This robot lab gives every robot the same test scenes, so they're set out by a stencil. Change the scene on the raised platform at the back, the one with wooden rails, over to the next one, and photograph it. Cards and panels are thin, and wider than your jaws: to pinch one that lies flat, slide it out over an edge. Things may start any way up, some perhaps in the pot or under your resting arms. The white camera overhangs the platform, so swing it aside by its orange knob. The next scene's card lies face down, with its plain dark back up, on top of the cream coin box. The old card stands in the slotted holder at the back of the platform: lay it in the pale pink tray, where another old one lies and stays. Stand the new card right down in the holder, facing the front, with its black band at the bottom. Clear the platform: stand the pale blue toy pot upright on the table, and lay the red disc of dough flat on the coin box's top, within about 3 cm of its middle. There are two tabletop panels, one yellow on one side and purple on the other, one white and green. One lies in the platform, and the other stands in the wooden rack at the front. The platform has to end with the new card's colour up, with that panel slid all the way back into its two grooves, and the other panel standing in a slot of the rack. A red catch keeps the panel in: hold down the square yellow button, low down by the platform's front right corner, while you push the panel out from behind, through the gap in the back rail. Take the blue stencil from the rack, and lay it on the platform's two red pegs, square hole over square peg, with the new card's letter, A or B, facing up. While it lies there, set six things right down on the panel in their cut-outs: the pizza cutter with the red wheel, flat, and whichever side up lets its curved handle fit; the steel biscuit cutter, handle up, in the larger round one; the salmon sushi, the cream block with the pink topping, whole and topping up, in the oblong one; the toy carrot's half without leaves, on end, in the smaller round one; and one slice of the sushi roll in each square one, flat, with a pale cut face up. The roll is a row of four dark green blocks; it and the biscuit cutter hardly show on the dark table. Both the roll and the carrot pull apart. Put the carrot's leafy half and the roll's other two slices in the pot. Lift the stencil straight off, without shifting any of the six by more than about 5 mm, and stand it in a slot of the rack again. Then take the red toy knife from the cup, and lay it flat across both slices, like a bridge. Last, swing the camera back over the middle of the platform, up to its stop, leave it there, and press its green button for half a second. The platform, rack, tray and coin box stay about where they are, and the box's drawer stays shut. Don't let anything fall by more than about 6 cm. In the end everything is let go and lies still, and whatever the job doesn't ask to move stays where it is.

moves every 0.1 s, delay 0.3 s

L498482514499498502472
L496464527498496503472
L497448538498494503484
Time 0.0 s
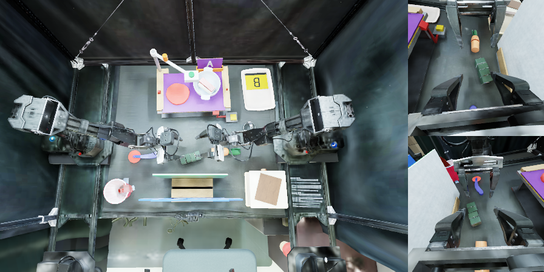C577 R493735297410542492497513599069 L478743296579561496505488401069

L499443541498494502500
L498442542498494503500
L497440543497493503500
L496441545499492503500
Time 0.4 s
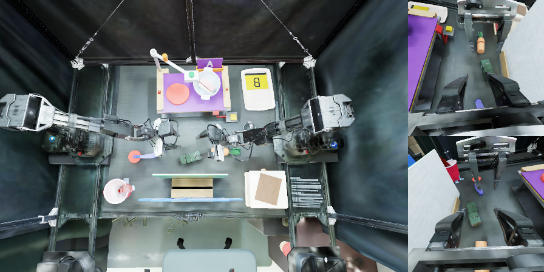C577 R493735297410542492497513599069 L475731307574567499511487401042

L495442546500492504500
L494444548500491504500
L493445551501490505500
L492448554501488506500
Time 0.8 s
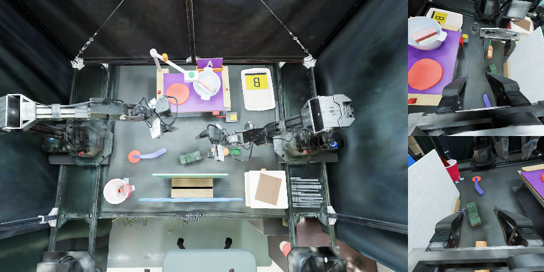C577 R493735297410542492497513599069 L474714321570572504520486403042

L492451555501487506500
L493461551501488506500
L493469546502488505500
L493474542502489505500
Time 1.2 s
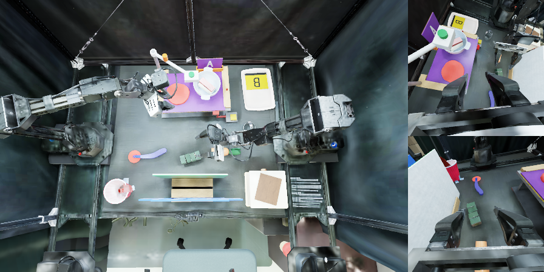C577 R493735297410542492497513599069 L471698339562578513534488407042

L496480529502492503500
L496482531501491503500
L495482535501489504500
L493481542501487505500
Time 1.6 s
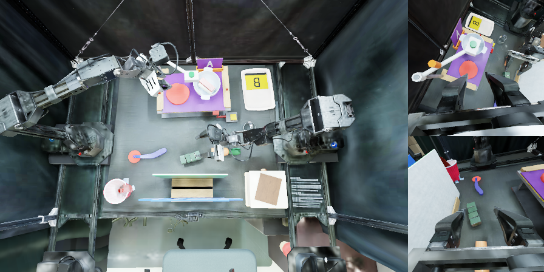C577 R493735297410542492497513599069 L468691353554582521546492412042

L494484531502490503500
L494485530502490502500
L495487530502490502500
L494487531501490503500
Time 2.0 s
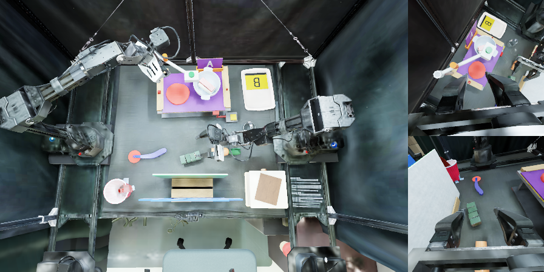C577 R493735297410542492497513599069 L466687364545585527557496418042

L494487528501490502500
L496488520501493501500
L498494514502495500500
L499499510502497499500
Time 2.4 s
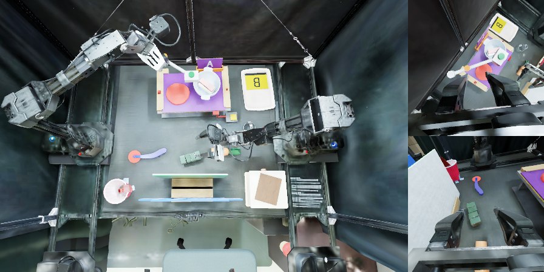C577 R493735297410542492497513599069 L464686373538587532566499425042

L501500508
L500502507501498499500
L499504507
L499505506
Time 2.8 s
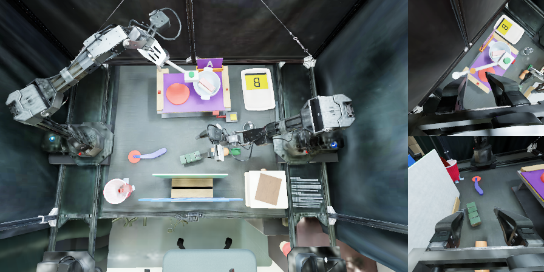C577 R493735297410542492497513599069 L464686376536587534569500427042

L498504507501498500500
L498502506
L498499505
L498498504
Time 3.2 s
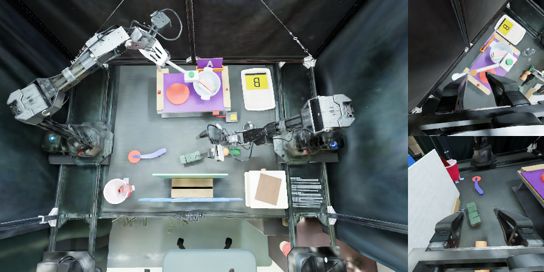C577 R493735297410542492497513599069 L465689377535587534569500428042

L498497503
L498497503
L498497503
L499498502
L499498502
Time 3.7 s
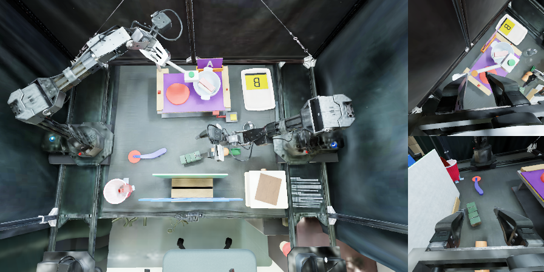C577 R493735297410542492497513599069 L465689378535587534570501428042

L499497502
L499497502
L499497502
L498498502
L499498502
L499498501
L499498501
L499497501
L500504502
L500510503
L500513504
L500508503
L500507502
L501507502
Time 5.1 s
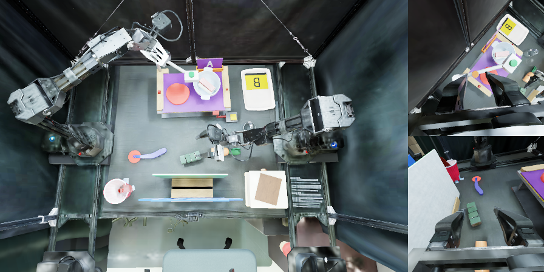C577 R493735297410542492497513599069 L465692378535587535570501429042

L501508503
L501508502
L501508502
L500508502
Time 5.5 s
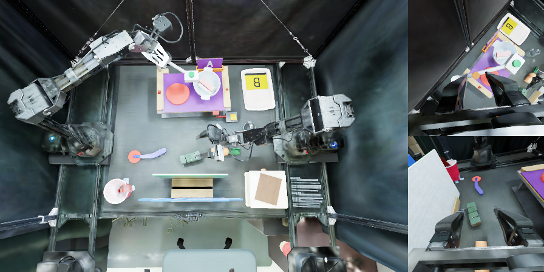C577 R493735297410542492497513599069 L465695379535587535570500429042

L500505502
L499502502
L499500502
hold
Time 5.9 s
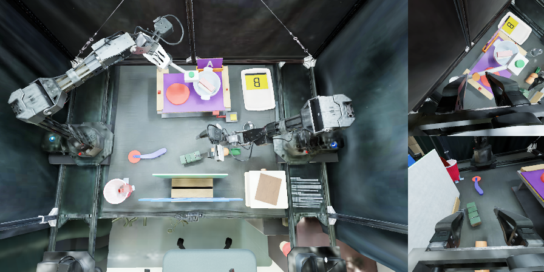C577 R493735297410542492497513599069 L465697379535587535570500429042

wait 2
L500501500500500500467
L500501500500500500466
L500500500500500500480
L500500500500500500491
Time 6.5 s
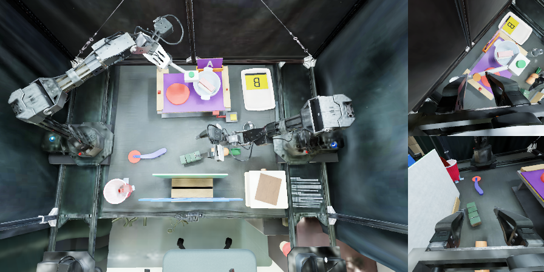C577 R493735297410542492497513599069 L465697380535587535570500429029

L501499500500500500491
L500500500500500500491
hold
hold
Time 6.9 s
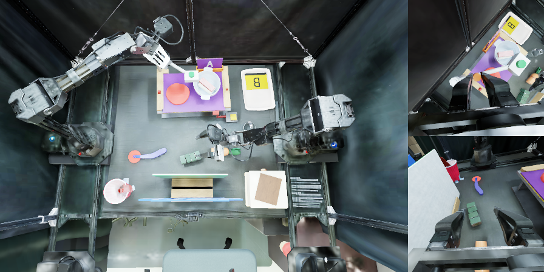C577 R493735297410542492497513599069 L465698380535587535570500429018

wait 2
L495500493
L489500487
L482500484
L479500484
L476500487
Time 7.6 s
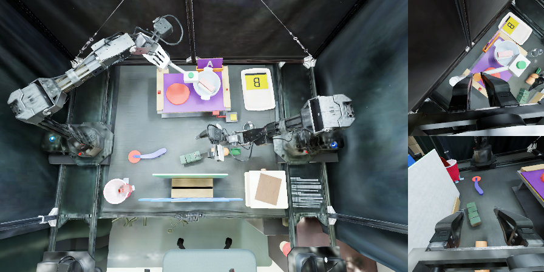C577 R493735297410542492497513599069 L464698378536587535570500429018

L474500491
L473499495
L472499498
L473499503
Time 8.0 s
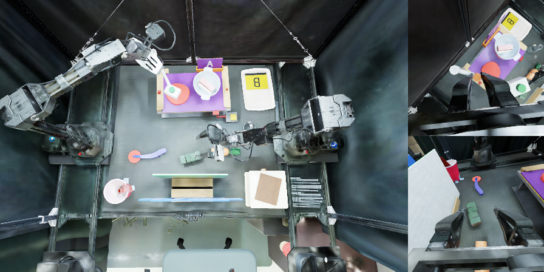C577 R493735297410542492497513599069 L457698373536587535570500429018

L473499506
L474500510
L474499514
L476499518
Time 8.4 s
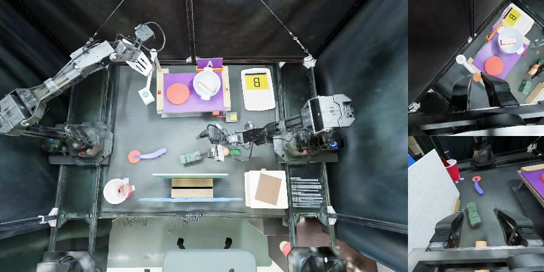C577 R493735297410542492497513599069 L449698373536587535570500428018

L478499521
L485500517
L490499516
L493500515
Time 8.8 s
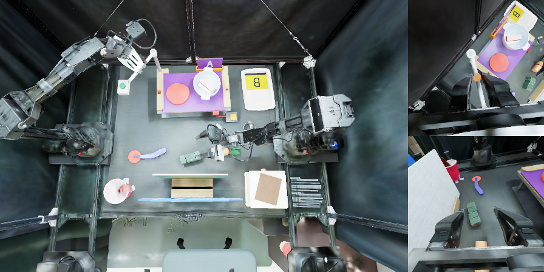C577 R493735297410542492497513599069 L441698377535587534570500428018

L493499516
L495500512
L498499511
L498499511
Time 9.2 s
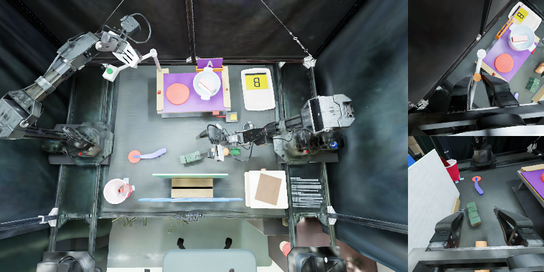C577 R493735297410542492497513599069 L438698382535587535570500429018

L498499512
L499500511
L499499510
L500500509
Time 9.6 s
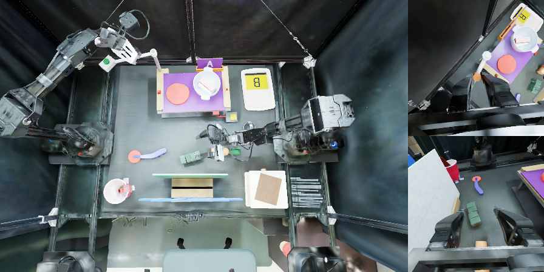C577 R493735297410542492497513599069 L437698385535587535571500429018

L500500507
L500500505
L500500503
L500500503
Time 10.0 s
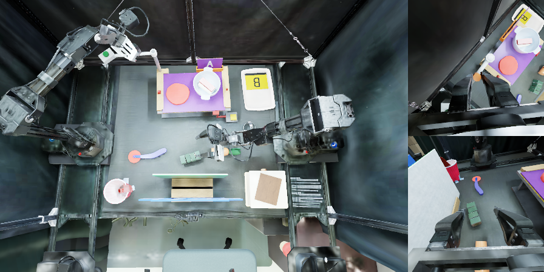C577 R493735297410542492497513599069 L437698387535587535571500429018

L500500503
L500500503
L500500503
L500500503
L500500502
hold
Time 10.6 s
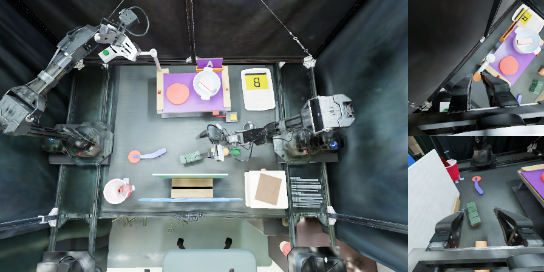C577 R493735297410542492497513599069 L437698388535587535571500429018

hold
hold
hold
L500499499500500500520
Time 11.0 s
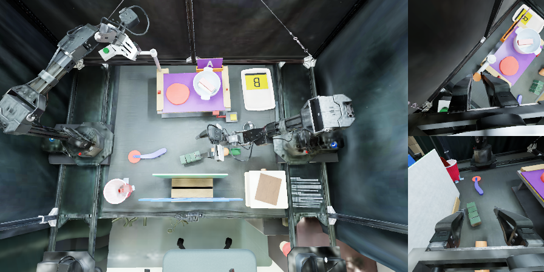C577 R493735297410542492497513599069 L437698388535587535571500429018

L500499500501500500520
L501499500501500500514
L501498499
L502498498
L502498498
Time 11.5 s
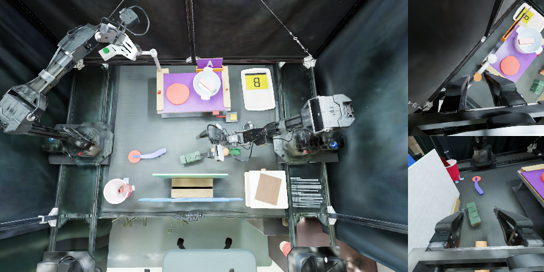C577 R493735297410542492497513599069 L436698389534587535570501429037

L502498498
L502498498
L502498498
L502498498
L502498498
L502498498
L502499498
hold
hold
hold
L501499498
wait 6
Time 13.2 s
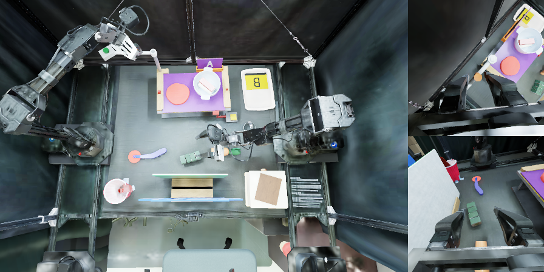C577 R493735297410542492497513599069 L436697389535587536570501429037

L498487498
L496471496
L509463493500494500500
L521464490500488500500
L533480486501485500500
L537496486500484501500
L527502492501489502500
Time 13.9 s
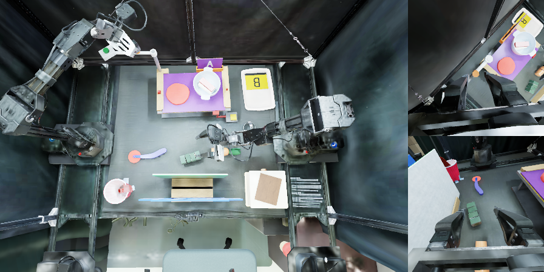C577 R493735297410542492497513599069 L438688386532587537576499435037

L525506494501489502495
L527510494501486501495
L527510493501487501500
L530512491501488502500
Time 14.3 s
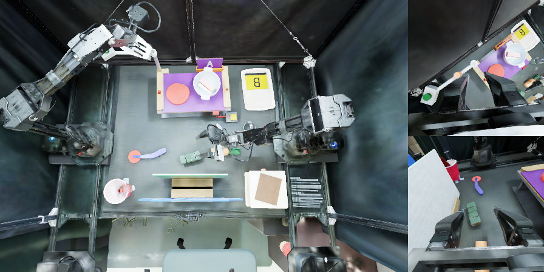C577 R493735297410542492497513599069 L449688380525588541586499450036

L530514491500486502500
L530514492500486501500
L531514491501486501500
L531516491501486501500
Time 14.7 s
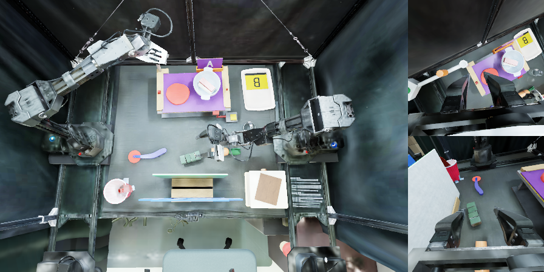C577 R493735297410542492497513599069 L459693376516588544594499466033

L531516491501486501500
L531515490501486501500
L531516491500485501500
L530517491500485501500
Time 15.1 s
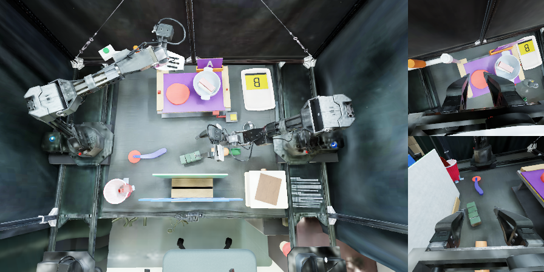C577 R493735297410542492497513599069 L471700371508589545599499484033

L530516491500485500500
L531515490501486500500
L528514491501487500500
L519508494501491500500
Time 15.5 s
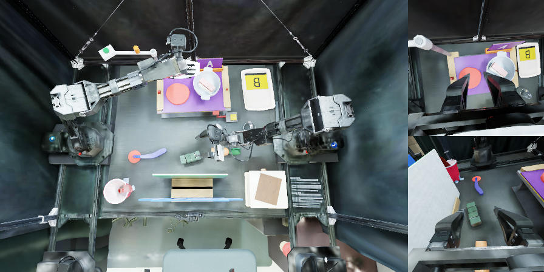C577 R493735297410542492497513599069 L481707366499590544600499503033

L509509500501495500500
L504511505501497500500
L502512507
L500512506
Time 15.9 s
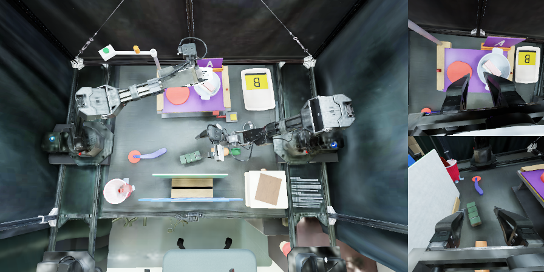C577 R493735297410542492497513599069 L489713362494590543599500515033

L498508506
L499507504
L499507504
L499508504500499502500
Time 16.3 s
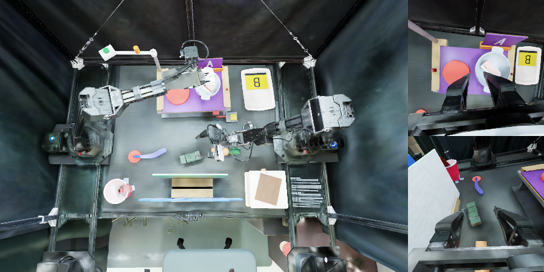C577 R493735297410542492497513599069 L491716363494590543599499515033

L500508503
L500508503499499502500
L500504503
L500499504
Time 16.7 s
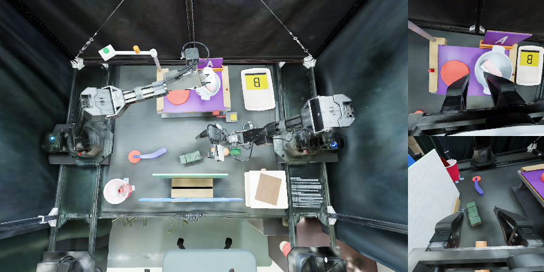C577 R493735297410542492497513599069 L491720363493590542599500516033

L500497504
L499497505
L499496505
L499495505
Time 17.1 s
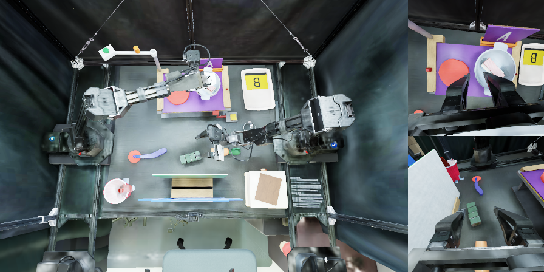C577 R493735297410542492497513599069 L492721362492591541599501516033

L499496505
L499495505
L499496505
L499496505
L499496505
L499496505
L499496505
L499497504
L499498503
L499498502
L499498502
L499498502
L499498502
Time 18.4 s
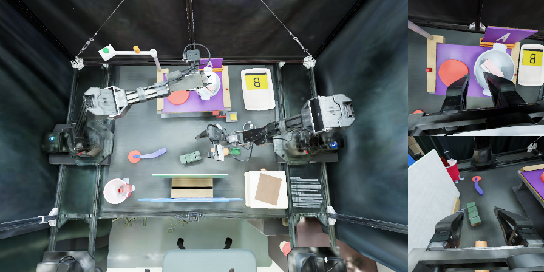C577 R493735297410542492497513599069 L492721363492590542599501516033

L499498502
L499498502
L499498502
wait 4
L499506502
L498512503500501500500
L497516503
L497510502
L497507501
L497506500
L497507501500501500500
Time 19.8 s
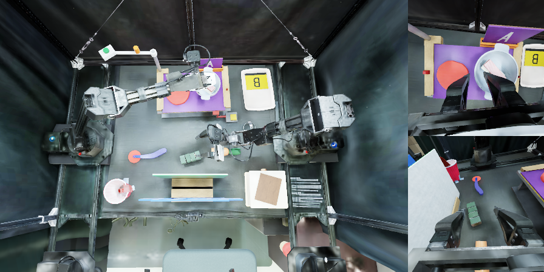C577 R493735297410542492497513599069 L491725364493590542599501515033

L497507501
L497507501
L497505501
L498502500
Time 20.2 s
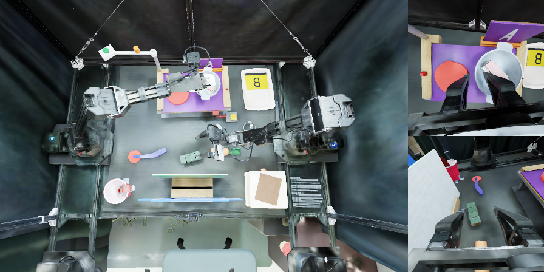C577 R493735297410542492497513599069 L491728364493590542599502514033

L498500500
L498499499
L497499499
L498498499
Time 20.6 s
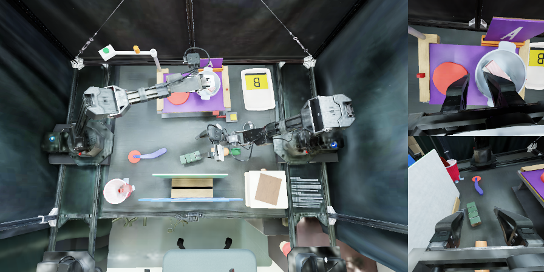C577 R493735297410542492497513599069 L491730365493590542599501514033

L498497499
L499497499
L499498499
L499497500
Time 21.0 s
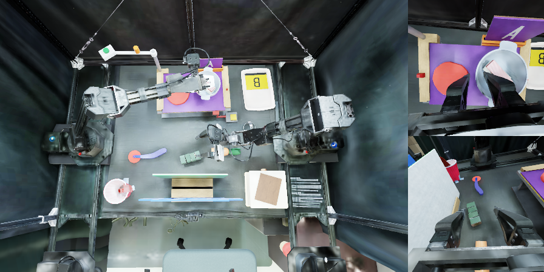C577 R493735297410542492497513599069 L491730364493590542599502514033

L499497500
L499497500
L499497500
L499497500
L499498500
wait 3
L500500499500500500467
L500500499500500500467
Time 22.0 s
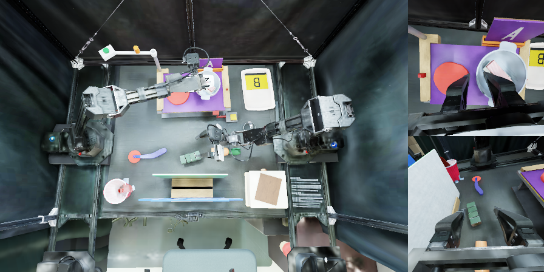C577 R493735297410542492497513599069 L490730365493590542599501514033

L500500499500500500481
L500501499500500500493
L499503500499500501494
L499504500499500501494
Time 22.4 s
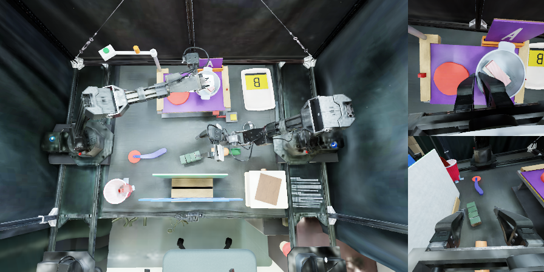C577 R493735297410542492497513599069 L491729365494590542599500514006

L499504499
L500504499
L500504499
L500504499
L499504499
L500504499
L500504499
L499504499
L499504499
L500504499
L500504499
L500504499
L500504499
L497489498
L495475498
L482475494500498501494
L472479491500496499495
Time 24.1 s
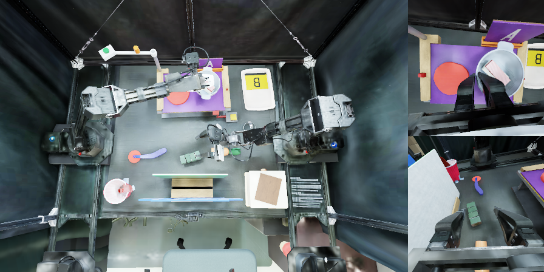C577 R493735297410542492497513599069 L490728364493590542599501515006

L463485489500494499495
L475493492500496500495
L475495491500496500495
L469497489500496501495
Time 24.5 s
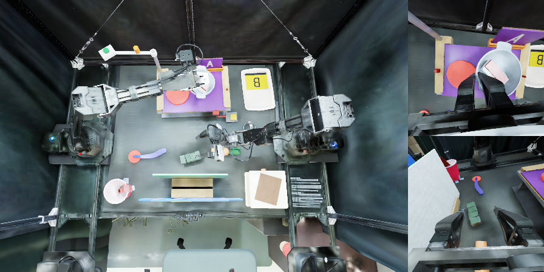C577 R493735297410542492497513599069 L481721362490591541598502519006

L463494487500495501495
L475496492500497500495
L474497492500496500495
L469499489500495501495
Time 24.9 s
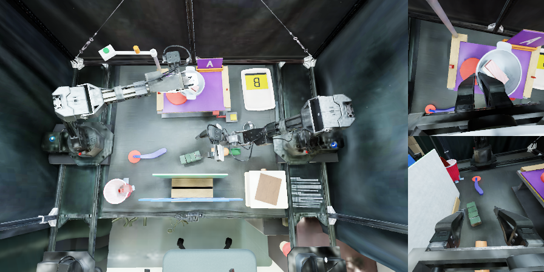C577 R493735297410542492497513599069 L470719358487591540597503525005

L463498487500494502495
L475499491500497501495
L474500491500496501495
L468501489499495502495
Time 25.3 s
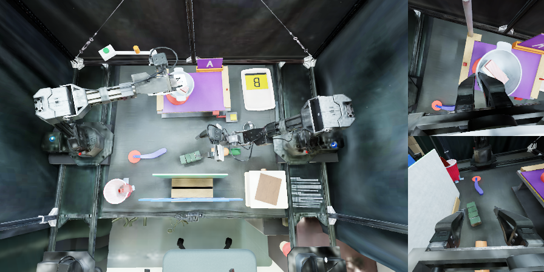C577 R493735297410542492497513599069 L459717355485591539595502531005

L462500488499494502495
L473502491499496502495
L473504492499495502495
L467506491499493502495
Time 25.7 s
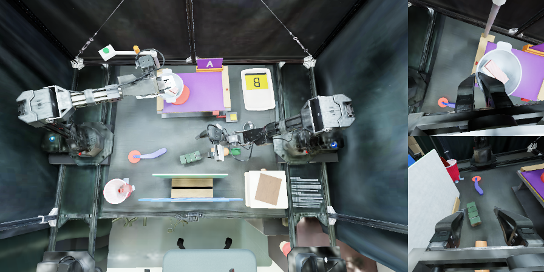C577 R493735297410542492497513599069 L449715352483591538593502536005

L460506489499492502495
L472506492499494502495
L472509493499493503495
L467512493499492503495
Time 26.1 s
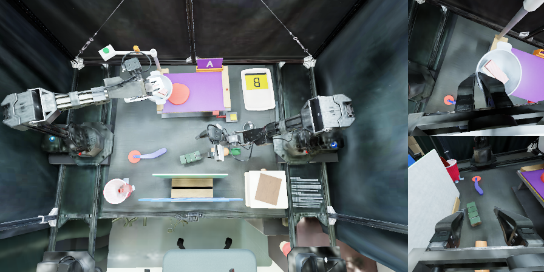C577 R493735297410542492497513599069 L437715349480591537590502543005

L460514492499490504495
L473512495499493503495
L475517496499492503495
L471525497499489503495
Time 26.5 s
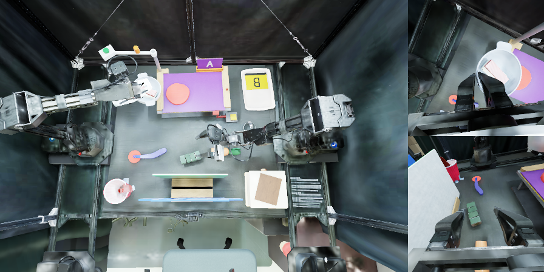C577 R493735297410542492497513599069 L426716346477591535586503551005

L467529498499487504495
L476522499499491503495
L482527501499491504495
L484535503499489503495
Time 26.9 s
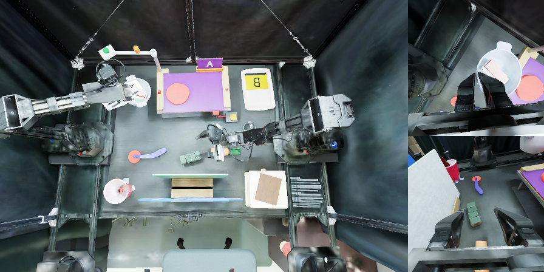C577 R493735297410542492497513599069 L416722345472591532579503562005

L482542504499488504495
L486532503498491504495
L489534503498492505495
L490539504499491505495
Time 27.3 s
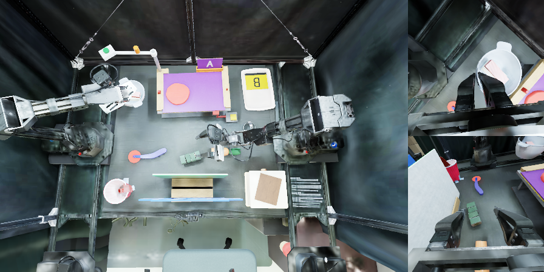C577 R493735297410542492497513599069 L410731346468591528570502572005

L490542504499490504495
L492533502498493504495
L493528499498496504495
L494526498498499504495
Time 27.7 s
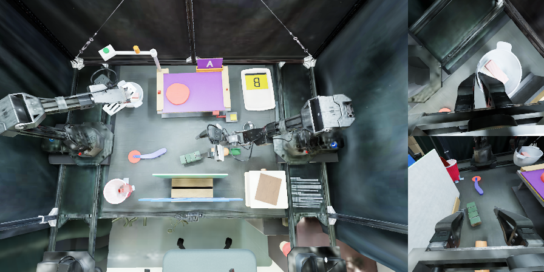C577 R493735297410542492497513599069 L407742348464590525561503579005

L494526497498499504495
L494522497498499504495
L500510501500500501495
L507499506502501498495
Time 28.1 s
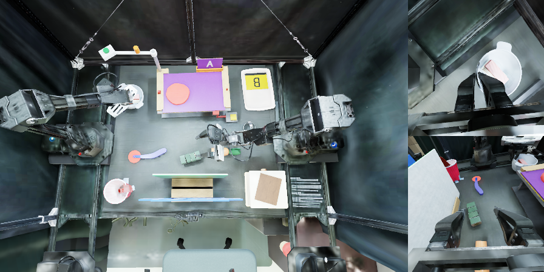C577 R493735297410542492497513599069 L407749349463590523558503581005

L505498504
L503500502
L501503501
L501503500
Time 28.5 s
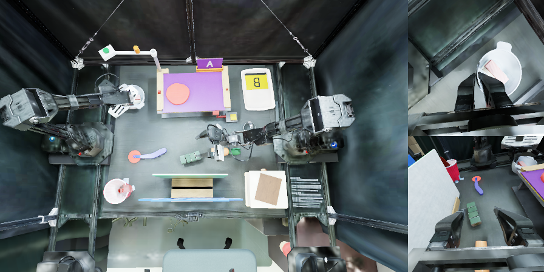C577 R493735297410542492497513599069 L408749350466591525559500581005

L501503500
L501503500
L501503500
L501503500
L501503500
L500504500
L499503500
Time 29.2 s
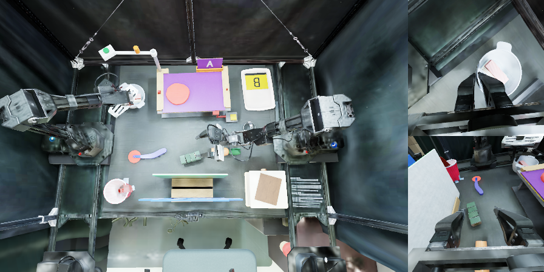C577 R493735297410542492497513599069 L408749350466591526559499581005

L499502499
hold
hold
L500504499
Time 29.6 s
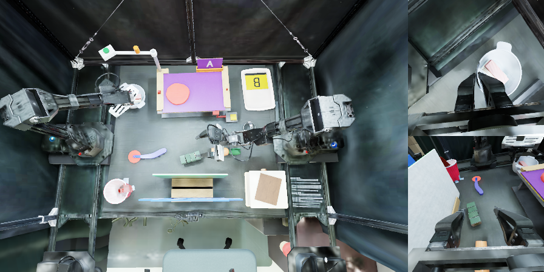C577 R493735297410542492497513599069 L408750350465590525559500581005

L500507499
L499509500
L499510500
L498510499
L497507498
L495506497
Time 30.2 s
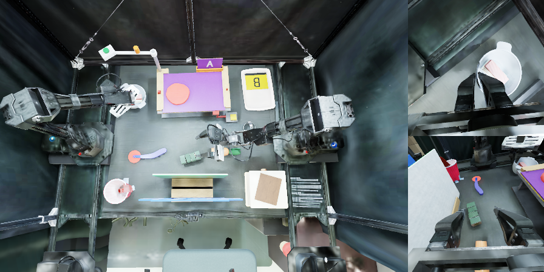C577 R493735297410542492497513599069 L409752350466591525559499581005

L495505496
L495505496
L495505496
L495505496
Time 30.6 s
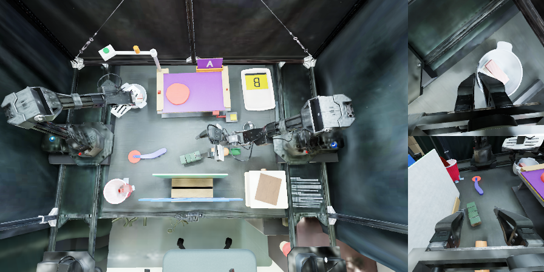C577 R493735297410542492497513599069 L409752351466590526558499581006

L495504496
L495504496
L495505496
L495505496
L495504496
L495504496
L495505496
L495504497498500501517
L495504496498500501517
L495504496499500501513
L495504496
L495503497
L495503497
L495503497
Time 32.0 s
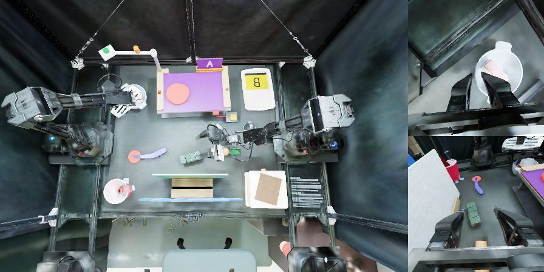C577 R493735297410542492497513599069 L409753351467591526558499581021

L496503497
L496503497
L497502498
L497502498
L497502498
L497502498
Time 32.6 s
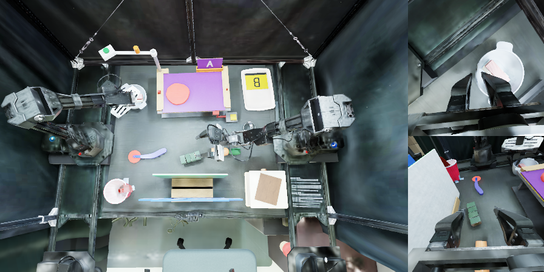C577 R493735297410542492497513599069 L409753350466591525559499581021

L498502499
L498501499
L498501499
L498501499
L498501499
L498501499
L498501499
L498501499
L498501499
L498501499
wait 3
R499489511503502499462 L501494499
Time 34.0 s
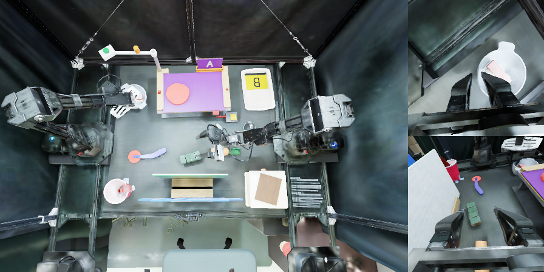C577 R493735297410542492497513599069 L408753350466591525559500581021

R498480523506503497462 L502489499
R496468532508504497476 L503484499
R495472525506504499495 L505486500
R495472524506504498500 L507485501
R494470527506504497500 L508483501
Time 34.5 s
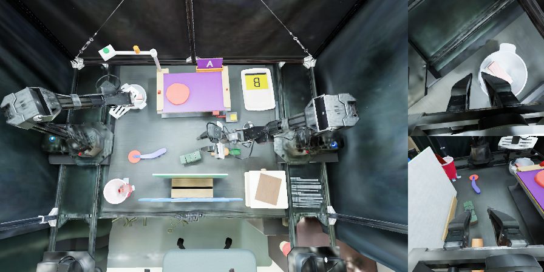C577 R493732303412547497500508600033 L407751349464590524558501582021

R494466534507505496500 L508481500
R495471528506504498500 L508485500
R497473527505503496500 L508491501
R497472530505503494500 L508494501
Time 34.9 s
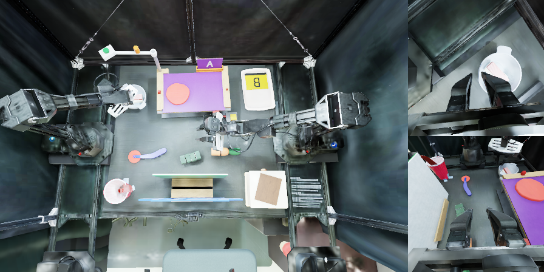C577 R493725312415553505505499600032 L407747349463590524557501582021

R497470537506504493500 L508495502
R497475529505504496500 L508496501
R499476529505503494500 L507496501
R501476533505503491500 L507496501
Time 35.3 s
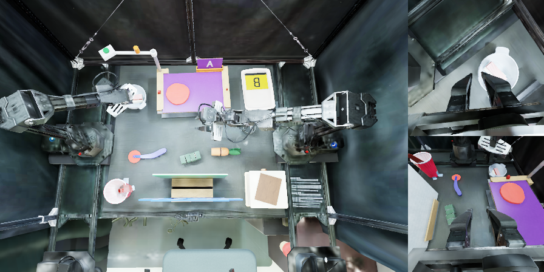C577 R493719322421560512508492599032 L407746349463590524557501582021

R502475538505504490500 L507496501
R504477541503504488500 L507496501
R506481540503503486500 L507496501
R505485534502502487500 L506497501
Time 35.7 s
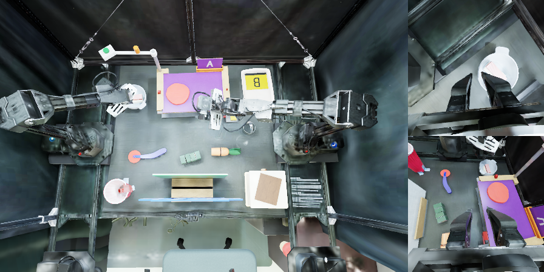C577 R494714333429568518511485598032 L407746349463590524557501582021

R507487534501502486500 L504498501
R509487536500502484500 L502499500
R507488530499502488500
R509488531498501487500
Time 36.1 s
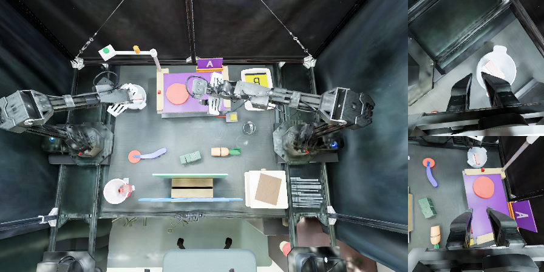C577 R498711346444580522510480598032 L409745349465590525558500582021

R511488533497500485500
R508489526498500489500
R510489528497500488500
R512488531495499485500
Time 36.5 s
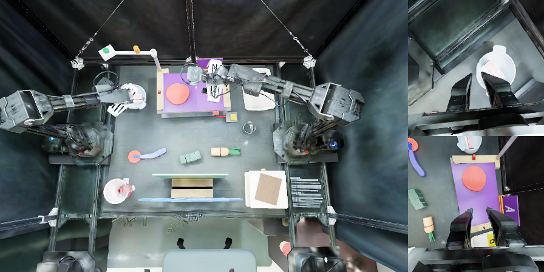C577 R502709357461590520507481598032 L409745349465590525558500582021

R509488524496499489500
R511488528495500489500
R510486531493498487500
R507488525494498490500
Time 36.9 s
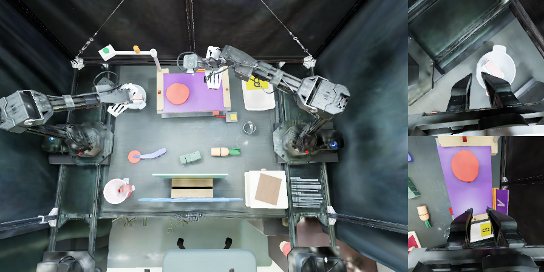C577 R507708367478596515504485599032 L409745349465590525558500581021

R509487530495499492500
R506484533494497492500
R504487524496498494500
R501489524498499498500
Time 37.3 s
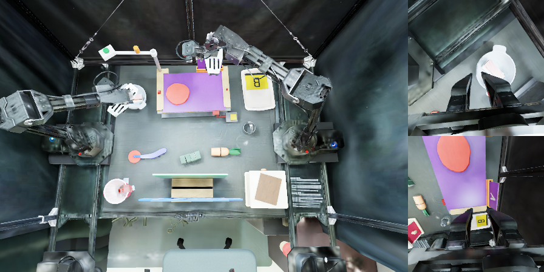C577 R510706376492599507501493600032 L409745349465590525558500581021

R496488526499497500500
R496489520
R499498513
R498504507
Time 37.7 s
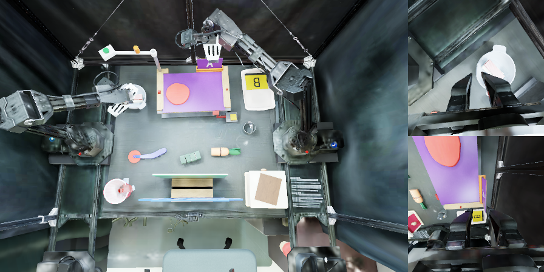C577 R510705386498600502498498600032 L409745349465590525558500581021

R497507505
R499505503
R500503502
R501503501500499500500
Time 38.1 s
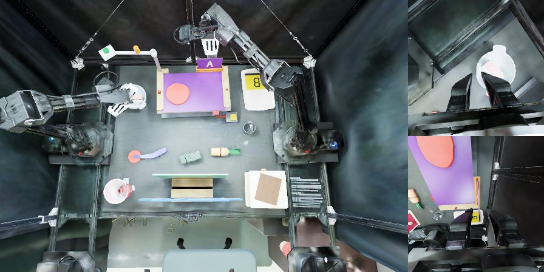C577 R509707390499600502497498600032 L409745349465590525558500581021

R501503501
R501503501499500500500
R500503501
R500503501499499500500
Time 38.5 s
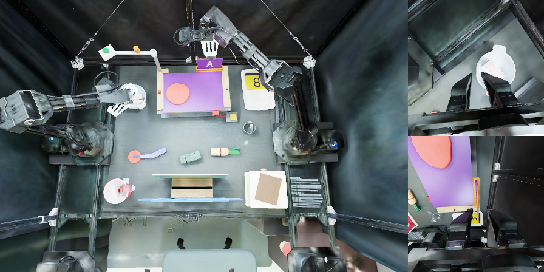C577 R509711390499600502497498600032 L409745349465590525558500581021

R500500501
R501497501
R501495500
R501494500
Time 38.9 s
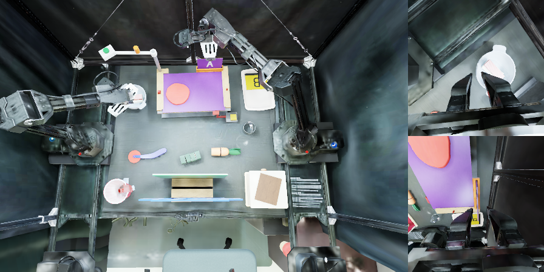C577 R509714390501600500497500600032 L409745349465590525558500581021

R501493500
R501493500
R501493500
R501493500
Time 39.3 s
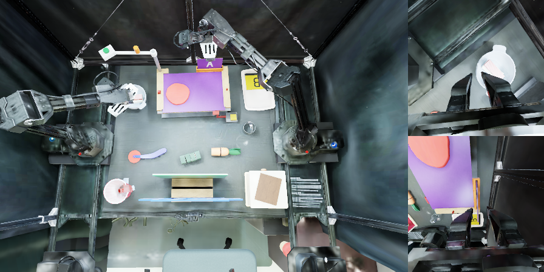C577 R509714391501600500497500600032 L409745349465590525558500581021

R501493500
R501493500
R501493500
R501493500
R501493500
R501493500
R501493500
R501493500
R501500499
R502506499
R502505498
R501496499
R501491499501500502500
R501490498
R501492498
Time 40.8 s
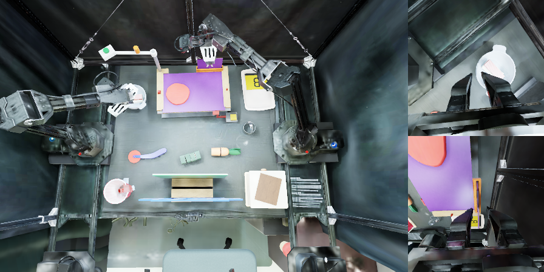C577 R509721390502600499497501600032 L409745349465590525558500581021

R500493499501500503500
R500491499501500503500
R501490498502500503500
R500488499502500503500
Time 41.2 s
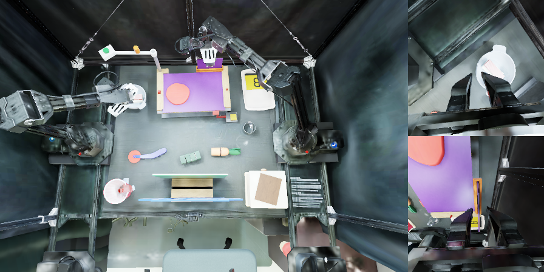C577 R509724390503600498497502600032 L409745349465590525558500581021

R500485499502500503500
R500482500502500503500
R500482500502500503500
R500482500502500503500
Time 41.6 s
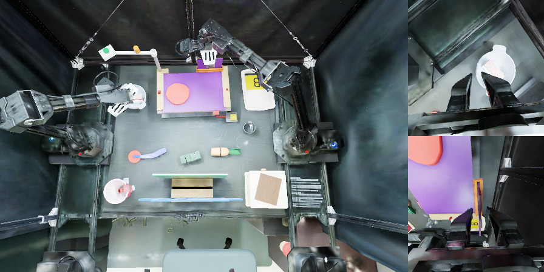C577 R509726390503600498497502600032 L409745349465590525558500581021

R500482500502500503500
R500482500502500503500
R500485500501500503500
R499491500
R499495500
R500496501
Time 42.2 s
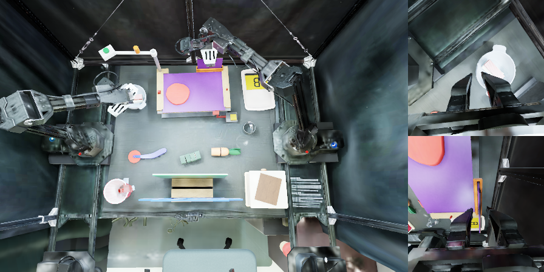C577 R509723389501600499497501600032 L409745349465590525558500581021

R500496501
R500496501
R499496500
R499497500
R500497501
R500497501
R500497501
R500498501
R500498501
R499498500
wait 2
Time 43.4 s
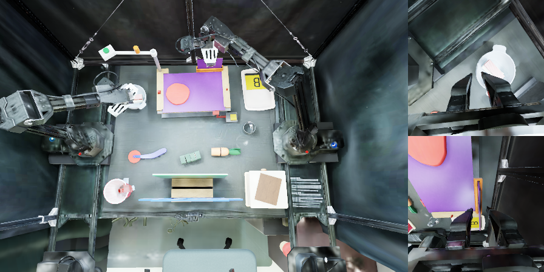C577 R509722390500600499497501600032 L409745349465590525558500581021

hold
R499499500501500500468
R499499500501500500468
R499500500500499500482
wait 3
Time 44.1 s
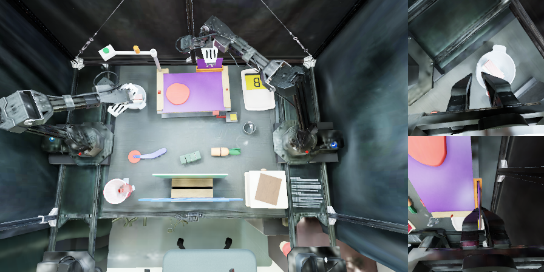C577 R509721390500600499497501600003 L409745349465590525558500581021

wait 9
R501502500
hold
hold
hold
R500486498
R500471497
R495458484504500500497
R491455472507501500497
R495461461512499500497
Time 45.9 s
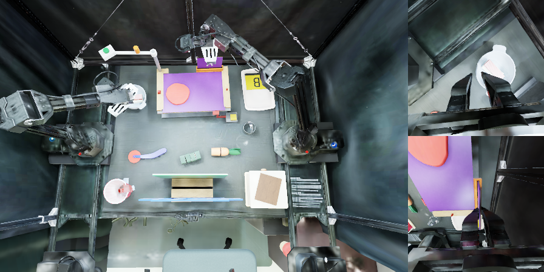C577 R509716390500600500496500600004 L409745349465590525558500581021

R503464458516498501497
R507478470513499501497
R517489475514500501497
R525496475517500500497
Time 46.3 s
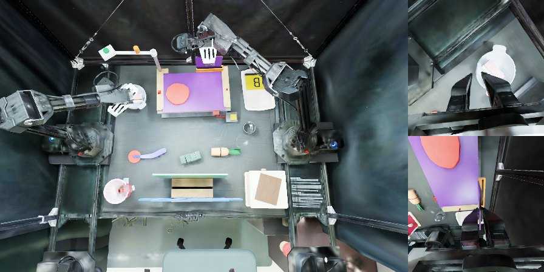C577 R508704379501599511496489599004 L409745349465590525558500581021

R520496481514500500497
R520502479514498500497
R528509481516499499497
R526507483515499500497
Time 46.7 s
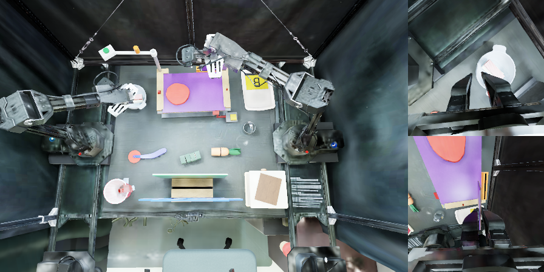C577 R514701371500596527496473596004 L409745349465590525558500581021

R526510484515499500497
R531516486515499499497
R532517487516498499497
R533519489515498499497
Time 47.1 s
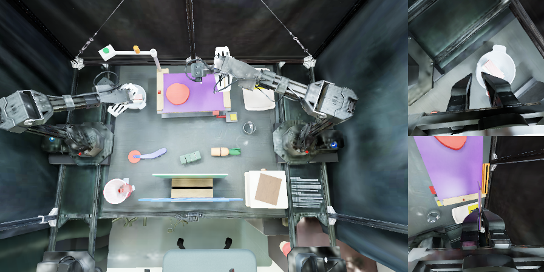C577 R523704365499590543496457590004 L409745349465590525558500581021

R534522491515498499497
R534524492515498498497
R525519495511498498497
R524520496510498498497
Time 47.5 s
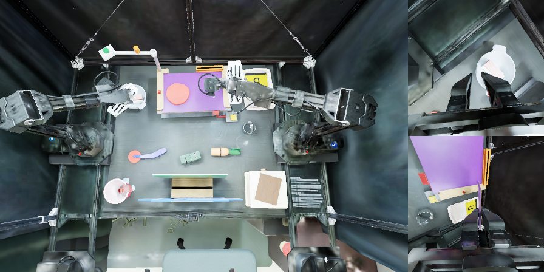C577 R534709361499581558495442581004 L409745349465590525558500581021

R529524498511499498497
R533527497512498498497
R525521497510498498497
R525522499509498497497
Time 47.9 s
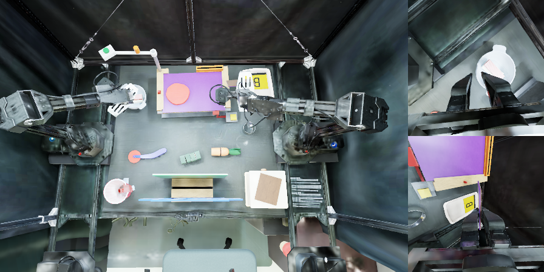C577 R544716359499573568495432573004 L409745349465590525558500581021

R527526501510498497497
R532530501510498497497
R524523500508497497497
R524524503507497497497
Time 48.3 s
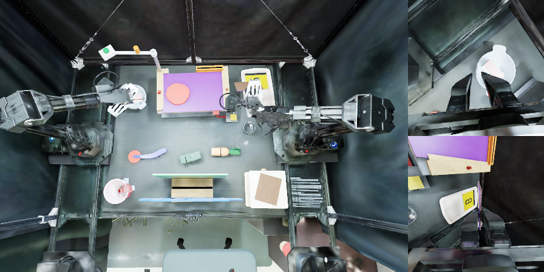C577 R553723358498565576494424565004 L409745349465590525558500581021

R527528505506498497497
R531532506506498496497
R523524505504499495497
R524525506504499495497
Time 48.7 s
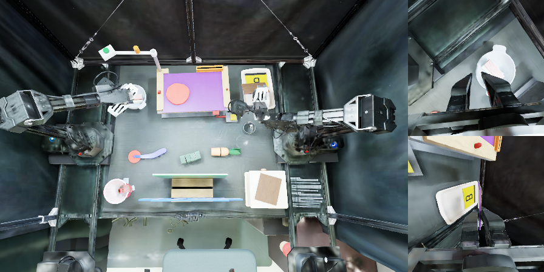C577 R561731359496558581494419558004 L409745349465590525558500581021

R527530507504499496497
R530532507503499496497
R522522504502499495497
R517522501501499494497
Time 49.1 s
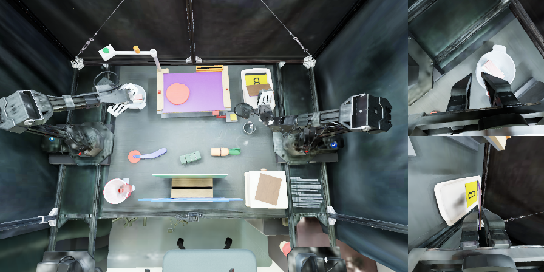C577 R569739360496554584494416554004 L409745349465590525558500581021

R514524500501499495497
R513524499500499495497
R513518499500499495497
R507509500500500498497
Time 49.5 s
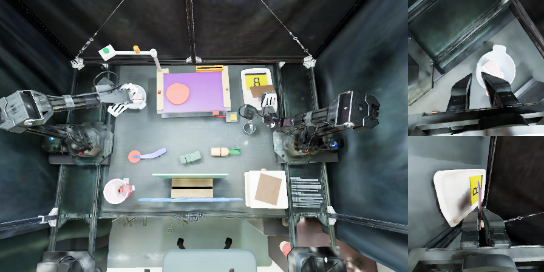C577 R573746361496553584493416553004 L409745349465590525558500581021

R503502501501500500497
R501500501501500500497
R500499501500500501497
R498498501500501502497
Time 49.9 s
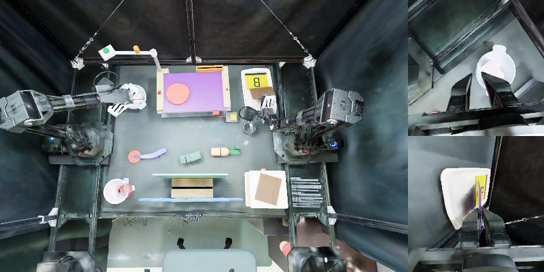C577 R573749362496553584492416553004 L409745349465590525558500581021

R497498502501501502497
R498499501501501502497
hold
R502501500
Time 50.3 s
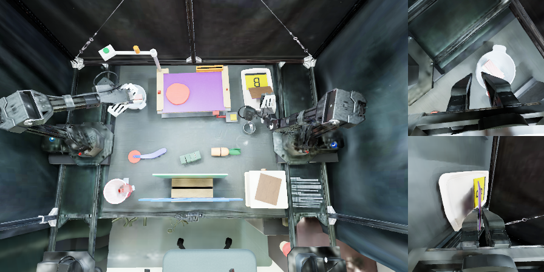C577 R572748362494553585496415553004 L409745349465590525558500581021

R503501500
R503501500
R503502500
R504502500
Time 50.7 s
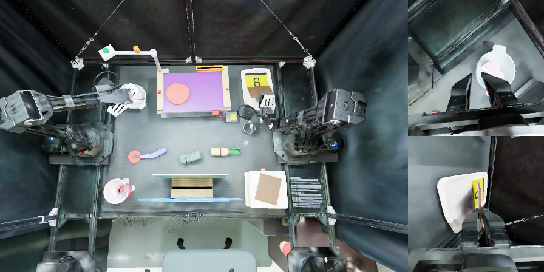C577 R571747362494553585498415553004 L409745349465590525558500581021

R503502500
R504502500
R504502500
R504502500
R503502500
R503502500
R503502500
R503502500
R504502500
R504502500
R503502499
R504502499
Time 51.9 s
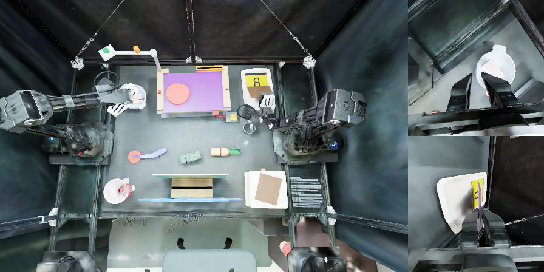C577 R571747362494552585498415552004 L409745349465590525558500581021

R504505499
R505508500
R505508499
R505509499
R506510499
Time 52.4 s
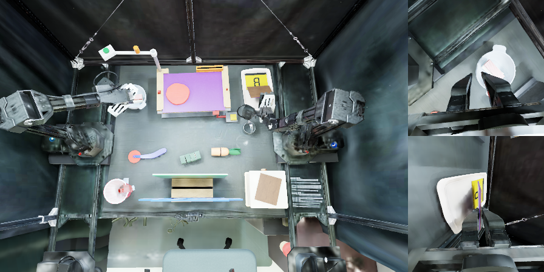C577 R570748362494552585498415552004 L409745349465590525558500581021

R506509499
R506505499
R506503499
R506502499
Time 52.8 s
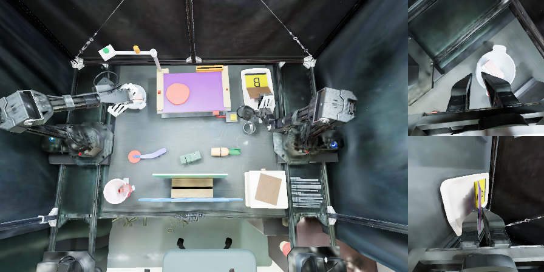C577 R570751362493552585498415552004 L409745349465590525558500581021

R506502499
R506502499
R506502499
R506502499
R506502499
R504502499
R502501500
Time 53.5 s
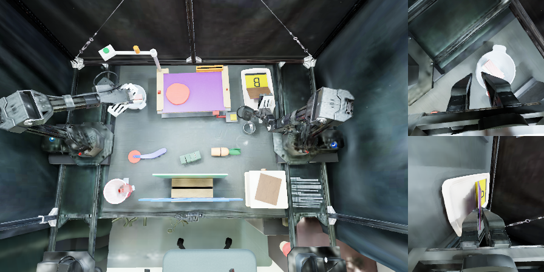C577 R571751362493552585498415552004 L409745349465590525558500581021

hold
hold
R501500500500500500519
R501500500500500499519
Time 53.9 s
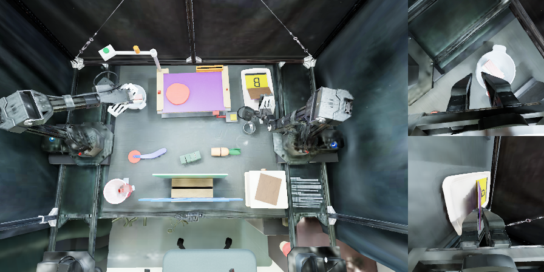C577 R571751362494552585497415552004 L409745349465590525558500581021

R502501500500500499514
hold
hold
hold
hold
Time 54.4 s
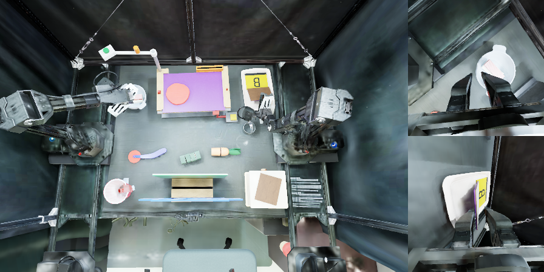C577 R572751362494552585496415552022 L409745349465590525558500581021

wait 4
R498503496491500500500
R496508492483500500500
R494509489479501502500
R490507487479500503500
R490499482486500504500
R490492478493500504500
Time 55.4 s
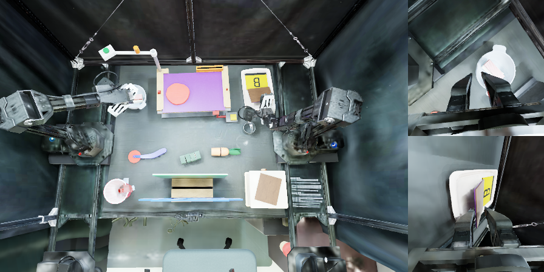C577 R573754360496565576493424565022 L409745349465590525558500581021

R487479474497497503500
R485471471497495502500
R482468471495491501500
R478469471493488499500
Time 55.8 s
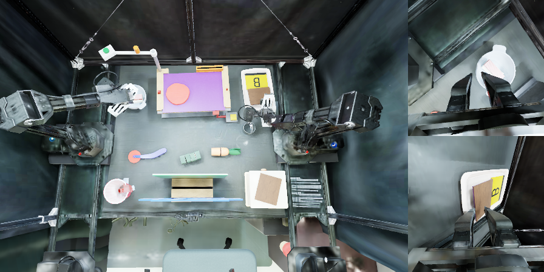C577 R572753353496574567493433574022 L409745349465590525558500581021

R475469468491484498538
R474468464489482497538
R475468459489481497524
R476468455488481497506
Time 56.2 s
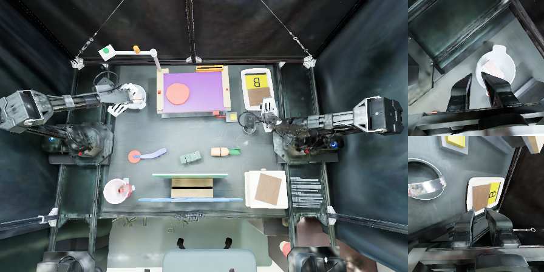C577 R568743344491578562480438576035 L409745349465590525558500581021

R479472454489482497500
R482476455490483497500
R484479459492485498500
R486481458492486498500
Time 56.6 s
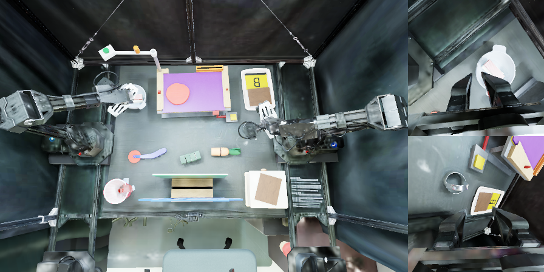C577 R563734330486586549459450577059 L409745349465590525558500581021

R487482456492486498500
R488483454492485498500
R490486466494489499500
R491488465494490499500
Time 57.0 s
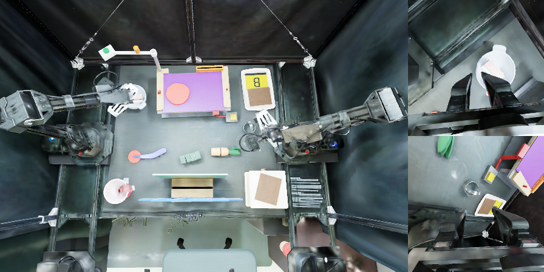C577 R560729317484591538446459574060 L409745349465590525558500581021

R491488460494489498500
R492487453493486498500
R492489461493489499500
R493489461493490499500
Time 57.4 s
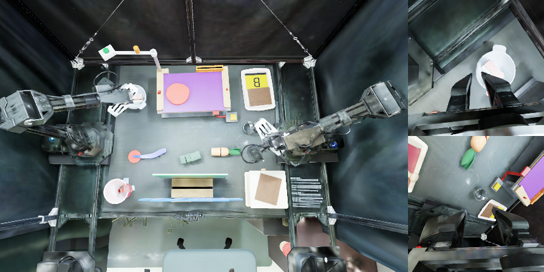C577 R559726306484594531436467569060 L409745349465590525558500581021

R494490457493490498500
R495489451493488498500
R495490459494490500500
R496491459493491500500
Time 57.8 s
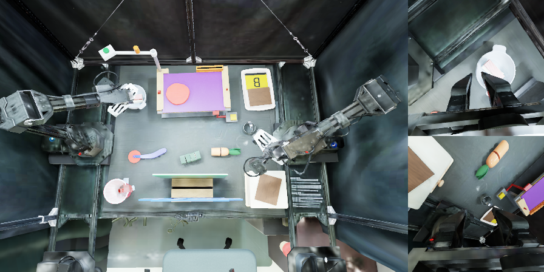C577 R559724294486596524427474564060 L409745349465590525558500581021

R497490456493491499500
R497490450492489498500
R498491459493491499500
R498491459493491500500
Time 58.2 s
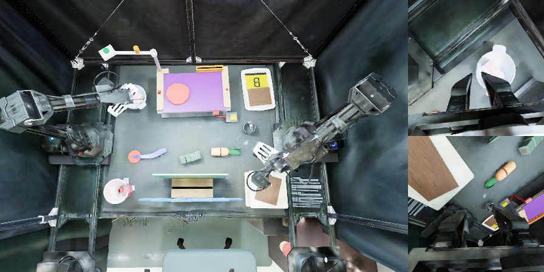C577 R559723282487598517421480557060 L409745349465590525558500581021

R498491455493490499500
R499491449492489499500
R499491458493491500500
R500491458493491500500
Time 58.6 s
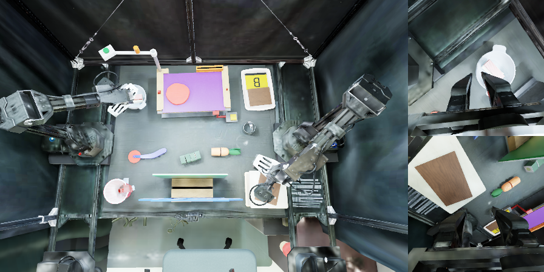C577 R559722270490599511415486551060 L409745349465590525558500581021

R499490454493491499500
R500491449492489498500
R500491458493491499500
R501491458492491500500
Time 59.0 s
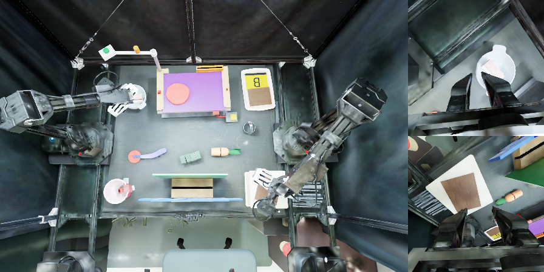C577 R560721258493600506411491545060 L409745349465590525558500581021

R501490453492491500500
R503490449492490499500
R502490458492491500500
R501500469493493500500
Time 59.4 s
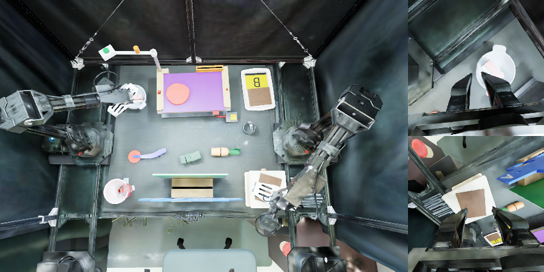C577 R560721246496600501407496538060 L409745349465590525558500581021

R500507476494495501500
R500510479495496501500
R501505485496497501500
R503504492498497500500
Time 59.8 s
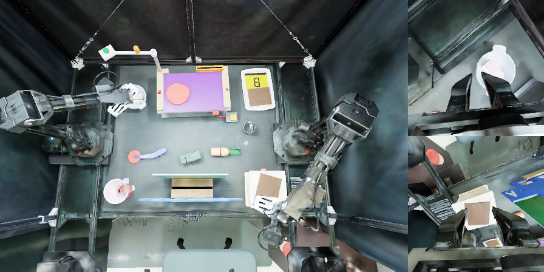C577 R560723237498600497405499532060 L409745349465590525558500581021

R505503496499497500500
R505503498500497500500
R505502498500497500500
R505501498500497500500
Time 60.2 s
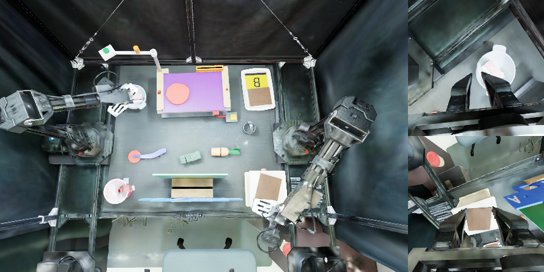C577 R561727236498600497405499532060 L409745349465590525558500581021

R504501498500497499500
R504501499
R504500497499497500500
R502498495
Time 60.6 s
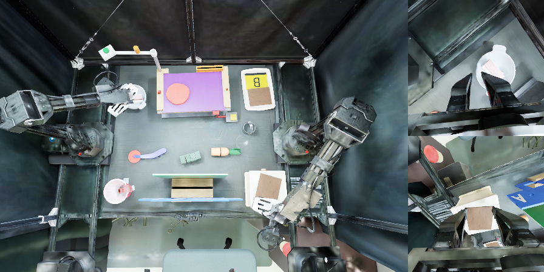C577 R562729237500600500405500531060 L409745349465590525558500581021

R501497494498498501500
R501496493498498501500
R501496493498498501500
R501495493497498501500
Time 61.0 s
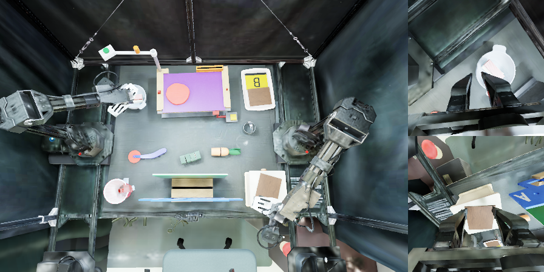C577 R563730239501600502405501531060 L409745349465590525558500581021

R501495492497498501500
R501495492497498501500
R500495493497498501500
R500495493497498501500
R500495493497498501500
R500495493497498501500
R500495493497498501500
R500495493497498502500
R500495493497498501500
R500495493498498501500
R501495494498498501500
R500500493498498501500
R500504492497498501500
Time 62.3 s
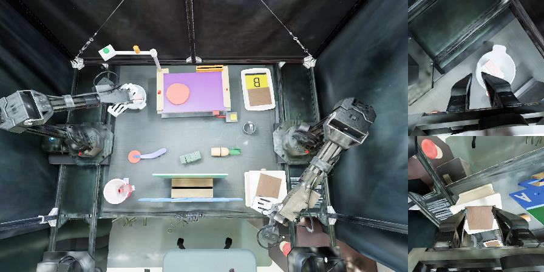C577 R563730238502600502405501530060 L409745349465590525558500581021

R501506493498498501500
R501504494
R501503494
R501505494
R501506494
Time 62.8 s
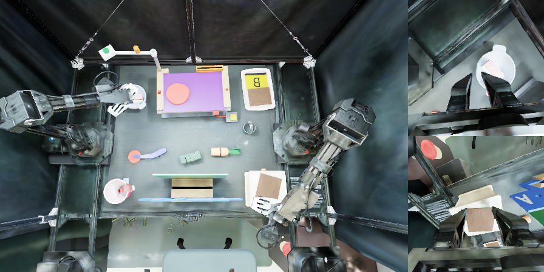C577 R563732238501600501405501530060 L409745349465590525558500581021

R501506494498499501500
R501502494
R502500495
R502500496
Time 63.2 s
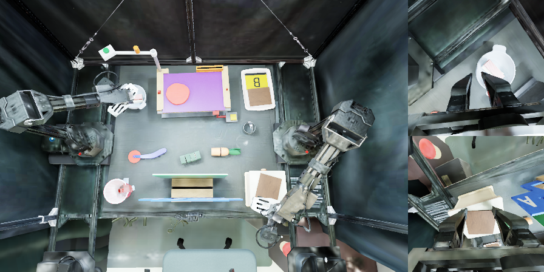C577 R563735238501600501405501530060 L409745349465590525558500581021

R502500496
R502500496
R502500496
R502500496
R502500496
R502500496
R502500496
R502500496
R502500496
R502500496
R502501502
R502502509
R502501516
R502502520
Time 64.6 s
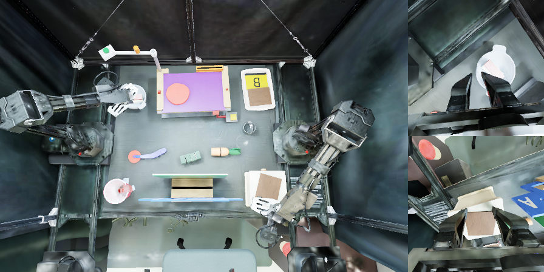C577 R562735237501600501405500530060 L409745349465590525558500581021

R500501522
R498501523
R498502522
R498502520
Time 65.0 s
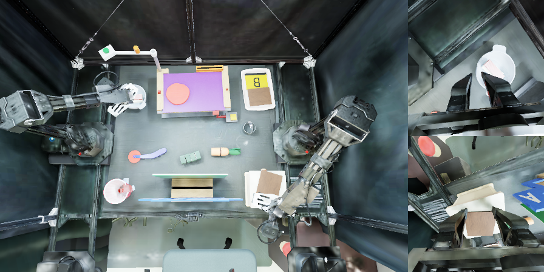C577 R564735242500600499404501529060 L409745349465590525558500581021

R498502517
R498502511
R498502509
R498502510
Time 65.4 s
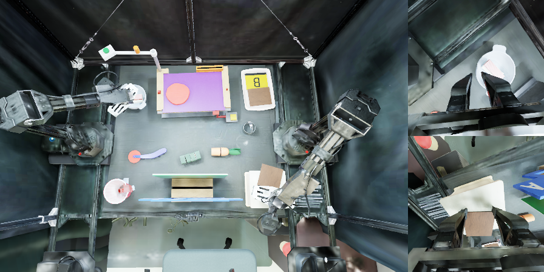C577 R564735248500600499404501529060 L409745349465590525558500581021

R498502512
R498501512
R498502511
R498501508
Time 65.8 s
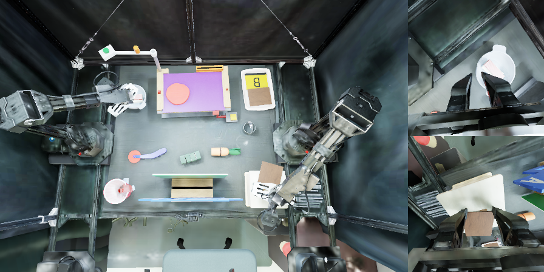C577 R564735251500600499404501529060 L409745349465590525558500581021

R498501505
R498502504
R498502503
R498502503
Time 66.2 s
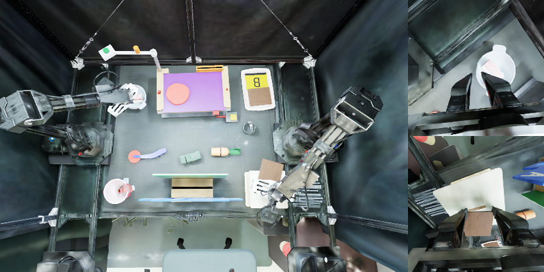C577 R564735253500600499404501529060 L409745349465590525558500581021

R498502503
R498502503
R499502503
R499501503
R499502503
R498501503
R499501503
R499501502
R499488499
R499473496
R499466495495503498500
R499464495488506497500
R500471500484510494500
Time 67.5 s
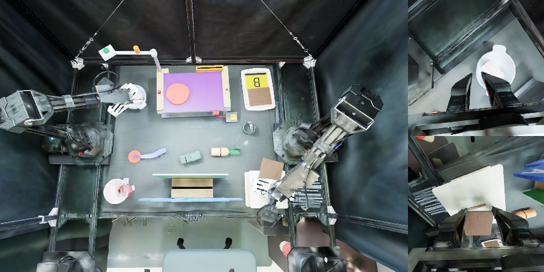C577 R564733255503600503404502529060 L409745349465590525558500581021

R500476503482512492500
R501481506481513490482
R503484508481513490482
R504484507481513490490
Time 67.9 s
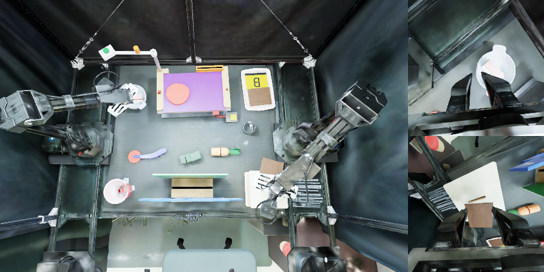C577 R565724256510599488409514539060 L409745349465590525558500581021

R504485507481512490500
R504486507481512490500
R503487508481512490500
R502487508481513490500
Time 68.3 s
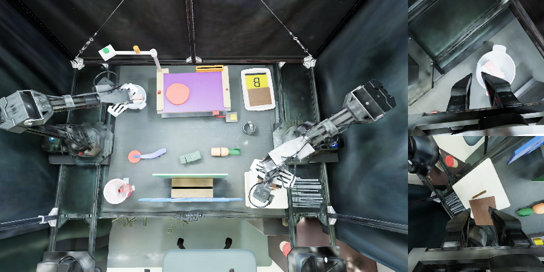C577 R566720260519592466419535548043 L409745349465590525558500581021

R502488508482513490500
R502489508482513490500
R502489508481512490500
R502490509481512491500
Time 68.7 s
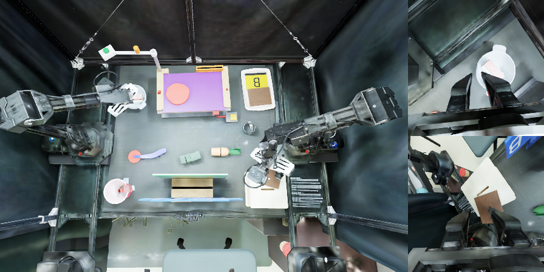C577 R568718265524580444434555551043 L409745349465590525558500581021

R502492509481512491500
R501494510482512490500
R501495510482512490500
R501496510481512490500
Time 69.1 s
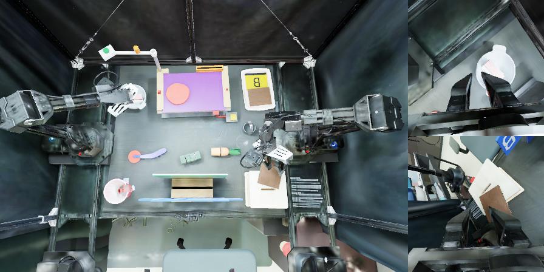C577 R570715269522563426450573547043 L409745349465590525558500581021

R501496510481513490500
R501497511482513490500
R501498512482512490500
R501499512482512490500
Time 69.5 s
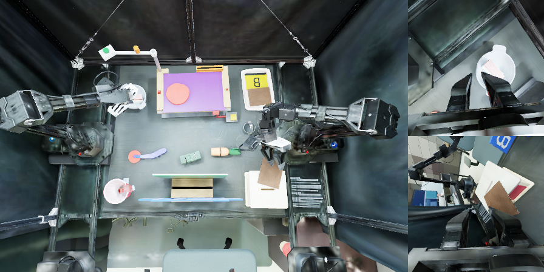C577 R571715273517543411469588537043 L409745349465590525558500581021

R501500512482513490500
R501501512482513491500
R502501512482512491500
R502502511482512490500
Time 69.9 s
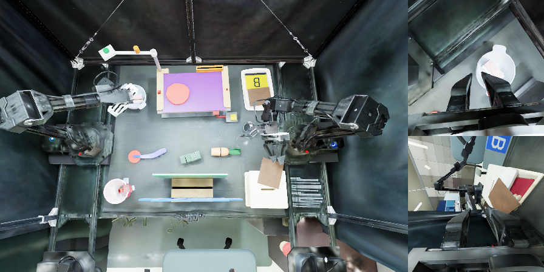C577 R572715277506522403487597521043 L409745349465590525558500581021

R503502511482512490500
R502508507487508494500
R502513503493504497500
R502515499496501499500
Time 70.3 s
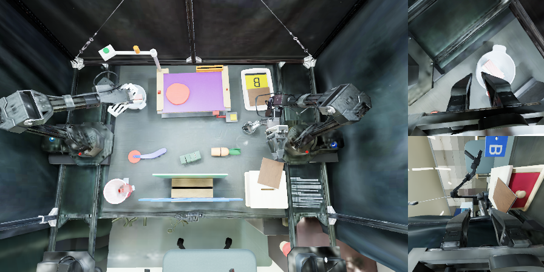C577 R573716282492501400501600501043 L409745349465590525558500581021

R502512498
R500508501500501501500
R498506503502500502500
R497504504503500503500
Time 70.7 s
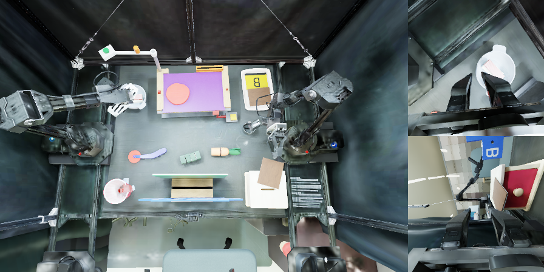C577 R573721283488494401505600494043 L409745349465590525558500581021

R495505506504500504500
R495505507505500504500
R495504506504500504500
R497502504503500504500
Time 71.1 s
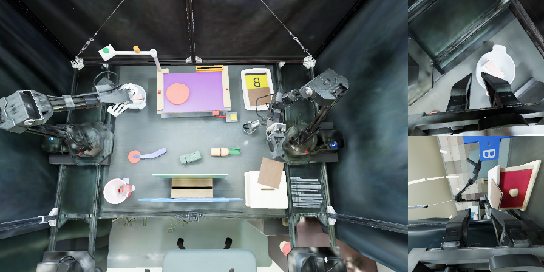C577 R573722283487497401504600496043 L409745349465590525558500581021

R498501502502500503500
R499500501502500503500
R498500501501500503500
R498500501
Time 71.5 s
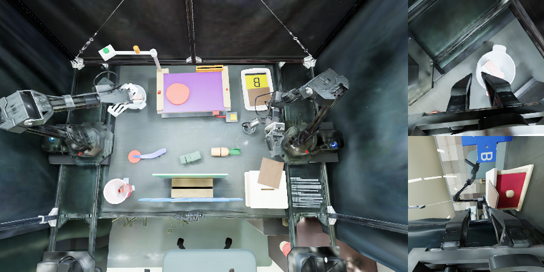C577 R572723285487499401503600499043 L409745349465590525558500581021

hold
hold
hold
hold
hold
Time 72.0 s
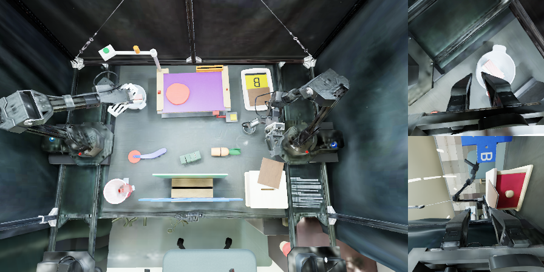C577 R572723285487500401502600499043 L409745349465590525558500581021

hold
hold
hold
R500507501
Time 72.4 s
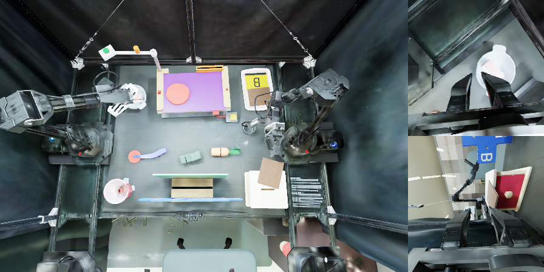C577 R571724285487500401501600500043 L409745349465590525558500581021

R500516501
R500522502
R500522502
R500521498501499499500
R500520495
R501514488
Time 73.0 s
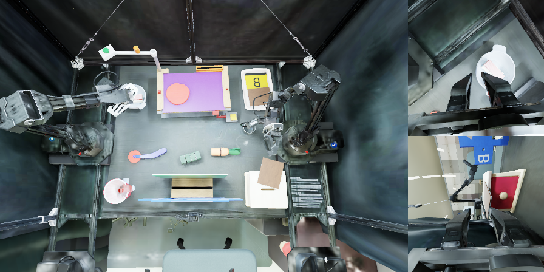C577 R571729286487500401500600500043 L409745349465590525558500581021

R501507485
R502502484
R504500488
R504499489
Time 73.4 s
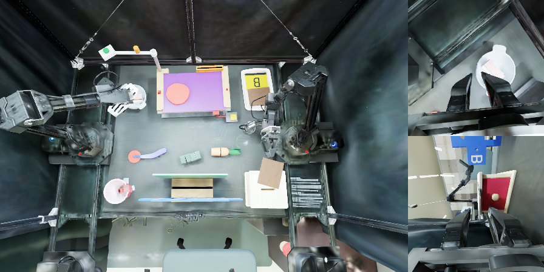C577 R570735284488501401499600502043 L409745349465590525558500581021

R504499489
R505499487
R505499487498499498500
R505499487498499498500
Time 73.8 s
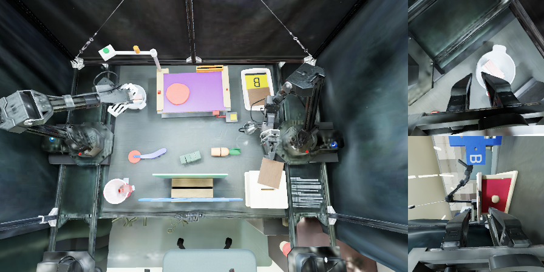C577 R570735281487502401499600502043 L409745349465590525558500581021

R504499490
R505499493
R505498495
R505498496
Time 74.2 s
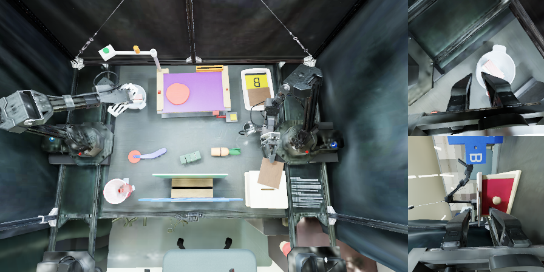C577 R570735278488501401499600501043 L409745349465590525558500581021

R505498496
R505498496
R504498496
R504498496
R505498496
R505498496
R505498496
R505498496
R505498496
R505498496
R506499495
R508499493
R506499495
R505499496
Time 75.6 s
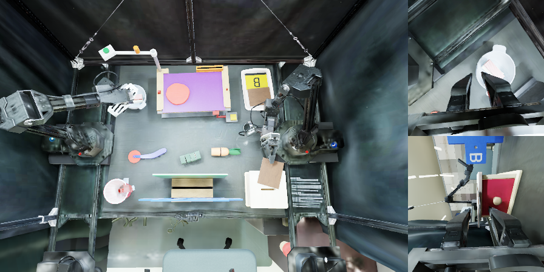C577 R570735277487501401499600501043 L409745349465590525558500581021

R502499499
R500499500
hold
hold
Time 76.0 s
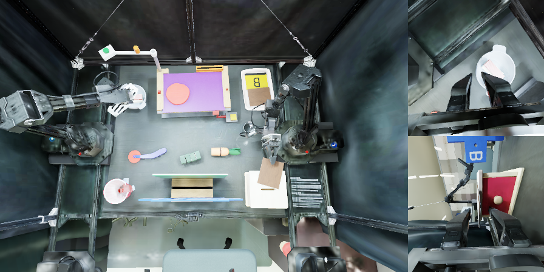C577 R571735277487500401500600500043 L409745349465590525558500581021

hold
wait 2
R501500500500500499460
R501500500500500500460
R501500500500500500472
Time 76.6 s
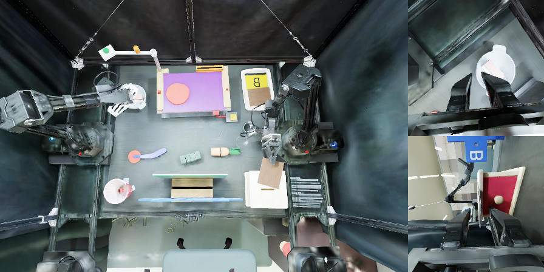C577 R571735276488500401501600500043 L409745349465590525558500581021

R501500500500500500492
hold
hold
hold
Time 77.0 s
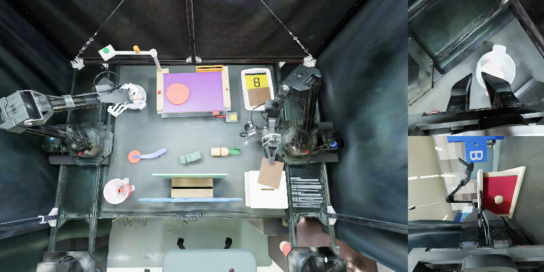C577 R571735276488500401501600500004 L409745349465590525558500581021

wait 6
R496486507499501499497
R493472514498501497497
R484465521494503493497
R476467525490505489497
R473469526487506486497
R471469526487507486497
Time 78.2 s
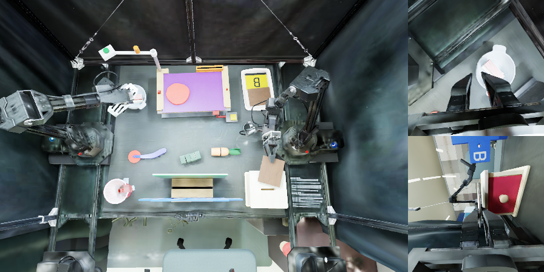C577 R569728280487497401507600496003 L409745349465590525558500581021

R471469526487507486497
R471470527487507486497
R471471527487507486497
R471471527487507487497
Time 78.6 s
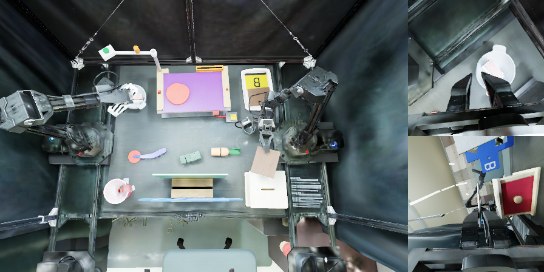C577 R560717288479485403527594479003 L409745349465590525558500581021

R472471527487507487497
R472471527488507487497
R472472528488507487497
R471473528488508487497
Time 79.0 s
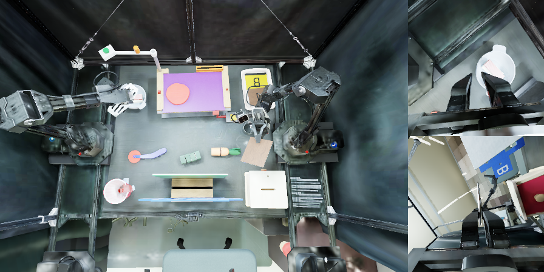C577 R551708297468474409544581461003 L409745349465590525558500581021

R472474528487508487497
R472474528487508487497
R472474528488508487497
R473475528488508488497
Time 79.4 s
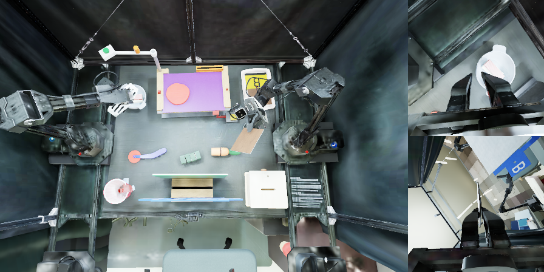C577 R541700305455468417556562446003 L409745349465590525558500581021

R473476529488508487497
R473477529488508487497
R473477529488508487497
R473477529488507487497
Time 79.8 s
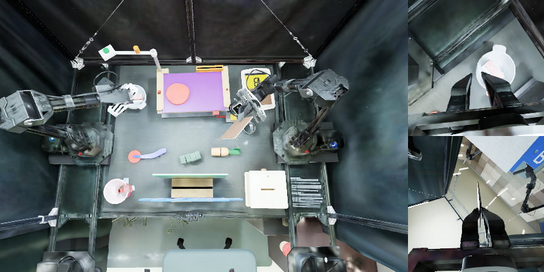C577 R532694314442464427562539432003 L409745349465590525558500581022

R473478529488507487497
R474477528488508488497
R474477528488508488497
R475477528489507488497
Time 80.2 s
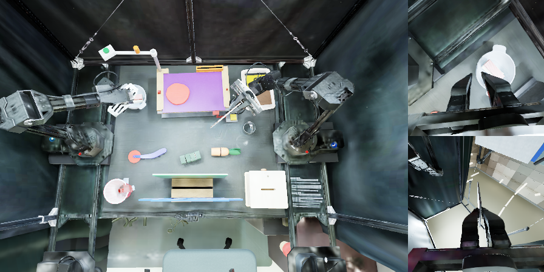C577 R523689323430466437563513423004 L409745349465590525558500581022

R482482519493505493497
R485482517494504494497
R485481516494504494497
R485482514494504495497
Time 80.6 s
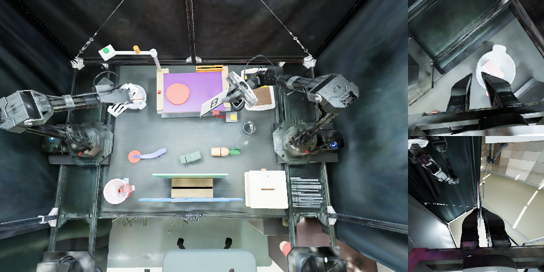C577 R515685331420470448557491418004 L409745349465590525558500581021

R492489507496502497497
R497495500497500499497
R499497497498499500497
R500499496498499499497
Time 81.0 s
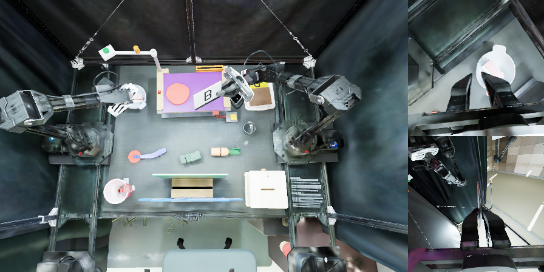C577 R511684336415474453552479417004 L409745349465590525558500581021

R501501496498499498497
R500502496498499498497
R501502496497499499497
R500500497
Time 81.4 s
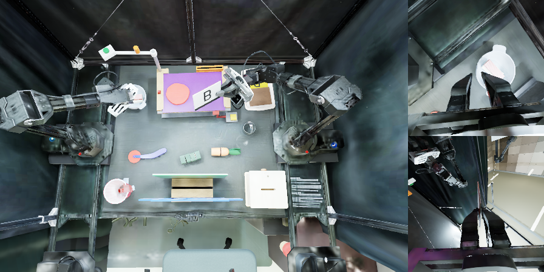C577 R512685335415475453552476418004 L409745349465590525558500581021

R499498498
R499496499
R498496499
R498496499
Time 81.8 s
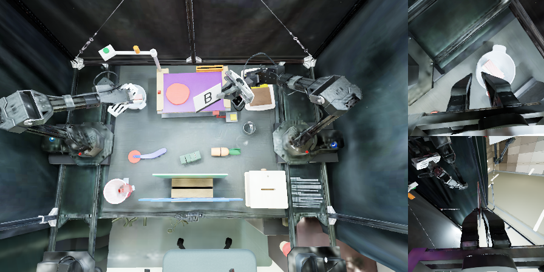C577 R512687334415476453552474419004 L409745349465590525558500581022

R498496499
R499496500
R499496500
R499496500
R499496500
R499496500
R499496500
R499496500
R499496500
R499497500
R499498500
R499498501
R500498500
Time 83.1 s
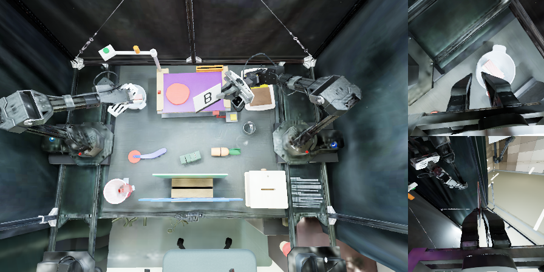C577 R512686334415475453553474419004 L409745349465590525558500581022

hold
R500498500
R500498500
R500498500
R500498500
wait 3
L514483499501508499510
L530467497503517498510
L540455495504522496506
L542452495504523496500
L542451496505523495500
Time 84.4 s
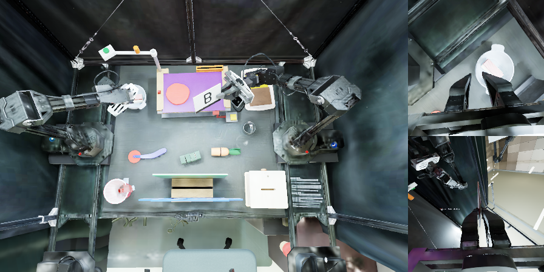C577 R512686334415475453553473419004 L413740349468590528565499576030

L542451496505522495500
L542451495505523495500
L542451495505523495500
L541450495505523495500
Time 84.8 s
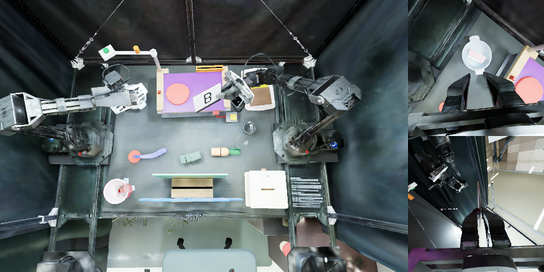C577 R512686334415475453553474419004 L427725346482590539584493554031

L542450495505522495500
L541450495505522494500
L541452495505522495500
L542453495505523495500
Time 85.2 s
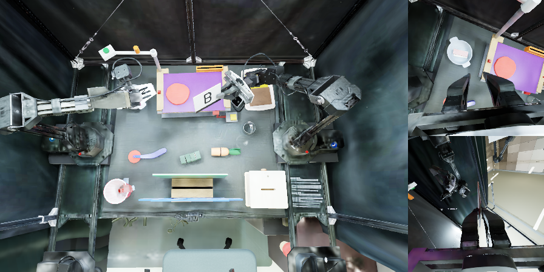C577 R512686334415475453553474419004 L441709344498589546595487528031

L542454494505523495500
L543455494504523495500
L543456493504523495500
L542457493504522495500
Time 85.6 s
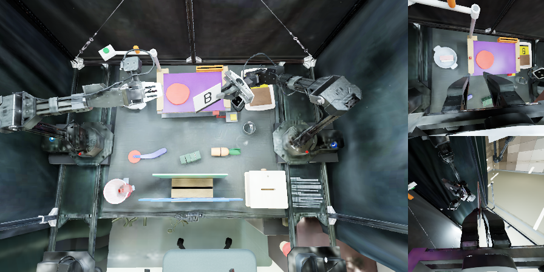C577 R512686334415475453553474419004 L455693342515586549598483500031

L542457492504522494500
L542459492504523494500
L543461492504523494500
L543464492503523494500
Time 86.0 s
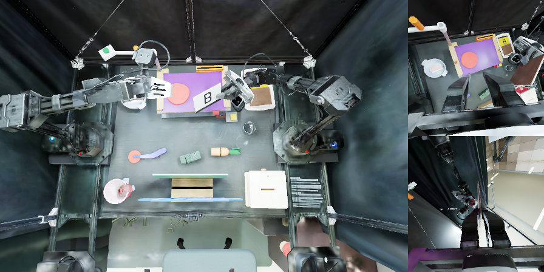C577 R512686334415475453553474419004 L469680340531583546594480472031

L541466493503522494500
L540470493503522493500
L539473496503521493500
L526481499502513495500
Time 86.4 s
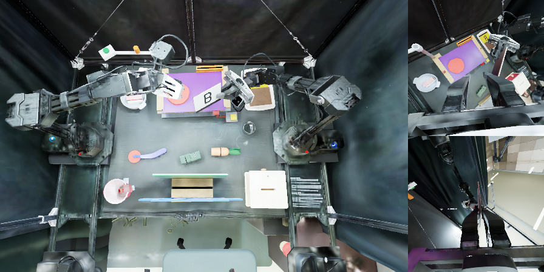C577 R512686334415475453553474419004 L483669336547581536580478444031

L522492500502511495500
L522499499502512495500
L523501500502512495500
L517500502501508496500
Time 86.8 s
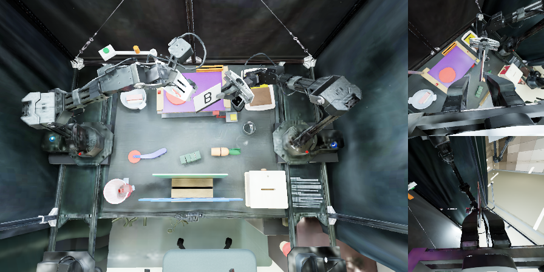C577 R512686334415475453553474419004 L494665334556578527566477428031

L513500504501504496500
L510499504501502496500
L508499505501501496500
L507500506
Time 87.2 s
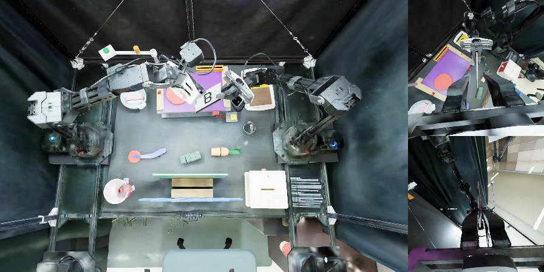C577 R512686334415475453553474419004 L501669333560577521557477421031

L506502505
L506502506501501499500
L505502505
L504500506
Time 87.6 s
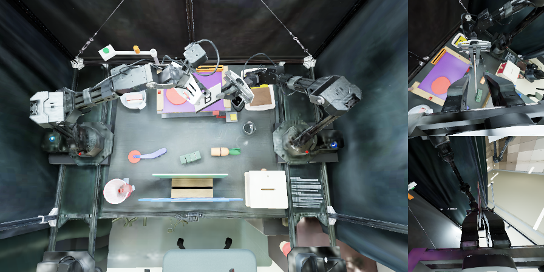C577 R512686334415475453553474419004 L503670333562575521556476420031

L503496505
L501495505
L501494504
L500493504500500497500
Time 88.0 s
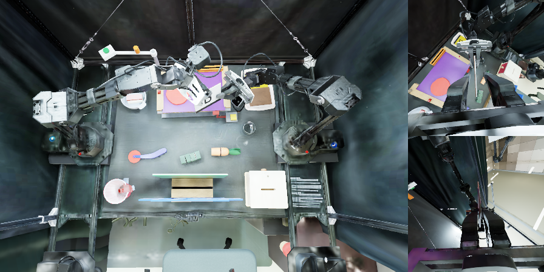C577 R512686334415475453553474419004 L505672333562576520555477420031

L500493504500500497500
L500493504
L499493505
L499493504
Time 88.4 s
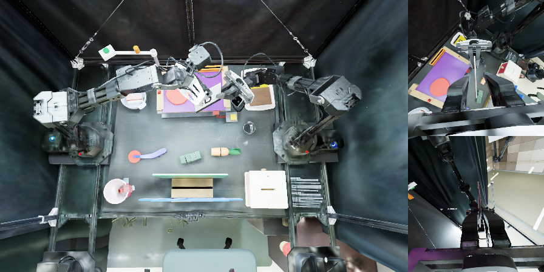C577 R512686334415475453553474419004 L505673333562576520555476420031

L499493504
L499493504
L499493504
L499493504
L499494503
L499494501
L499495501
L498495501
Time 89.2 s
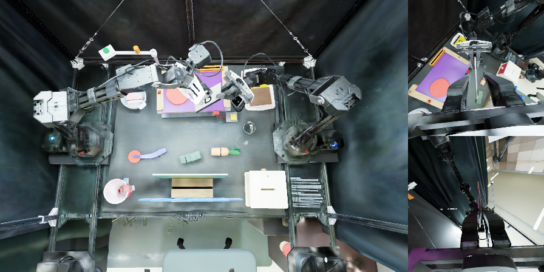C577 R512686334415475453553474419004 L505672334563575520555476420031

L498495500
L498495500
L498495500
L498495500
L498495500
L499496500
L499497500
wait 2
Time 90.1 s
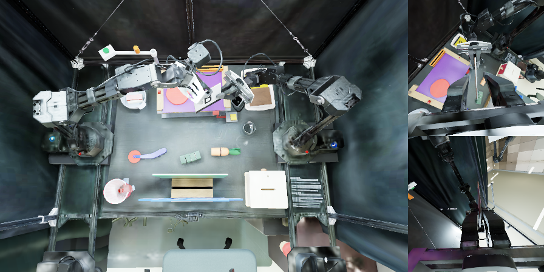C577 R512686334415475453553474419004 L505671334563575520554476420031

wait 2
L504505502
L509510503
L508509503
L509513503
L510515503500501500500
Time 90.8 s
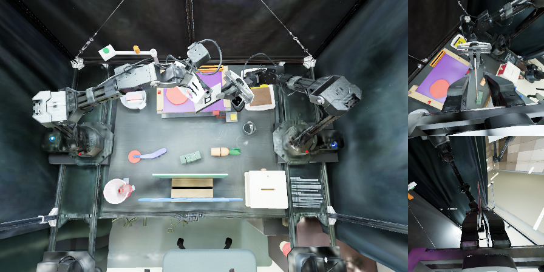C577 R512686334415475453553474419004 L506671334564574520554475420031

L511515504
L508514502
L507514501
L508514501
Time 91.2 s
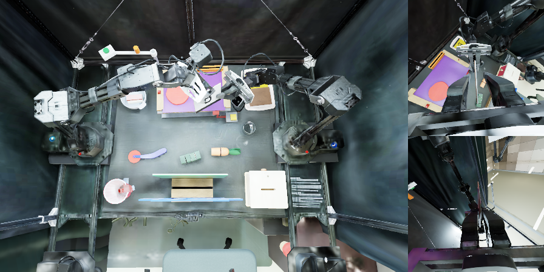C577 R512686334415475453553474419004 L508673335566573520553474419031

L509515502
L509514502
L508512502
L506510502
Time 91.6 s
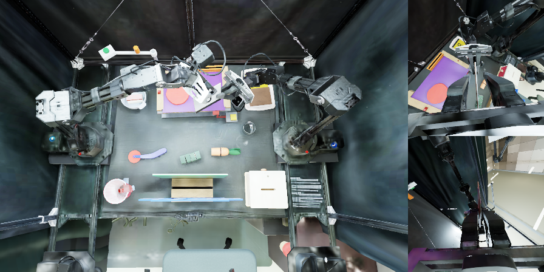C577 R512686334415475453553474419004 L510675336565573520553474419031

L504508501
L503507501
L504506501
L503506501
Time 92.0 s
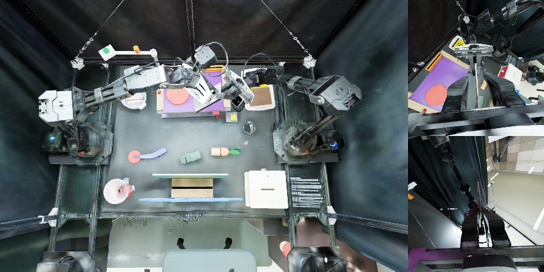C577 R512686334415475453553474419004 L511677336565573520553475419031

L503506500
L503506501
L503505501
L503506500
L503506501
L503506500
L503506500
L503506501
L504509501
L506511501
L505511501
L504511500
L503509501
L503508501
L503508500
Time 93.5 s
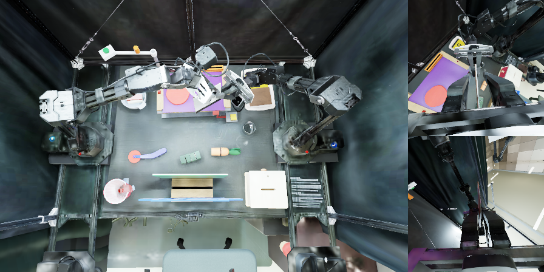C577 R512686334415475453553474419004 L512678336566573520553474419031

L503508500
L503508501
L503508500
L503507500
L503507500
L503507500
L503507501
L502507501
L502504500
L501504500
L502503500
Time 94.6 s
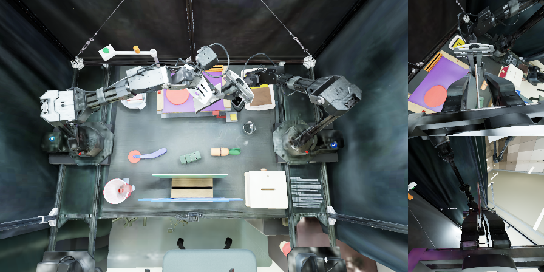C577 R512686334415475453553474419004 L512679336565573520553475419031

L501504500
L502503500
L501504500
L502503500
L501504500
L502503501
L501504500
L502503500500500500468
L501504500500500500468
L501503500500500500482
L501502500
L501502500
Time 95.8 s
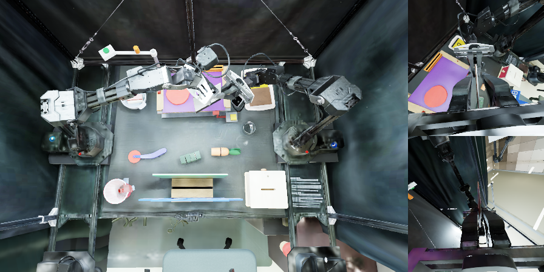C577 R512686334416475453553474419004 L512679337565573520553474419004

L501503500
L501502500
L501503500
L501503500
L501502500
L501502500
L501502500
L501502500
L501502500
L501502500
L501503500
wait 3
R500500500500500500525
R500500500500500500525
R500500500500500500518
hold
hold
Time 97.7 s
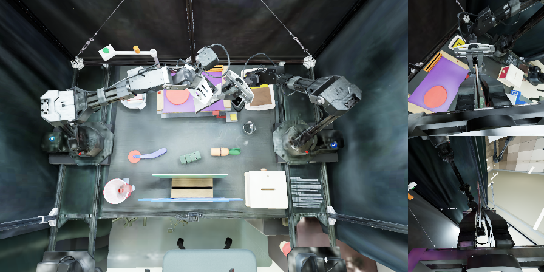C577 R512686334415475453553474419025 L512680337565573520553475419004

hold
L499498499
L499498499
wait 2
L499498499
L500498499
L500498499
L500498499
L500498499
L500498499
L500498499
L500498499
L500498500
L500498500
R512504507 L497497499
R525508515 L495497497
R534511522 L493496496
R528512518 L494494496
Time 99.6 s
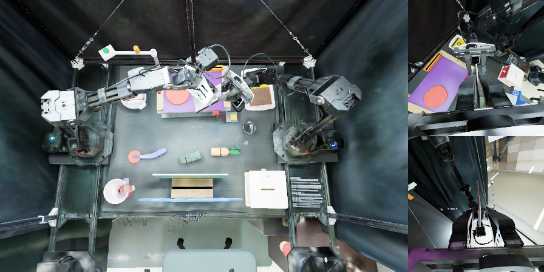C577 R512686334416475452554474420028 L512681337565574520553475419004

R516509509 L492494498501501500497
R507507502 L490496499502503502497
R504505500 L492501514504507504497
R502504500 L496507528505511506497
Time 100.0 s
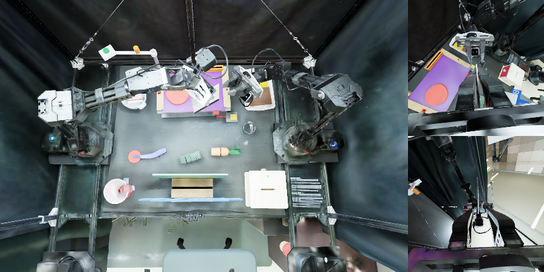C577 R522688340415475453553475419028 L510680336564574520554475419004

R502504501 L499509537504510505497
R502504501 L499515542504509505497
R502504501 L499515540504511504497
R502504501 L499516539503511503497
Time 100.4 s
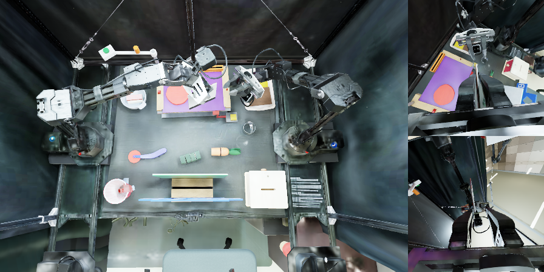C577 R522688340416475452554475419028 L508682342562577517545483412004

R501504501 L499517539503511502497
R501503500 L500518539503510502497
R501503500 L500518538503510501497
R501502500 L502520537503510500497
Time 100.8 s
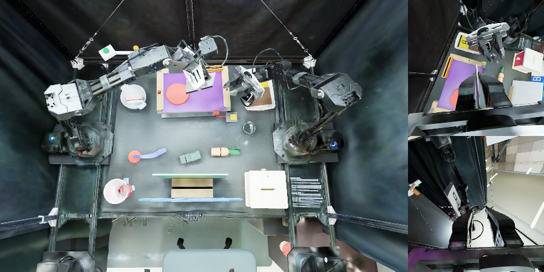C577 R522688340416475452553475419028 L507688356559580512532490406004

R501502501 L504520537503509499497
R501502501 L506521537503509499497
R501502501 L510520535502508499497
R501502501 L513520534502507498497
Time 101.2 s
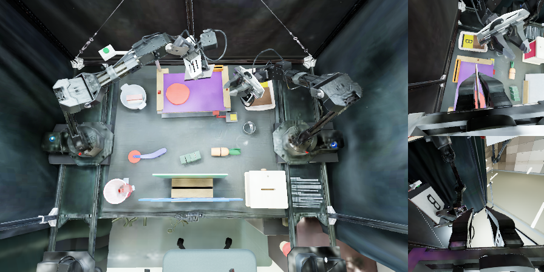C577 R522689340416475452553474419028 L507696369559580508519495402004

R501502501 L514520532502506498497
R501502500 L516518527501505498497
L517514521501503498497
L516510517501502498497
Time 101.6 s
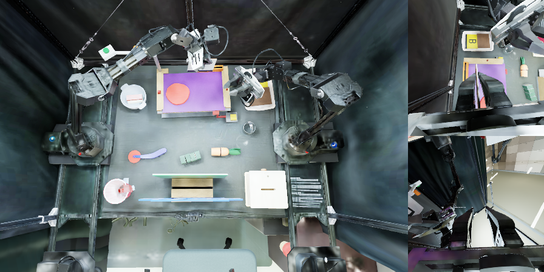C577 R522689340416475452553474419028 L510705380560580504509498400004

L513506512
L510505509501502499497
L507505508
L505504508
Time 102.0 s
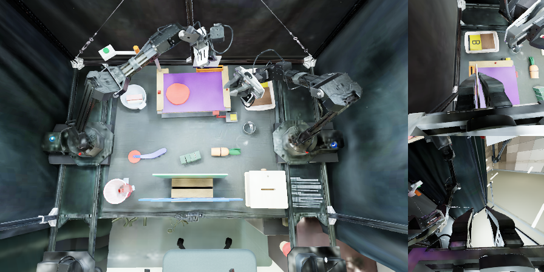C577 R522689340416475453553474420028 L516711386560580503506499400004

L504503507
L503502507
L503502507
L503503507501501498497
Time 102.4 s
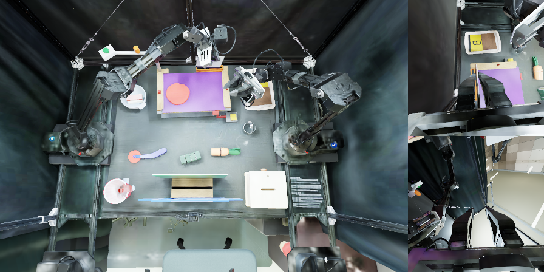C577 R522689340416475453553474420028 L518714387560580503505500400004

L502499506
L501497504
L501496504
L500496503
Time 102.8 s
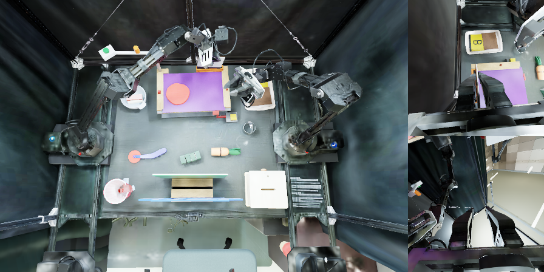C577 R523689340416475453553474420028 L519716388560580503504500400004

L500496503
L500496503
L499496503
L500496503
L499496503
L500496503
L499496503
L500496503
L500496502
L500496502
L500496503
L499496503
L499497503
L498499502499500498497
L498500502
L498503502
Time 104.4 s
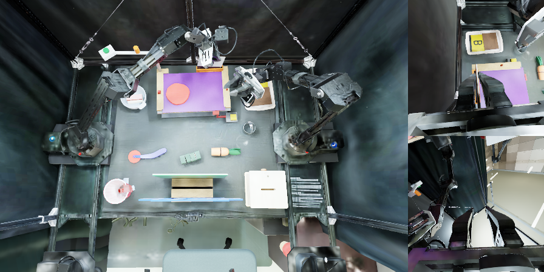C577 R523689340416475453553474420028 L519716389561579503504501400004

L498504502
L499500501
L500495503
L500494504
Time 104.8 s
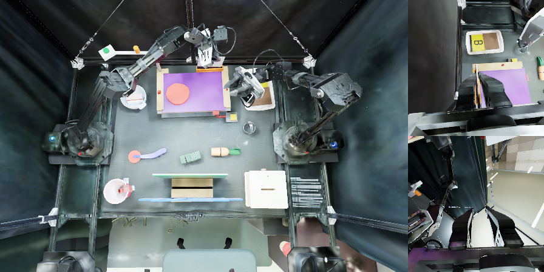C577 R523689340416475453553474420028 L519719389561579502504500400004

L502494503
L504496502
L506498501
L506498501
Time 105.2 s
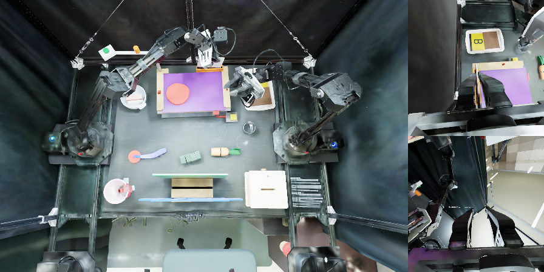C577 R523689340416475453553474420028 L519719390561579502504500400004

L503500500500500496497
L501501500500500494497
L500499500500500495497
L499500499500500494497
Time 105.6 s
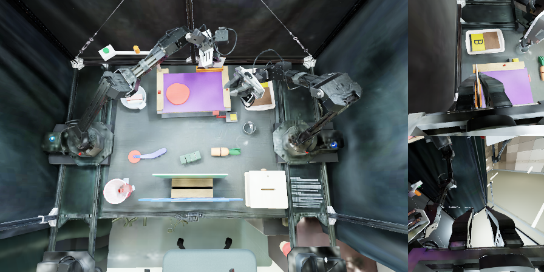C577 R523689340416475453553474420028 L520720390562579502504499400004

L497501500501500493497
L496502500500500493497
L498500500500500496497
hold
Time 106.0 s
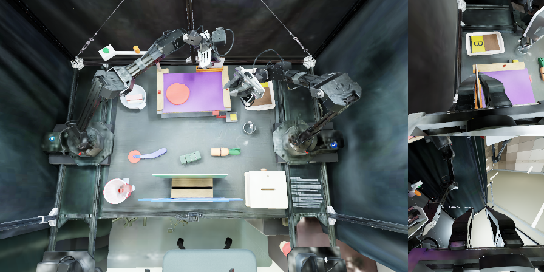C577 R523689340416475453553474420028 L519720390567575502504500400004

hold
hold
L500501500500500499521
L500500500500500499521
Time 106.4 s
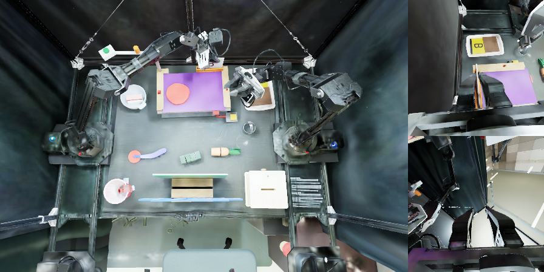C577 R523689340416475453553474420028 L519721390569572502504499400004

L500498500500500499515
L500496500
L500496500
L500496501
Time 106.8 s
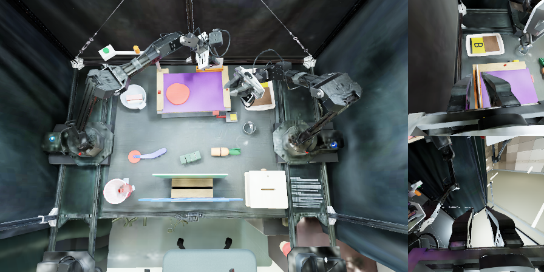C577 R523689340416475453553474420028 L519722390569572502504499400023

L501494501
L501493501
L501493501
L501493501
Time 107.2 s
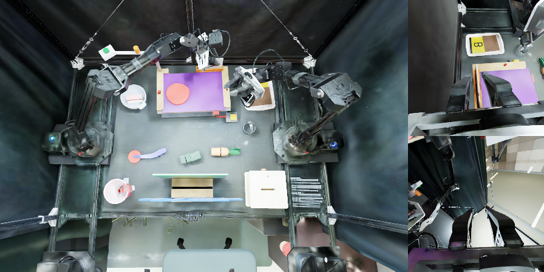C577 R523689340416475453553474420028 L518722389569573502504499400023

L501493501
L500494501
L500494501
L500495501
L500495502
L500495502
L500495502
L500495502
L500495502
L500497501
L500497500
L500497501
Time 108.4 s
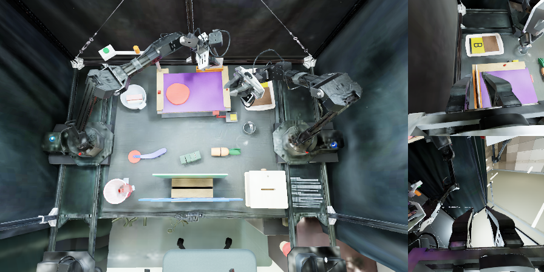C577 R523689340416475453553474420028 L519722389569572502503499400023

L500497501
L500498500
L500498500
L500498500
L500498500
L500498500
L500498500
L500498500
R502503501508496497512 L496486500
R504507502515493494512 L493473500
R506508506519492493507 L488465500499495501500
R506508506520492493500 L484465499498490503500
R506508506521491493500 L482471496496486505500
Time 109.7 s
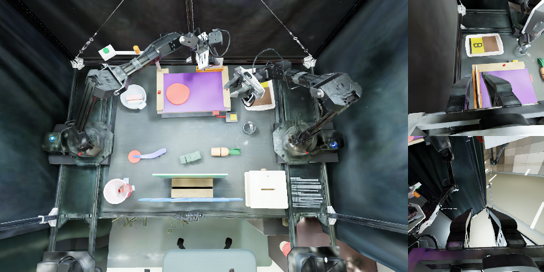C577 R523690339417481447556477421038 L518719389569572501503499400023

R506508506522491493500 L480478493495483506500
R506508506522491493500 L479487490493482507526
R507508506522491493500 L480491486493482508526
R507507506522491493500 L481493486493482509515
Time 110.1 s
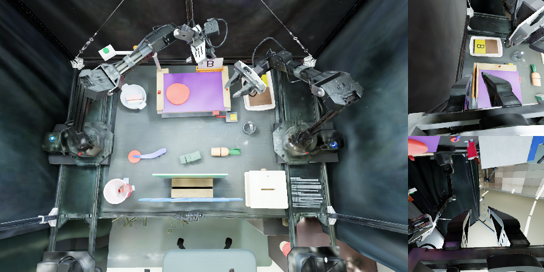C577 R525694341424502435564490424039 L511708391565575510522494403023

R507506506523491494500 L480494486493482509500
R506505506523491494500 L480497487493482509500
R506505505523490494500 L479499487493482509500
R505505504523489494500 L479502488493481509500
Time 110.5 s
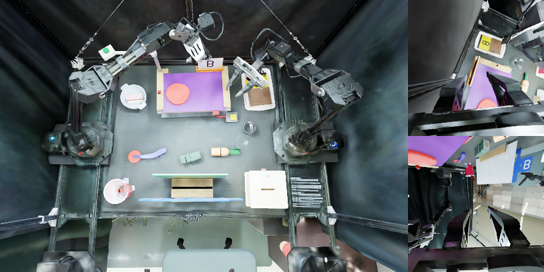C577 R528698342433525430572500431039 L504704388555582517546487412049

R505505504523489493500 L479505487493482509500
R505504504523490493500 L479509487493482509500
R505504505523490494500 L478511488493481509500
R505504505523490494500 L478515488493481510500
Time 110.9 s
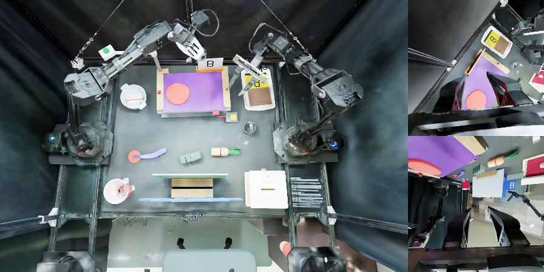C577 R531702344445548431580508441039 L497702385543588521568484428049

R505504506524490494500 L478517488493482510500
R505504506524489494500 L478521488493482510500
R505503507523489495500 L478522488493482509500
R505502507523489495500 L477525488492481509500
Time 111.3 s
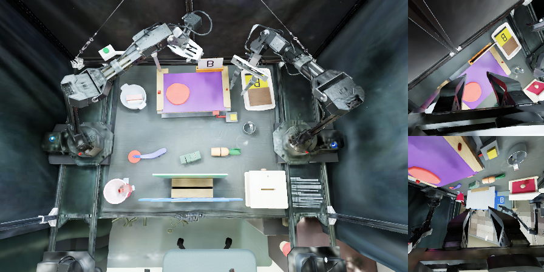C577 R534706346459568439588512454039 L489705382530593522585485449049

R505502508523490494500 L478527487492482510500
R504502508524490494500 L477530488492482510500
R504502509524489494500 L477532488492481510500
R504502509524489495500 L476534489492481510500
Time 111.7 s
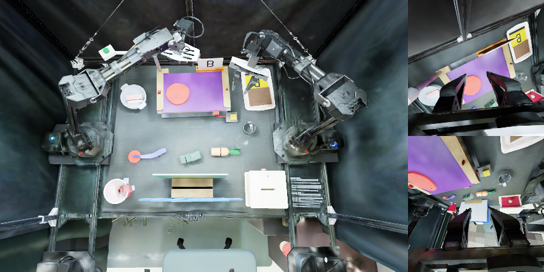C577 R537709347474584453594512469039 L482712379517597518596489473049

R504502509523489495500 L475535489492481510500
R505504508522490494500 L481537493495487508500
R504504507521490494500 L487537497497493506500
R503502505516493496500 L492530499499497504500
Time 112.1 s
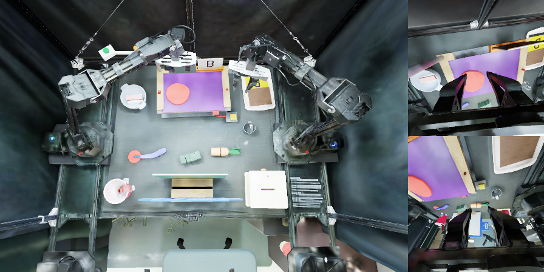C577 R539711350486595473598510484039 L475721375504599511600496497049

R503501506516493496500 L493522499499499504500
R505502508519492495500 L494515500499500504500
R504503508521490494500 L495512500499500504500
R504503507522489494500 L494512500499500504500
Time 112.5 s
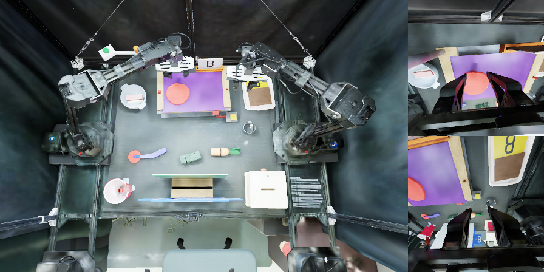C577 R541714351495600491600504496039 L473728374502600510600498503049

R503503507522489494500 L494511500499500504500
R504503508523489494500 L494512500499500504500
R503502504515493496500 L494512500499499504500
R502500500506496499500 L494512500499499504500
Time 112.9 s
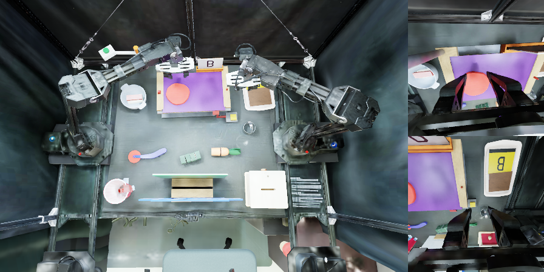C577 R543716353504599514600495508039 L473728374502600509600498503049

R502500498501499500500 L494512500499500504500
R501500497500500501500 L494512500499500504500
R501500497499500500500 L494512500499500504500
L494512500499500504500
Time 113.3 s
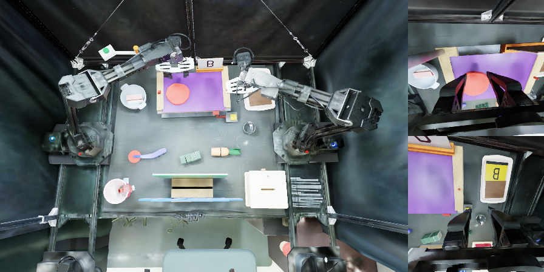C577 R544718352508597524599489513039 L473728374502600509600498503049

R500498500 L494512500499500504500
R499498502 L495510500499500503500
R499497502 L496510500499500503500
R499497502 L496510501499499503500
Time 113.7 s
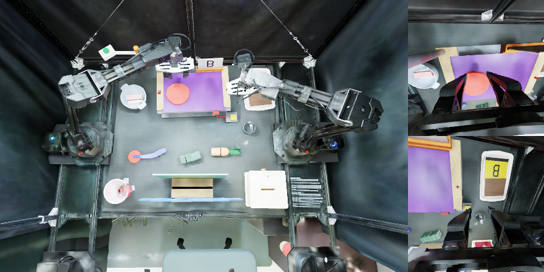C577 R545719351509597522599488512039 L473728374502600509600498503049

R499497502 L496510501499499503500
R498497503 L496509500
R499497502 L497508500
R499497502 L496508500
R499497502 L497508500
R499498502 L497509500
R499498502 L497508500
R498498502 L497508500
R499498502 L497508500
R499498502 L497506500
R499498502 L498504500
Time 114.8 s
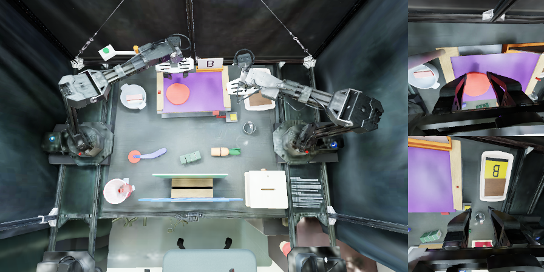C577 R545719351508597522599489512039 L472729374501600509600499504049

R499498502 L498504500
R499498502 L498503500
R499498501 L499502500
R499499501 L499502500
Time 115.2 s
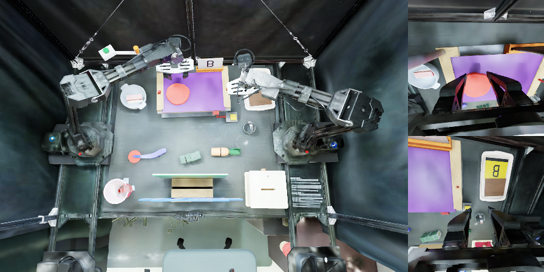C577 R545719351508597522599489512039 L472730374500600509600500504049

L499502500
L499502500
L499502500
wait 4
L500505500
L500509499
L500511499
L500507499
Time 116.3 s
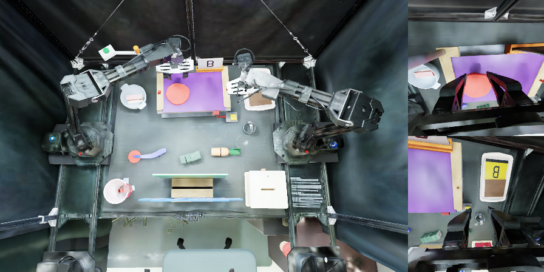C577 R545718352508597523599489513039 L472731374499600508600501504049

L500506500
L500508499
L500509499
L501508499
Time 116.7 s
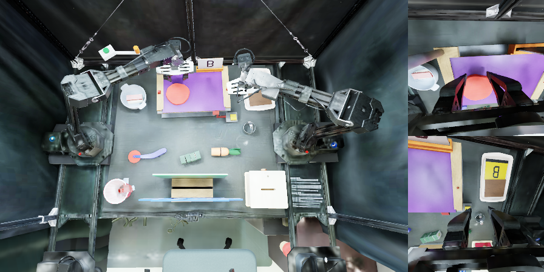C577 R545718352508597523599489513039 L471734373499600508600501504049

L501506499
L501503499
hold
hold
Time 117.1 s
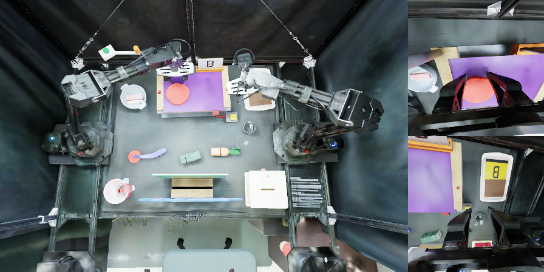C577 R545718352508597523599489513039 L471737373499600508600501504049

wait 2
L502500492
L502500485
L502500479
L503499473
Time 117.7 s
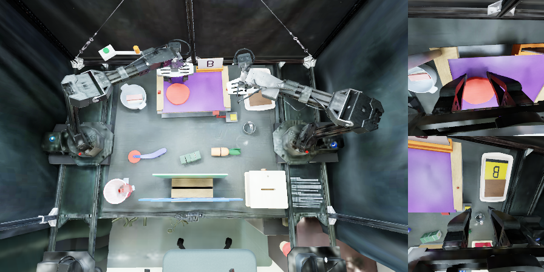C577 R545718352508597523599489513039 L471737373499600508600501505049

L504499469
L504500468
L505500468
L506499470
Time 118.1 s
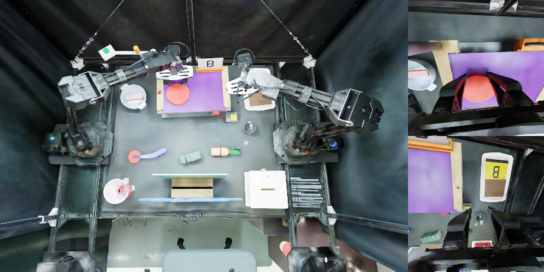C577 R545718352508597523599489513039 L470737369498600510600501507049

L506499473
L506500478
L505499481
L504500481
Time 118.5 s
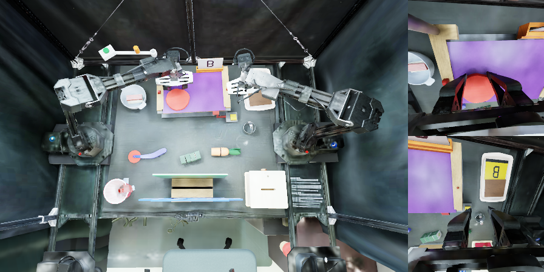C577 R545718352508597523599489513039 L471737362498599510600501507049

L505500478
L506499477
L506500477
L505500480
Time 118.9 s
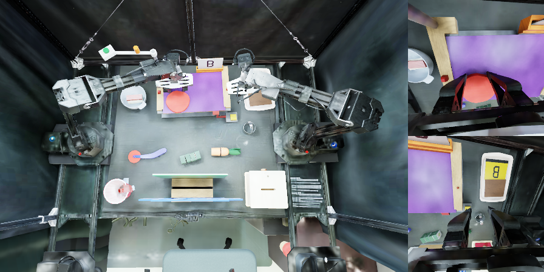C577 R545718352508597523599489513039 L471737361499599510600501507049

L504500484
L504500485
L504500485
L504500485
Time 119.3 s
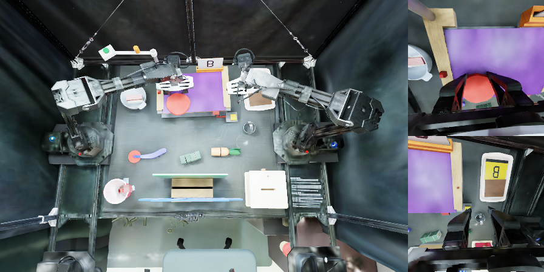C577 R545718352508597523599489513039 L471737358499599510600501507049

L504500487
L502500493
hold
L501500498
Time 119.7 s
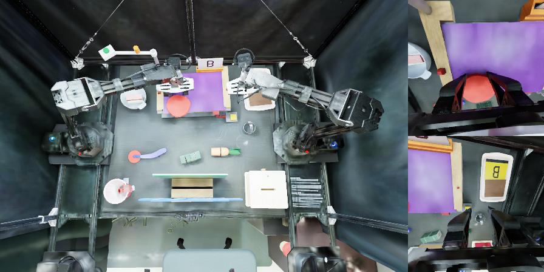C577 R545718352508597523599489513039 L472737355499600509600501505049

L501500498
hold
R505490492506495498500 L500486503
R511480486511489496500 L500472506
R508481483514485494500 L502465510499505498500
R504488485515485493500 L504462516499510496500
R500494488516485492500 L505467518498514495500
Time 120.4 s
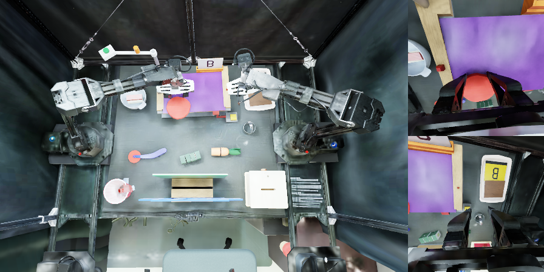C577 R545715350508595529597487518039 L472735353497600507600503504049

R498497489516485493500 L504472520497516494500
R495499490516485493500 L504477521497517493510
R494499491516485493500 L504480521497517493510
R493501491516485492500 L505482521498517492506
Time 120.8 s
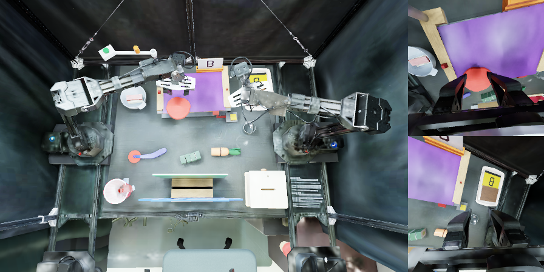C577 R544711345507588548591474533039 L474726354501600502599500484049

R491502492516485492500 L505485521498517492500
R490504492516486492500 L505486521498517492500
R490505493516486492500 L505487522498517492500
R488506493516485492500 L504488522499517491500
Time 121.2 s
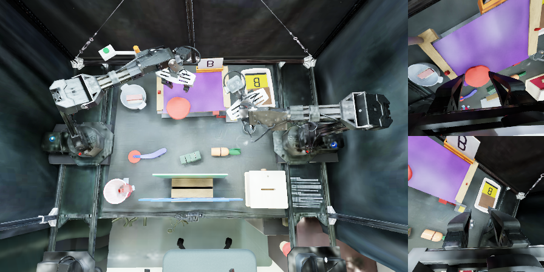C577 R541709341502577564581461544039 L476721357508600496591491460058

R487506493517485492500 L504489523500517491500
R487507494517485493500 L505490523501517490500
R486507493517485493500 L505491523501517490500
R485508493517485493500 L505493524502516489500
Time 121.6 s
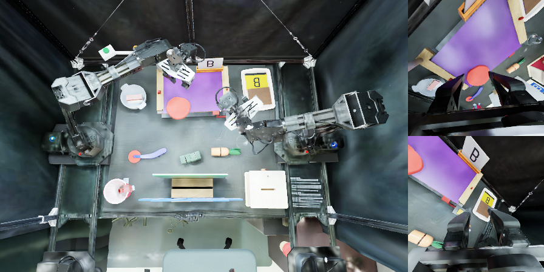C577 R535710337494564577568446550039 L478718360515598489577481439058

R484509493516485493500 L504493524502516489500
R483509494516485493500 L505494525503516488500
R483509494517485493500 L505495525503516488500
R482510494517485493500 L505495525504516488500
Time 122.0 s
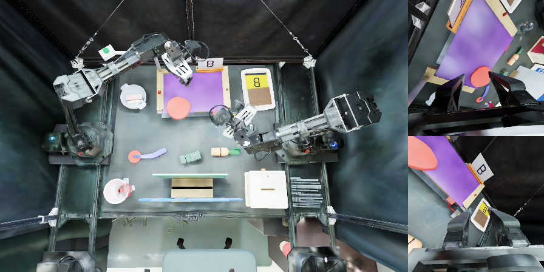C577 R529711334483549585554432550039 L480717363522596484556474422058

R481511494517485493500 L504496525504515487500
R480512494516485493500 L504497526505515487500
R480513494516484493500 L504497527506515487500
R480514494516484493500 L503497526506515487500
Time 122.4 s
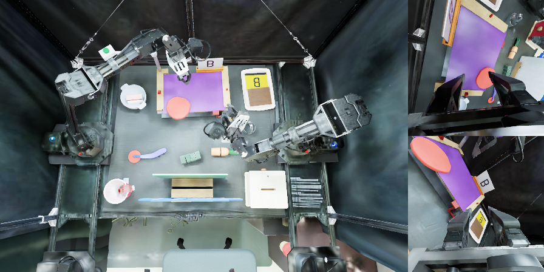C577 R522714332470535589539419545039 L483717367530593480532470410058

R480514495516485493500 L503496526506514486500
R478515494516485493500 L502496523505507490500
R478516495516485493500 L499495519503501494500
R477517496516484494500 L498496514502499497500
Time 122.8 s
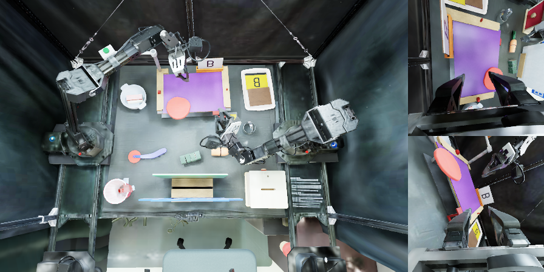C577 R514718329455521587524409535039 L485718371538589476506472404058

R476517497516485494500 L498496512501498498500
R474519500515486494500 L497496513501498498500
R473521502515486494500 L498496513501498498500
R471523504513488495500 L498496512501498498500
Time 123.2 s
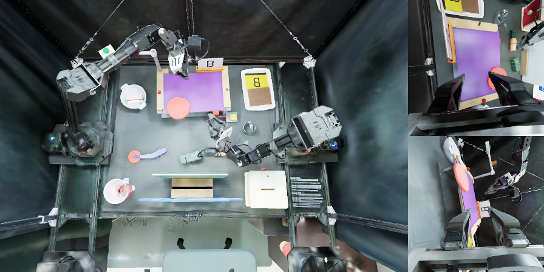C577 R504723325439510578511403520039 L485718373540588477502473404058

R471521505511491497500 L498495513502498498500
R474519506508493498500 L497494514502497498500
R482514507505495499500 L497494513502498498500
R486508510503498500500 L497494513502498498500
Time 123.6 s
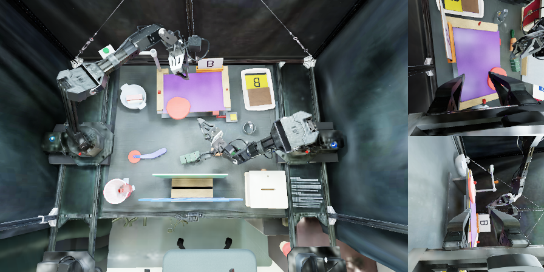C577 R493731325427503568501400505039 L485718373540588476502473404058

R488503512 L497495513501498498500
R489500513 L497494513501498498500
R492500513501500500500 L498494513502497498500
R494501512 L498495513502497498500
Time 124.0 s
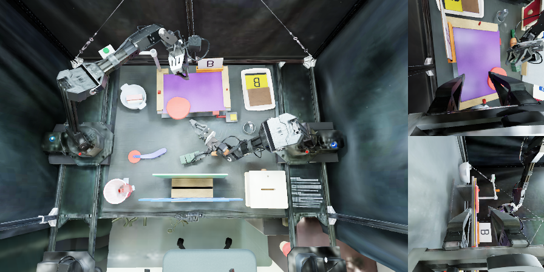C577 R486734326423501564499400500039 L485718373540588476502473404058

R497501510 L498494514502498497500
R497502507 L497494513501498498500
R497502505499501500500 L497494512501498498500
R496504504 L497495513501498498500
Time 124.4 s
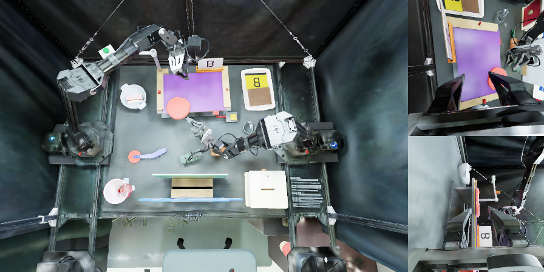C577 R483735328423500563499400500039 L485718373540588477503473404058

R497503504 L498494513502497498500
R500501505 L498495513502497498500
R502500506 L497495513501497498500
R503500506 L497494513501498498500
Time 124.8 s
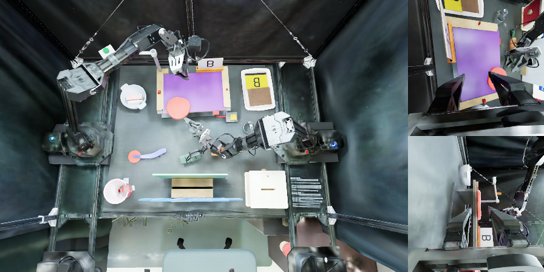C577 R480736328422501563499400500039 L485718372540588476502473404058

R503500507 L497494513501498498500
R503499506 L498495512501498498500
R503499506 L498494514502497498500
R503499506 L498495514502497498500
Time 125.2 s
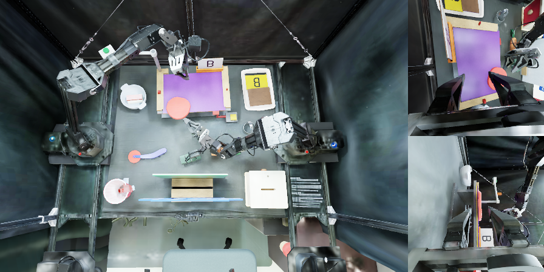C577 R480736327422501563499400500039 L485718372540588476502473404058

R503499506 L498494513502497498500
R503499506 L498494513501498498500
R503499506 L497494513501498498500
R503499506 L497494513501497498500
R503499506 L498495513502497498500
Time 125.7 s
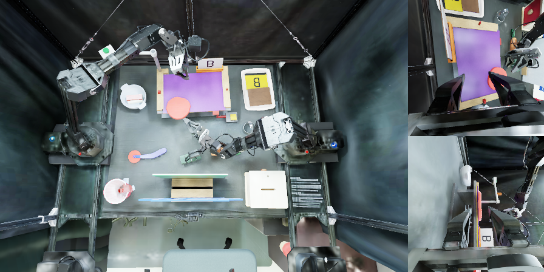C577 R480736327422501563499400500039 L485718373540589476502473404058

R503499505 L498495513502497498500
R503499504 L497495513501498498500
R502499502 L497495512501498498500
R502500501 L497495512501498498500
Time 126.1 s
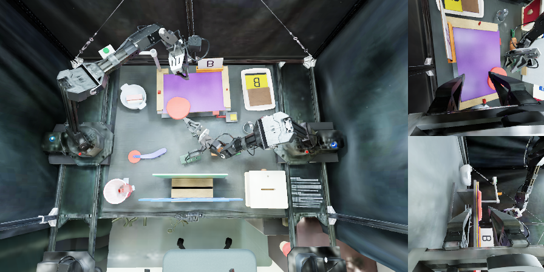C577 R480736328423501564499400500039 L485718373540589477502473404058

R502501501 L497495513501497498500
R502501501 L497495512501498498500
L497495513501497498500
L498495513502497498500
L497495513502497498500
L497495513501498498500
L497494512501498498500
L497495512501498498500
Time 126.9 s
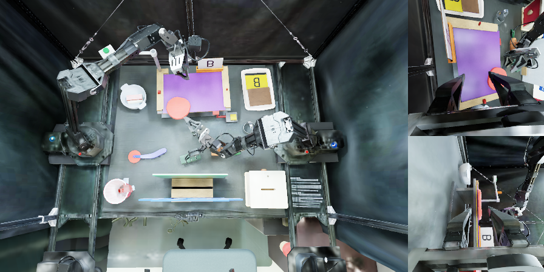C577 R481736329423501564499400500039 L485718373540588477502474404059

L497495513501497498500
L497495512501498498500
R494499503 L497495513502498498500
R488499506 L497495513502498498500
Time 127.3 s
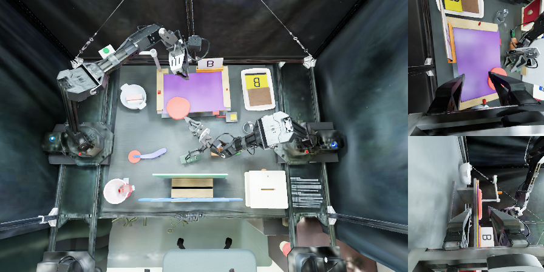C577 R481736329423501564499400500039 L485718373540588476502473404059

R485498508 L497495513501497498500
R489499506 L497495512501498498500
R490499504500499500500 L497495512501498498500
R490499503 L497495513502497498500
R489499504 L497495513502498498500
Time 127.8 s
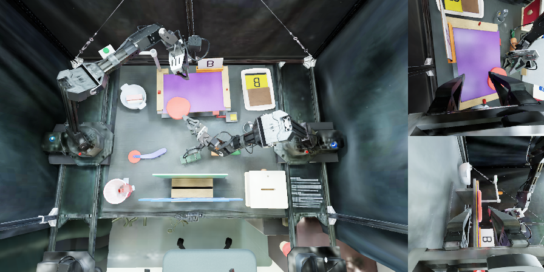C577 R478736331423501564499400501039 L485718373540588476502473404059

R489499504 L496495513501498498500
R489499503 L496495512501497498500
R490499503 L497495512501498498500
R493499502 L497494512501498498500
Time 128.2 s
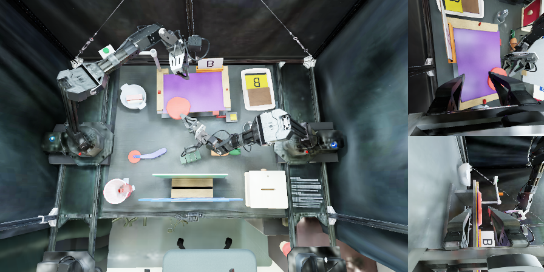C577 R476736333423502564499400501039 L485718373540588476502473404059

R494499500 L497495512501498498500
R496499499 L497495512502498498500
R496499499 L497495512502498498500
R497499499 L496495513501498498500
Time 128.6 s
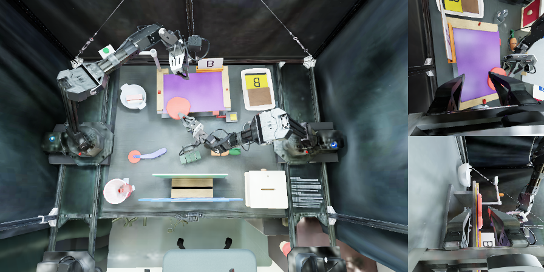C577 R474736334423502564499400501039 L485718373540588476502473404059

R497499499 L496495512501498498500
R497499499 L497495512501498498500
R497499499 L497495512501498498500
R497499499 L496495512502498498500
R497500499 L497495513502498498500
R498500500 L496495513502497498500
L496495513501497498500
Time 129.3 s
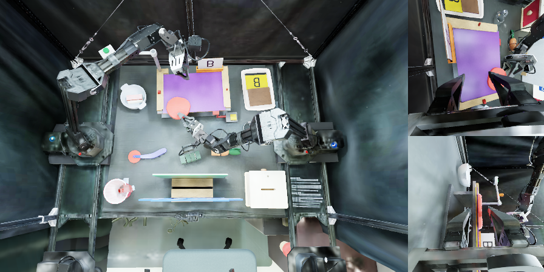C577 R474736334423501564499400501039 L485718373541588476502473404059

L496495512
L496495512
L495495512
R499500500500500501460 L496495512
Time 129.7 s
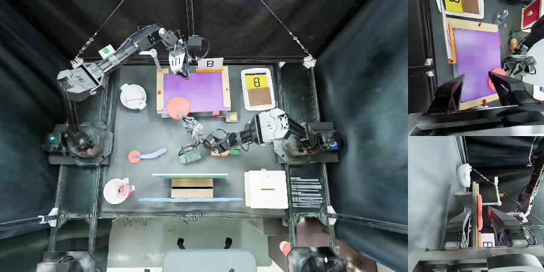C577 R473736334423501563499400501039 L486718373541588477502473404059

R499499500500500501460 L496495512
R500499500500500501475 L496495512
R500500500500500500492 L496495512
R500500500500500500492 L496495512
R500500500500500500493 L496495510
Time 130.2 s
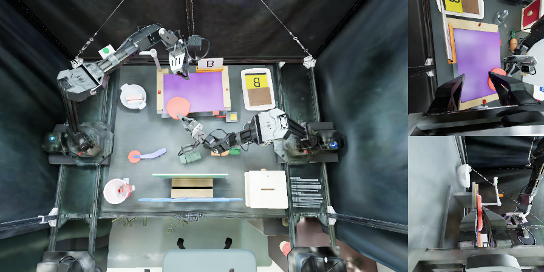C577 R473736333423501563499400500008 L486718373541588477502473404059

L498495508
L498495508
L498495508
L498495508
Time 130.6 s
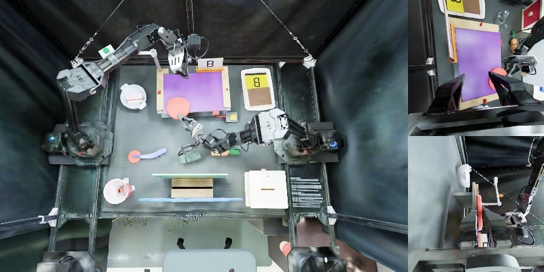C577 R473736333423501563499400500008 L485718374541588477503473404059

L498495508
L498495508
L499495506
L500496502
L501496501
L500497501
L500497501
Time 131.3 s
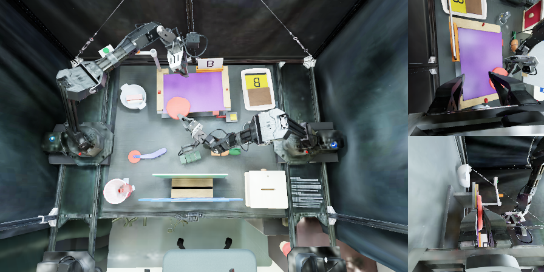C577 R473736333423501563499400500008 L484718376542588478505473404059

L500497501
L501497501
L500497501
L500497501
L500497501
L500497501
L500497501
R506487496 L500497501
R511474491 L500497501
R525471491 L500497501
R534473491499499501493 L500497501
R539478492499499500493 L500497501
R541479495 L500497501
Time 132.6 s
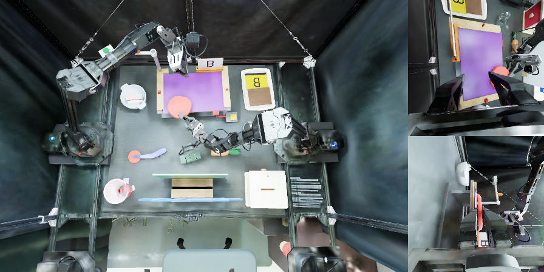C577 R477731333423502564498400500008 L484717376542588478505473404059

R542480495499500500493 L500497501
R542482494 L500497501
R542484491498500500493 L500498501
R542485489 L500498500
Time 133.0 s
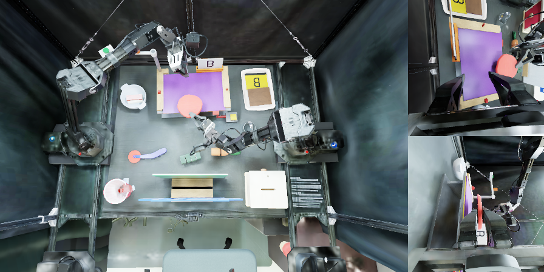C577 R490725332423503564497400501008 L484717376542588478505474404059

R541485487499500499493
R541487485499500498493
R541489483498500498493
R540490482498500498493
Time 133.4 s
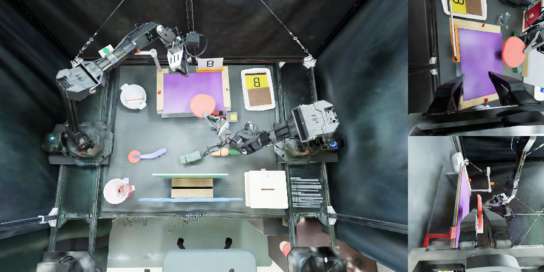C577 R504720329424505565496400503008 L484717376542588478504474404059

R539492480499500497493
R538493479499500497493
R538494478498500497493
R536495475498500497493
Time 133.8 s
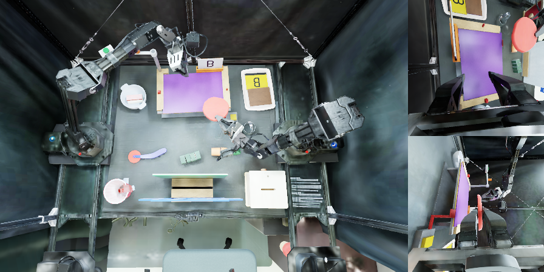C577 R517715323424508565494400505008 L484717376542588478504474404059

R535497473498500497493
R534498472499500496493
R523500482
R520501481499501497493
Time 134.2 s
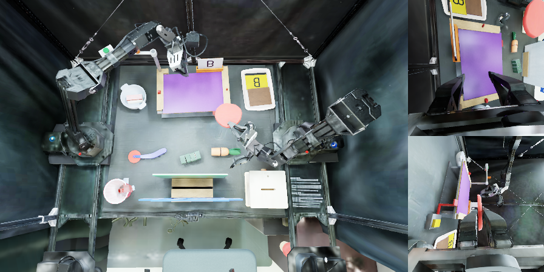C577 R528712314425511565492401508008 L484717376543588478504474404059

R523501477499502497493
R525499466498500497493
R517499475
R515501475500500498493
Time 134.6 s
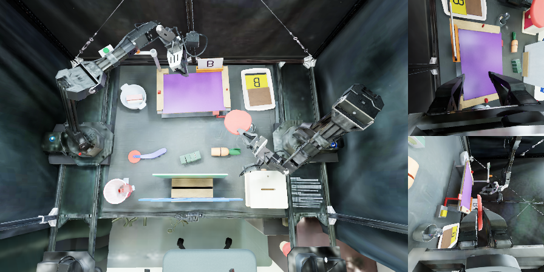C577 R537712307427515566489401510008 L484717376543588478504474404059

R517503472499501497493
R520503462499500497493
R520504459498500497493
R519504460498500497493
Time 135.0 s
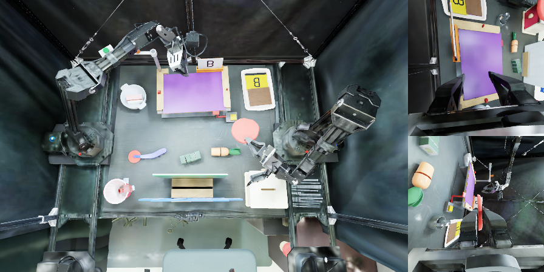C577 R543711298428519566486402513008 L484717376543588478504474404059

R518505460498500497493
R517505460498501497493
R517505459498501497493
R516506459497501497493
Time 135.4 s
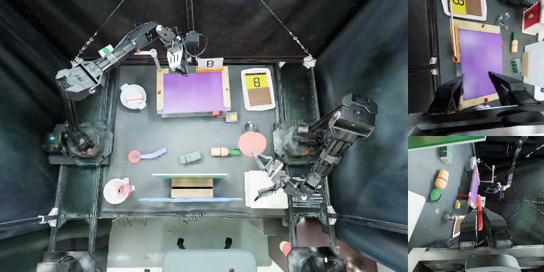C577 R549712284429524566482403516008 L484717376543588478504474404059

R516506459497500497493
R516506459497500497493
R516505458497500498493
R515505460498500498493
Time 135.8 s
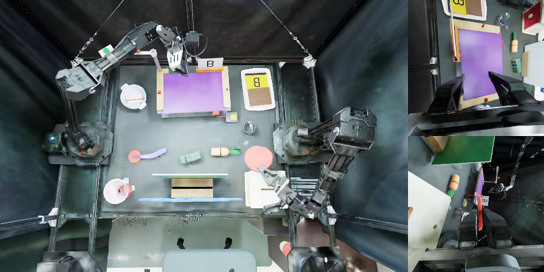C577 R554714270432530566478405521008 L484717376543588478504474404059

R514505464498500498493
R512505470498500498493
R511504475
R509503481499499498493
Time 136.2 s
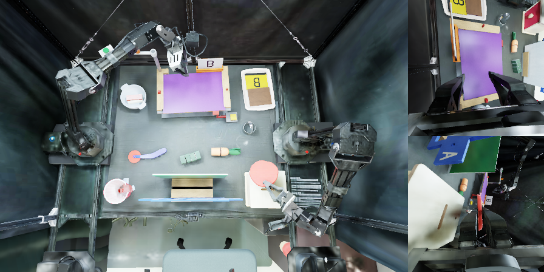C577 R559716257433535566476406525008 L484717376543588478504474404059

R506506488
R504509493
R503510495
R503509495
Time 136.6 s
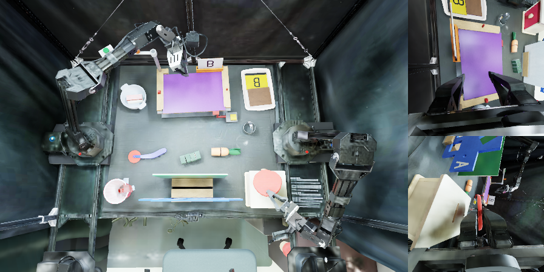C577 R561718250435538566474407527008 L484717376543588478504474404059

R503509495
R503509495
R503509496
R503506496
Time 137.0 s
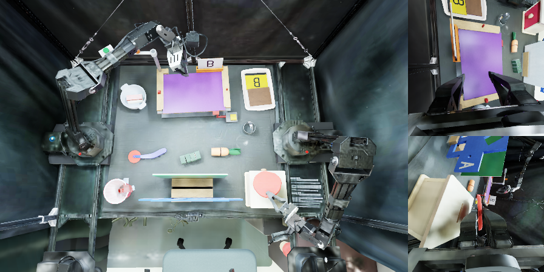C577 R561721250435538566473407527008 L484717376543588478504474404059

R503503497
R503501497
R503501498
R502501498
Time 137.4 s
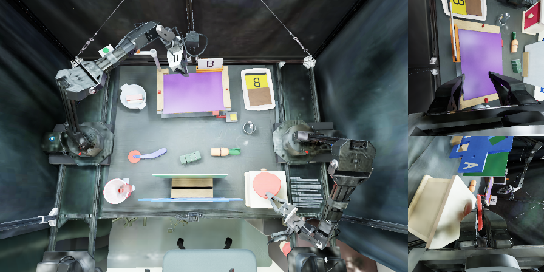C577 R561723249435538566473408527008 L484717376543588478504474404059

R502501498
R502501498
R502501498
R502501498
R502501498
R502500498
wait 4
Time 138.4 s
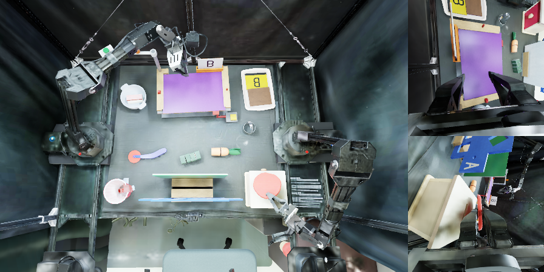C577 R562723249434538565473407527008 L484717376543588478504474404059

R500502500
R500506500
R500508500
R500509501
R500506502
R500504502
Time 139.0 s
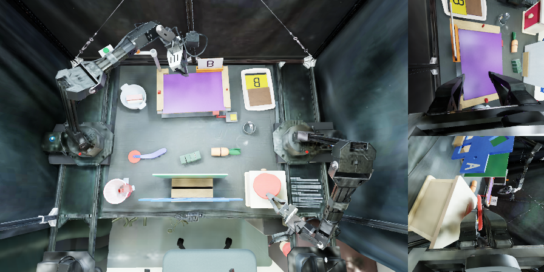C577 R562725248434538565474407527008 L484717376543588478504474404059

R501502503
R501501503
R501501503
R501501503
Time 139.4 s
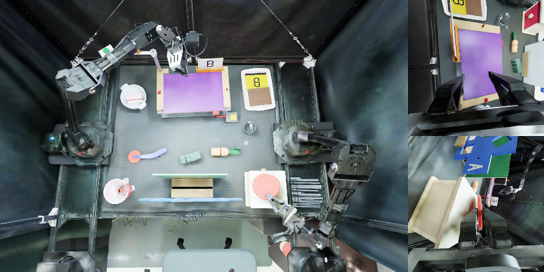C577 R562726248434538565474407527008 L484717376543588478504474404059

R501501503
R500501503
hold
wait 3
R500500500500501500523
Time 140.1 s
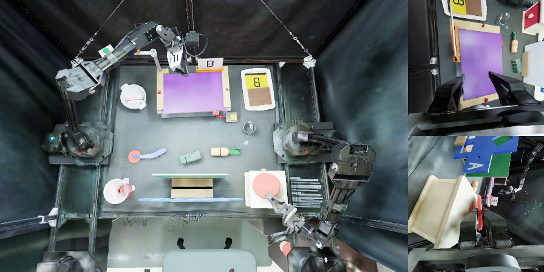C577 R562726248434538565474407527008 L484717376543588478504474404059

R500500500500501500523
R500500500500501500517
hold
hold
hold
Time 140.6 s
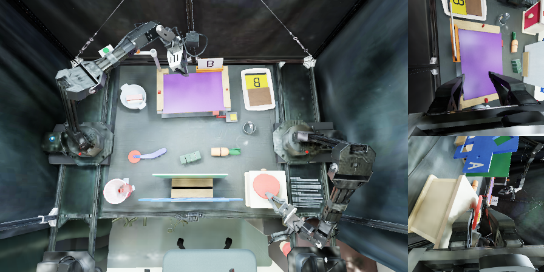C577 R562726249434538565474407527029 L484717376543588478504474404059

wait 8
R501502499496499495500 L504513506
R502503498491499491500 L507527511
R502503498489500489500 L509536513
R502503498486500487500 L506538510
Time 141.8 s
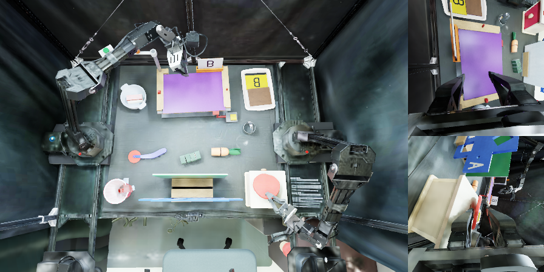C577 R562727248435539565473408527030 L485717376543588479504474403059

R502504498484500485500 L504537506
R503505497483500483500 L502527502
R504505497483500483500 L500518500
R510500493489500489500 L500511500
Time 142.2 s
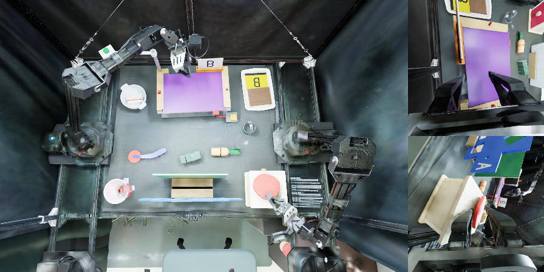C577 R563729246442558557459418541030 L487727379544587479504475403059

R515495489494500495500 L500510500
R514484493496502498500 L500510500
R513475498494503500500 L500510500
R502480515491507501500 L500510500
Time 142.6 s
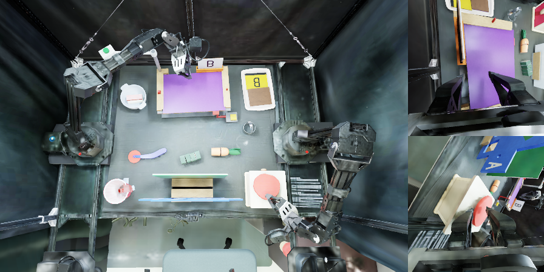C577 R565730245452572549450431552030 L487729379544587479504475403059

R494489528490509502500 L500510499
R489497536490511502500 L500506500
R486500540490512502470 L500503500
R486502541490512502470 L500502500
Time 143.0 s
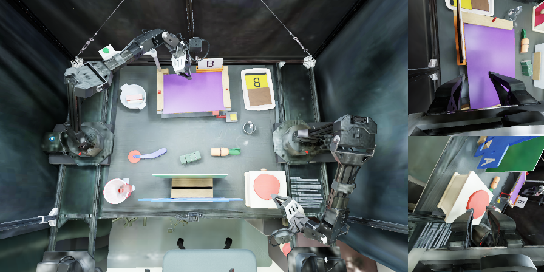C577 R567723248454576546455435561030 L487730379543588479504474403059

R486502541491512502484 L500502500
R486503540491512502500 L500502500
R486504540491512502500
R486505539490511502500
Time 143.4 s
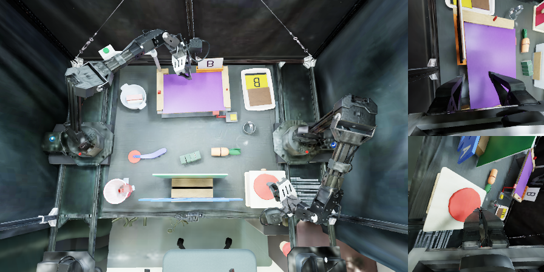C577 R562723262459580544467442575000 L487731379543588479504474403059

R486507540490511502500
R485508540491511503500
R485508539491511503500
R485509539491510502500
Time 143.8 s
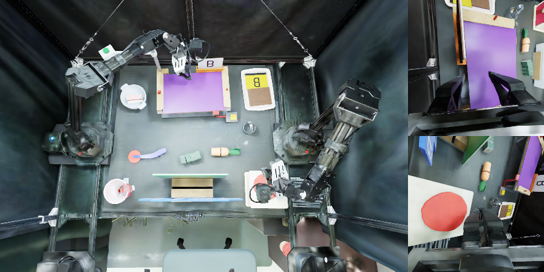C577 R557724275463584540481451585000 L487731379543588478504474404059

R485511539491511502500
R486512539491511502500
R492509525494507501500
R492511524494506501500
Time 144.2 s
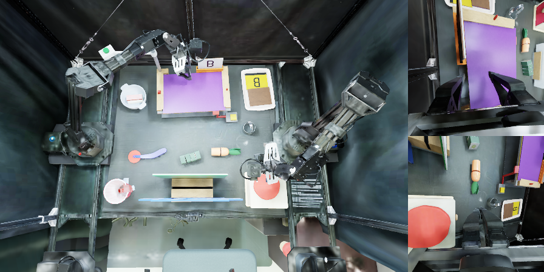C577 R552726289465587535496461592000 L487731379543588478504474404059

R490513527493507501500
R488514534492510501500
R487515536491511502500
R487516535490510502500
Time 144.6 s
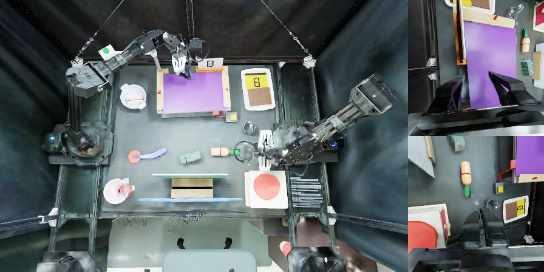C577 R548729299466589531506469595000 L487731379543588478504474404059

R487516534491510502500
R487517534491510502500
R487519533491510502500
R487520535490511502500
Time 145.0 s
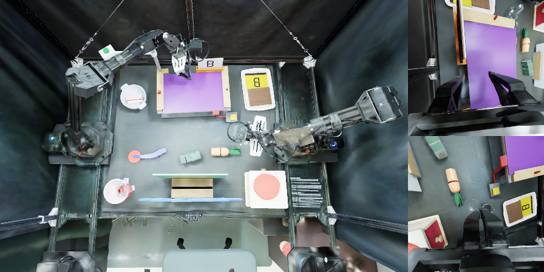C577 R543732312467591526521480596000 L487731379543588478504474404059

R491515524493508502500
R489514525493508503500
R486514525492508503500
R486513530492510504500
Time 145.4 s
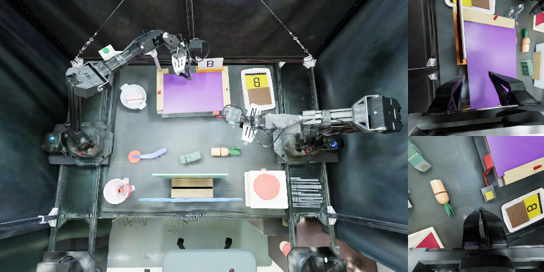C577 R540738325468593521533490594000 L487731379543588478504474404059

R488512527493509503500
R490507516496505503500
R493510508498503502500
R494513504
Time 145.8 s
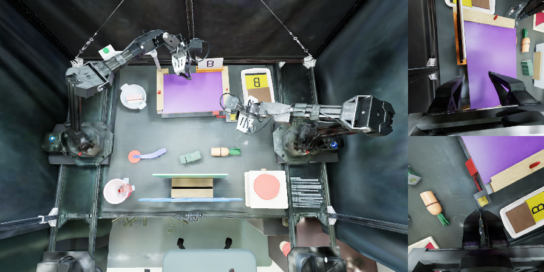C577 R537743333468593516542499591000 L487731379543588478504474404059

R495514504
R498513503
R501513502499501500500
R501512502
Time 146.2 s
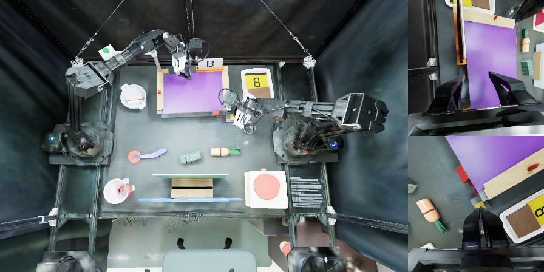C577 R535746335467593516544501590000 L487731380543588478504474404059

R501510501
R504506500
R507503499500498499500
R508501499
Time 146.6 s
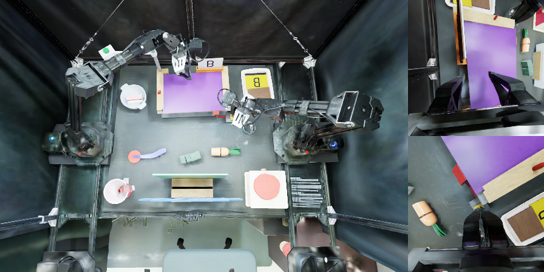C577 R535749336467593516545501589000 L487731380543588478504474404059

R505500500
R503501500
R502501500
R502501499
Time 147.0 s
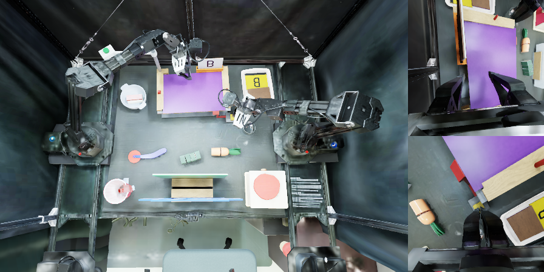C577 R536749336468594515544501590000 L487731380543588478504474404059

R502501499
R502502499
hold
hold
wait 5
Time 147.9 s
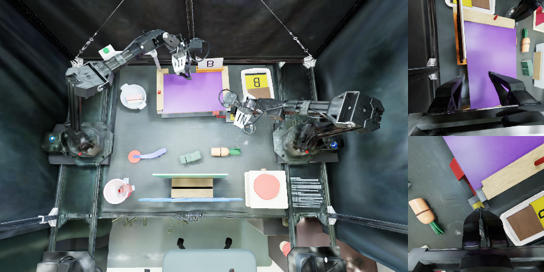C577 R537749336468594515544501590000 L487731380543588478504474404059

hold
hold
R500504500 L500505500
R500509500 L500508500
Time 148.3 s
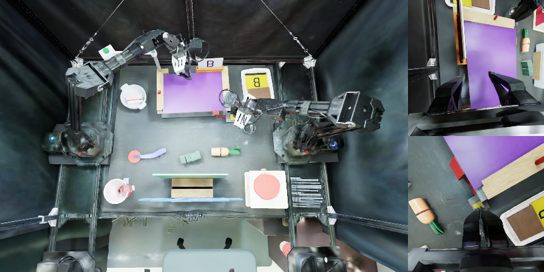C577 R537749336468593515544501590000 L487731380543588478504474404059

R499508500 L499508500
R500510500 L499511499
R500511500 L499512498
R501511500 L498513497
R501511500 L498513498
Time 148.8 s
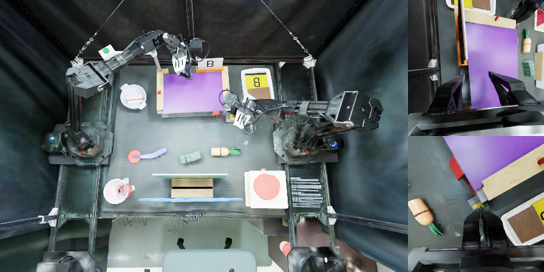C577 R536751336467593515544501590000 L487732380544588479504475403059

R501512500 L498513498
R501512499 L498513498
R501509499 L497511497
R502506499 L497508497
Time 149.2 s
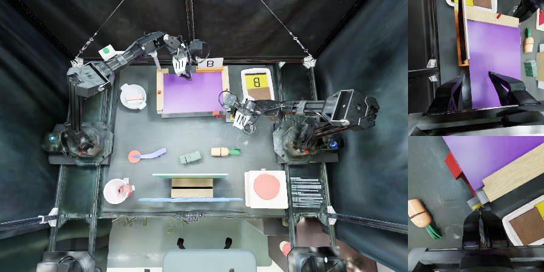C577 R536754336467593515544501590000 L488735380544588479504475403059

R501504499 L497506497
R502504499 L497505497
R502504499 L498505498
R502504499 L498505498
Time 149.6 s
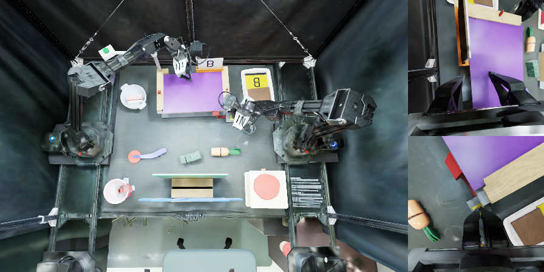C577 R536755336466593515544501590000 L488736380544588479504475403059

R502504499 L497505497
R502504499 L498505498
R502504499 L498504498
R502504499 L498504498
R502504499 L498504497
R502504499 L498504498
R502504499 L498504498
R502504499 L498504498
R502504499 L497506497
R502504499 L497508496
R502504499 L497507497
R502504499 L498504497
R502504499 L498503498
R502504499 L498503498
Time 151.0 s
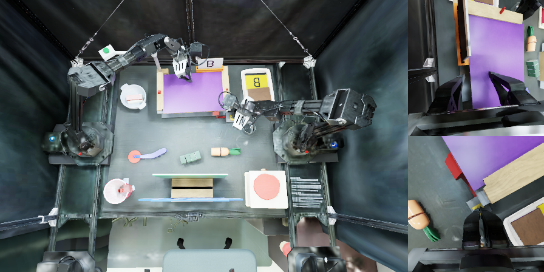C577 R536755336466593515544501590000 L487738380543588479504475403059

R502504499 L498503497
R502504499 L498502498
R502504499 L498501498
R502504499 L498501498
R502504499 L498501498
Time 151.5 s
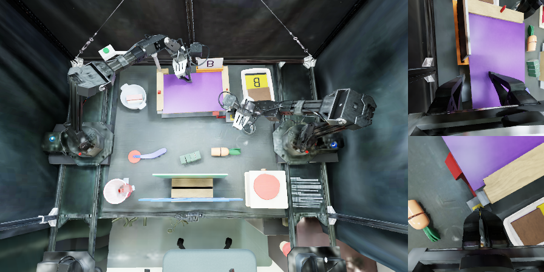C577 R536755336466593515544501590000 L487738380543588479504474403059

R502504499 L499501499
R502504499 L499501498
R502504499
R502504499
R502504499
R502504499
R502504499
R502504499
R502504499
R502504499
R502504499 L501497495500502508500
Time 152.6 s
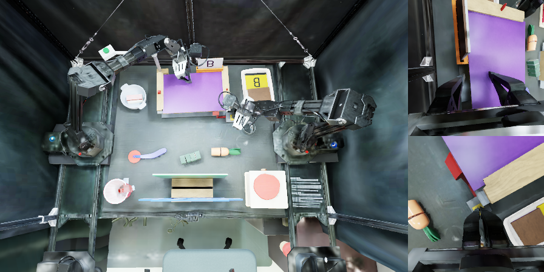C577 R536755336466593515544501590000 L486739379543588478504474404059

R502504499 L502496490500505516500
R502504499 L505498481500505515500
R502504499 L507500473500504510500
R502504499 L506501473500503504500
R502504499 L505501476
R502504499 L503498479
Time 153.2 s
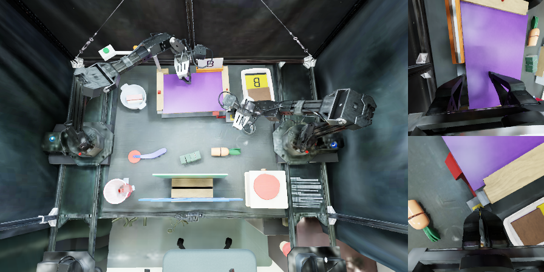C577 R536755336466593515544501590000 L486738375528593477505474404059

R502504499 L503496485
R502504499 L504495486
R502504499 L504496487
R502504499 L503496486
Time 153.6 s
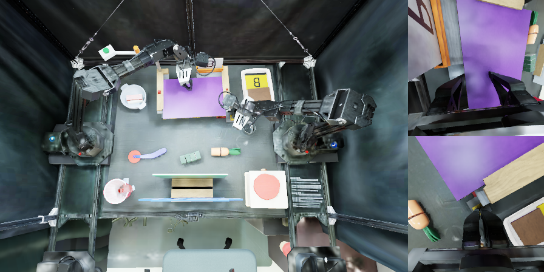C577 R536755336466593515544501590000 L486739369526593476504474404059

R502504499 L504496485
R502504499 L504496486
R502504499 L504497485
R502504499 L503497488
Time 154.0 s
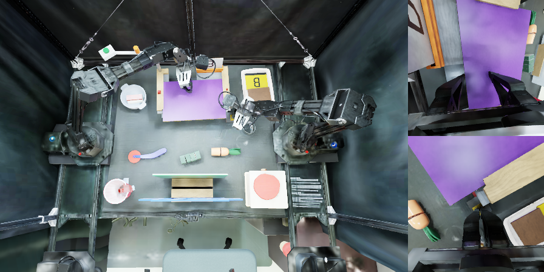C577 R536755336466593515544501590000 L486739367526593476504474404059

R502504499 L503497492
R502504499 L503497494
R502504499 L503497495
R502504499 L503497495
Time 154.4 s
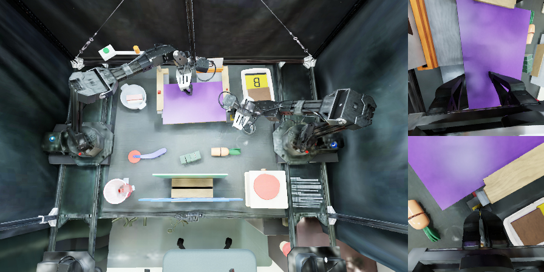C577 R536755336466593515544501590000 L487739364526593476504474403059

R502504499 L503497495
R502504499 L503497495
R502504499 L503497495
R502504499 L503497495
R502504499 L502498497
R502504499 L501499499
R502504499
R502504499
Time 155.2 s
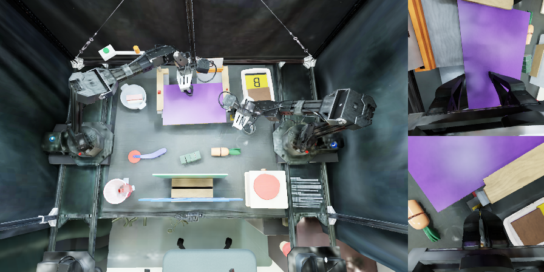C577 R536755336466593515544501590000 L487738363526593476504474403059

R502504499
R502504499 L500485502500500500460
R502504499 L499470504500500500460
R502504499 L500468499505500495460
R502504499 L502475490509501489473
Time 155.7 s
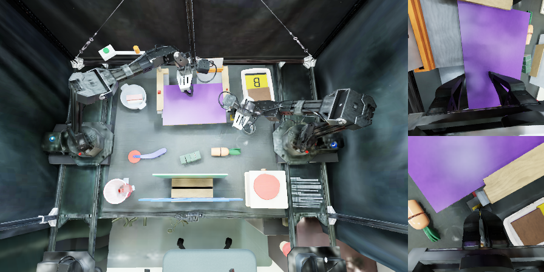C577 R536755336466593515544501590000 L487738363526594476504474404046

R502504499 L501488486513502486487
R502504499 L500496484514503485500
R502504499 L499498485515503486530
R502504499 L498498486515502486530
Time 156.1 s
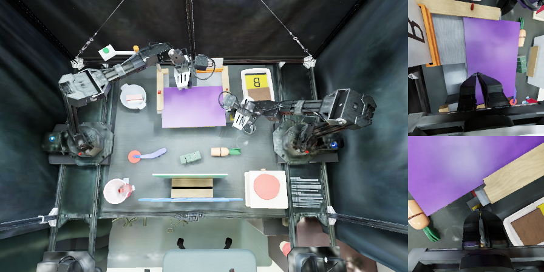C577 R536755336466593515544501590000 L487728361535592484501482402000

R502504499 L497498486516503487521
R502504499 L497498487516503487505
R502504499 L497497486516503487500
R502504499 L497496486516503487500
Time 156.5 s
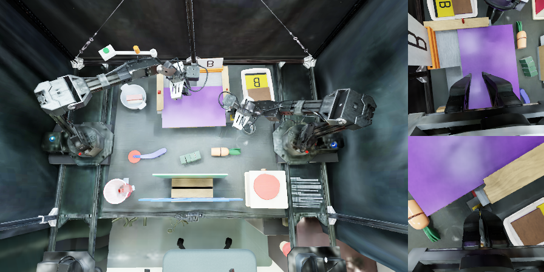C577 R536755336466593515544501590000 L487726355552586499496501400028

R502504499 L496496485516504488500
R502504499 L495497484517504489500
R502504499 L495497483517504489500
R502504499 L495497481517505489500
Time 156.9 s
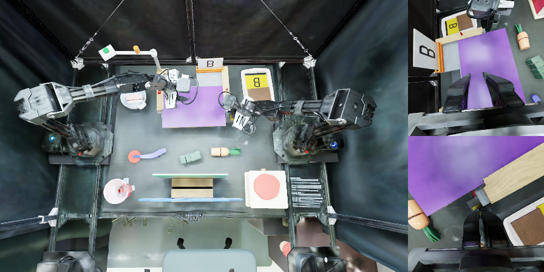C577 R536755336466593515544501590000 L486723350566574513494522403029

R502504499 L494497480517505489500
R502504499 L493498479517505489500
R502504499 L492500477518505490500
R502504499 L491502475518505491500
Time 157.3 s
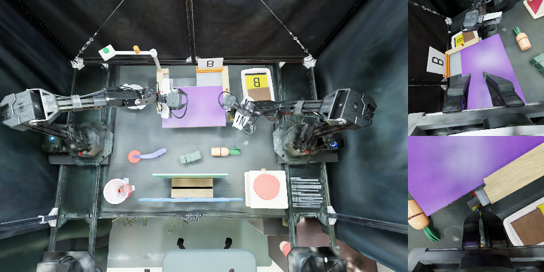C577 R536755336466593515544501590000 L484719343578559522494542410029

R502504499 L490505474517504491500
R502504499 L489507474517505492500
R502504499 L487511473518506493500
R502504499 L486514473519507494500
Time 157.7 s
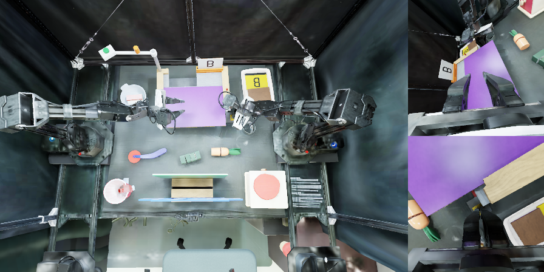C577 R536755336466593515544501590000 L481716334587541528495562422029

R502504499 L485519473520507496500
R502504499 L484524473521506498500
R502504499 L483530476521506500500
R502504499 L482532479521506501500
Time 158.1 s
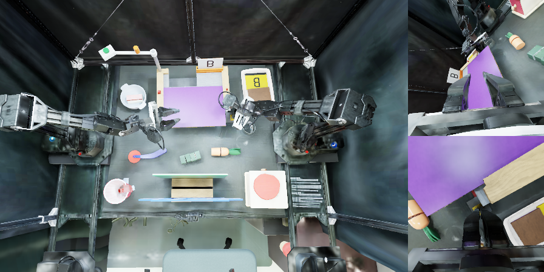C577 R536755336466593515544501590000 L476716324593524528498579438029

R502504499 L482534485522505502500
R502504499 L482535486522504503500
R502504499 L483536489523504504500
R502504499 L482535493523503505500
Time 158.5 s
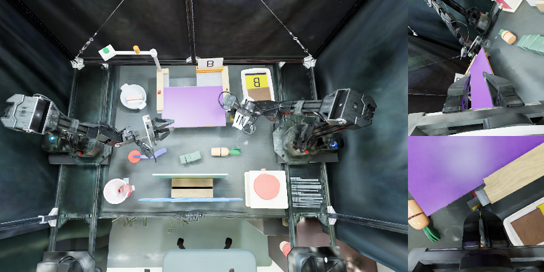C577 R536755336466593515544501590000 L470723316595514527498592461029

R502504499 L483534498522502505500
R502504499 L483532500522502504500
R502504499 L486532507515501504500
R502504499 L488530512509501504500
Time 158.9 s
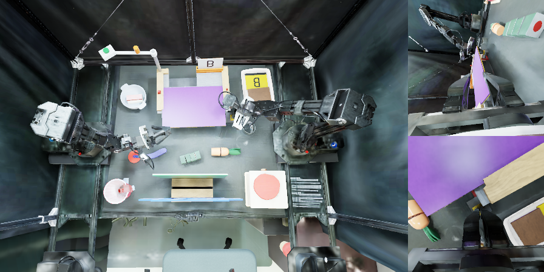C577 R536755336466593515544501590000 L465732313596508527496599487029

R502504499 L490527515504500504500
R502504499 L502512513501498500500
R502504499 L513497507499498495500
R502504499 L512497503498499496500
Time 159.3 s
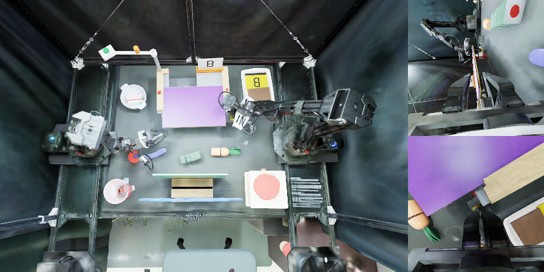C577 R536755336466593515544501590000 L463738315596504526496600501029

R502504499 L504501503
R502504499 L499505503
R502504499 L499506503
R502504499 L499507503
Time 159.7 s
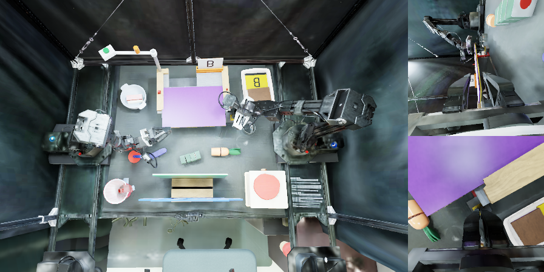C577 R536755336466593515544501590000 L466736316596499527501600501029

R502504499 L499507503
R502504499 L498507504
R502504499 L498507504
R502504499 L498507504
R502504499 L498507503
R502504499 L498507503
R502504499 L498507503
R502504499 L498507503
R502504499 L498507502
R502504499 L499505502
R502504499 L499503501
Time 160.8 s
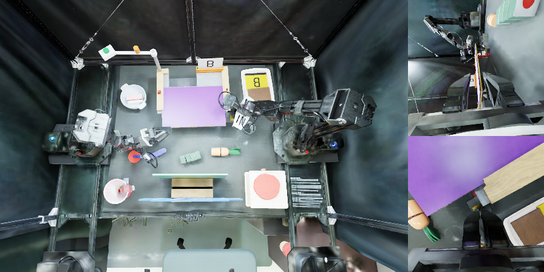C577 R536755336466593515544501590000 L466736317596499527501600500029

R502504499 L499503501
R502504499 L499503501
R502504499 L499503501
R502504499 L499503500
R502504499 L499503500
R502504499 L499503500
R502504499 L499503500
R502504499 L499503500
R502504499 L499502500
R502504499 L499502500
R502504499 L499502508
R502504499 L498502514
R502504499 L497502517
R502504499 L497503511501499501500
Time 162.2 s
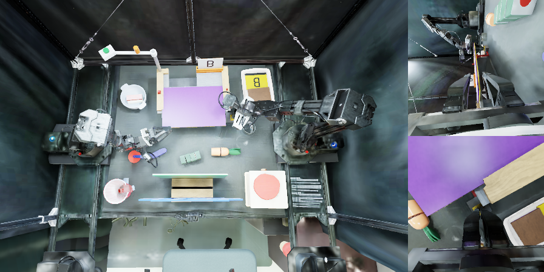C577 R536755336466593515544501590000 L466737317596500527500600500029

R502504499 L497503507
R502504499 L497503506
R502504499 L497503509
R502504499 L497503510
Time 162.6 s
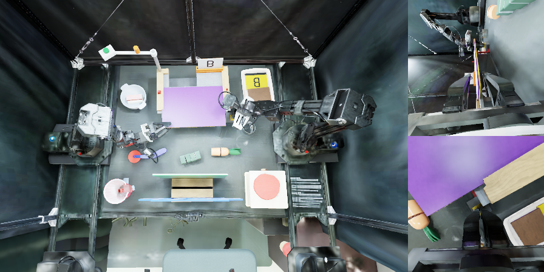C577 R536755336466593515544501590000 L466737322596499528501600499029

R502504499 L497503509
R502504499 L497502508
R502504499 L497502504
R502504499 L497502501
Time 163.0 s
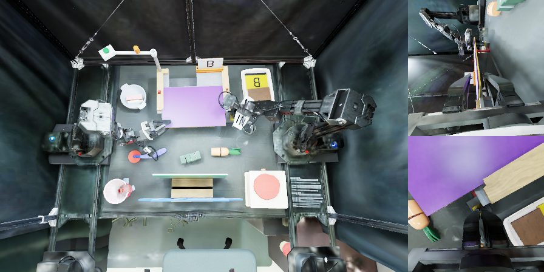C577 R536755336466593515544501590000 L466737325596499528501600499029

R502504499 L498502500
R502504499 L498502499
R502504499 L498502500
R502504499 L498502500
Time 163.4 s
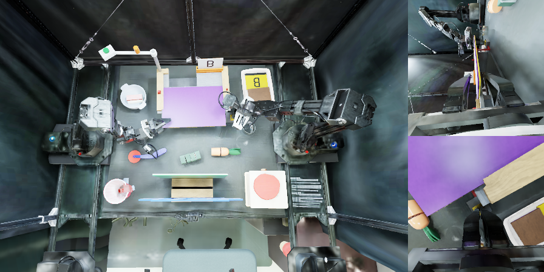C577 R536755336466593515544501590000 L466737326596499528502600499029

R502504499 L498502500
R502504499 L498502500
R502504499 L498502500
R502504499 L498502500
R502504499 L498502500
R502504499 L498502500
R502504499 L498502500
R502504499 L497502500
R502504499 L496502500
R502504499 L496502500
R502504499 L497502500
R502504499 L498502500
R502504499 L499502501
R502504499 L499502501
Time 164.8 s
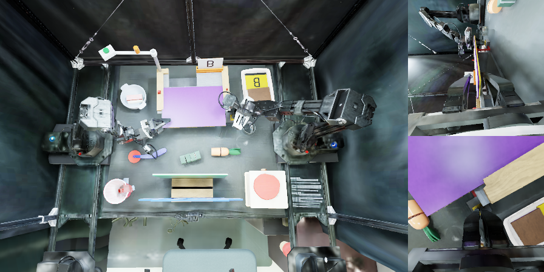C577 R536755336466593515544501590000 L466738326596499528501600500029

R502504499 L499503500
R502504499 L499502500
R502504499 L498503500
R502504499 L498503500
R502504499 L498502500
R502504499
R502504499
R502504499
R502504499
R502504499
R502504499
R502504499
R502504499 L499501500501500501470
R502504499 L500501500501500500470
R502504499 L500501500500499500484
R502504499 L500500500500499500495
R502504499 L500499500500500500495
R502504499 L500500501500500500495
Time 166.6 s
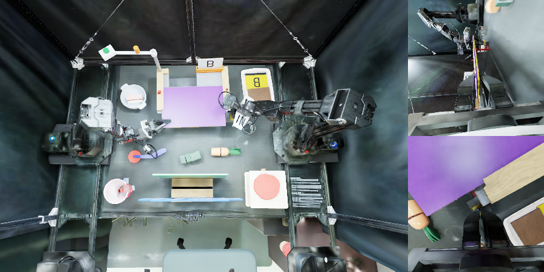C577 R536755336466593515544501590000 L465738326596500528500600501006

R502504499
R502504499
R502504499
R502504499
R502504499
R502504499
R502504499
R502504499
R502504499
R502504499
R502504499
R502504499
R502504499
R502504499 L501500492
R502504499 L502500485
R502504499 L502499477
R502504499 L503499468
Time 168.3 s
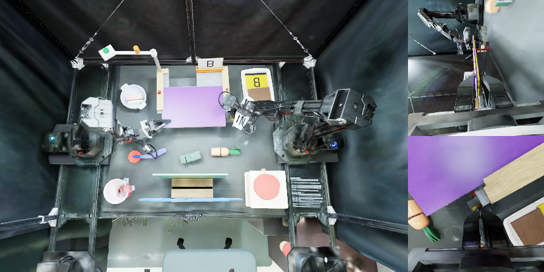C577 R536755336466593515544501590000 L465738326596500528500600501006

R502504499 L504499459499504500494
R502504499 L505498450499507500494
R502504499 L505498451498507500494
R502504499 L504498458498504500495
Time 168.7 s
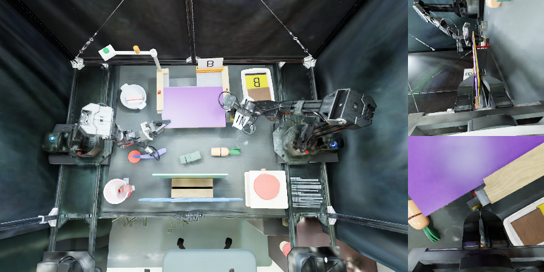C577 R536755336466593515544501590000 L465738323594500535500600501006

R502504499 L504497471499503499495
R502504499 L504497474498503499495
R502504499 L504497477
R502504499 L504497476
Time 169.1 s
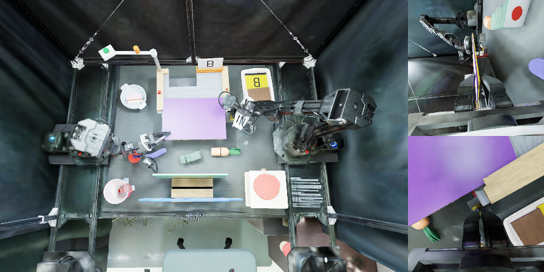C577 R536755336466593515544501590000 L465738310595501530498600501006

R502504499 L504497480
R502504499 L504496483
R502504499 L504496484498501499495
R502504499 L504496482
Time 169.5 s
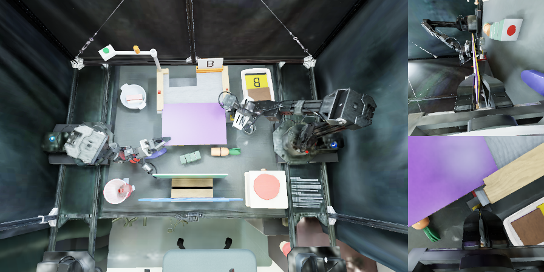C577 R536755336466593515544501590000 L466738305595502530498600500006

R502504499 L504496482
R502504499 L504496482
R502504499 L503496483
R502504499 L503497484
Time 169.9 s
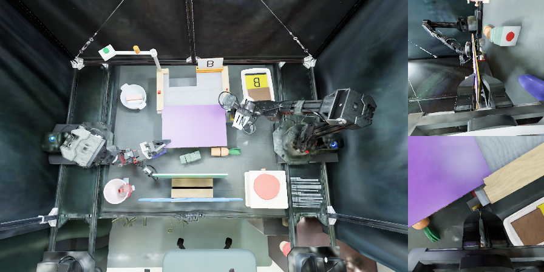C577 R536755336466593515544501590000 L466738303595502531498600500006

R502504499 L503497487
R502504499 L503497490
R502504499 L503497492
R502504499 L503497492
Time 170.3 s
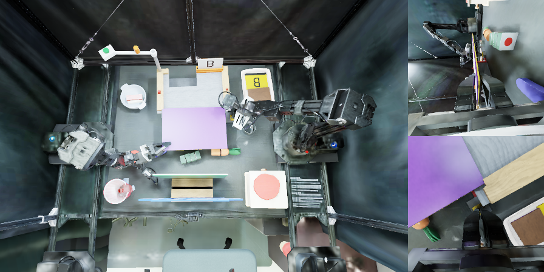C577 R536755336466593515544501590000 L466738300595502531498600500006

R502504499 L503497492
R502504499 L503497492
R502504499 L503497492
R502504499 L503497492
R502504499 L502497494
R502504499 L501498498
R502504499
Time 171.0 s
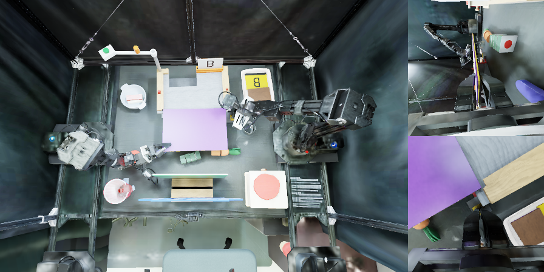C577 R536755336466593515544501590000 L467737299595502530499600499006

R502504499
R502504499
R502504499
R502504499
R502504499
R507489500 L499488500
R511474502 L497478500
R520460506 L491469509
R526453510 L485467519
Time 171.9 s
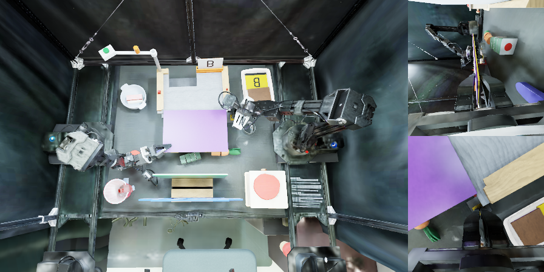C577 R537755336467593515544501590000 L467736298596501529499600499006

R529451512501501501500 L488459511493500500495
R529453511 L493453500487500500495
R522462508 L496456486483501500495
R516471506 L499463479482502500495
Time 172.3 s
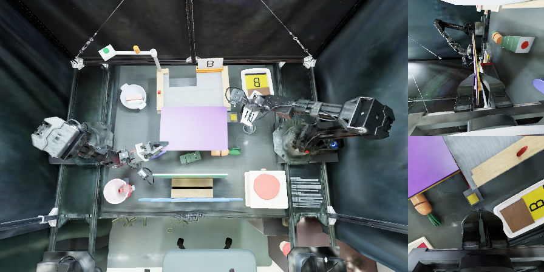C577 R547741339469594515543500590000 L465722301596500529501600496006

R509478505 L501471479484502499495
R504486504 L502472479484502499495
R499491503 L502469478483502499495
R496494502 L502473480485502500495
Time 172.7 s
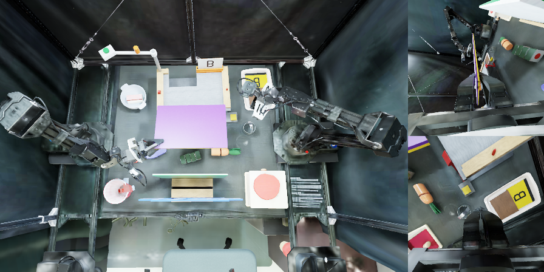C577 R555731340469594515544500590000 L463708296596505528502597475006

R496495502 L502472479485502499495
R496495502 L502470477483502499495
R496495502 L502475480486502499495
R496495502 L502474478485503499495
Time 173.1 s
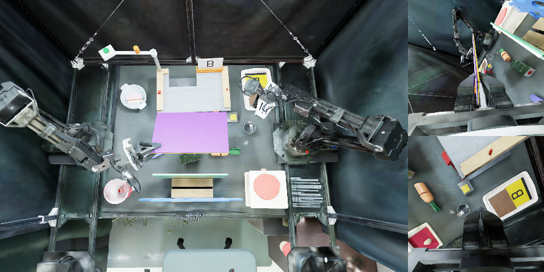C577 R555730341469594515544500590000 L463698290596509525503590457006

R496495502 L502470477483502499495
R496495502 L502475480487502499495
R496495502 L501474478485502499495
R497497502 L502471476482503499495
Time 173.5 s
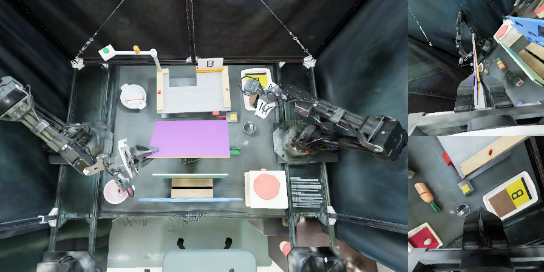C577 R555730341469594515544500590000 L463688284597512522503579439006

R498498501 L502477480487503499495
L502476479486502499495
L501472476483502499495
L501466471479503498495
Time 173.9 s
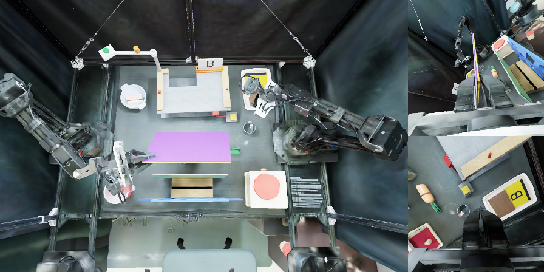C577 R555729341468593516544500590000 L462680277597515517503566425006

L501466471478503498495
L501467471478503498495
L501468471478503498495
L501470470478503498495
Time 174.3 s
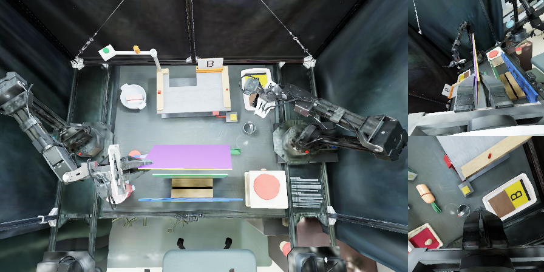C577 R554729341468593516544500590000 L462670270598518512502546411006

L502473470478502498495
L502479469478503498495
L502484469479503498495
L503506476488503499495
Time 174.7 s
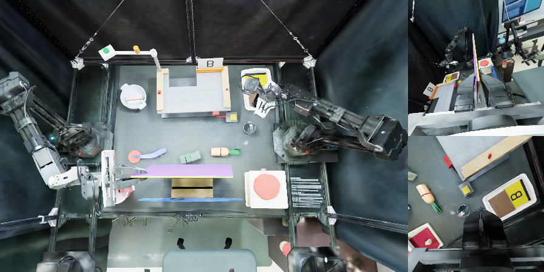C577 R554729341468593516544500590000 L461660261598518504501518402006

L504525483495502499495
L504533489
L504537491503502500495
L503541491504502500495
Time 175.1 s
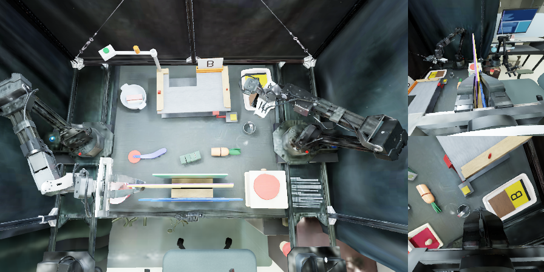C577 R554729341468594516544500590000 L461660255598518499500496400006

L503540492504502500495
L504541494505502500495
L504543493505502500495
L503541494504502500495
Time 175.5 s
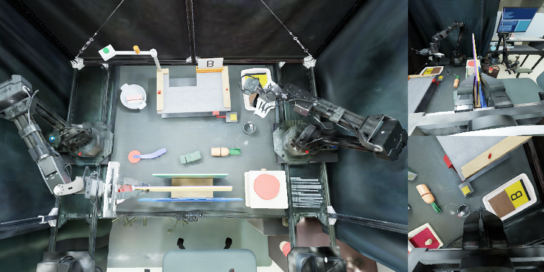C577 R554729341468594516544500590000 L461673254598518499500495400006

L503542495504501500495
L503542495505501500495
L503541496505501500495
L503527497504501500495
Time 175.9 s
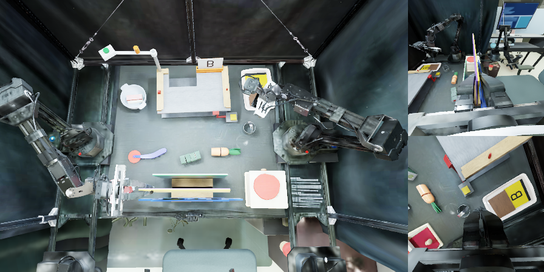C577 R554729341468594516544500590000 L461686253598518498499495400006

L502523497504501500495
L502523498504501500495
L502524498504501500495
L502520498504501500495
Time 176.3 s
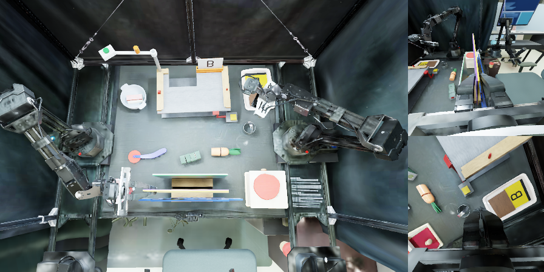C577 R554729341468594516544500590000 L461695252598519498499496400006

L501516502504500501495
L500512504504500501495
L499511506504500501495
L499511506503500502495
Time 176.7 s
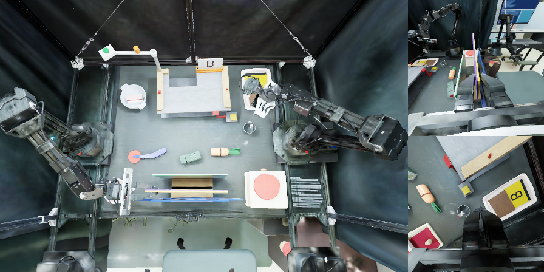C577 R554729341468594516544500590000 L461701252598519498498497400006

L498510506503499502495
L498509506503499502495
L499506505
L500505503
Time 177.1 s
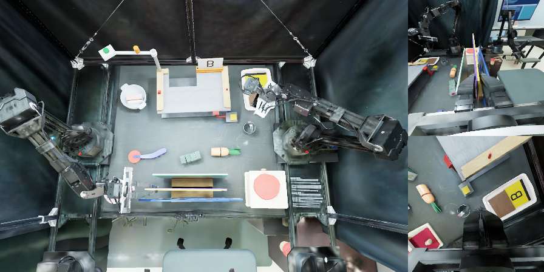C577 R554729341468594516544500590000 L460704253598521499499498400006

L501504502
L501503502
L501503502
L501502501
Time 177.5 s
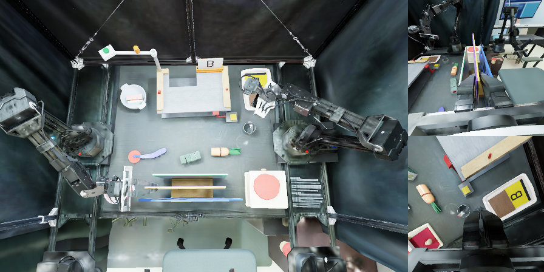C577 R554729341468594516544500590000 L460705255598522500500499400006

L502502501
L502502501
L502502501
L501502500
L501502500
L501502500
L501502500
L501502500
L501503500
L501502501
L501502501
L501502501
L501502501
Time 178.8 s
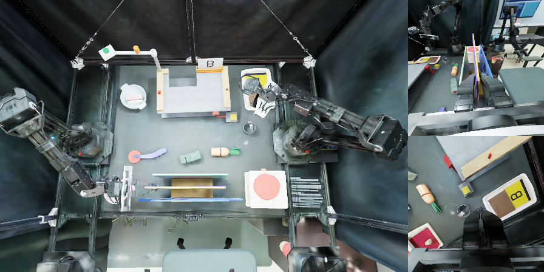C577 R554729341468594516544500590000 L460705255598522500500500400006

L501505501500500501495
L501510502500500503495
L502511502500500504495
L502512502500500504495
L502512502500499504495
L501513502500499504495
L501510502500500503495
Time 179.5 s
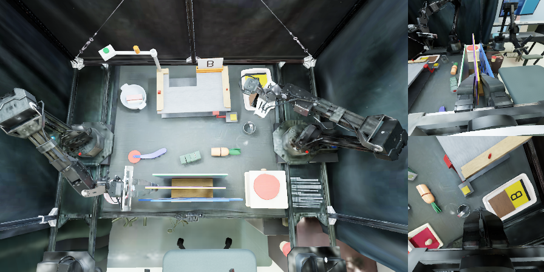C577 R554729341468594516544500590000 L460707255597524499499500400006

L501506502
L501504502
L501503501
L501503502
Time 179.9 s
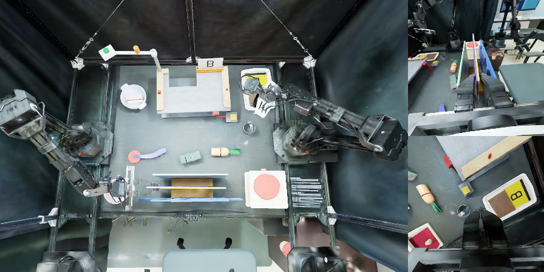C577 R554729341468594516544500590000 L460710255596527499498501400006

L501503502
L501502501
L501502502
L501502502
L501502502
L501502501
L501502501
L500502501
L500502501
L500502501
hold
L500504501
L501506500
L501505500
L500505500
L500504500
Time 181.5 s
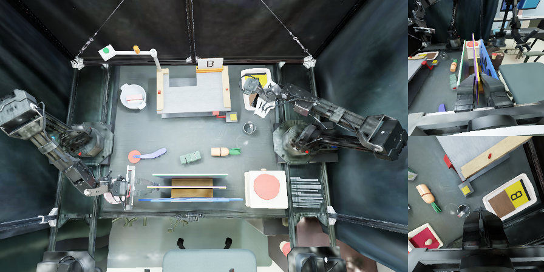C577 R554729341468594516544500590000 L460711255596528499499500400006

L500503499
L500504500
L500505501
L500505501
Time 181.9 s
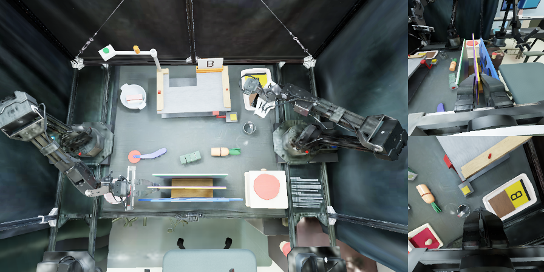C577 R554729341468593516544500590000 L460712255596528499499500400006

L500507501
L501506501500499501495
L501507501
L501505501
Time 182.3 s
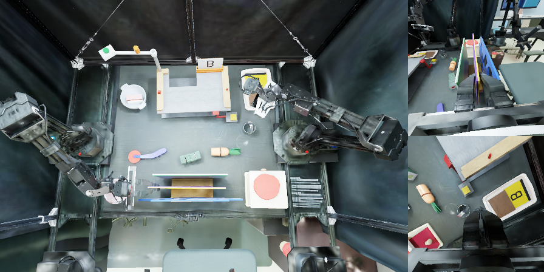C577 R554729341468593516544500590000 L460714255596528499499500400006

L501502501
hold
L501500501
L501500501
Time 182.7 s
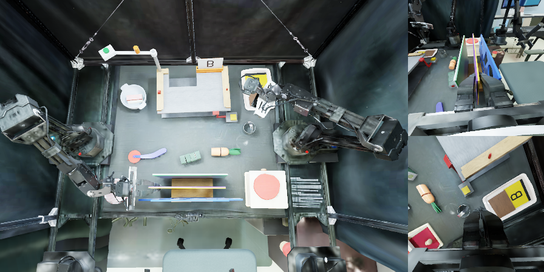C577 R554729341468593516544500590000 L460716255596529499499500400006

L501500501
L501500501
L503502501
L505504501501500501495
L506504501
L507504501500500502495
L508504502
L507504502
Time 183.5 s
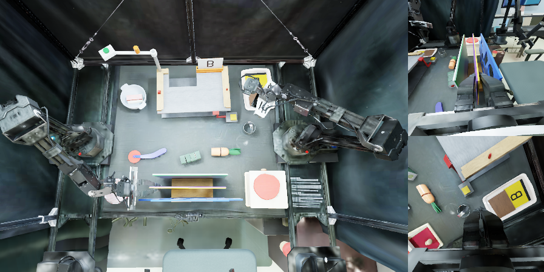C577 R554729341468593516544500590000 L461717255595530499499500400006

L505502501
L504502501
L503501501
L503501501
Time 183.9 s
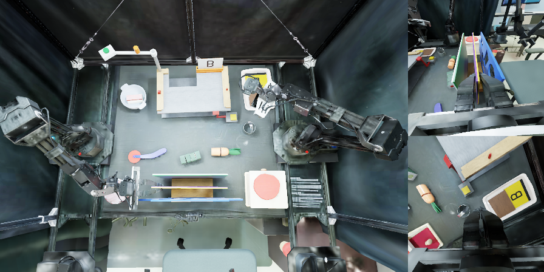C577 R554729341468593516544500590000 L462718255595531498498500400006

L503501501
L503502502
L503502502
L502502501
L502502501
L502501502
L502502501
L502502501
L502501501
L502501502500499501519
L502502501500499502519
L502501501500499501514
L502498499
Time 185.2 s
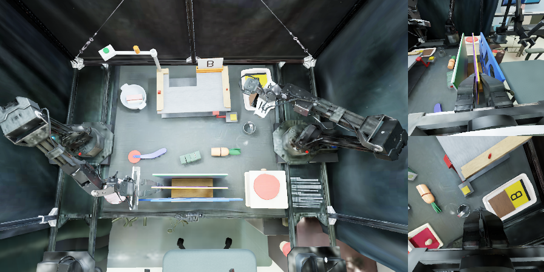C577 R554729341468593516544500590000 L463718255595531499499500400009

L501497498
L502496498
L502496498
L502496498
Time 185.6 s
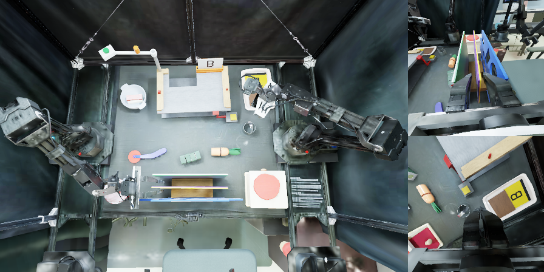C577 R554729341468593516544500590000 L463719255595532500499501400023

L501497499
L501497498
L501497498
L501498499
L501498499
L501498498
L501498499
L501497499
L501497498
L501497499
L501497499
L501497499
L496486498
L492475498
L489466497
L486464495
L487456501498502498500
L489449507498502497500
L491469515497501495506
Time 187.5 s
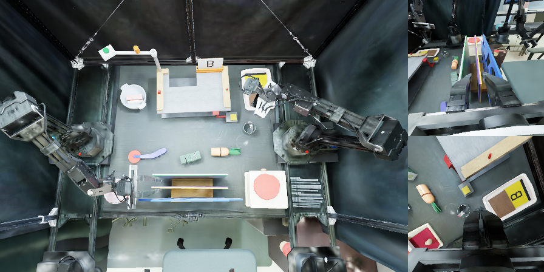C577 R554729341468593516544500590000 L461711256595532501501502400023

L492493519497500495506
L492510520500500496500
L494512518501500496500
L495509514501500497500
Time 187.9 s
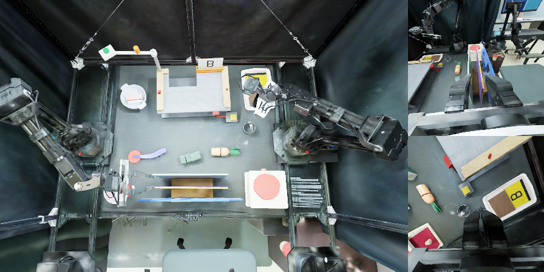C577 R554729341468593516544500590000 L457699261596528499499500400028

L499510509
L501510504
L502511502
L502512501
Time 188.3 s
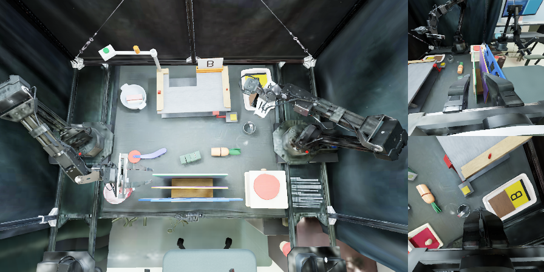C577 R554729341468593516544500590000 L456702266597524500500500400028

L502512500
L502512501
L502511501
L501508500
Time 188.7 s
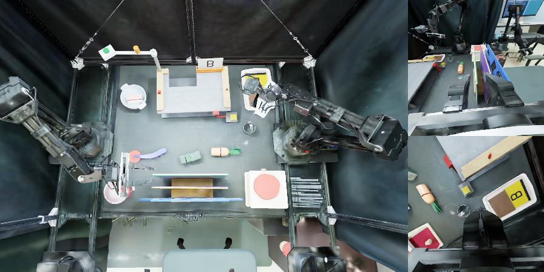C577 R554729341468593516544500590000 L457705266597523500500500400028

L500506500
L499505500
L499505501
L499504501
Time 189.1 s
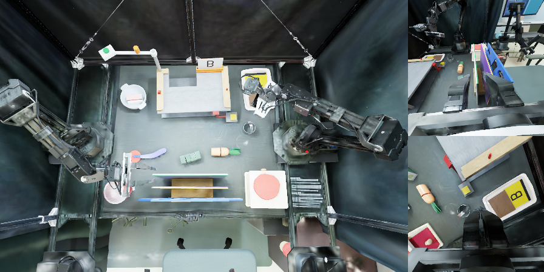C577 R554729341468593516544500590000 L458707266597523500500500400028

L499504501
L498504500
L498504501
L498504500
L498504500
L498504500
L499504500
L498504500
L499503500
L499503500
L499503500
L502509500
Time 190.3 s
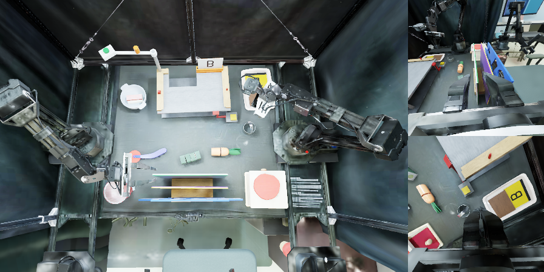C577 R554729341468593516544500590000 L458707266597524500500500400028

L504514500
L505515501
L503511500
L503509501
L503508501
L503509501
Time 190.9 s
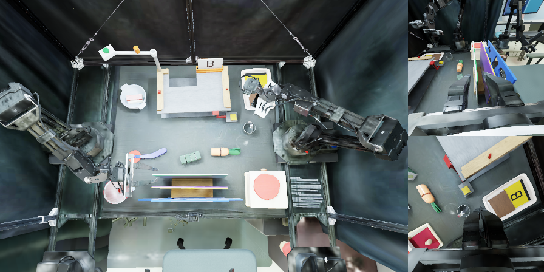C577 R554729341468593516544500590000 L459711266597524499499500400028

L503509501
L503509501
L503508502
L502505502
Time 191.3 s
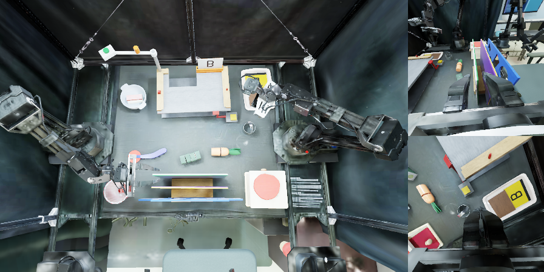C577 R554729341468593516544500590000 L460714266597524499499500400028

L501503502
L500501501
hold
hold
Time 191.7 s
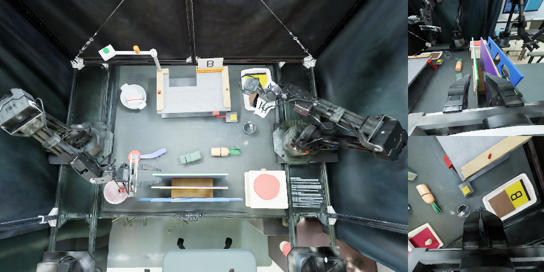C577 R554729341468593516544500590000 L461716266597524499499500400028

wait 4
L500500501500500500471
L499501501500500500471
L500501501500500500484
L500500501499500500495
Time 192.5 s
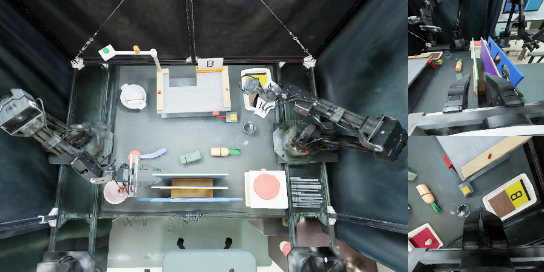C577 R554729341468593516544500590000 L461716266597524499499501400016

L500501500500500500495
L500500500500500500495
hold
hold
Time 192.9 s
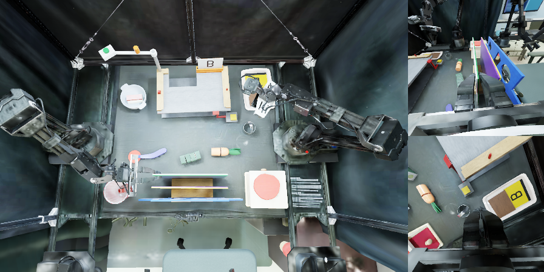C577 R554729341468593516544500590000 L461716266597524499499500400006

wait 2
L500487500500500499495
L500473500500500497495
L501461499500500495495
L502455499499500494495
L502464502504500495495
L502473505510500496495
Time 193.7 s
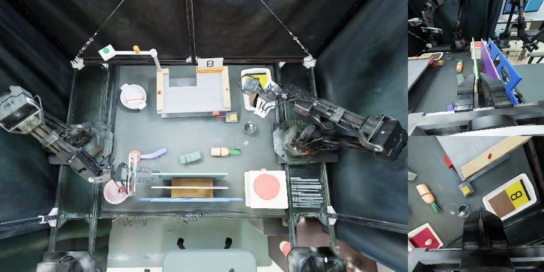C577 R554729341468593516544500590000 L461710267597523499499501400006

L503486509515500498495
L504493513518499499495
L504498516520499499495
L503502517521499500495
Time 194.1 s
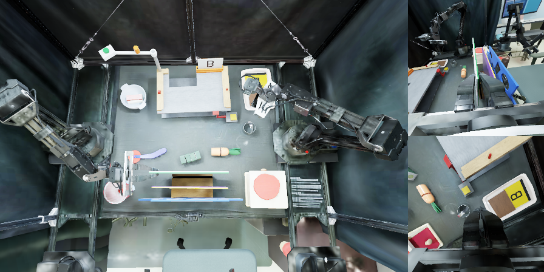C577 R554729341468593516544500590000 L461703269598519502499514401006

L502505517522499500495
L502505516522499500495
L502506516523499501495
L503507516523499501495
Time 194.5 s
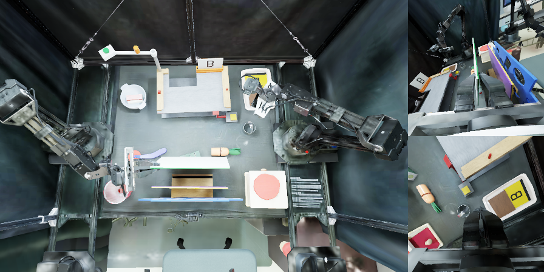C577 R554729341468593516544500590000 L462703275598518508500538408006

L502507517523499501495
L502508517522499500495
L502508517522499500495
L502509517523499501495
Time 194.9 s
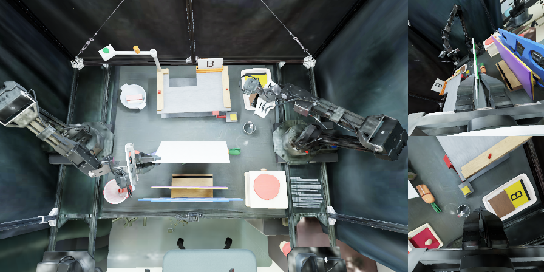C577 R554729341468593516544500590000 L462706281598516514500563422006

L502510517523499501495
L501511517523499501495
L501513517523499501495
L501514518523499501495
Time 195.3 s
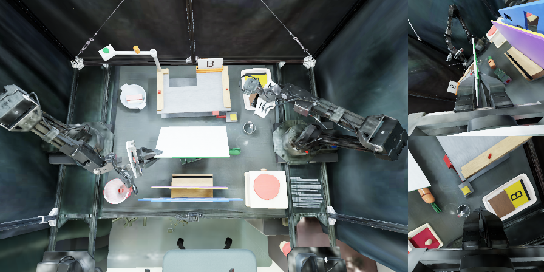C577 R554729341468593516544500590000 L463709287597513519500582443006

R489510497 L501514515520500501495
R478519494 L500513513517500501495
R470526490 L499513511515500501495
R479521491 L499509508510500500495
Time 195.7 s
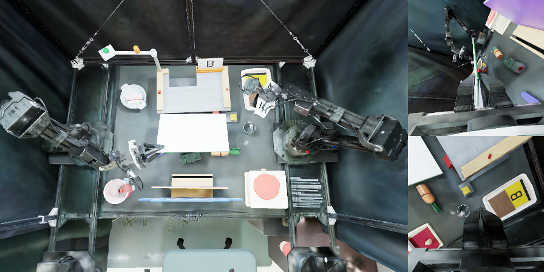C577 R554729342468593516545500589000 L463714293597509523499594467006

R480523491 L499514508510499500495
R478526491 L499520509512499500495
R475526489 L499522510512499500495
R479521491 L498518508509499501495
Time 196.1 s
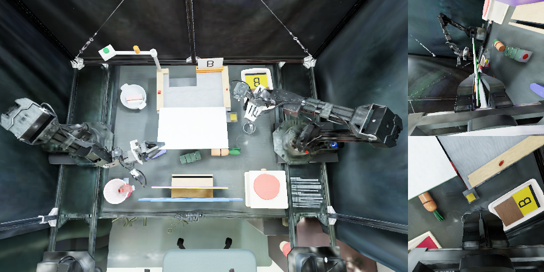C577 R544736339467593516545500589000 L463719296597506524498598482006

R487519495 L498516503505499500495
R493516499 L498516498503500500495
R497516499 L498514496
R501515498 L499510495
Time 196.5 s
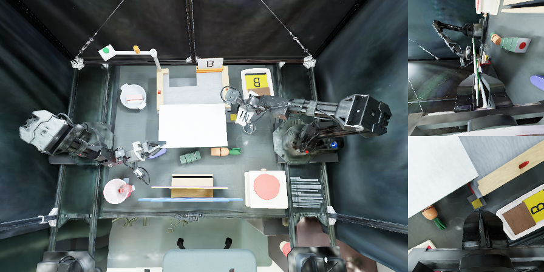C577 R537745337468594515545500589000 L463726299596504526497600495006

R502513497 L500507494
R502508497 L503502493
R503505497 L505498491499501497495
R503503496 L506496491498502497495
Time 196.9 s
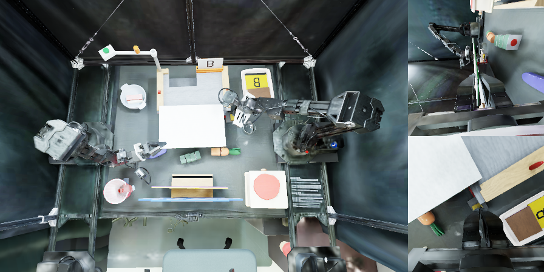C577 R536749337467593516545500590000 L462731299596504527496600497006

R503503497 L506496491498502497495
R503503496 L506496492498502497495
R503503497 L504497494498501498495
R503502497 L502496496
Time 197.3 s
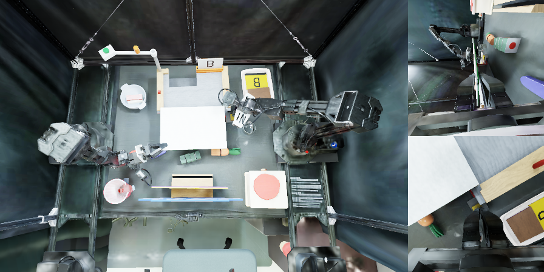C577 R536750337467593516545500589000 L464731297597503525498600497006

R503502497 L501497497
R503502497 L501497497
R503502497 L502497497
R503502497 L502497497
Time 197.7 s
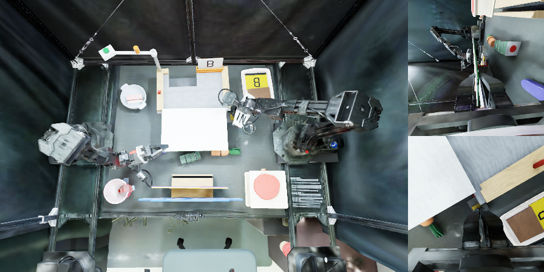C577 R536750337468593516545500590000 L465731296597503525498600497006

R502502497 L501497497
R501501498 L501497497
L501497497
L501497497
L501497497
L501497497
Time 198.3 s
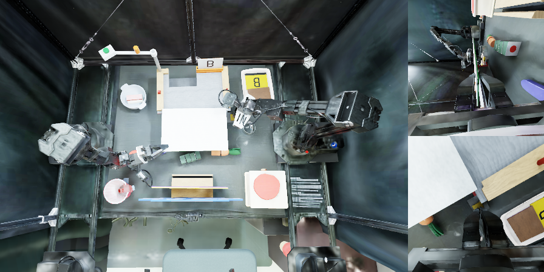C577 R537750336468593516544500590000 L465731296597503525498600496006

L501497497
L501497497
L501497497
L500497497
R500506500 L501502497498499499495
R499510500 L501506497499498500495
R500510500 L501506497
R500510500 L501505498
R500510500 L500505499
R500511500 L500505499
R500510500 L500504499
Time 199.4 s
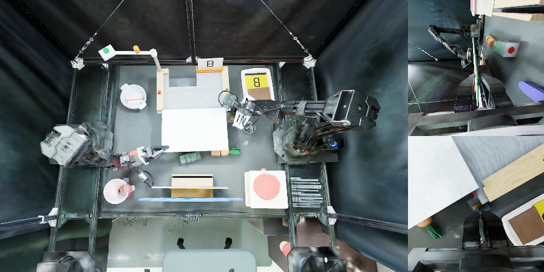C577 R536753336467593516544500590000 L465733296596503527498600496006

R501507499 L500505499
R501504499 L500507499
R503505499 L500506499
R503505499 L500504499
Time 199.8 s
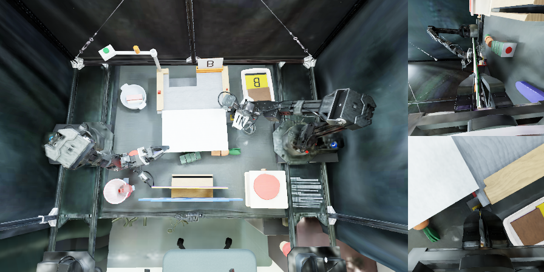C577 R536755337467593516544500590000 L465735296596503527498600496006

R503505499 L500502499
R503504499
R503504499
R503504499
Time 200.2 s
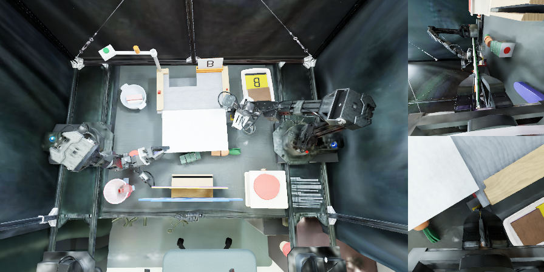C577 R536755337466593516544500590000 L465736296596502527499600496006

R503504499
R503504499
R503504499
R503504499
R502504499
R502504499
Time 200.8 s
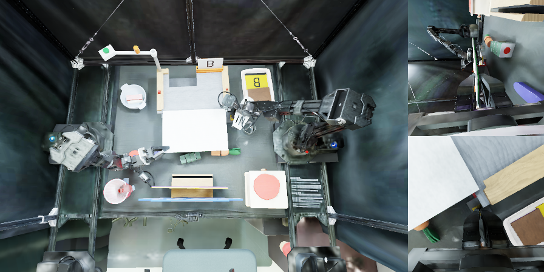C577 R536755337466593516544500590000 L465736296596502527499600495006

R503504499
R502504499
R502504499 L500501504500499500495
R502504499 L500501509
R502504499 L500502512
R502504499 L499501514501498500495
R502504499 L498501515
R502504499 L497501515
R502504499 L497502517
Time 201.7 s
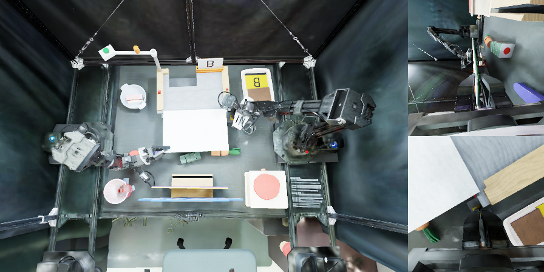C577 R536755337466593516544500590000 L466736296597502526499600495006

R502504499 L497502518501497500495
R502504499 L498502517501497500495
R502504499 L497501516501496501495
R502504499 L497501515501496501495
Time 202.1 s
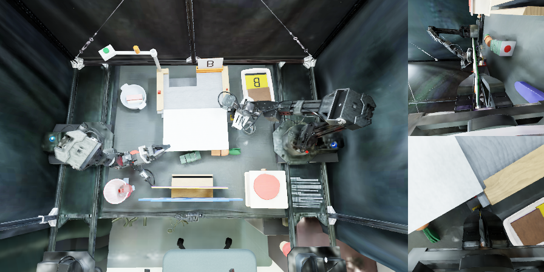C577 R536755337466593516544500590000 L466737298597501525500600496006

R502504499 L497501515500496501495
R502504499 L497500514500496501495
R502504499 L497500514500496501495
R502504499 L497500514500496501495
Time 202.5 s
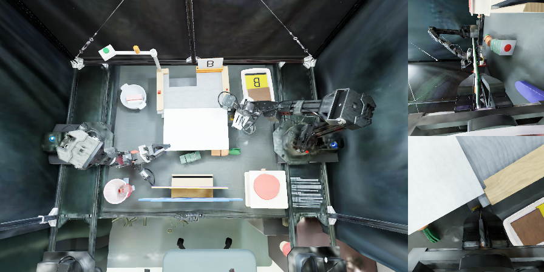C577 R536755337466593516544500590000 L466737298597501525500600496006

R502504499 L497500514500496500495
R502504499 L497500514500496500495
R502504499 L497500514500496501495
R502504499 L497500514500496501495
R502504499 L497501514501496501495
R502504499 L497500514501496500495
R502504499 L496500511500496501495
R502504499 L494501507500497501495
R502504499 L494500506500497501495
R502504499 L494500503
R502504499 L493500501
R502504499 L494500500500499500495
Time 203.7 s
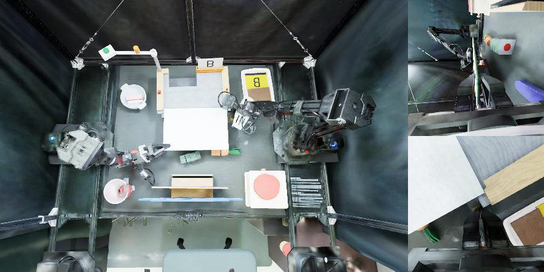C577 R536755337466593516544500590000 L465737298597501525500600496006

R502504499 L495500500
R502504499 L497500502
R502504499 L497500503
R502504499 L497500503
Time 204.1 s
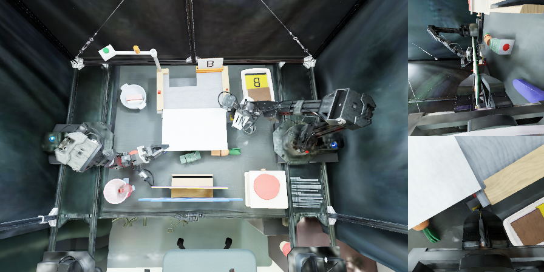C577 R536755337466593516544500590000 L464737298596501527500600496006

R502504499 L497501503
R502504499 L497500503
R502504499 L497500503
R502504499 L497500503
R502504499 L497500503
R502504499 L497500503
R502504499 L497500503
R502504499 L497500503
R502504499 L497500503
R502504499 L498500503501498501495
R502504499 L499499503500496501495
R502504499 L501498505500495501495
R502504499 L504497507500494500495
R502504499 L503497510500496499495
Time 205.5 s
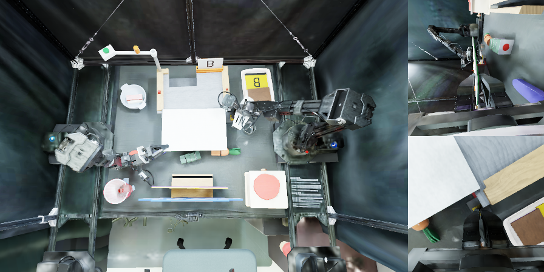C577 R536755337466593516544500590000 L464737297596502527499600497006

R502504499 L502497512500497499495
R502504499 L501498513
R502504499 L500498515
R502504499 L499499516
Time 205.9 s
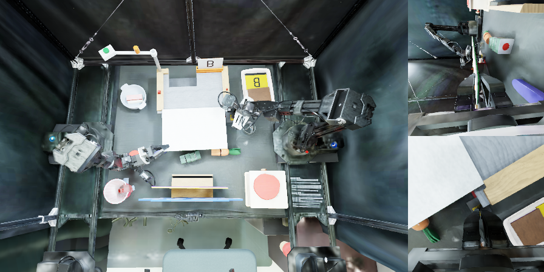C577 R536755337466593516544500590000 L465737298595502530499600497006

R502504499 L499500516
R502504499 L498500513
R502504499 L498500512
R502504499 L498500512501497500495
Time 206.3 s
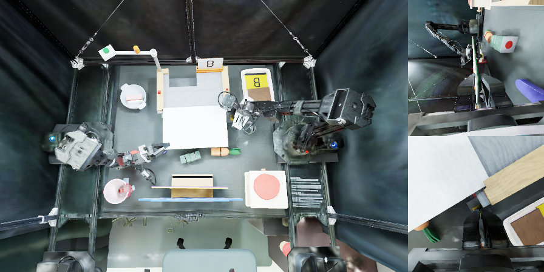C577 R536755337466593516544500590000 L465737300595502530500600496006

R502504499 L498500512501497500495
R502504499 L498500512501497500495
R502504499 L498500511501497501495
R502504499 L498500512501497501495
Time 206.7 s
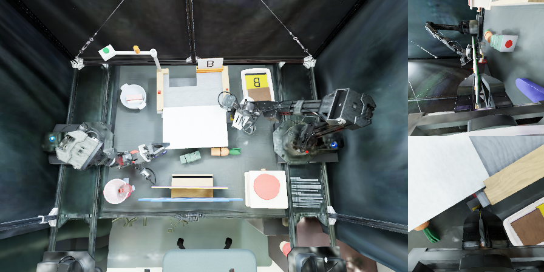C577 R536755337466593516544500590000 L465737300596501529500600497006

R502504499 L498499511501497500495
R502504499 L498499511501497500495
R502504499 L498499512501497500495
R502504499 L498499512500497500495
R502504499 L499499511500497500495
R502504499 L499499511501497500495
R502504499 L499499511501497500495
R502504499 L498500516501497500495
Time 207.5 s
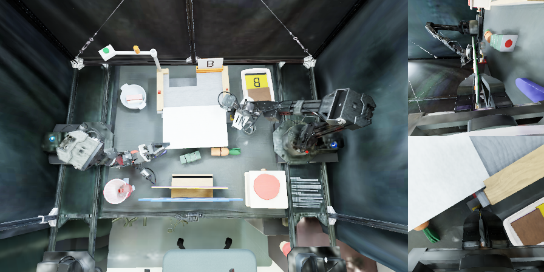C577 R536755337466593516544500590000 L465737300596501529500600497006

R502504499 L498500521501496500495
R503494499 L498501525502496500495
R504484499 L498502527502496501495
R505472499 L497501524502497501495
R501465501 L497501519
R500466503 L497501516
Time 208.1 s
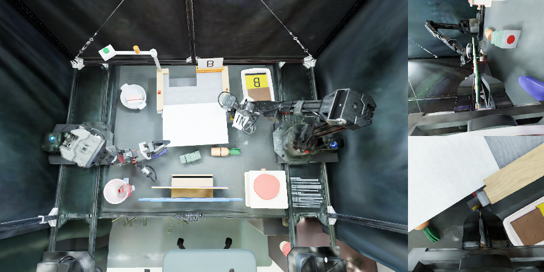C577 R538754336469594515544500590000 L466737304595501530500600498006

R498476503 L496502513
R498479504 L497501514501497500495
R498480504 L497501515501497501495
R498480504 L497501515501497501495
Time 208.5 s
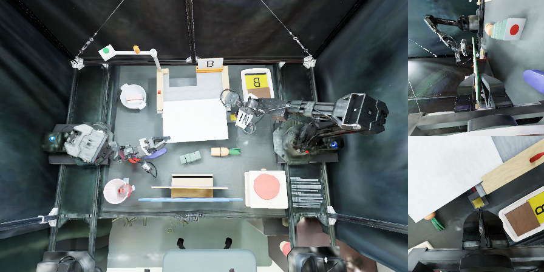C577 R539745335470594515544500590000 L465737307595501530500600498006

R498482505 L497501516501496501495
R497483505 L497501516501496500495
R497485505 L498501516501496500495
R497485505 L497500517500496500495
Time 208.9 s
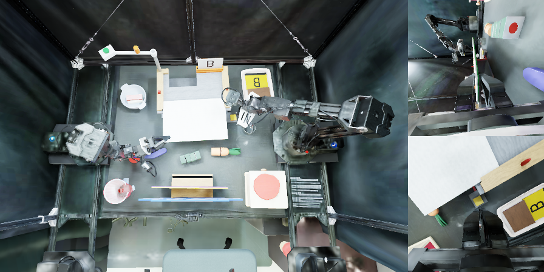C577 R540741335470594515543500590000 L465738308596501529500600499006

R498485505 L497501518500495501495
R497486505 L498500517500495500495
R497490505 L498500517500495500495
R496492506 L498500517500495500495
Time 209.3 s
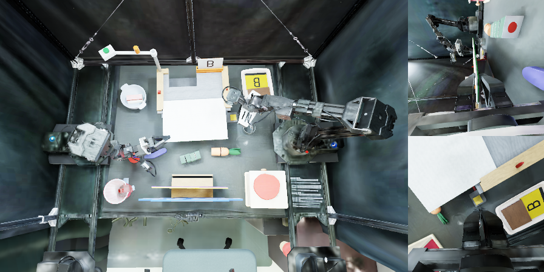C577 R540738335470594515543500590000 L465738308596501528500600499006

R496493506 L498500517500495500495
R496493505 L498500516500495500495
R496493505 L498500517500495500495
R495493505 L498499517500495500495
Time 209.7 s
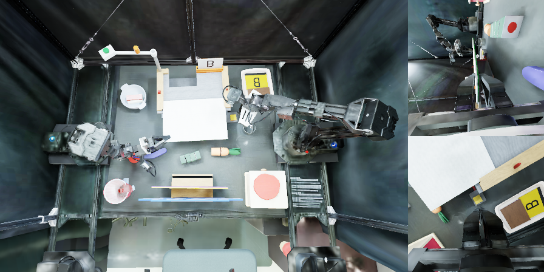C577 R541737335470594515543500590000 L465738308596501528500600499006

R496493505 L498499516500495500495
R496493505 L498499517500495500495
R496493505 L498499517500495500495
R496493505 L498499517500495500495
R496493505 L498499516500495500495
R497495504 L497500517500495500495
R498497502 L497500517500495500495
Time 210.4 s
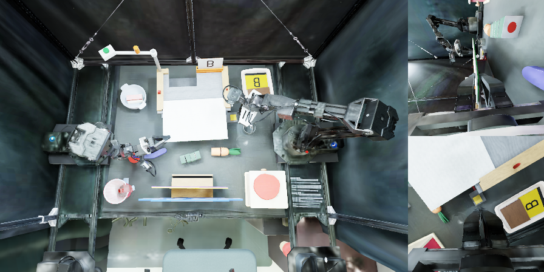C577 R540737335469594515543500590000 L465738308596501527500600499006

R499498501 L498499517500494500495
L498500517500494500495
L498499516500495500495
L498500513500496500495
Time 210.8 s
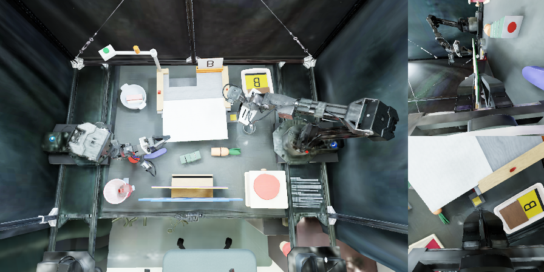C577 R540736336468594516544500590000 L465738308596501527500600499006

L497500513500496501495
L497500512500496501495
L498499512500496500495
R489493493502497500500 L498499510500497500495
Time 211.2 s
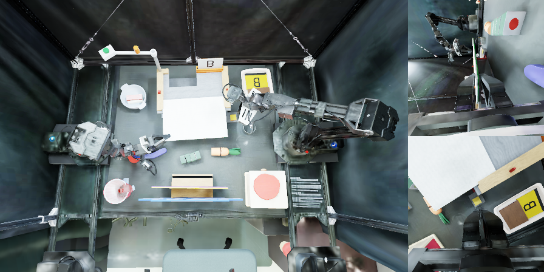C577 R540735336468593516544500590000 L465738309596500529500600499006

R479486485504494500500 L498499509
R472482477505491499500 L498500507
R469487473505490498500 L498500506500498500495
R468491473505490498500 L498499505
R468494473506490498500 L498500503500499500495
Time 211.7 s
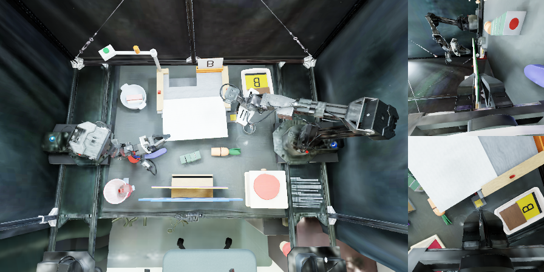C577 R534731333467593518540497592000 L465738309596501529500600499006

R467496472506490498500 L498500503
R466497472506490498500 L498500504
R467498473506490498500 L498500504
R467499473506490498500 L498500504
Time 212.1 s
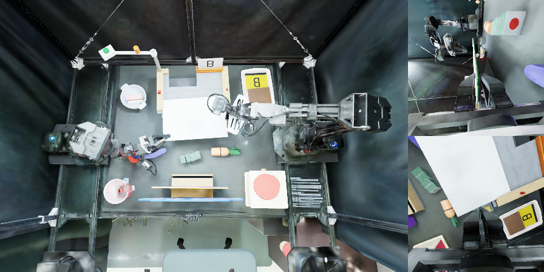C577 R522727324466592520530490595000 L465738309596500529500600499006

R466500472506490498500 L498500504
R467501472506490499500 L498500504
R467503472506490499500 L499500504
R467504472506490499500 L499500504
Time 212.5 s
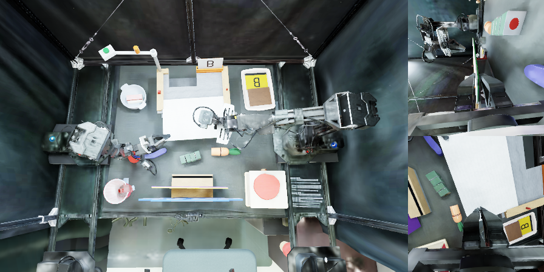C577 R510726316465591522518483597000 L465738309596500529500600499006

R467505472506491499500 L499500503
R468509473506491499500 L499500503
R471513475505492499500 L499500503
R475514478505493500500 L499500503
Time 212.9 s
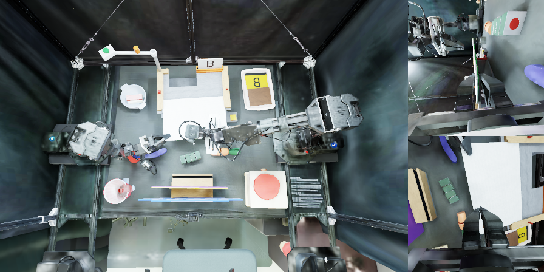C577 R498728307464590524507477597000 L465738309596500529500600499006

R483509484504495500500 L499500503
R490510491502496501500 L499500503
R495513497 L499500502
R497514500 L499500502
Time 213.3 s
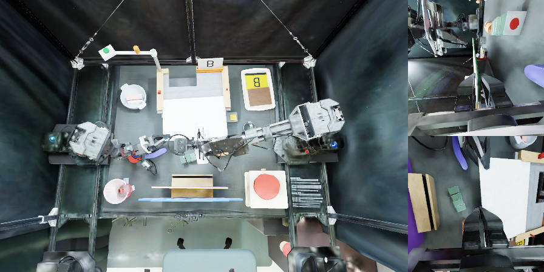C577 R490732301463589526499471596000 L465738309596500529500600499006

R500515502 L500500503
R502511503 L500500503
R504511502501500498500 L500500502
R505511501 L499500502
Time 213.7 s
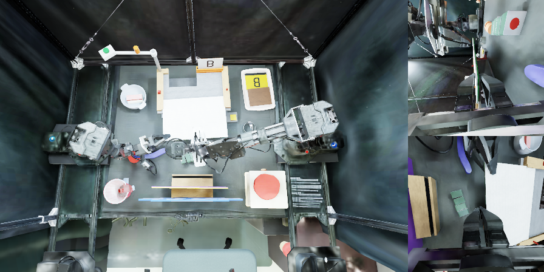C577 R487736300461589525497471596000 L465738309596500529500600499006

R505512501500501497500 L499500502
R504511500 L500500503
R504510500 L500500503
R504506501 L500500502
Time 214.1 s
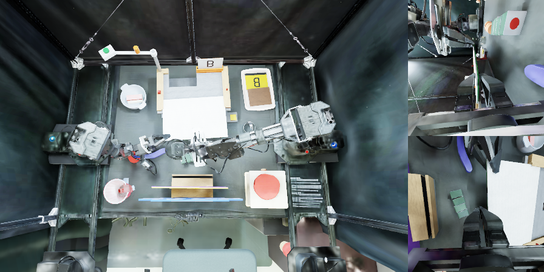C577 R487739300462589526496471596000 L465738309596500529500600499006

R504504501 L499500502
R504504501 L499500502
R504503501 L499500502
R504503501 L500500503
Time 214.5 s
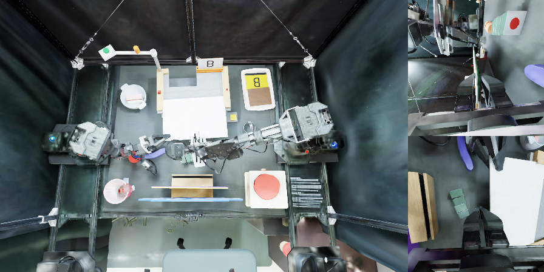C577 R487740300463589525496471596000 L465738309596500529500600499006

R504503501 L500500502
R504503501 L500500502
R504503501
R503502501
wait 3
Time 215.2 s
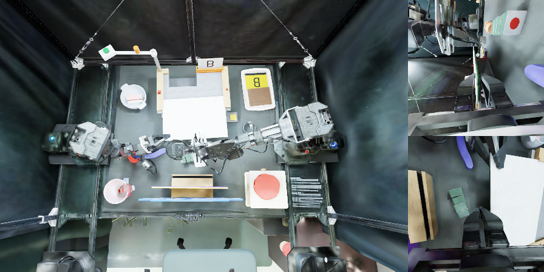C577 R488741300464590526496471596000 L465738309596500529500600499006

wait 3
R499499506 L499500502501500501514
R499499513 L499500501501500501506
R499499520
R500498523 L501498495
R499497528 L501498494501502499510
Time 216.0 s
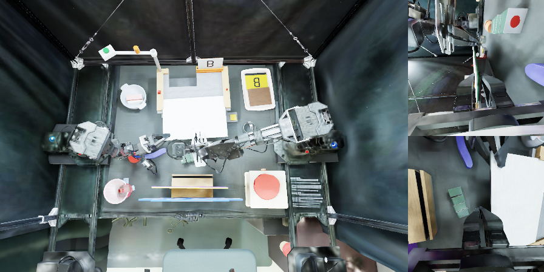C577 R488742302464590526496471596000 L465738311595501531499600499014

R498495534 L501498494501502499510
R498494538 L501498493501502499506
R498494539 L501498493
R497493537 L501498492500503500500
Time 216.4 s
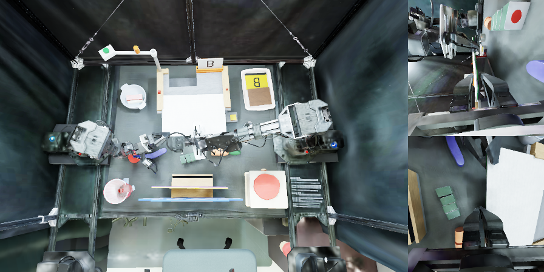C577 R488742311465590526495471596000 L465738312595501532499600499020

R497493533 L501498492500503500500
R497493524 L502498492500503500500
R496493519 L501497492500503499500
R495492516 L501496492501503499500
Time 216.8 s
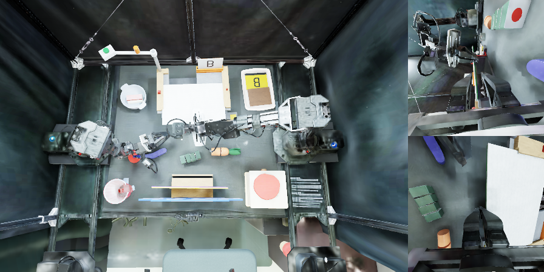C577 R489742324466590526496471596000 L465739312595501532499600499021

R494492515 L502496492501503499500
R495493511 L502496492500503499500
R495494509 L501496493500503499500
R494494509 L501496493501503499500
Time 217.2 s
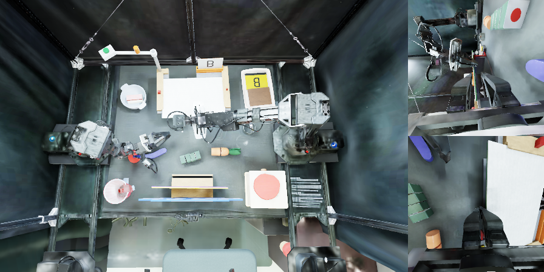C577 R489742330466590526496471596000 L465739312595502532499600499021

R495494510 L501496493
R494494510 L501496493
R495496510 L501496493
R495496509 L501496493
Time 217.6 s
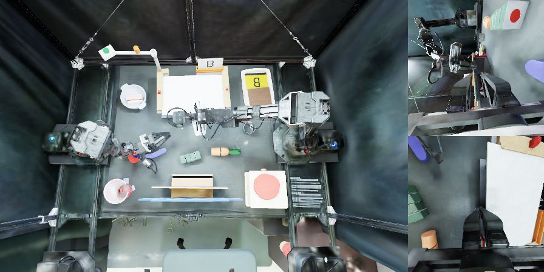C577 R489741333465590526496471596000 L465739312595502532499600499021

R496497507 L501496493
R496497504 L501496493
R495497502 L501497494
R496498503 L501498495
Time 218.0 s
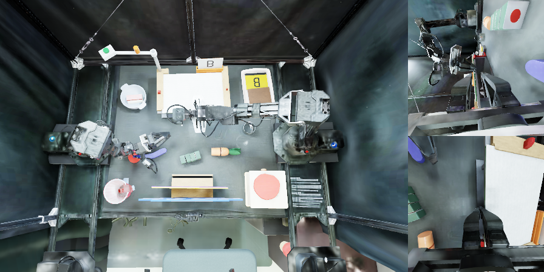C577 R488741335465590526496471596000 L465739312595501532499600499021

R496498502 L501498496
R496498502 L501498496
R496498502 L500499496
R496498502 L501499496
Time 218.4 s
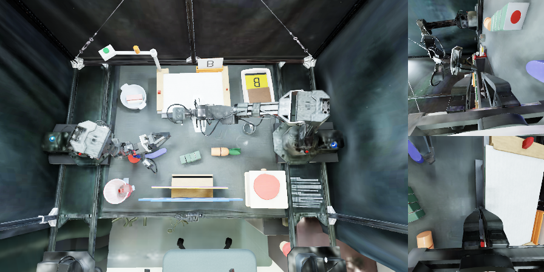C577 R488741335465590526496471596000 L465738311595501531499600500021

R496498502 L500499496
R496498502 L500499497
R497499501 L500499496
R498499501 L500499497
L501499496
L501499497
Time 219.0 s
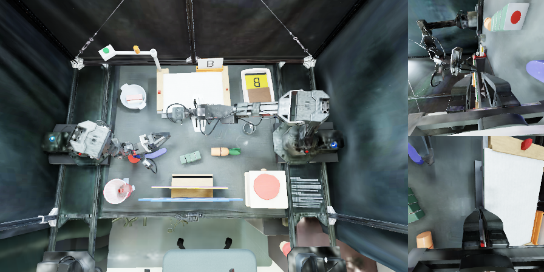C577 R488740336464590526496471596000 L465738311595501531499600500021

L501499497
L500499497
R501489492 L501485497
R502476484 L503470496
R510471474498500502500 L501467495496502499500
R516469466497499506500 L500472495494503500500
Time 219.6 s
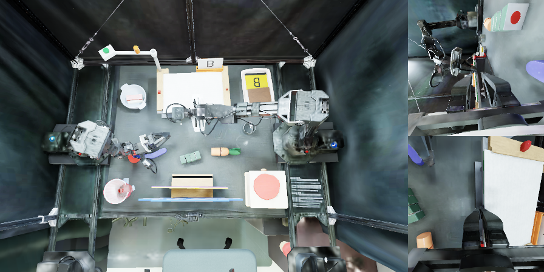C577 R487740336465590526496471596000 L465737311595501531499600500021

R520474463496498506500 L499477495494503501500
R524479464496498505534 L497485496490503501500
R525480463495498506534 L495494497487503501500
R526481464495499506524 L495498498486503501500
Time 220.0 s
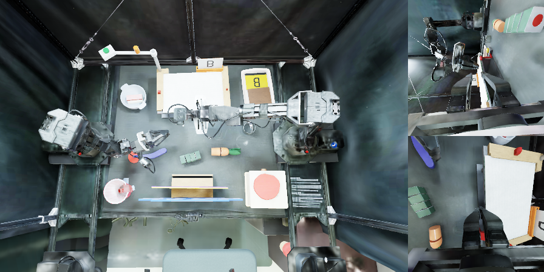C577 R491731328461589524498473596000 L465726311596502530500600495021

R526482464495498506506 L495497500485502501525
R526483464495498505500 L495496503485501501525
R526484464495498505500 L495496503485501500514
R526486463495498505500 L495494505485501500500
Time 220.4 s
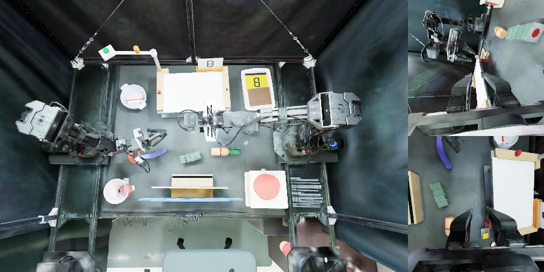C577 R499724318454587519500478598033 L463724310596508526498598479031

R527488462496498505500 L496493506485500499500
R527489463496498504500 L496492507485499499500
R526491462497498504500 L496492508486499499500
R526494462497498504500 L496490510486498498500
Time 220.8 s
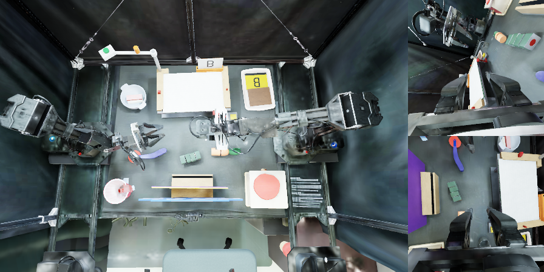C577 R506717307448584514502484599033 L460721312596512524499592460045

R526495462498498503500 L497490510486498498500
R526499462498498503500 L497490511486498498500
R525501462498497503500 L498489512486497498500
R524502463499497503500 L498489513487497498500
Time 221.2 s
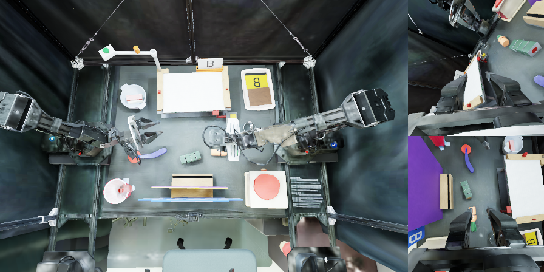C577 R514712295442581510503489599033 L458718316596513524502583445045

R524505463500497502500 L499490513486497499500
R523507461500497502500 L499489515486496499500
R521509463501497502500 L501488514487496499500
R520511464501498503500 L503488512487496499500
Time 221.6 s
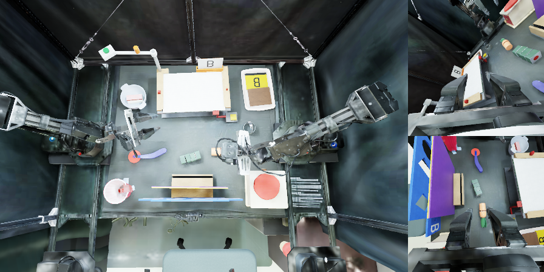C577 R521711282437578507503494600033 L456715320595516525506572431045

R520514464502498502500 L503490512487496500500
R520516464502497502500 L503491511487497501500
R518520464503497501500 L504492509487497502500
R517523465503498501500 L504495506487498503500
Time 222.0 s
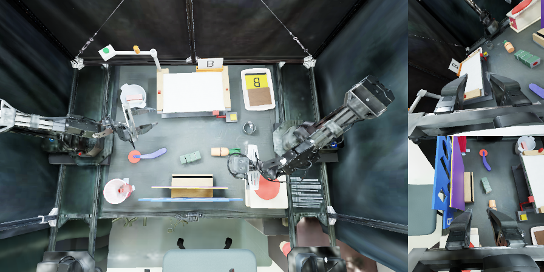C577 R527712269434575504503497600033 L454713325594521528511559420045

R516523465503498501500 L504495504487498504500
R515523465503498502500 L504498501487499505500
R514523464503498502500 L504500496487500506500
R512520466502497502500 L505500495488500506500
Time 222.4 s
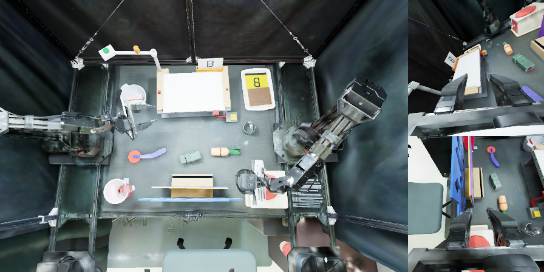C577 R532718256432573503503498600033 L453713327592530527512544411045

R506524477502497502500 L503502490487501509500
R501530487502498501500 L502504485485501511500
R501519492500498501500 L499507479484501514500
R504506495498499500500 L497508475485502515500
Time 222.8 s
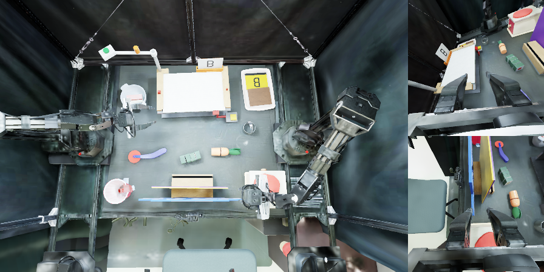C577 R535725246431572503502498600033 L452716325588542521508530405045

R504501499 L494510471490504517500
R504501500 L492510467491506518500
R504501501 L489510466492506519500
R504501501 L486510466493506519500
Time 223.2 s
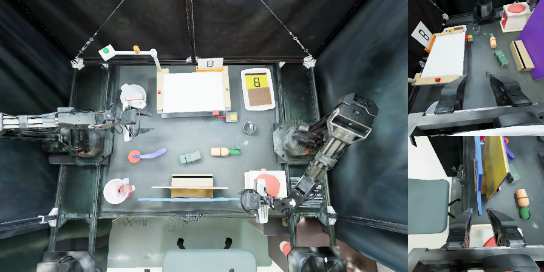C577 R534728243430572500502501600033 L449721317578561510505509401045

R504501501 L492505477496504513500
R504501501 L489506479498504514500
R504501501 L484507477498503516500
R504501501 L489504481499504512500
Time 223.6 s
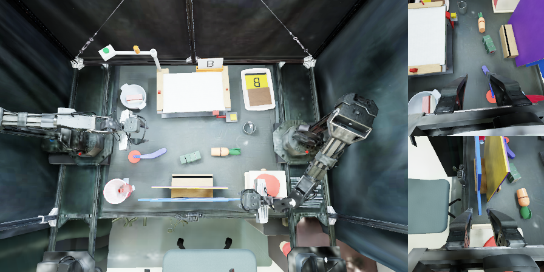C577 R534728243430572500502501600033 L442726306563577499499500400045

R504502501 L487504482501504513500
R504502501 L484505485501502515500
R502501501 L488503486501502512500
R502501501 L489501489502502511500
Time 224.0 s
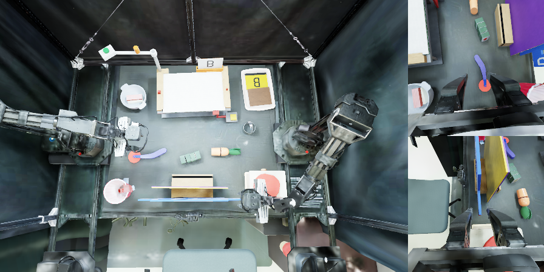C577 R534728243430572500502502600033 L436730301549587497498497400045

R502501501 L490501491503501510500
R502501501 L491500491503502510500
R502501501 L496499493503502507500
R502501501 L498500497502502503500
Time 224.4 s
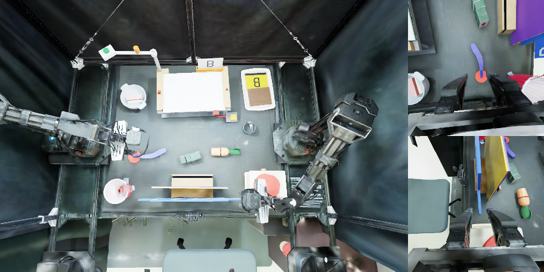C577 R535728243430572500502502600033 L429732297535594498499498400045

L499501498
L498502499501501501500
L496504499
L496504499
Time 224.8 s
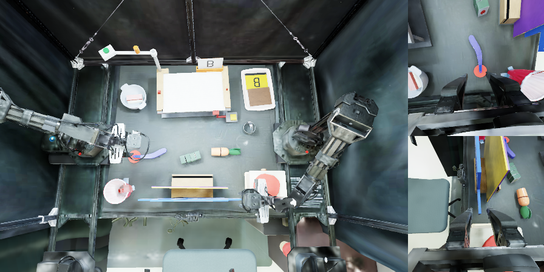C577 R535728243430572500501501600033 L426733296529596499498500400045

L496505499500502502500
L498503499
hold
L502500499
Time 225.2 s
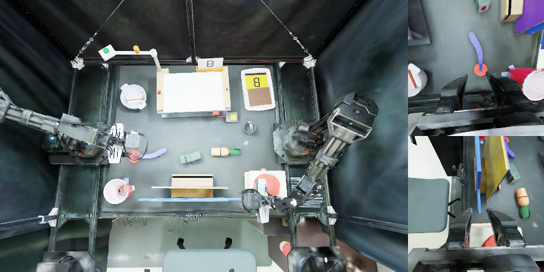C577 R535728243430572500501501600033 L424735296528596499498500400045

L502500500
L503499500
L503499500
L503499500
L503499500
L503499500
L503499500
L502498500
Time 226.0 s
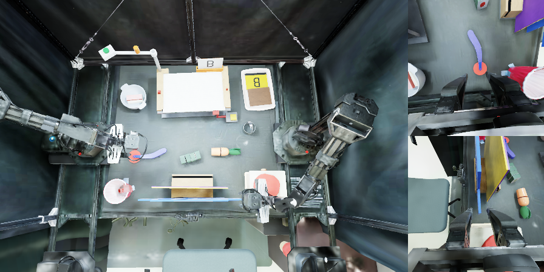C577 R535728243430572500501501600033 L423735296528596498497499400045

L503498500
L503498500
L503497500
L503497499
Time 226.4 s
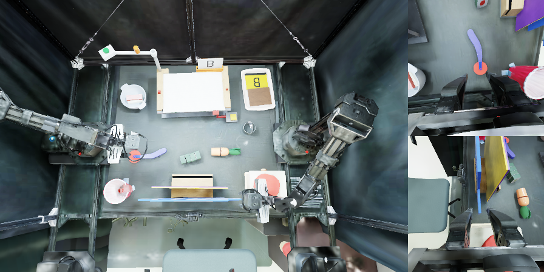C577 R535728243430572500501501600033 L423736296527596499497500400045

L503497499
R498507500 L503497499
R497512499 L503497499
R496516500 L503497500
R496514502 L502498500
R497513502
R496513503
R496514504
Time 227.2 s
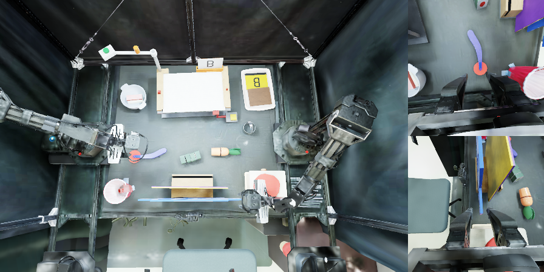C577 R535731242430571499500502600033 L424735296527596499497500400045

R496513504
R496513505
R496513505
R497510504
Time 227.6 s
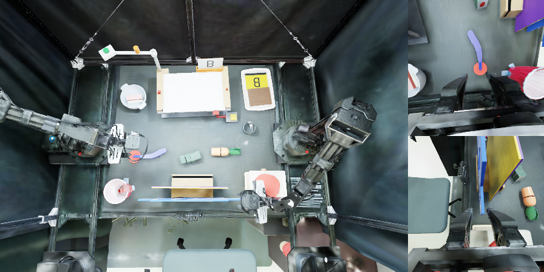C577 R534734242430571498500502600033 L424735296527596499497500400045

R497507504
R498506505
R498506505
R498505505
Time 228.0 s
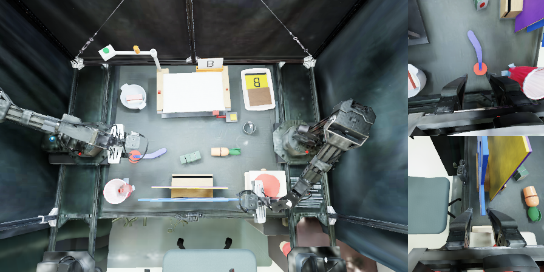C577 R534736242430571498500502600033 L424735296527596499496500400045

R498505505
R499505505
R499505505
R498505504
R498505504
R498505504
R498505504
R498505504
R499503503
R500502502
R500501501
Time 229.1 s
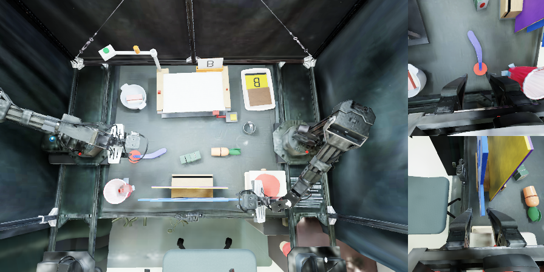C577 R533736242430572499500501600033 L424735296527596499496500400045

R500502501
R500501501
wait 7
R500501501500499500466
R500501501500500500466
R500500500500500500480
R500499499500500500495
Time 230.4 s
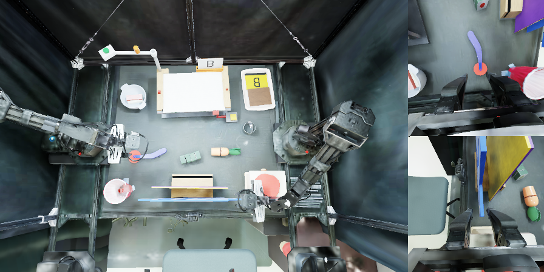C577 R533737243430572500501501600020 L424735296528596499496500400045

R500499499500500500495
R500499499500500501495
hold
hold
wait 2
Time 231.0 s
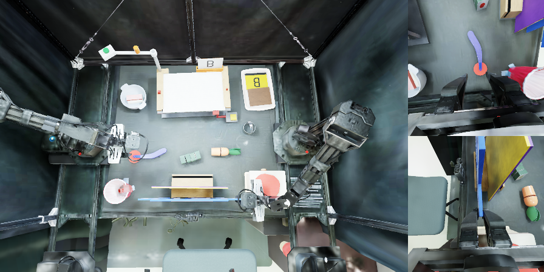C577 R533737243430572500501501600006 L424735296528596499496500400045

hold
hold
hold
R500485499500499501495
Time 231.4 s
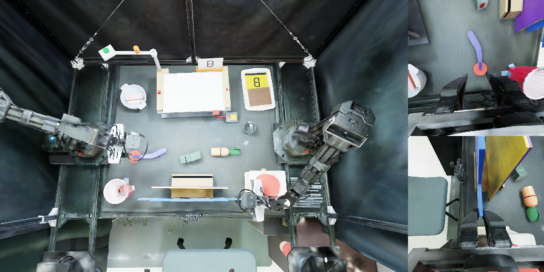C577 R533737243430571500501501600006 L424735296528596499496500400045

R500471498499499503495
R499458498498500504495
R498452498498501505495
R495454493497496504495
R492457487496490502495
R487464482494484501495
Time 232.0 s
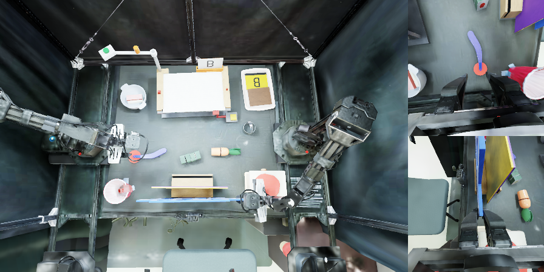C577 R533727244428569501501499600006 L424735296528596499496500400045

R482470481492481500495
R480470483492479503495
R479467485491479505495
R480464489491480509495
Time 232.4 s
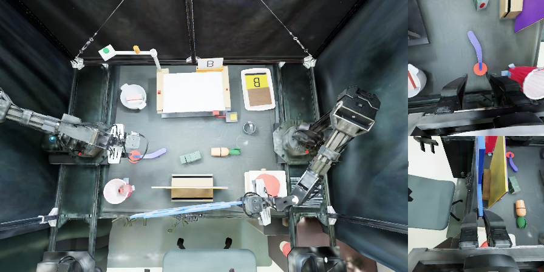C577 R530718240429569487483500598006 L424735296528596499496500400045

R480462493491482512495
R481461500492484515495
R484464506494485517495
R486467514495487519495
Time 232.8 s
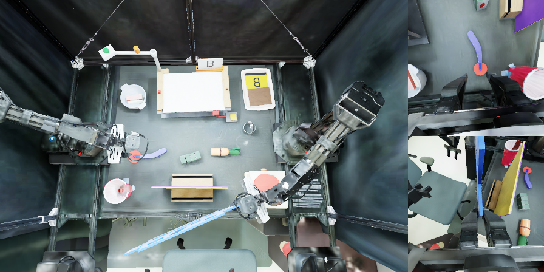C577 R524709236430562465458504591006 L424735296528596499496500400045

R487466518496489520495
R489468523497493521495
R490469528498496522495
R492472532500498523495
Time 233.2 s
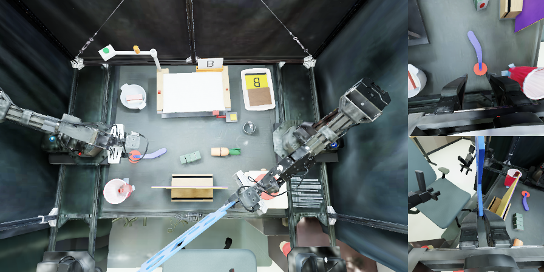C577 R519700241426546451443495582006 L424735296528596499496500400045

R493474535501500524495
R495477538501504523495
R496477540500506522495
R497483528499505514495
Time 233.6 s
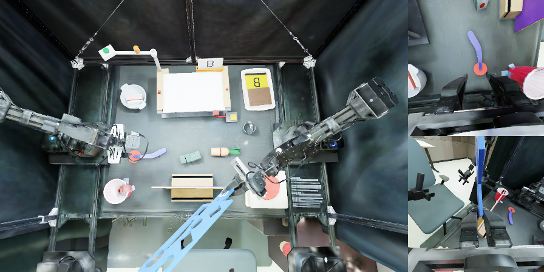C577 R516692251419528448441475577006 L424735296528596499496500400045

R497485529500506513495
R499487534503507516495
R498487529502507513495
R498489533502509512495
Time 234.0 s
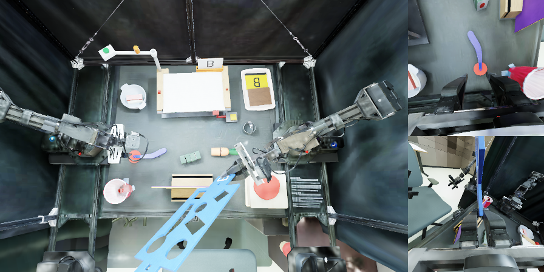C577 R516688262413514453451461578006 L424735296528596499496500400045

R500491536504510513495
R500491532503509512495
R500493534503511511495
R501495538505512511495
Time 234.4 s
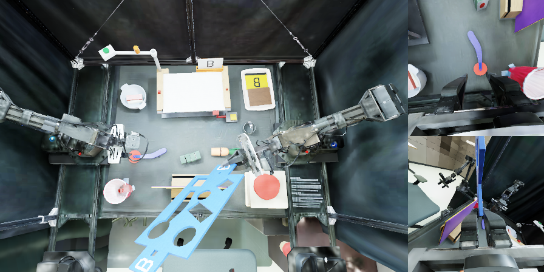C577 R516686273408503461465449578006 L424735296528596499496500400045

R501495533503511509495
R501497537504512509495
R502497538506513510495
R502497534505512508495
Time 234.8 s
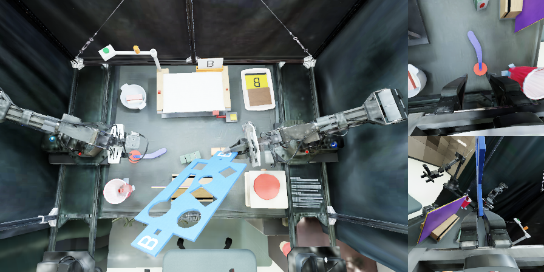C577 R517686285404495473481440577006 L424735296528596499496500400045

R503500536505513506495
R504504539507515506495
R503502535506513505495
R504505536505514504495
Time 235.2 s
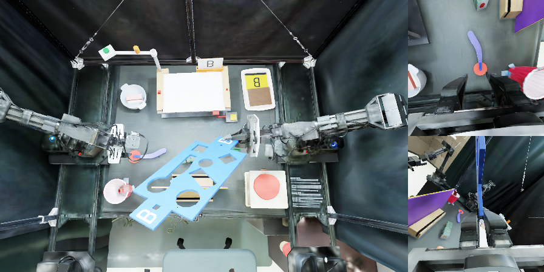C577 R518687295402490484495432573006 L424735296528596499496500400045

R505509539507515503495
R504508535506514503495
R505509537506515502495
R507512538507516501495
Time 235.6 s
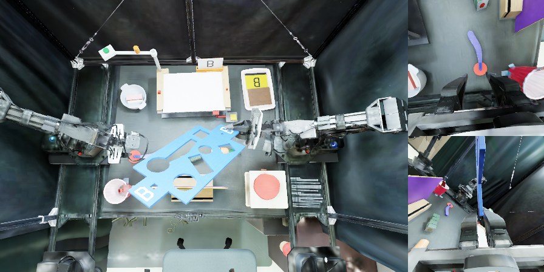C577 R520689307401486498509424565006 L424735296528596499496500400045

R506511534505514500495
R507513536506514499495
R508517538507515498495
R508515534506514498495
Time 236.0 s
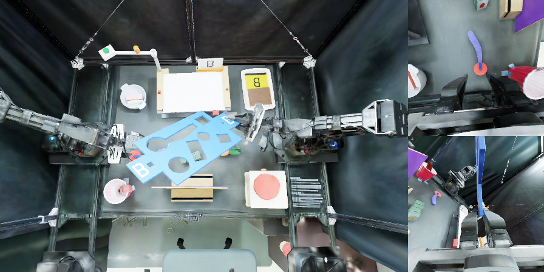C577 R522694318402486512518418555006 L424735296528596499496500400045

R509515533506514497495
R510518535507515495495
R509516532506514496495
R510518533507514495495
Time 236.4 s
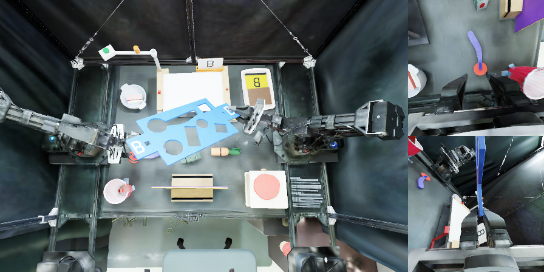C577 R524699328404489525522413544006 L424735296528596499496500400045

R512522534508514494495
R511518531506513495495
R512518530507513494495
R513521531508514492495
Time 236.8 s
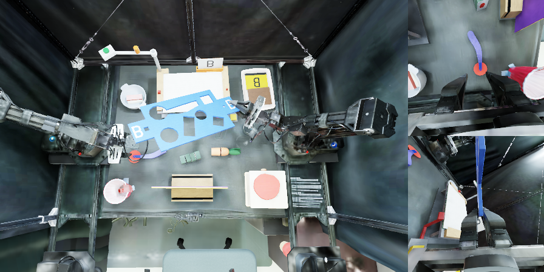C577 R527707338408493538520407532006 L424735296528596499496500400045

R512517528506512494495
R513518529507513493495
R514520532510514491495
R511513525508511494495
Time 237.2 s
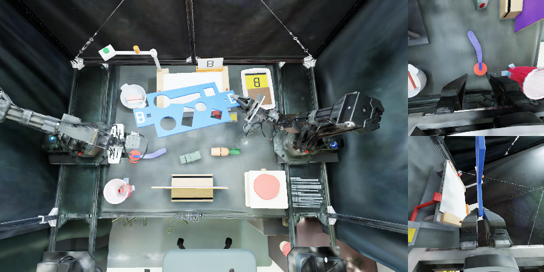C577 R530714347413498549514403521006 L424735296528596499496500400045

R511512527508511494495
R510512527509511494495
R510511526509511494495
R509510521506508497495
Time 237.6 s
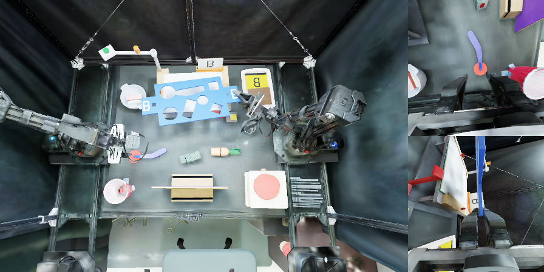C577 R534721354419503559504401511006 L424735296528596499496500400045

R507510516504505500495
R507510515503504501495
R506507512502503501495
R504503509502502501495
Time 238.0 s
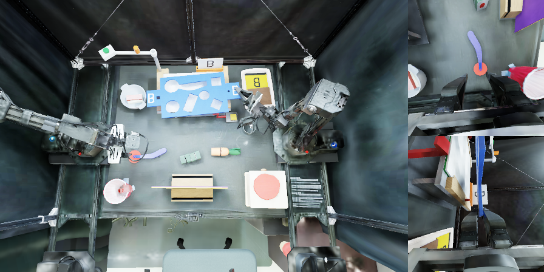C577 R536727361425504565498400504006 L424735296528596499496500400045

R497495508502501503495
R490490508503500504495
R492490507503500504495
R497493505502500503495
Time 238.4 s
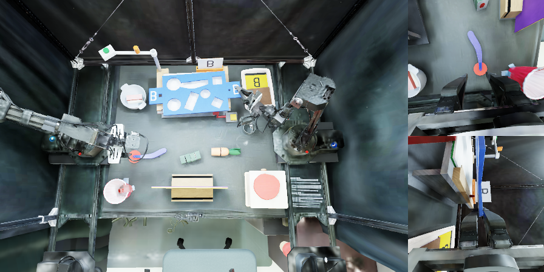C577 R537729363425504566498400503006 L424735296528596499496500400045

R501495504
R502495505502502502495
R502495504
R502495504
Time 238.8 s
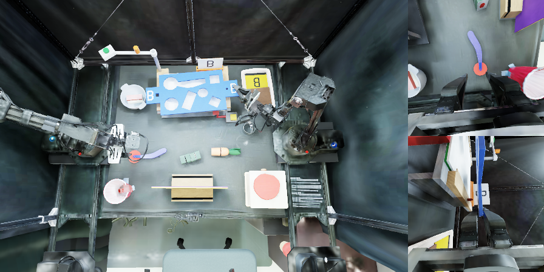C577 R534728364424501565500400502006 L424735296528596499496500400045

R502496504
R502495504
R502495503
R502495503
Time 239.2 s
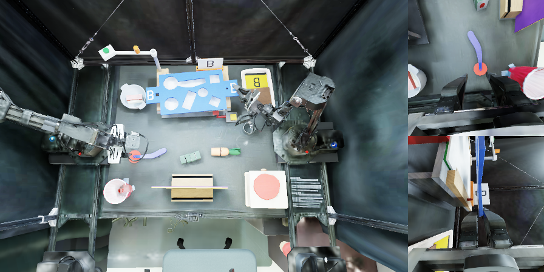C577 R534728364424501565500400502006 L424735296528596499496500400045

R502495503
R502495504
R502495504
R501496503
R501496503
R501496503
R501496503
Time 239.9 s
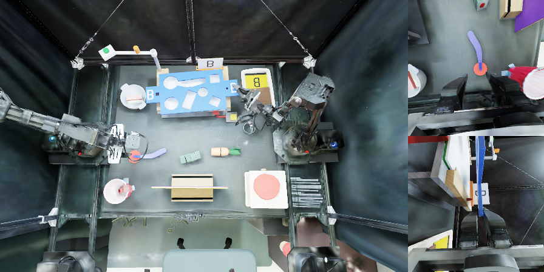C577 R535728364424500565500400501006 L424735296528596499496500400045

R501496503
R501496503
R502497502
R502496502
R501497502
R501497502
R501497503
R502500503501502500495
R503502504
R503504504501503500495
R503504505501504500495
R503501504501503501495
hold
R499497500
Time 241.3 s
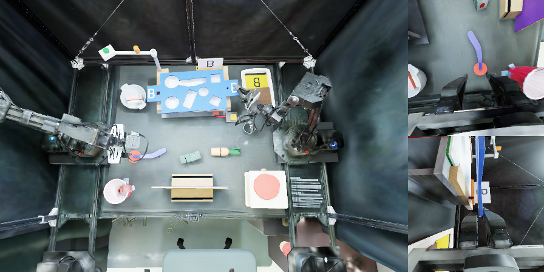C577 R536730365426501567499400501006 L424735296528596499496500400045

R499498500
R499497500
R499498500
R500497500
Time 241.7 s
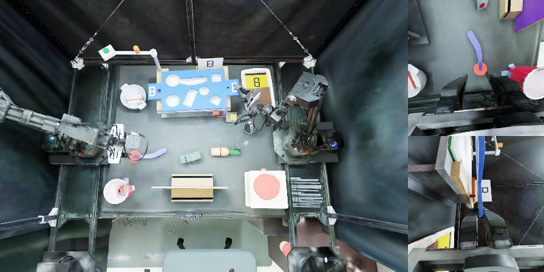C577 R536730366427501568499400501006 L424735296528596499496500400045

R500497500
R500497501
R500497501
R500497501
R500497501
R500497501
R499498501
R498499502
R499502502
R499504502
R500505502
R500505501
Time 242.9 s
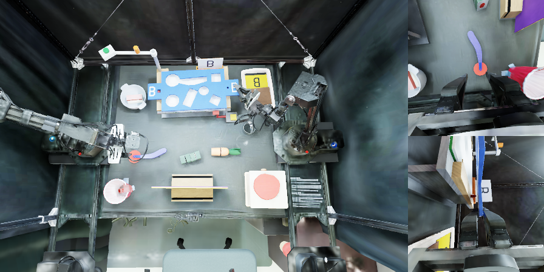C577 R536731366427501568499400501006 L424735296528596499496500400045

R500504500
R501504501
R500505501
R501503501
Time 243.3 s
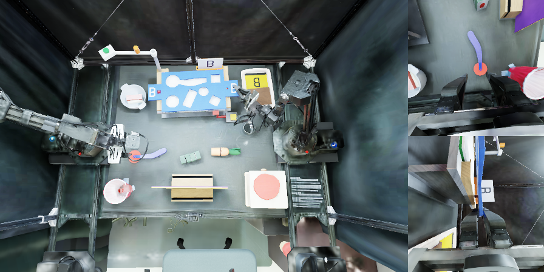C577 R535733366427501568499400501006 L424735296528596499496500400045

hold
hold
hold
hold
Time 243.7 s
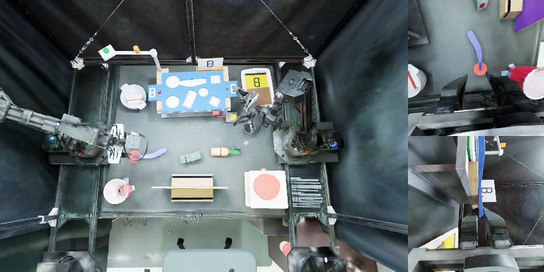C577 R535735366427500568500400500006 L424735296528596499496500400045

R501499500500501500521
R500499500501501500521
R500499500501500500515
hold
hold
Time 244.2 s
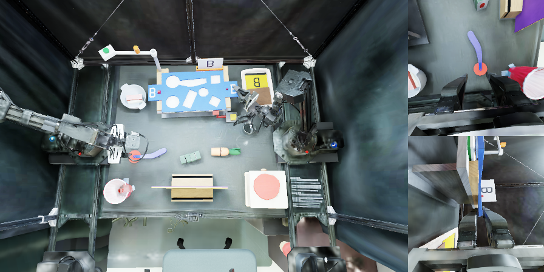C577 R536735366427500569500400500024 L424735296528596499496500400045

hold
hold
hold
hold
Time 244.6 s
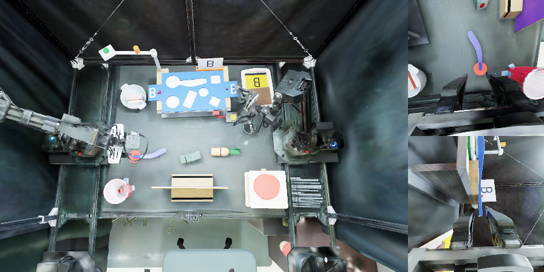C577 R535735366427500568500400500025 L424735296528596499496500400045

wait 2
R506499507 L509505496500497506500
R512498515 L517510492500495512500
R519498522 L523512490499493516500
R519498523 L525512490499492517500
R517496521 L523513491499492517500
R517495520 L522514491499492515500
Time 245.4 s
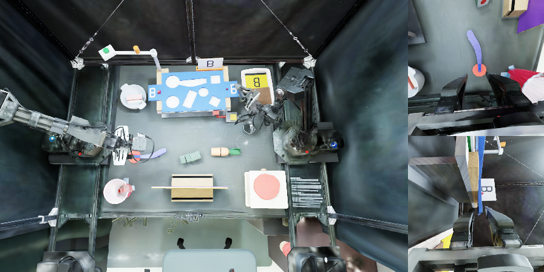C577 R539735370427500568500400500025 L428738293515599500500500400045

R512481514 L513517494499495509500
R506470507 L506517498500497504500
R500467500 L502515499
R501480498 L500509500
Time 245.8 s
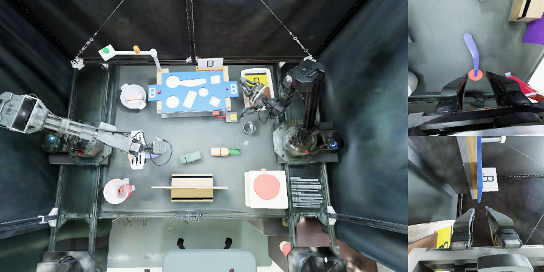C577 R545733377428500569500400500025 L435744291497600500508501400045

R502485498 L498504501
R502486498 L496502501
R502485498 L496502501
R503488498 L496502501
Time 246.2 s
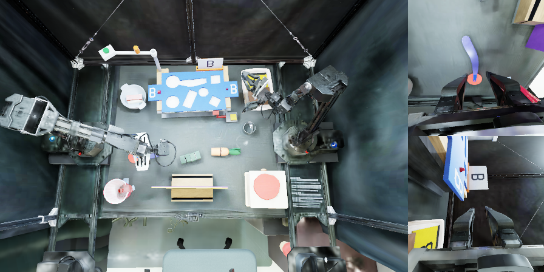C577 R544724378427499568500400499025 L437748290497600500509500400045

R502491498 L496501501
R502492499 L495501501
R502492499 L495501501
R502492499 L495501501
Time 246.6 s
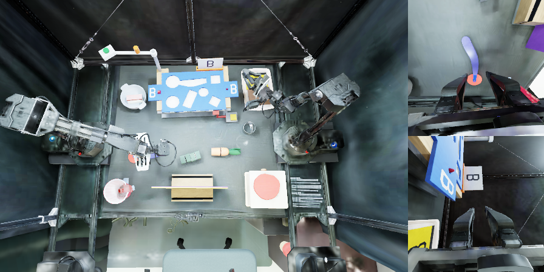C577 R544719377427499568500400498025 L437748290497600500509500400045

R502493500 L496500501
R502496500 L496500501
R502499500 L497500501
R502500500 L497500501
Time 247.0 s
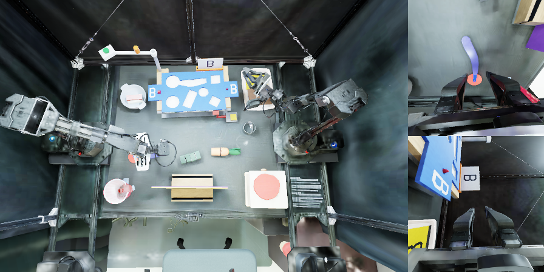C577 R544716377426499568500400499025 L437748290497600500509501400045

R502500500 L497500501
R502500500 L497500501
L498499501
L498499501
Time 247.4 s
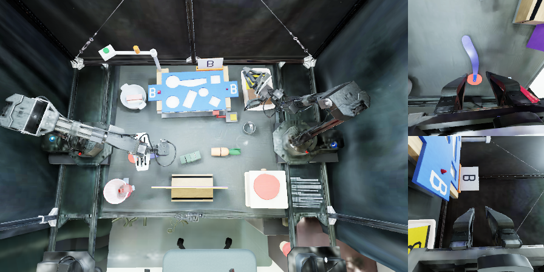C577 R544716377426500568499400499025 L436748290496600500509501400045

hold
hold
R502501500
hold
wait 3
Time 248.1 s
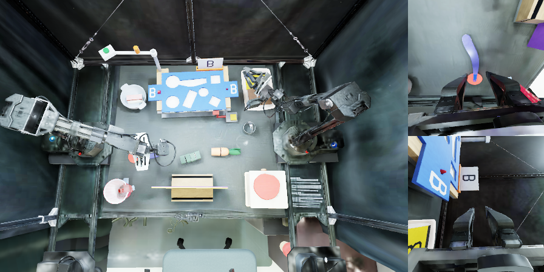C577 R544716377426500568500400499025 L436748290496600500510501400045

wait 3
L500509500
L500517499
L499516499
L499516500
L499517499
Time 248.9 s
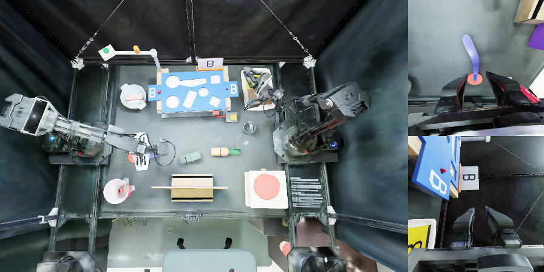C577 R545716377427500568500400500025 L436750290497600500510500400045

L499517499
L499512499
L498511500
L499510499
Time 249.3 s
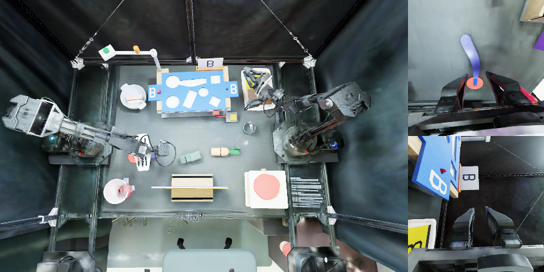C577 R545716377427500568500400500025 L436755290497600500510500401045

L498512499
L499511499
L499511499
L498510499
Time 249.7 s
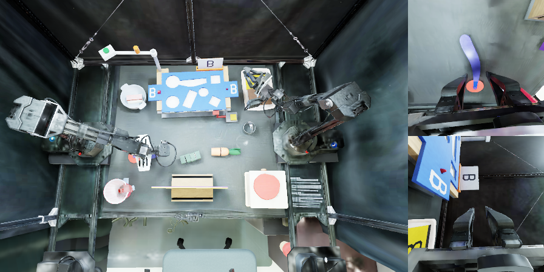C577 R545716377427500568500400500025 L436758290497600500510500401045

L498507499
L498505499
L498504499
L498503499
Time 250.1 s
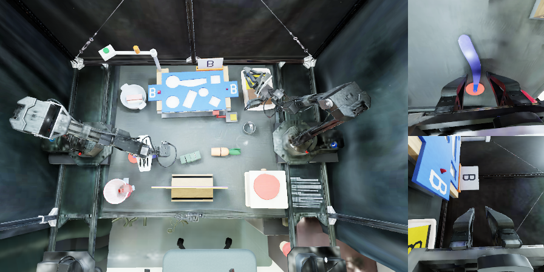C577 R545716377427500568500400500025 L436760290497600500510500401045

L498503499
L498503499
L498503499
L498503499
L498503499
L498503499
L498502500
L498501500
hold
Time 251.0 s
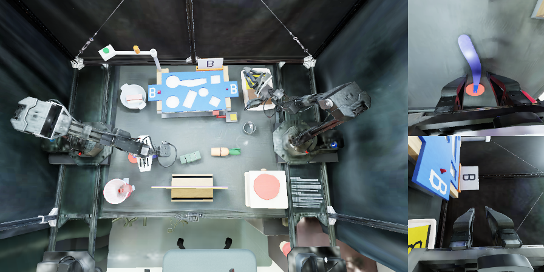C577 R545716377427500568500400500025 L436761290497600500510500401045

hold
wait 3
L500500499500500500464
L500500499500500500464
L501500500500500500477
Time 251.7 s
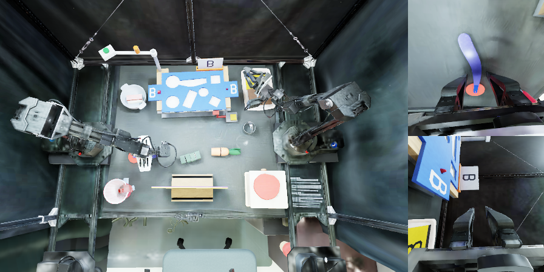C577 R545716377427500568500400500025 L435761290496600500510501401045

L501500500500500500488
L500500500500500500488
L500500499500500500488
hold
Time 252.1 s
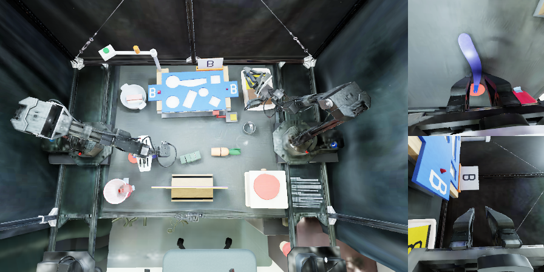C577 R545716377427500568500400500025 L435761290496600500511501401023

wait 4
R499504504495502496540 L502485501
R499508509489505492540 L504470502499501499490
R498506509491504493530 L505472501
R495503506492502494511 L514474510
R496502506492503494500 L521475520500501498490
R495502506491503494500 L526471528
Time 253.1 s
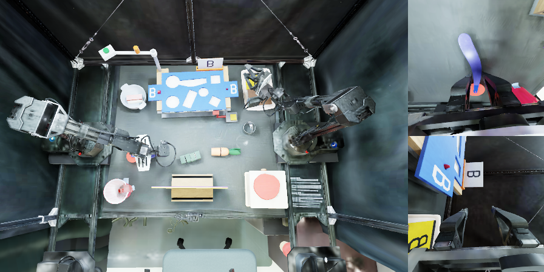C577 R546719379430512571493401509066 L435755290495600500510500400023

R495500504494502496500 L519478521
R496500503493502497500 L519478521500500497490
R496500502492502496500 L522476525500501497490
R496501501490503495500 L525472531500501497490
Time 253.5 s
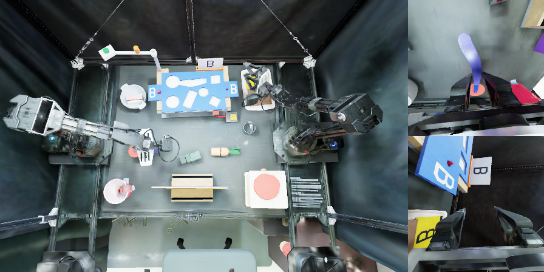C577 R546721380434524572485403519069 L440749297495600500509500400023

R495499501493502497500 L519479524
R496500499493501497500 L518480524
R496500498491501496500 L520479527500501498490
R497501497489502495500 L523475533500501498490
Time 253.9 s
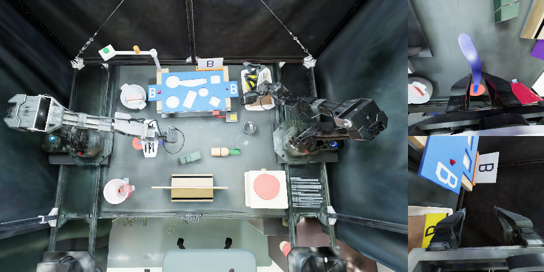C577 R546723380439536571481407531069 L446742305497600500507500400023

R495499497493501497500 L517482525
R495499495493501497500 L517481525501500498490
R496500493491501497500 L519479528501502498490
R496500491489501496500 L521476534
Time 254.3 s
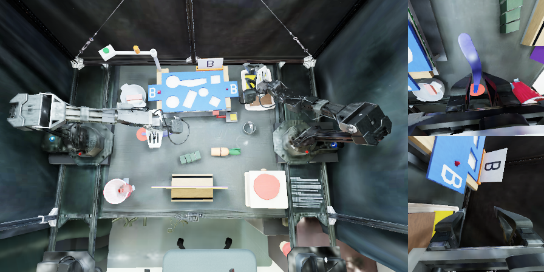C577 R547725379443547568477412542069 L452736313497600500506500400023

R495498495493501498500 L516481527
R495498492492500498500 L516482527501500498490
R495499489490501497500 L519480530501501497490
R496500486489500496500 L521477537501501497490
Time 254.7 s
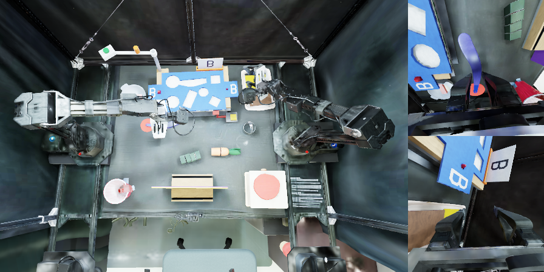C577 R548727376448557563474419552069 L457730321497600500504500400023

R495498491493500497500 L515481528
R495497489493499497500 L515481528
R496498485491499496500 L518480531501502498490
R496499481489499496500 L520478537501502498490
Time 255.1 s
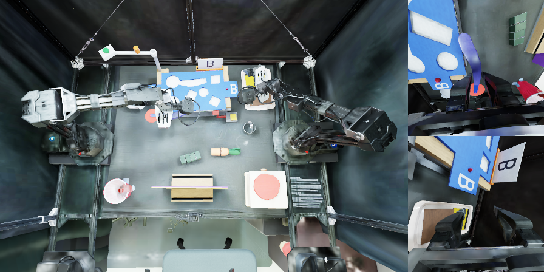C577 R548729372451567556473427563069 L463725330498600500503501400023

R495498487493499498500 L514483529
R495497486492499498500 L514484529
R496498482490499497500 L517483533501502497490
R496498478488499497500 L520481539501502497490
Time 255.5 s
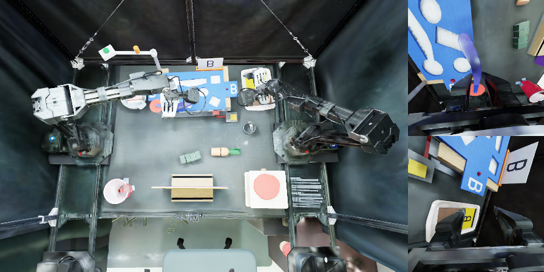C577 R549731367455575548469437571069 L468721339498600501500501400023

R495497484492498498500 L513484530
R495497483491498499500 L513487529501501498490
R496496479489498498500 L516488534502503498490
R496496474488497497500 L519488540502503497490
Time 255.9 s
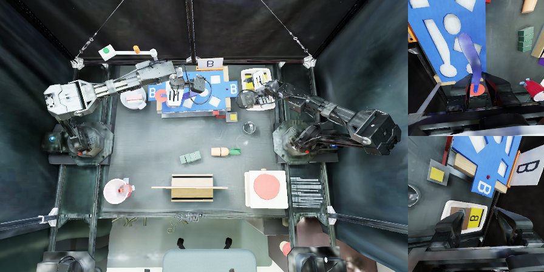C577 R550732360458583538467447578069 L473718349498600501498501400023

R497496470487496496500 L515494544502502497490
R498495468486496497500 L512500545502503497490
R499495469487496497500 L510502542502503498490
R500493466486495496500 L506507529501501498490
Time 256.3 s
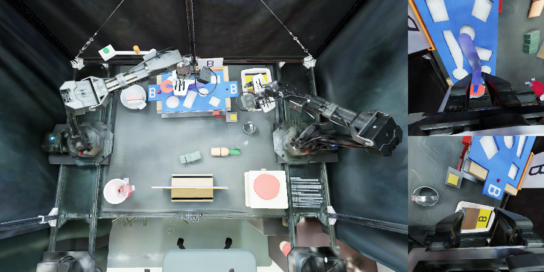C577 R551732352462589525464461584069 L480718359499600501494501400023

R501492461485493496500 L503512517
R500492468487495497500 L503509508501500497490
R501491472489495497500 L499512504500501500490
R501492474490494497500 L495513503499501502490
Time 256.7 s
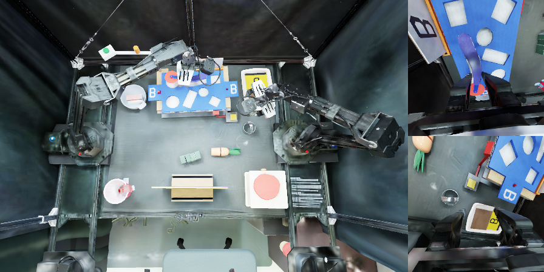C577 R553732340466594507459479589069 L482723369499600502492502400023

R500492475491495498500 L494514502498500503490
R500491479492495499500 L496506503
R499492482493495499500 L498499503
R498492486495496499500 L498494504
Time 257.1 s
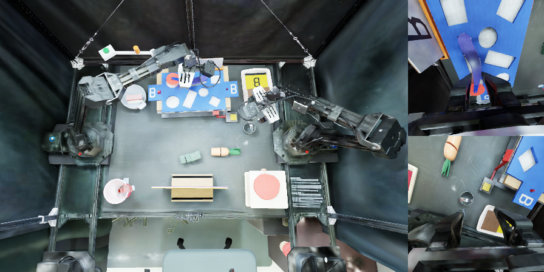C577 R555731330470595494455492589069 L482730369496600500491500400023

R498493489496496500500 L498493504
R498493490497496500500 L498493504
R499496494498497500500 L498493504
R499499496 L498493504
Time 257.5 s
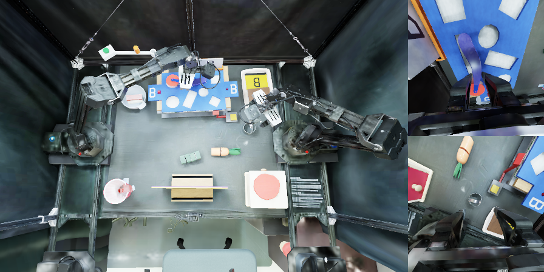C577 R556730325472595487453499588069 L482731369495600500491499400023

R501502497 L499493504
R501502497 L498494504
R500501497 L500493503
R499500498 L500494502
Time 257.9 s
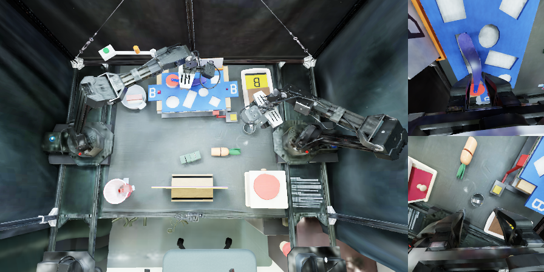C577 R557730324473595485452500588069 L481731369495600500491499400023

R498500498 L500493502
R499500498 L500493503
R499500498 L500493502
R498499498 L500493502
R498499498 L500493502
R498499498 L500493502
R498499498 L500494502
R498499498 L500494502
R499500498 L500494502
R498499498 L500494501
R498499498 L501495501
R498499498 L501497500
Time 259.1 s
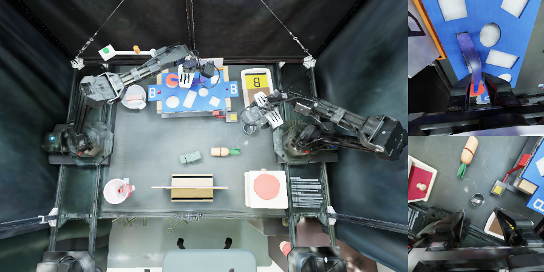C577 R557730324472595485451499587069 L481731370495600500491499400023

R498499498 L501498500
R498499498 L501498500
L501498500
L501498500
L501498500
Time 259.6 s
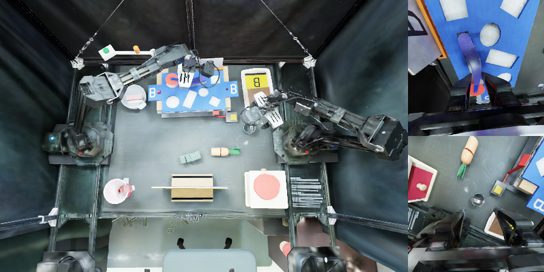C577 R557730324472595485451500587069 L481730370495600500491499400023

L501498500
hold
hold
hold
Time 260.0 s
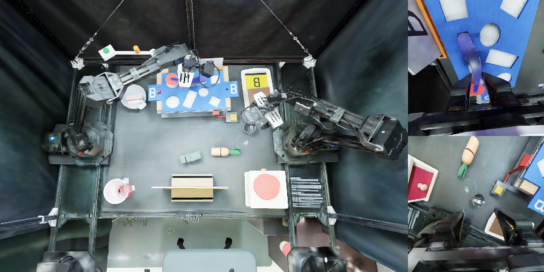C577 R557730323473595484451500587069 L481730370496600500491500400023

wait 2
L500503500
L500506501
L499508500
L497510499
L496512499
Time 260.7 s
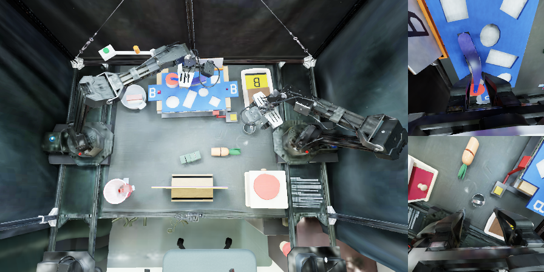C577 R556730323473595484451500587069 L482730370497600501491500400023

L496512499
L496508500
L496506500
L497505499
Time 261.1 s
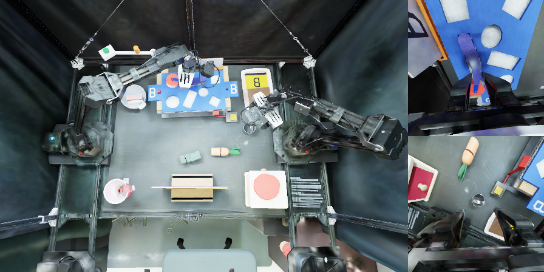C577 R556730323473595484451500587069 L482732370497600501491501400023

L497505499
L497505498
L497505498
L497505498
L497504498
L497504498
L497504498
L497504498
L497504498
L498503499
L499502499
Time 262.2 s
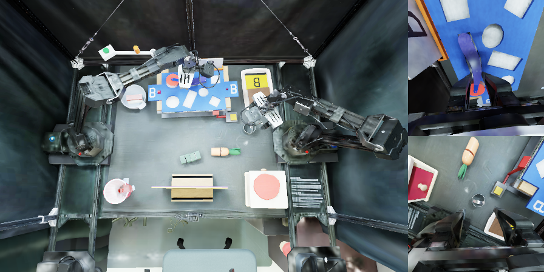C577 R556730323473595484450500587069 L481733370497600501491500400023

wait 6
L499503500
L500505500
L500505500
L500505500
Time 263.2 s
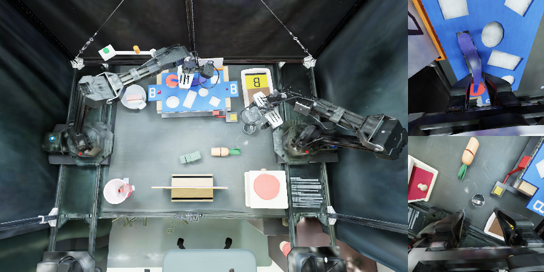C577 R556730323472595484450500587069 L481734370496600500491500400023

L500503500
L501502500
L501503500
L500503501
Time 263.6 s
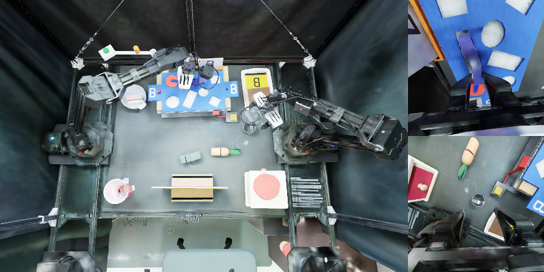C577 R556730323472595484450500587069 L481734370496600500491500400023

L501503500
L501503500
L500503501
L500503501
L501503500
L501503500
L500503501
L500503501
L501503500
L501503500501500501514
L501503500501500501514
L501503500500500500510
L501503499
L501503499
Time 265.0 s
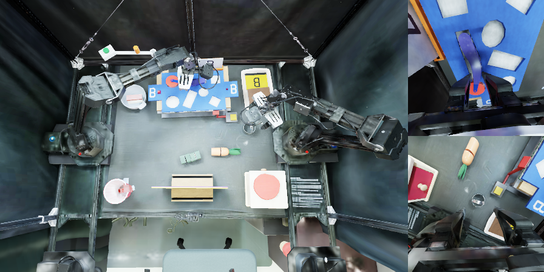C577 R556730323472595484450500587069 L480734370496600501491500400034

L501502500
L501503499
L501503499
L501503499
L501503499
L501503499
L501503499
L501503499
L501503499
L501503499
L501502499
L501502499
L500502500
L500502500
L500502500
L499487500
L498472499
L487469493
L477472487501499500500
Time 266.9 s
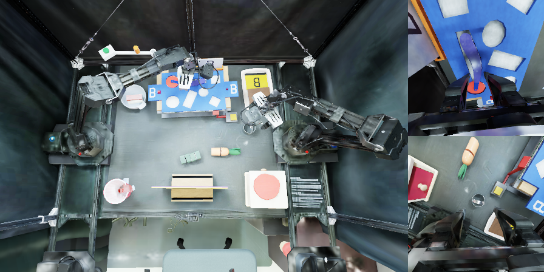C577 R556730323472595484450500587069 L480734370496600501491500400035

L469474483
L465481482501498499516
L462487483500498499516
L461491484500497499509
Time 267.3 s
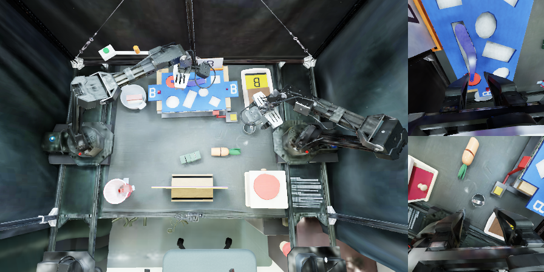C577 R556730323472595484450500587069 L474727366494600499492499400035

L472493489
L470497493501496499500
L465501494500496499500
L459502494500495498500
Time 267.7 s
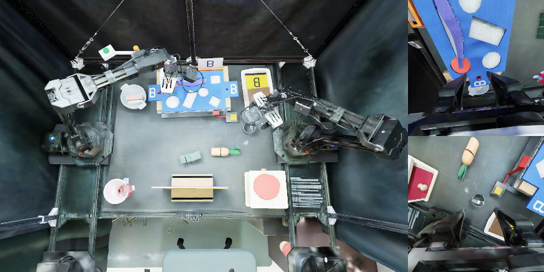C577 R556730323472595484450500587069 L462724360495600499493499400050

L468502497500496499500
L469506499501496499500
L466511499500496499500
L461514500500495499500
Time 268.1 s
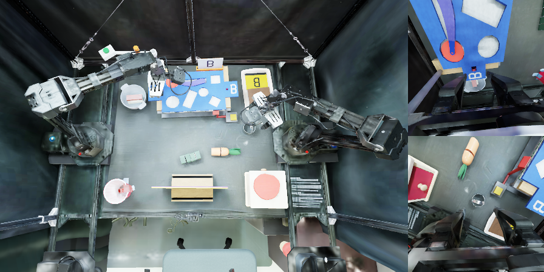C577 R556730323472595484450500587069 L450725358497600499498499400050

L469510502500495499500
L470513502500495499500
L468517502499495499500
L464520504499494499500
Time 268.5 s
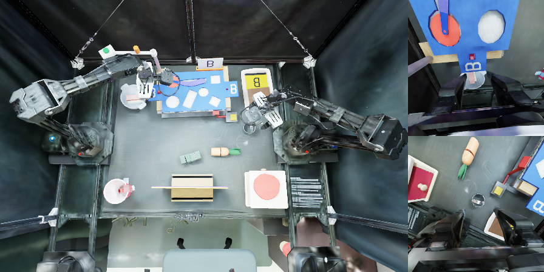C577 R556730323472595484450500587069 L439729357498600499504499400050

L471516504500495499500
L472517504500496499500
L470519504499496499500
L467521505499495499500
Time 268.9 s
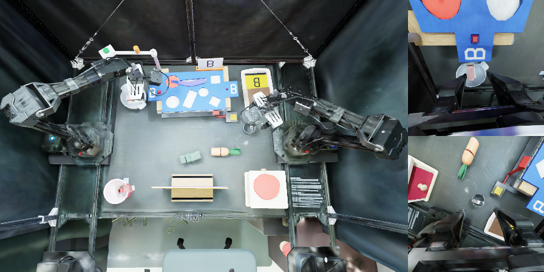C577 R556730323472595484450500587069 L429735358500600499510499401050

L472517504499495499500
L483518501499497500500
L492518499
L495519499
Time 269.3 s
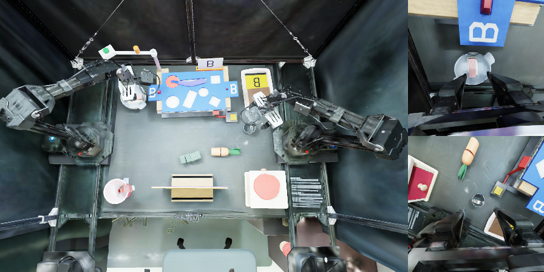C577 R556730323472595484450500587069 L419741360503600498515498401050

L496519499
L495515498
L498503502501499500500
L501493505503500498500
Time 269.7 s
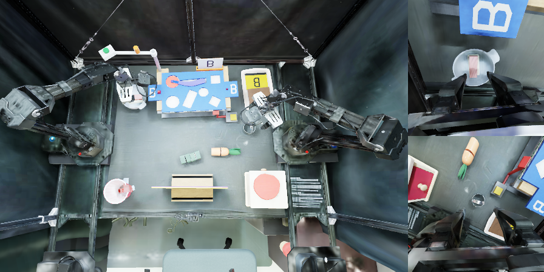C577 R556730323472595484450500587069 L418746360504600499515498401050

L500493504
L499496503
L498500502
L498501501
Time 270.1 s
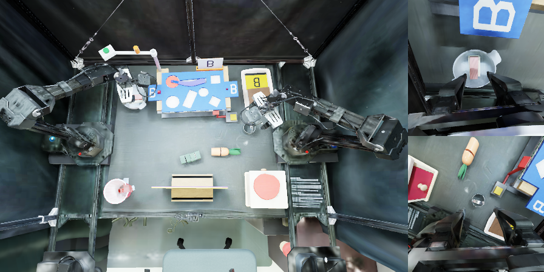C577 R556730323472595484450500587069 L418745360506600501515500401050

L498501501
L498501501
L498501501
L498501501
L498501501
L498501501
L498500501
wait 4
L500509501
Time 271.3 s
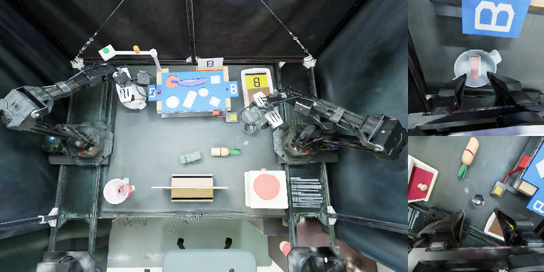C577 R556730323472595484450500587069 L418745360505600501516501401050

L499518501
L499516500
L498517498
L498518498
L497519497
L497513498
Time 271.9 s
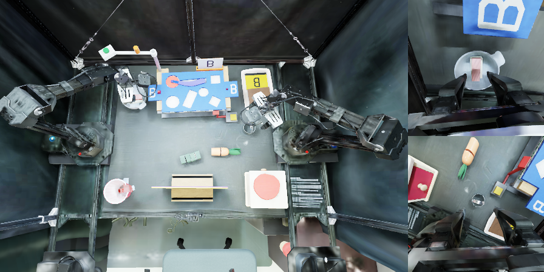C577 R556730323472595484450500587069 L418749361506600502515501401050

L497511497
L497511497
L498512497
L498512497
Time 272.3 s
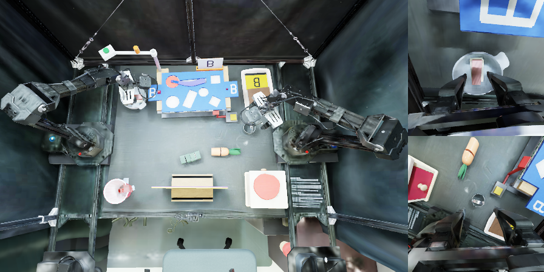C577 R556730323472595484450500587069 L418753362506600502515502401050

L497512497
L497511497
L497508497
L498506497
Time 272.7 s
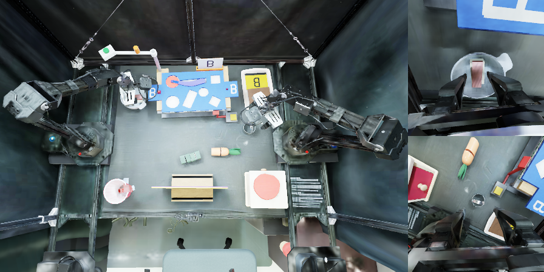C577 R556730323472595484450500587069 L418756362506600502515502401050

L498505497
L497504497
L498503496
L498503496
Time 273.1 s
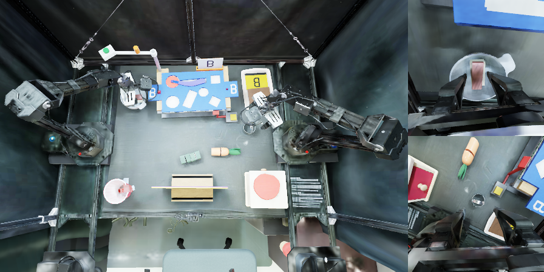C577 R556730323472595484450500587069 L418757362506600502515501401050

L498503497
L498503496
L498503496
L498503496
L498503496
L498503496
L499503498
L499502499
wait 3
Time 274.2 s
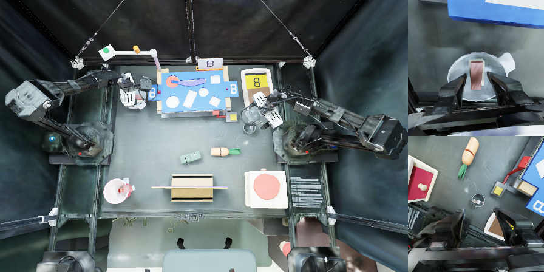C577 R556730323472595484450500587069 L417758361505600502515501401050

L500501499499500500473
L500501499500500500473
L500500500500500500484
L500500500500500501489
L500500500500500501489
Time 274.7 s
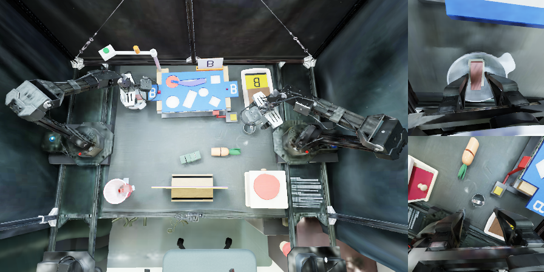C577 R556730323472595484450500587069 L417758361505600501515501401035

L500500500500500500489
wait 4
L500485500
L501471501
L502459502
L505453505
L512447496502493500490
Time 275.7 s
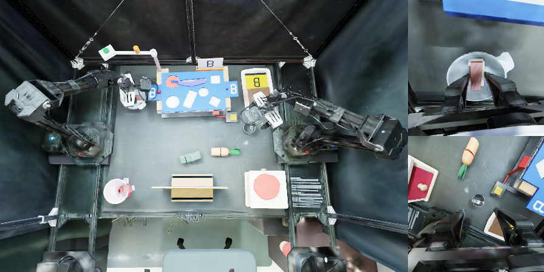C577 R556730323472595484450500587069 L416755360504600500515499401035

L520443487501487501490
L529442481501484502490
L534443478502483502490
L538448481503482502490
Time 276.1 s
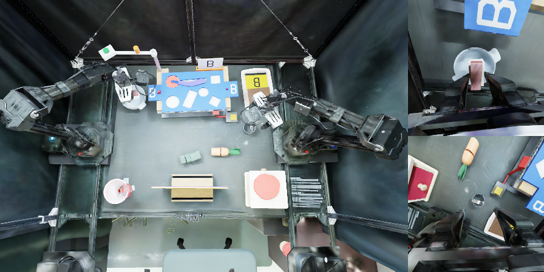C577 R556730323472595484450500587069 L418739358503600500525499403035

L541452483503482502490
L542463488503483502490
L542472492504485502490
L536480496504488501490
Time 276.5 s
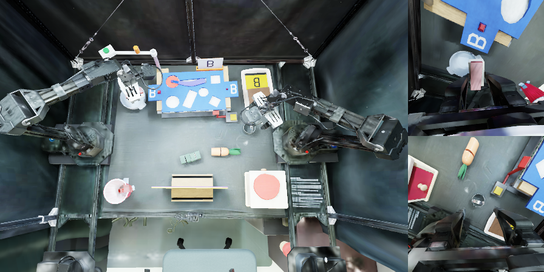C577 R556730323472595484450500587069 L430722351498600501549502413035

L537485498504489500490
L541487500504487500490
L542489500504487500490
L543491501504488500490
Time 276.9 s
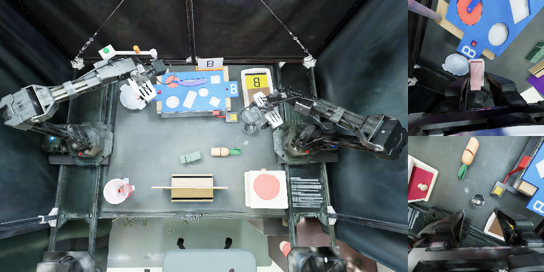C577 R556730323472595484450500587069 L442716349495600504564506424035

L545493503504489499490
L546494504505489499490
L545495504505488499490
L545495504505488498490
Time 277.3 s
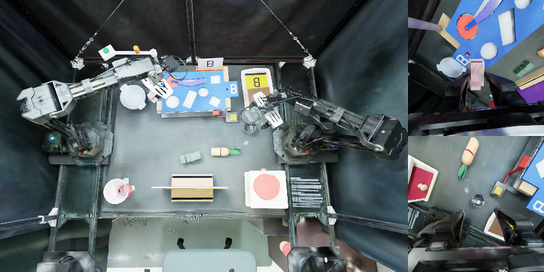C577 R556730323472595484450500587069 L456715349492600506576510436035

L545496505505489498490
L544497505505489498490
L543498505505489498490
L539496504505491498490
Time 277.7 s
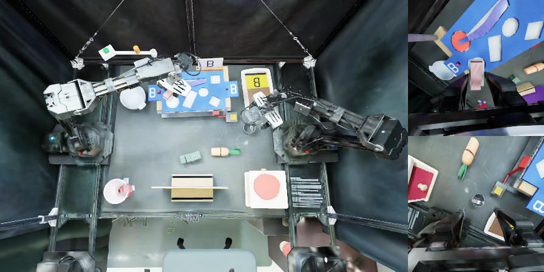C577 R556730323472595484450500587069 L471717351490599509586513450035

L527502502504494498490
L517505500503497497490
L510506500503499497490
L508501500503500497490
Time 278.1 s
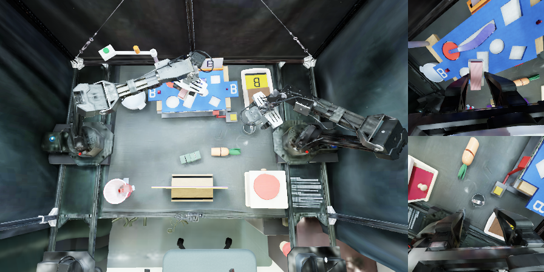C577 R556730323472595484450500587069 L483720353489599511591515461035

L503503498501500499490
L502502496500500500490
L501503495
L501502496500500501490
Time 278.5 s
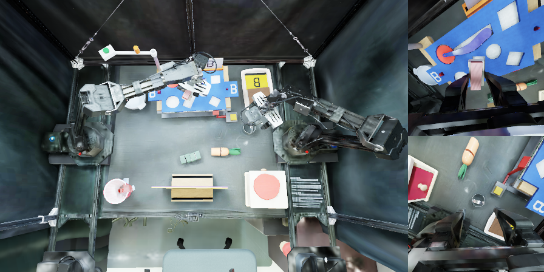C577 R556730323472595484450500587069 L486724353490599512592514462035

L501501496
L501502495500501501490
L502499496
L502496496
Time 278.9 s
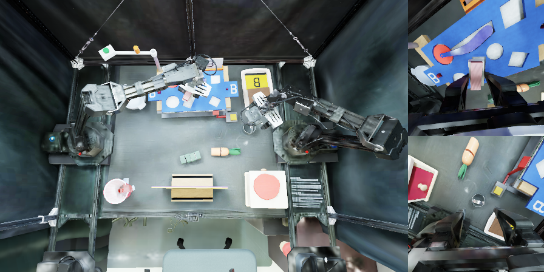C577 R556730323472595484450500587069 L485728353488599510591515462035

L502494496
L502493496
L502493496
L502492497
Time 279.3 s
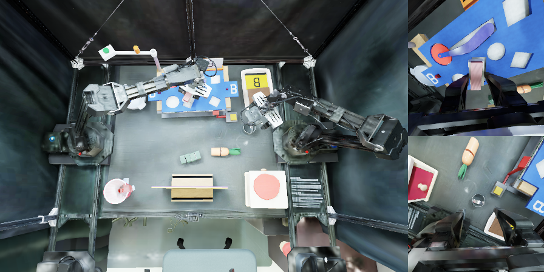C577 R556730323472595484450500587069 L485729353487599510591516462035

L502492496
L502492496
L502493497
L502492496
L503492496
L502493497
L502492496
L502492496
L502493496
L502492497
L503492496
L502492498
L502492498
L501492499
L501492499
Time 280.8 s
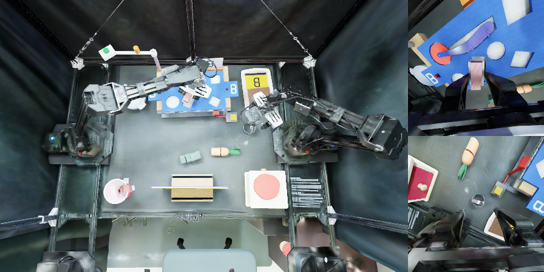C577 R556730323472595484450500587069 L485729352486599510591517462035

L502496499
L502498498
L501500498
L501501498
L501501497
L502501497
L502498498
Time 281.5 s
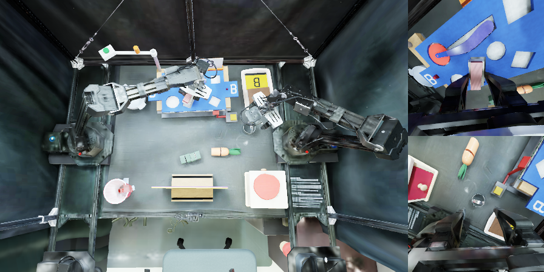C577 R556730323472595484450500587069 L485731352486599510591516461035

L502496498
L502496498
L501495498
L501495498
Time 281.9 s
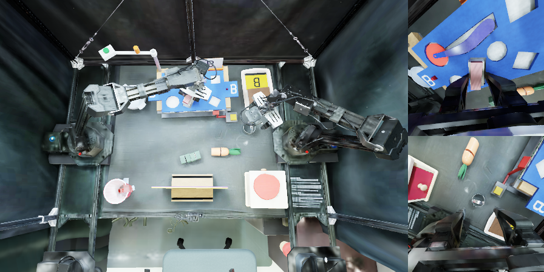C577 R556730323472595484450500587069 L485733352487599510591516462035

L501496498
L501496498
L501495498
L501496498
L501496498
L501496498
L501496498
L501496498
L501496498
L501497498
L502496498
L502497497
L502497496
L504497496500500498490
L505498496500500497490
L506498496500500496490
L506498496499500496490
L504497498498500494490
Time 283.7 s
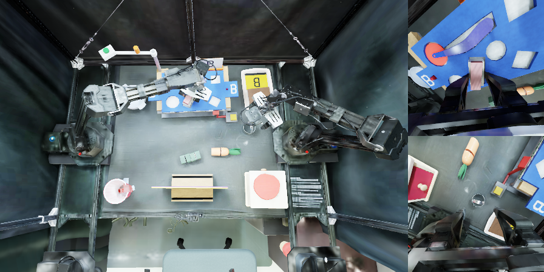C577 R556730323472595484450500587069 L486733351488599511591516462035

L502497499498500492490
L501497500497500491490
L501498501497500490490
L500499501497500492490
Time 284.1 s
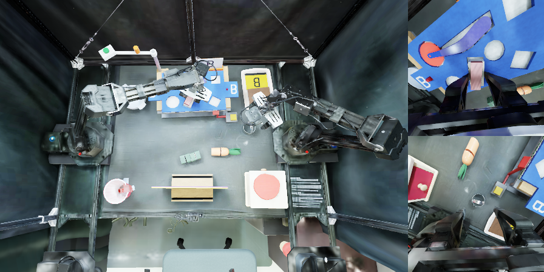C577 R556730323472595484450500587069 L486734351492599509592511462035

L499499501498500494490
L499499501499500497490
hold
L500498501
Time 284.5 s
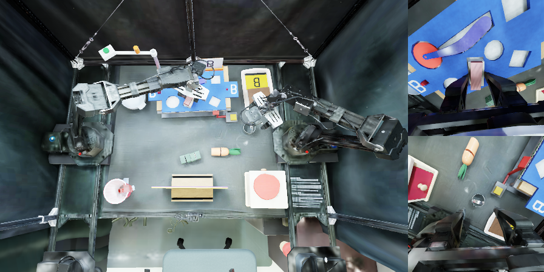C577 R556730323472595484450500587069 L486734351501600506592501462035

L500498501
L500498501
L500498501
L500498501
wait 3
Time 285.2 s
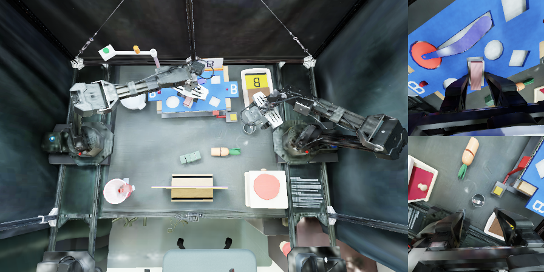C577 R556730323472595484450500587069 L486734350502600506592500462035

hold
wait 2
L500499501500500499515
L500499501500500499515
L500499501500500500511
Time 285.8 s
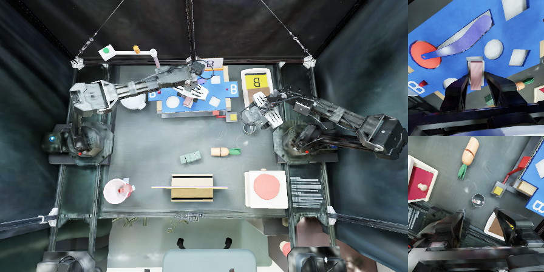C577 R556730323472595484450500587069 L486734350502600505592500461035

hold
hold
hold
hold
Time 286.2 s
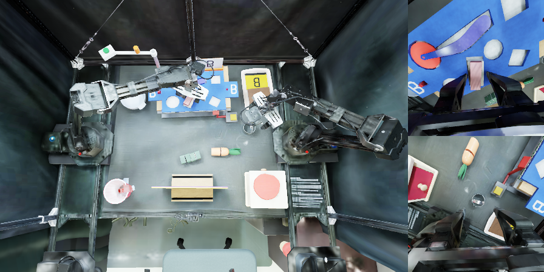C577 R556730323472595484450500587069 L486734350502600505592500461049

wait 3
L501499501
hold
R500510500 L501493501
R501517500 L501488501
R502521500 L500486500
R502519500 L500488500
R502513500 L500491500
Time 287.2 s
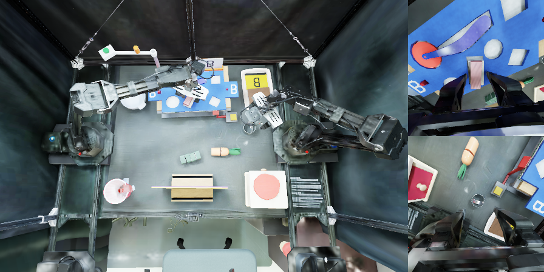C577 R556732324472595485450500587069 L486733350502600505592500461049

R502511499 L500490500
R501510499 L500490500
R501511499 L501488500
R501511499 L500488500
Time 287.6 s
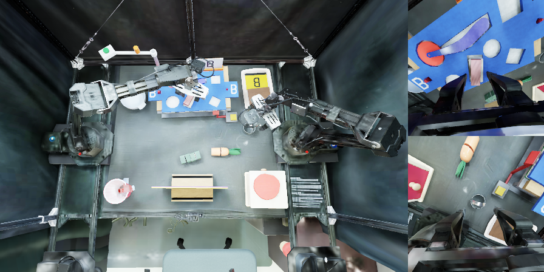C577 R556736324472595485450499587069 L486730350501600505592501461049

R502511498 L500488500
R502511498500500499500 L500489500
R502508497 L501492500
R502505497 L501494500
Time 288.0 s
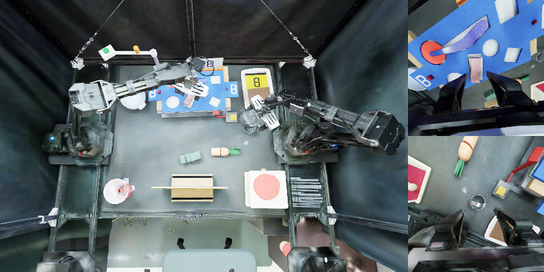C577 R556739324472595485450499587069 L486727350501600505592501461049

R502503498 L501496500
R502503499 L500498500
R502503499 L500498500
R502503499
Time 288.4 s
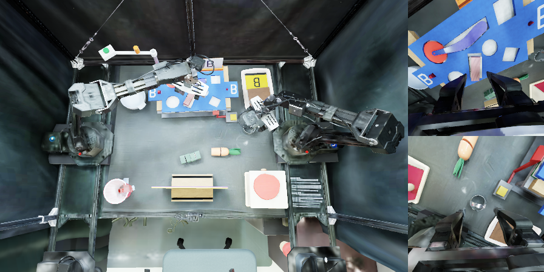C577 R556740324472595485450499587069 L486726350501600505592501461049

R502503498
R502503499
R502502498
R503503499
R503502499
R503503499
R503502499
R502511499
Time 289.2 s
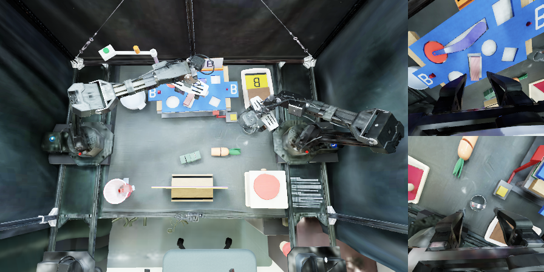C577 R556741324472595485450499587069 L486725350502600505592500461049

R500519498
R500525498
R500526497
R500524497
R500521497
R501518497
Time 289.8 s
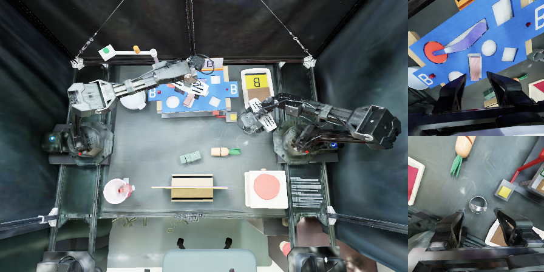C577 R555747324472595485450499587069 L486725350502600505592500461049

R502512497
R502510498
R502510498
R503511498
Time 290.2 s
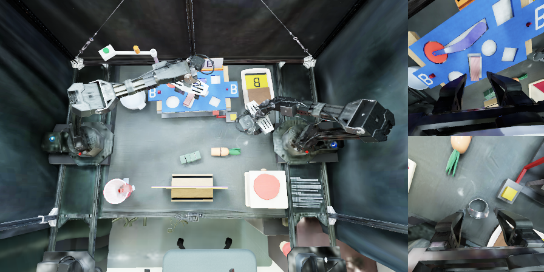C577 R554753323472595485450499587069 L486725350502600505592500461049

R503511497
R503511497
R503509497
R503507497
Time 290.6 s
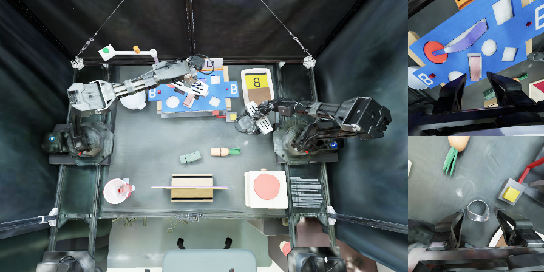C577 R554755323472595485450499587069 L486725350502600505592500461049

R504504497
R504503497
R504503497
R504503497
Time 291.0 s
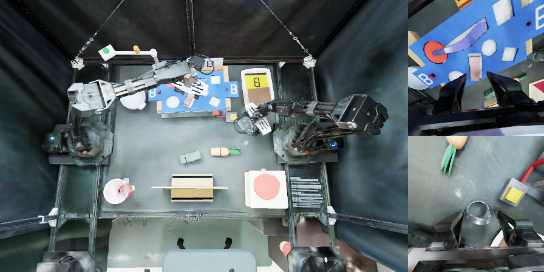C577 R553757323472595485450499587069 L486725350502600505592500461049

R504502497
R504502497
R504502497
R504502498
R504502498
R504502498
R504502498
R503502499
R503501499
R502501499
R503501499
R502501500
R503501499
R502501499
R502501499
R502501499
R502501499
R502501499
R503501499
R502501499
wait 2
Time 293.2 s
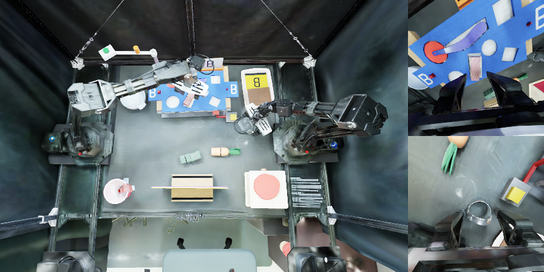C577 R554758323473595485450500587069 L486725350502600505592500461049

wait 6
R500500501500501500472
R500500501500500500472
R500500500500500500484
R500500500500501500488
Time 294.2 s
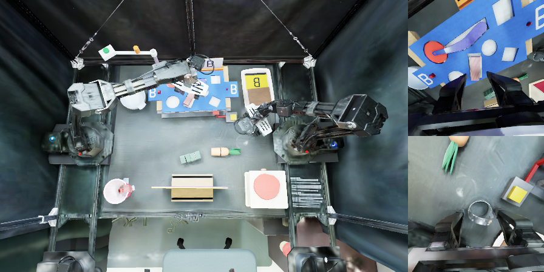C577 R554758322473595484450500587058 L486725350502600505592500461049

R500500500500501500488
R500500500500500500488
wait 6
L499497485500506500520
L498494470500512500520
L498493465500514500511
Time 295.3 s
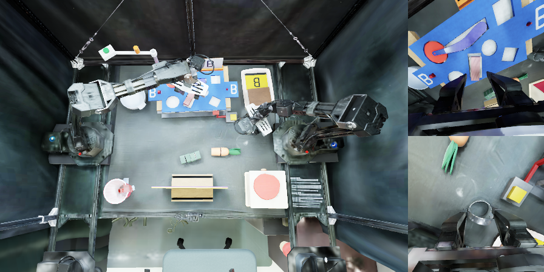C577 R554758322473595485450500587054 L486725350502600505592500461049

R500488501 L499495458499515501500
R500476503 L498496457499516501500
R497472504500501501490 L498497462499515501500
R488470507501504502490 L498500463499514501500
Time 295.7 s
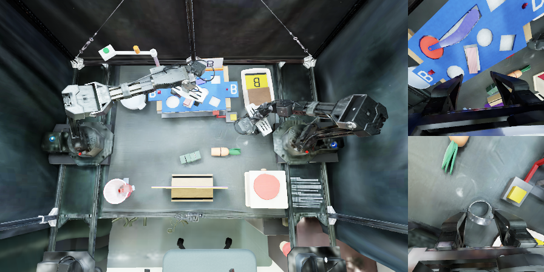C577 R555757322473595485450500587054 L485723341503600505586500449068

R479466511501507502490 L497503463499514501500
R473463511501507503490 L497503461499514501500
R479473507501504503490 L499502472500510501500
R478474507501504503490 L499505472500510501500
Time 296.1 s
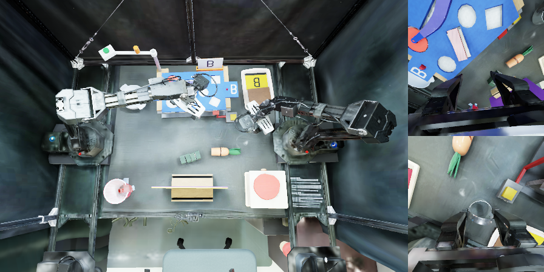C577 R552748324472595486455500589054 L484722329502600503576500435068

R474470509501506503490 L498509470500512501500
R470464510501507504490 L497510464499514501500
R477474507501505503490 L498508472499510501500
R477474507501505503490 L498510471499510501500
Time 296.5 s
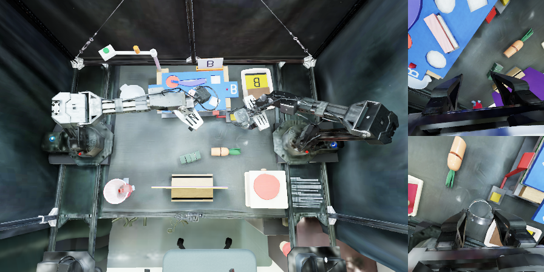C577 R545739326469594488461499592054 L483723319502600503567501426068

R473470508500507503490 L497513469500512501500
R469466508500508503490 L497516463499515501500
R477475506501505502490 L498511471499511501500
R476475507501505503490 L498512474500509501500
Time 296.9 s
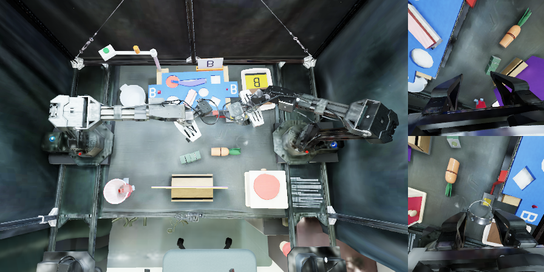C577 R538730328466594491469498595054 L482726310501600502556501417068

R472472508500507503490 L497515474500510501500
R466467510500508504490 L497517470500512502500
R475476507501505503490 L498513476500509502500
R474477507501506503490 L497514480500507502500
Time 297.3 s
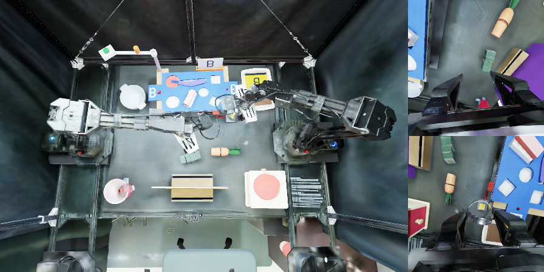C577 R530722331464593493477498597054 L481729301502600501545500411068

R469474508500508504490 L497517483499506502500
R463469510500510505490 L497519481499507502500
R474477507501507504490 L498515484500506502500
R472479508501507504490 L498513489500503503500
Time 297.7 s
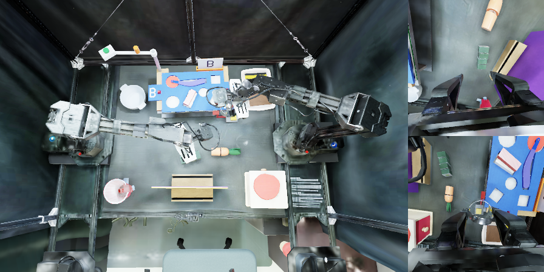C577 R522715333462592496486498599054 L481731294502600500537500407068

R466479510501509504490 L499510495500502503500
R460476511500511505490 L498509497
R458479511500511505490 L499509497
R456482513501511505490 L500508497
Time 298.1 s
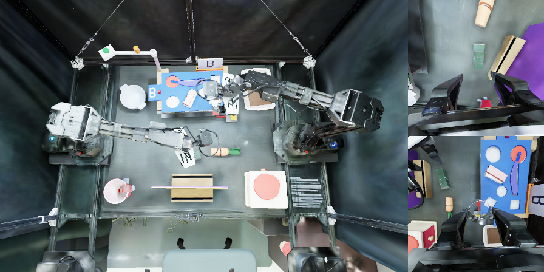C577 R512710336460591501498498600054 L481733291502600500533499406068

R456485513501512505490 L500508497
R456488512501512506490 L500508497
R455491513501512506490 L500507497
R456493512501511506490 L500507497
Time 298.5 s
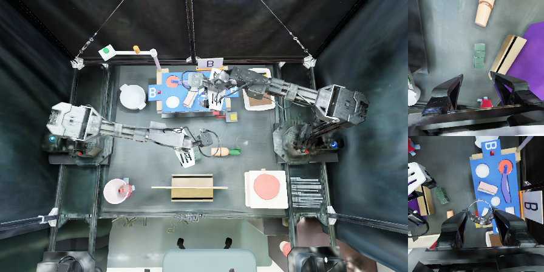C577 R499706340458590506513499599054 L480733291501600500532500405068

R457495512501511506490 L500505497
R457498512501511506490 L501503498
R458497512501511507490 L501501498
R459499512501511507490 L501500498
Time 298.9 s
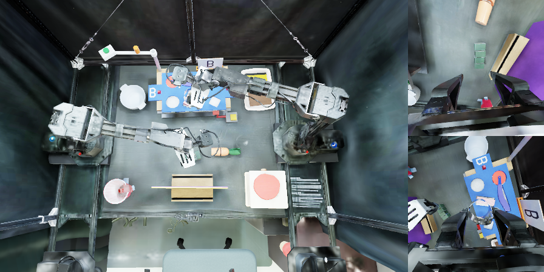C577 R485708344456589512528501596054 L480735291500600500532500405068

R458501511501511507490 L501500498
R462500511501509506490 L501500498
R473505507502505505490
R482508505502503505490
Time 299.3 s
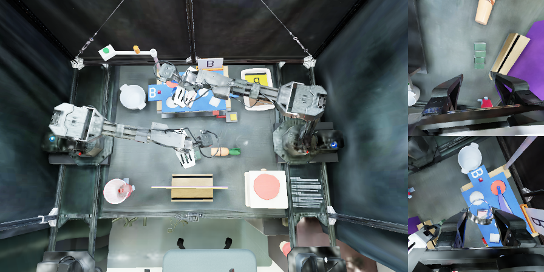C577 R472713348455588518542503591054 L480735291499600500532500405068

R488502503502502505490
R495503501501501502490
R499504499500500500490
R500505498499500499490
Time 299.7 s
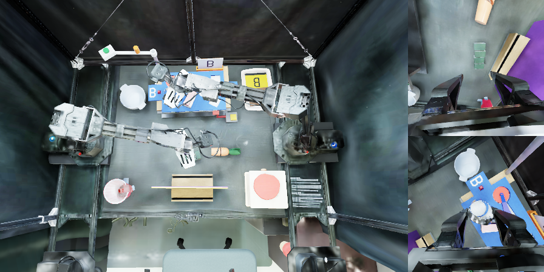C577 R465719350454586521547503588054 L480735290500600500532500405068

R500503498
R500501498500500500490
R499499499
R499498499500500501490
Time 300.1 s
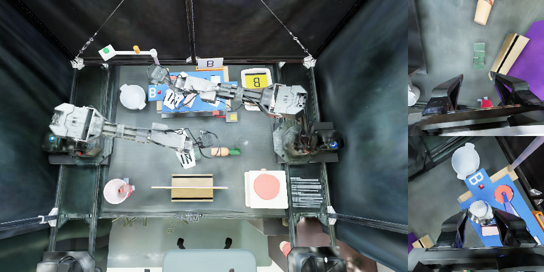C577 R466724350457588520547503588054 L480735290500600500532500405068

R498498498499500501490
R499498498499500500490
R498495499
R498492500
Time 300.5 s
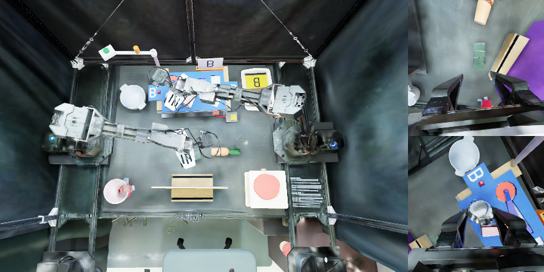C577 R467728349459589519547503588054 L480735290500600500532500405068

R496488501501500503490
R496488501501500503490
R496488501501500503490
R496488501501500503490
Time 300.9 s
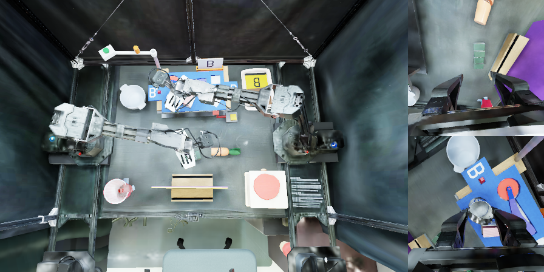C577 R467730349461590518547503588054 L480735290500600500532500405068

R496487501501500503490
R496488501501500503490
R496488501501500503490
R496487501501500503490
R496487501501500503490
R496487501501500503490
R496487501502500504490
R496487501502500504490
R496488500501500503490
R498488500
R498488500
R497488500
R496488500501500503490
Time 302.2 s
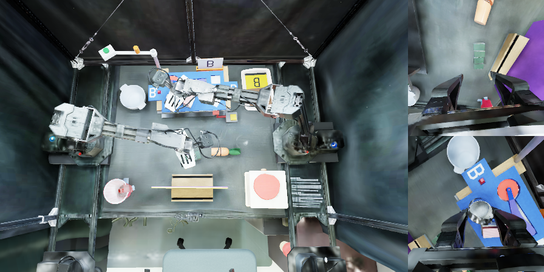C577 R467730349461590518547503588054 L480735290500600500532500405068

R496491500501500503490
R496494500501500503490
R496496499
R497498498
R498501498
R498501498
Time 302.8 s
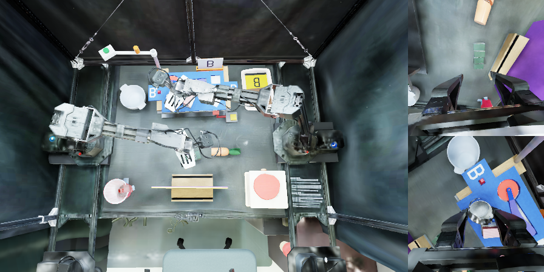C577 R467730349460590518547503588054 L480735290500600500532500405068

R498498499
R499496500
R498496500
R498496500
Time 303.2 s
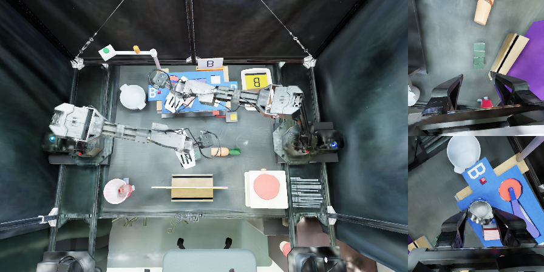C577 R467731349460590518547503588054 L480735290500600500532500405068

R498494500
R498494500
R498494500
R498494500
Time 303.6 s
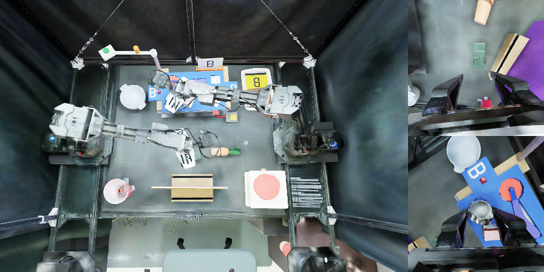C577 R466732349460590518547503588054 L480735290500600500532500405068

R498494500
R499495500
R499494500
R499495500
R499495500
R500495500
R499495500
R499495500
R500495500
R500495500
R499495500
R499495500
R499495500
R500495500500500500490
R502496499
R503497499500500499490
R504496498499500498490
R502497499499500496490
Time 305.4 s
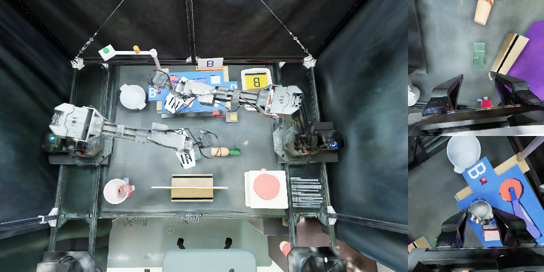C577 R467732349460590519547503588054 L480735290500600500532500405068

R500498499498500494490
R499502499497500492490
R498504499497500491490
R498504500498499493490
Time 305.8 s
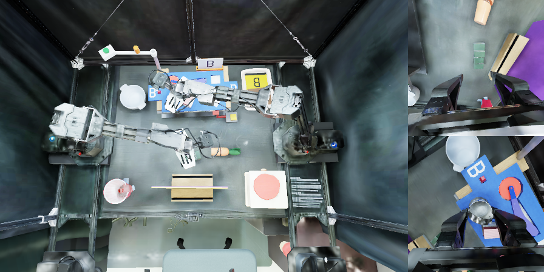C577 R467731349464591518548502588054 L480735290500600500532500405068

R497503500498499495490
R497502500
R498500500
R498499501
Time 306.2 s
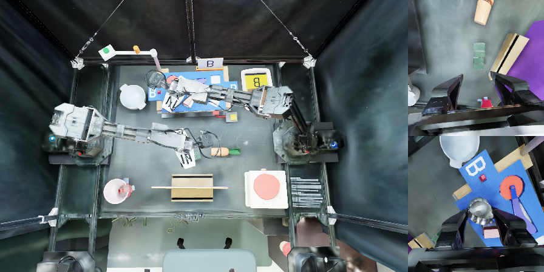C577 R467733349472595515548500588054 L480735290500600500532500405068

R499499501
R499498501
R499498501
R499498501
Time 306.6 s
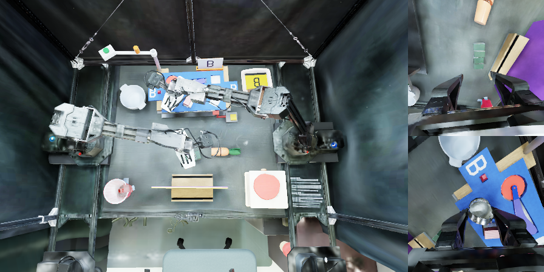C577 R467733348473595515548500588054 L480735290500600500532500405068

R499498501
R499498501
R499498501
R499498501
R499499501
R499499501
R499499501500500501516
R499499501500500501516
R499499501500500500512
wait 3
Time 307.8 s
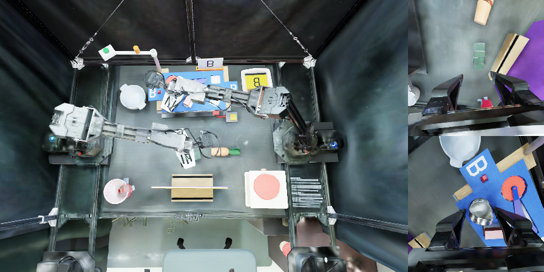C577 R466733348472595515548500588069 L480735290500600500532500405068

hold
hold
hold
hold
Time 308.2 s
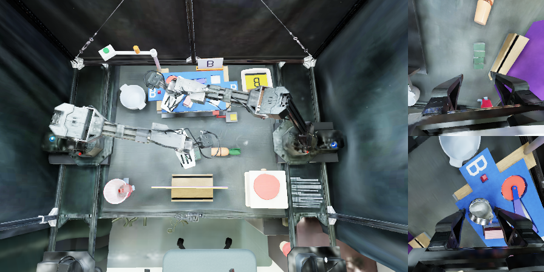C577 R466733348473595514548500588069 L480735290500600500532500405068

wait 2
R502489500 L510511497
R502479500 L519521493
R502477500 L519521492500501500500
R502472499 L512518494
R502469499 L506517497
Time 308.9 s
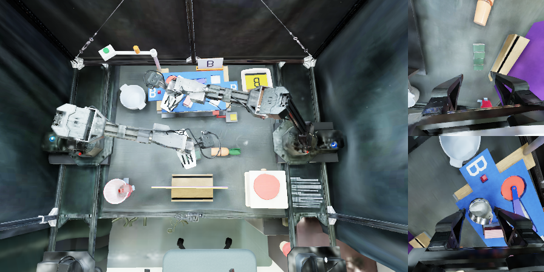C577 R467732348474595514548500588069 L483739289499600500532500405068

R502468499 L503517499
R501473499 L500512500
R502475499 L498507500
R501476499 L497504500
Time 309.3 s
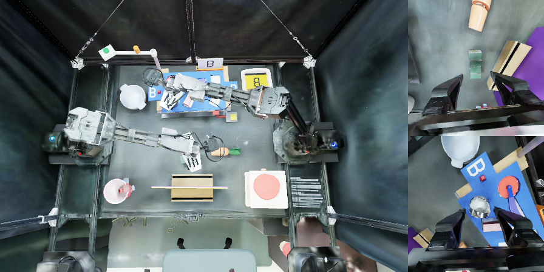C577 R467726348475596514548500588069 L487745288500600500531500405068

R501475499 L497503501
R501477499 L497503500
R501478499 L497503500
R501478499 L497503500
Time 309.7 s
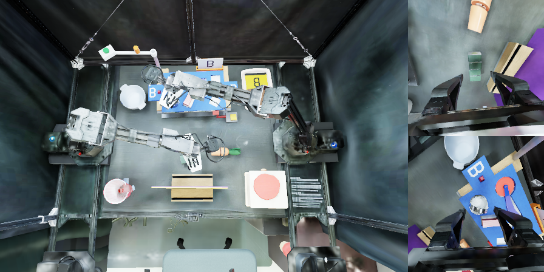C577 R468722348475596514548500588069 L487746288501600500531500405068

R501478499 L496503500
R501480499 L496503500
R501483499 L498501501
R501485499
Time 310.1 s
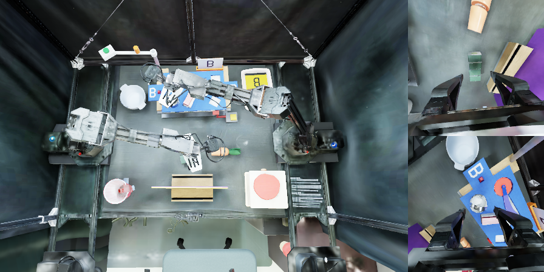C577 R468719348475596514548500588069 L487746288500600500531500405068

R501487499
R501487499
R500487499
R500488499
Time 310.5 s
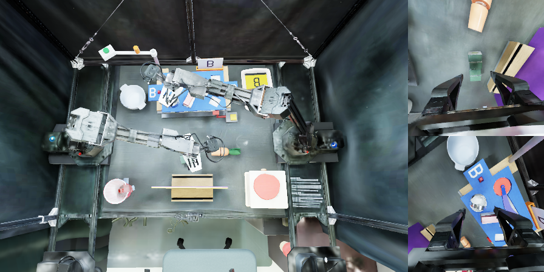C577 R468718348475596514548500588069 L486746288500600500531500405068

R501489499
R501489499
R501489499
R501489499
R501489499
R501489499
R501492499
R500496499
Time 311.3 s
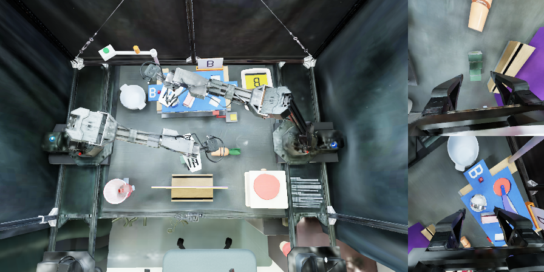C577 R468717348474596514548500588069 L486746288500600500531500405068

hold
hold
hold
L500509500
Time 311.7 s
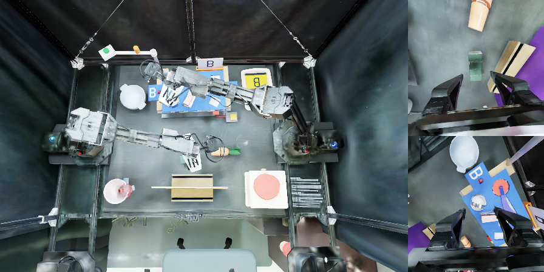C577 R468715348473595515548500588069 L486746288500600500531500405068

L499518500
L500522500
L500521500
L500518500
L500511499
L500509499
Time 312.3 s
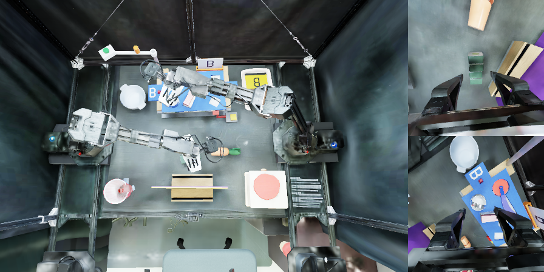C577 R468715348473595515548500588069 L486752288500600500531500405068

L500509500
L500511500
L500511500500499500500
L500510500
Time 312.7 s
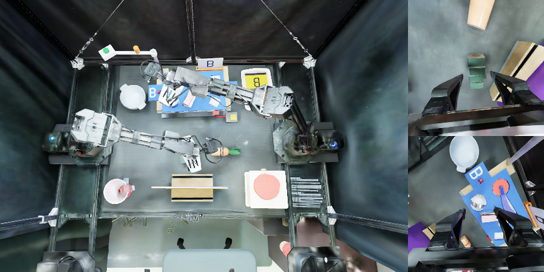C577 R468715348473595515548500588069 L486755288500600500531500405068

L500509500
L500506500
L500504500
L499503500
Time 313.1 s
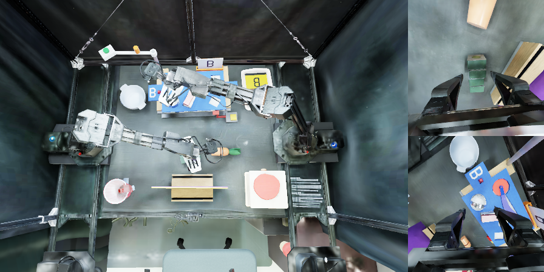C577 R468715348473595515548500588069 L486758288500600500531500405068

L499503500
hold
hold
hold
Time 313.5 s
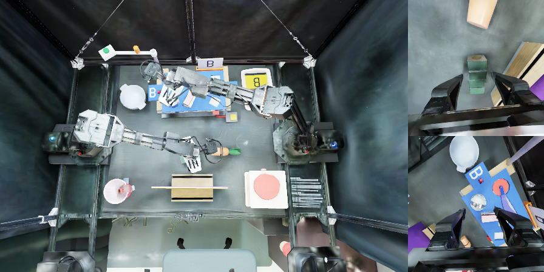C577 R468715348473595515548500588069 L486759288500600500531500405068

L500501500500500500463
L500500500500500500463
L500500499500500500476
L500500500500500500492
L500500499500500500493
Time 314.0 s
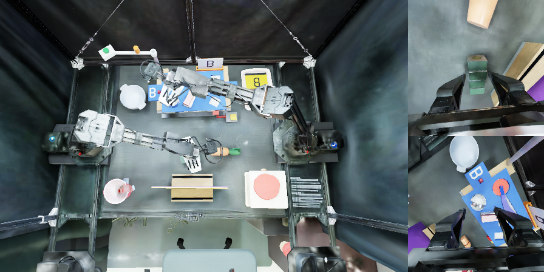C577 R468715348473595515548500588069 L486759288500600500531500405040

L500500499500500500493
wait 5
L499485500
L497470501500500499490
L498471500
L493467504499502493490
L483467507499503490490
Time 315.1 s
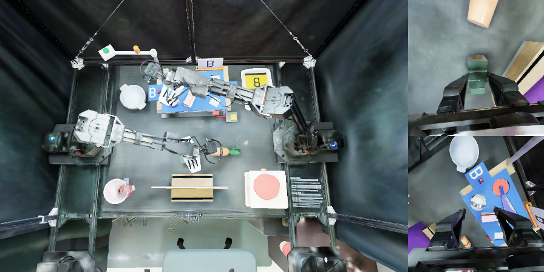C577 R468715348473595515548500588069 L484758288497600501531501405040

L477464511499503489490
R512487487499496504493 L469459516498504487490
R525474474498491509493 L463456520498506485490
R531461464498489513500 L463452525498505482490
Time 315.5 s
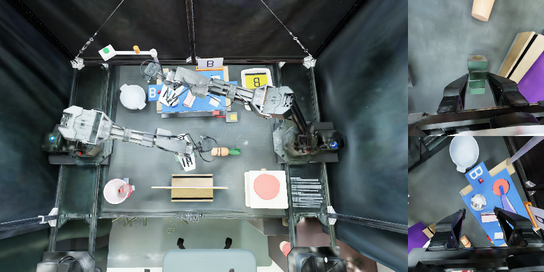C577 R468715348473595515548500588069 L479748290505600500529498404039

R532460461498488514500 L463452526498505481490
R529464459498488515500 L468454527498506480490
R525468459497488516500 L473455528497506479490
R514475462497489518500 L485461529497506479490
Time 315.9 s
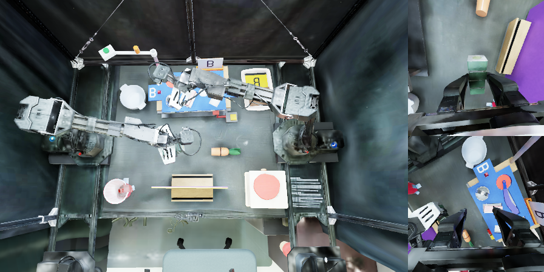C577 R478703337460591509536507593063 L465732296524597496519491402039

R503482464498489519500 L494464529497506478490
R488494469498491520500 L504471528497505479490
R480502475499493519500 L510477525496504481490
R482507485499496513500 L510486517496501488490
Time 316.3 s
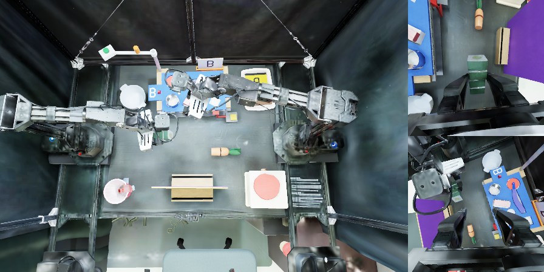C577 R484691324439580500519515597063 L458718305547587489505485401039

R484511493499499506500 L510489513497500491490
R484515497 L510491510498501491490
R484519499 L509492511498501492490
R485521499 L508493511498500493490
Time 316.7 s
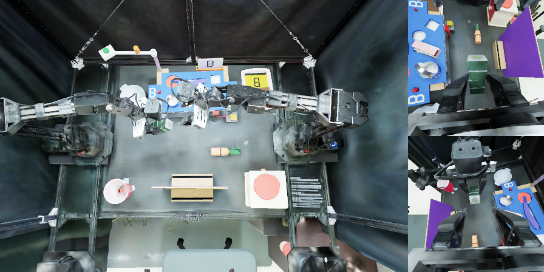C577 R479690317426567495509518598063 L461711312561578484497482402039

R487517499 L506496509498500495490
R491510499 L503497506499500497490
R494504499500499500500 L500498504
R496500500 L498498503500499499490
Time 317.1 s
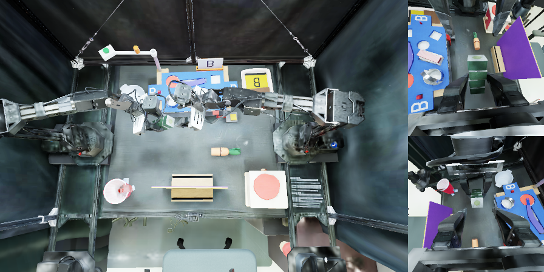C577 R476694317426567495510518598063 L463709314567572481493481402039

R497499501500500501500 L497496502501500498490
R498497501 L497496502
R497498501 L499498503
R497501501 L500500504
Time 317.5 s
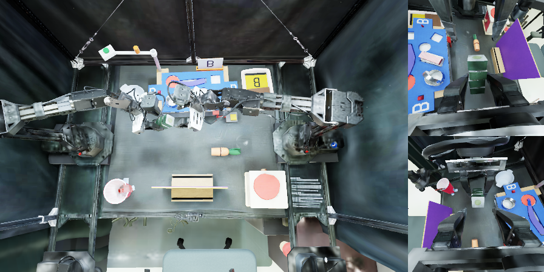C577 R476694317426567495509518598063 L463708314568571481492481402039

R497503501 L501501504
R497503501 L501500504
R497503501 L501500503
R496503501 L501500503
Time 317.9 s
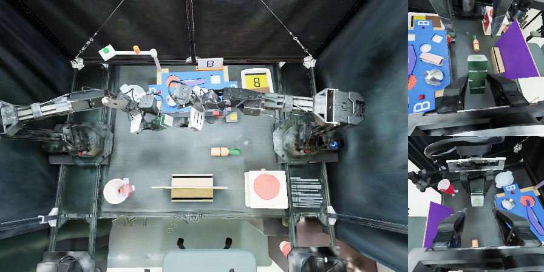C577 R476692317425566495509518598063 L462707314568571481492482402039

R496503501 L501500503
R497504501 L501500503
R497504501 L501500503
R496503501 L501500504
R496503501 L501500503
R497504501 L501500503
R497504501 L501500503
R497504501 L501500502
R497504501 L501500502
R496503501 L501500502
R491508500 L501500502
R486512500501501499500 L501500502
R488510499 L501500502
R489510497 L501500502
R488510498 L501500502
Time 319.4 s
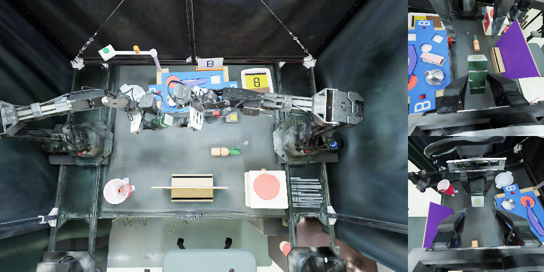C577 R475693317425566496509517598063 L462707314568571481492482402039

R488510499
R491507499
R492506498
R491507499
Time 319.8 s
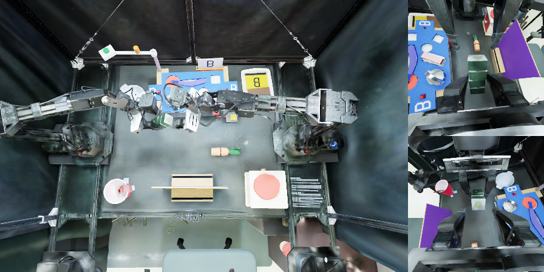C577 R472696316425566496509517598063 L462707315569570482492482402039

R490508498501501500500
R490508498
R491506498
R494505499
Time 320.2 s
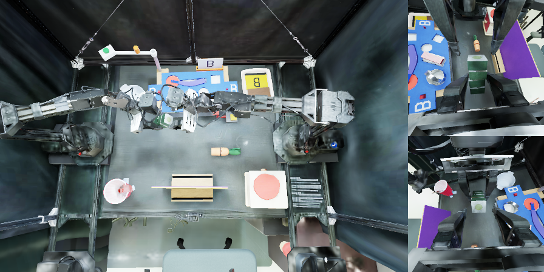C577 R470698317425566497510516598063 L462707315568571482492482402039

R496504499
R497503499
R497503499
R497504499
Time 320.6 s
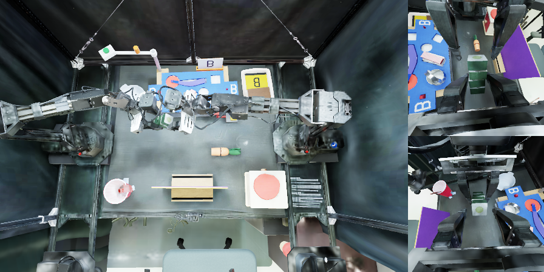C577 R468699316425566497510516598063 L462707315568571482492482402039

R497503499
R497504499
R497503499
R497503499
R497503499
R497503499
R498501499
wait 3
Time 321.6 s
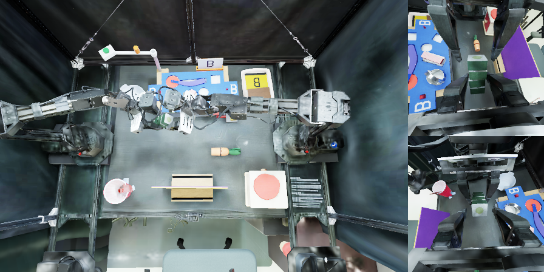C577 R468699316425566497510516598063 L462707315568571482492482402039

hold
R500500501500500500462
R500500501500500500462
R500501500500500500476
R500501500500500500488
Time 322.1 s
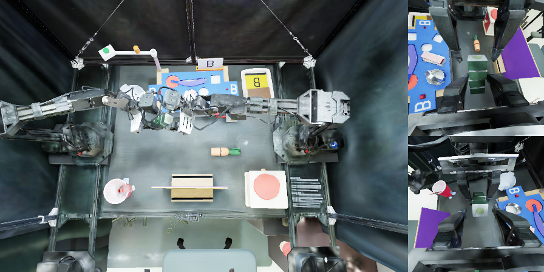C577 R468699316425566497510516598049 L462707315568571482492482402039

R500501500500500500488
R500501500500500500488
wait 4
R503498500 L500501500
R506495500 L499501500
R508492500 L498502500
R508493500 L498502499
R509492500 L497504499
R511491500 L496504500
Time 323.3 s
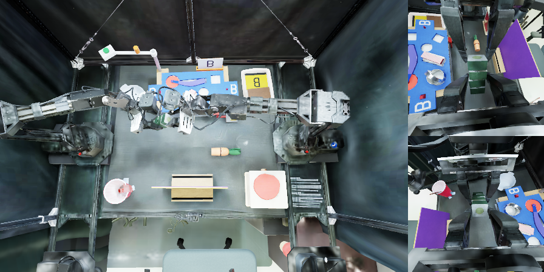C577 R468699316425566498510515598037 L462707315569570482492482402039

R512489500 L495505499
R512490500 L495506499
R509493501 L495506499
R507495501 L495506498
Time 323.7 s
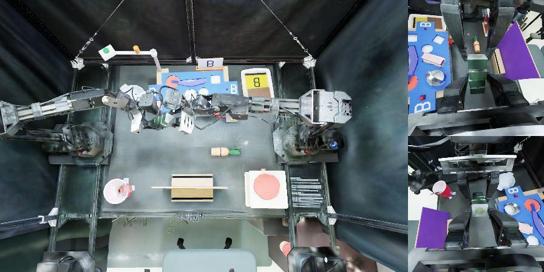C577 R469698316425566498510515598037 L463707315569570482492482402039

R506496502 L495506498
R505497502 L495505498
R505497502 L495505498
R505497502 L495505498
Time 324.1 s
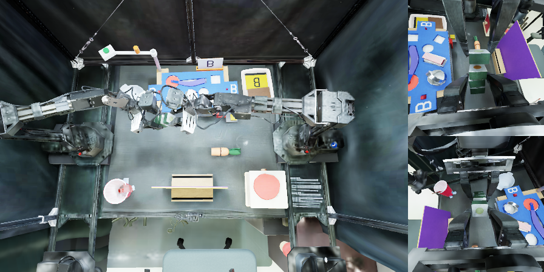C577 R470697316425566498510515598037 L462707315569570482493482402039

R505497502 L495505498
R505497502 L495505497
R505497501 L496505496
R503498501 L495505497
L496505497
L495505497
L496505497
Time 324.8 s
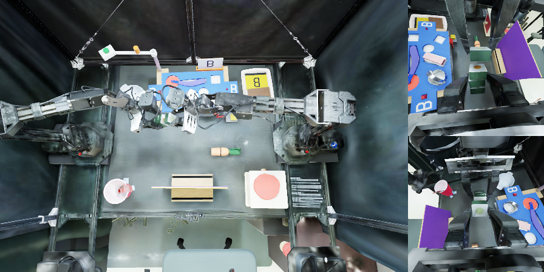C577 R471696316425566497510516598037 L462707316569570482493482402039

L495505497
L495505497
L495505497
R511507510500502493490 L496506497
R522514518499505486490 L496506497
R519512519499505487490 L497504497
R520511521500505487490 L497503498
R522512522500506485490 L497503497
R517509518500505488490 L497503497
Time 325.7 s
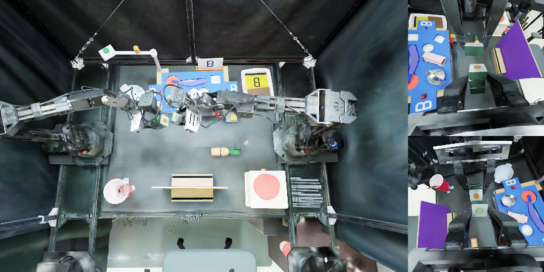C577 R477700319434575499516515598037 L462707315569570482493482402039

R519510520500505487490 L497503497486486505490
R522514522500506484490 L497504497471472509490
R517513519500505487490 L497503497475476507490
R518516520500505486490 L498503498474475507490
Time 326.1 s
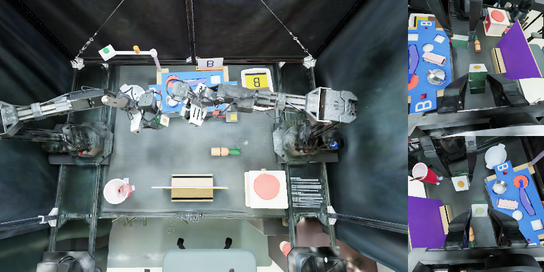C577 R485704325447585502523512597037 L462708315569570482499477403039

R521519522500506483490 L498503499468468509490
R517517519500505486490 L499503499475475507490
R519517521500506485490 L499504499474474508490
R523518523500506483490 L499504499468469509490
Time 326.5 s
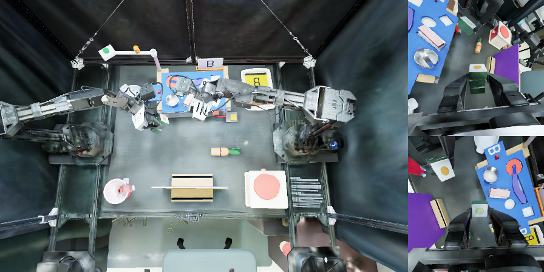C577 R494708331463593505531507595037 L461707315569570482537445425039

R518516519500505486490 L499504500474475507490
R519516521499506485490 L498504500473474508490
R522518522499506483490 L498504499468469509490
R518516519500505486490 L498505499475476508490
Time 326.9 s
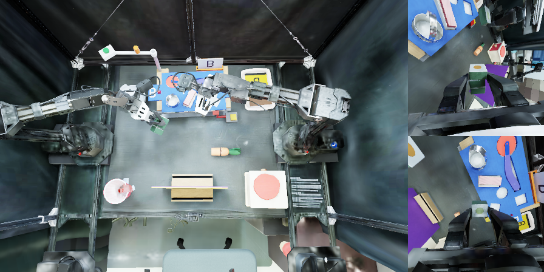C577 R502713338480598507537501593037 L462707315569570483562430465039

R517515518500505487490 L497506499477478507490
R516514516500505487490 L497506498476478508490
R516514516500505488490 L497506498477478507490
R513512515500504490490 L497506498482483506490
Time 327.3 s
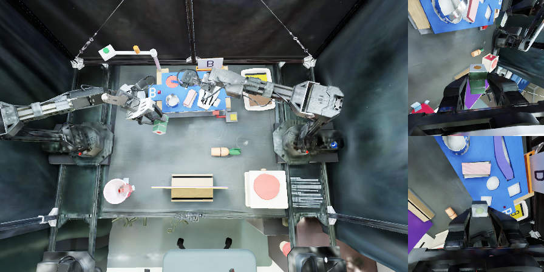C577 R509717343497600507542495591037 L462707315569570482572432512039

R507513510500503494490 L497505498484485506490
R502513506500502496490 L497505499485485505490
R500513504 L497505499486487505490
R501514503 L497505499488489504490
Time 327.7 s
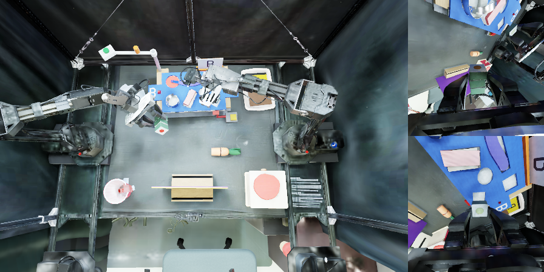C577 R514721347509599506545490589037 L462707315569570482569444546039

R502515503 L497505498489490504490
R502516502 L497504498489490504490
R502516503 L497504498489490504490
R502512502 L497504498492493503490
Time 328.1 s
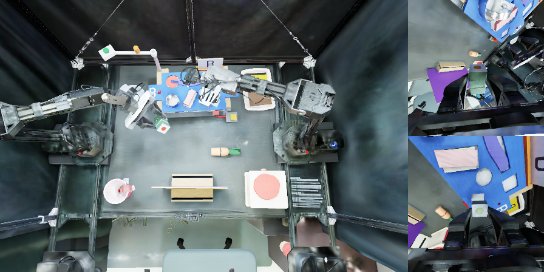C577 R514723348509599507545490589037 L462707315569570482562455564039

R502509502 L497505498481481506490
R502508502 L496505498467468510490
R502507502 L497504497460461511490
R502507502 L497505497458460511490
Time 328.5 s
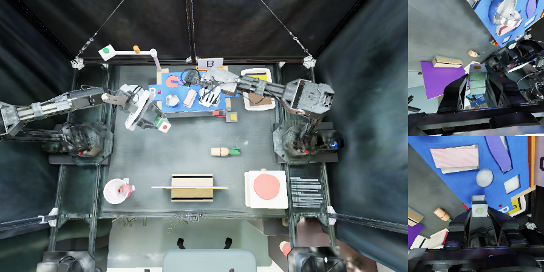C577 R514726348509599507545490589037 L462707315569570482552469580039

R502507502 L497504496474475508490
R502507502 L497505496489490504490
R502507502 L497505496497499502490
R502507502 L497505495
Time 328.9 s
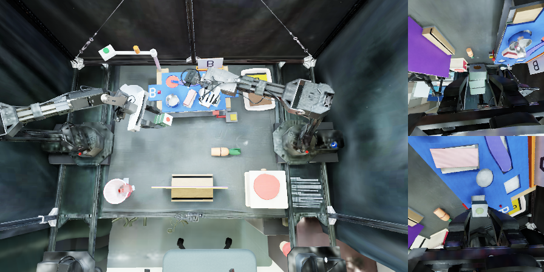C577 R514726348509599507545490589037 L462707316569570483509516598039

R502507502 L497504495
R502505502 L497504495
R502504501 L497504495
R502504501 L497504495
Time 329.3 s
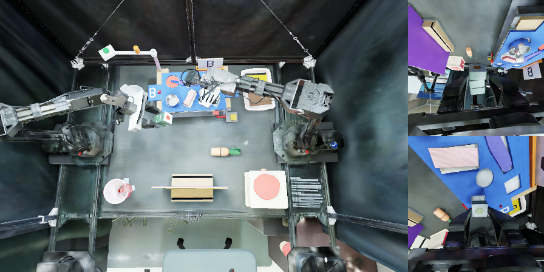C577 R514726348510599506545490589037 L462707316569570483507517598039

R501503500 L497504495
R501503500 L498504497
R501503500 L499503497
R501502500 L500502498
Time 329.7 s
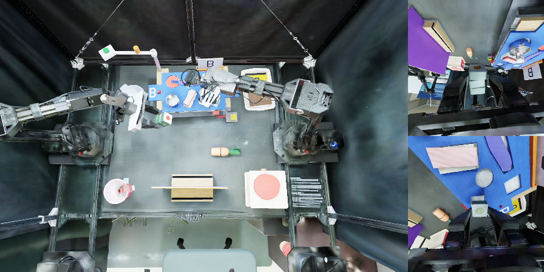C577 R514727348510599506545490588037 L461707316569570482508517598039

R501502500 L500502498
L500502498
L500502498
L500502498
L500501498
L500501498
hold
L500501498
hold
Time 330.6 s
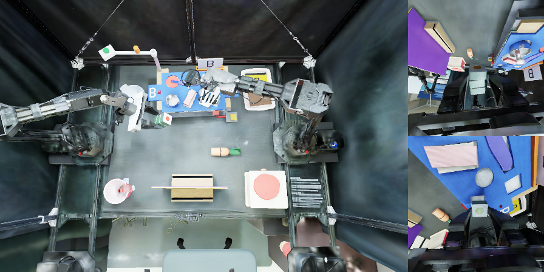C577 R514727348511599506546489588037 L461708315568571482508518598039

hold
R500504501
R500507501
R499508500
R500509500
R499508500500500501490
R499509500
R499506500
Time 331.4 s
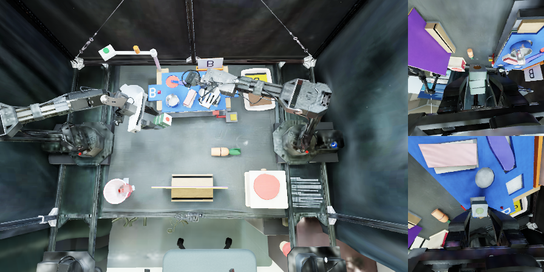C577 R515730349511599506546490588037 L461708315568571481508518598039

R500503500
hold
hold
hold
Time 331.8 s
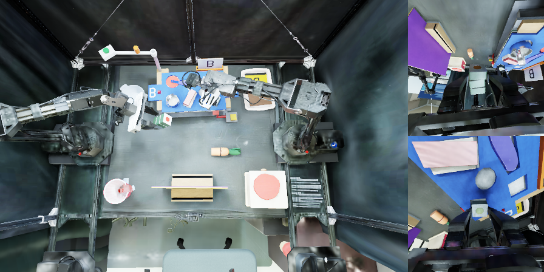C577 R515732349511599506546490588037 L461708315568571481508518598039

hold
R497499499500500502490
R495500499
R494500498500500503490
R493500497499500504490
R495502498498499506490
R499502499498499507490
R500500501498500509490
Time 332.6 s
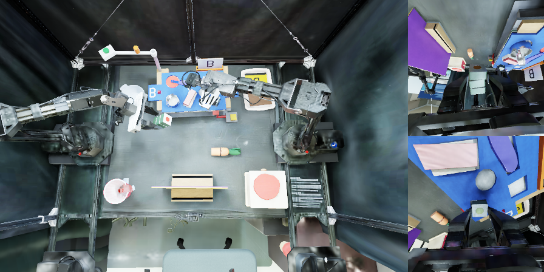C577 R513732349508599506547491588037 L461708315568571482508518598039

R500498501498500510490
R502499501498499508490
R503500501499499506490
R503499501
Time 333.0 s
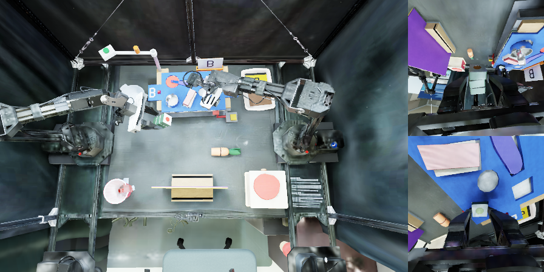C577 R513734348500600503547498588037 L461708315568571482508518598039

R503499501
R502499500
R502499500
R502499500
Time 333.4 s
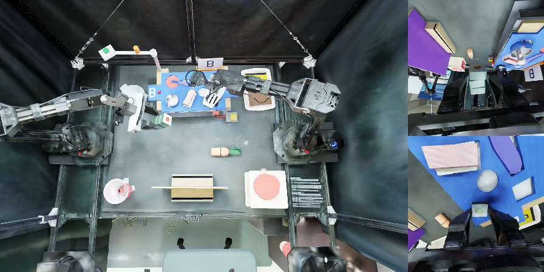C577 R513734348494600502547501588037 L461708315568571482508518598039

R502499500
R502499500
R502499500
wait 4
R501499501
hold
hold
hold
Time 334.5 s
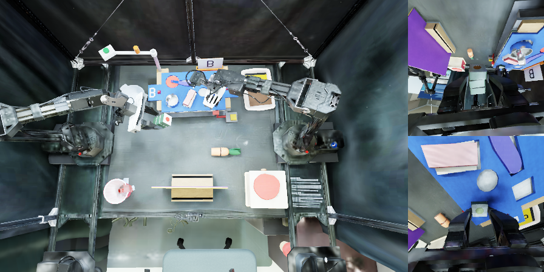C577 R514734348495600502546501589037 L461708315568571482508518598039

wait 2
R500499500500500500515
R500499500500500500515
R500499500500500500511
R498499498
R498499498
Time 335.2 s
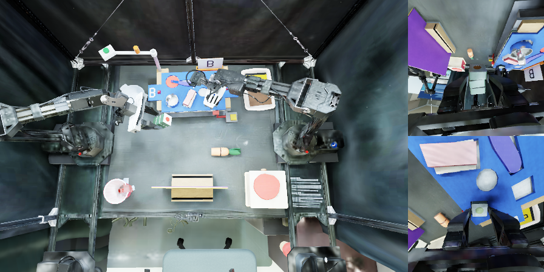C577 R514734349495600502547501588049 L461708315568571482508518598039

R498499498
R498499498
R498499498
R498499498
R498499498
R498499498
R498499498
R498499498
R498499498
R498499498
R498499498
R498499498
R498499498
R498499498
R498499499
R498484499
R500470499
R488459490501498507500
R476456482502495514500
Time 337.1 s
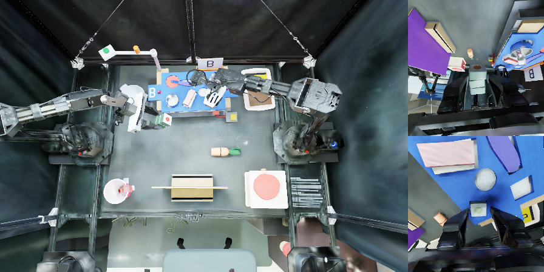C577 R515734349496600501547501588050 L461708315568571482508518598039

R467458472503492520500
R463459466503491523500
R462461465503491523511
R465464465502492522511
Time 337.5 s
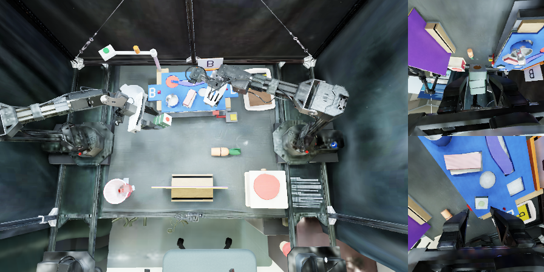C577 R510721345484599503543505590050 L461708315568571482508518598039

R465465465502492522507
R465464466503492522500 L500500501500499500504
R465464466503491522500 L500500500500500500490
R466464465502491522500 L500500500500500500493
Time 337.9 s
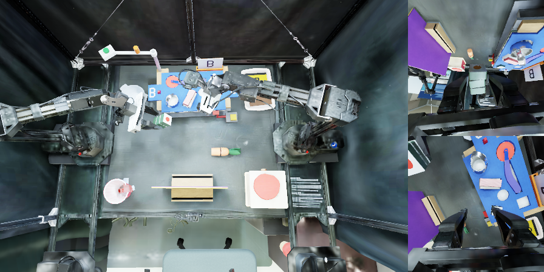C577 R497708334458591503532511594061 L461708315568571482508518598039

R466464465502491522500 L500500500500500500493
R466464465502492522500 L500500500500500500493
R473479475501495515500
R482492485501497508500
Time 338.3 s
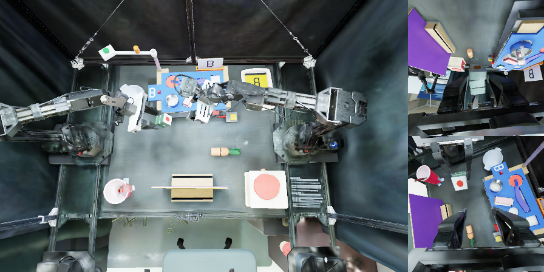C577 R485696323435576501519514597062 L461708315568571482508518598039

R487500494500498503500
R488504497
R488507496
R487504497500500502500
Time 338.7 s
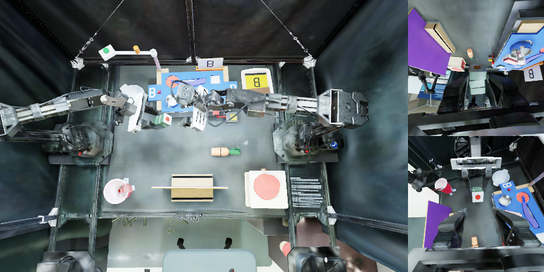C577 R479691317426567499512515598062 L461708315568571482508518598039

R487503496
R490502496
R492501496
R493500497
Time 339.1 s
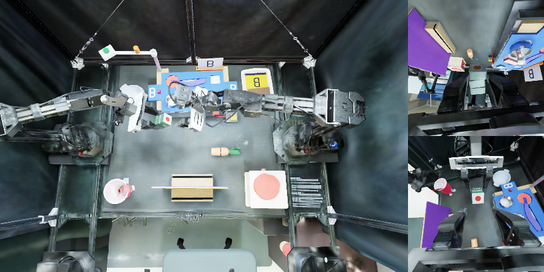C577 R477693317426567499512515598062 L461708315568571482508518598039

R494499497
R494499497
R494499497
R494499497
R494499497
R494499497
R496499497
R496499497
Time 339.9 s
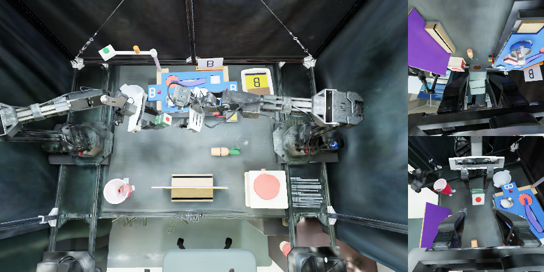C577 R476694317426567499512515598062 L461708315568571482508518598039

R496499497
R496499497
R496499497
R496499497
R498499498
R499499499
hold
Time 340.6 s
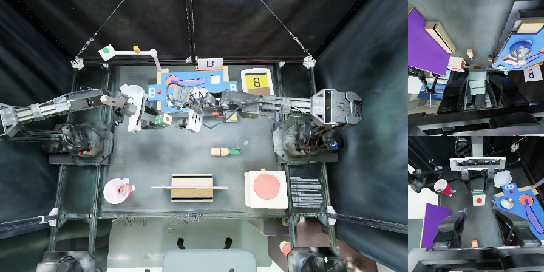C577 R475694316425567499512515598062 L461708315568571482508518598039

hold
R493504500499499500500
R488509501
R491508502
R491507503499500500500
R490507503498500501500
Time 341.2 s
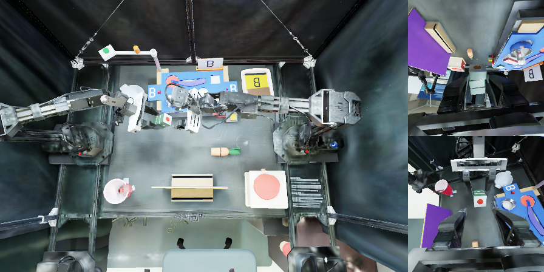C577 R473695316425567498511516598062 L461708315568571482508518598039

R490508504
R494505504
R495503505499500500500
R495503505
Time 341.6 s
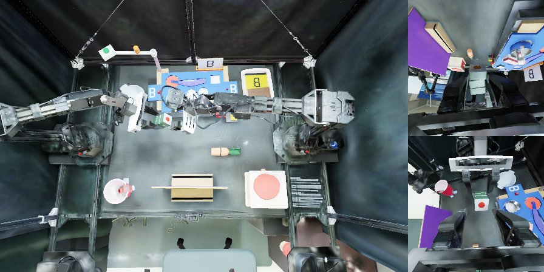C577 R470698315425566496510518598062 L461708315568571482508518598039

R495505506
R494505506499500500500
R494504507
R496502508
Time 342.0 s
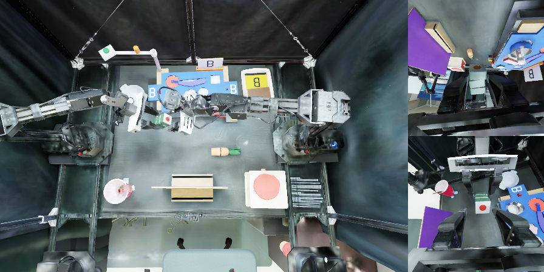C577 R468700315425566494509519598062 L461708315568571482508518598039

R499500507
R500498506
R500499507
R501499506
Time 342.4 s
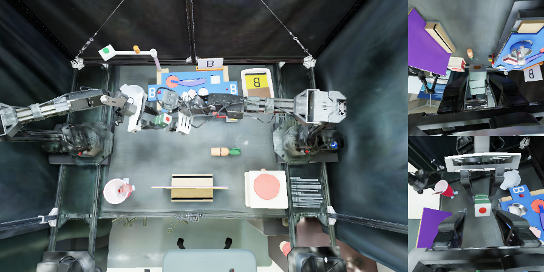C577 R466701315425566493509520598062 L461708315568571482508518598039

R501499506
R501499506
R501499506
R501499506
R501499506
R500499504
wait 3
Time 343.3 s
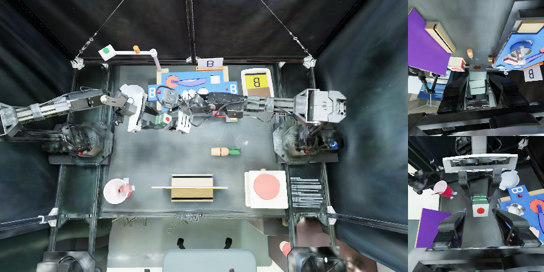C577 R466701316425566494509519598062 L461708315568571482508518598039

R500500500500500500462
R500500500500500500462
R500500500500500500476
R500500500500500500488
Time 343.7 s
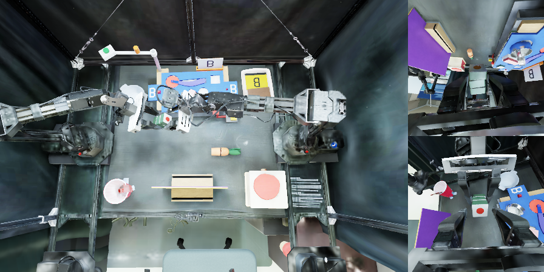C577 R466701317425566494509519598049 L461708315568571482508518598039

R500500500500500500488
R500500500500500500488
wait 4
R503497500 L499501500
R506495501
R508493501 L498502500
R508492500 L498501500
R509491501 L497503500
R510490501 L497503501
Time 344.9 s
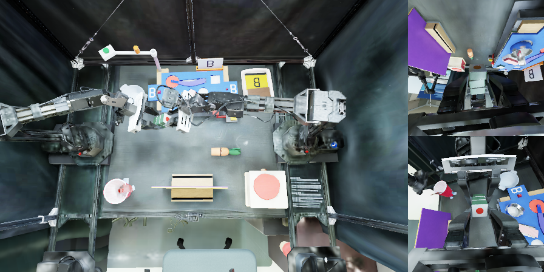C577 R466701317425566494509519598037 L461708315568571482507518598039

R510490500 L497503501
R510493500 L497501501
R508496500 L498500501
R506497500 L499499502
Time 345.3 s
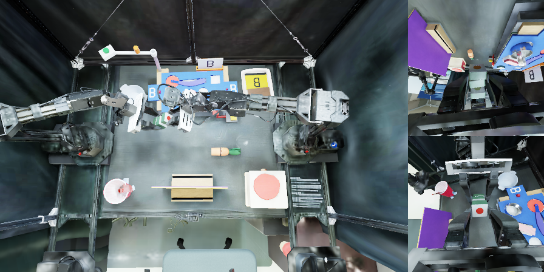C577 R468698317425566494509519598037 L461709314568571481508519598039

R505498501 L499499502
R505499501 L499499502
R505499500
R505499500
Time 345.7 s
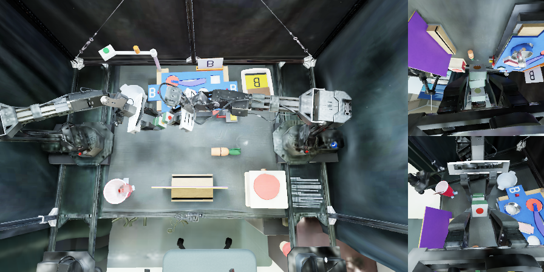C577 R469698317425566494509519598037 L460709314568571481508518598039

R504498500
R504498500
R503498500
R503499500
R503499500
R502499500
hold
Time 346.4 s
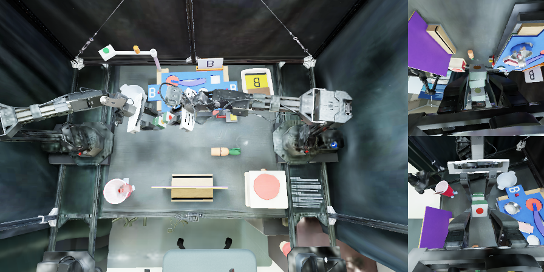C577 R469697317425566494509519598037 L460709315568571481508518598039

hold
hold
hold
hold
hold
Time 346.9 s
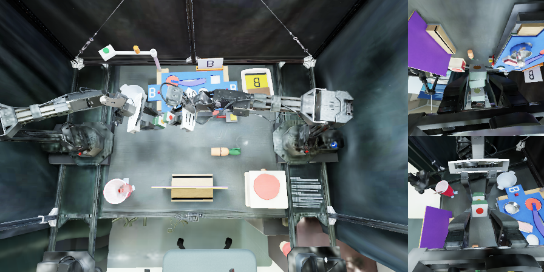C577 R470697317425566494509519598037 L460709315568571481508518598039

R505504507498504497490 L491504511502502504490
R509506514497508494490 L481509522505504508490
R513508519496510493490 L476511531506505510490
R509505513498507495490 L485506522504503506490
R509505512498507495490 L485505522504504506504
R510506513497508494490 L482507524505506508490
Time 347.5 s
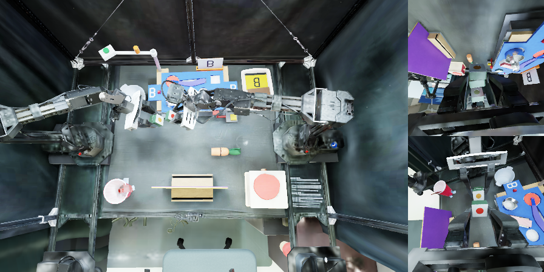C577 R473699320428570497518522596037 L454712320561577482511515598039

R512507517496510493490 L477509532506506510493
R508504514498507495490 L485506523504503507493
R508503513498507495490 L485506523504504507493
R509504513497508494490 L482508525506506509490
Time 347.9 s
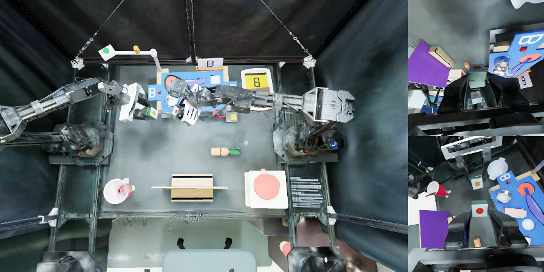C577 R477701325434575501530525592037 L447715329553583482515511598039

R510504518497510493490 L477511532506506510490
R506501513498507496490 L484507523505504507490
R506503514498507496490 L484508523505504507490
R507505515497508494490 L481511525505505508490
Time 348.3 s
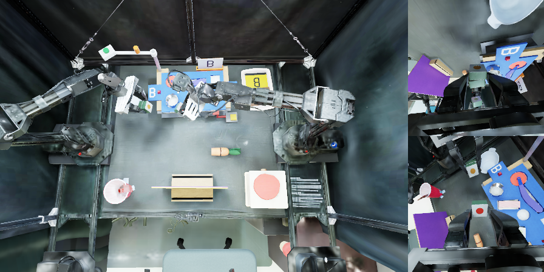C577 R481704330440580505541525587037 L441719337543589484520508598039

R509506518497510493490 L477514531506506510504
R505506514498507495490 L484509524505503507490
R506508514498507494490 L485512522505504507493
R507508515497508493490 L483516524505505507494
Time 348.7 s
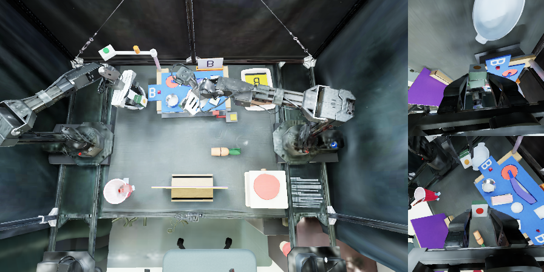C577 R485704334446584508552526582037 L434723345534593487525505597039

R509510518496510492490 L479520529506505509493
R505508514497507494490 L486513522505503506490
R506508515497507494490 L488518519504503505490
R508509516497509493490 L488525519504504505490
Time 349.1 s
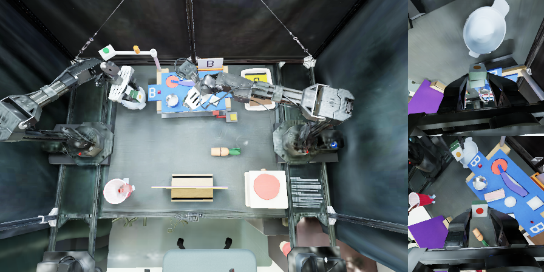C577 R489706339453588510562525575037 L427729352525596489529503596039

R509511518496510492490 L486530520504504506490
R513512523495512490490 L489534512503503505490
R515514526494514488490 L493536506502502503490
R518515529494516487490 L496524502501501502504
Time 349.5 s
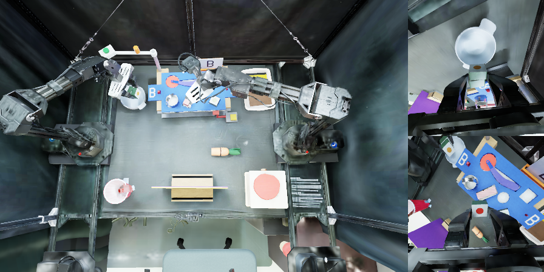C577 R492709344461592510571523566037 L423737359519598493533500594039

R518514529494516488490 L497511501
R519514528494516487490 L498504500500501501490
R518513528494516487490 L497502499
R518514528494516487490 L498501500
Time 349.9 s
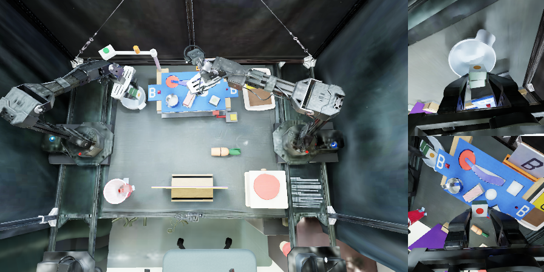C577 R499712353476597509585517550037 L422745360517598494533500594039

R519514528493516487490 L498501499500501501504
R519513528493517488490 L498501499500501501490
R519513528494516488490 L498501500500501501493
R512509519496510492490 L498501500500501501493
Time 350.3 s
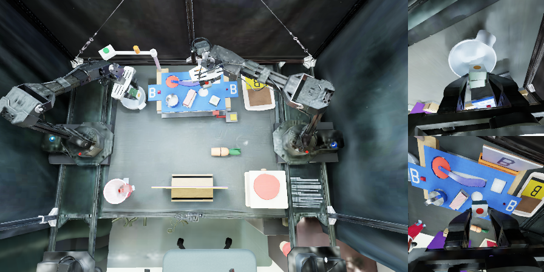C577 R506716362492600504595506530037 L422745360517598494534500594039

R510510517496509492490 L498501500500501501493
R509509515496509492490 L498501500
R510510515496509492490 L498501500
R508508514498507495490
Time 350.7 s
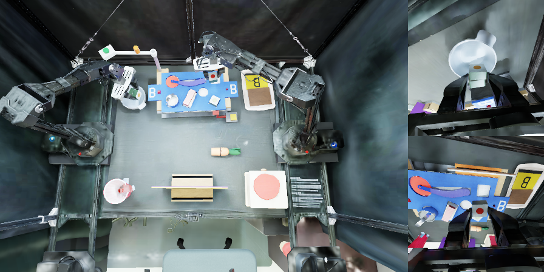C577 R512719370503600498599497514037 L422745360517598494534500594039

R504510509499504497490
R500511504
R499512502
R500512502
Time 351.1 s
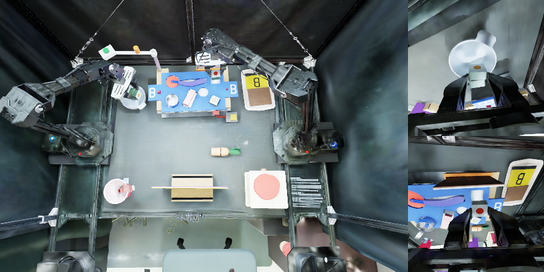C577 R515722374509599494599491505037 L422745360517598494534500594039

R502514501
R503515501499501497490
R503514501499501497490
R502512501
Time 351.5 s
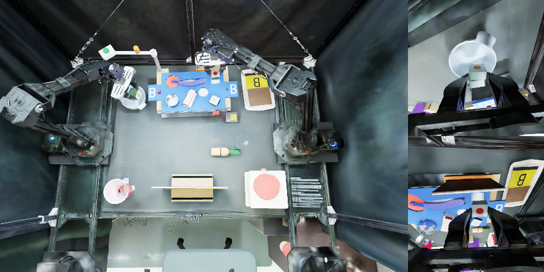C577 R515724374508599494600492505037 L422746361516598494534500594039

R502509501
R502507501
R502506500
R502506500
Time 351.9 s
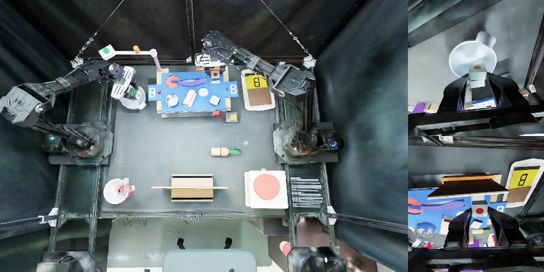C577 R515726374509599494600491504037 L422746360516598494534500594039

R502506500
R502506500
R501504500
R500503500
R501502500
hold
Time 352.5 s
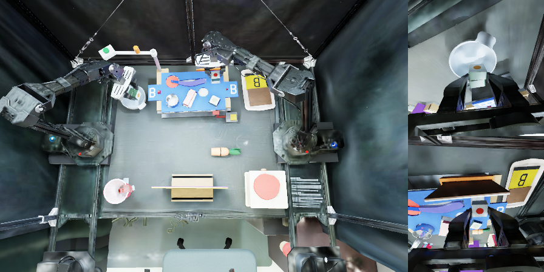C577 R515727374510599493599490504037 L422746360516598494534500594039

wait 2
R500504500
R500508500499500500490
R500509500498501500490
R500509500
R500509500
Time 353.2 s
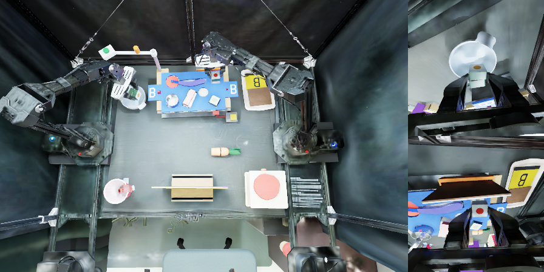C577 R515728374511599493599489504037 L422746360516598494534500594039

R499509500498500500490
R499507499
R500504500
hold
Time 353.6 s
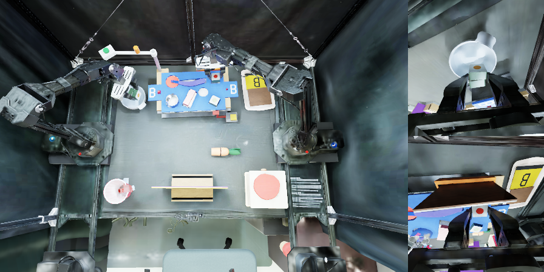C577 R516731374511599491599489503037 L422746360516598494534500594039

hold
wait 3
R498500501
R496501502501500501490
R495501503502500502490
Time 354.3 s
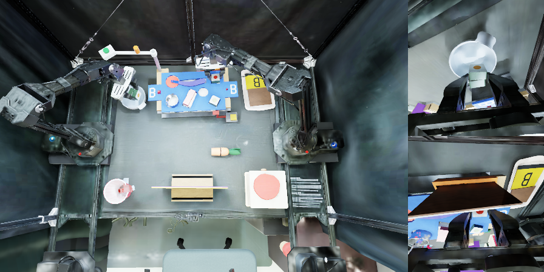C577 R516732374511599490599489503037 L422746360516598494534500594039

R494501505502500503490
R495502503504500505490
R498502501505500505490
R499499500507500507490
R500500499507500507490
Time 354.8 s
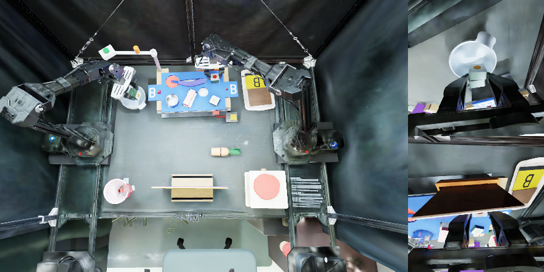C577 R515734375509599492600491503037 L422746360516598494534500594039

R501500499506500505490
R502501498504500503490
R502501498503500501490
R501500498
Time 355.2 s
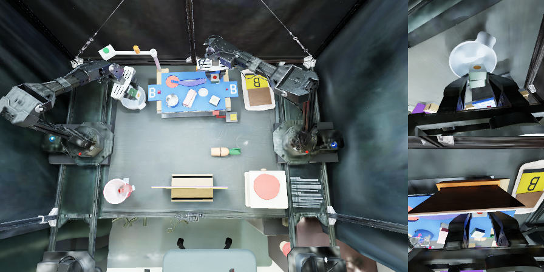C577 R515734375501600498600499503037 L422746360516598494534500594039

R502500498
R502500498
hold
hold
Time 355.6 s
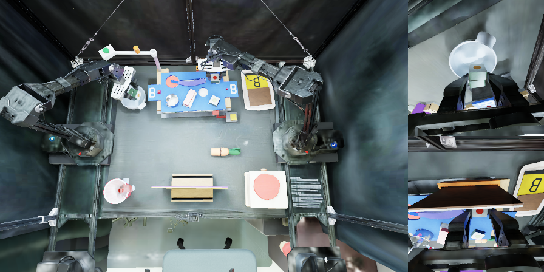C577 R515734375499600501600501503037 L422746360516598494534500594039

hold
hold
hold
hold
hold
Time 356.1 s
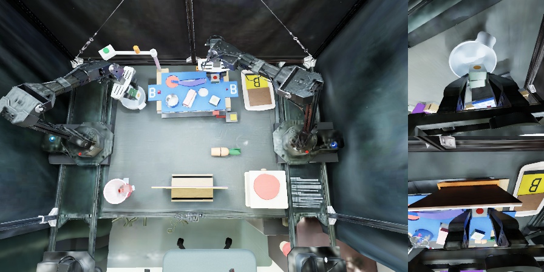C577 R515734375499600501600501503037 L422746360516598494534500594039

R499500499499500500515
R499501499499500500515
R499500499500500501511
R497501499
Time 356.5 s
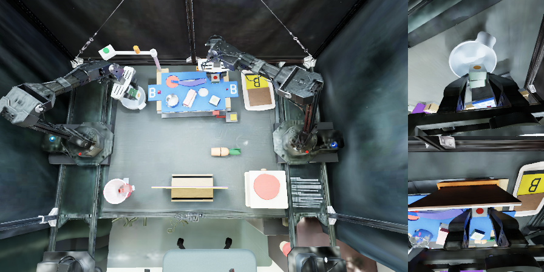C577 R515734375500600501600500503039 L422746360516598494534500594039

R497501499
R497501499
R497500499
R497500499
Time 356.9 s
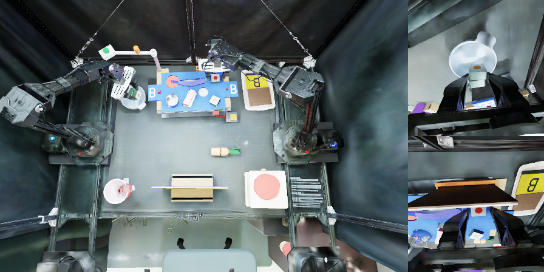C577 R516734375500600501600500502049 L422746360516598494534500594039

R497501500
R498500499
R498500499
R498501500
R498501500
R498500500
R498500500
R498500500
R498500500
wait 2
R499491499 L500508499
R499483500 L500515500
R499484501 L499512499
R498480502 L500512499
R498478502 L499512500
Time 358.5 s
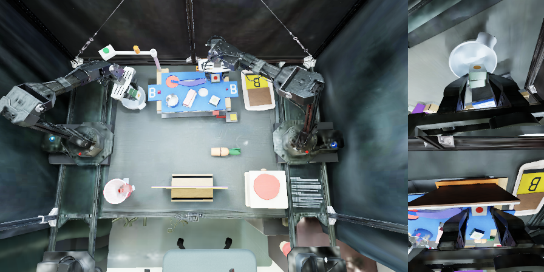C577 R516734374501600500600500502050 L422748360516598494534500594039

R497475503 L499513500
R497478503 L500510500
R497482503502500502500 L499508500
R498485502 L499508500
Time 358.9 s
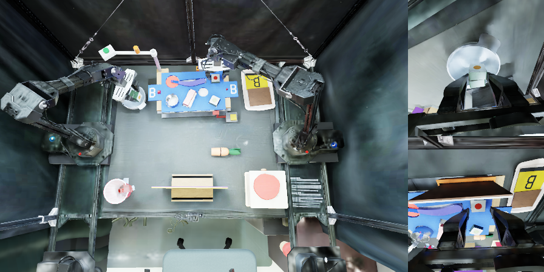C577 R516731374502600499600498502050 L421752360516598494535500594039

R498487502502500502500 L499509499
R498487502502500502500 L499509499
R497487503502500503500 L499509500
R497487503502500503500 L499506500
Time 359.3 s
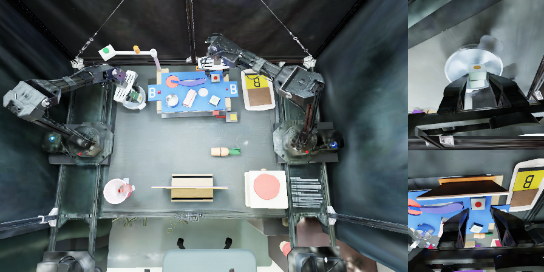C577 R516729374502600498600498502050 L421755360516598494535500594039

R498487503502500502500 L499503500
R498487504503500502500 L499502499
R498488504503500502500
R498488503503500502500
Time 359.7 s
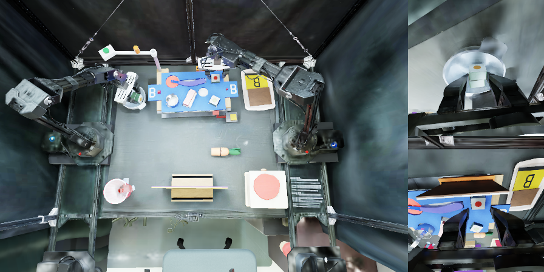C577 R516729374502600498600498502050 L421757360516598494535500594039

R498488503502500502500
R498488503502500502500
R497488503503500503500
R497488503503500503500
R498489503502500502500
R499489502
R499488502502500502500
R498489503502500502500
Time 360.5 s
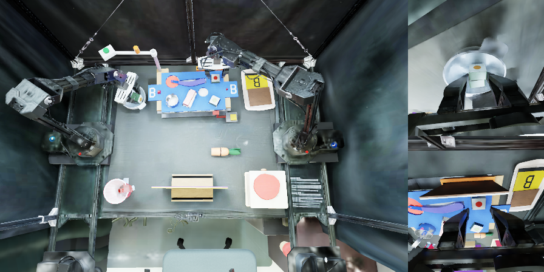C577 R516729374502600499600498502050 L421757360516598494535500594039

R498489503502500502500
R498488503502500502500
R498488503502500502500 L500499500500500500514
R498489503502500502500 L500499501500500500508
R498489503503500503500
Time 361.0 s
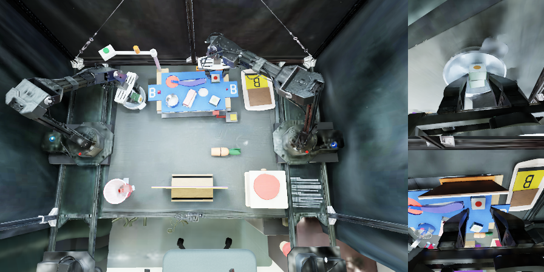C577 R516729374502600498600498502050 L421757360516598494535500594039

R498489503503500503500
R499489502502500502500
R500490501
R500490502
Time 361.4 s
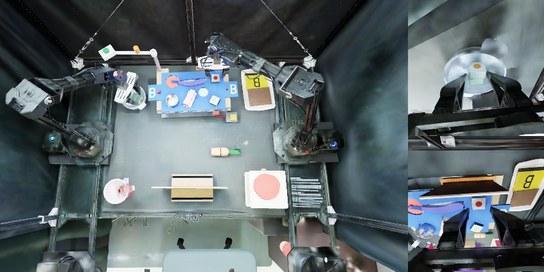C577 R515728374501600499600499502050 L421757360516598494534500594047

R500489502
R499489502
R499490502
R499490502
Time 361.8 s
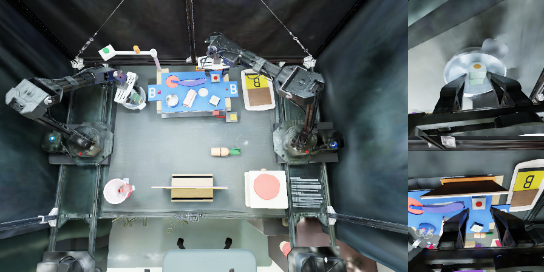C577 R516728374501600499600499502050 L421757360516598494534500594047

R499490502
R499489502
R499491502
R499491502
R499491503
R499491502
R499491502
R499491502
R499491503
R499491502
R499493502
R499494502
R499494502
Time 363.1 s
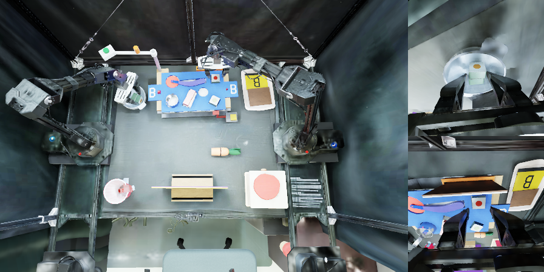C577 R516727374501600499600499502050 L421757360516598494534500594047

R500494502
R499494502
R499495502
R500496501
R500496502
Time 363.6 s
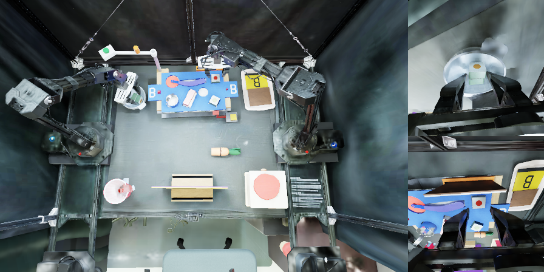C577 R515727374500600499600500502050 L421757360516598494534500594047

R500496502
R500497501
R500497501
R500497501
R500497501
R500497501
R499498501
R499498501
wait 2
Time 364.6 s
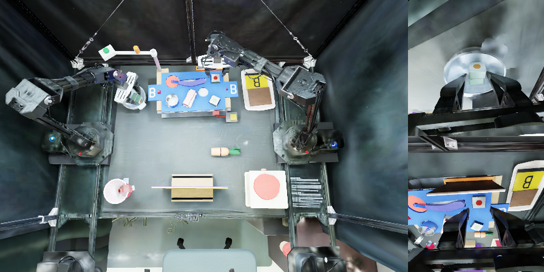C577 R515726374500600500600500502050 L421757360516598494534500594047

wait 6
L500486500
L501470500
L502462497502504499500
L501462492504508499500
L503473484505515499500
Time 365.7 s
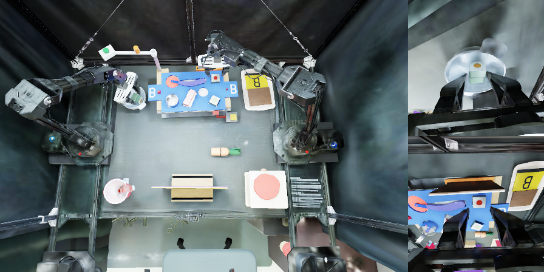C577 R515726375500600500600500502050 L421753360516598493535501594047

L504482479506521499500
L504490474505523499522
L503493471505523500522
L503494471505523500513
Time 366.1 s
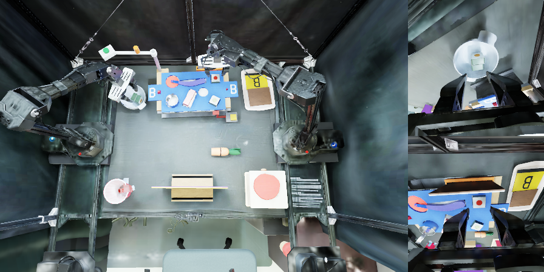C577 R515726375500600500600500502050 L421742357517598496548495588047

L504494471505524500500
L505495472505523500500
L506496472505523500500
L508496472505523500500
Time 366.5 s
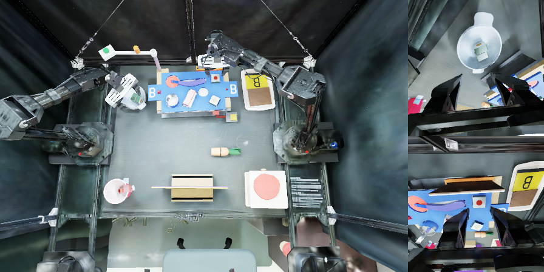C577 R515726375500600500600500502050 L423739348517598498570489571068

L508496473505523500500
L510497474505524500500
L511497474505524500500
L513498474505524501500
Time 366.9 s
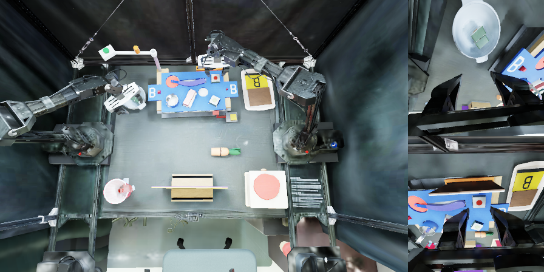C577 R515726375500600500600500502050 L425737339518598500586484549068

L515498475506523500500
L518498476506524500500
L521497477506524499500
L525496479506524499500
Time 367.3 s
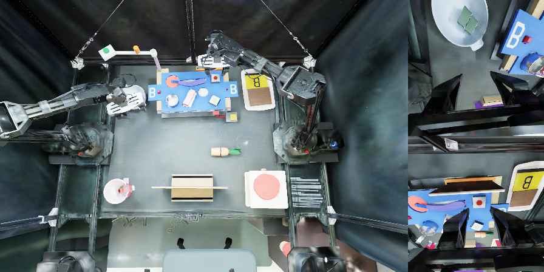C577 R515726375500600500600500502050 L430735331518598501596482522068

L528496479506524499500
L531496480506523499500
L533497480506523498500
L536498481506524498500
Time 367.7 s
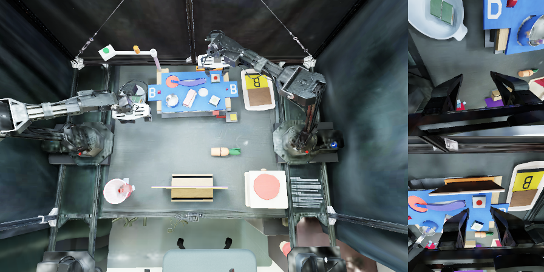C577 R515726375500600500600500502050 L437734323520598502598481494068

L538498481506524498500
L540498481506523498500
L542498481506523498500
L529498488505515498500
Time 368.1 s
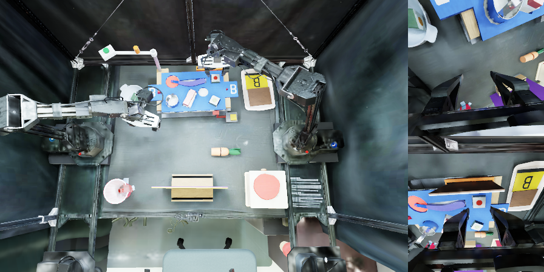C577 R515726375500600500600500502050 L448734317522598502592481466068

L529498488505515498500
L535498487505518498500
L530498488504515498500
L532497487504515498500
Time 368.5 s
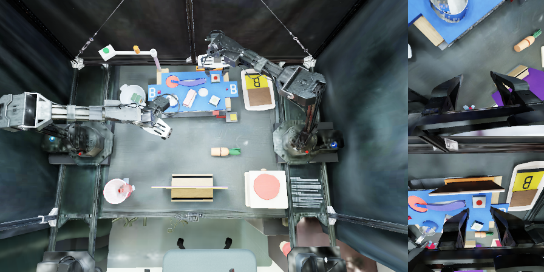C577 R515726375500600500600500502050 L459734313523597503583482447068

L537497487505517497500
L533497487504515498500
L534498487504515498500
L539497487504517498500
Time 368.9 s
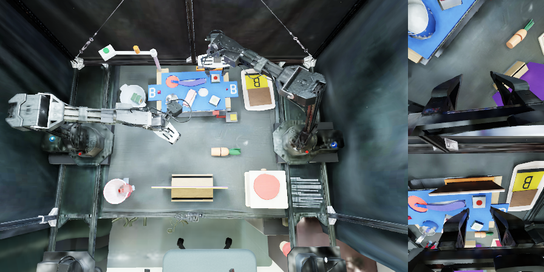C577 R515726375500600500600500502050 L470734309525597503571484431068

L536496487504515498500
L537496487504515497500
L540495486504517497500
L537495487504516497500
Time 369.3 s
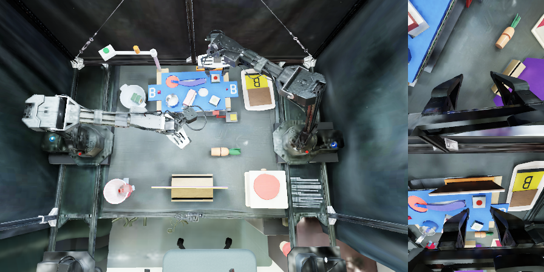C577 R515726375500600500600500502050 L481734306526597503557487419068

L539494486504515497500
L541494486504516497500
L539494486504515497500
L539493486504515497500
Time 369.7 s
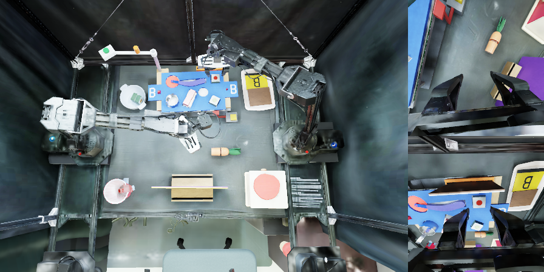C577 R515726375500600500600500502050 L494734304528596502541490410068

L542491485504516496500
L540491486504516496500
L540491484504516496500
L542491485504516496500
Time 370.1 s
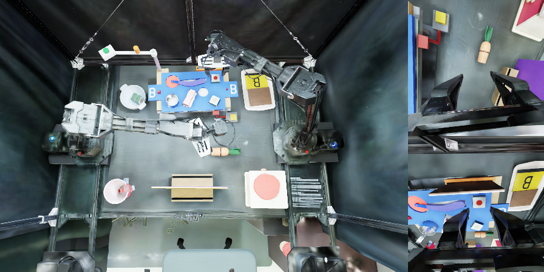C577 R515726375500600500600500502050 L507735301529596502524494403068

L539490485504514496500
L529501487502510497500
L520508489501507497500
L513508491501504497500
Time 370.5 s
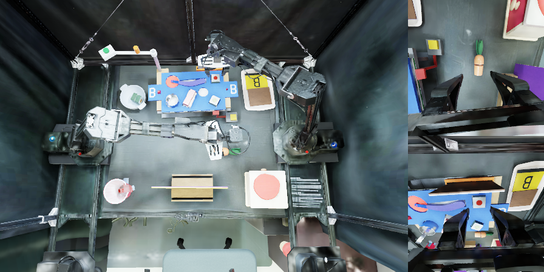C577 R515726375500600500600500502050 L520735298531595501506499400068

L507504492500502498500
L503503492500502499500
L501502492500502500500
L500501492
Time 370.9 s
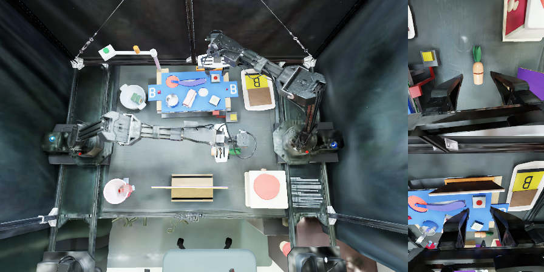C577 R515726375500600500600500502050 L524742297530595500502500400068

L500500492500502499500
L500500492500502500500
L499501492
L499501492500501500500
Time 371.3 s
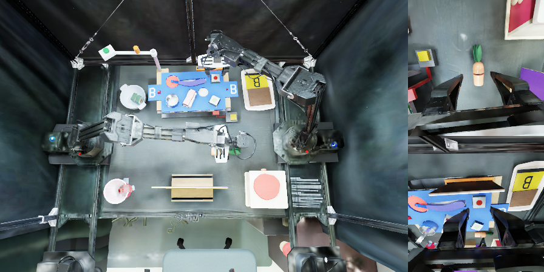C577 R515726375500600500600500502050 L524745297529596500501500400068

L500498492
L499497492
L500495492
L501494493
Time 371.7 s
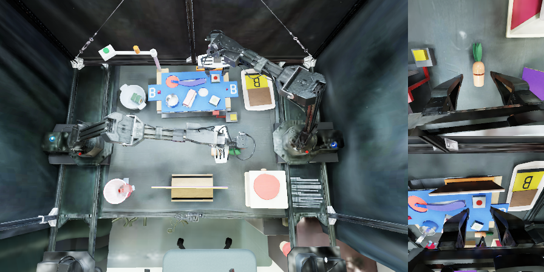C577 R515726375500600500600500502050 L523747297527596500501500400068

L501493493
L501493493
L501492493
L501492493
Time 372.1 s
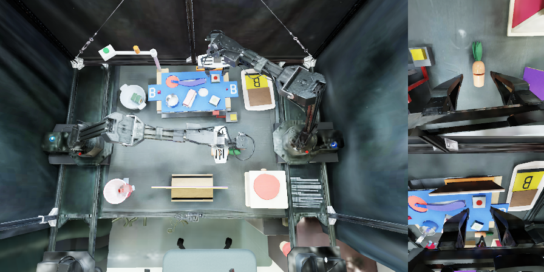C577 R515726375500600500600500502050 L523748297526597501501500400068

L501492493
L501492493
L501492493
L502492494
L502492496
L502492499
L502492500
L502492500
L502492500
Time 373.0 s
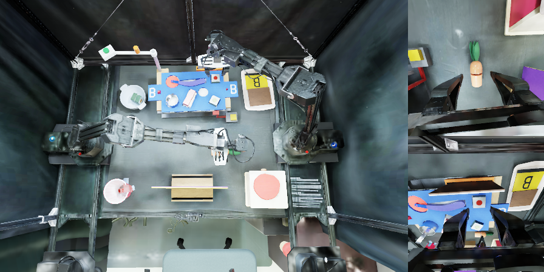C577 R515726375500600500600500502050 L523748295526597500500500400068

L502492500
L502492500
L501494500
L501495500
L501498500
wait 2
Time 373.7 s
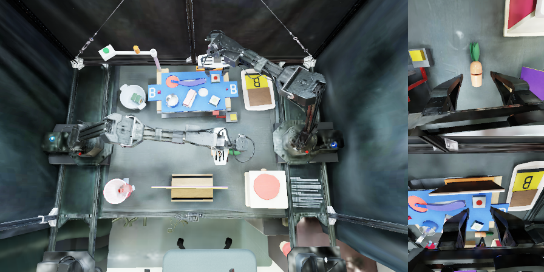C577 R515726375500600500600500502050 L523747295528596500500500400068

L500509500500501501500
L501517499
L501517499
L500523499
L498527499
L498528499500502503500
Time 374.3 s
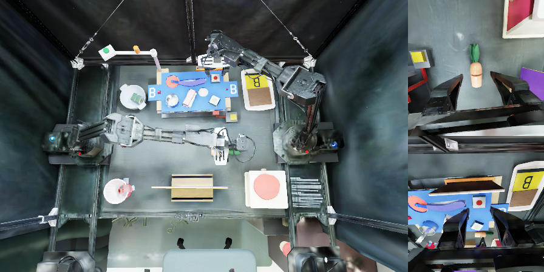C577 R515726375500600500600500502050 L524747295529596500500500400068

L497523499500502503500
L497521500
L497522500
L497524500
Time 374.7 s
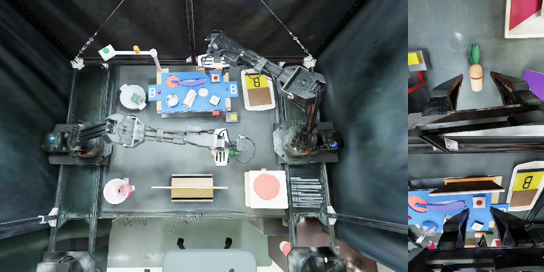C577 R515726375500600500600500502050 L525751295529596500499500400068

L497524500
L497523500
L497521500
L496519500
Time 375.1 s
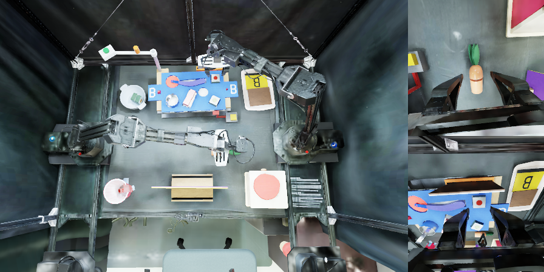C577 R515726375500600500600500502050 L525754295529596500499500400068

L496516500
L496514500
L496514500
L496514500
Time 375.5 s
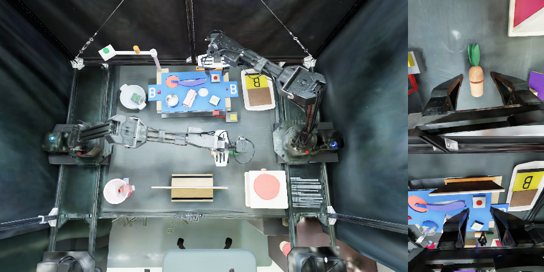C577 R515726375500600500600500502050 L525756295529596500499500400068

L496514500
L496514500
L496513500
L497510500
L498507500
L498506500
L498505500
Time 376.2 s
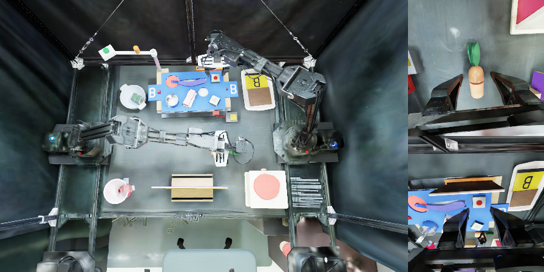C577 R515726375500600500600500502050 L525758295528596500499500400068

L498505500
L498505500
L498504500
L498504500
L498504500
L499504500
L499503500
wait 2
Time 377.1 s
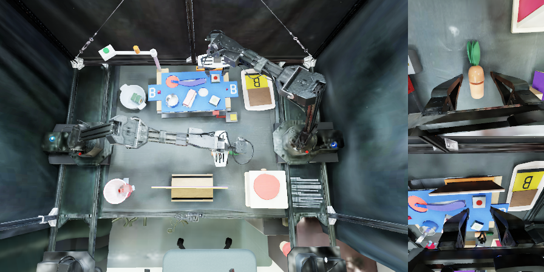C577 R515726375500600500600500502050 L524759295527596500498500400068

hold
L500500500500500500460
L500501500500500500460
L500500500500500500471
L500500500500500500488
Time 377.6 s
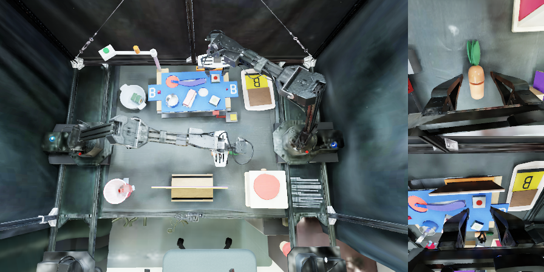C577 R515726375500600500600500502050 L524759295527596500498500400056

L500500500500500500488
L500500500500500500488
hold
hold
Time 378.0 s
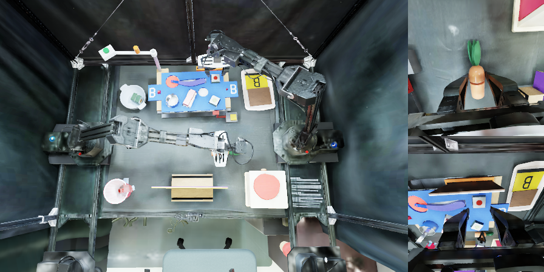C577 R515726375500600500600500502050 L524759295527596500498500400039

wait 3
R498494486498501497514 L499490500
R498489473495503495514 L499480500501501500490
R494484463494503493508 L498471501
R493481460494504493500 L499469502504506500490
R494480460494504493500 L502468504507510499490
R494481461494504493500 L503469505508511499490
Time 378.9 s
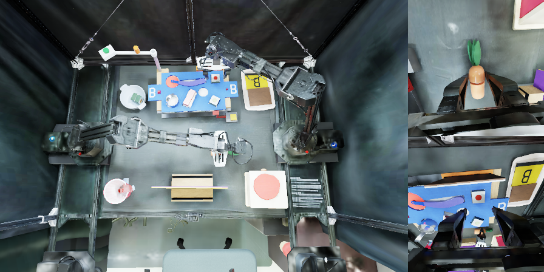C577 R515723368505600496600495499063 L522759295523597500498501400039

R494481461493504493500 L504471504509512499490
R495483461493504493500 L503472505509511499490
R495484461493504493500 L503473506509511499490
R494484461493504493500 L503474505509511500490
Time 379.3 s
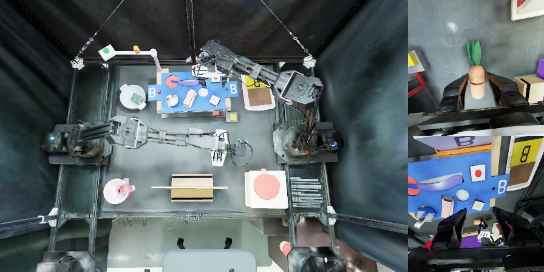C577 R512716354513598488599486494064 L521754297520598506484509402039

R494483460493504492500 L503474506509512500490
R495483460493504492500 L503475506509512500490
R495483460493504492500 L502477506509511500490
R495484460492504492500 L502477506510511500490
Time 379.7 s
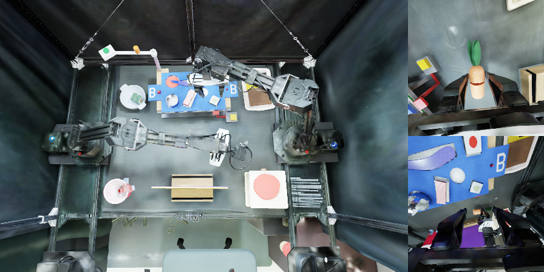C577 R510710341520596480597477489064 L520750299518597514469519407039

R496485462493503493500 L502478505509511500490
R501501471495502495500 L501475507511513500490
R505515479497501497500 L500473508512515501490
R505515489 L499471509513516502490
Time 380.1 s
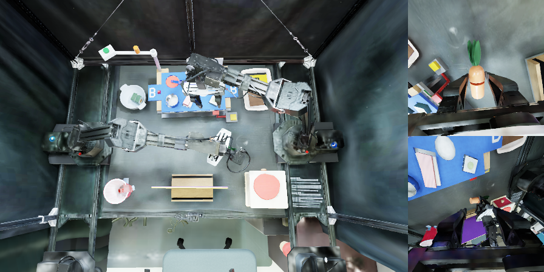C577 R508704327527592471594468486064 L519747301516596522454527415039

R505504494 L498472509514517502490
R504497497 L497473510514517502490
R503496497 L497473509514517502490
R503496497 L498473509514516502490
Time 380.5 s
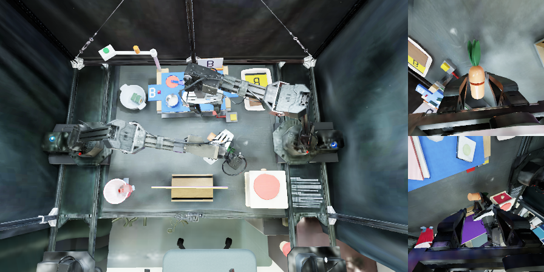C577 R508709322530590468593465487064 L518743304516593533436535432039

R503496497 L498473509514516502490
R503496497 L497474510514517502490
R503495497 L497473510514517502490
R503495497 L498473509514517502490
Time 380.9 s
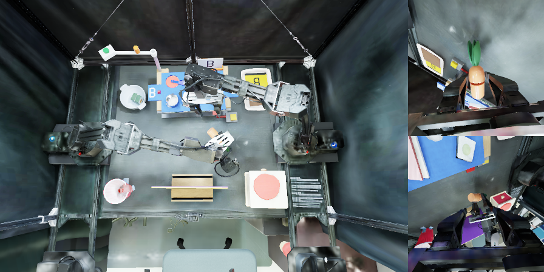C577 R508709322530590468593465487064 L517738307519588544420540454039

R503495497 L497475510514517503490
R503495498 L499479506509511500490
R503495498 L499480506508509500490
R502497498 L499480506508510500490
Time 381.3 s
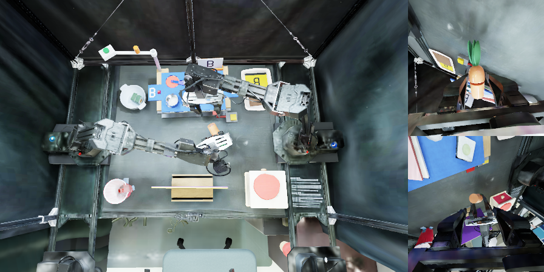C577 R509709322530590468593465487064 L515734311524581553410540481039

R502498498 L499480506509511501490
R502498498 L499480506509510500490
R502498498 L498481505508509500490
R502498498 L498482505508509500490
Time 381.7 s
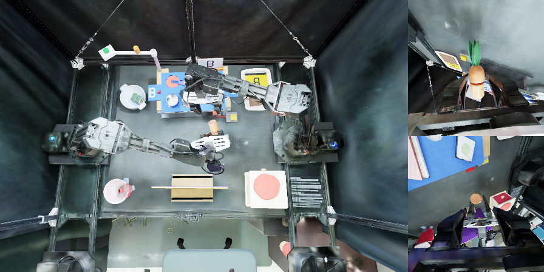C577 R509709322529590468593465486064 L515731313528577557407537496039

R502498498 L499482505507508500490
R502498498 L500485503504505499490
R501498499 L501487502502502498490
L501489501
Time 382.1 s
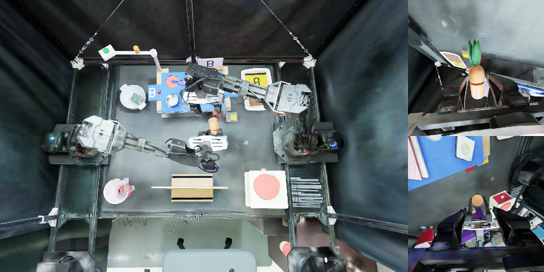C577 R509709322529590468593465486064 L514728314533572561407534510039

L500489501
L500489500
L501489500
L501489500
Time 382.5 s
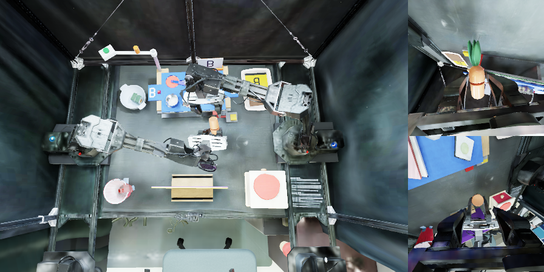C577 R509708322529590468593465486064 L514728314534572561407533512039

L501489500
L501489500
L501489500
L501489500
L501491501
L501495500
L500497500
hold
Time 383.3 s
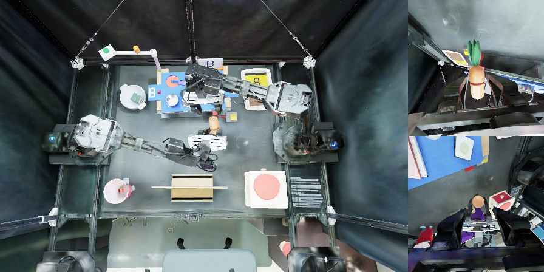C577 R509708322530590468593465486064 L514726314535571561407535513039

L500498500
L500498500
hold
R502507497499500500500
R504513495498501500500
R505516494497501500500
R504514495
R503511496498501501500
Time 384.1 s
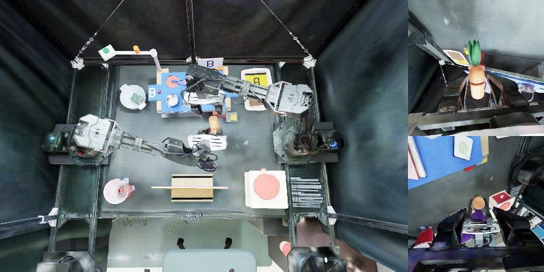C577 R510710321530590467592464486064 L514725314535571561407535513039

R502507497
R502505498
R502506498498500500500
R502507498
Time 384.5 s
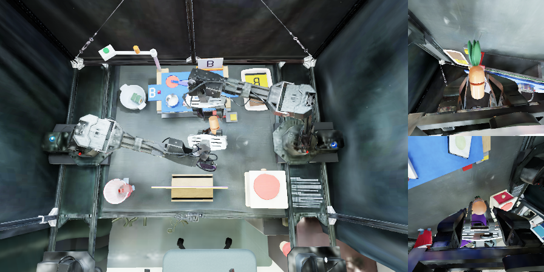C577 R511715319529589465592464485064 L514725314535571561407535513039

R502508498498500501500
R502508498
R502505500
R501502501
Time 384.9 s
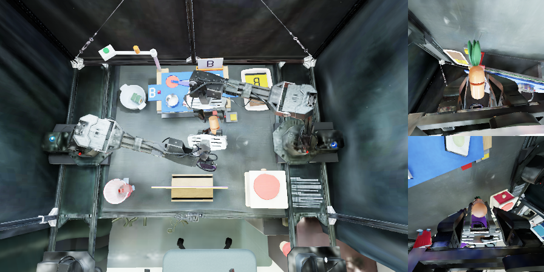C577 R512717318529588463592464486064 L514725314535571561407535513039

hold
hold
R500500501499500500460
R500500501499501500460
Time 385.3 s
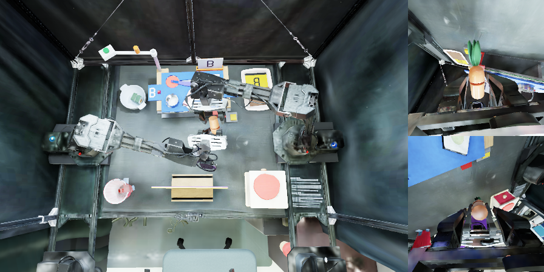C577 R512718318529588463592464486064 L514725314535571561407535513039

R500500501500501500473
R500500502500500500488
R500501502500500500488
R501500501500500499488
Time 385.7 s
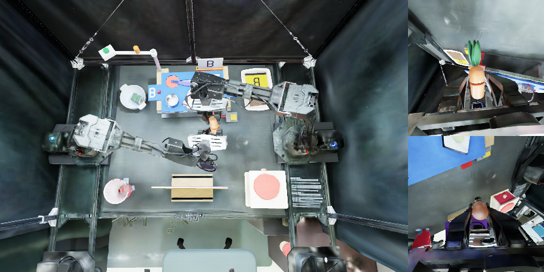C577 R512718317528588463593465486036 L514725314536571561407535513039

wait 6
R499497504 L500500500
R498495506 L500502499
R498494507 L500504498
R498497507 L501506498
R498496508 L501508496
R497495509 L501509496
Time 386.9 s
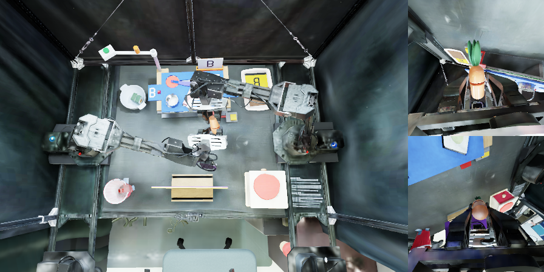C577 R512716318529588462592463487036 L514724315536570562408536514039

R497494510 L501510495
R496497508 L502509496
R496501505 L502508496
R496503503 L502507496
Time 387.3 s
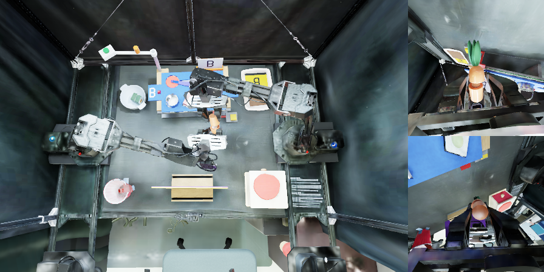C577 R512714320529588462592463487036 L514724314535570561407536512039

R496503503 L502507496
R496504503 L502505497
R497505503 L502504498
R497504503 L502504498
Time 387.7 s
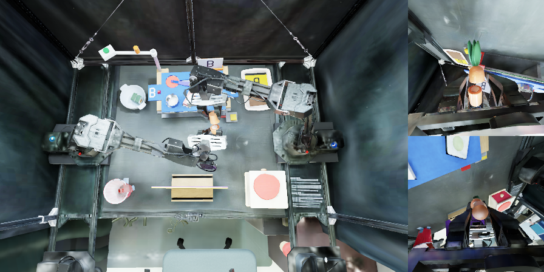C577 R512713320529588462592463487036 L514725314535571561407535512039

R497504503 L502502499
R497504503
R497504503 L502499499
R497504503 L501498499
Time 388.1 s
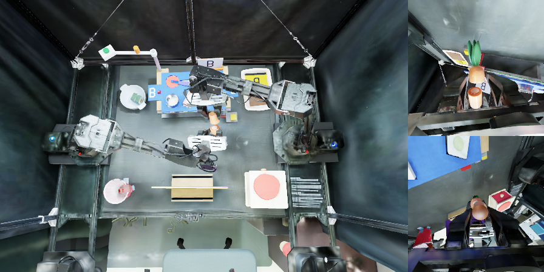C577 R512713320529588462592463487036 L514726314535571561407535512039

R497504503
R497504503
R497504503
R497504503
R494506513506504500490 L485501501498494497490
R492508523511507499490 L470502502497488494490
R491508525512508499490 L467500502498488495490
R490509527513508499490 L464498502498488495490
R489509530514509499490 L459499503498486494490
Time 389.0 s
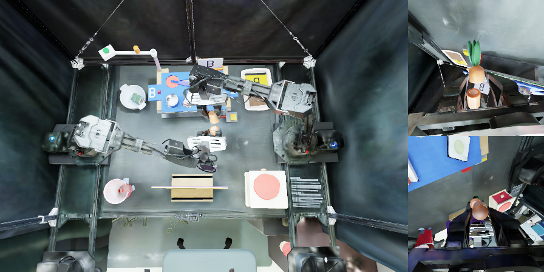C577 R511713323529590466591464482036 L510728314533571562408539505039

R490508526512508499490 L464498504498488494490
R490508528513508499490 L463499504498488494490
R490508530515509499490 L459500505498486494490
R491508527513508499490 L464500504498488495490
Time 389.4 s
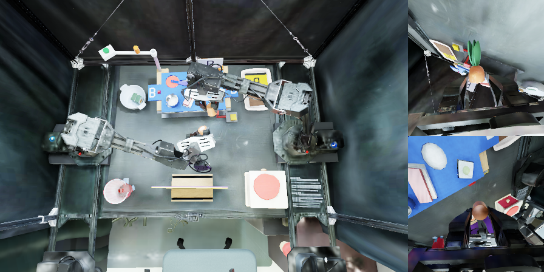C577 R509715332529593477589465469036 L499728314528570565412546489039

R491507527514508500490 L463500504498487495490
R490508531515509499490 L459501505498485494490
R491507527513507499490 L464501504498487495490
R491507528514507499490 L463502504498487495490
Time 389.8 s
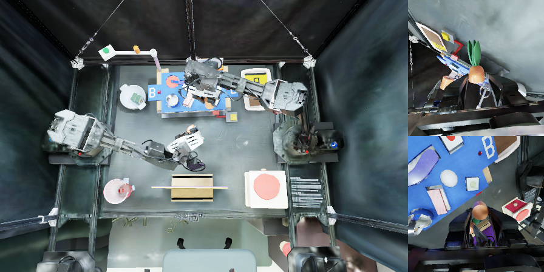C577 R507716340529595489584469456036 L487729315524570567419552474039

R490508532516509499490 L459503505497485494490
R492507527513507499490 L466503504498488496490
R492508528513508499490 L464502505498487495490
R490508533516509499490 L459503506498484494490
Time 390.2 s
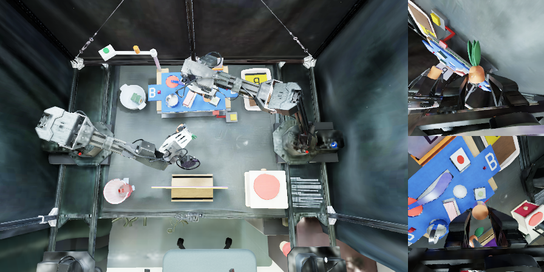C577 R505718349531595503579476444036 L475729316518571568430558458039

R492507526512507499490 L468502505498488496490
R495516516507504500490 L466504506498487496490
R497525508504502500490 L461504507497484494490
R499522506 L455505508497480493490
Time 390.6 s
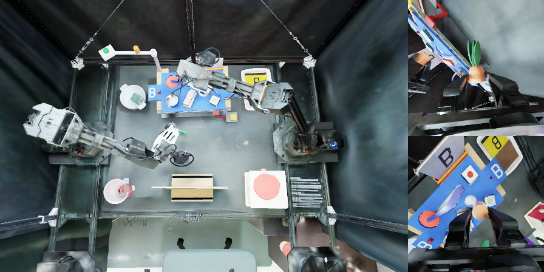C577 R502720357534593514573483434036 L464729317513572568443562446039

R500514505 L455504508497480493490
R500508504 L456505509497480493490
R500506504 L458505510497480493490
R500506503 L461506511497479493490
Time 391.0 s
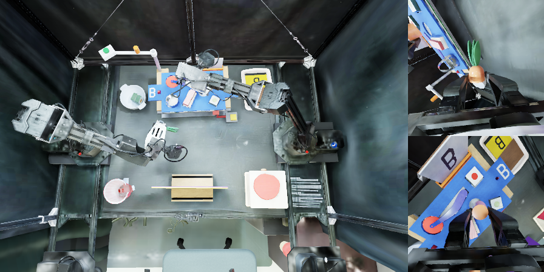C577 R502725359533593516573485433036 L452730319506574567464564432039

R500503503 L462506513497479493490
R500502501 L463506514497479493490
L464506515496478493490
L467506514496478493490
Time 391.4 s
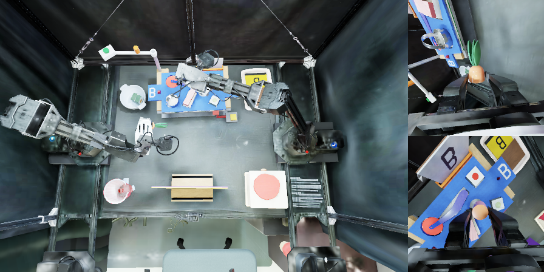C577 R502726359534593516572486433036 L440730321500577564490563423039

L468506515496478493490
L471507515496479493490
L473507515496479493490
L475507515496479494490
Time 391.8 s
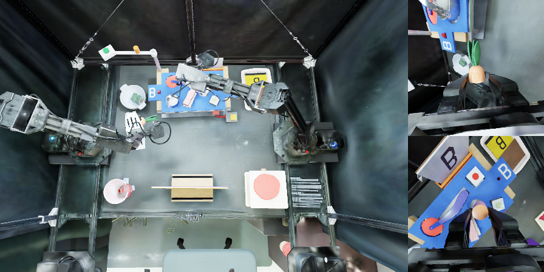C577 R502726359534593517572486433036 L430730325494581559518559421039

L476507515496478493490
L479508515496478493490
L480508516496478493490
L482508516496479493490
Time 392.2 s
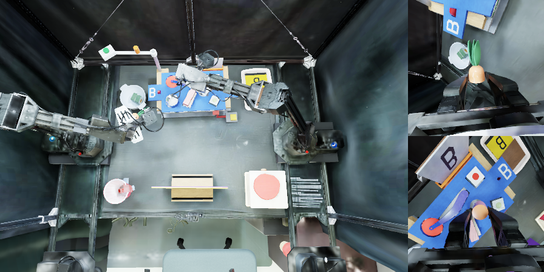C577 R502726359534593517572486432036 L424731329491585552544550426039

L483508516495479493490
L484508516495479493490
L486509516495478493490
L488509516495478493490
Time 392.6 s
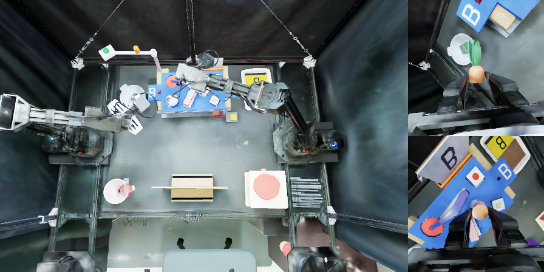C577 R502726359534593517572486432036 L420732335490589545568539438039

L489509516494478493490
L490508517494479493490
L493507517494479492490
L496506517495478491490
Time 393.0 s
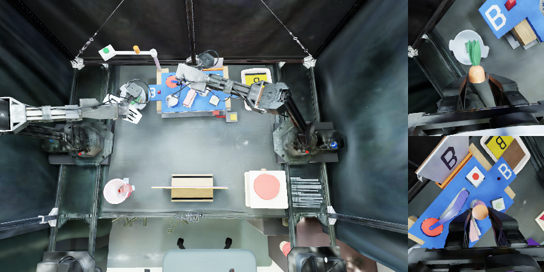C577 R502726359534593517572486432036 L417733340490592537586527456039

L497506517495478491490
L498507518494478491490
L499508518494478491490
L498515513495484494490
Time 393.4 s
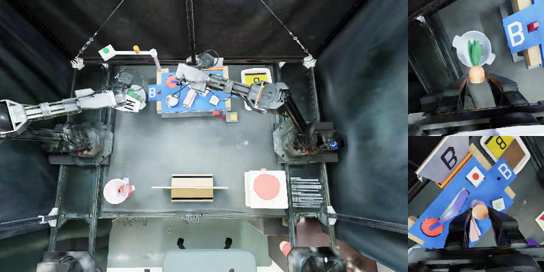C577 R502726359534593517572486432036 L416734346494595529597513478039

L497519507497491498490
L497520503498495500490
L494521500497497501490
L492518500497498502490
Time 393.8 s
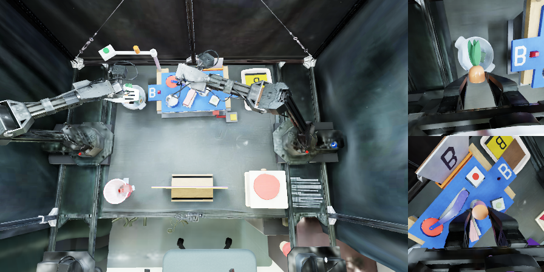C577 R502726359534593517572486432036 L417736351498597525600502497039

L493511500498498502490
L494505500499499501490
L495501501500499501490
L495499501501500500490
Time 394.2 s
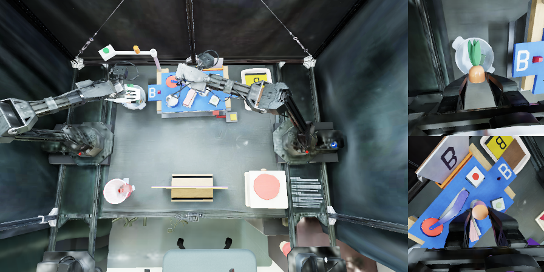C577 R502726359534593517572486432036 L417739352499597525600501500039

L495500501
L495502501
L494505500
L494505500
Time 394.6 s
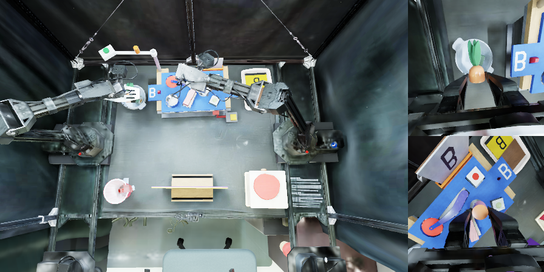C577 R502726359534593517572486432036 L418737352501596527600499499039

L494505500
L494505500
L494505500
L494505500
L495505500
L496505499
L497504498
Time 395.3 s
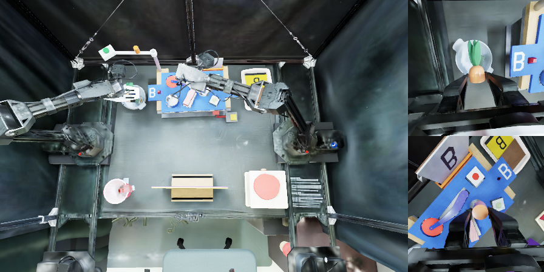C577 R502726359534593517572486432036 L417737353501596527600499500039

L498503498
L498503498
L498503499
L498503499
L498503498
L498503498
L498503498
L498503499
L498503499
L499503499
L499503499
R500504500 L499502499
R499508501 L499502499
R500510501 L499502499
R501509501 L499502499
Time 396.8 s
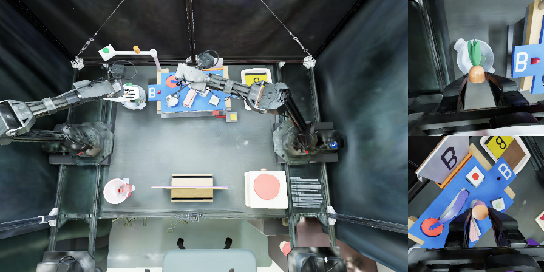C577 R502726359534593517572486433036 L417738353500597526600500500039

R501509501 L499502499
R501510500 L499502499
R501508500 L499502499
R501505500 L499502499
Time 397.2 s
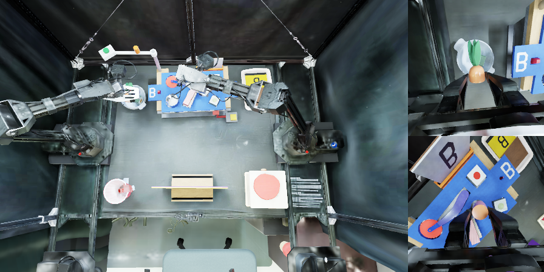C577 R502729360534593517573486433036 L417738353500597526600500500039

R501502500 L499502499
hold
hold
hold
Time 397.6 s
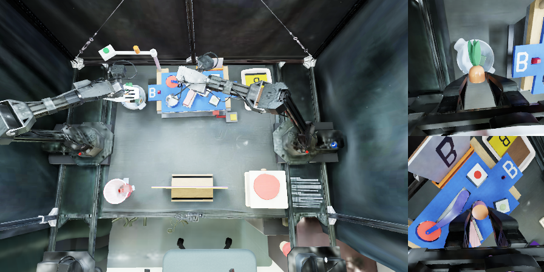C577 R502731360534593517573486433036 L416738352500597526600500500039

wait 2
R499501501501500501490
R497501502
R496500503501500502490
R495499503501499503490
R497500502503499505490
R499501501504500507490
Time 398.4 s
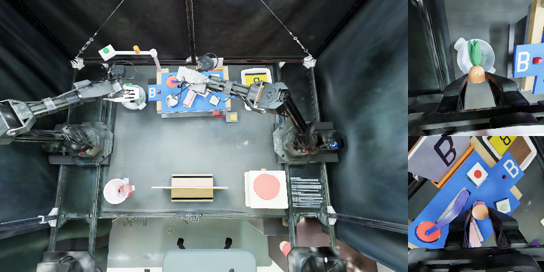C577 R501732360533593517572487432036 L416738352500597526600500500039

R501498500505500508490
R501499500505500509490
R501500499504499507490
R502500499503499504490
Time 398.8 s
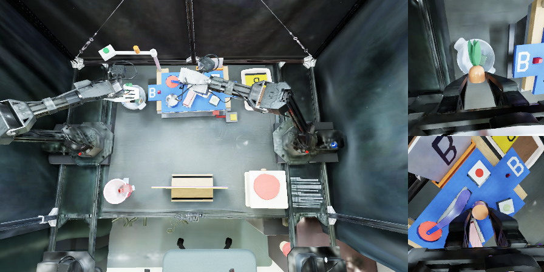C577 R501733360527594520573493432036 L416738352500597526600500500039

hold
hold
hold
hold
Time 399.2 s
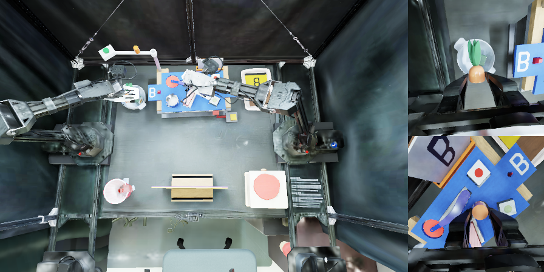C577 R501734360521595523573501432036 L416738352500597526600500500039

hold
hold
hold
R500499500500500500515
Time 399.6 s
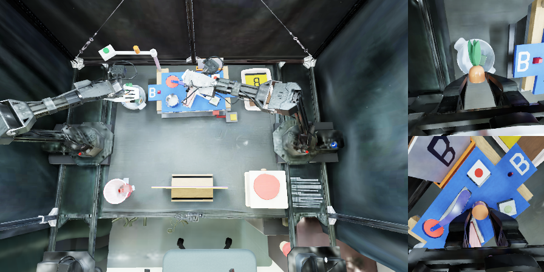C577 R501734360521595524573501432036 L416738352500597526600500500039

R500500500500500500515
R500499500500500501511
hold
R498497500
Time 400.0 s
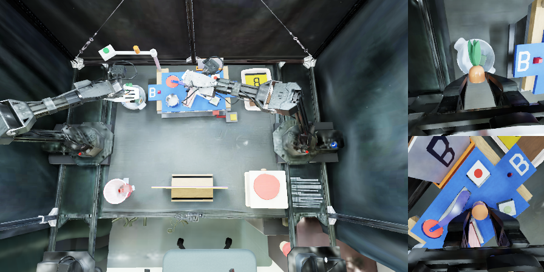C577 R502734360522595524573500432048 L416738352500597526600500500039

R497497500
R497497500
R498497500
R497497500
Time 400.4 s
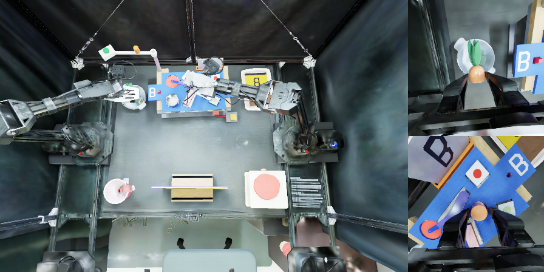C577 R502734360522595524573500432049 L416738352500597526600500500039

R498497500
R498497500
R498497500
R498497500
R497497501
R498497500
R498497500
R497497500
R497497501
R498497500
R497497500
R496486499 L500507501
R497477499 L500514501
R495477499 L499513501
R493475499 L499512501
R493475499500499503500 L499512501
R493475498500499503500 L499512501
R493477498500499503500 L498510501
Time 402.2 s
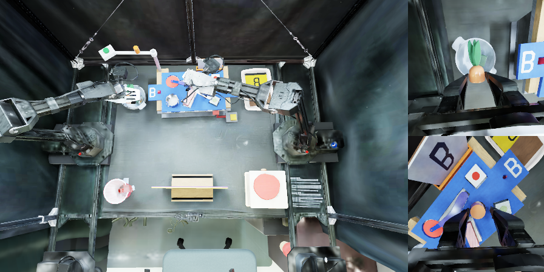C577 R503730360524594523573499431049 L417742352500597526600500499039

R493482498500499504500 L498509501
R494486499501499504500 L498509501
R494489499501499503500 L499509501
R494490499501499503500 L498509501
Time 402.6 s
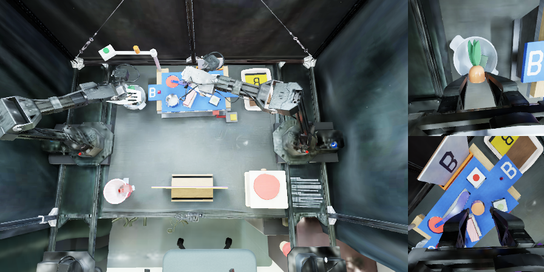C577 R502726360524594523573498431049 L417746352500597526600500499039

R494491499501499503500 L497510501
R494491499501499503500 L498506501
R494491499501499503500 L498503501
R494491499501499503500 L498502501
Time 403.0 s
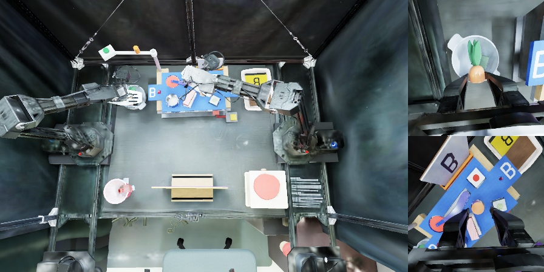C577 R502725360524594523573498431049 L417749353500597526600500499039

R494491499501499503500 L498502501
R494491499501499503500 L497502500
R495492499 L498502500
R496495499 L497502500
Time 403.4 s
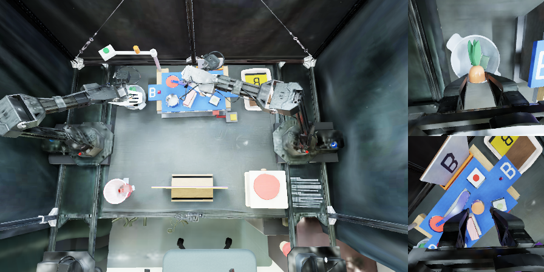C577 R502725360523594523573499431049 L417749353500597526600500499039

R498497499 L498501500
R499498499 L497502500
R499498499 L497502500
L497502500
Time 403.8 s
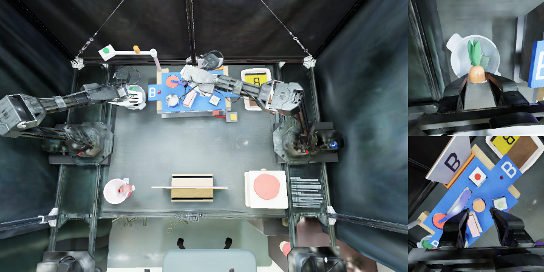C577 R501724360522595524573500432049 L417749353500597526600500499039

L498501500
L498501500
L498501500
L498501500500499500514
L498501500500499500508
L498501500500499500505
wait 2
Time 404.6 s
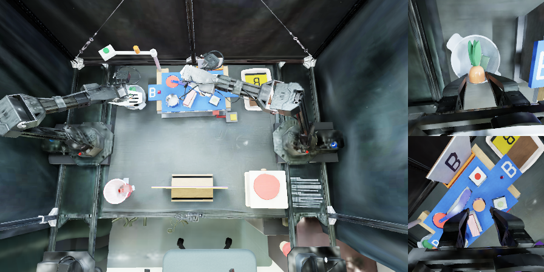C577 R501723359521595524573501432049 L417749353500597526600500499048

hold
hold
hold
hold
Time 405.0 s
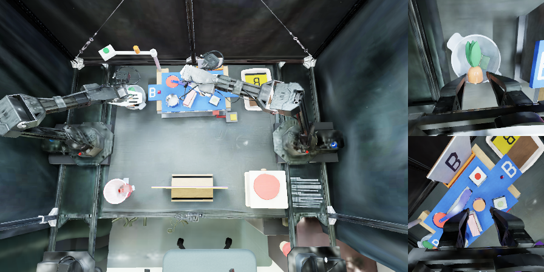C577 R501723359521595524573501432049 L416750353500597526600500499047

hold
hold
R503497499500493503484 L501485501
R507494498499485505484 L501471501
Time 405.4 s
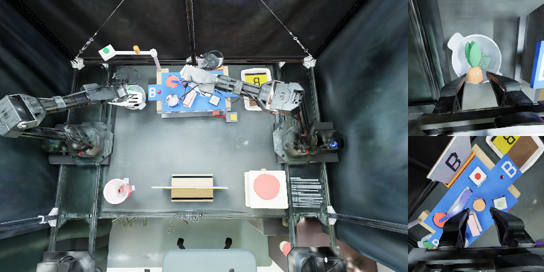C577 R501723360521595524573501432049 L416750353500597526600500500047

R509495497499480507491 L503463495500502499500
R510497496499480507500 L504461490500504498500
R509502499500483505500 L505472476498507497500
R507505502500486504500 L507482465496511496500
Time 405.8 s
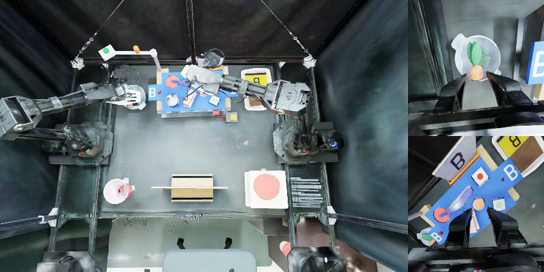C577 R502720359512596526583505445034 L415743352499597525600501501047

R505507504500487504500 L507490459495513497500
R505508505501488504500 L504494457494513498484
R505508505501488504500 L503495456494512498484
R505508504501488503500 L503495456494512498491
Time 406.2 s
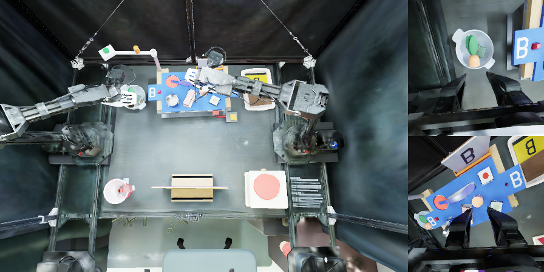C577 R503719358498596528593512465034 L416736343505598522600497492047

R504508505502488503500 L502495455494512498500
R504508505502488504500 L501496455494512498500
R504508505502488504500 L501496455494512498500
R504507505503488504500 L501496455494512498500
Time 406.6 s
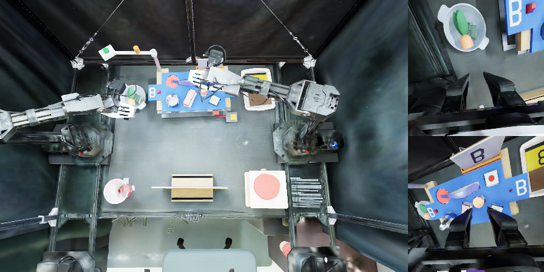C577 R503718358488595530597519482034 L417734328510598514597493479032

R504508505504488504500 L501496455494512498500
R504507505504488504500 L500496455494512499500
R504507506504488504500 L500496456495513499500
R505508507505487504500 L500496455495513499500
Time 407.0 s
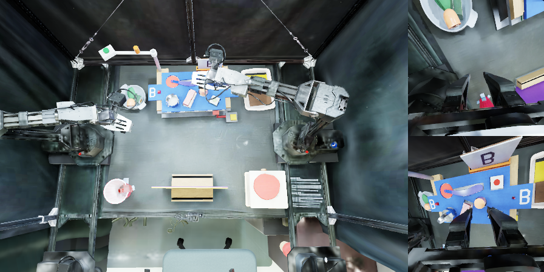C577 R503718359476592532597525500034 L417732313515599506594488467032

R505508506504490504500 L500496464495510499500
R505507506506489504500 L500496468496509499500
R506506507509487505500 L501495470496508499500
R507505508511485505500 L502496477497507499500
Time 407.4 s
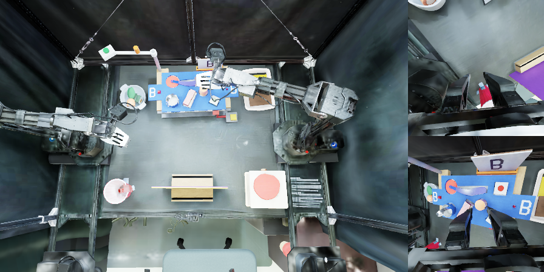C577 R504717361465588533594530518034 L417731299517599498588484455032

R507505509512485505500 L502496487498504499500
R508506509512486505500 L503496495
R509505509513487505500 L503497496
R510504510514488505500 L503497496
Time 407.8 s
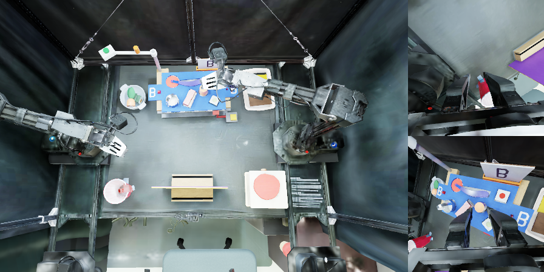C577 R505716362452580537585532541034 L416730292517598495585483450032

R511504510515489504500 L503497497
R512504510515490504500 L503497497
R512504510516490504500 L503497497
R514504509516491503500 L503497496
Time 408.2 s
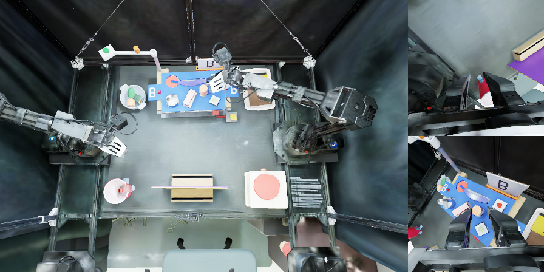C577 R507713365440568542574527562034 L416730292517598494585482451032

R515504509517492502500 L503497497
R516505510517494502500 L503497497
R517506509518494501500 L503497497
R518505509519495500500 L503497497
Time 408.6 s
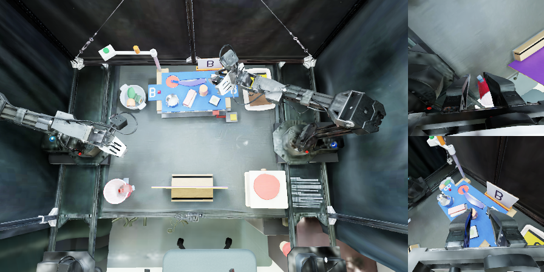C577 R511710367430554547563514577034 L416730292517598494585482451032

R519506508519497500500 L503497497
R520507508517499501500 L503497497
R521507509517500500500 L503497497
R522507508518501499500 L503497497
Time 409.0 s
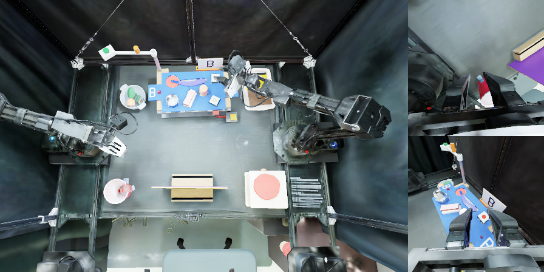C577 R516708369425539552554492584034 L416730292517598494585482451032

R523509508518501498500 L503497497
R524509506518502497500 L503497497
R525510507518502496500 L503497497
R524511505518503495500 L503497497
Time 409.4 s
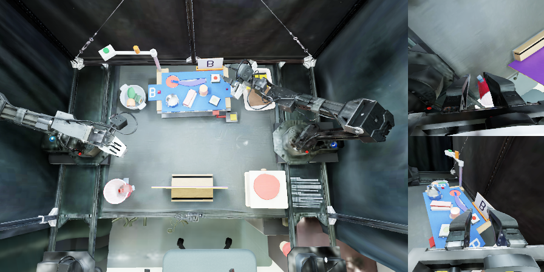C577 R522705370423524559551470580034 L416730292517598494585482451032

R525513505518504494500 L503497497
R525515503517504494500 L503497497
R526516504516505493500 L503497497
R526520504516506491500 L503497497
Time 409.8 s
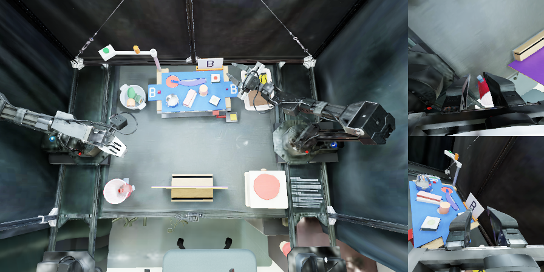C577 R529704371424511564549446568034 L416730292517598494585482451032

R525523502516506490500 L503497497
R525526501514507489500 L503497497
R525528501513507487500 L503497497
R524531501513507486500 L503497497
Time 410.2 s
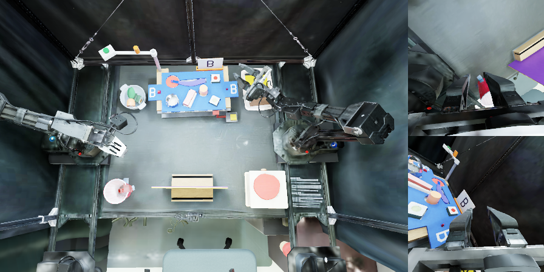C577 R536704371426499567546426549034 L416730292517598494585482451032

R524532500513507485500 L503497497
R522536499511507484500 L503497497
R521540499510507482500 L503497497
R517546499508505480500 L502498498
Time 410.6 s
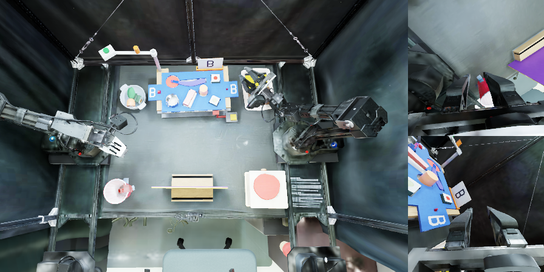C577 R542708370430494571536411527034 L416730292517598494585482451032

R513550499507504479500 L503498498
R509554499505503479500 L502498498
R507553499504503480500 L502498497
R507544499502502485500 L502498497
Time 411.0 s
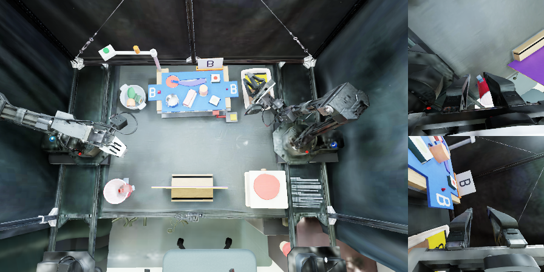C577 R546718369432496573516402510034 L416730292518598494585482451032

R505538497500501490500 L502498498
R506535498498501494500 L502498498
R506532497498501495500 L502498497
R503520499498501498500 L502498498
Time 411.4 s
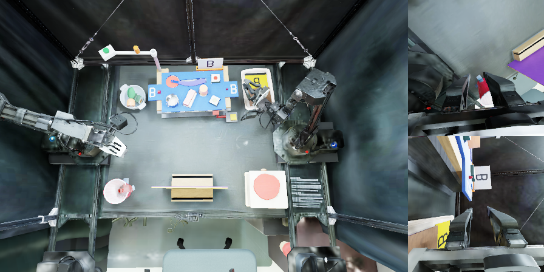C577 R546731370433503574499400503034 L416730292518598494585482451032

R501510502499501499500 L502498498
R499505502499501500500 L502498497
R500505501499501500500 L502498497
R500504501 L502498498
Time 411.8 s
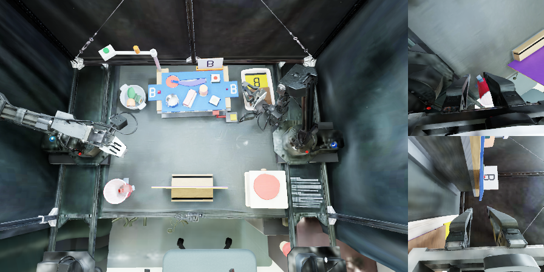C577 R545735370433502574498400501034 L416730292518598494585482451032

R500504501499500500500 L502498498
R500502501499500501500 L502498497
R502503501 L502498497
R505505500 L502498498
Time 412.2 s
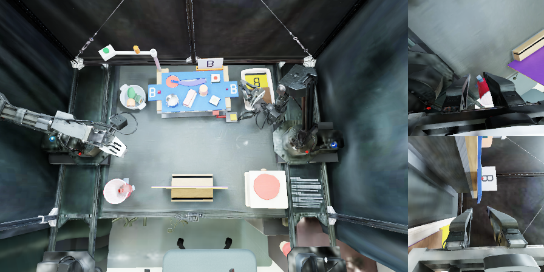C577 R543734372432500574500400500034 L416730292518598494585482451032

R506507500 L502498498
R506507499 L502498497
R507508499 L502498497
R507508499498501499500 L502498498
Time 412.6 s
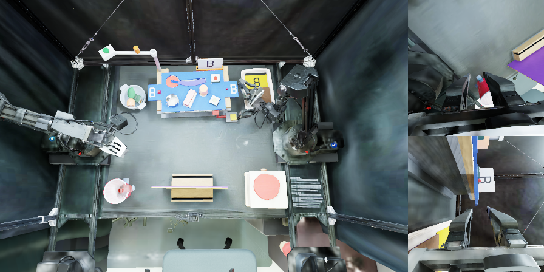C577 R542733372432498573501400498034 L416730292518598494585482451032

R507508499 L502498498
R507509499497502498500 L502498497
R508511500497502497500 L502498498
R508510500497502498500 L502498498
R508509499497502498500 L502498498
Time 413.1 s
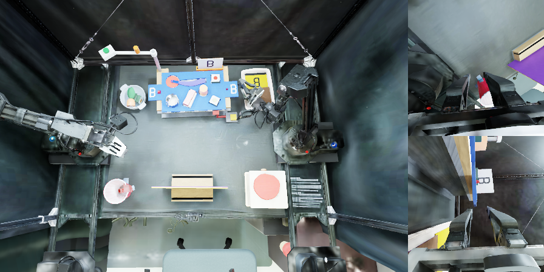C577 R542733372431497572502400498034 L416730292518598494585482451032

R507509499497502498500 L502498498
R508509499497502498500 L502498497
R508509499497502499500 L502498498
R508509499497502499500 L502499498
R507509499497502498500
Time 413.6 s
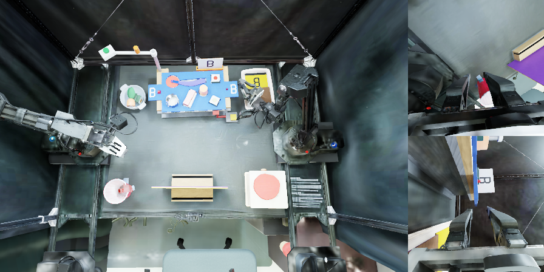C577 R542733372431498573501400498034 L417730292518598494585482451032

R507510499497502498500
R507510499497501498500
R506509498497501499500
R507509499497501498500
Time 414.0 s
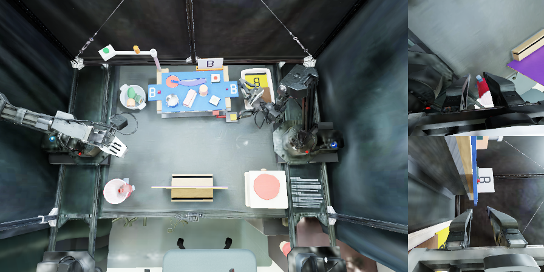C577 R542733372432498573501400498034 L417730292518598494585482451032

R507510499497502498500
R508510499497502498500
R507509499497502498500
R507509499497502498500
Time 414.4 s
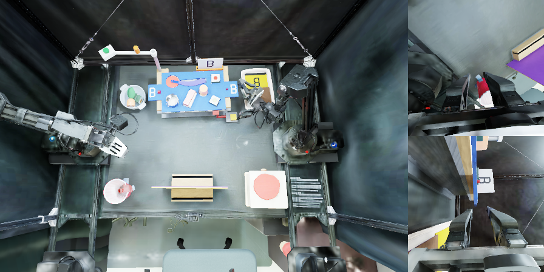C577 R542733372431497572501400498034 L417730291518598494585481450032

R507509499497501499500
R506509498497501499500
R507509499497501499500
R507510499497502498500
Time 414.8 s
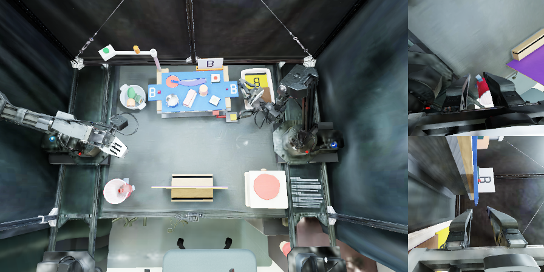C577 R542733372432498573501400498034 L417730291518598494585481450032

R508510500497502498500
R502512493496502498500
R499513488496503498500
R495514484496502497500
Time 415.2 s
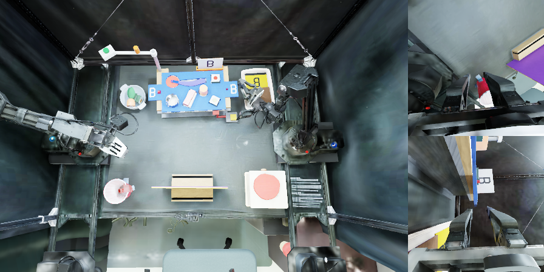C577 R542733372431497573501400498034 L417730291518598494585482450032

R498514488496501497500
R502514492496502497500
R503514493496502497500
R501514491496502497500
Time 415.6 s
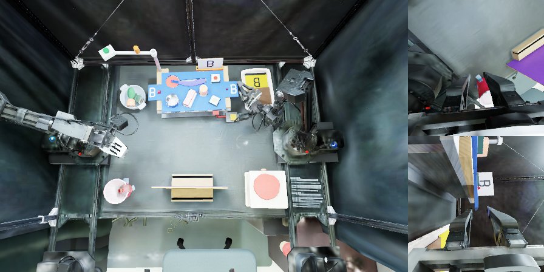C577 R538733368431498573501400498034 L417730291518598494585482450032

R502514492496502497500
R502514492496502497500
R502514493497501497500
R503513494497501497500
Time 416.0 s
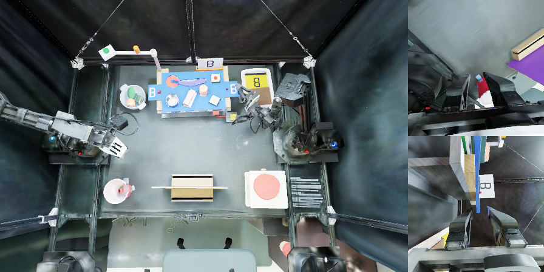C577 R537734366432499574501400499034 L417730291518598494585482450032

R505512496497501497500
R507511498497502498500
R507511499498502498500
R506511499498501497500
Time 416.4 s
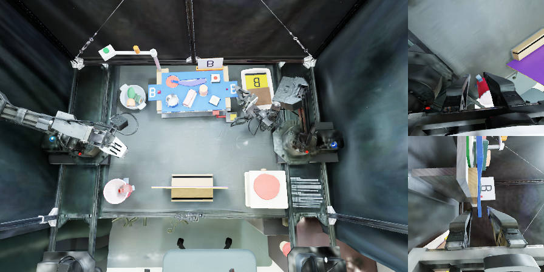C577 R536735364432500574500400500034 L417730291518598494585482450032

R507511499498501497500
R507510499498501497500
R507510499498501497500
R507510499498501497500
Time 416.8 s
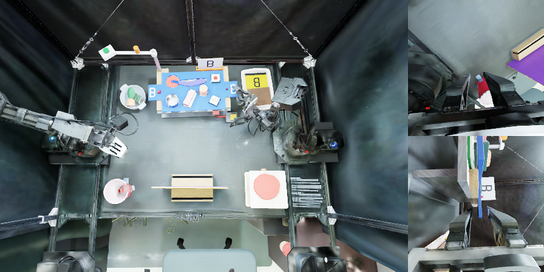C577 R535735364433500574500400500034 L417730291518598494585482450032

R507510499498501497500
R507510499498501497500
R507509499498501498500
R506506499
R505503500
R504503500
R504503500
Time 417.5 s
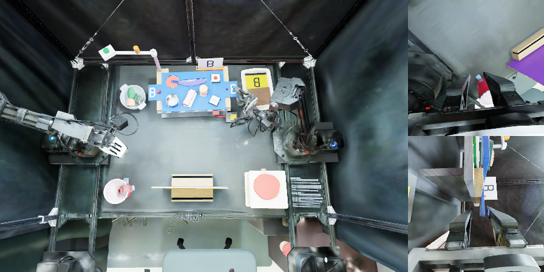C577 R536737364433501574499400501034 L417730291518598494585482450032

R504503500
R504503500
R504502500
R504502500
R504502500
R504502500
R504503500
R504502500
R501500500
R498498500500500500500
R495495499
R493492499501499502500
R495493499
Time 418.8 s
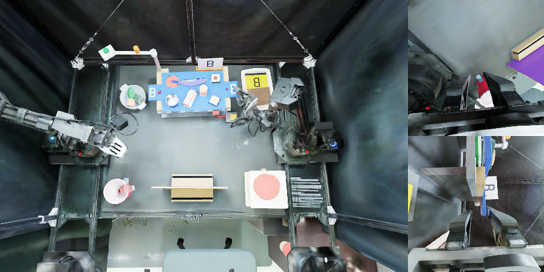C577 R536737364433502574499400502034 L417730291518598494585482450032

R500495499
R501497499
R500497500
R500498500
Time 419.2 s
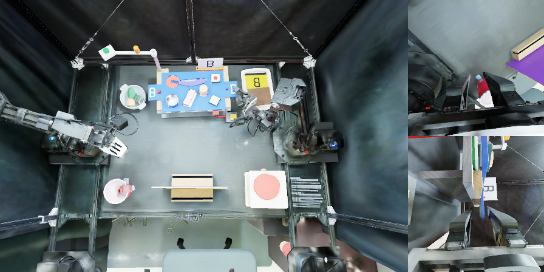C577 R535736364433501574499400501034 L417730291518598494585482450032

R501498500
R501498500
R501498500
R501498500
R501498500
hold
R501498500
R500498500
R500498500
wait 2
R500498500500500500466
R501499500500500500466
R500499500500500500480
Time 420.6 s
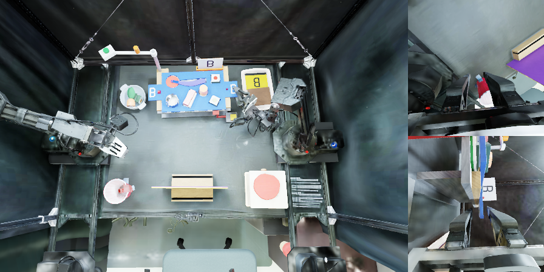C577 R535736364433501574500400501034 L417730291518598494585482450032

R501501500500500500495
R501501500500500500495
R501501500500500499495
hold
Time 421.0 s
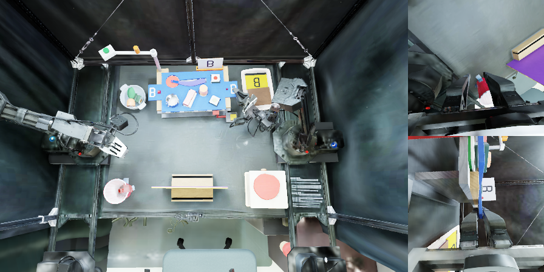C577 R535735364433500574500400501006 L417730291518598494585482450032

hold
hold
hold
hold
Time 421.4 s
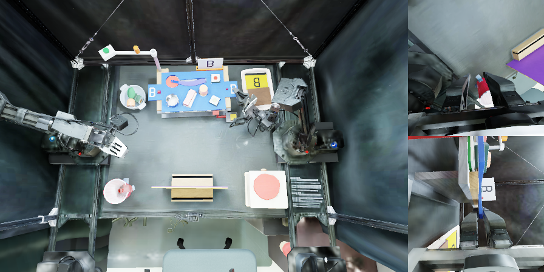C577 R535735364433500574500400501006 L417730291518598494585482450032

hold
R500497500
R500494500
R499491499
R499488500
R500486500
R499486500
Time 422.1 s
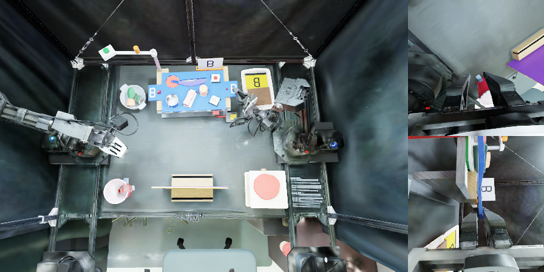C577 R535734364433501574499400500006 L417730291518598494585482450032

R499486500
R499486500
R499485500
R499483500
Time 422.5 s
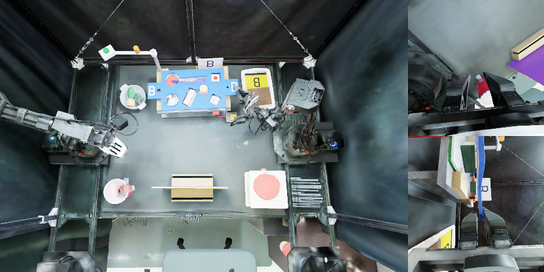C577 R535729364433501574499400500006 L417730291518598494585482450032

R498481500
R498479500
R498477500
R498477500
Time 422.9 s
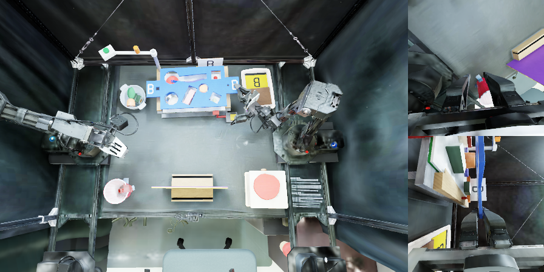C577 R535723364432501574499400500006 L417730291518598494585482450032

R497477500
R497477500
R496485501
R495491501
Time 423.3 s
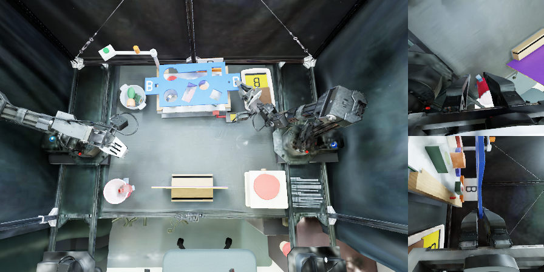C577 R536715364433501574498400500006 L417730291518598494585482450032

R494495502
R494495502
R494495502
R494496502
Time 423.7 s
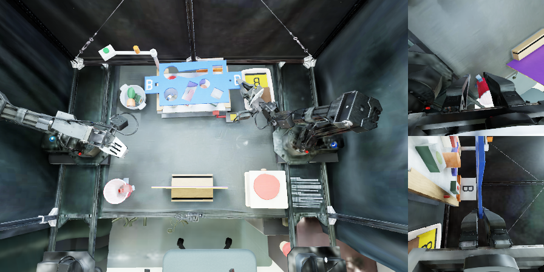C577 R536712363433502574498400501006 L417730291518598494585482450032

R494495502
R494495502
R494495502
R494495502
R494495502
R495497501
R496499500
R498501500
R498501500
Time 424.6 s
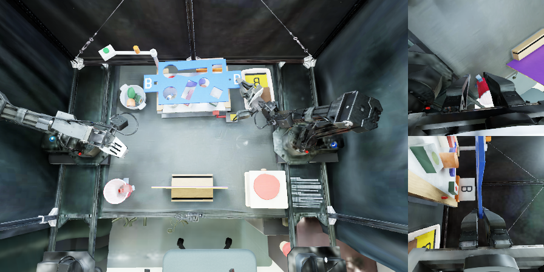C577 R535711364433501574499400500006 L417730291518598494585482450032

R498502500
R498502500
R499502500
R498501500
hold
hold
R499502500
R499502500
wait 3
R493493492496495505495
R486484484493491510495
R482477479492489514495
R480475477491488514495
R481475475491487513495
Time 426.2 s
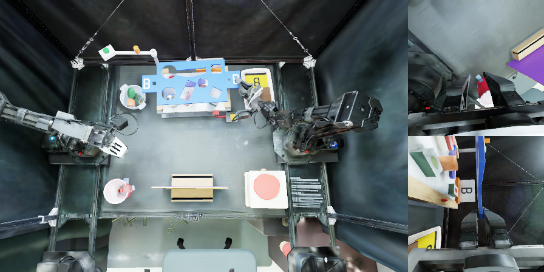C577 R533710362430501571504400505006 L417730291518598494585482450032

R482475474491487512495
R483474472491487512495
R483474471490486511495
R484475469489486510495
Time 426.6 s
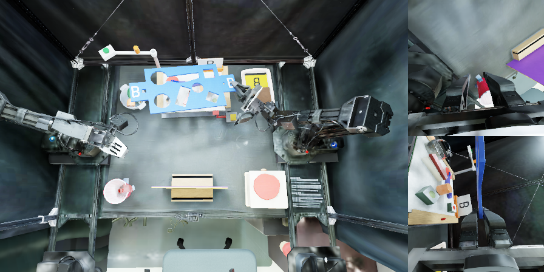C577 R527702354420496560518403517006 L417730291518598494585482450032

R485476469489486509495
R485478466489485508495
R486478465489485508495
R487478464489485507495
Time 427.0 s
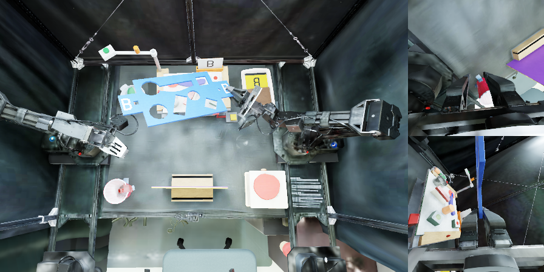C577 R521694343412493547526409534006 L417730291518598494585482450032

R488478463489485506495
R489480462489484504495
R490481461489484503495
R494487475493490502495
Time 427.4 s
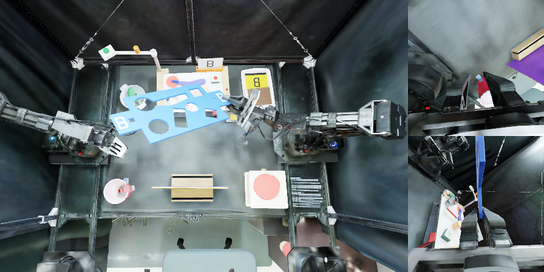C577 R516688331406491532525418551006 L417730291518598494585482450032

R495488474493490502495
R495488468490488501495
R495490475493491501495
R496490472493490500495
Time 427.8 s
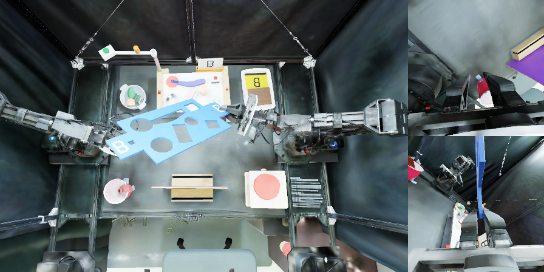C577 R513683320402491518518424563006 L417730291518598494585482450032

R496489468491488499495
R497491474493490499495
R499492472493490498495
R499493467491489497495
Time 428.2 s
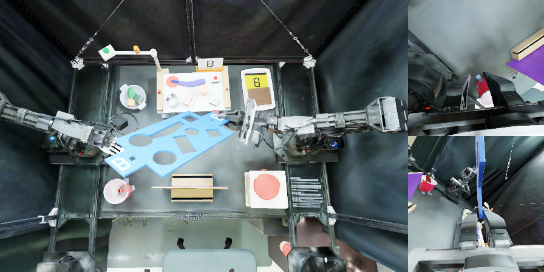C577 R512681309400493505509432573006 L417730291518598494585482450032

R499493473493491498495
R500493470493490497495
R501494467491489496495
R501494473493491497495
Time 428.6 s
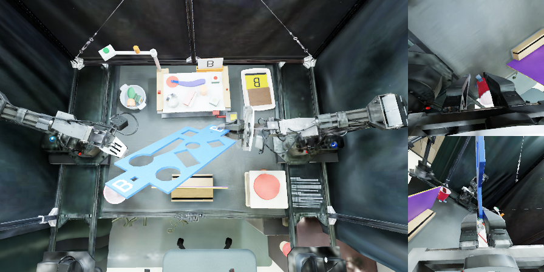C577 R511680298400496493497438579006 L417730291518598494585482450032

R502497470493490495495
R503497466492489493495
R503497473494492495495
R504498471495492495495
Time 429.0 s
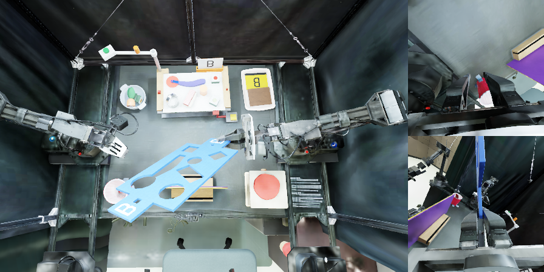C577 R512679289402501482484447583006 L417730291518598494585482450032

R505500467493490493495
R504499473494492494495
R505503472495492492495
R506507468494492489495
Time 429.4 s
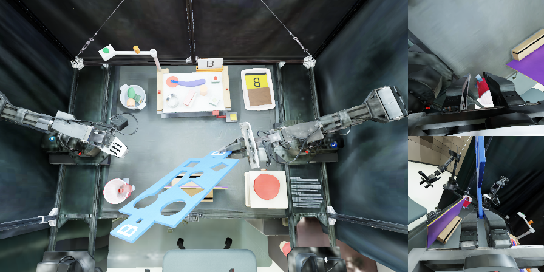C577 R513680277405507470470457585006 L417730291518598494585482450032

R505505473496493491495
R507507472496494490495
R509509469495494488495
R507507475496495490495
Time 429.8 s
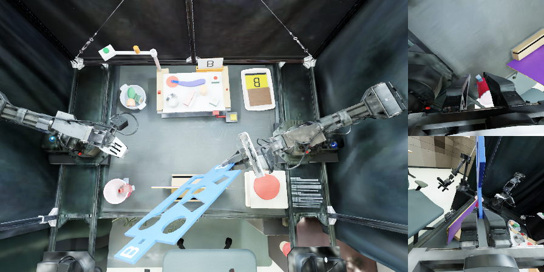C577 R516682267409515460458466584006 L417730291518598494585482450032

R508510474496495489495
R509512472496495486495
R508509477497496489495
R510512477498498488495
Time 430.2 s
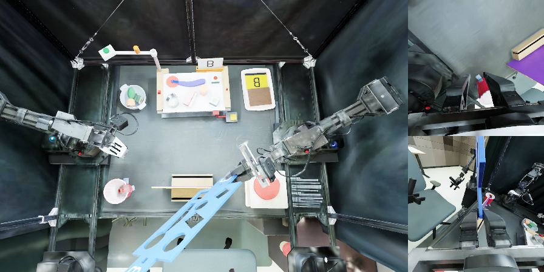C577 R519685259415524454449476583006 L417730291518598494585482450032

R511516475498499485495
R514522472500500483495
R515524474503501484495
R514525479505503485495
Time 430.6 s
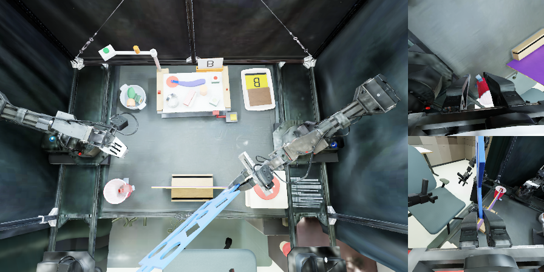C577 R523691250422537449443493582006 L417730291518598494585482450032

R513525483505505485495
R511526487505507485495
R510526491505509486495
R509524495505512488495
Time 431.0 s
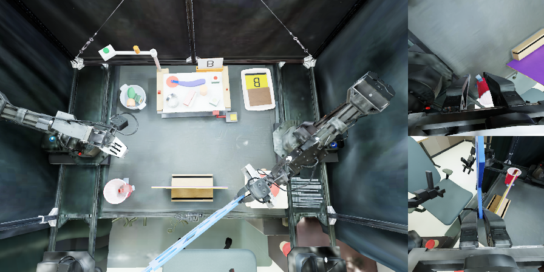C577 R529701242430554453446504584006 L417730291518598494585482450032

R508522497506514489495
R506519501507515492495
R504517504507516494495
R503514506506517497495
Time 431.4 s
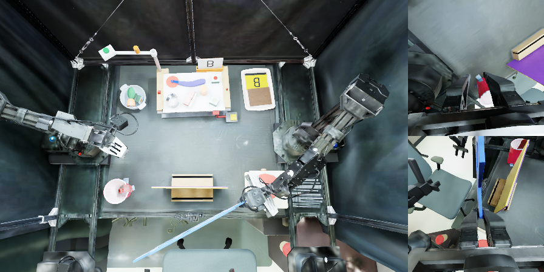C577 R533711239435568466461509592006 L417730291518598494585482450032

R502511507506517500495
R501507508506517503495
R500504509505518505495
R498504507504512504495
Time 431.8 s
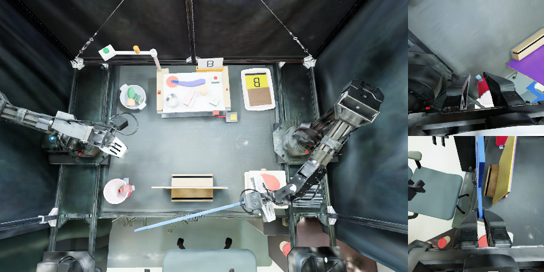C577 R535718241435575484483506598006 L417730291518598494585482450032

R497506504503505503495
R496506503502502502495
R497506503502501502495
R498507504502501502495
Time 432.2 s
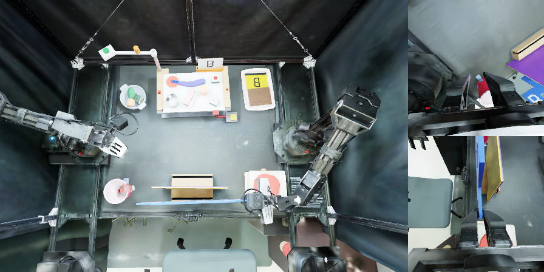C577 R536721243432573497499502600006 L417730291518598494585482450032

R499509504503500502495
R500509504503500501495
R500507504
R500503504
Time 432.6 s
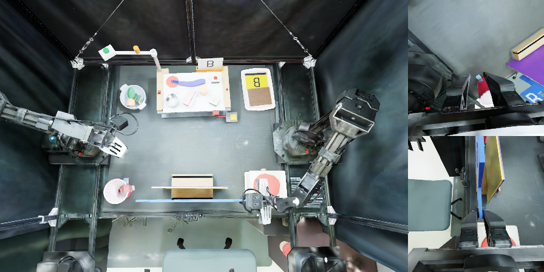C577 R535723243431572499501503600006 L417730291518598494585482450032

R499501504
R500501504
R500501504
R499501504
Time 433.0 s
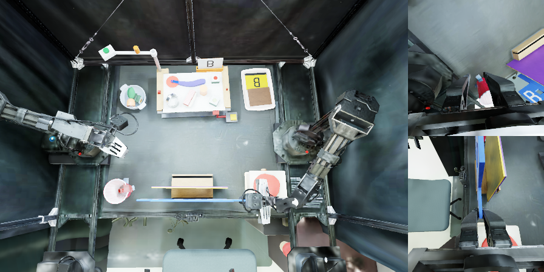C577 R535725243431573499501502600006 L417730291518598494585482450032

R499501504
R499500503
R499501504
R499500504
R499500504
R499500504
R499500504
R499500504
R500500503
R500500502
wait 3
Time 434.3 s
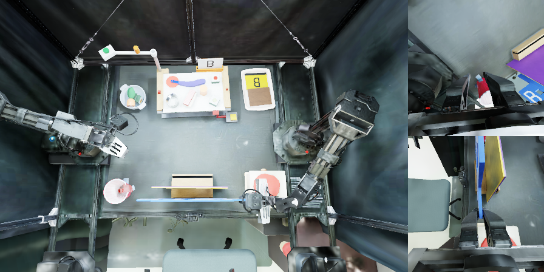C577 R535725243431572500501501600006 L417730291518598494585482450032

R501503501
R500506500
R500507500500500501495
R500508500
R501509500
R501508500
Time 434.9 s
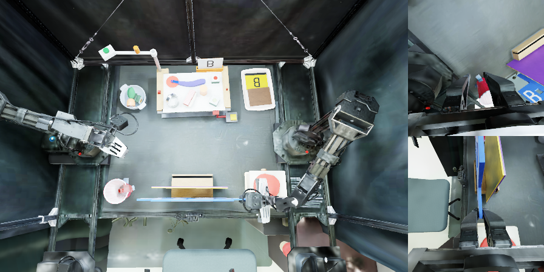C577 R535726244430572500501500600006 L417730291518598494585482450032

R500505499
R500503500
hold
hold
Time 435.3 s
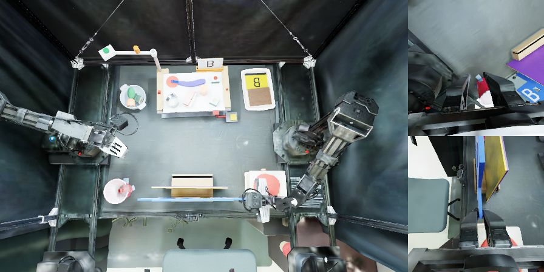C577 R535728244430571500501500600006 L417730291518598494585482450032

hold
R500503500
R500505500
R500505499
R500504498
R500503498
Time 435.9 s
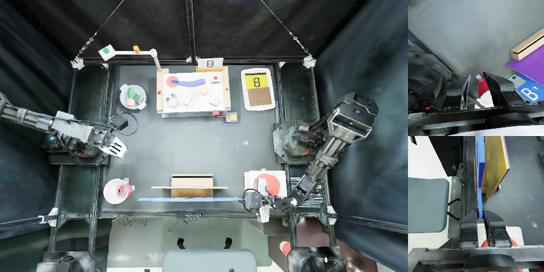C577 R535729244430571500501500600006 L417730291518598494585482450032

R500501497
R500502499
R500504500
R500505500
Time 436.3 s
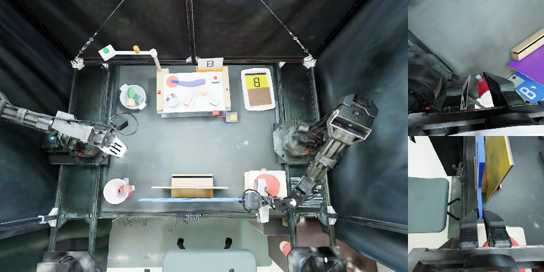C577 R535731243430572500501500600006 L417730291518598494585482450032

R499505500
R499506500
R499506501
R499504501
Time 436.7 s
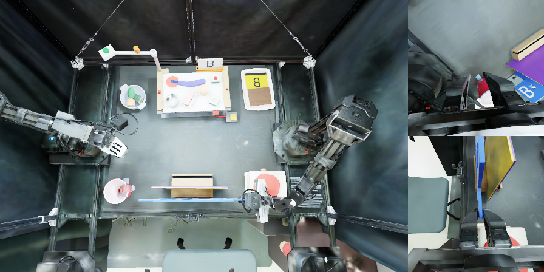C577 R535732243430571500501500600006 L417730291518598494585482450032

R499502501
hold
hold
hold
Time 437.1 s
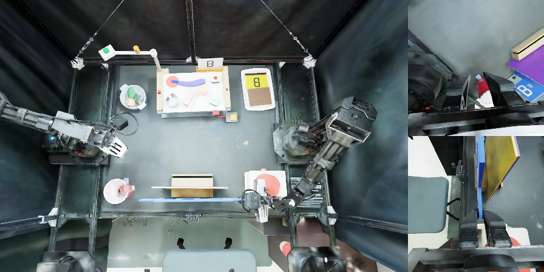C577 R535733243430571500500500600006 L417730291518598494585482450032

R496502501500500498495
R494504500500500496495
R493505500500500495495
R494500499499501497495
R496498499
R497498499
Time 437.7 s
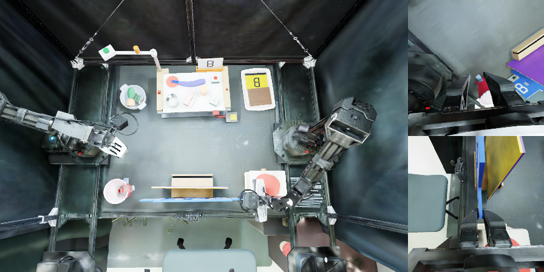C577 R535735243433574500499499600006 L417730291518598494585482450032

R497498499
R497498499
R497498499
R497498499
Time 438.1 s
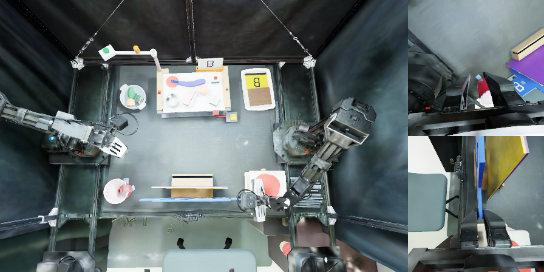C577 R534735243434575500500500600006 L417730291518598494585482450032

R498498499
R499498499
hold
R499498499
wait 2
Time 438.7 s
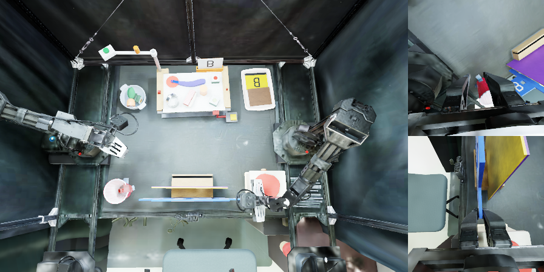C577 R534735243434575500500500600006 L417730291518598494585482450032

hold
R500499500500500500519
R500499500500500500519
R500500500500500500514
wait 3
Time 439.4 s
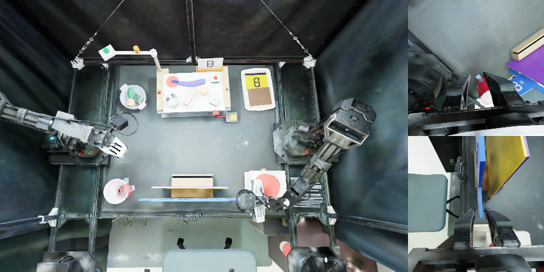C577 R534735243434575500500500600023 L417730291518598494585482450032

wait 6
R503490500 L503496493498496505500
R505481500 L506494486495491511500
R507473500 L509491480493488514500
R508471499 L511489479492487515500
R510471498 L511489479492487515500
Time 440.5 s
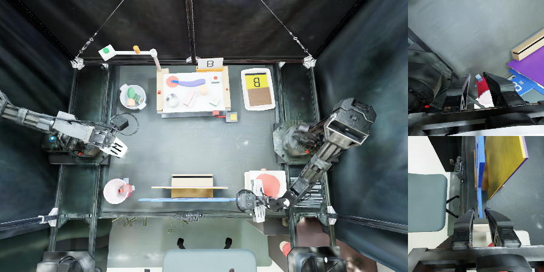C577 R534733243434575501501499600023 L418729289512599492588486454032

R510470496 L511489480492486515500
R508480497 L511488481492486515500
R505490497 L512487481492486515500
R503496497 L512487481493485515500
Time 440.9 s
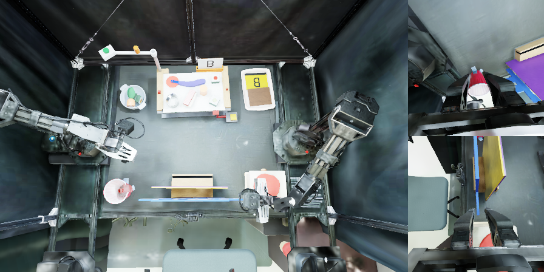C577 R535723244434575502502499600023 L421726281495599484595500469032

R503497497 L511487480493485515500
R503497497 L512487480492486515500
R503497497 L512486481492486515500
R503497497 L512486481492486515500
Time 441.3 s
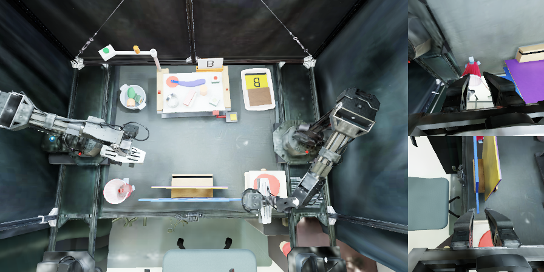C577 R536721244434575502502500600023 L425723274480595475597517484032

R503497497 L511486481492486515500
R503497497 L511485480491486515500
R503497497 L512484480492485514500
R503498497 L512485480492486515500
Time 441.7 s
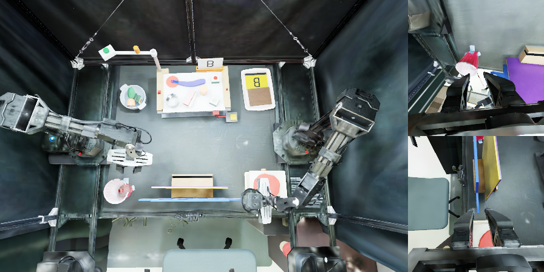C577 R536721244434575502502500600023 L428720267467587463594535497032

R502499498 L511486480492486515500
L508489487494490510500
L502497491496494504500
L498502492498497501500
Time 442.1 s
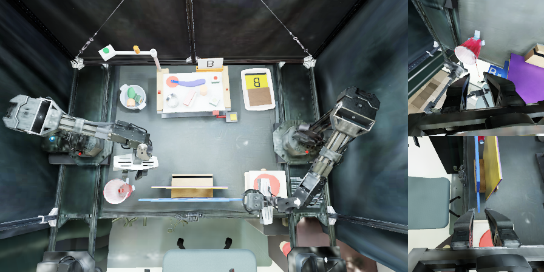C577 R537721243434575500501500600023 L432716260458576450585552508032

L495505493
L493506493
L492504493
L495504496
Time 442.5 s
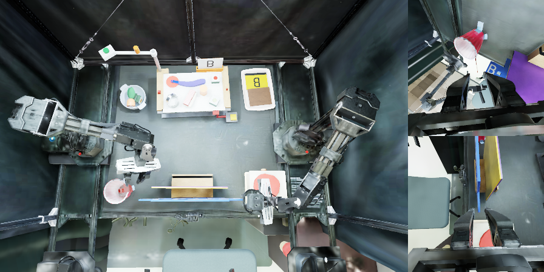C577 R537721243434575500501500600023 L433717257459574446583554511032

L498504499500499502500
L499504501501499502500
L500505501
hold
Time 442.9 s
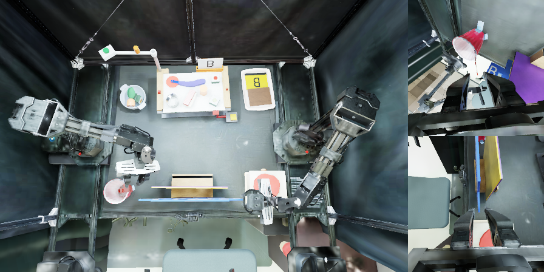C577 R537721243434575500501500600023 L432719256458574447583555511032

hold
L498497500
L498497500
L498497500
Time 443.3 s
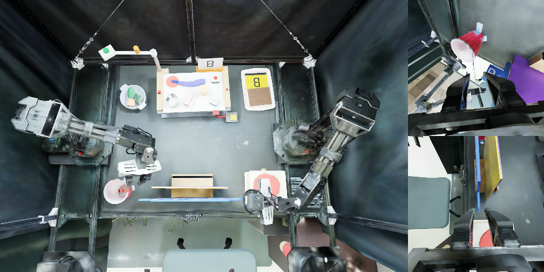C577 R537721243434575500501500600023 L433721256458574447582556512032

L498497500
L498497500
L498497500
L498498500
L499498500
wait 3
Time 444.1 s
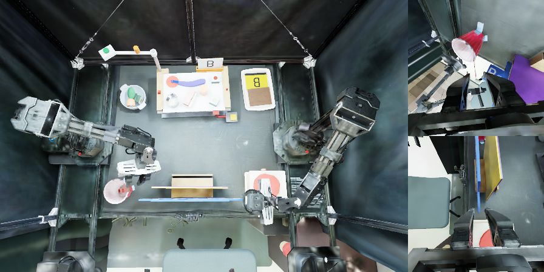C577 R537721243434575500501500600023 L432721256458573447582556512032

L497503497501499500500
L495507495502498500500
L495509494
L496506494
L497505495501499501500
L496505495
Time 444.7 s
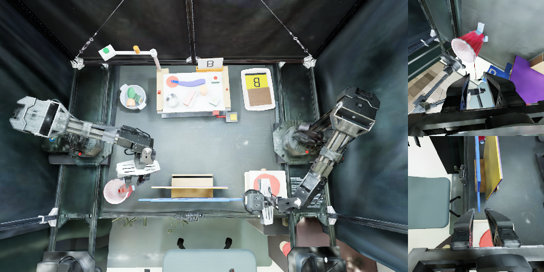C577 R537721243434575500501500600023 L431722255459574447582556514032

L495506494501499501500
L495507494
L496506494501499500500
L497504496
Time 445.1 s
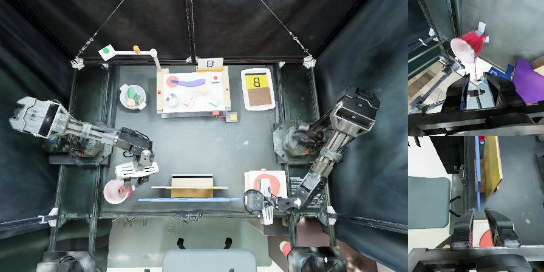C577 R537721243434575500501500600023 L430724254459574447581557516032

L498502497
hold
hold
hold
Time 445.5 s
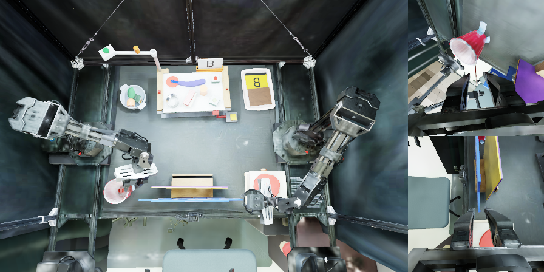C577 R537721243434575500501500600023 L429726253459575448581557518032

hold
hold
hold
hold
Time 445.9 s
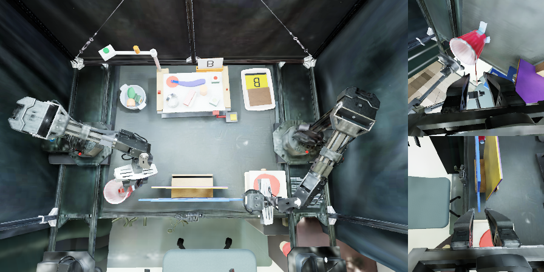C577 R537721243434575500501500600023 L429726252459575448581556517032

L501500501500500500468
L501499501500500500468
L500500500500500500482
hold
hold
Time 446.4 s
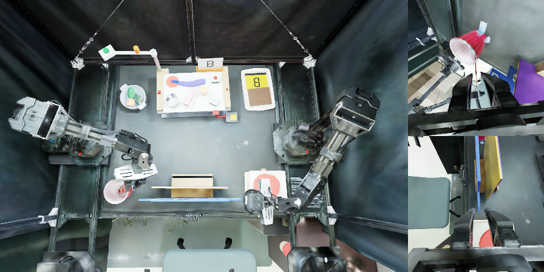C577 R537721243434575500501500600023 L429726252459575448581556517003

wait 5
L507483501
L513466501
L518453502
L520449503
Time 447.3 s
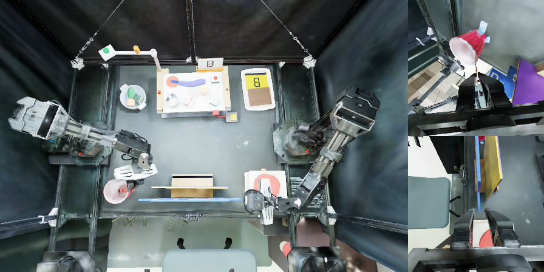C577 R537721243434575500501500600023 L429725252459575448580557518003

L514453507499494492497
L506457510499489487497
L501459512499484483497
L496463513500483483497
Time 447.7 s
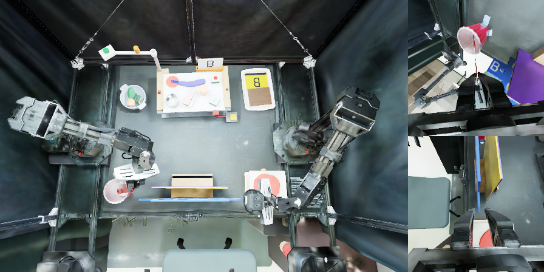C577 R537721243434575500501500600023 L433710252460575447581556519003

L492467515500483483497
L490468515500483484497
L489472516499484484497
L489476516498486483497
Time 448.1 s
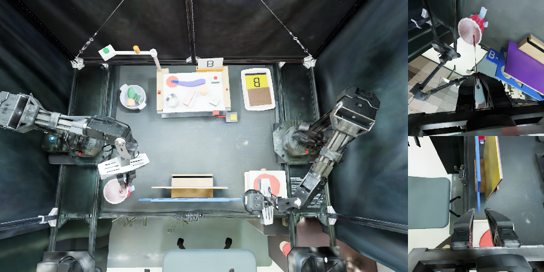C577 R537721243434575500501500600023 L432695256487580442586539534003

L494485520496490482497
L499493524495493481497
L503497528494494481497
L504498528494494481497
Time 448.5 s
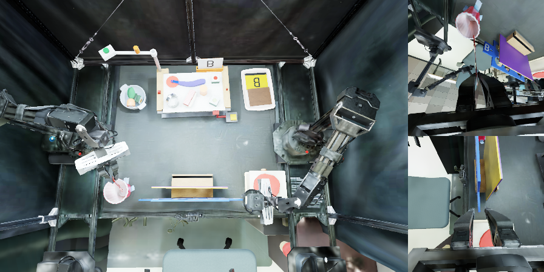C577 R537721243434575500501500600023 L426686261513578439586522547003

L504498527495493482497
L505498527496492482497
L506499527498491482497
L508499528499490482497
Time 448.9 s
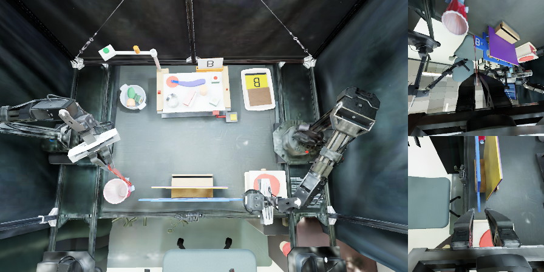C577 R537721243434575500501500600023 L426684270536568436586503551003

L510500528500489483497
L511501529501489483497
L513501529502488484497
L515502529503487484497
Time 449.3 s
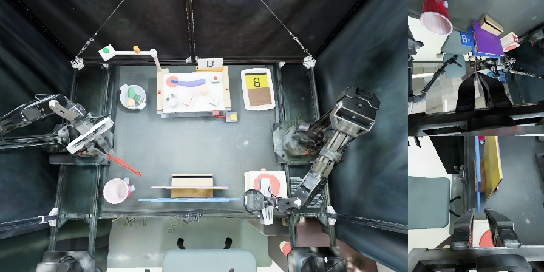C577 R537721243434575500501500600023 L427683279557556440579484560003

L518503529504486485497
L519504529505486486497
L521504529507485486497
L523505530508485487497
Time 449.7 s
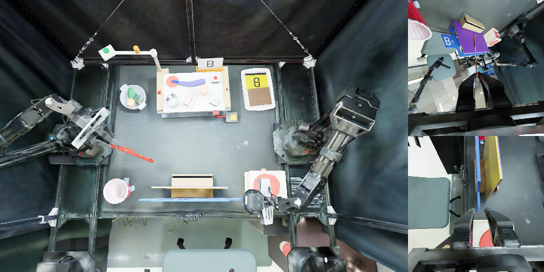C577 R537721243434575500501500600023 L431684288575545452564466569003

L525507529509484489497
L525507525509486490497
L525508521510487492497
L524509522510487494497
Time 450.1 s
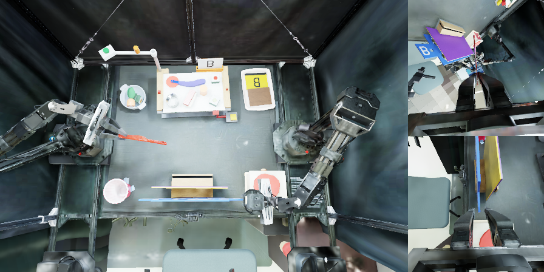C577 R537721243434575500501500600023 L438685298589535471544450575003

L525511520510488495497
L526511521510487496497
L527512520511487497497
L527512519512487497497
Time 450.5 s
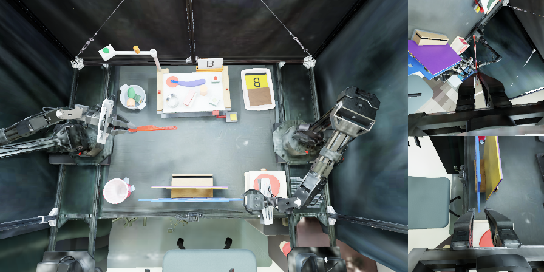C577 R537721243434575500501500600023 L445687304596527489526438574003

L530513519513487498497
L532514519514486498497
L535514519515486498497
L536514519516486498497
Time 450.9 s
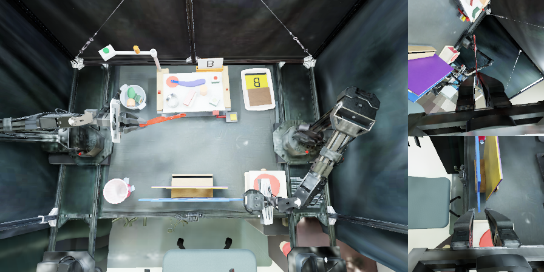C577 R537721243434575500501500600023 L454690310597522507512428569003

L537512518517485499497
L539509518516485499497
L528503511512490499497
L529504512512490500497
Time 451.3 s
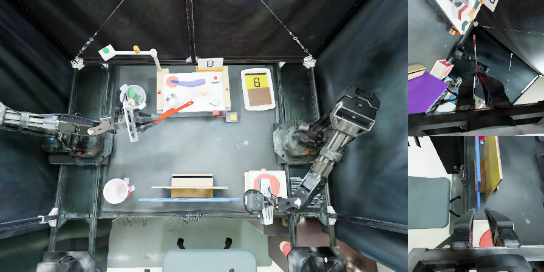C577 R537721243434575500501500600023 L465696317594519527499419558003

L534506513514488501497
L528504510511491500497
L529504510511490501497
L533506513513488502497
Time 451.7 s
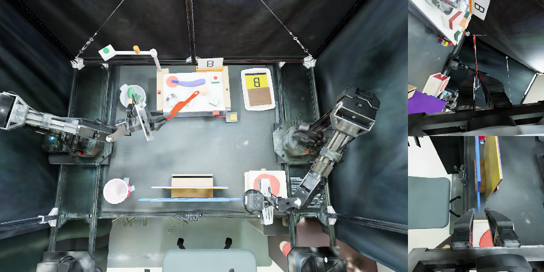C577 R537721243434575500501500600023 L475700321589515543492412546003

L528504509511491501497
L529504509511490501497
L534505512513488502497
L528503509511491502497
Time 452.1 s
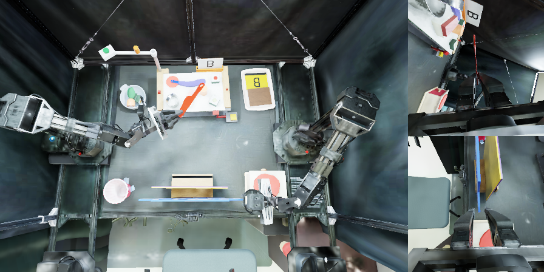C577 R537721243434575500501500600023 L484703325583511555489407536003

L529503509511490503497
L534504512512488504497
L528503509510490503497
L528502510510490503497
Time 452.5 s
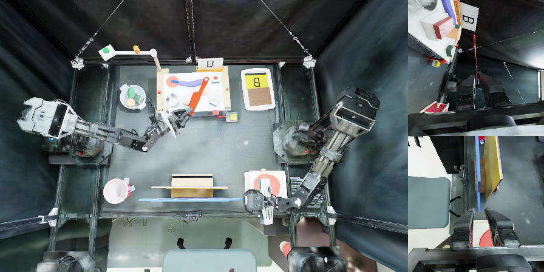C577 R537721243434575500501500600023 L493707329575507566488404524003

L533503513512488504497
L526501511510490503497
L527501512510489503497
L530501515511487504497
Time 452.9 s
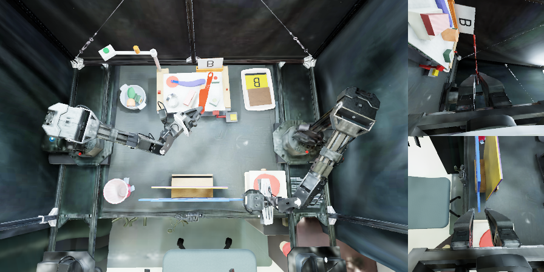C577 R537721243434575500501500600023 L504710332565503576491401511003

L525500514509489503497
L515506511506493501497
L509510509505496500497
L507511508504497501497
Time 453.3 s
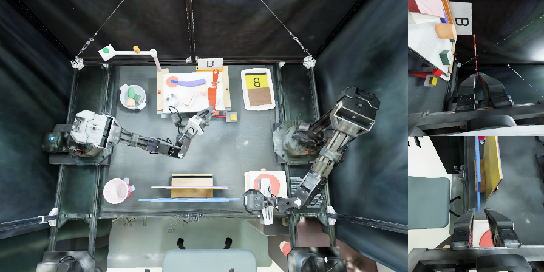C577 R537721243434575500501500600023 L513714334555498583496400501003

L505504507504498500497
L503502507502498500497
L501501506501498500497
L501501506500498501497
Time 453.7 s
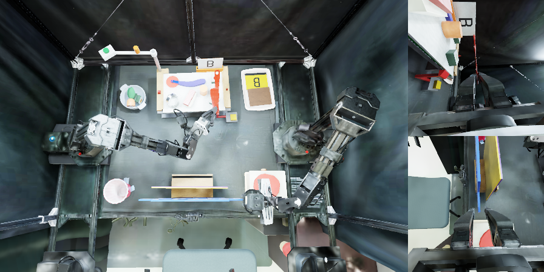C577 R537721243434575500501500600023 L515720335552497585497400499003

L501501506
L501501506501499501497
L501501506501499501497
L501501506500499501497
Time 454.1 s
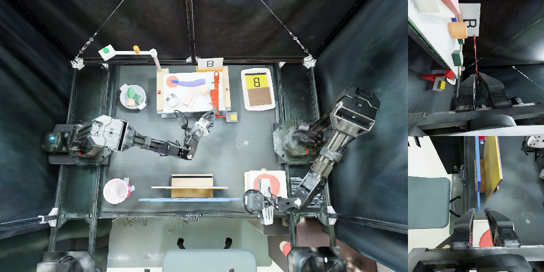C577 R537721243434575500501500600023 L515723336551500586499400500003

L501499506
L501495506
L501493506
L501493506
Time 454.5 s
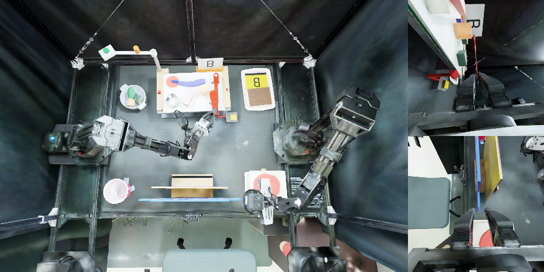C577 R537721243434575500501500600023 L515726336551502586500400502003

L501493506
L501493506
L501493506
L501493504
L501494502
L501496500
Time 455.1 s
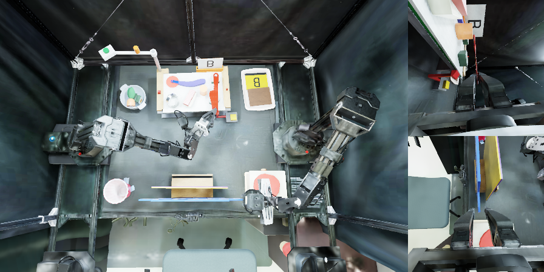C577 R537721243434575500501500600023 L515726337551502586500400502003

L501497500
L501498500
L501498500
hold
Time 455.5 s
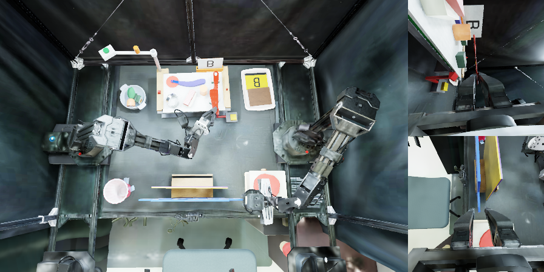C577 R537721243434575500501500600023 L515725337551501586500400501003

hold
L500505501500500502497
L500510503499499504497
L500511503499499504497
L500512503498499503497
L500511502498500503497
L500512502498500503497
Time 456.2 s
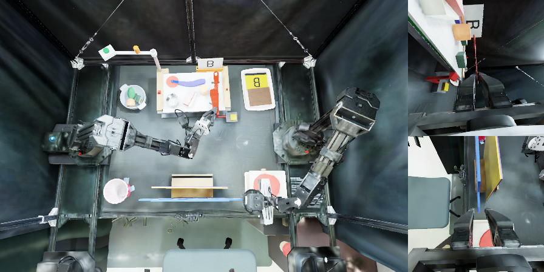C577 R537721243434575500501500600023 L515726338550502587503400501003

L500510501
L500510501
L499511501
L499510500
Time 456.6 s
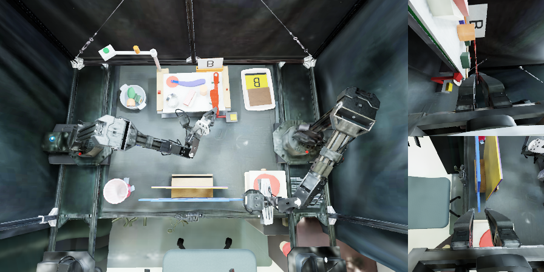C577 R537721243434575500501500600023 L516729338550505586505400502003

L499506500
L500505500
L500504500
L500503500
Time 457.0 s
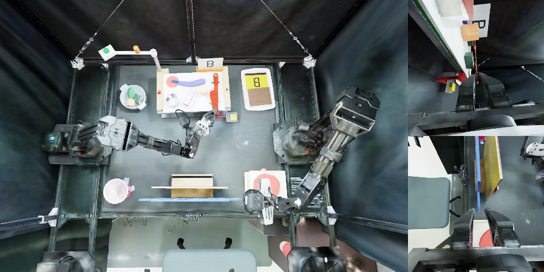C577 R537721243434575500501500600023 L516731338550505587506400502003

L499503500
L499503500
L500502500
L500502500
L499503500
L499503500
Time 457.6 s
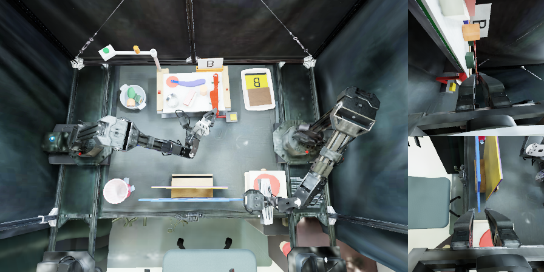C577 R537721243434575500501500600023 L516731338550505587506400502003

L500502500
L500502500
L499503500
L499503500500500500515
L500502500500500500515
L500501500500500500511
L499502500
L499502500
L499502500
L499502500
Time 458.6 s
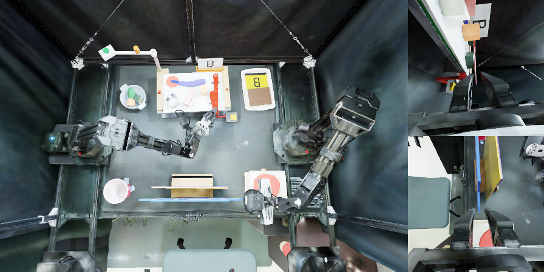C577 R537721243434575500501500600023 L516731338550505586506400502017

L499502500
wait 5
L492502487
L485502475
L481497464499502502500
L483489455499505501500
L489486468499504500500
L490477478498510502500
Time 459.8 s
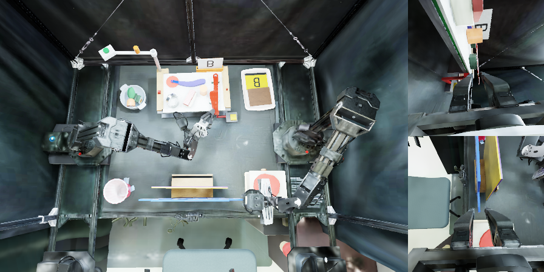C577 R537721243434575500501500600023 L511733334549506587508400503017

L489467485497515504500
L485463493499518506525
L481467498501520508525
L478471506503520509514
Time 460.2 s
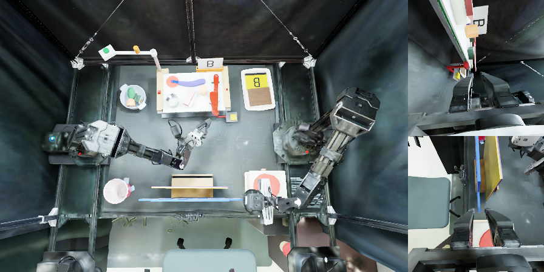C577 R537721243434575500501500600023 L507727325558510581511401504017

L476473512504519509500
L476475514506518509500
L475477514508517510500
L475479515509516511500
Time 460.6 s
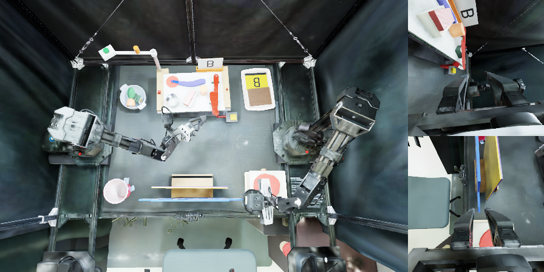C577 R537721243434575500501500600023 L501716325574515565521402499041

L475481516510516512500
L476483516510515512500
L476484516510514513500
L475484517511513513500
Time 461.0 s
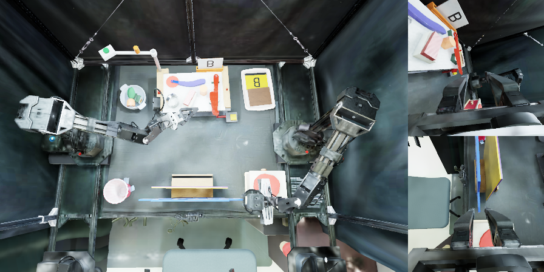C577 R537721243434575500501500600023 L493708331584519551531406484041

L475485518511513514500
L475486519511512515500
L475487520511511515500
L477485520510510515500
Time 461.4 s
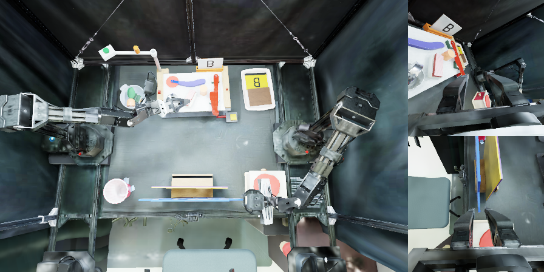C577 R537721243434575500501500600023 L485701337588526539540414467041

L478482520510509514500
L478482521510509515500
L478483521509508515500
L477483523508507515500
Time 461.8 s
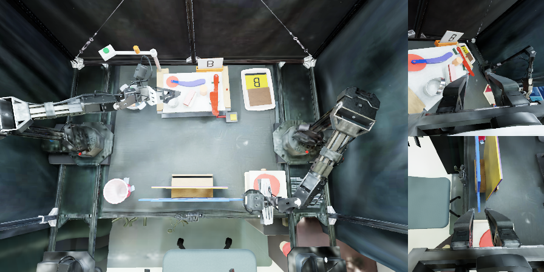C577 R537721243434575500501500600023 L475697345586539532550429451041

L477483524509507516500
L476483525508506517500
L476484526507505518500
L475484527507505518500
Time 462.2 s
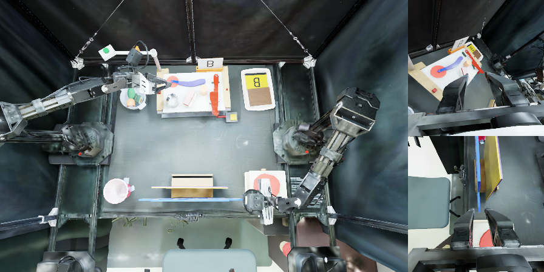C577 R537721243434575500501500600023 L467692353580552529557445439041

L475487528506504519500
L474490530505503520500
L473491531504502520500
L483493521502502513500
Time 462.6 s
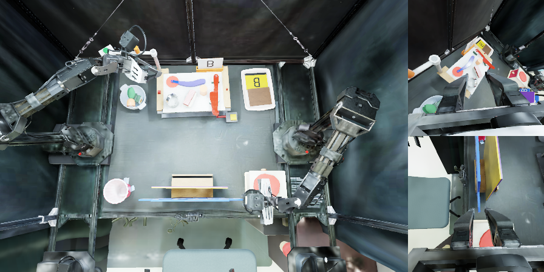C577 R537721243434575500501500600023 L457687362569566530564465431041

L483495522501501512500
L481495526501501513500
L483495524501500511500
L482498527500499510500
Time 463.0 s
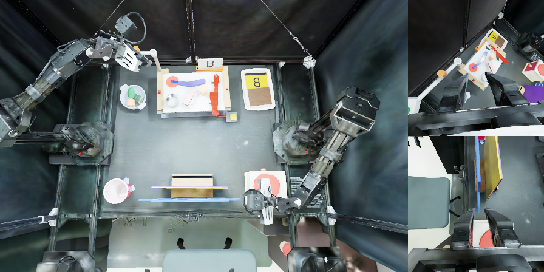C577 R537721243434575500501500600023 L449685370555577532567481428041

L482499528500500510500
L482500528499499509500
L487500522499499506500
L494505514500500503500
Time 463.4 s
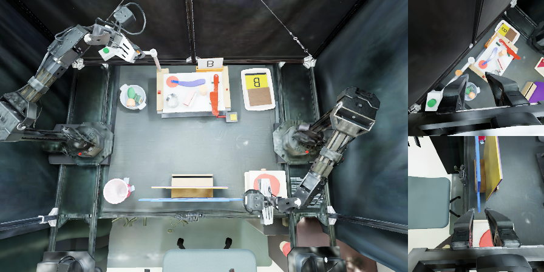C577 R537721243434575500501500600023 L441684380543584533569492428041

L500510509500500502500
L501513507
L501515506
L501514505
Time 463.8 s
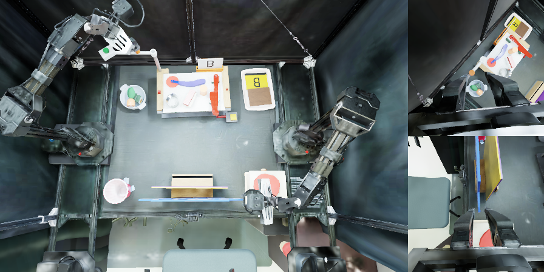C577 R537721243434575500501500600023 L437685386538586534570497429041

L501510503
L499505501499500501500
L497502498500500501500
L495501498501500501500
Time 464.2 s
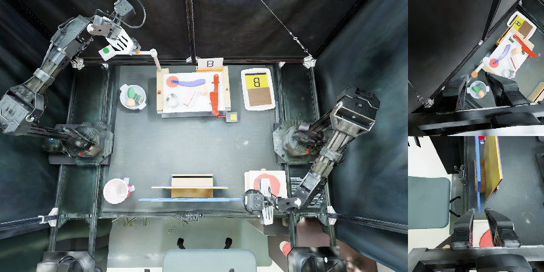C577 R537721243434575500501500600023 L437688387537586534571498429041

L496499497
L498498498
hold
hold
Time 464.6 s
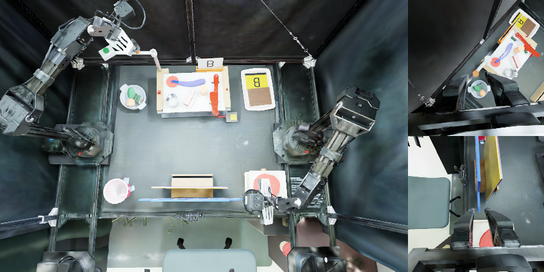C577 R537721243434575500501500600023 L435689387535587535571500429041

hold
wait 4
L501507500
L502513502
L502514502
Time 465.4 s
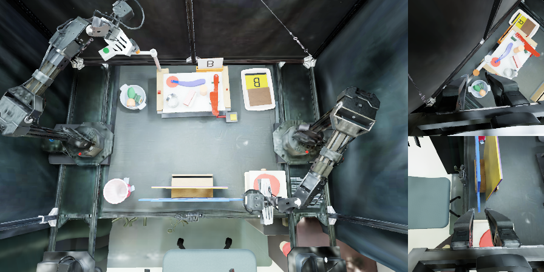C577 R537721243434575500501500600023 L435688387536587535571500429041

L502510502
L502509502
L502509502
L502511502
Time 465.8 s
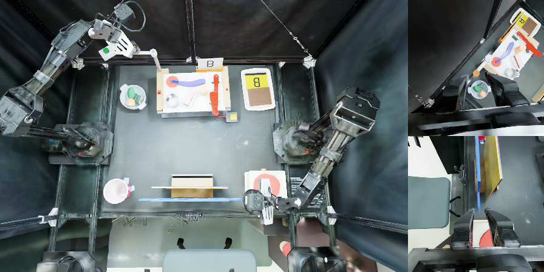C577 R537721243434575500501500600023 L435692387536586535571500429041

L502511502
L503512502
L503512502
L502509502
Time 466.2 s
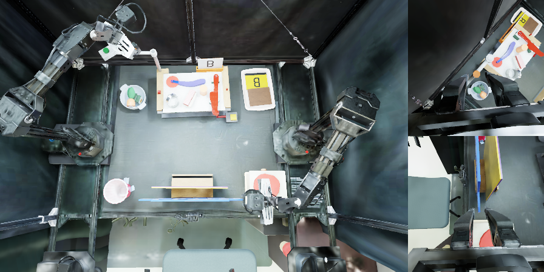C577 R537721243434575500501500600023 L436694387536586536571500429041

L502506501
L502504501
L502504501
L502504501
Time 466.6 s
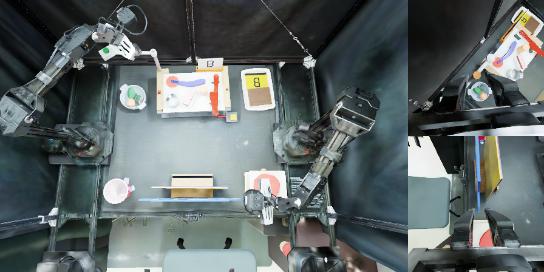C577 R537721243434575500501500600023 L436696388536586536571500429041

L502504501
L502504501
L502503501
hold
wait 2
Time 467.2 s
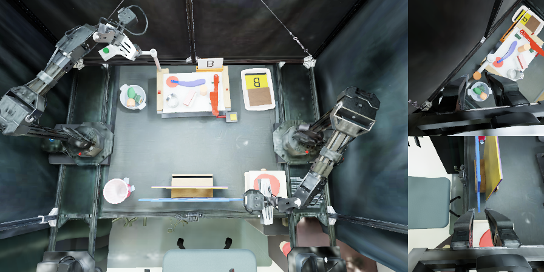C577 R537721243434575500501500600023 L436697388536587535571500429041

hold
L500499499501500500468
L500499500501500500468
L500500499500500501480
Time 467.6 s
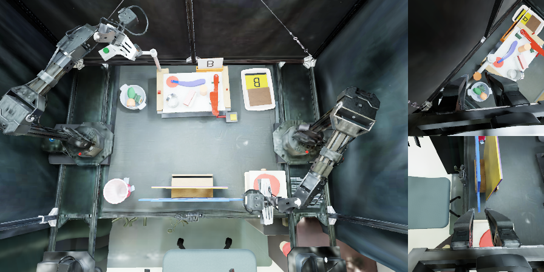C577 R537721243434575500501500600023 L436697388535587535571500429041

L499500499500500501491
L499499499500500500491
L499500500500500500491
hold
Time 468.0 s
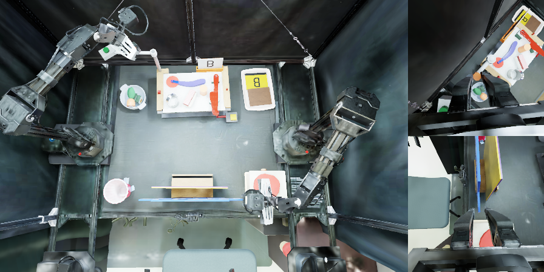C577 R537721243434575500501500600023 L436697388536586535571500429018

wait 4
L501500490
L503500481
L505500475
L508500474
L513500475
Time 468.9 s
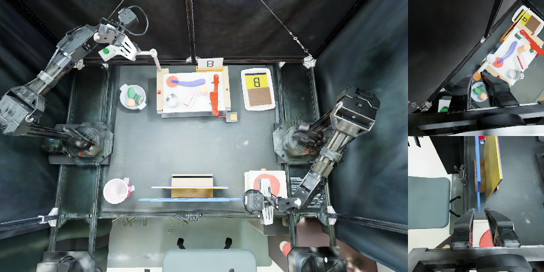C577 R537721243434575500501500600023 L436697386536586536571500430018

L516500476
L520500478
L524500480
L527500484
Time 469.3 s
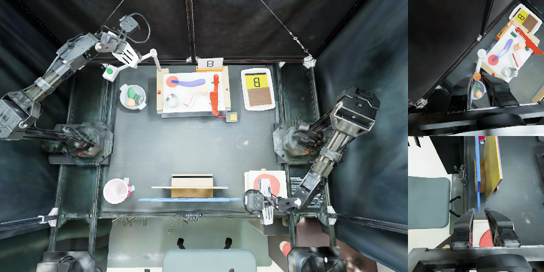C577 R537721243434575500501500600023 L439697379535587536572500431018

L529500488
L529500494
L529500498
L528499503
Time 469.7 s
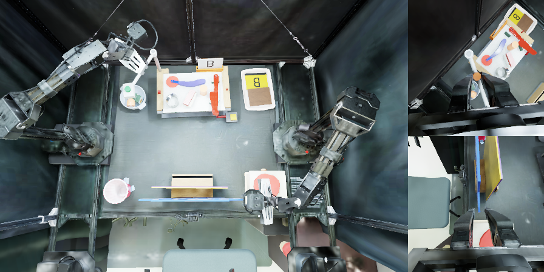C577 R537721243434575500501500600023 L447697373535586536571500430018

L526499507
L518499506
L514500508
L513499510
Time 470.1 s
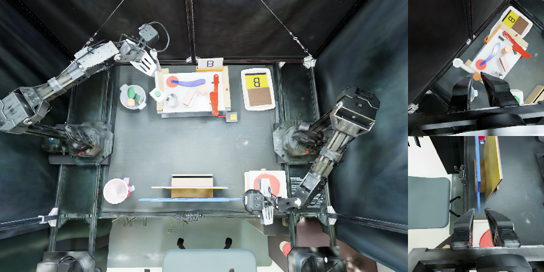C577 R537721243434575500501500600023 L456697373536586535570500429018

L513499510
L509499508
L507500507
L506500508
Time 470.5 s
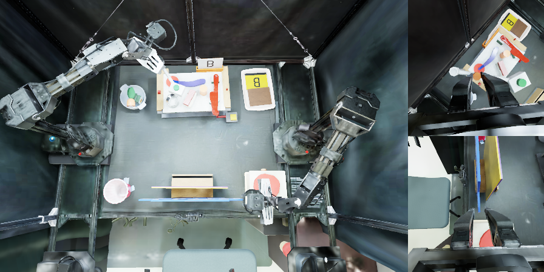C577 R537721243434575500501500600023 L461697375536586535570500429018

L506499509
L506500508
L506499508
L506499508
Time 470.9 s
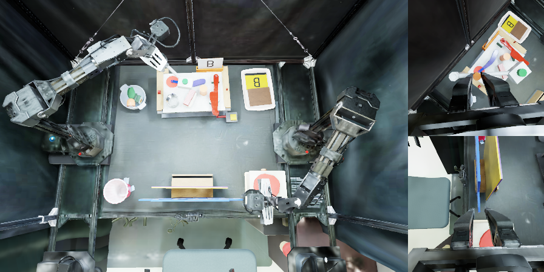C577 R537721243434575500501500600023 L463697377536586535570500429018

L504500506
L502500503
L502499503
L502499503
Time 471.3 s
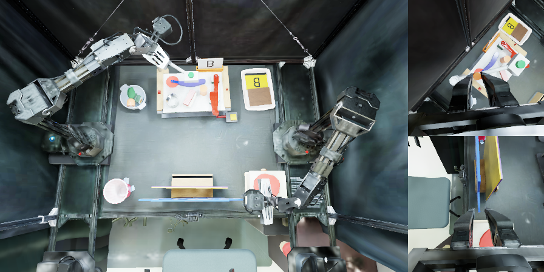C577 R537721243434575500501500600023 L465697379535587535571500429018

L501499503
L501500503
L501500503
L501500503
L501500503
L501500503
L502500502
L502500502
L501500503
L501500503500500500520
L502500502500500500520
L501497502501500500514
L500494502
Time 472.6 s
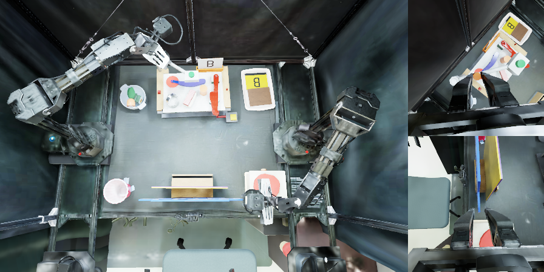C577 R537721243434575500501500600023 L465698379535587535571500429023

L501494502
L501494502
L500495502
L500495501
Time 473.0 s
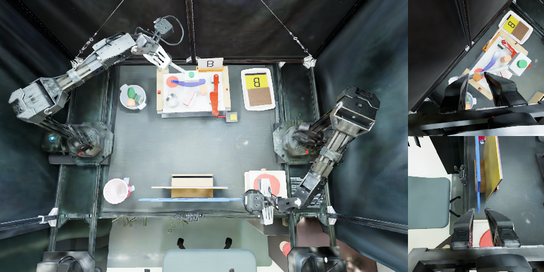C577 R537721243434575500501500600023 L465698380535587535570500429036

L500495501
L500495502
L500495502
L500495501
L500495501
L500495501
L500495502
L500495501
L500495501
L500496501
L500495501
L500496501
L499483499
L497472497
L504465491500502499500
L513462485500504499500
L524468479500507499500
L532478474500509500500
L530486476500508501500
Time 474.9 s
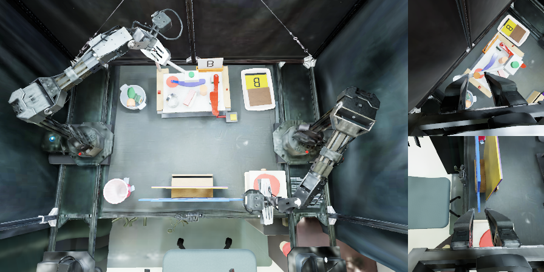C577 R537721243434575500501500600023 L466687379536587535570500429036

L530496477500508501463
L532504477500509500463
L530508478500508500477
L527512480500507500500
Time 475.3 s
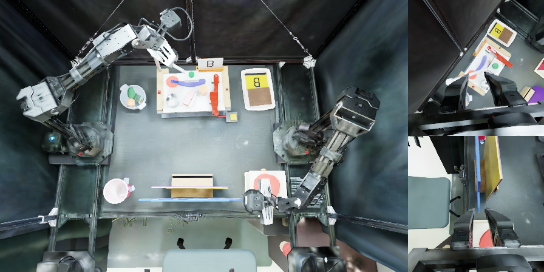C577 R537721243434575500501500600023 L476681371539587532563500423023

L523515483500506500500
L519515487500505500500
L515514489500504500500
L510514491499503501500
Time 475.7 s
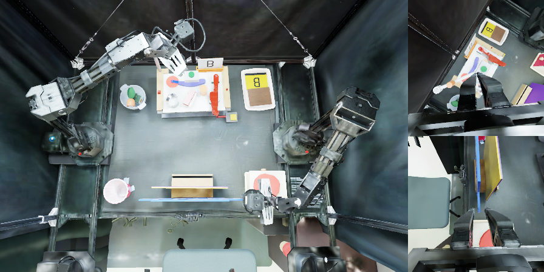C577 R537721243434575500501500600023 L485685364541586529557500418000

L506514493
L502515495
L501515496
L501514496
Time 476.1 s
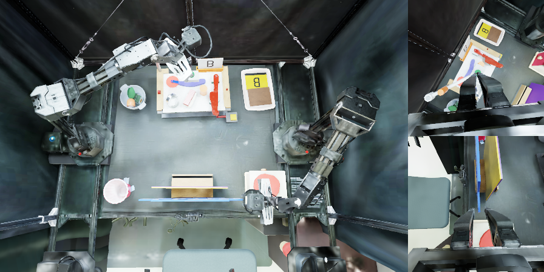C577 R537721243434575500501500600023 L489687362543586528554500416000

L501514496
L500513496
L500510496
L500506496
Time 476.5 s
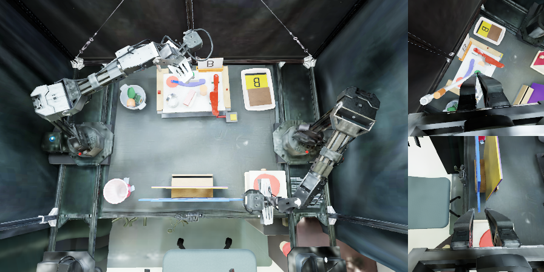C577 R537721243434575500501500600023 L489691362542586527554500416000

L499504496
L499503496
L499502496
L499502496
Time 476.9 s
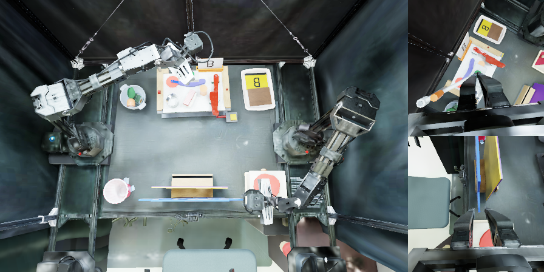C577 R537721243434575500501500600023 L490693362542587527554500416000

L499502496
L499502496
L499501496
L499501496
L499501496
L499501496
L500501496
L500499497
L499498498
L499498499
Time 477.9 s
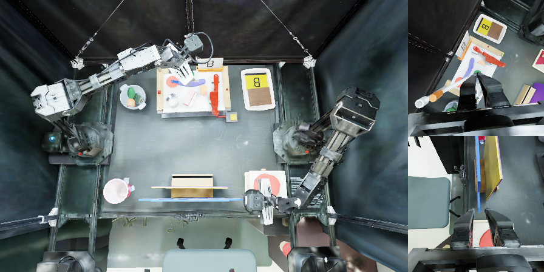C577 R537721243434575500501500600023 L489694362542587527553500415000

L499498499
L500498499
L500498499
L500498499
L500498499
L499498500
L499498500
L500498499
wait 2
L500503500
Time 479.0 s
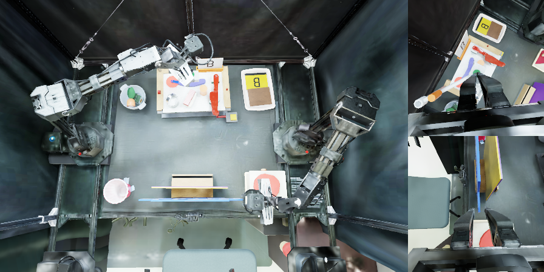C577 R537721243434575500501500600023 L489694361542587526553500415000

L500506500
L500507501
L500508501
L500508500
L500508500
L499508501
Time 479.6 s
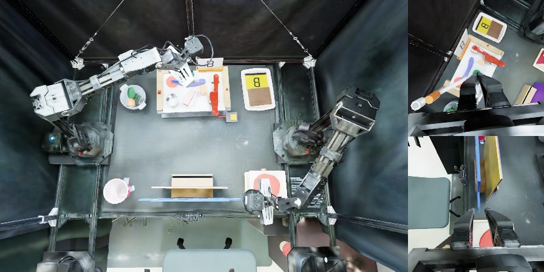C577 R537721243434575500501500600023 L490697361542587526553500415000

L499506501
L499506501
L500505500
L500505500
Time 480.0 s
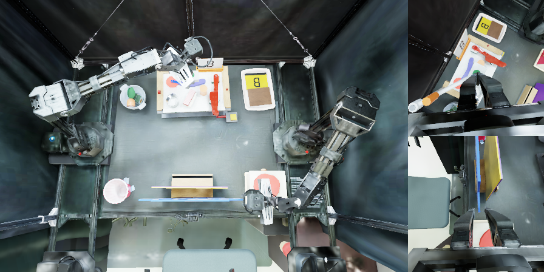C577 R537721243434575500501500600023 L490698361543586527553500415000

L499505501
L499505501
L500505500
L500505500
L499505501
L500505500
L500505500
L499505501
L499505501
L499505501
L499505501
L500505500
L500505500
L500491500
L500477500
L488476494
L477483487500502500500
L477486486
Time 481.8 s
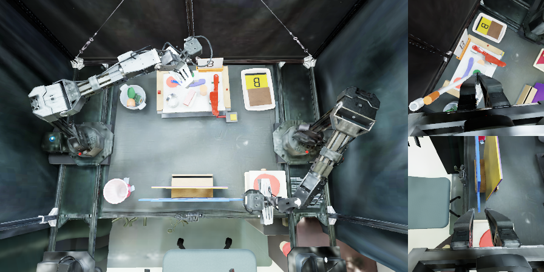C577 R537721243434575500501500600023 L489695361542587526553500415000

L474492483
L470498480500503500500
L466500478500504500500
L477499485
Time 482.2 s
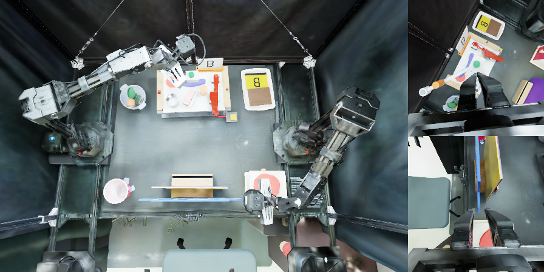C577 R537721243434575500501500600023 L481691357542587526552500415000

L477501486
L472502483500503501500
L467501479500503501500
L478502485
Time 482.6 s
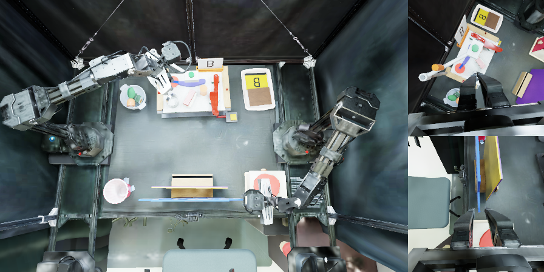C577 R537721243434575500501500600023 L471691351542587524550500414000

L477503485500503501500
L472505483500503501500
L467503480500503501500
L478503486
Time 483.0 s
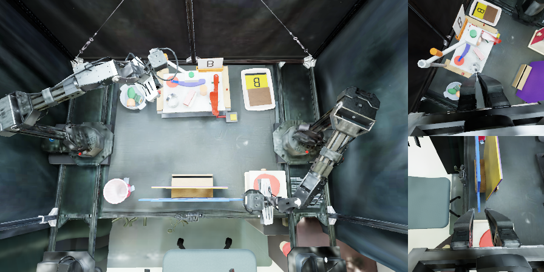C577 R537721243434575500501500600023 L461691345542588523548500412000

L478505486500503502500
L476506485500503502500
L475504484500503501500
L482504489
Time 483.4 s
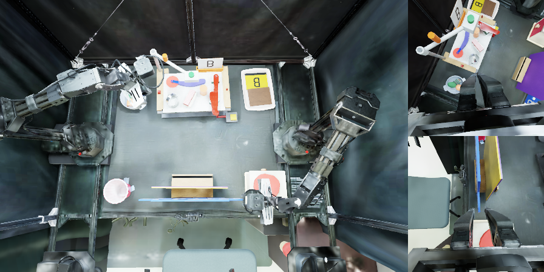C577 R537721243434575500501500600023 L451690339543588522546500411000

L486504491
L488505492500502503500
L489505492500502502500
L491505494
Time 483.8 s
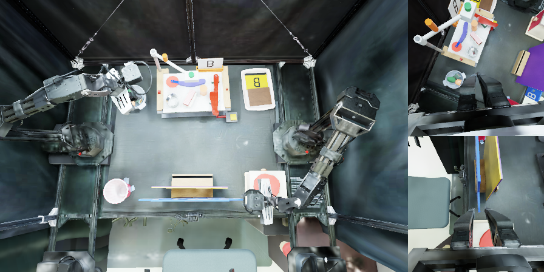C577 R537721243434575500501500600023 L443690334544587522544500410000

L493505496
L495500498500500500500
L496494498500500499500
L498496499
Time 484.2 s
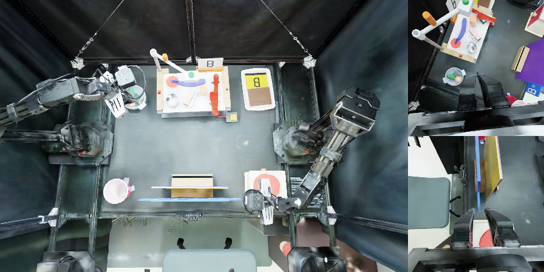C577 R537721243434575500501500600023 L439690332544587521543500409000

hold
L503502501
L504502501
L504502501
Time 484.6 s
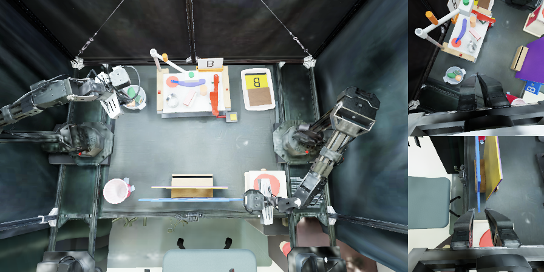C577 R537721243434575500501500600023 L437688331546586522543500410000

L504502501
L504502501
L504502501
L504502501
L504501501
L503500501
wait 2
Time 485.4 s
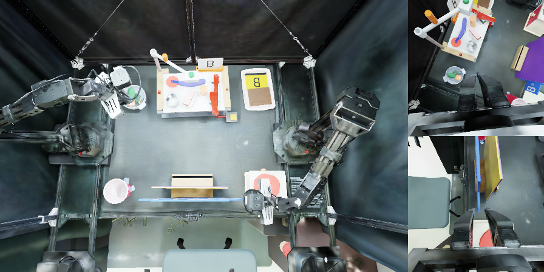C577 R537721243434575500501500600023 L437689331545587521543500410000

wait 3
L500499500500500499540
L500500500500500499540
L500500501501500500529
L499501501500500500510
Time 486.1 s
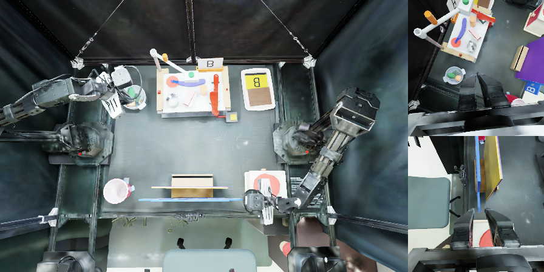C577 R537721243434575500501500600023 L438689331545587521543500410010

hold
hold
hold
hold
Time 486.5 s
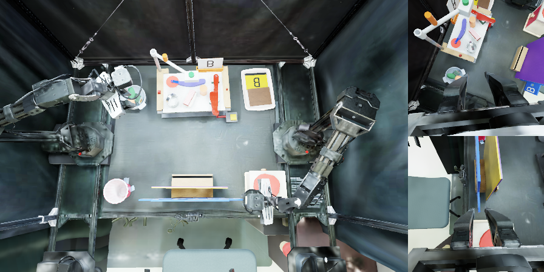C577 R537721243434575500501500600023 L438689331545587521542499409039

hold
hold
hold
hold
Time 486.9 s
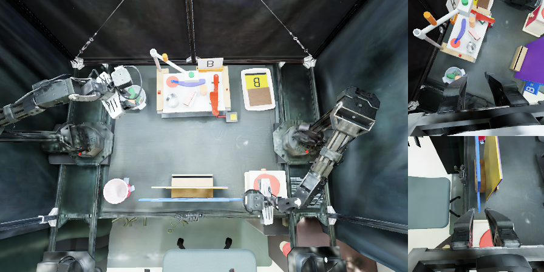C577 R537721243434575500501500600023 L438689331546587521542499409039

hold
hold
hold
hold
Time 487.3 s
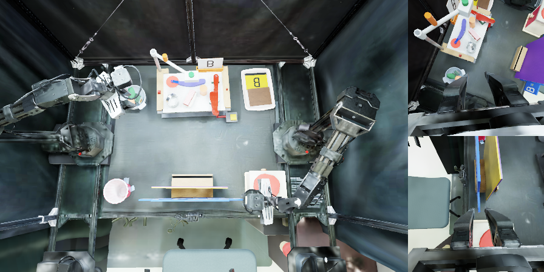C577 R537721243434575500501500600023 L438688331546586521542500409039

hold
hold
hold
hold
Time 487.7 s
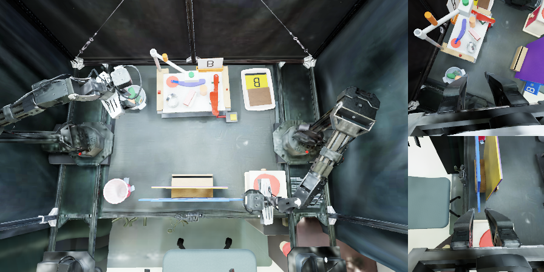C577 R537721243434575500501500600023 L438689331546586521542500409039

done
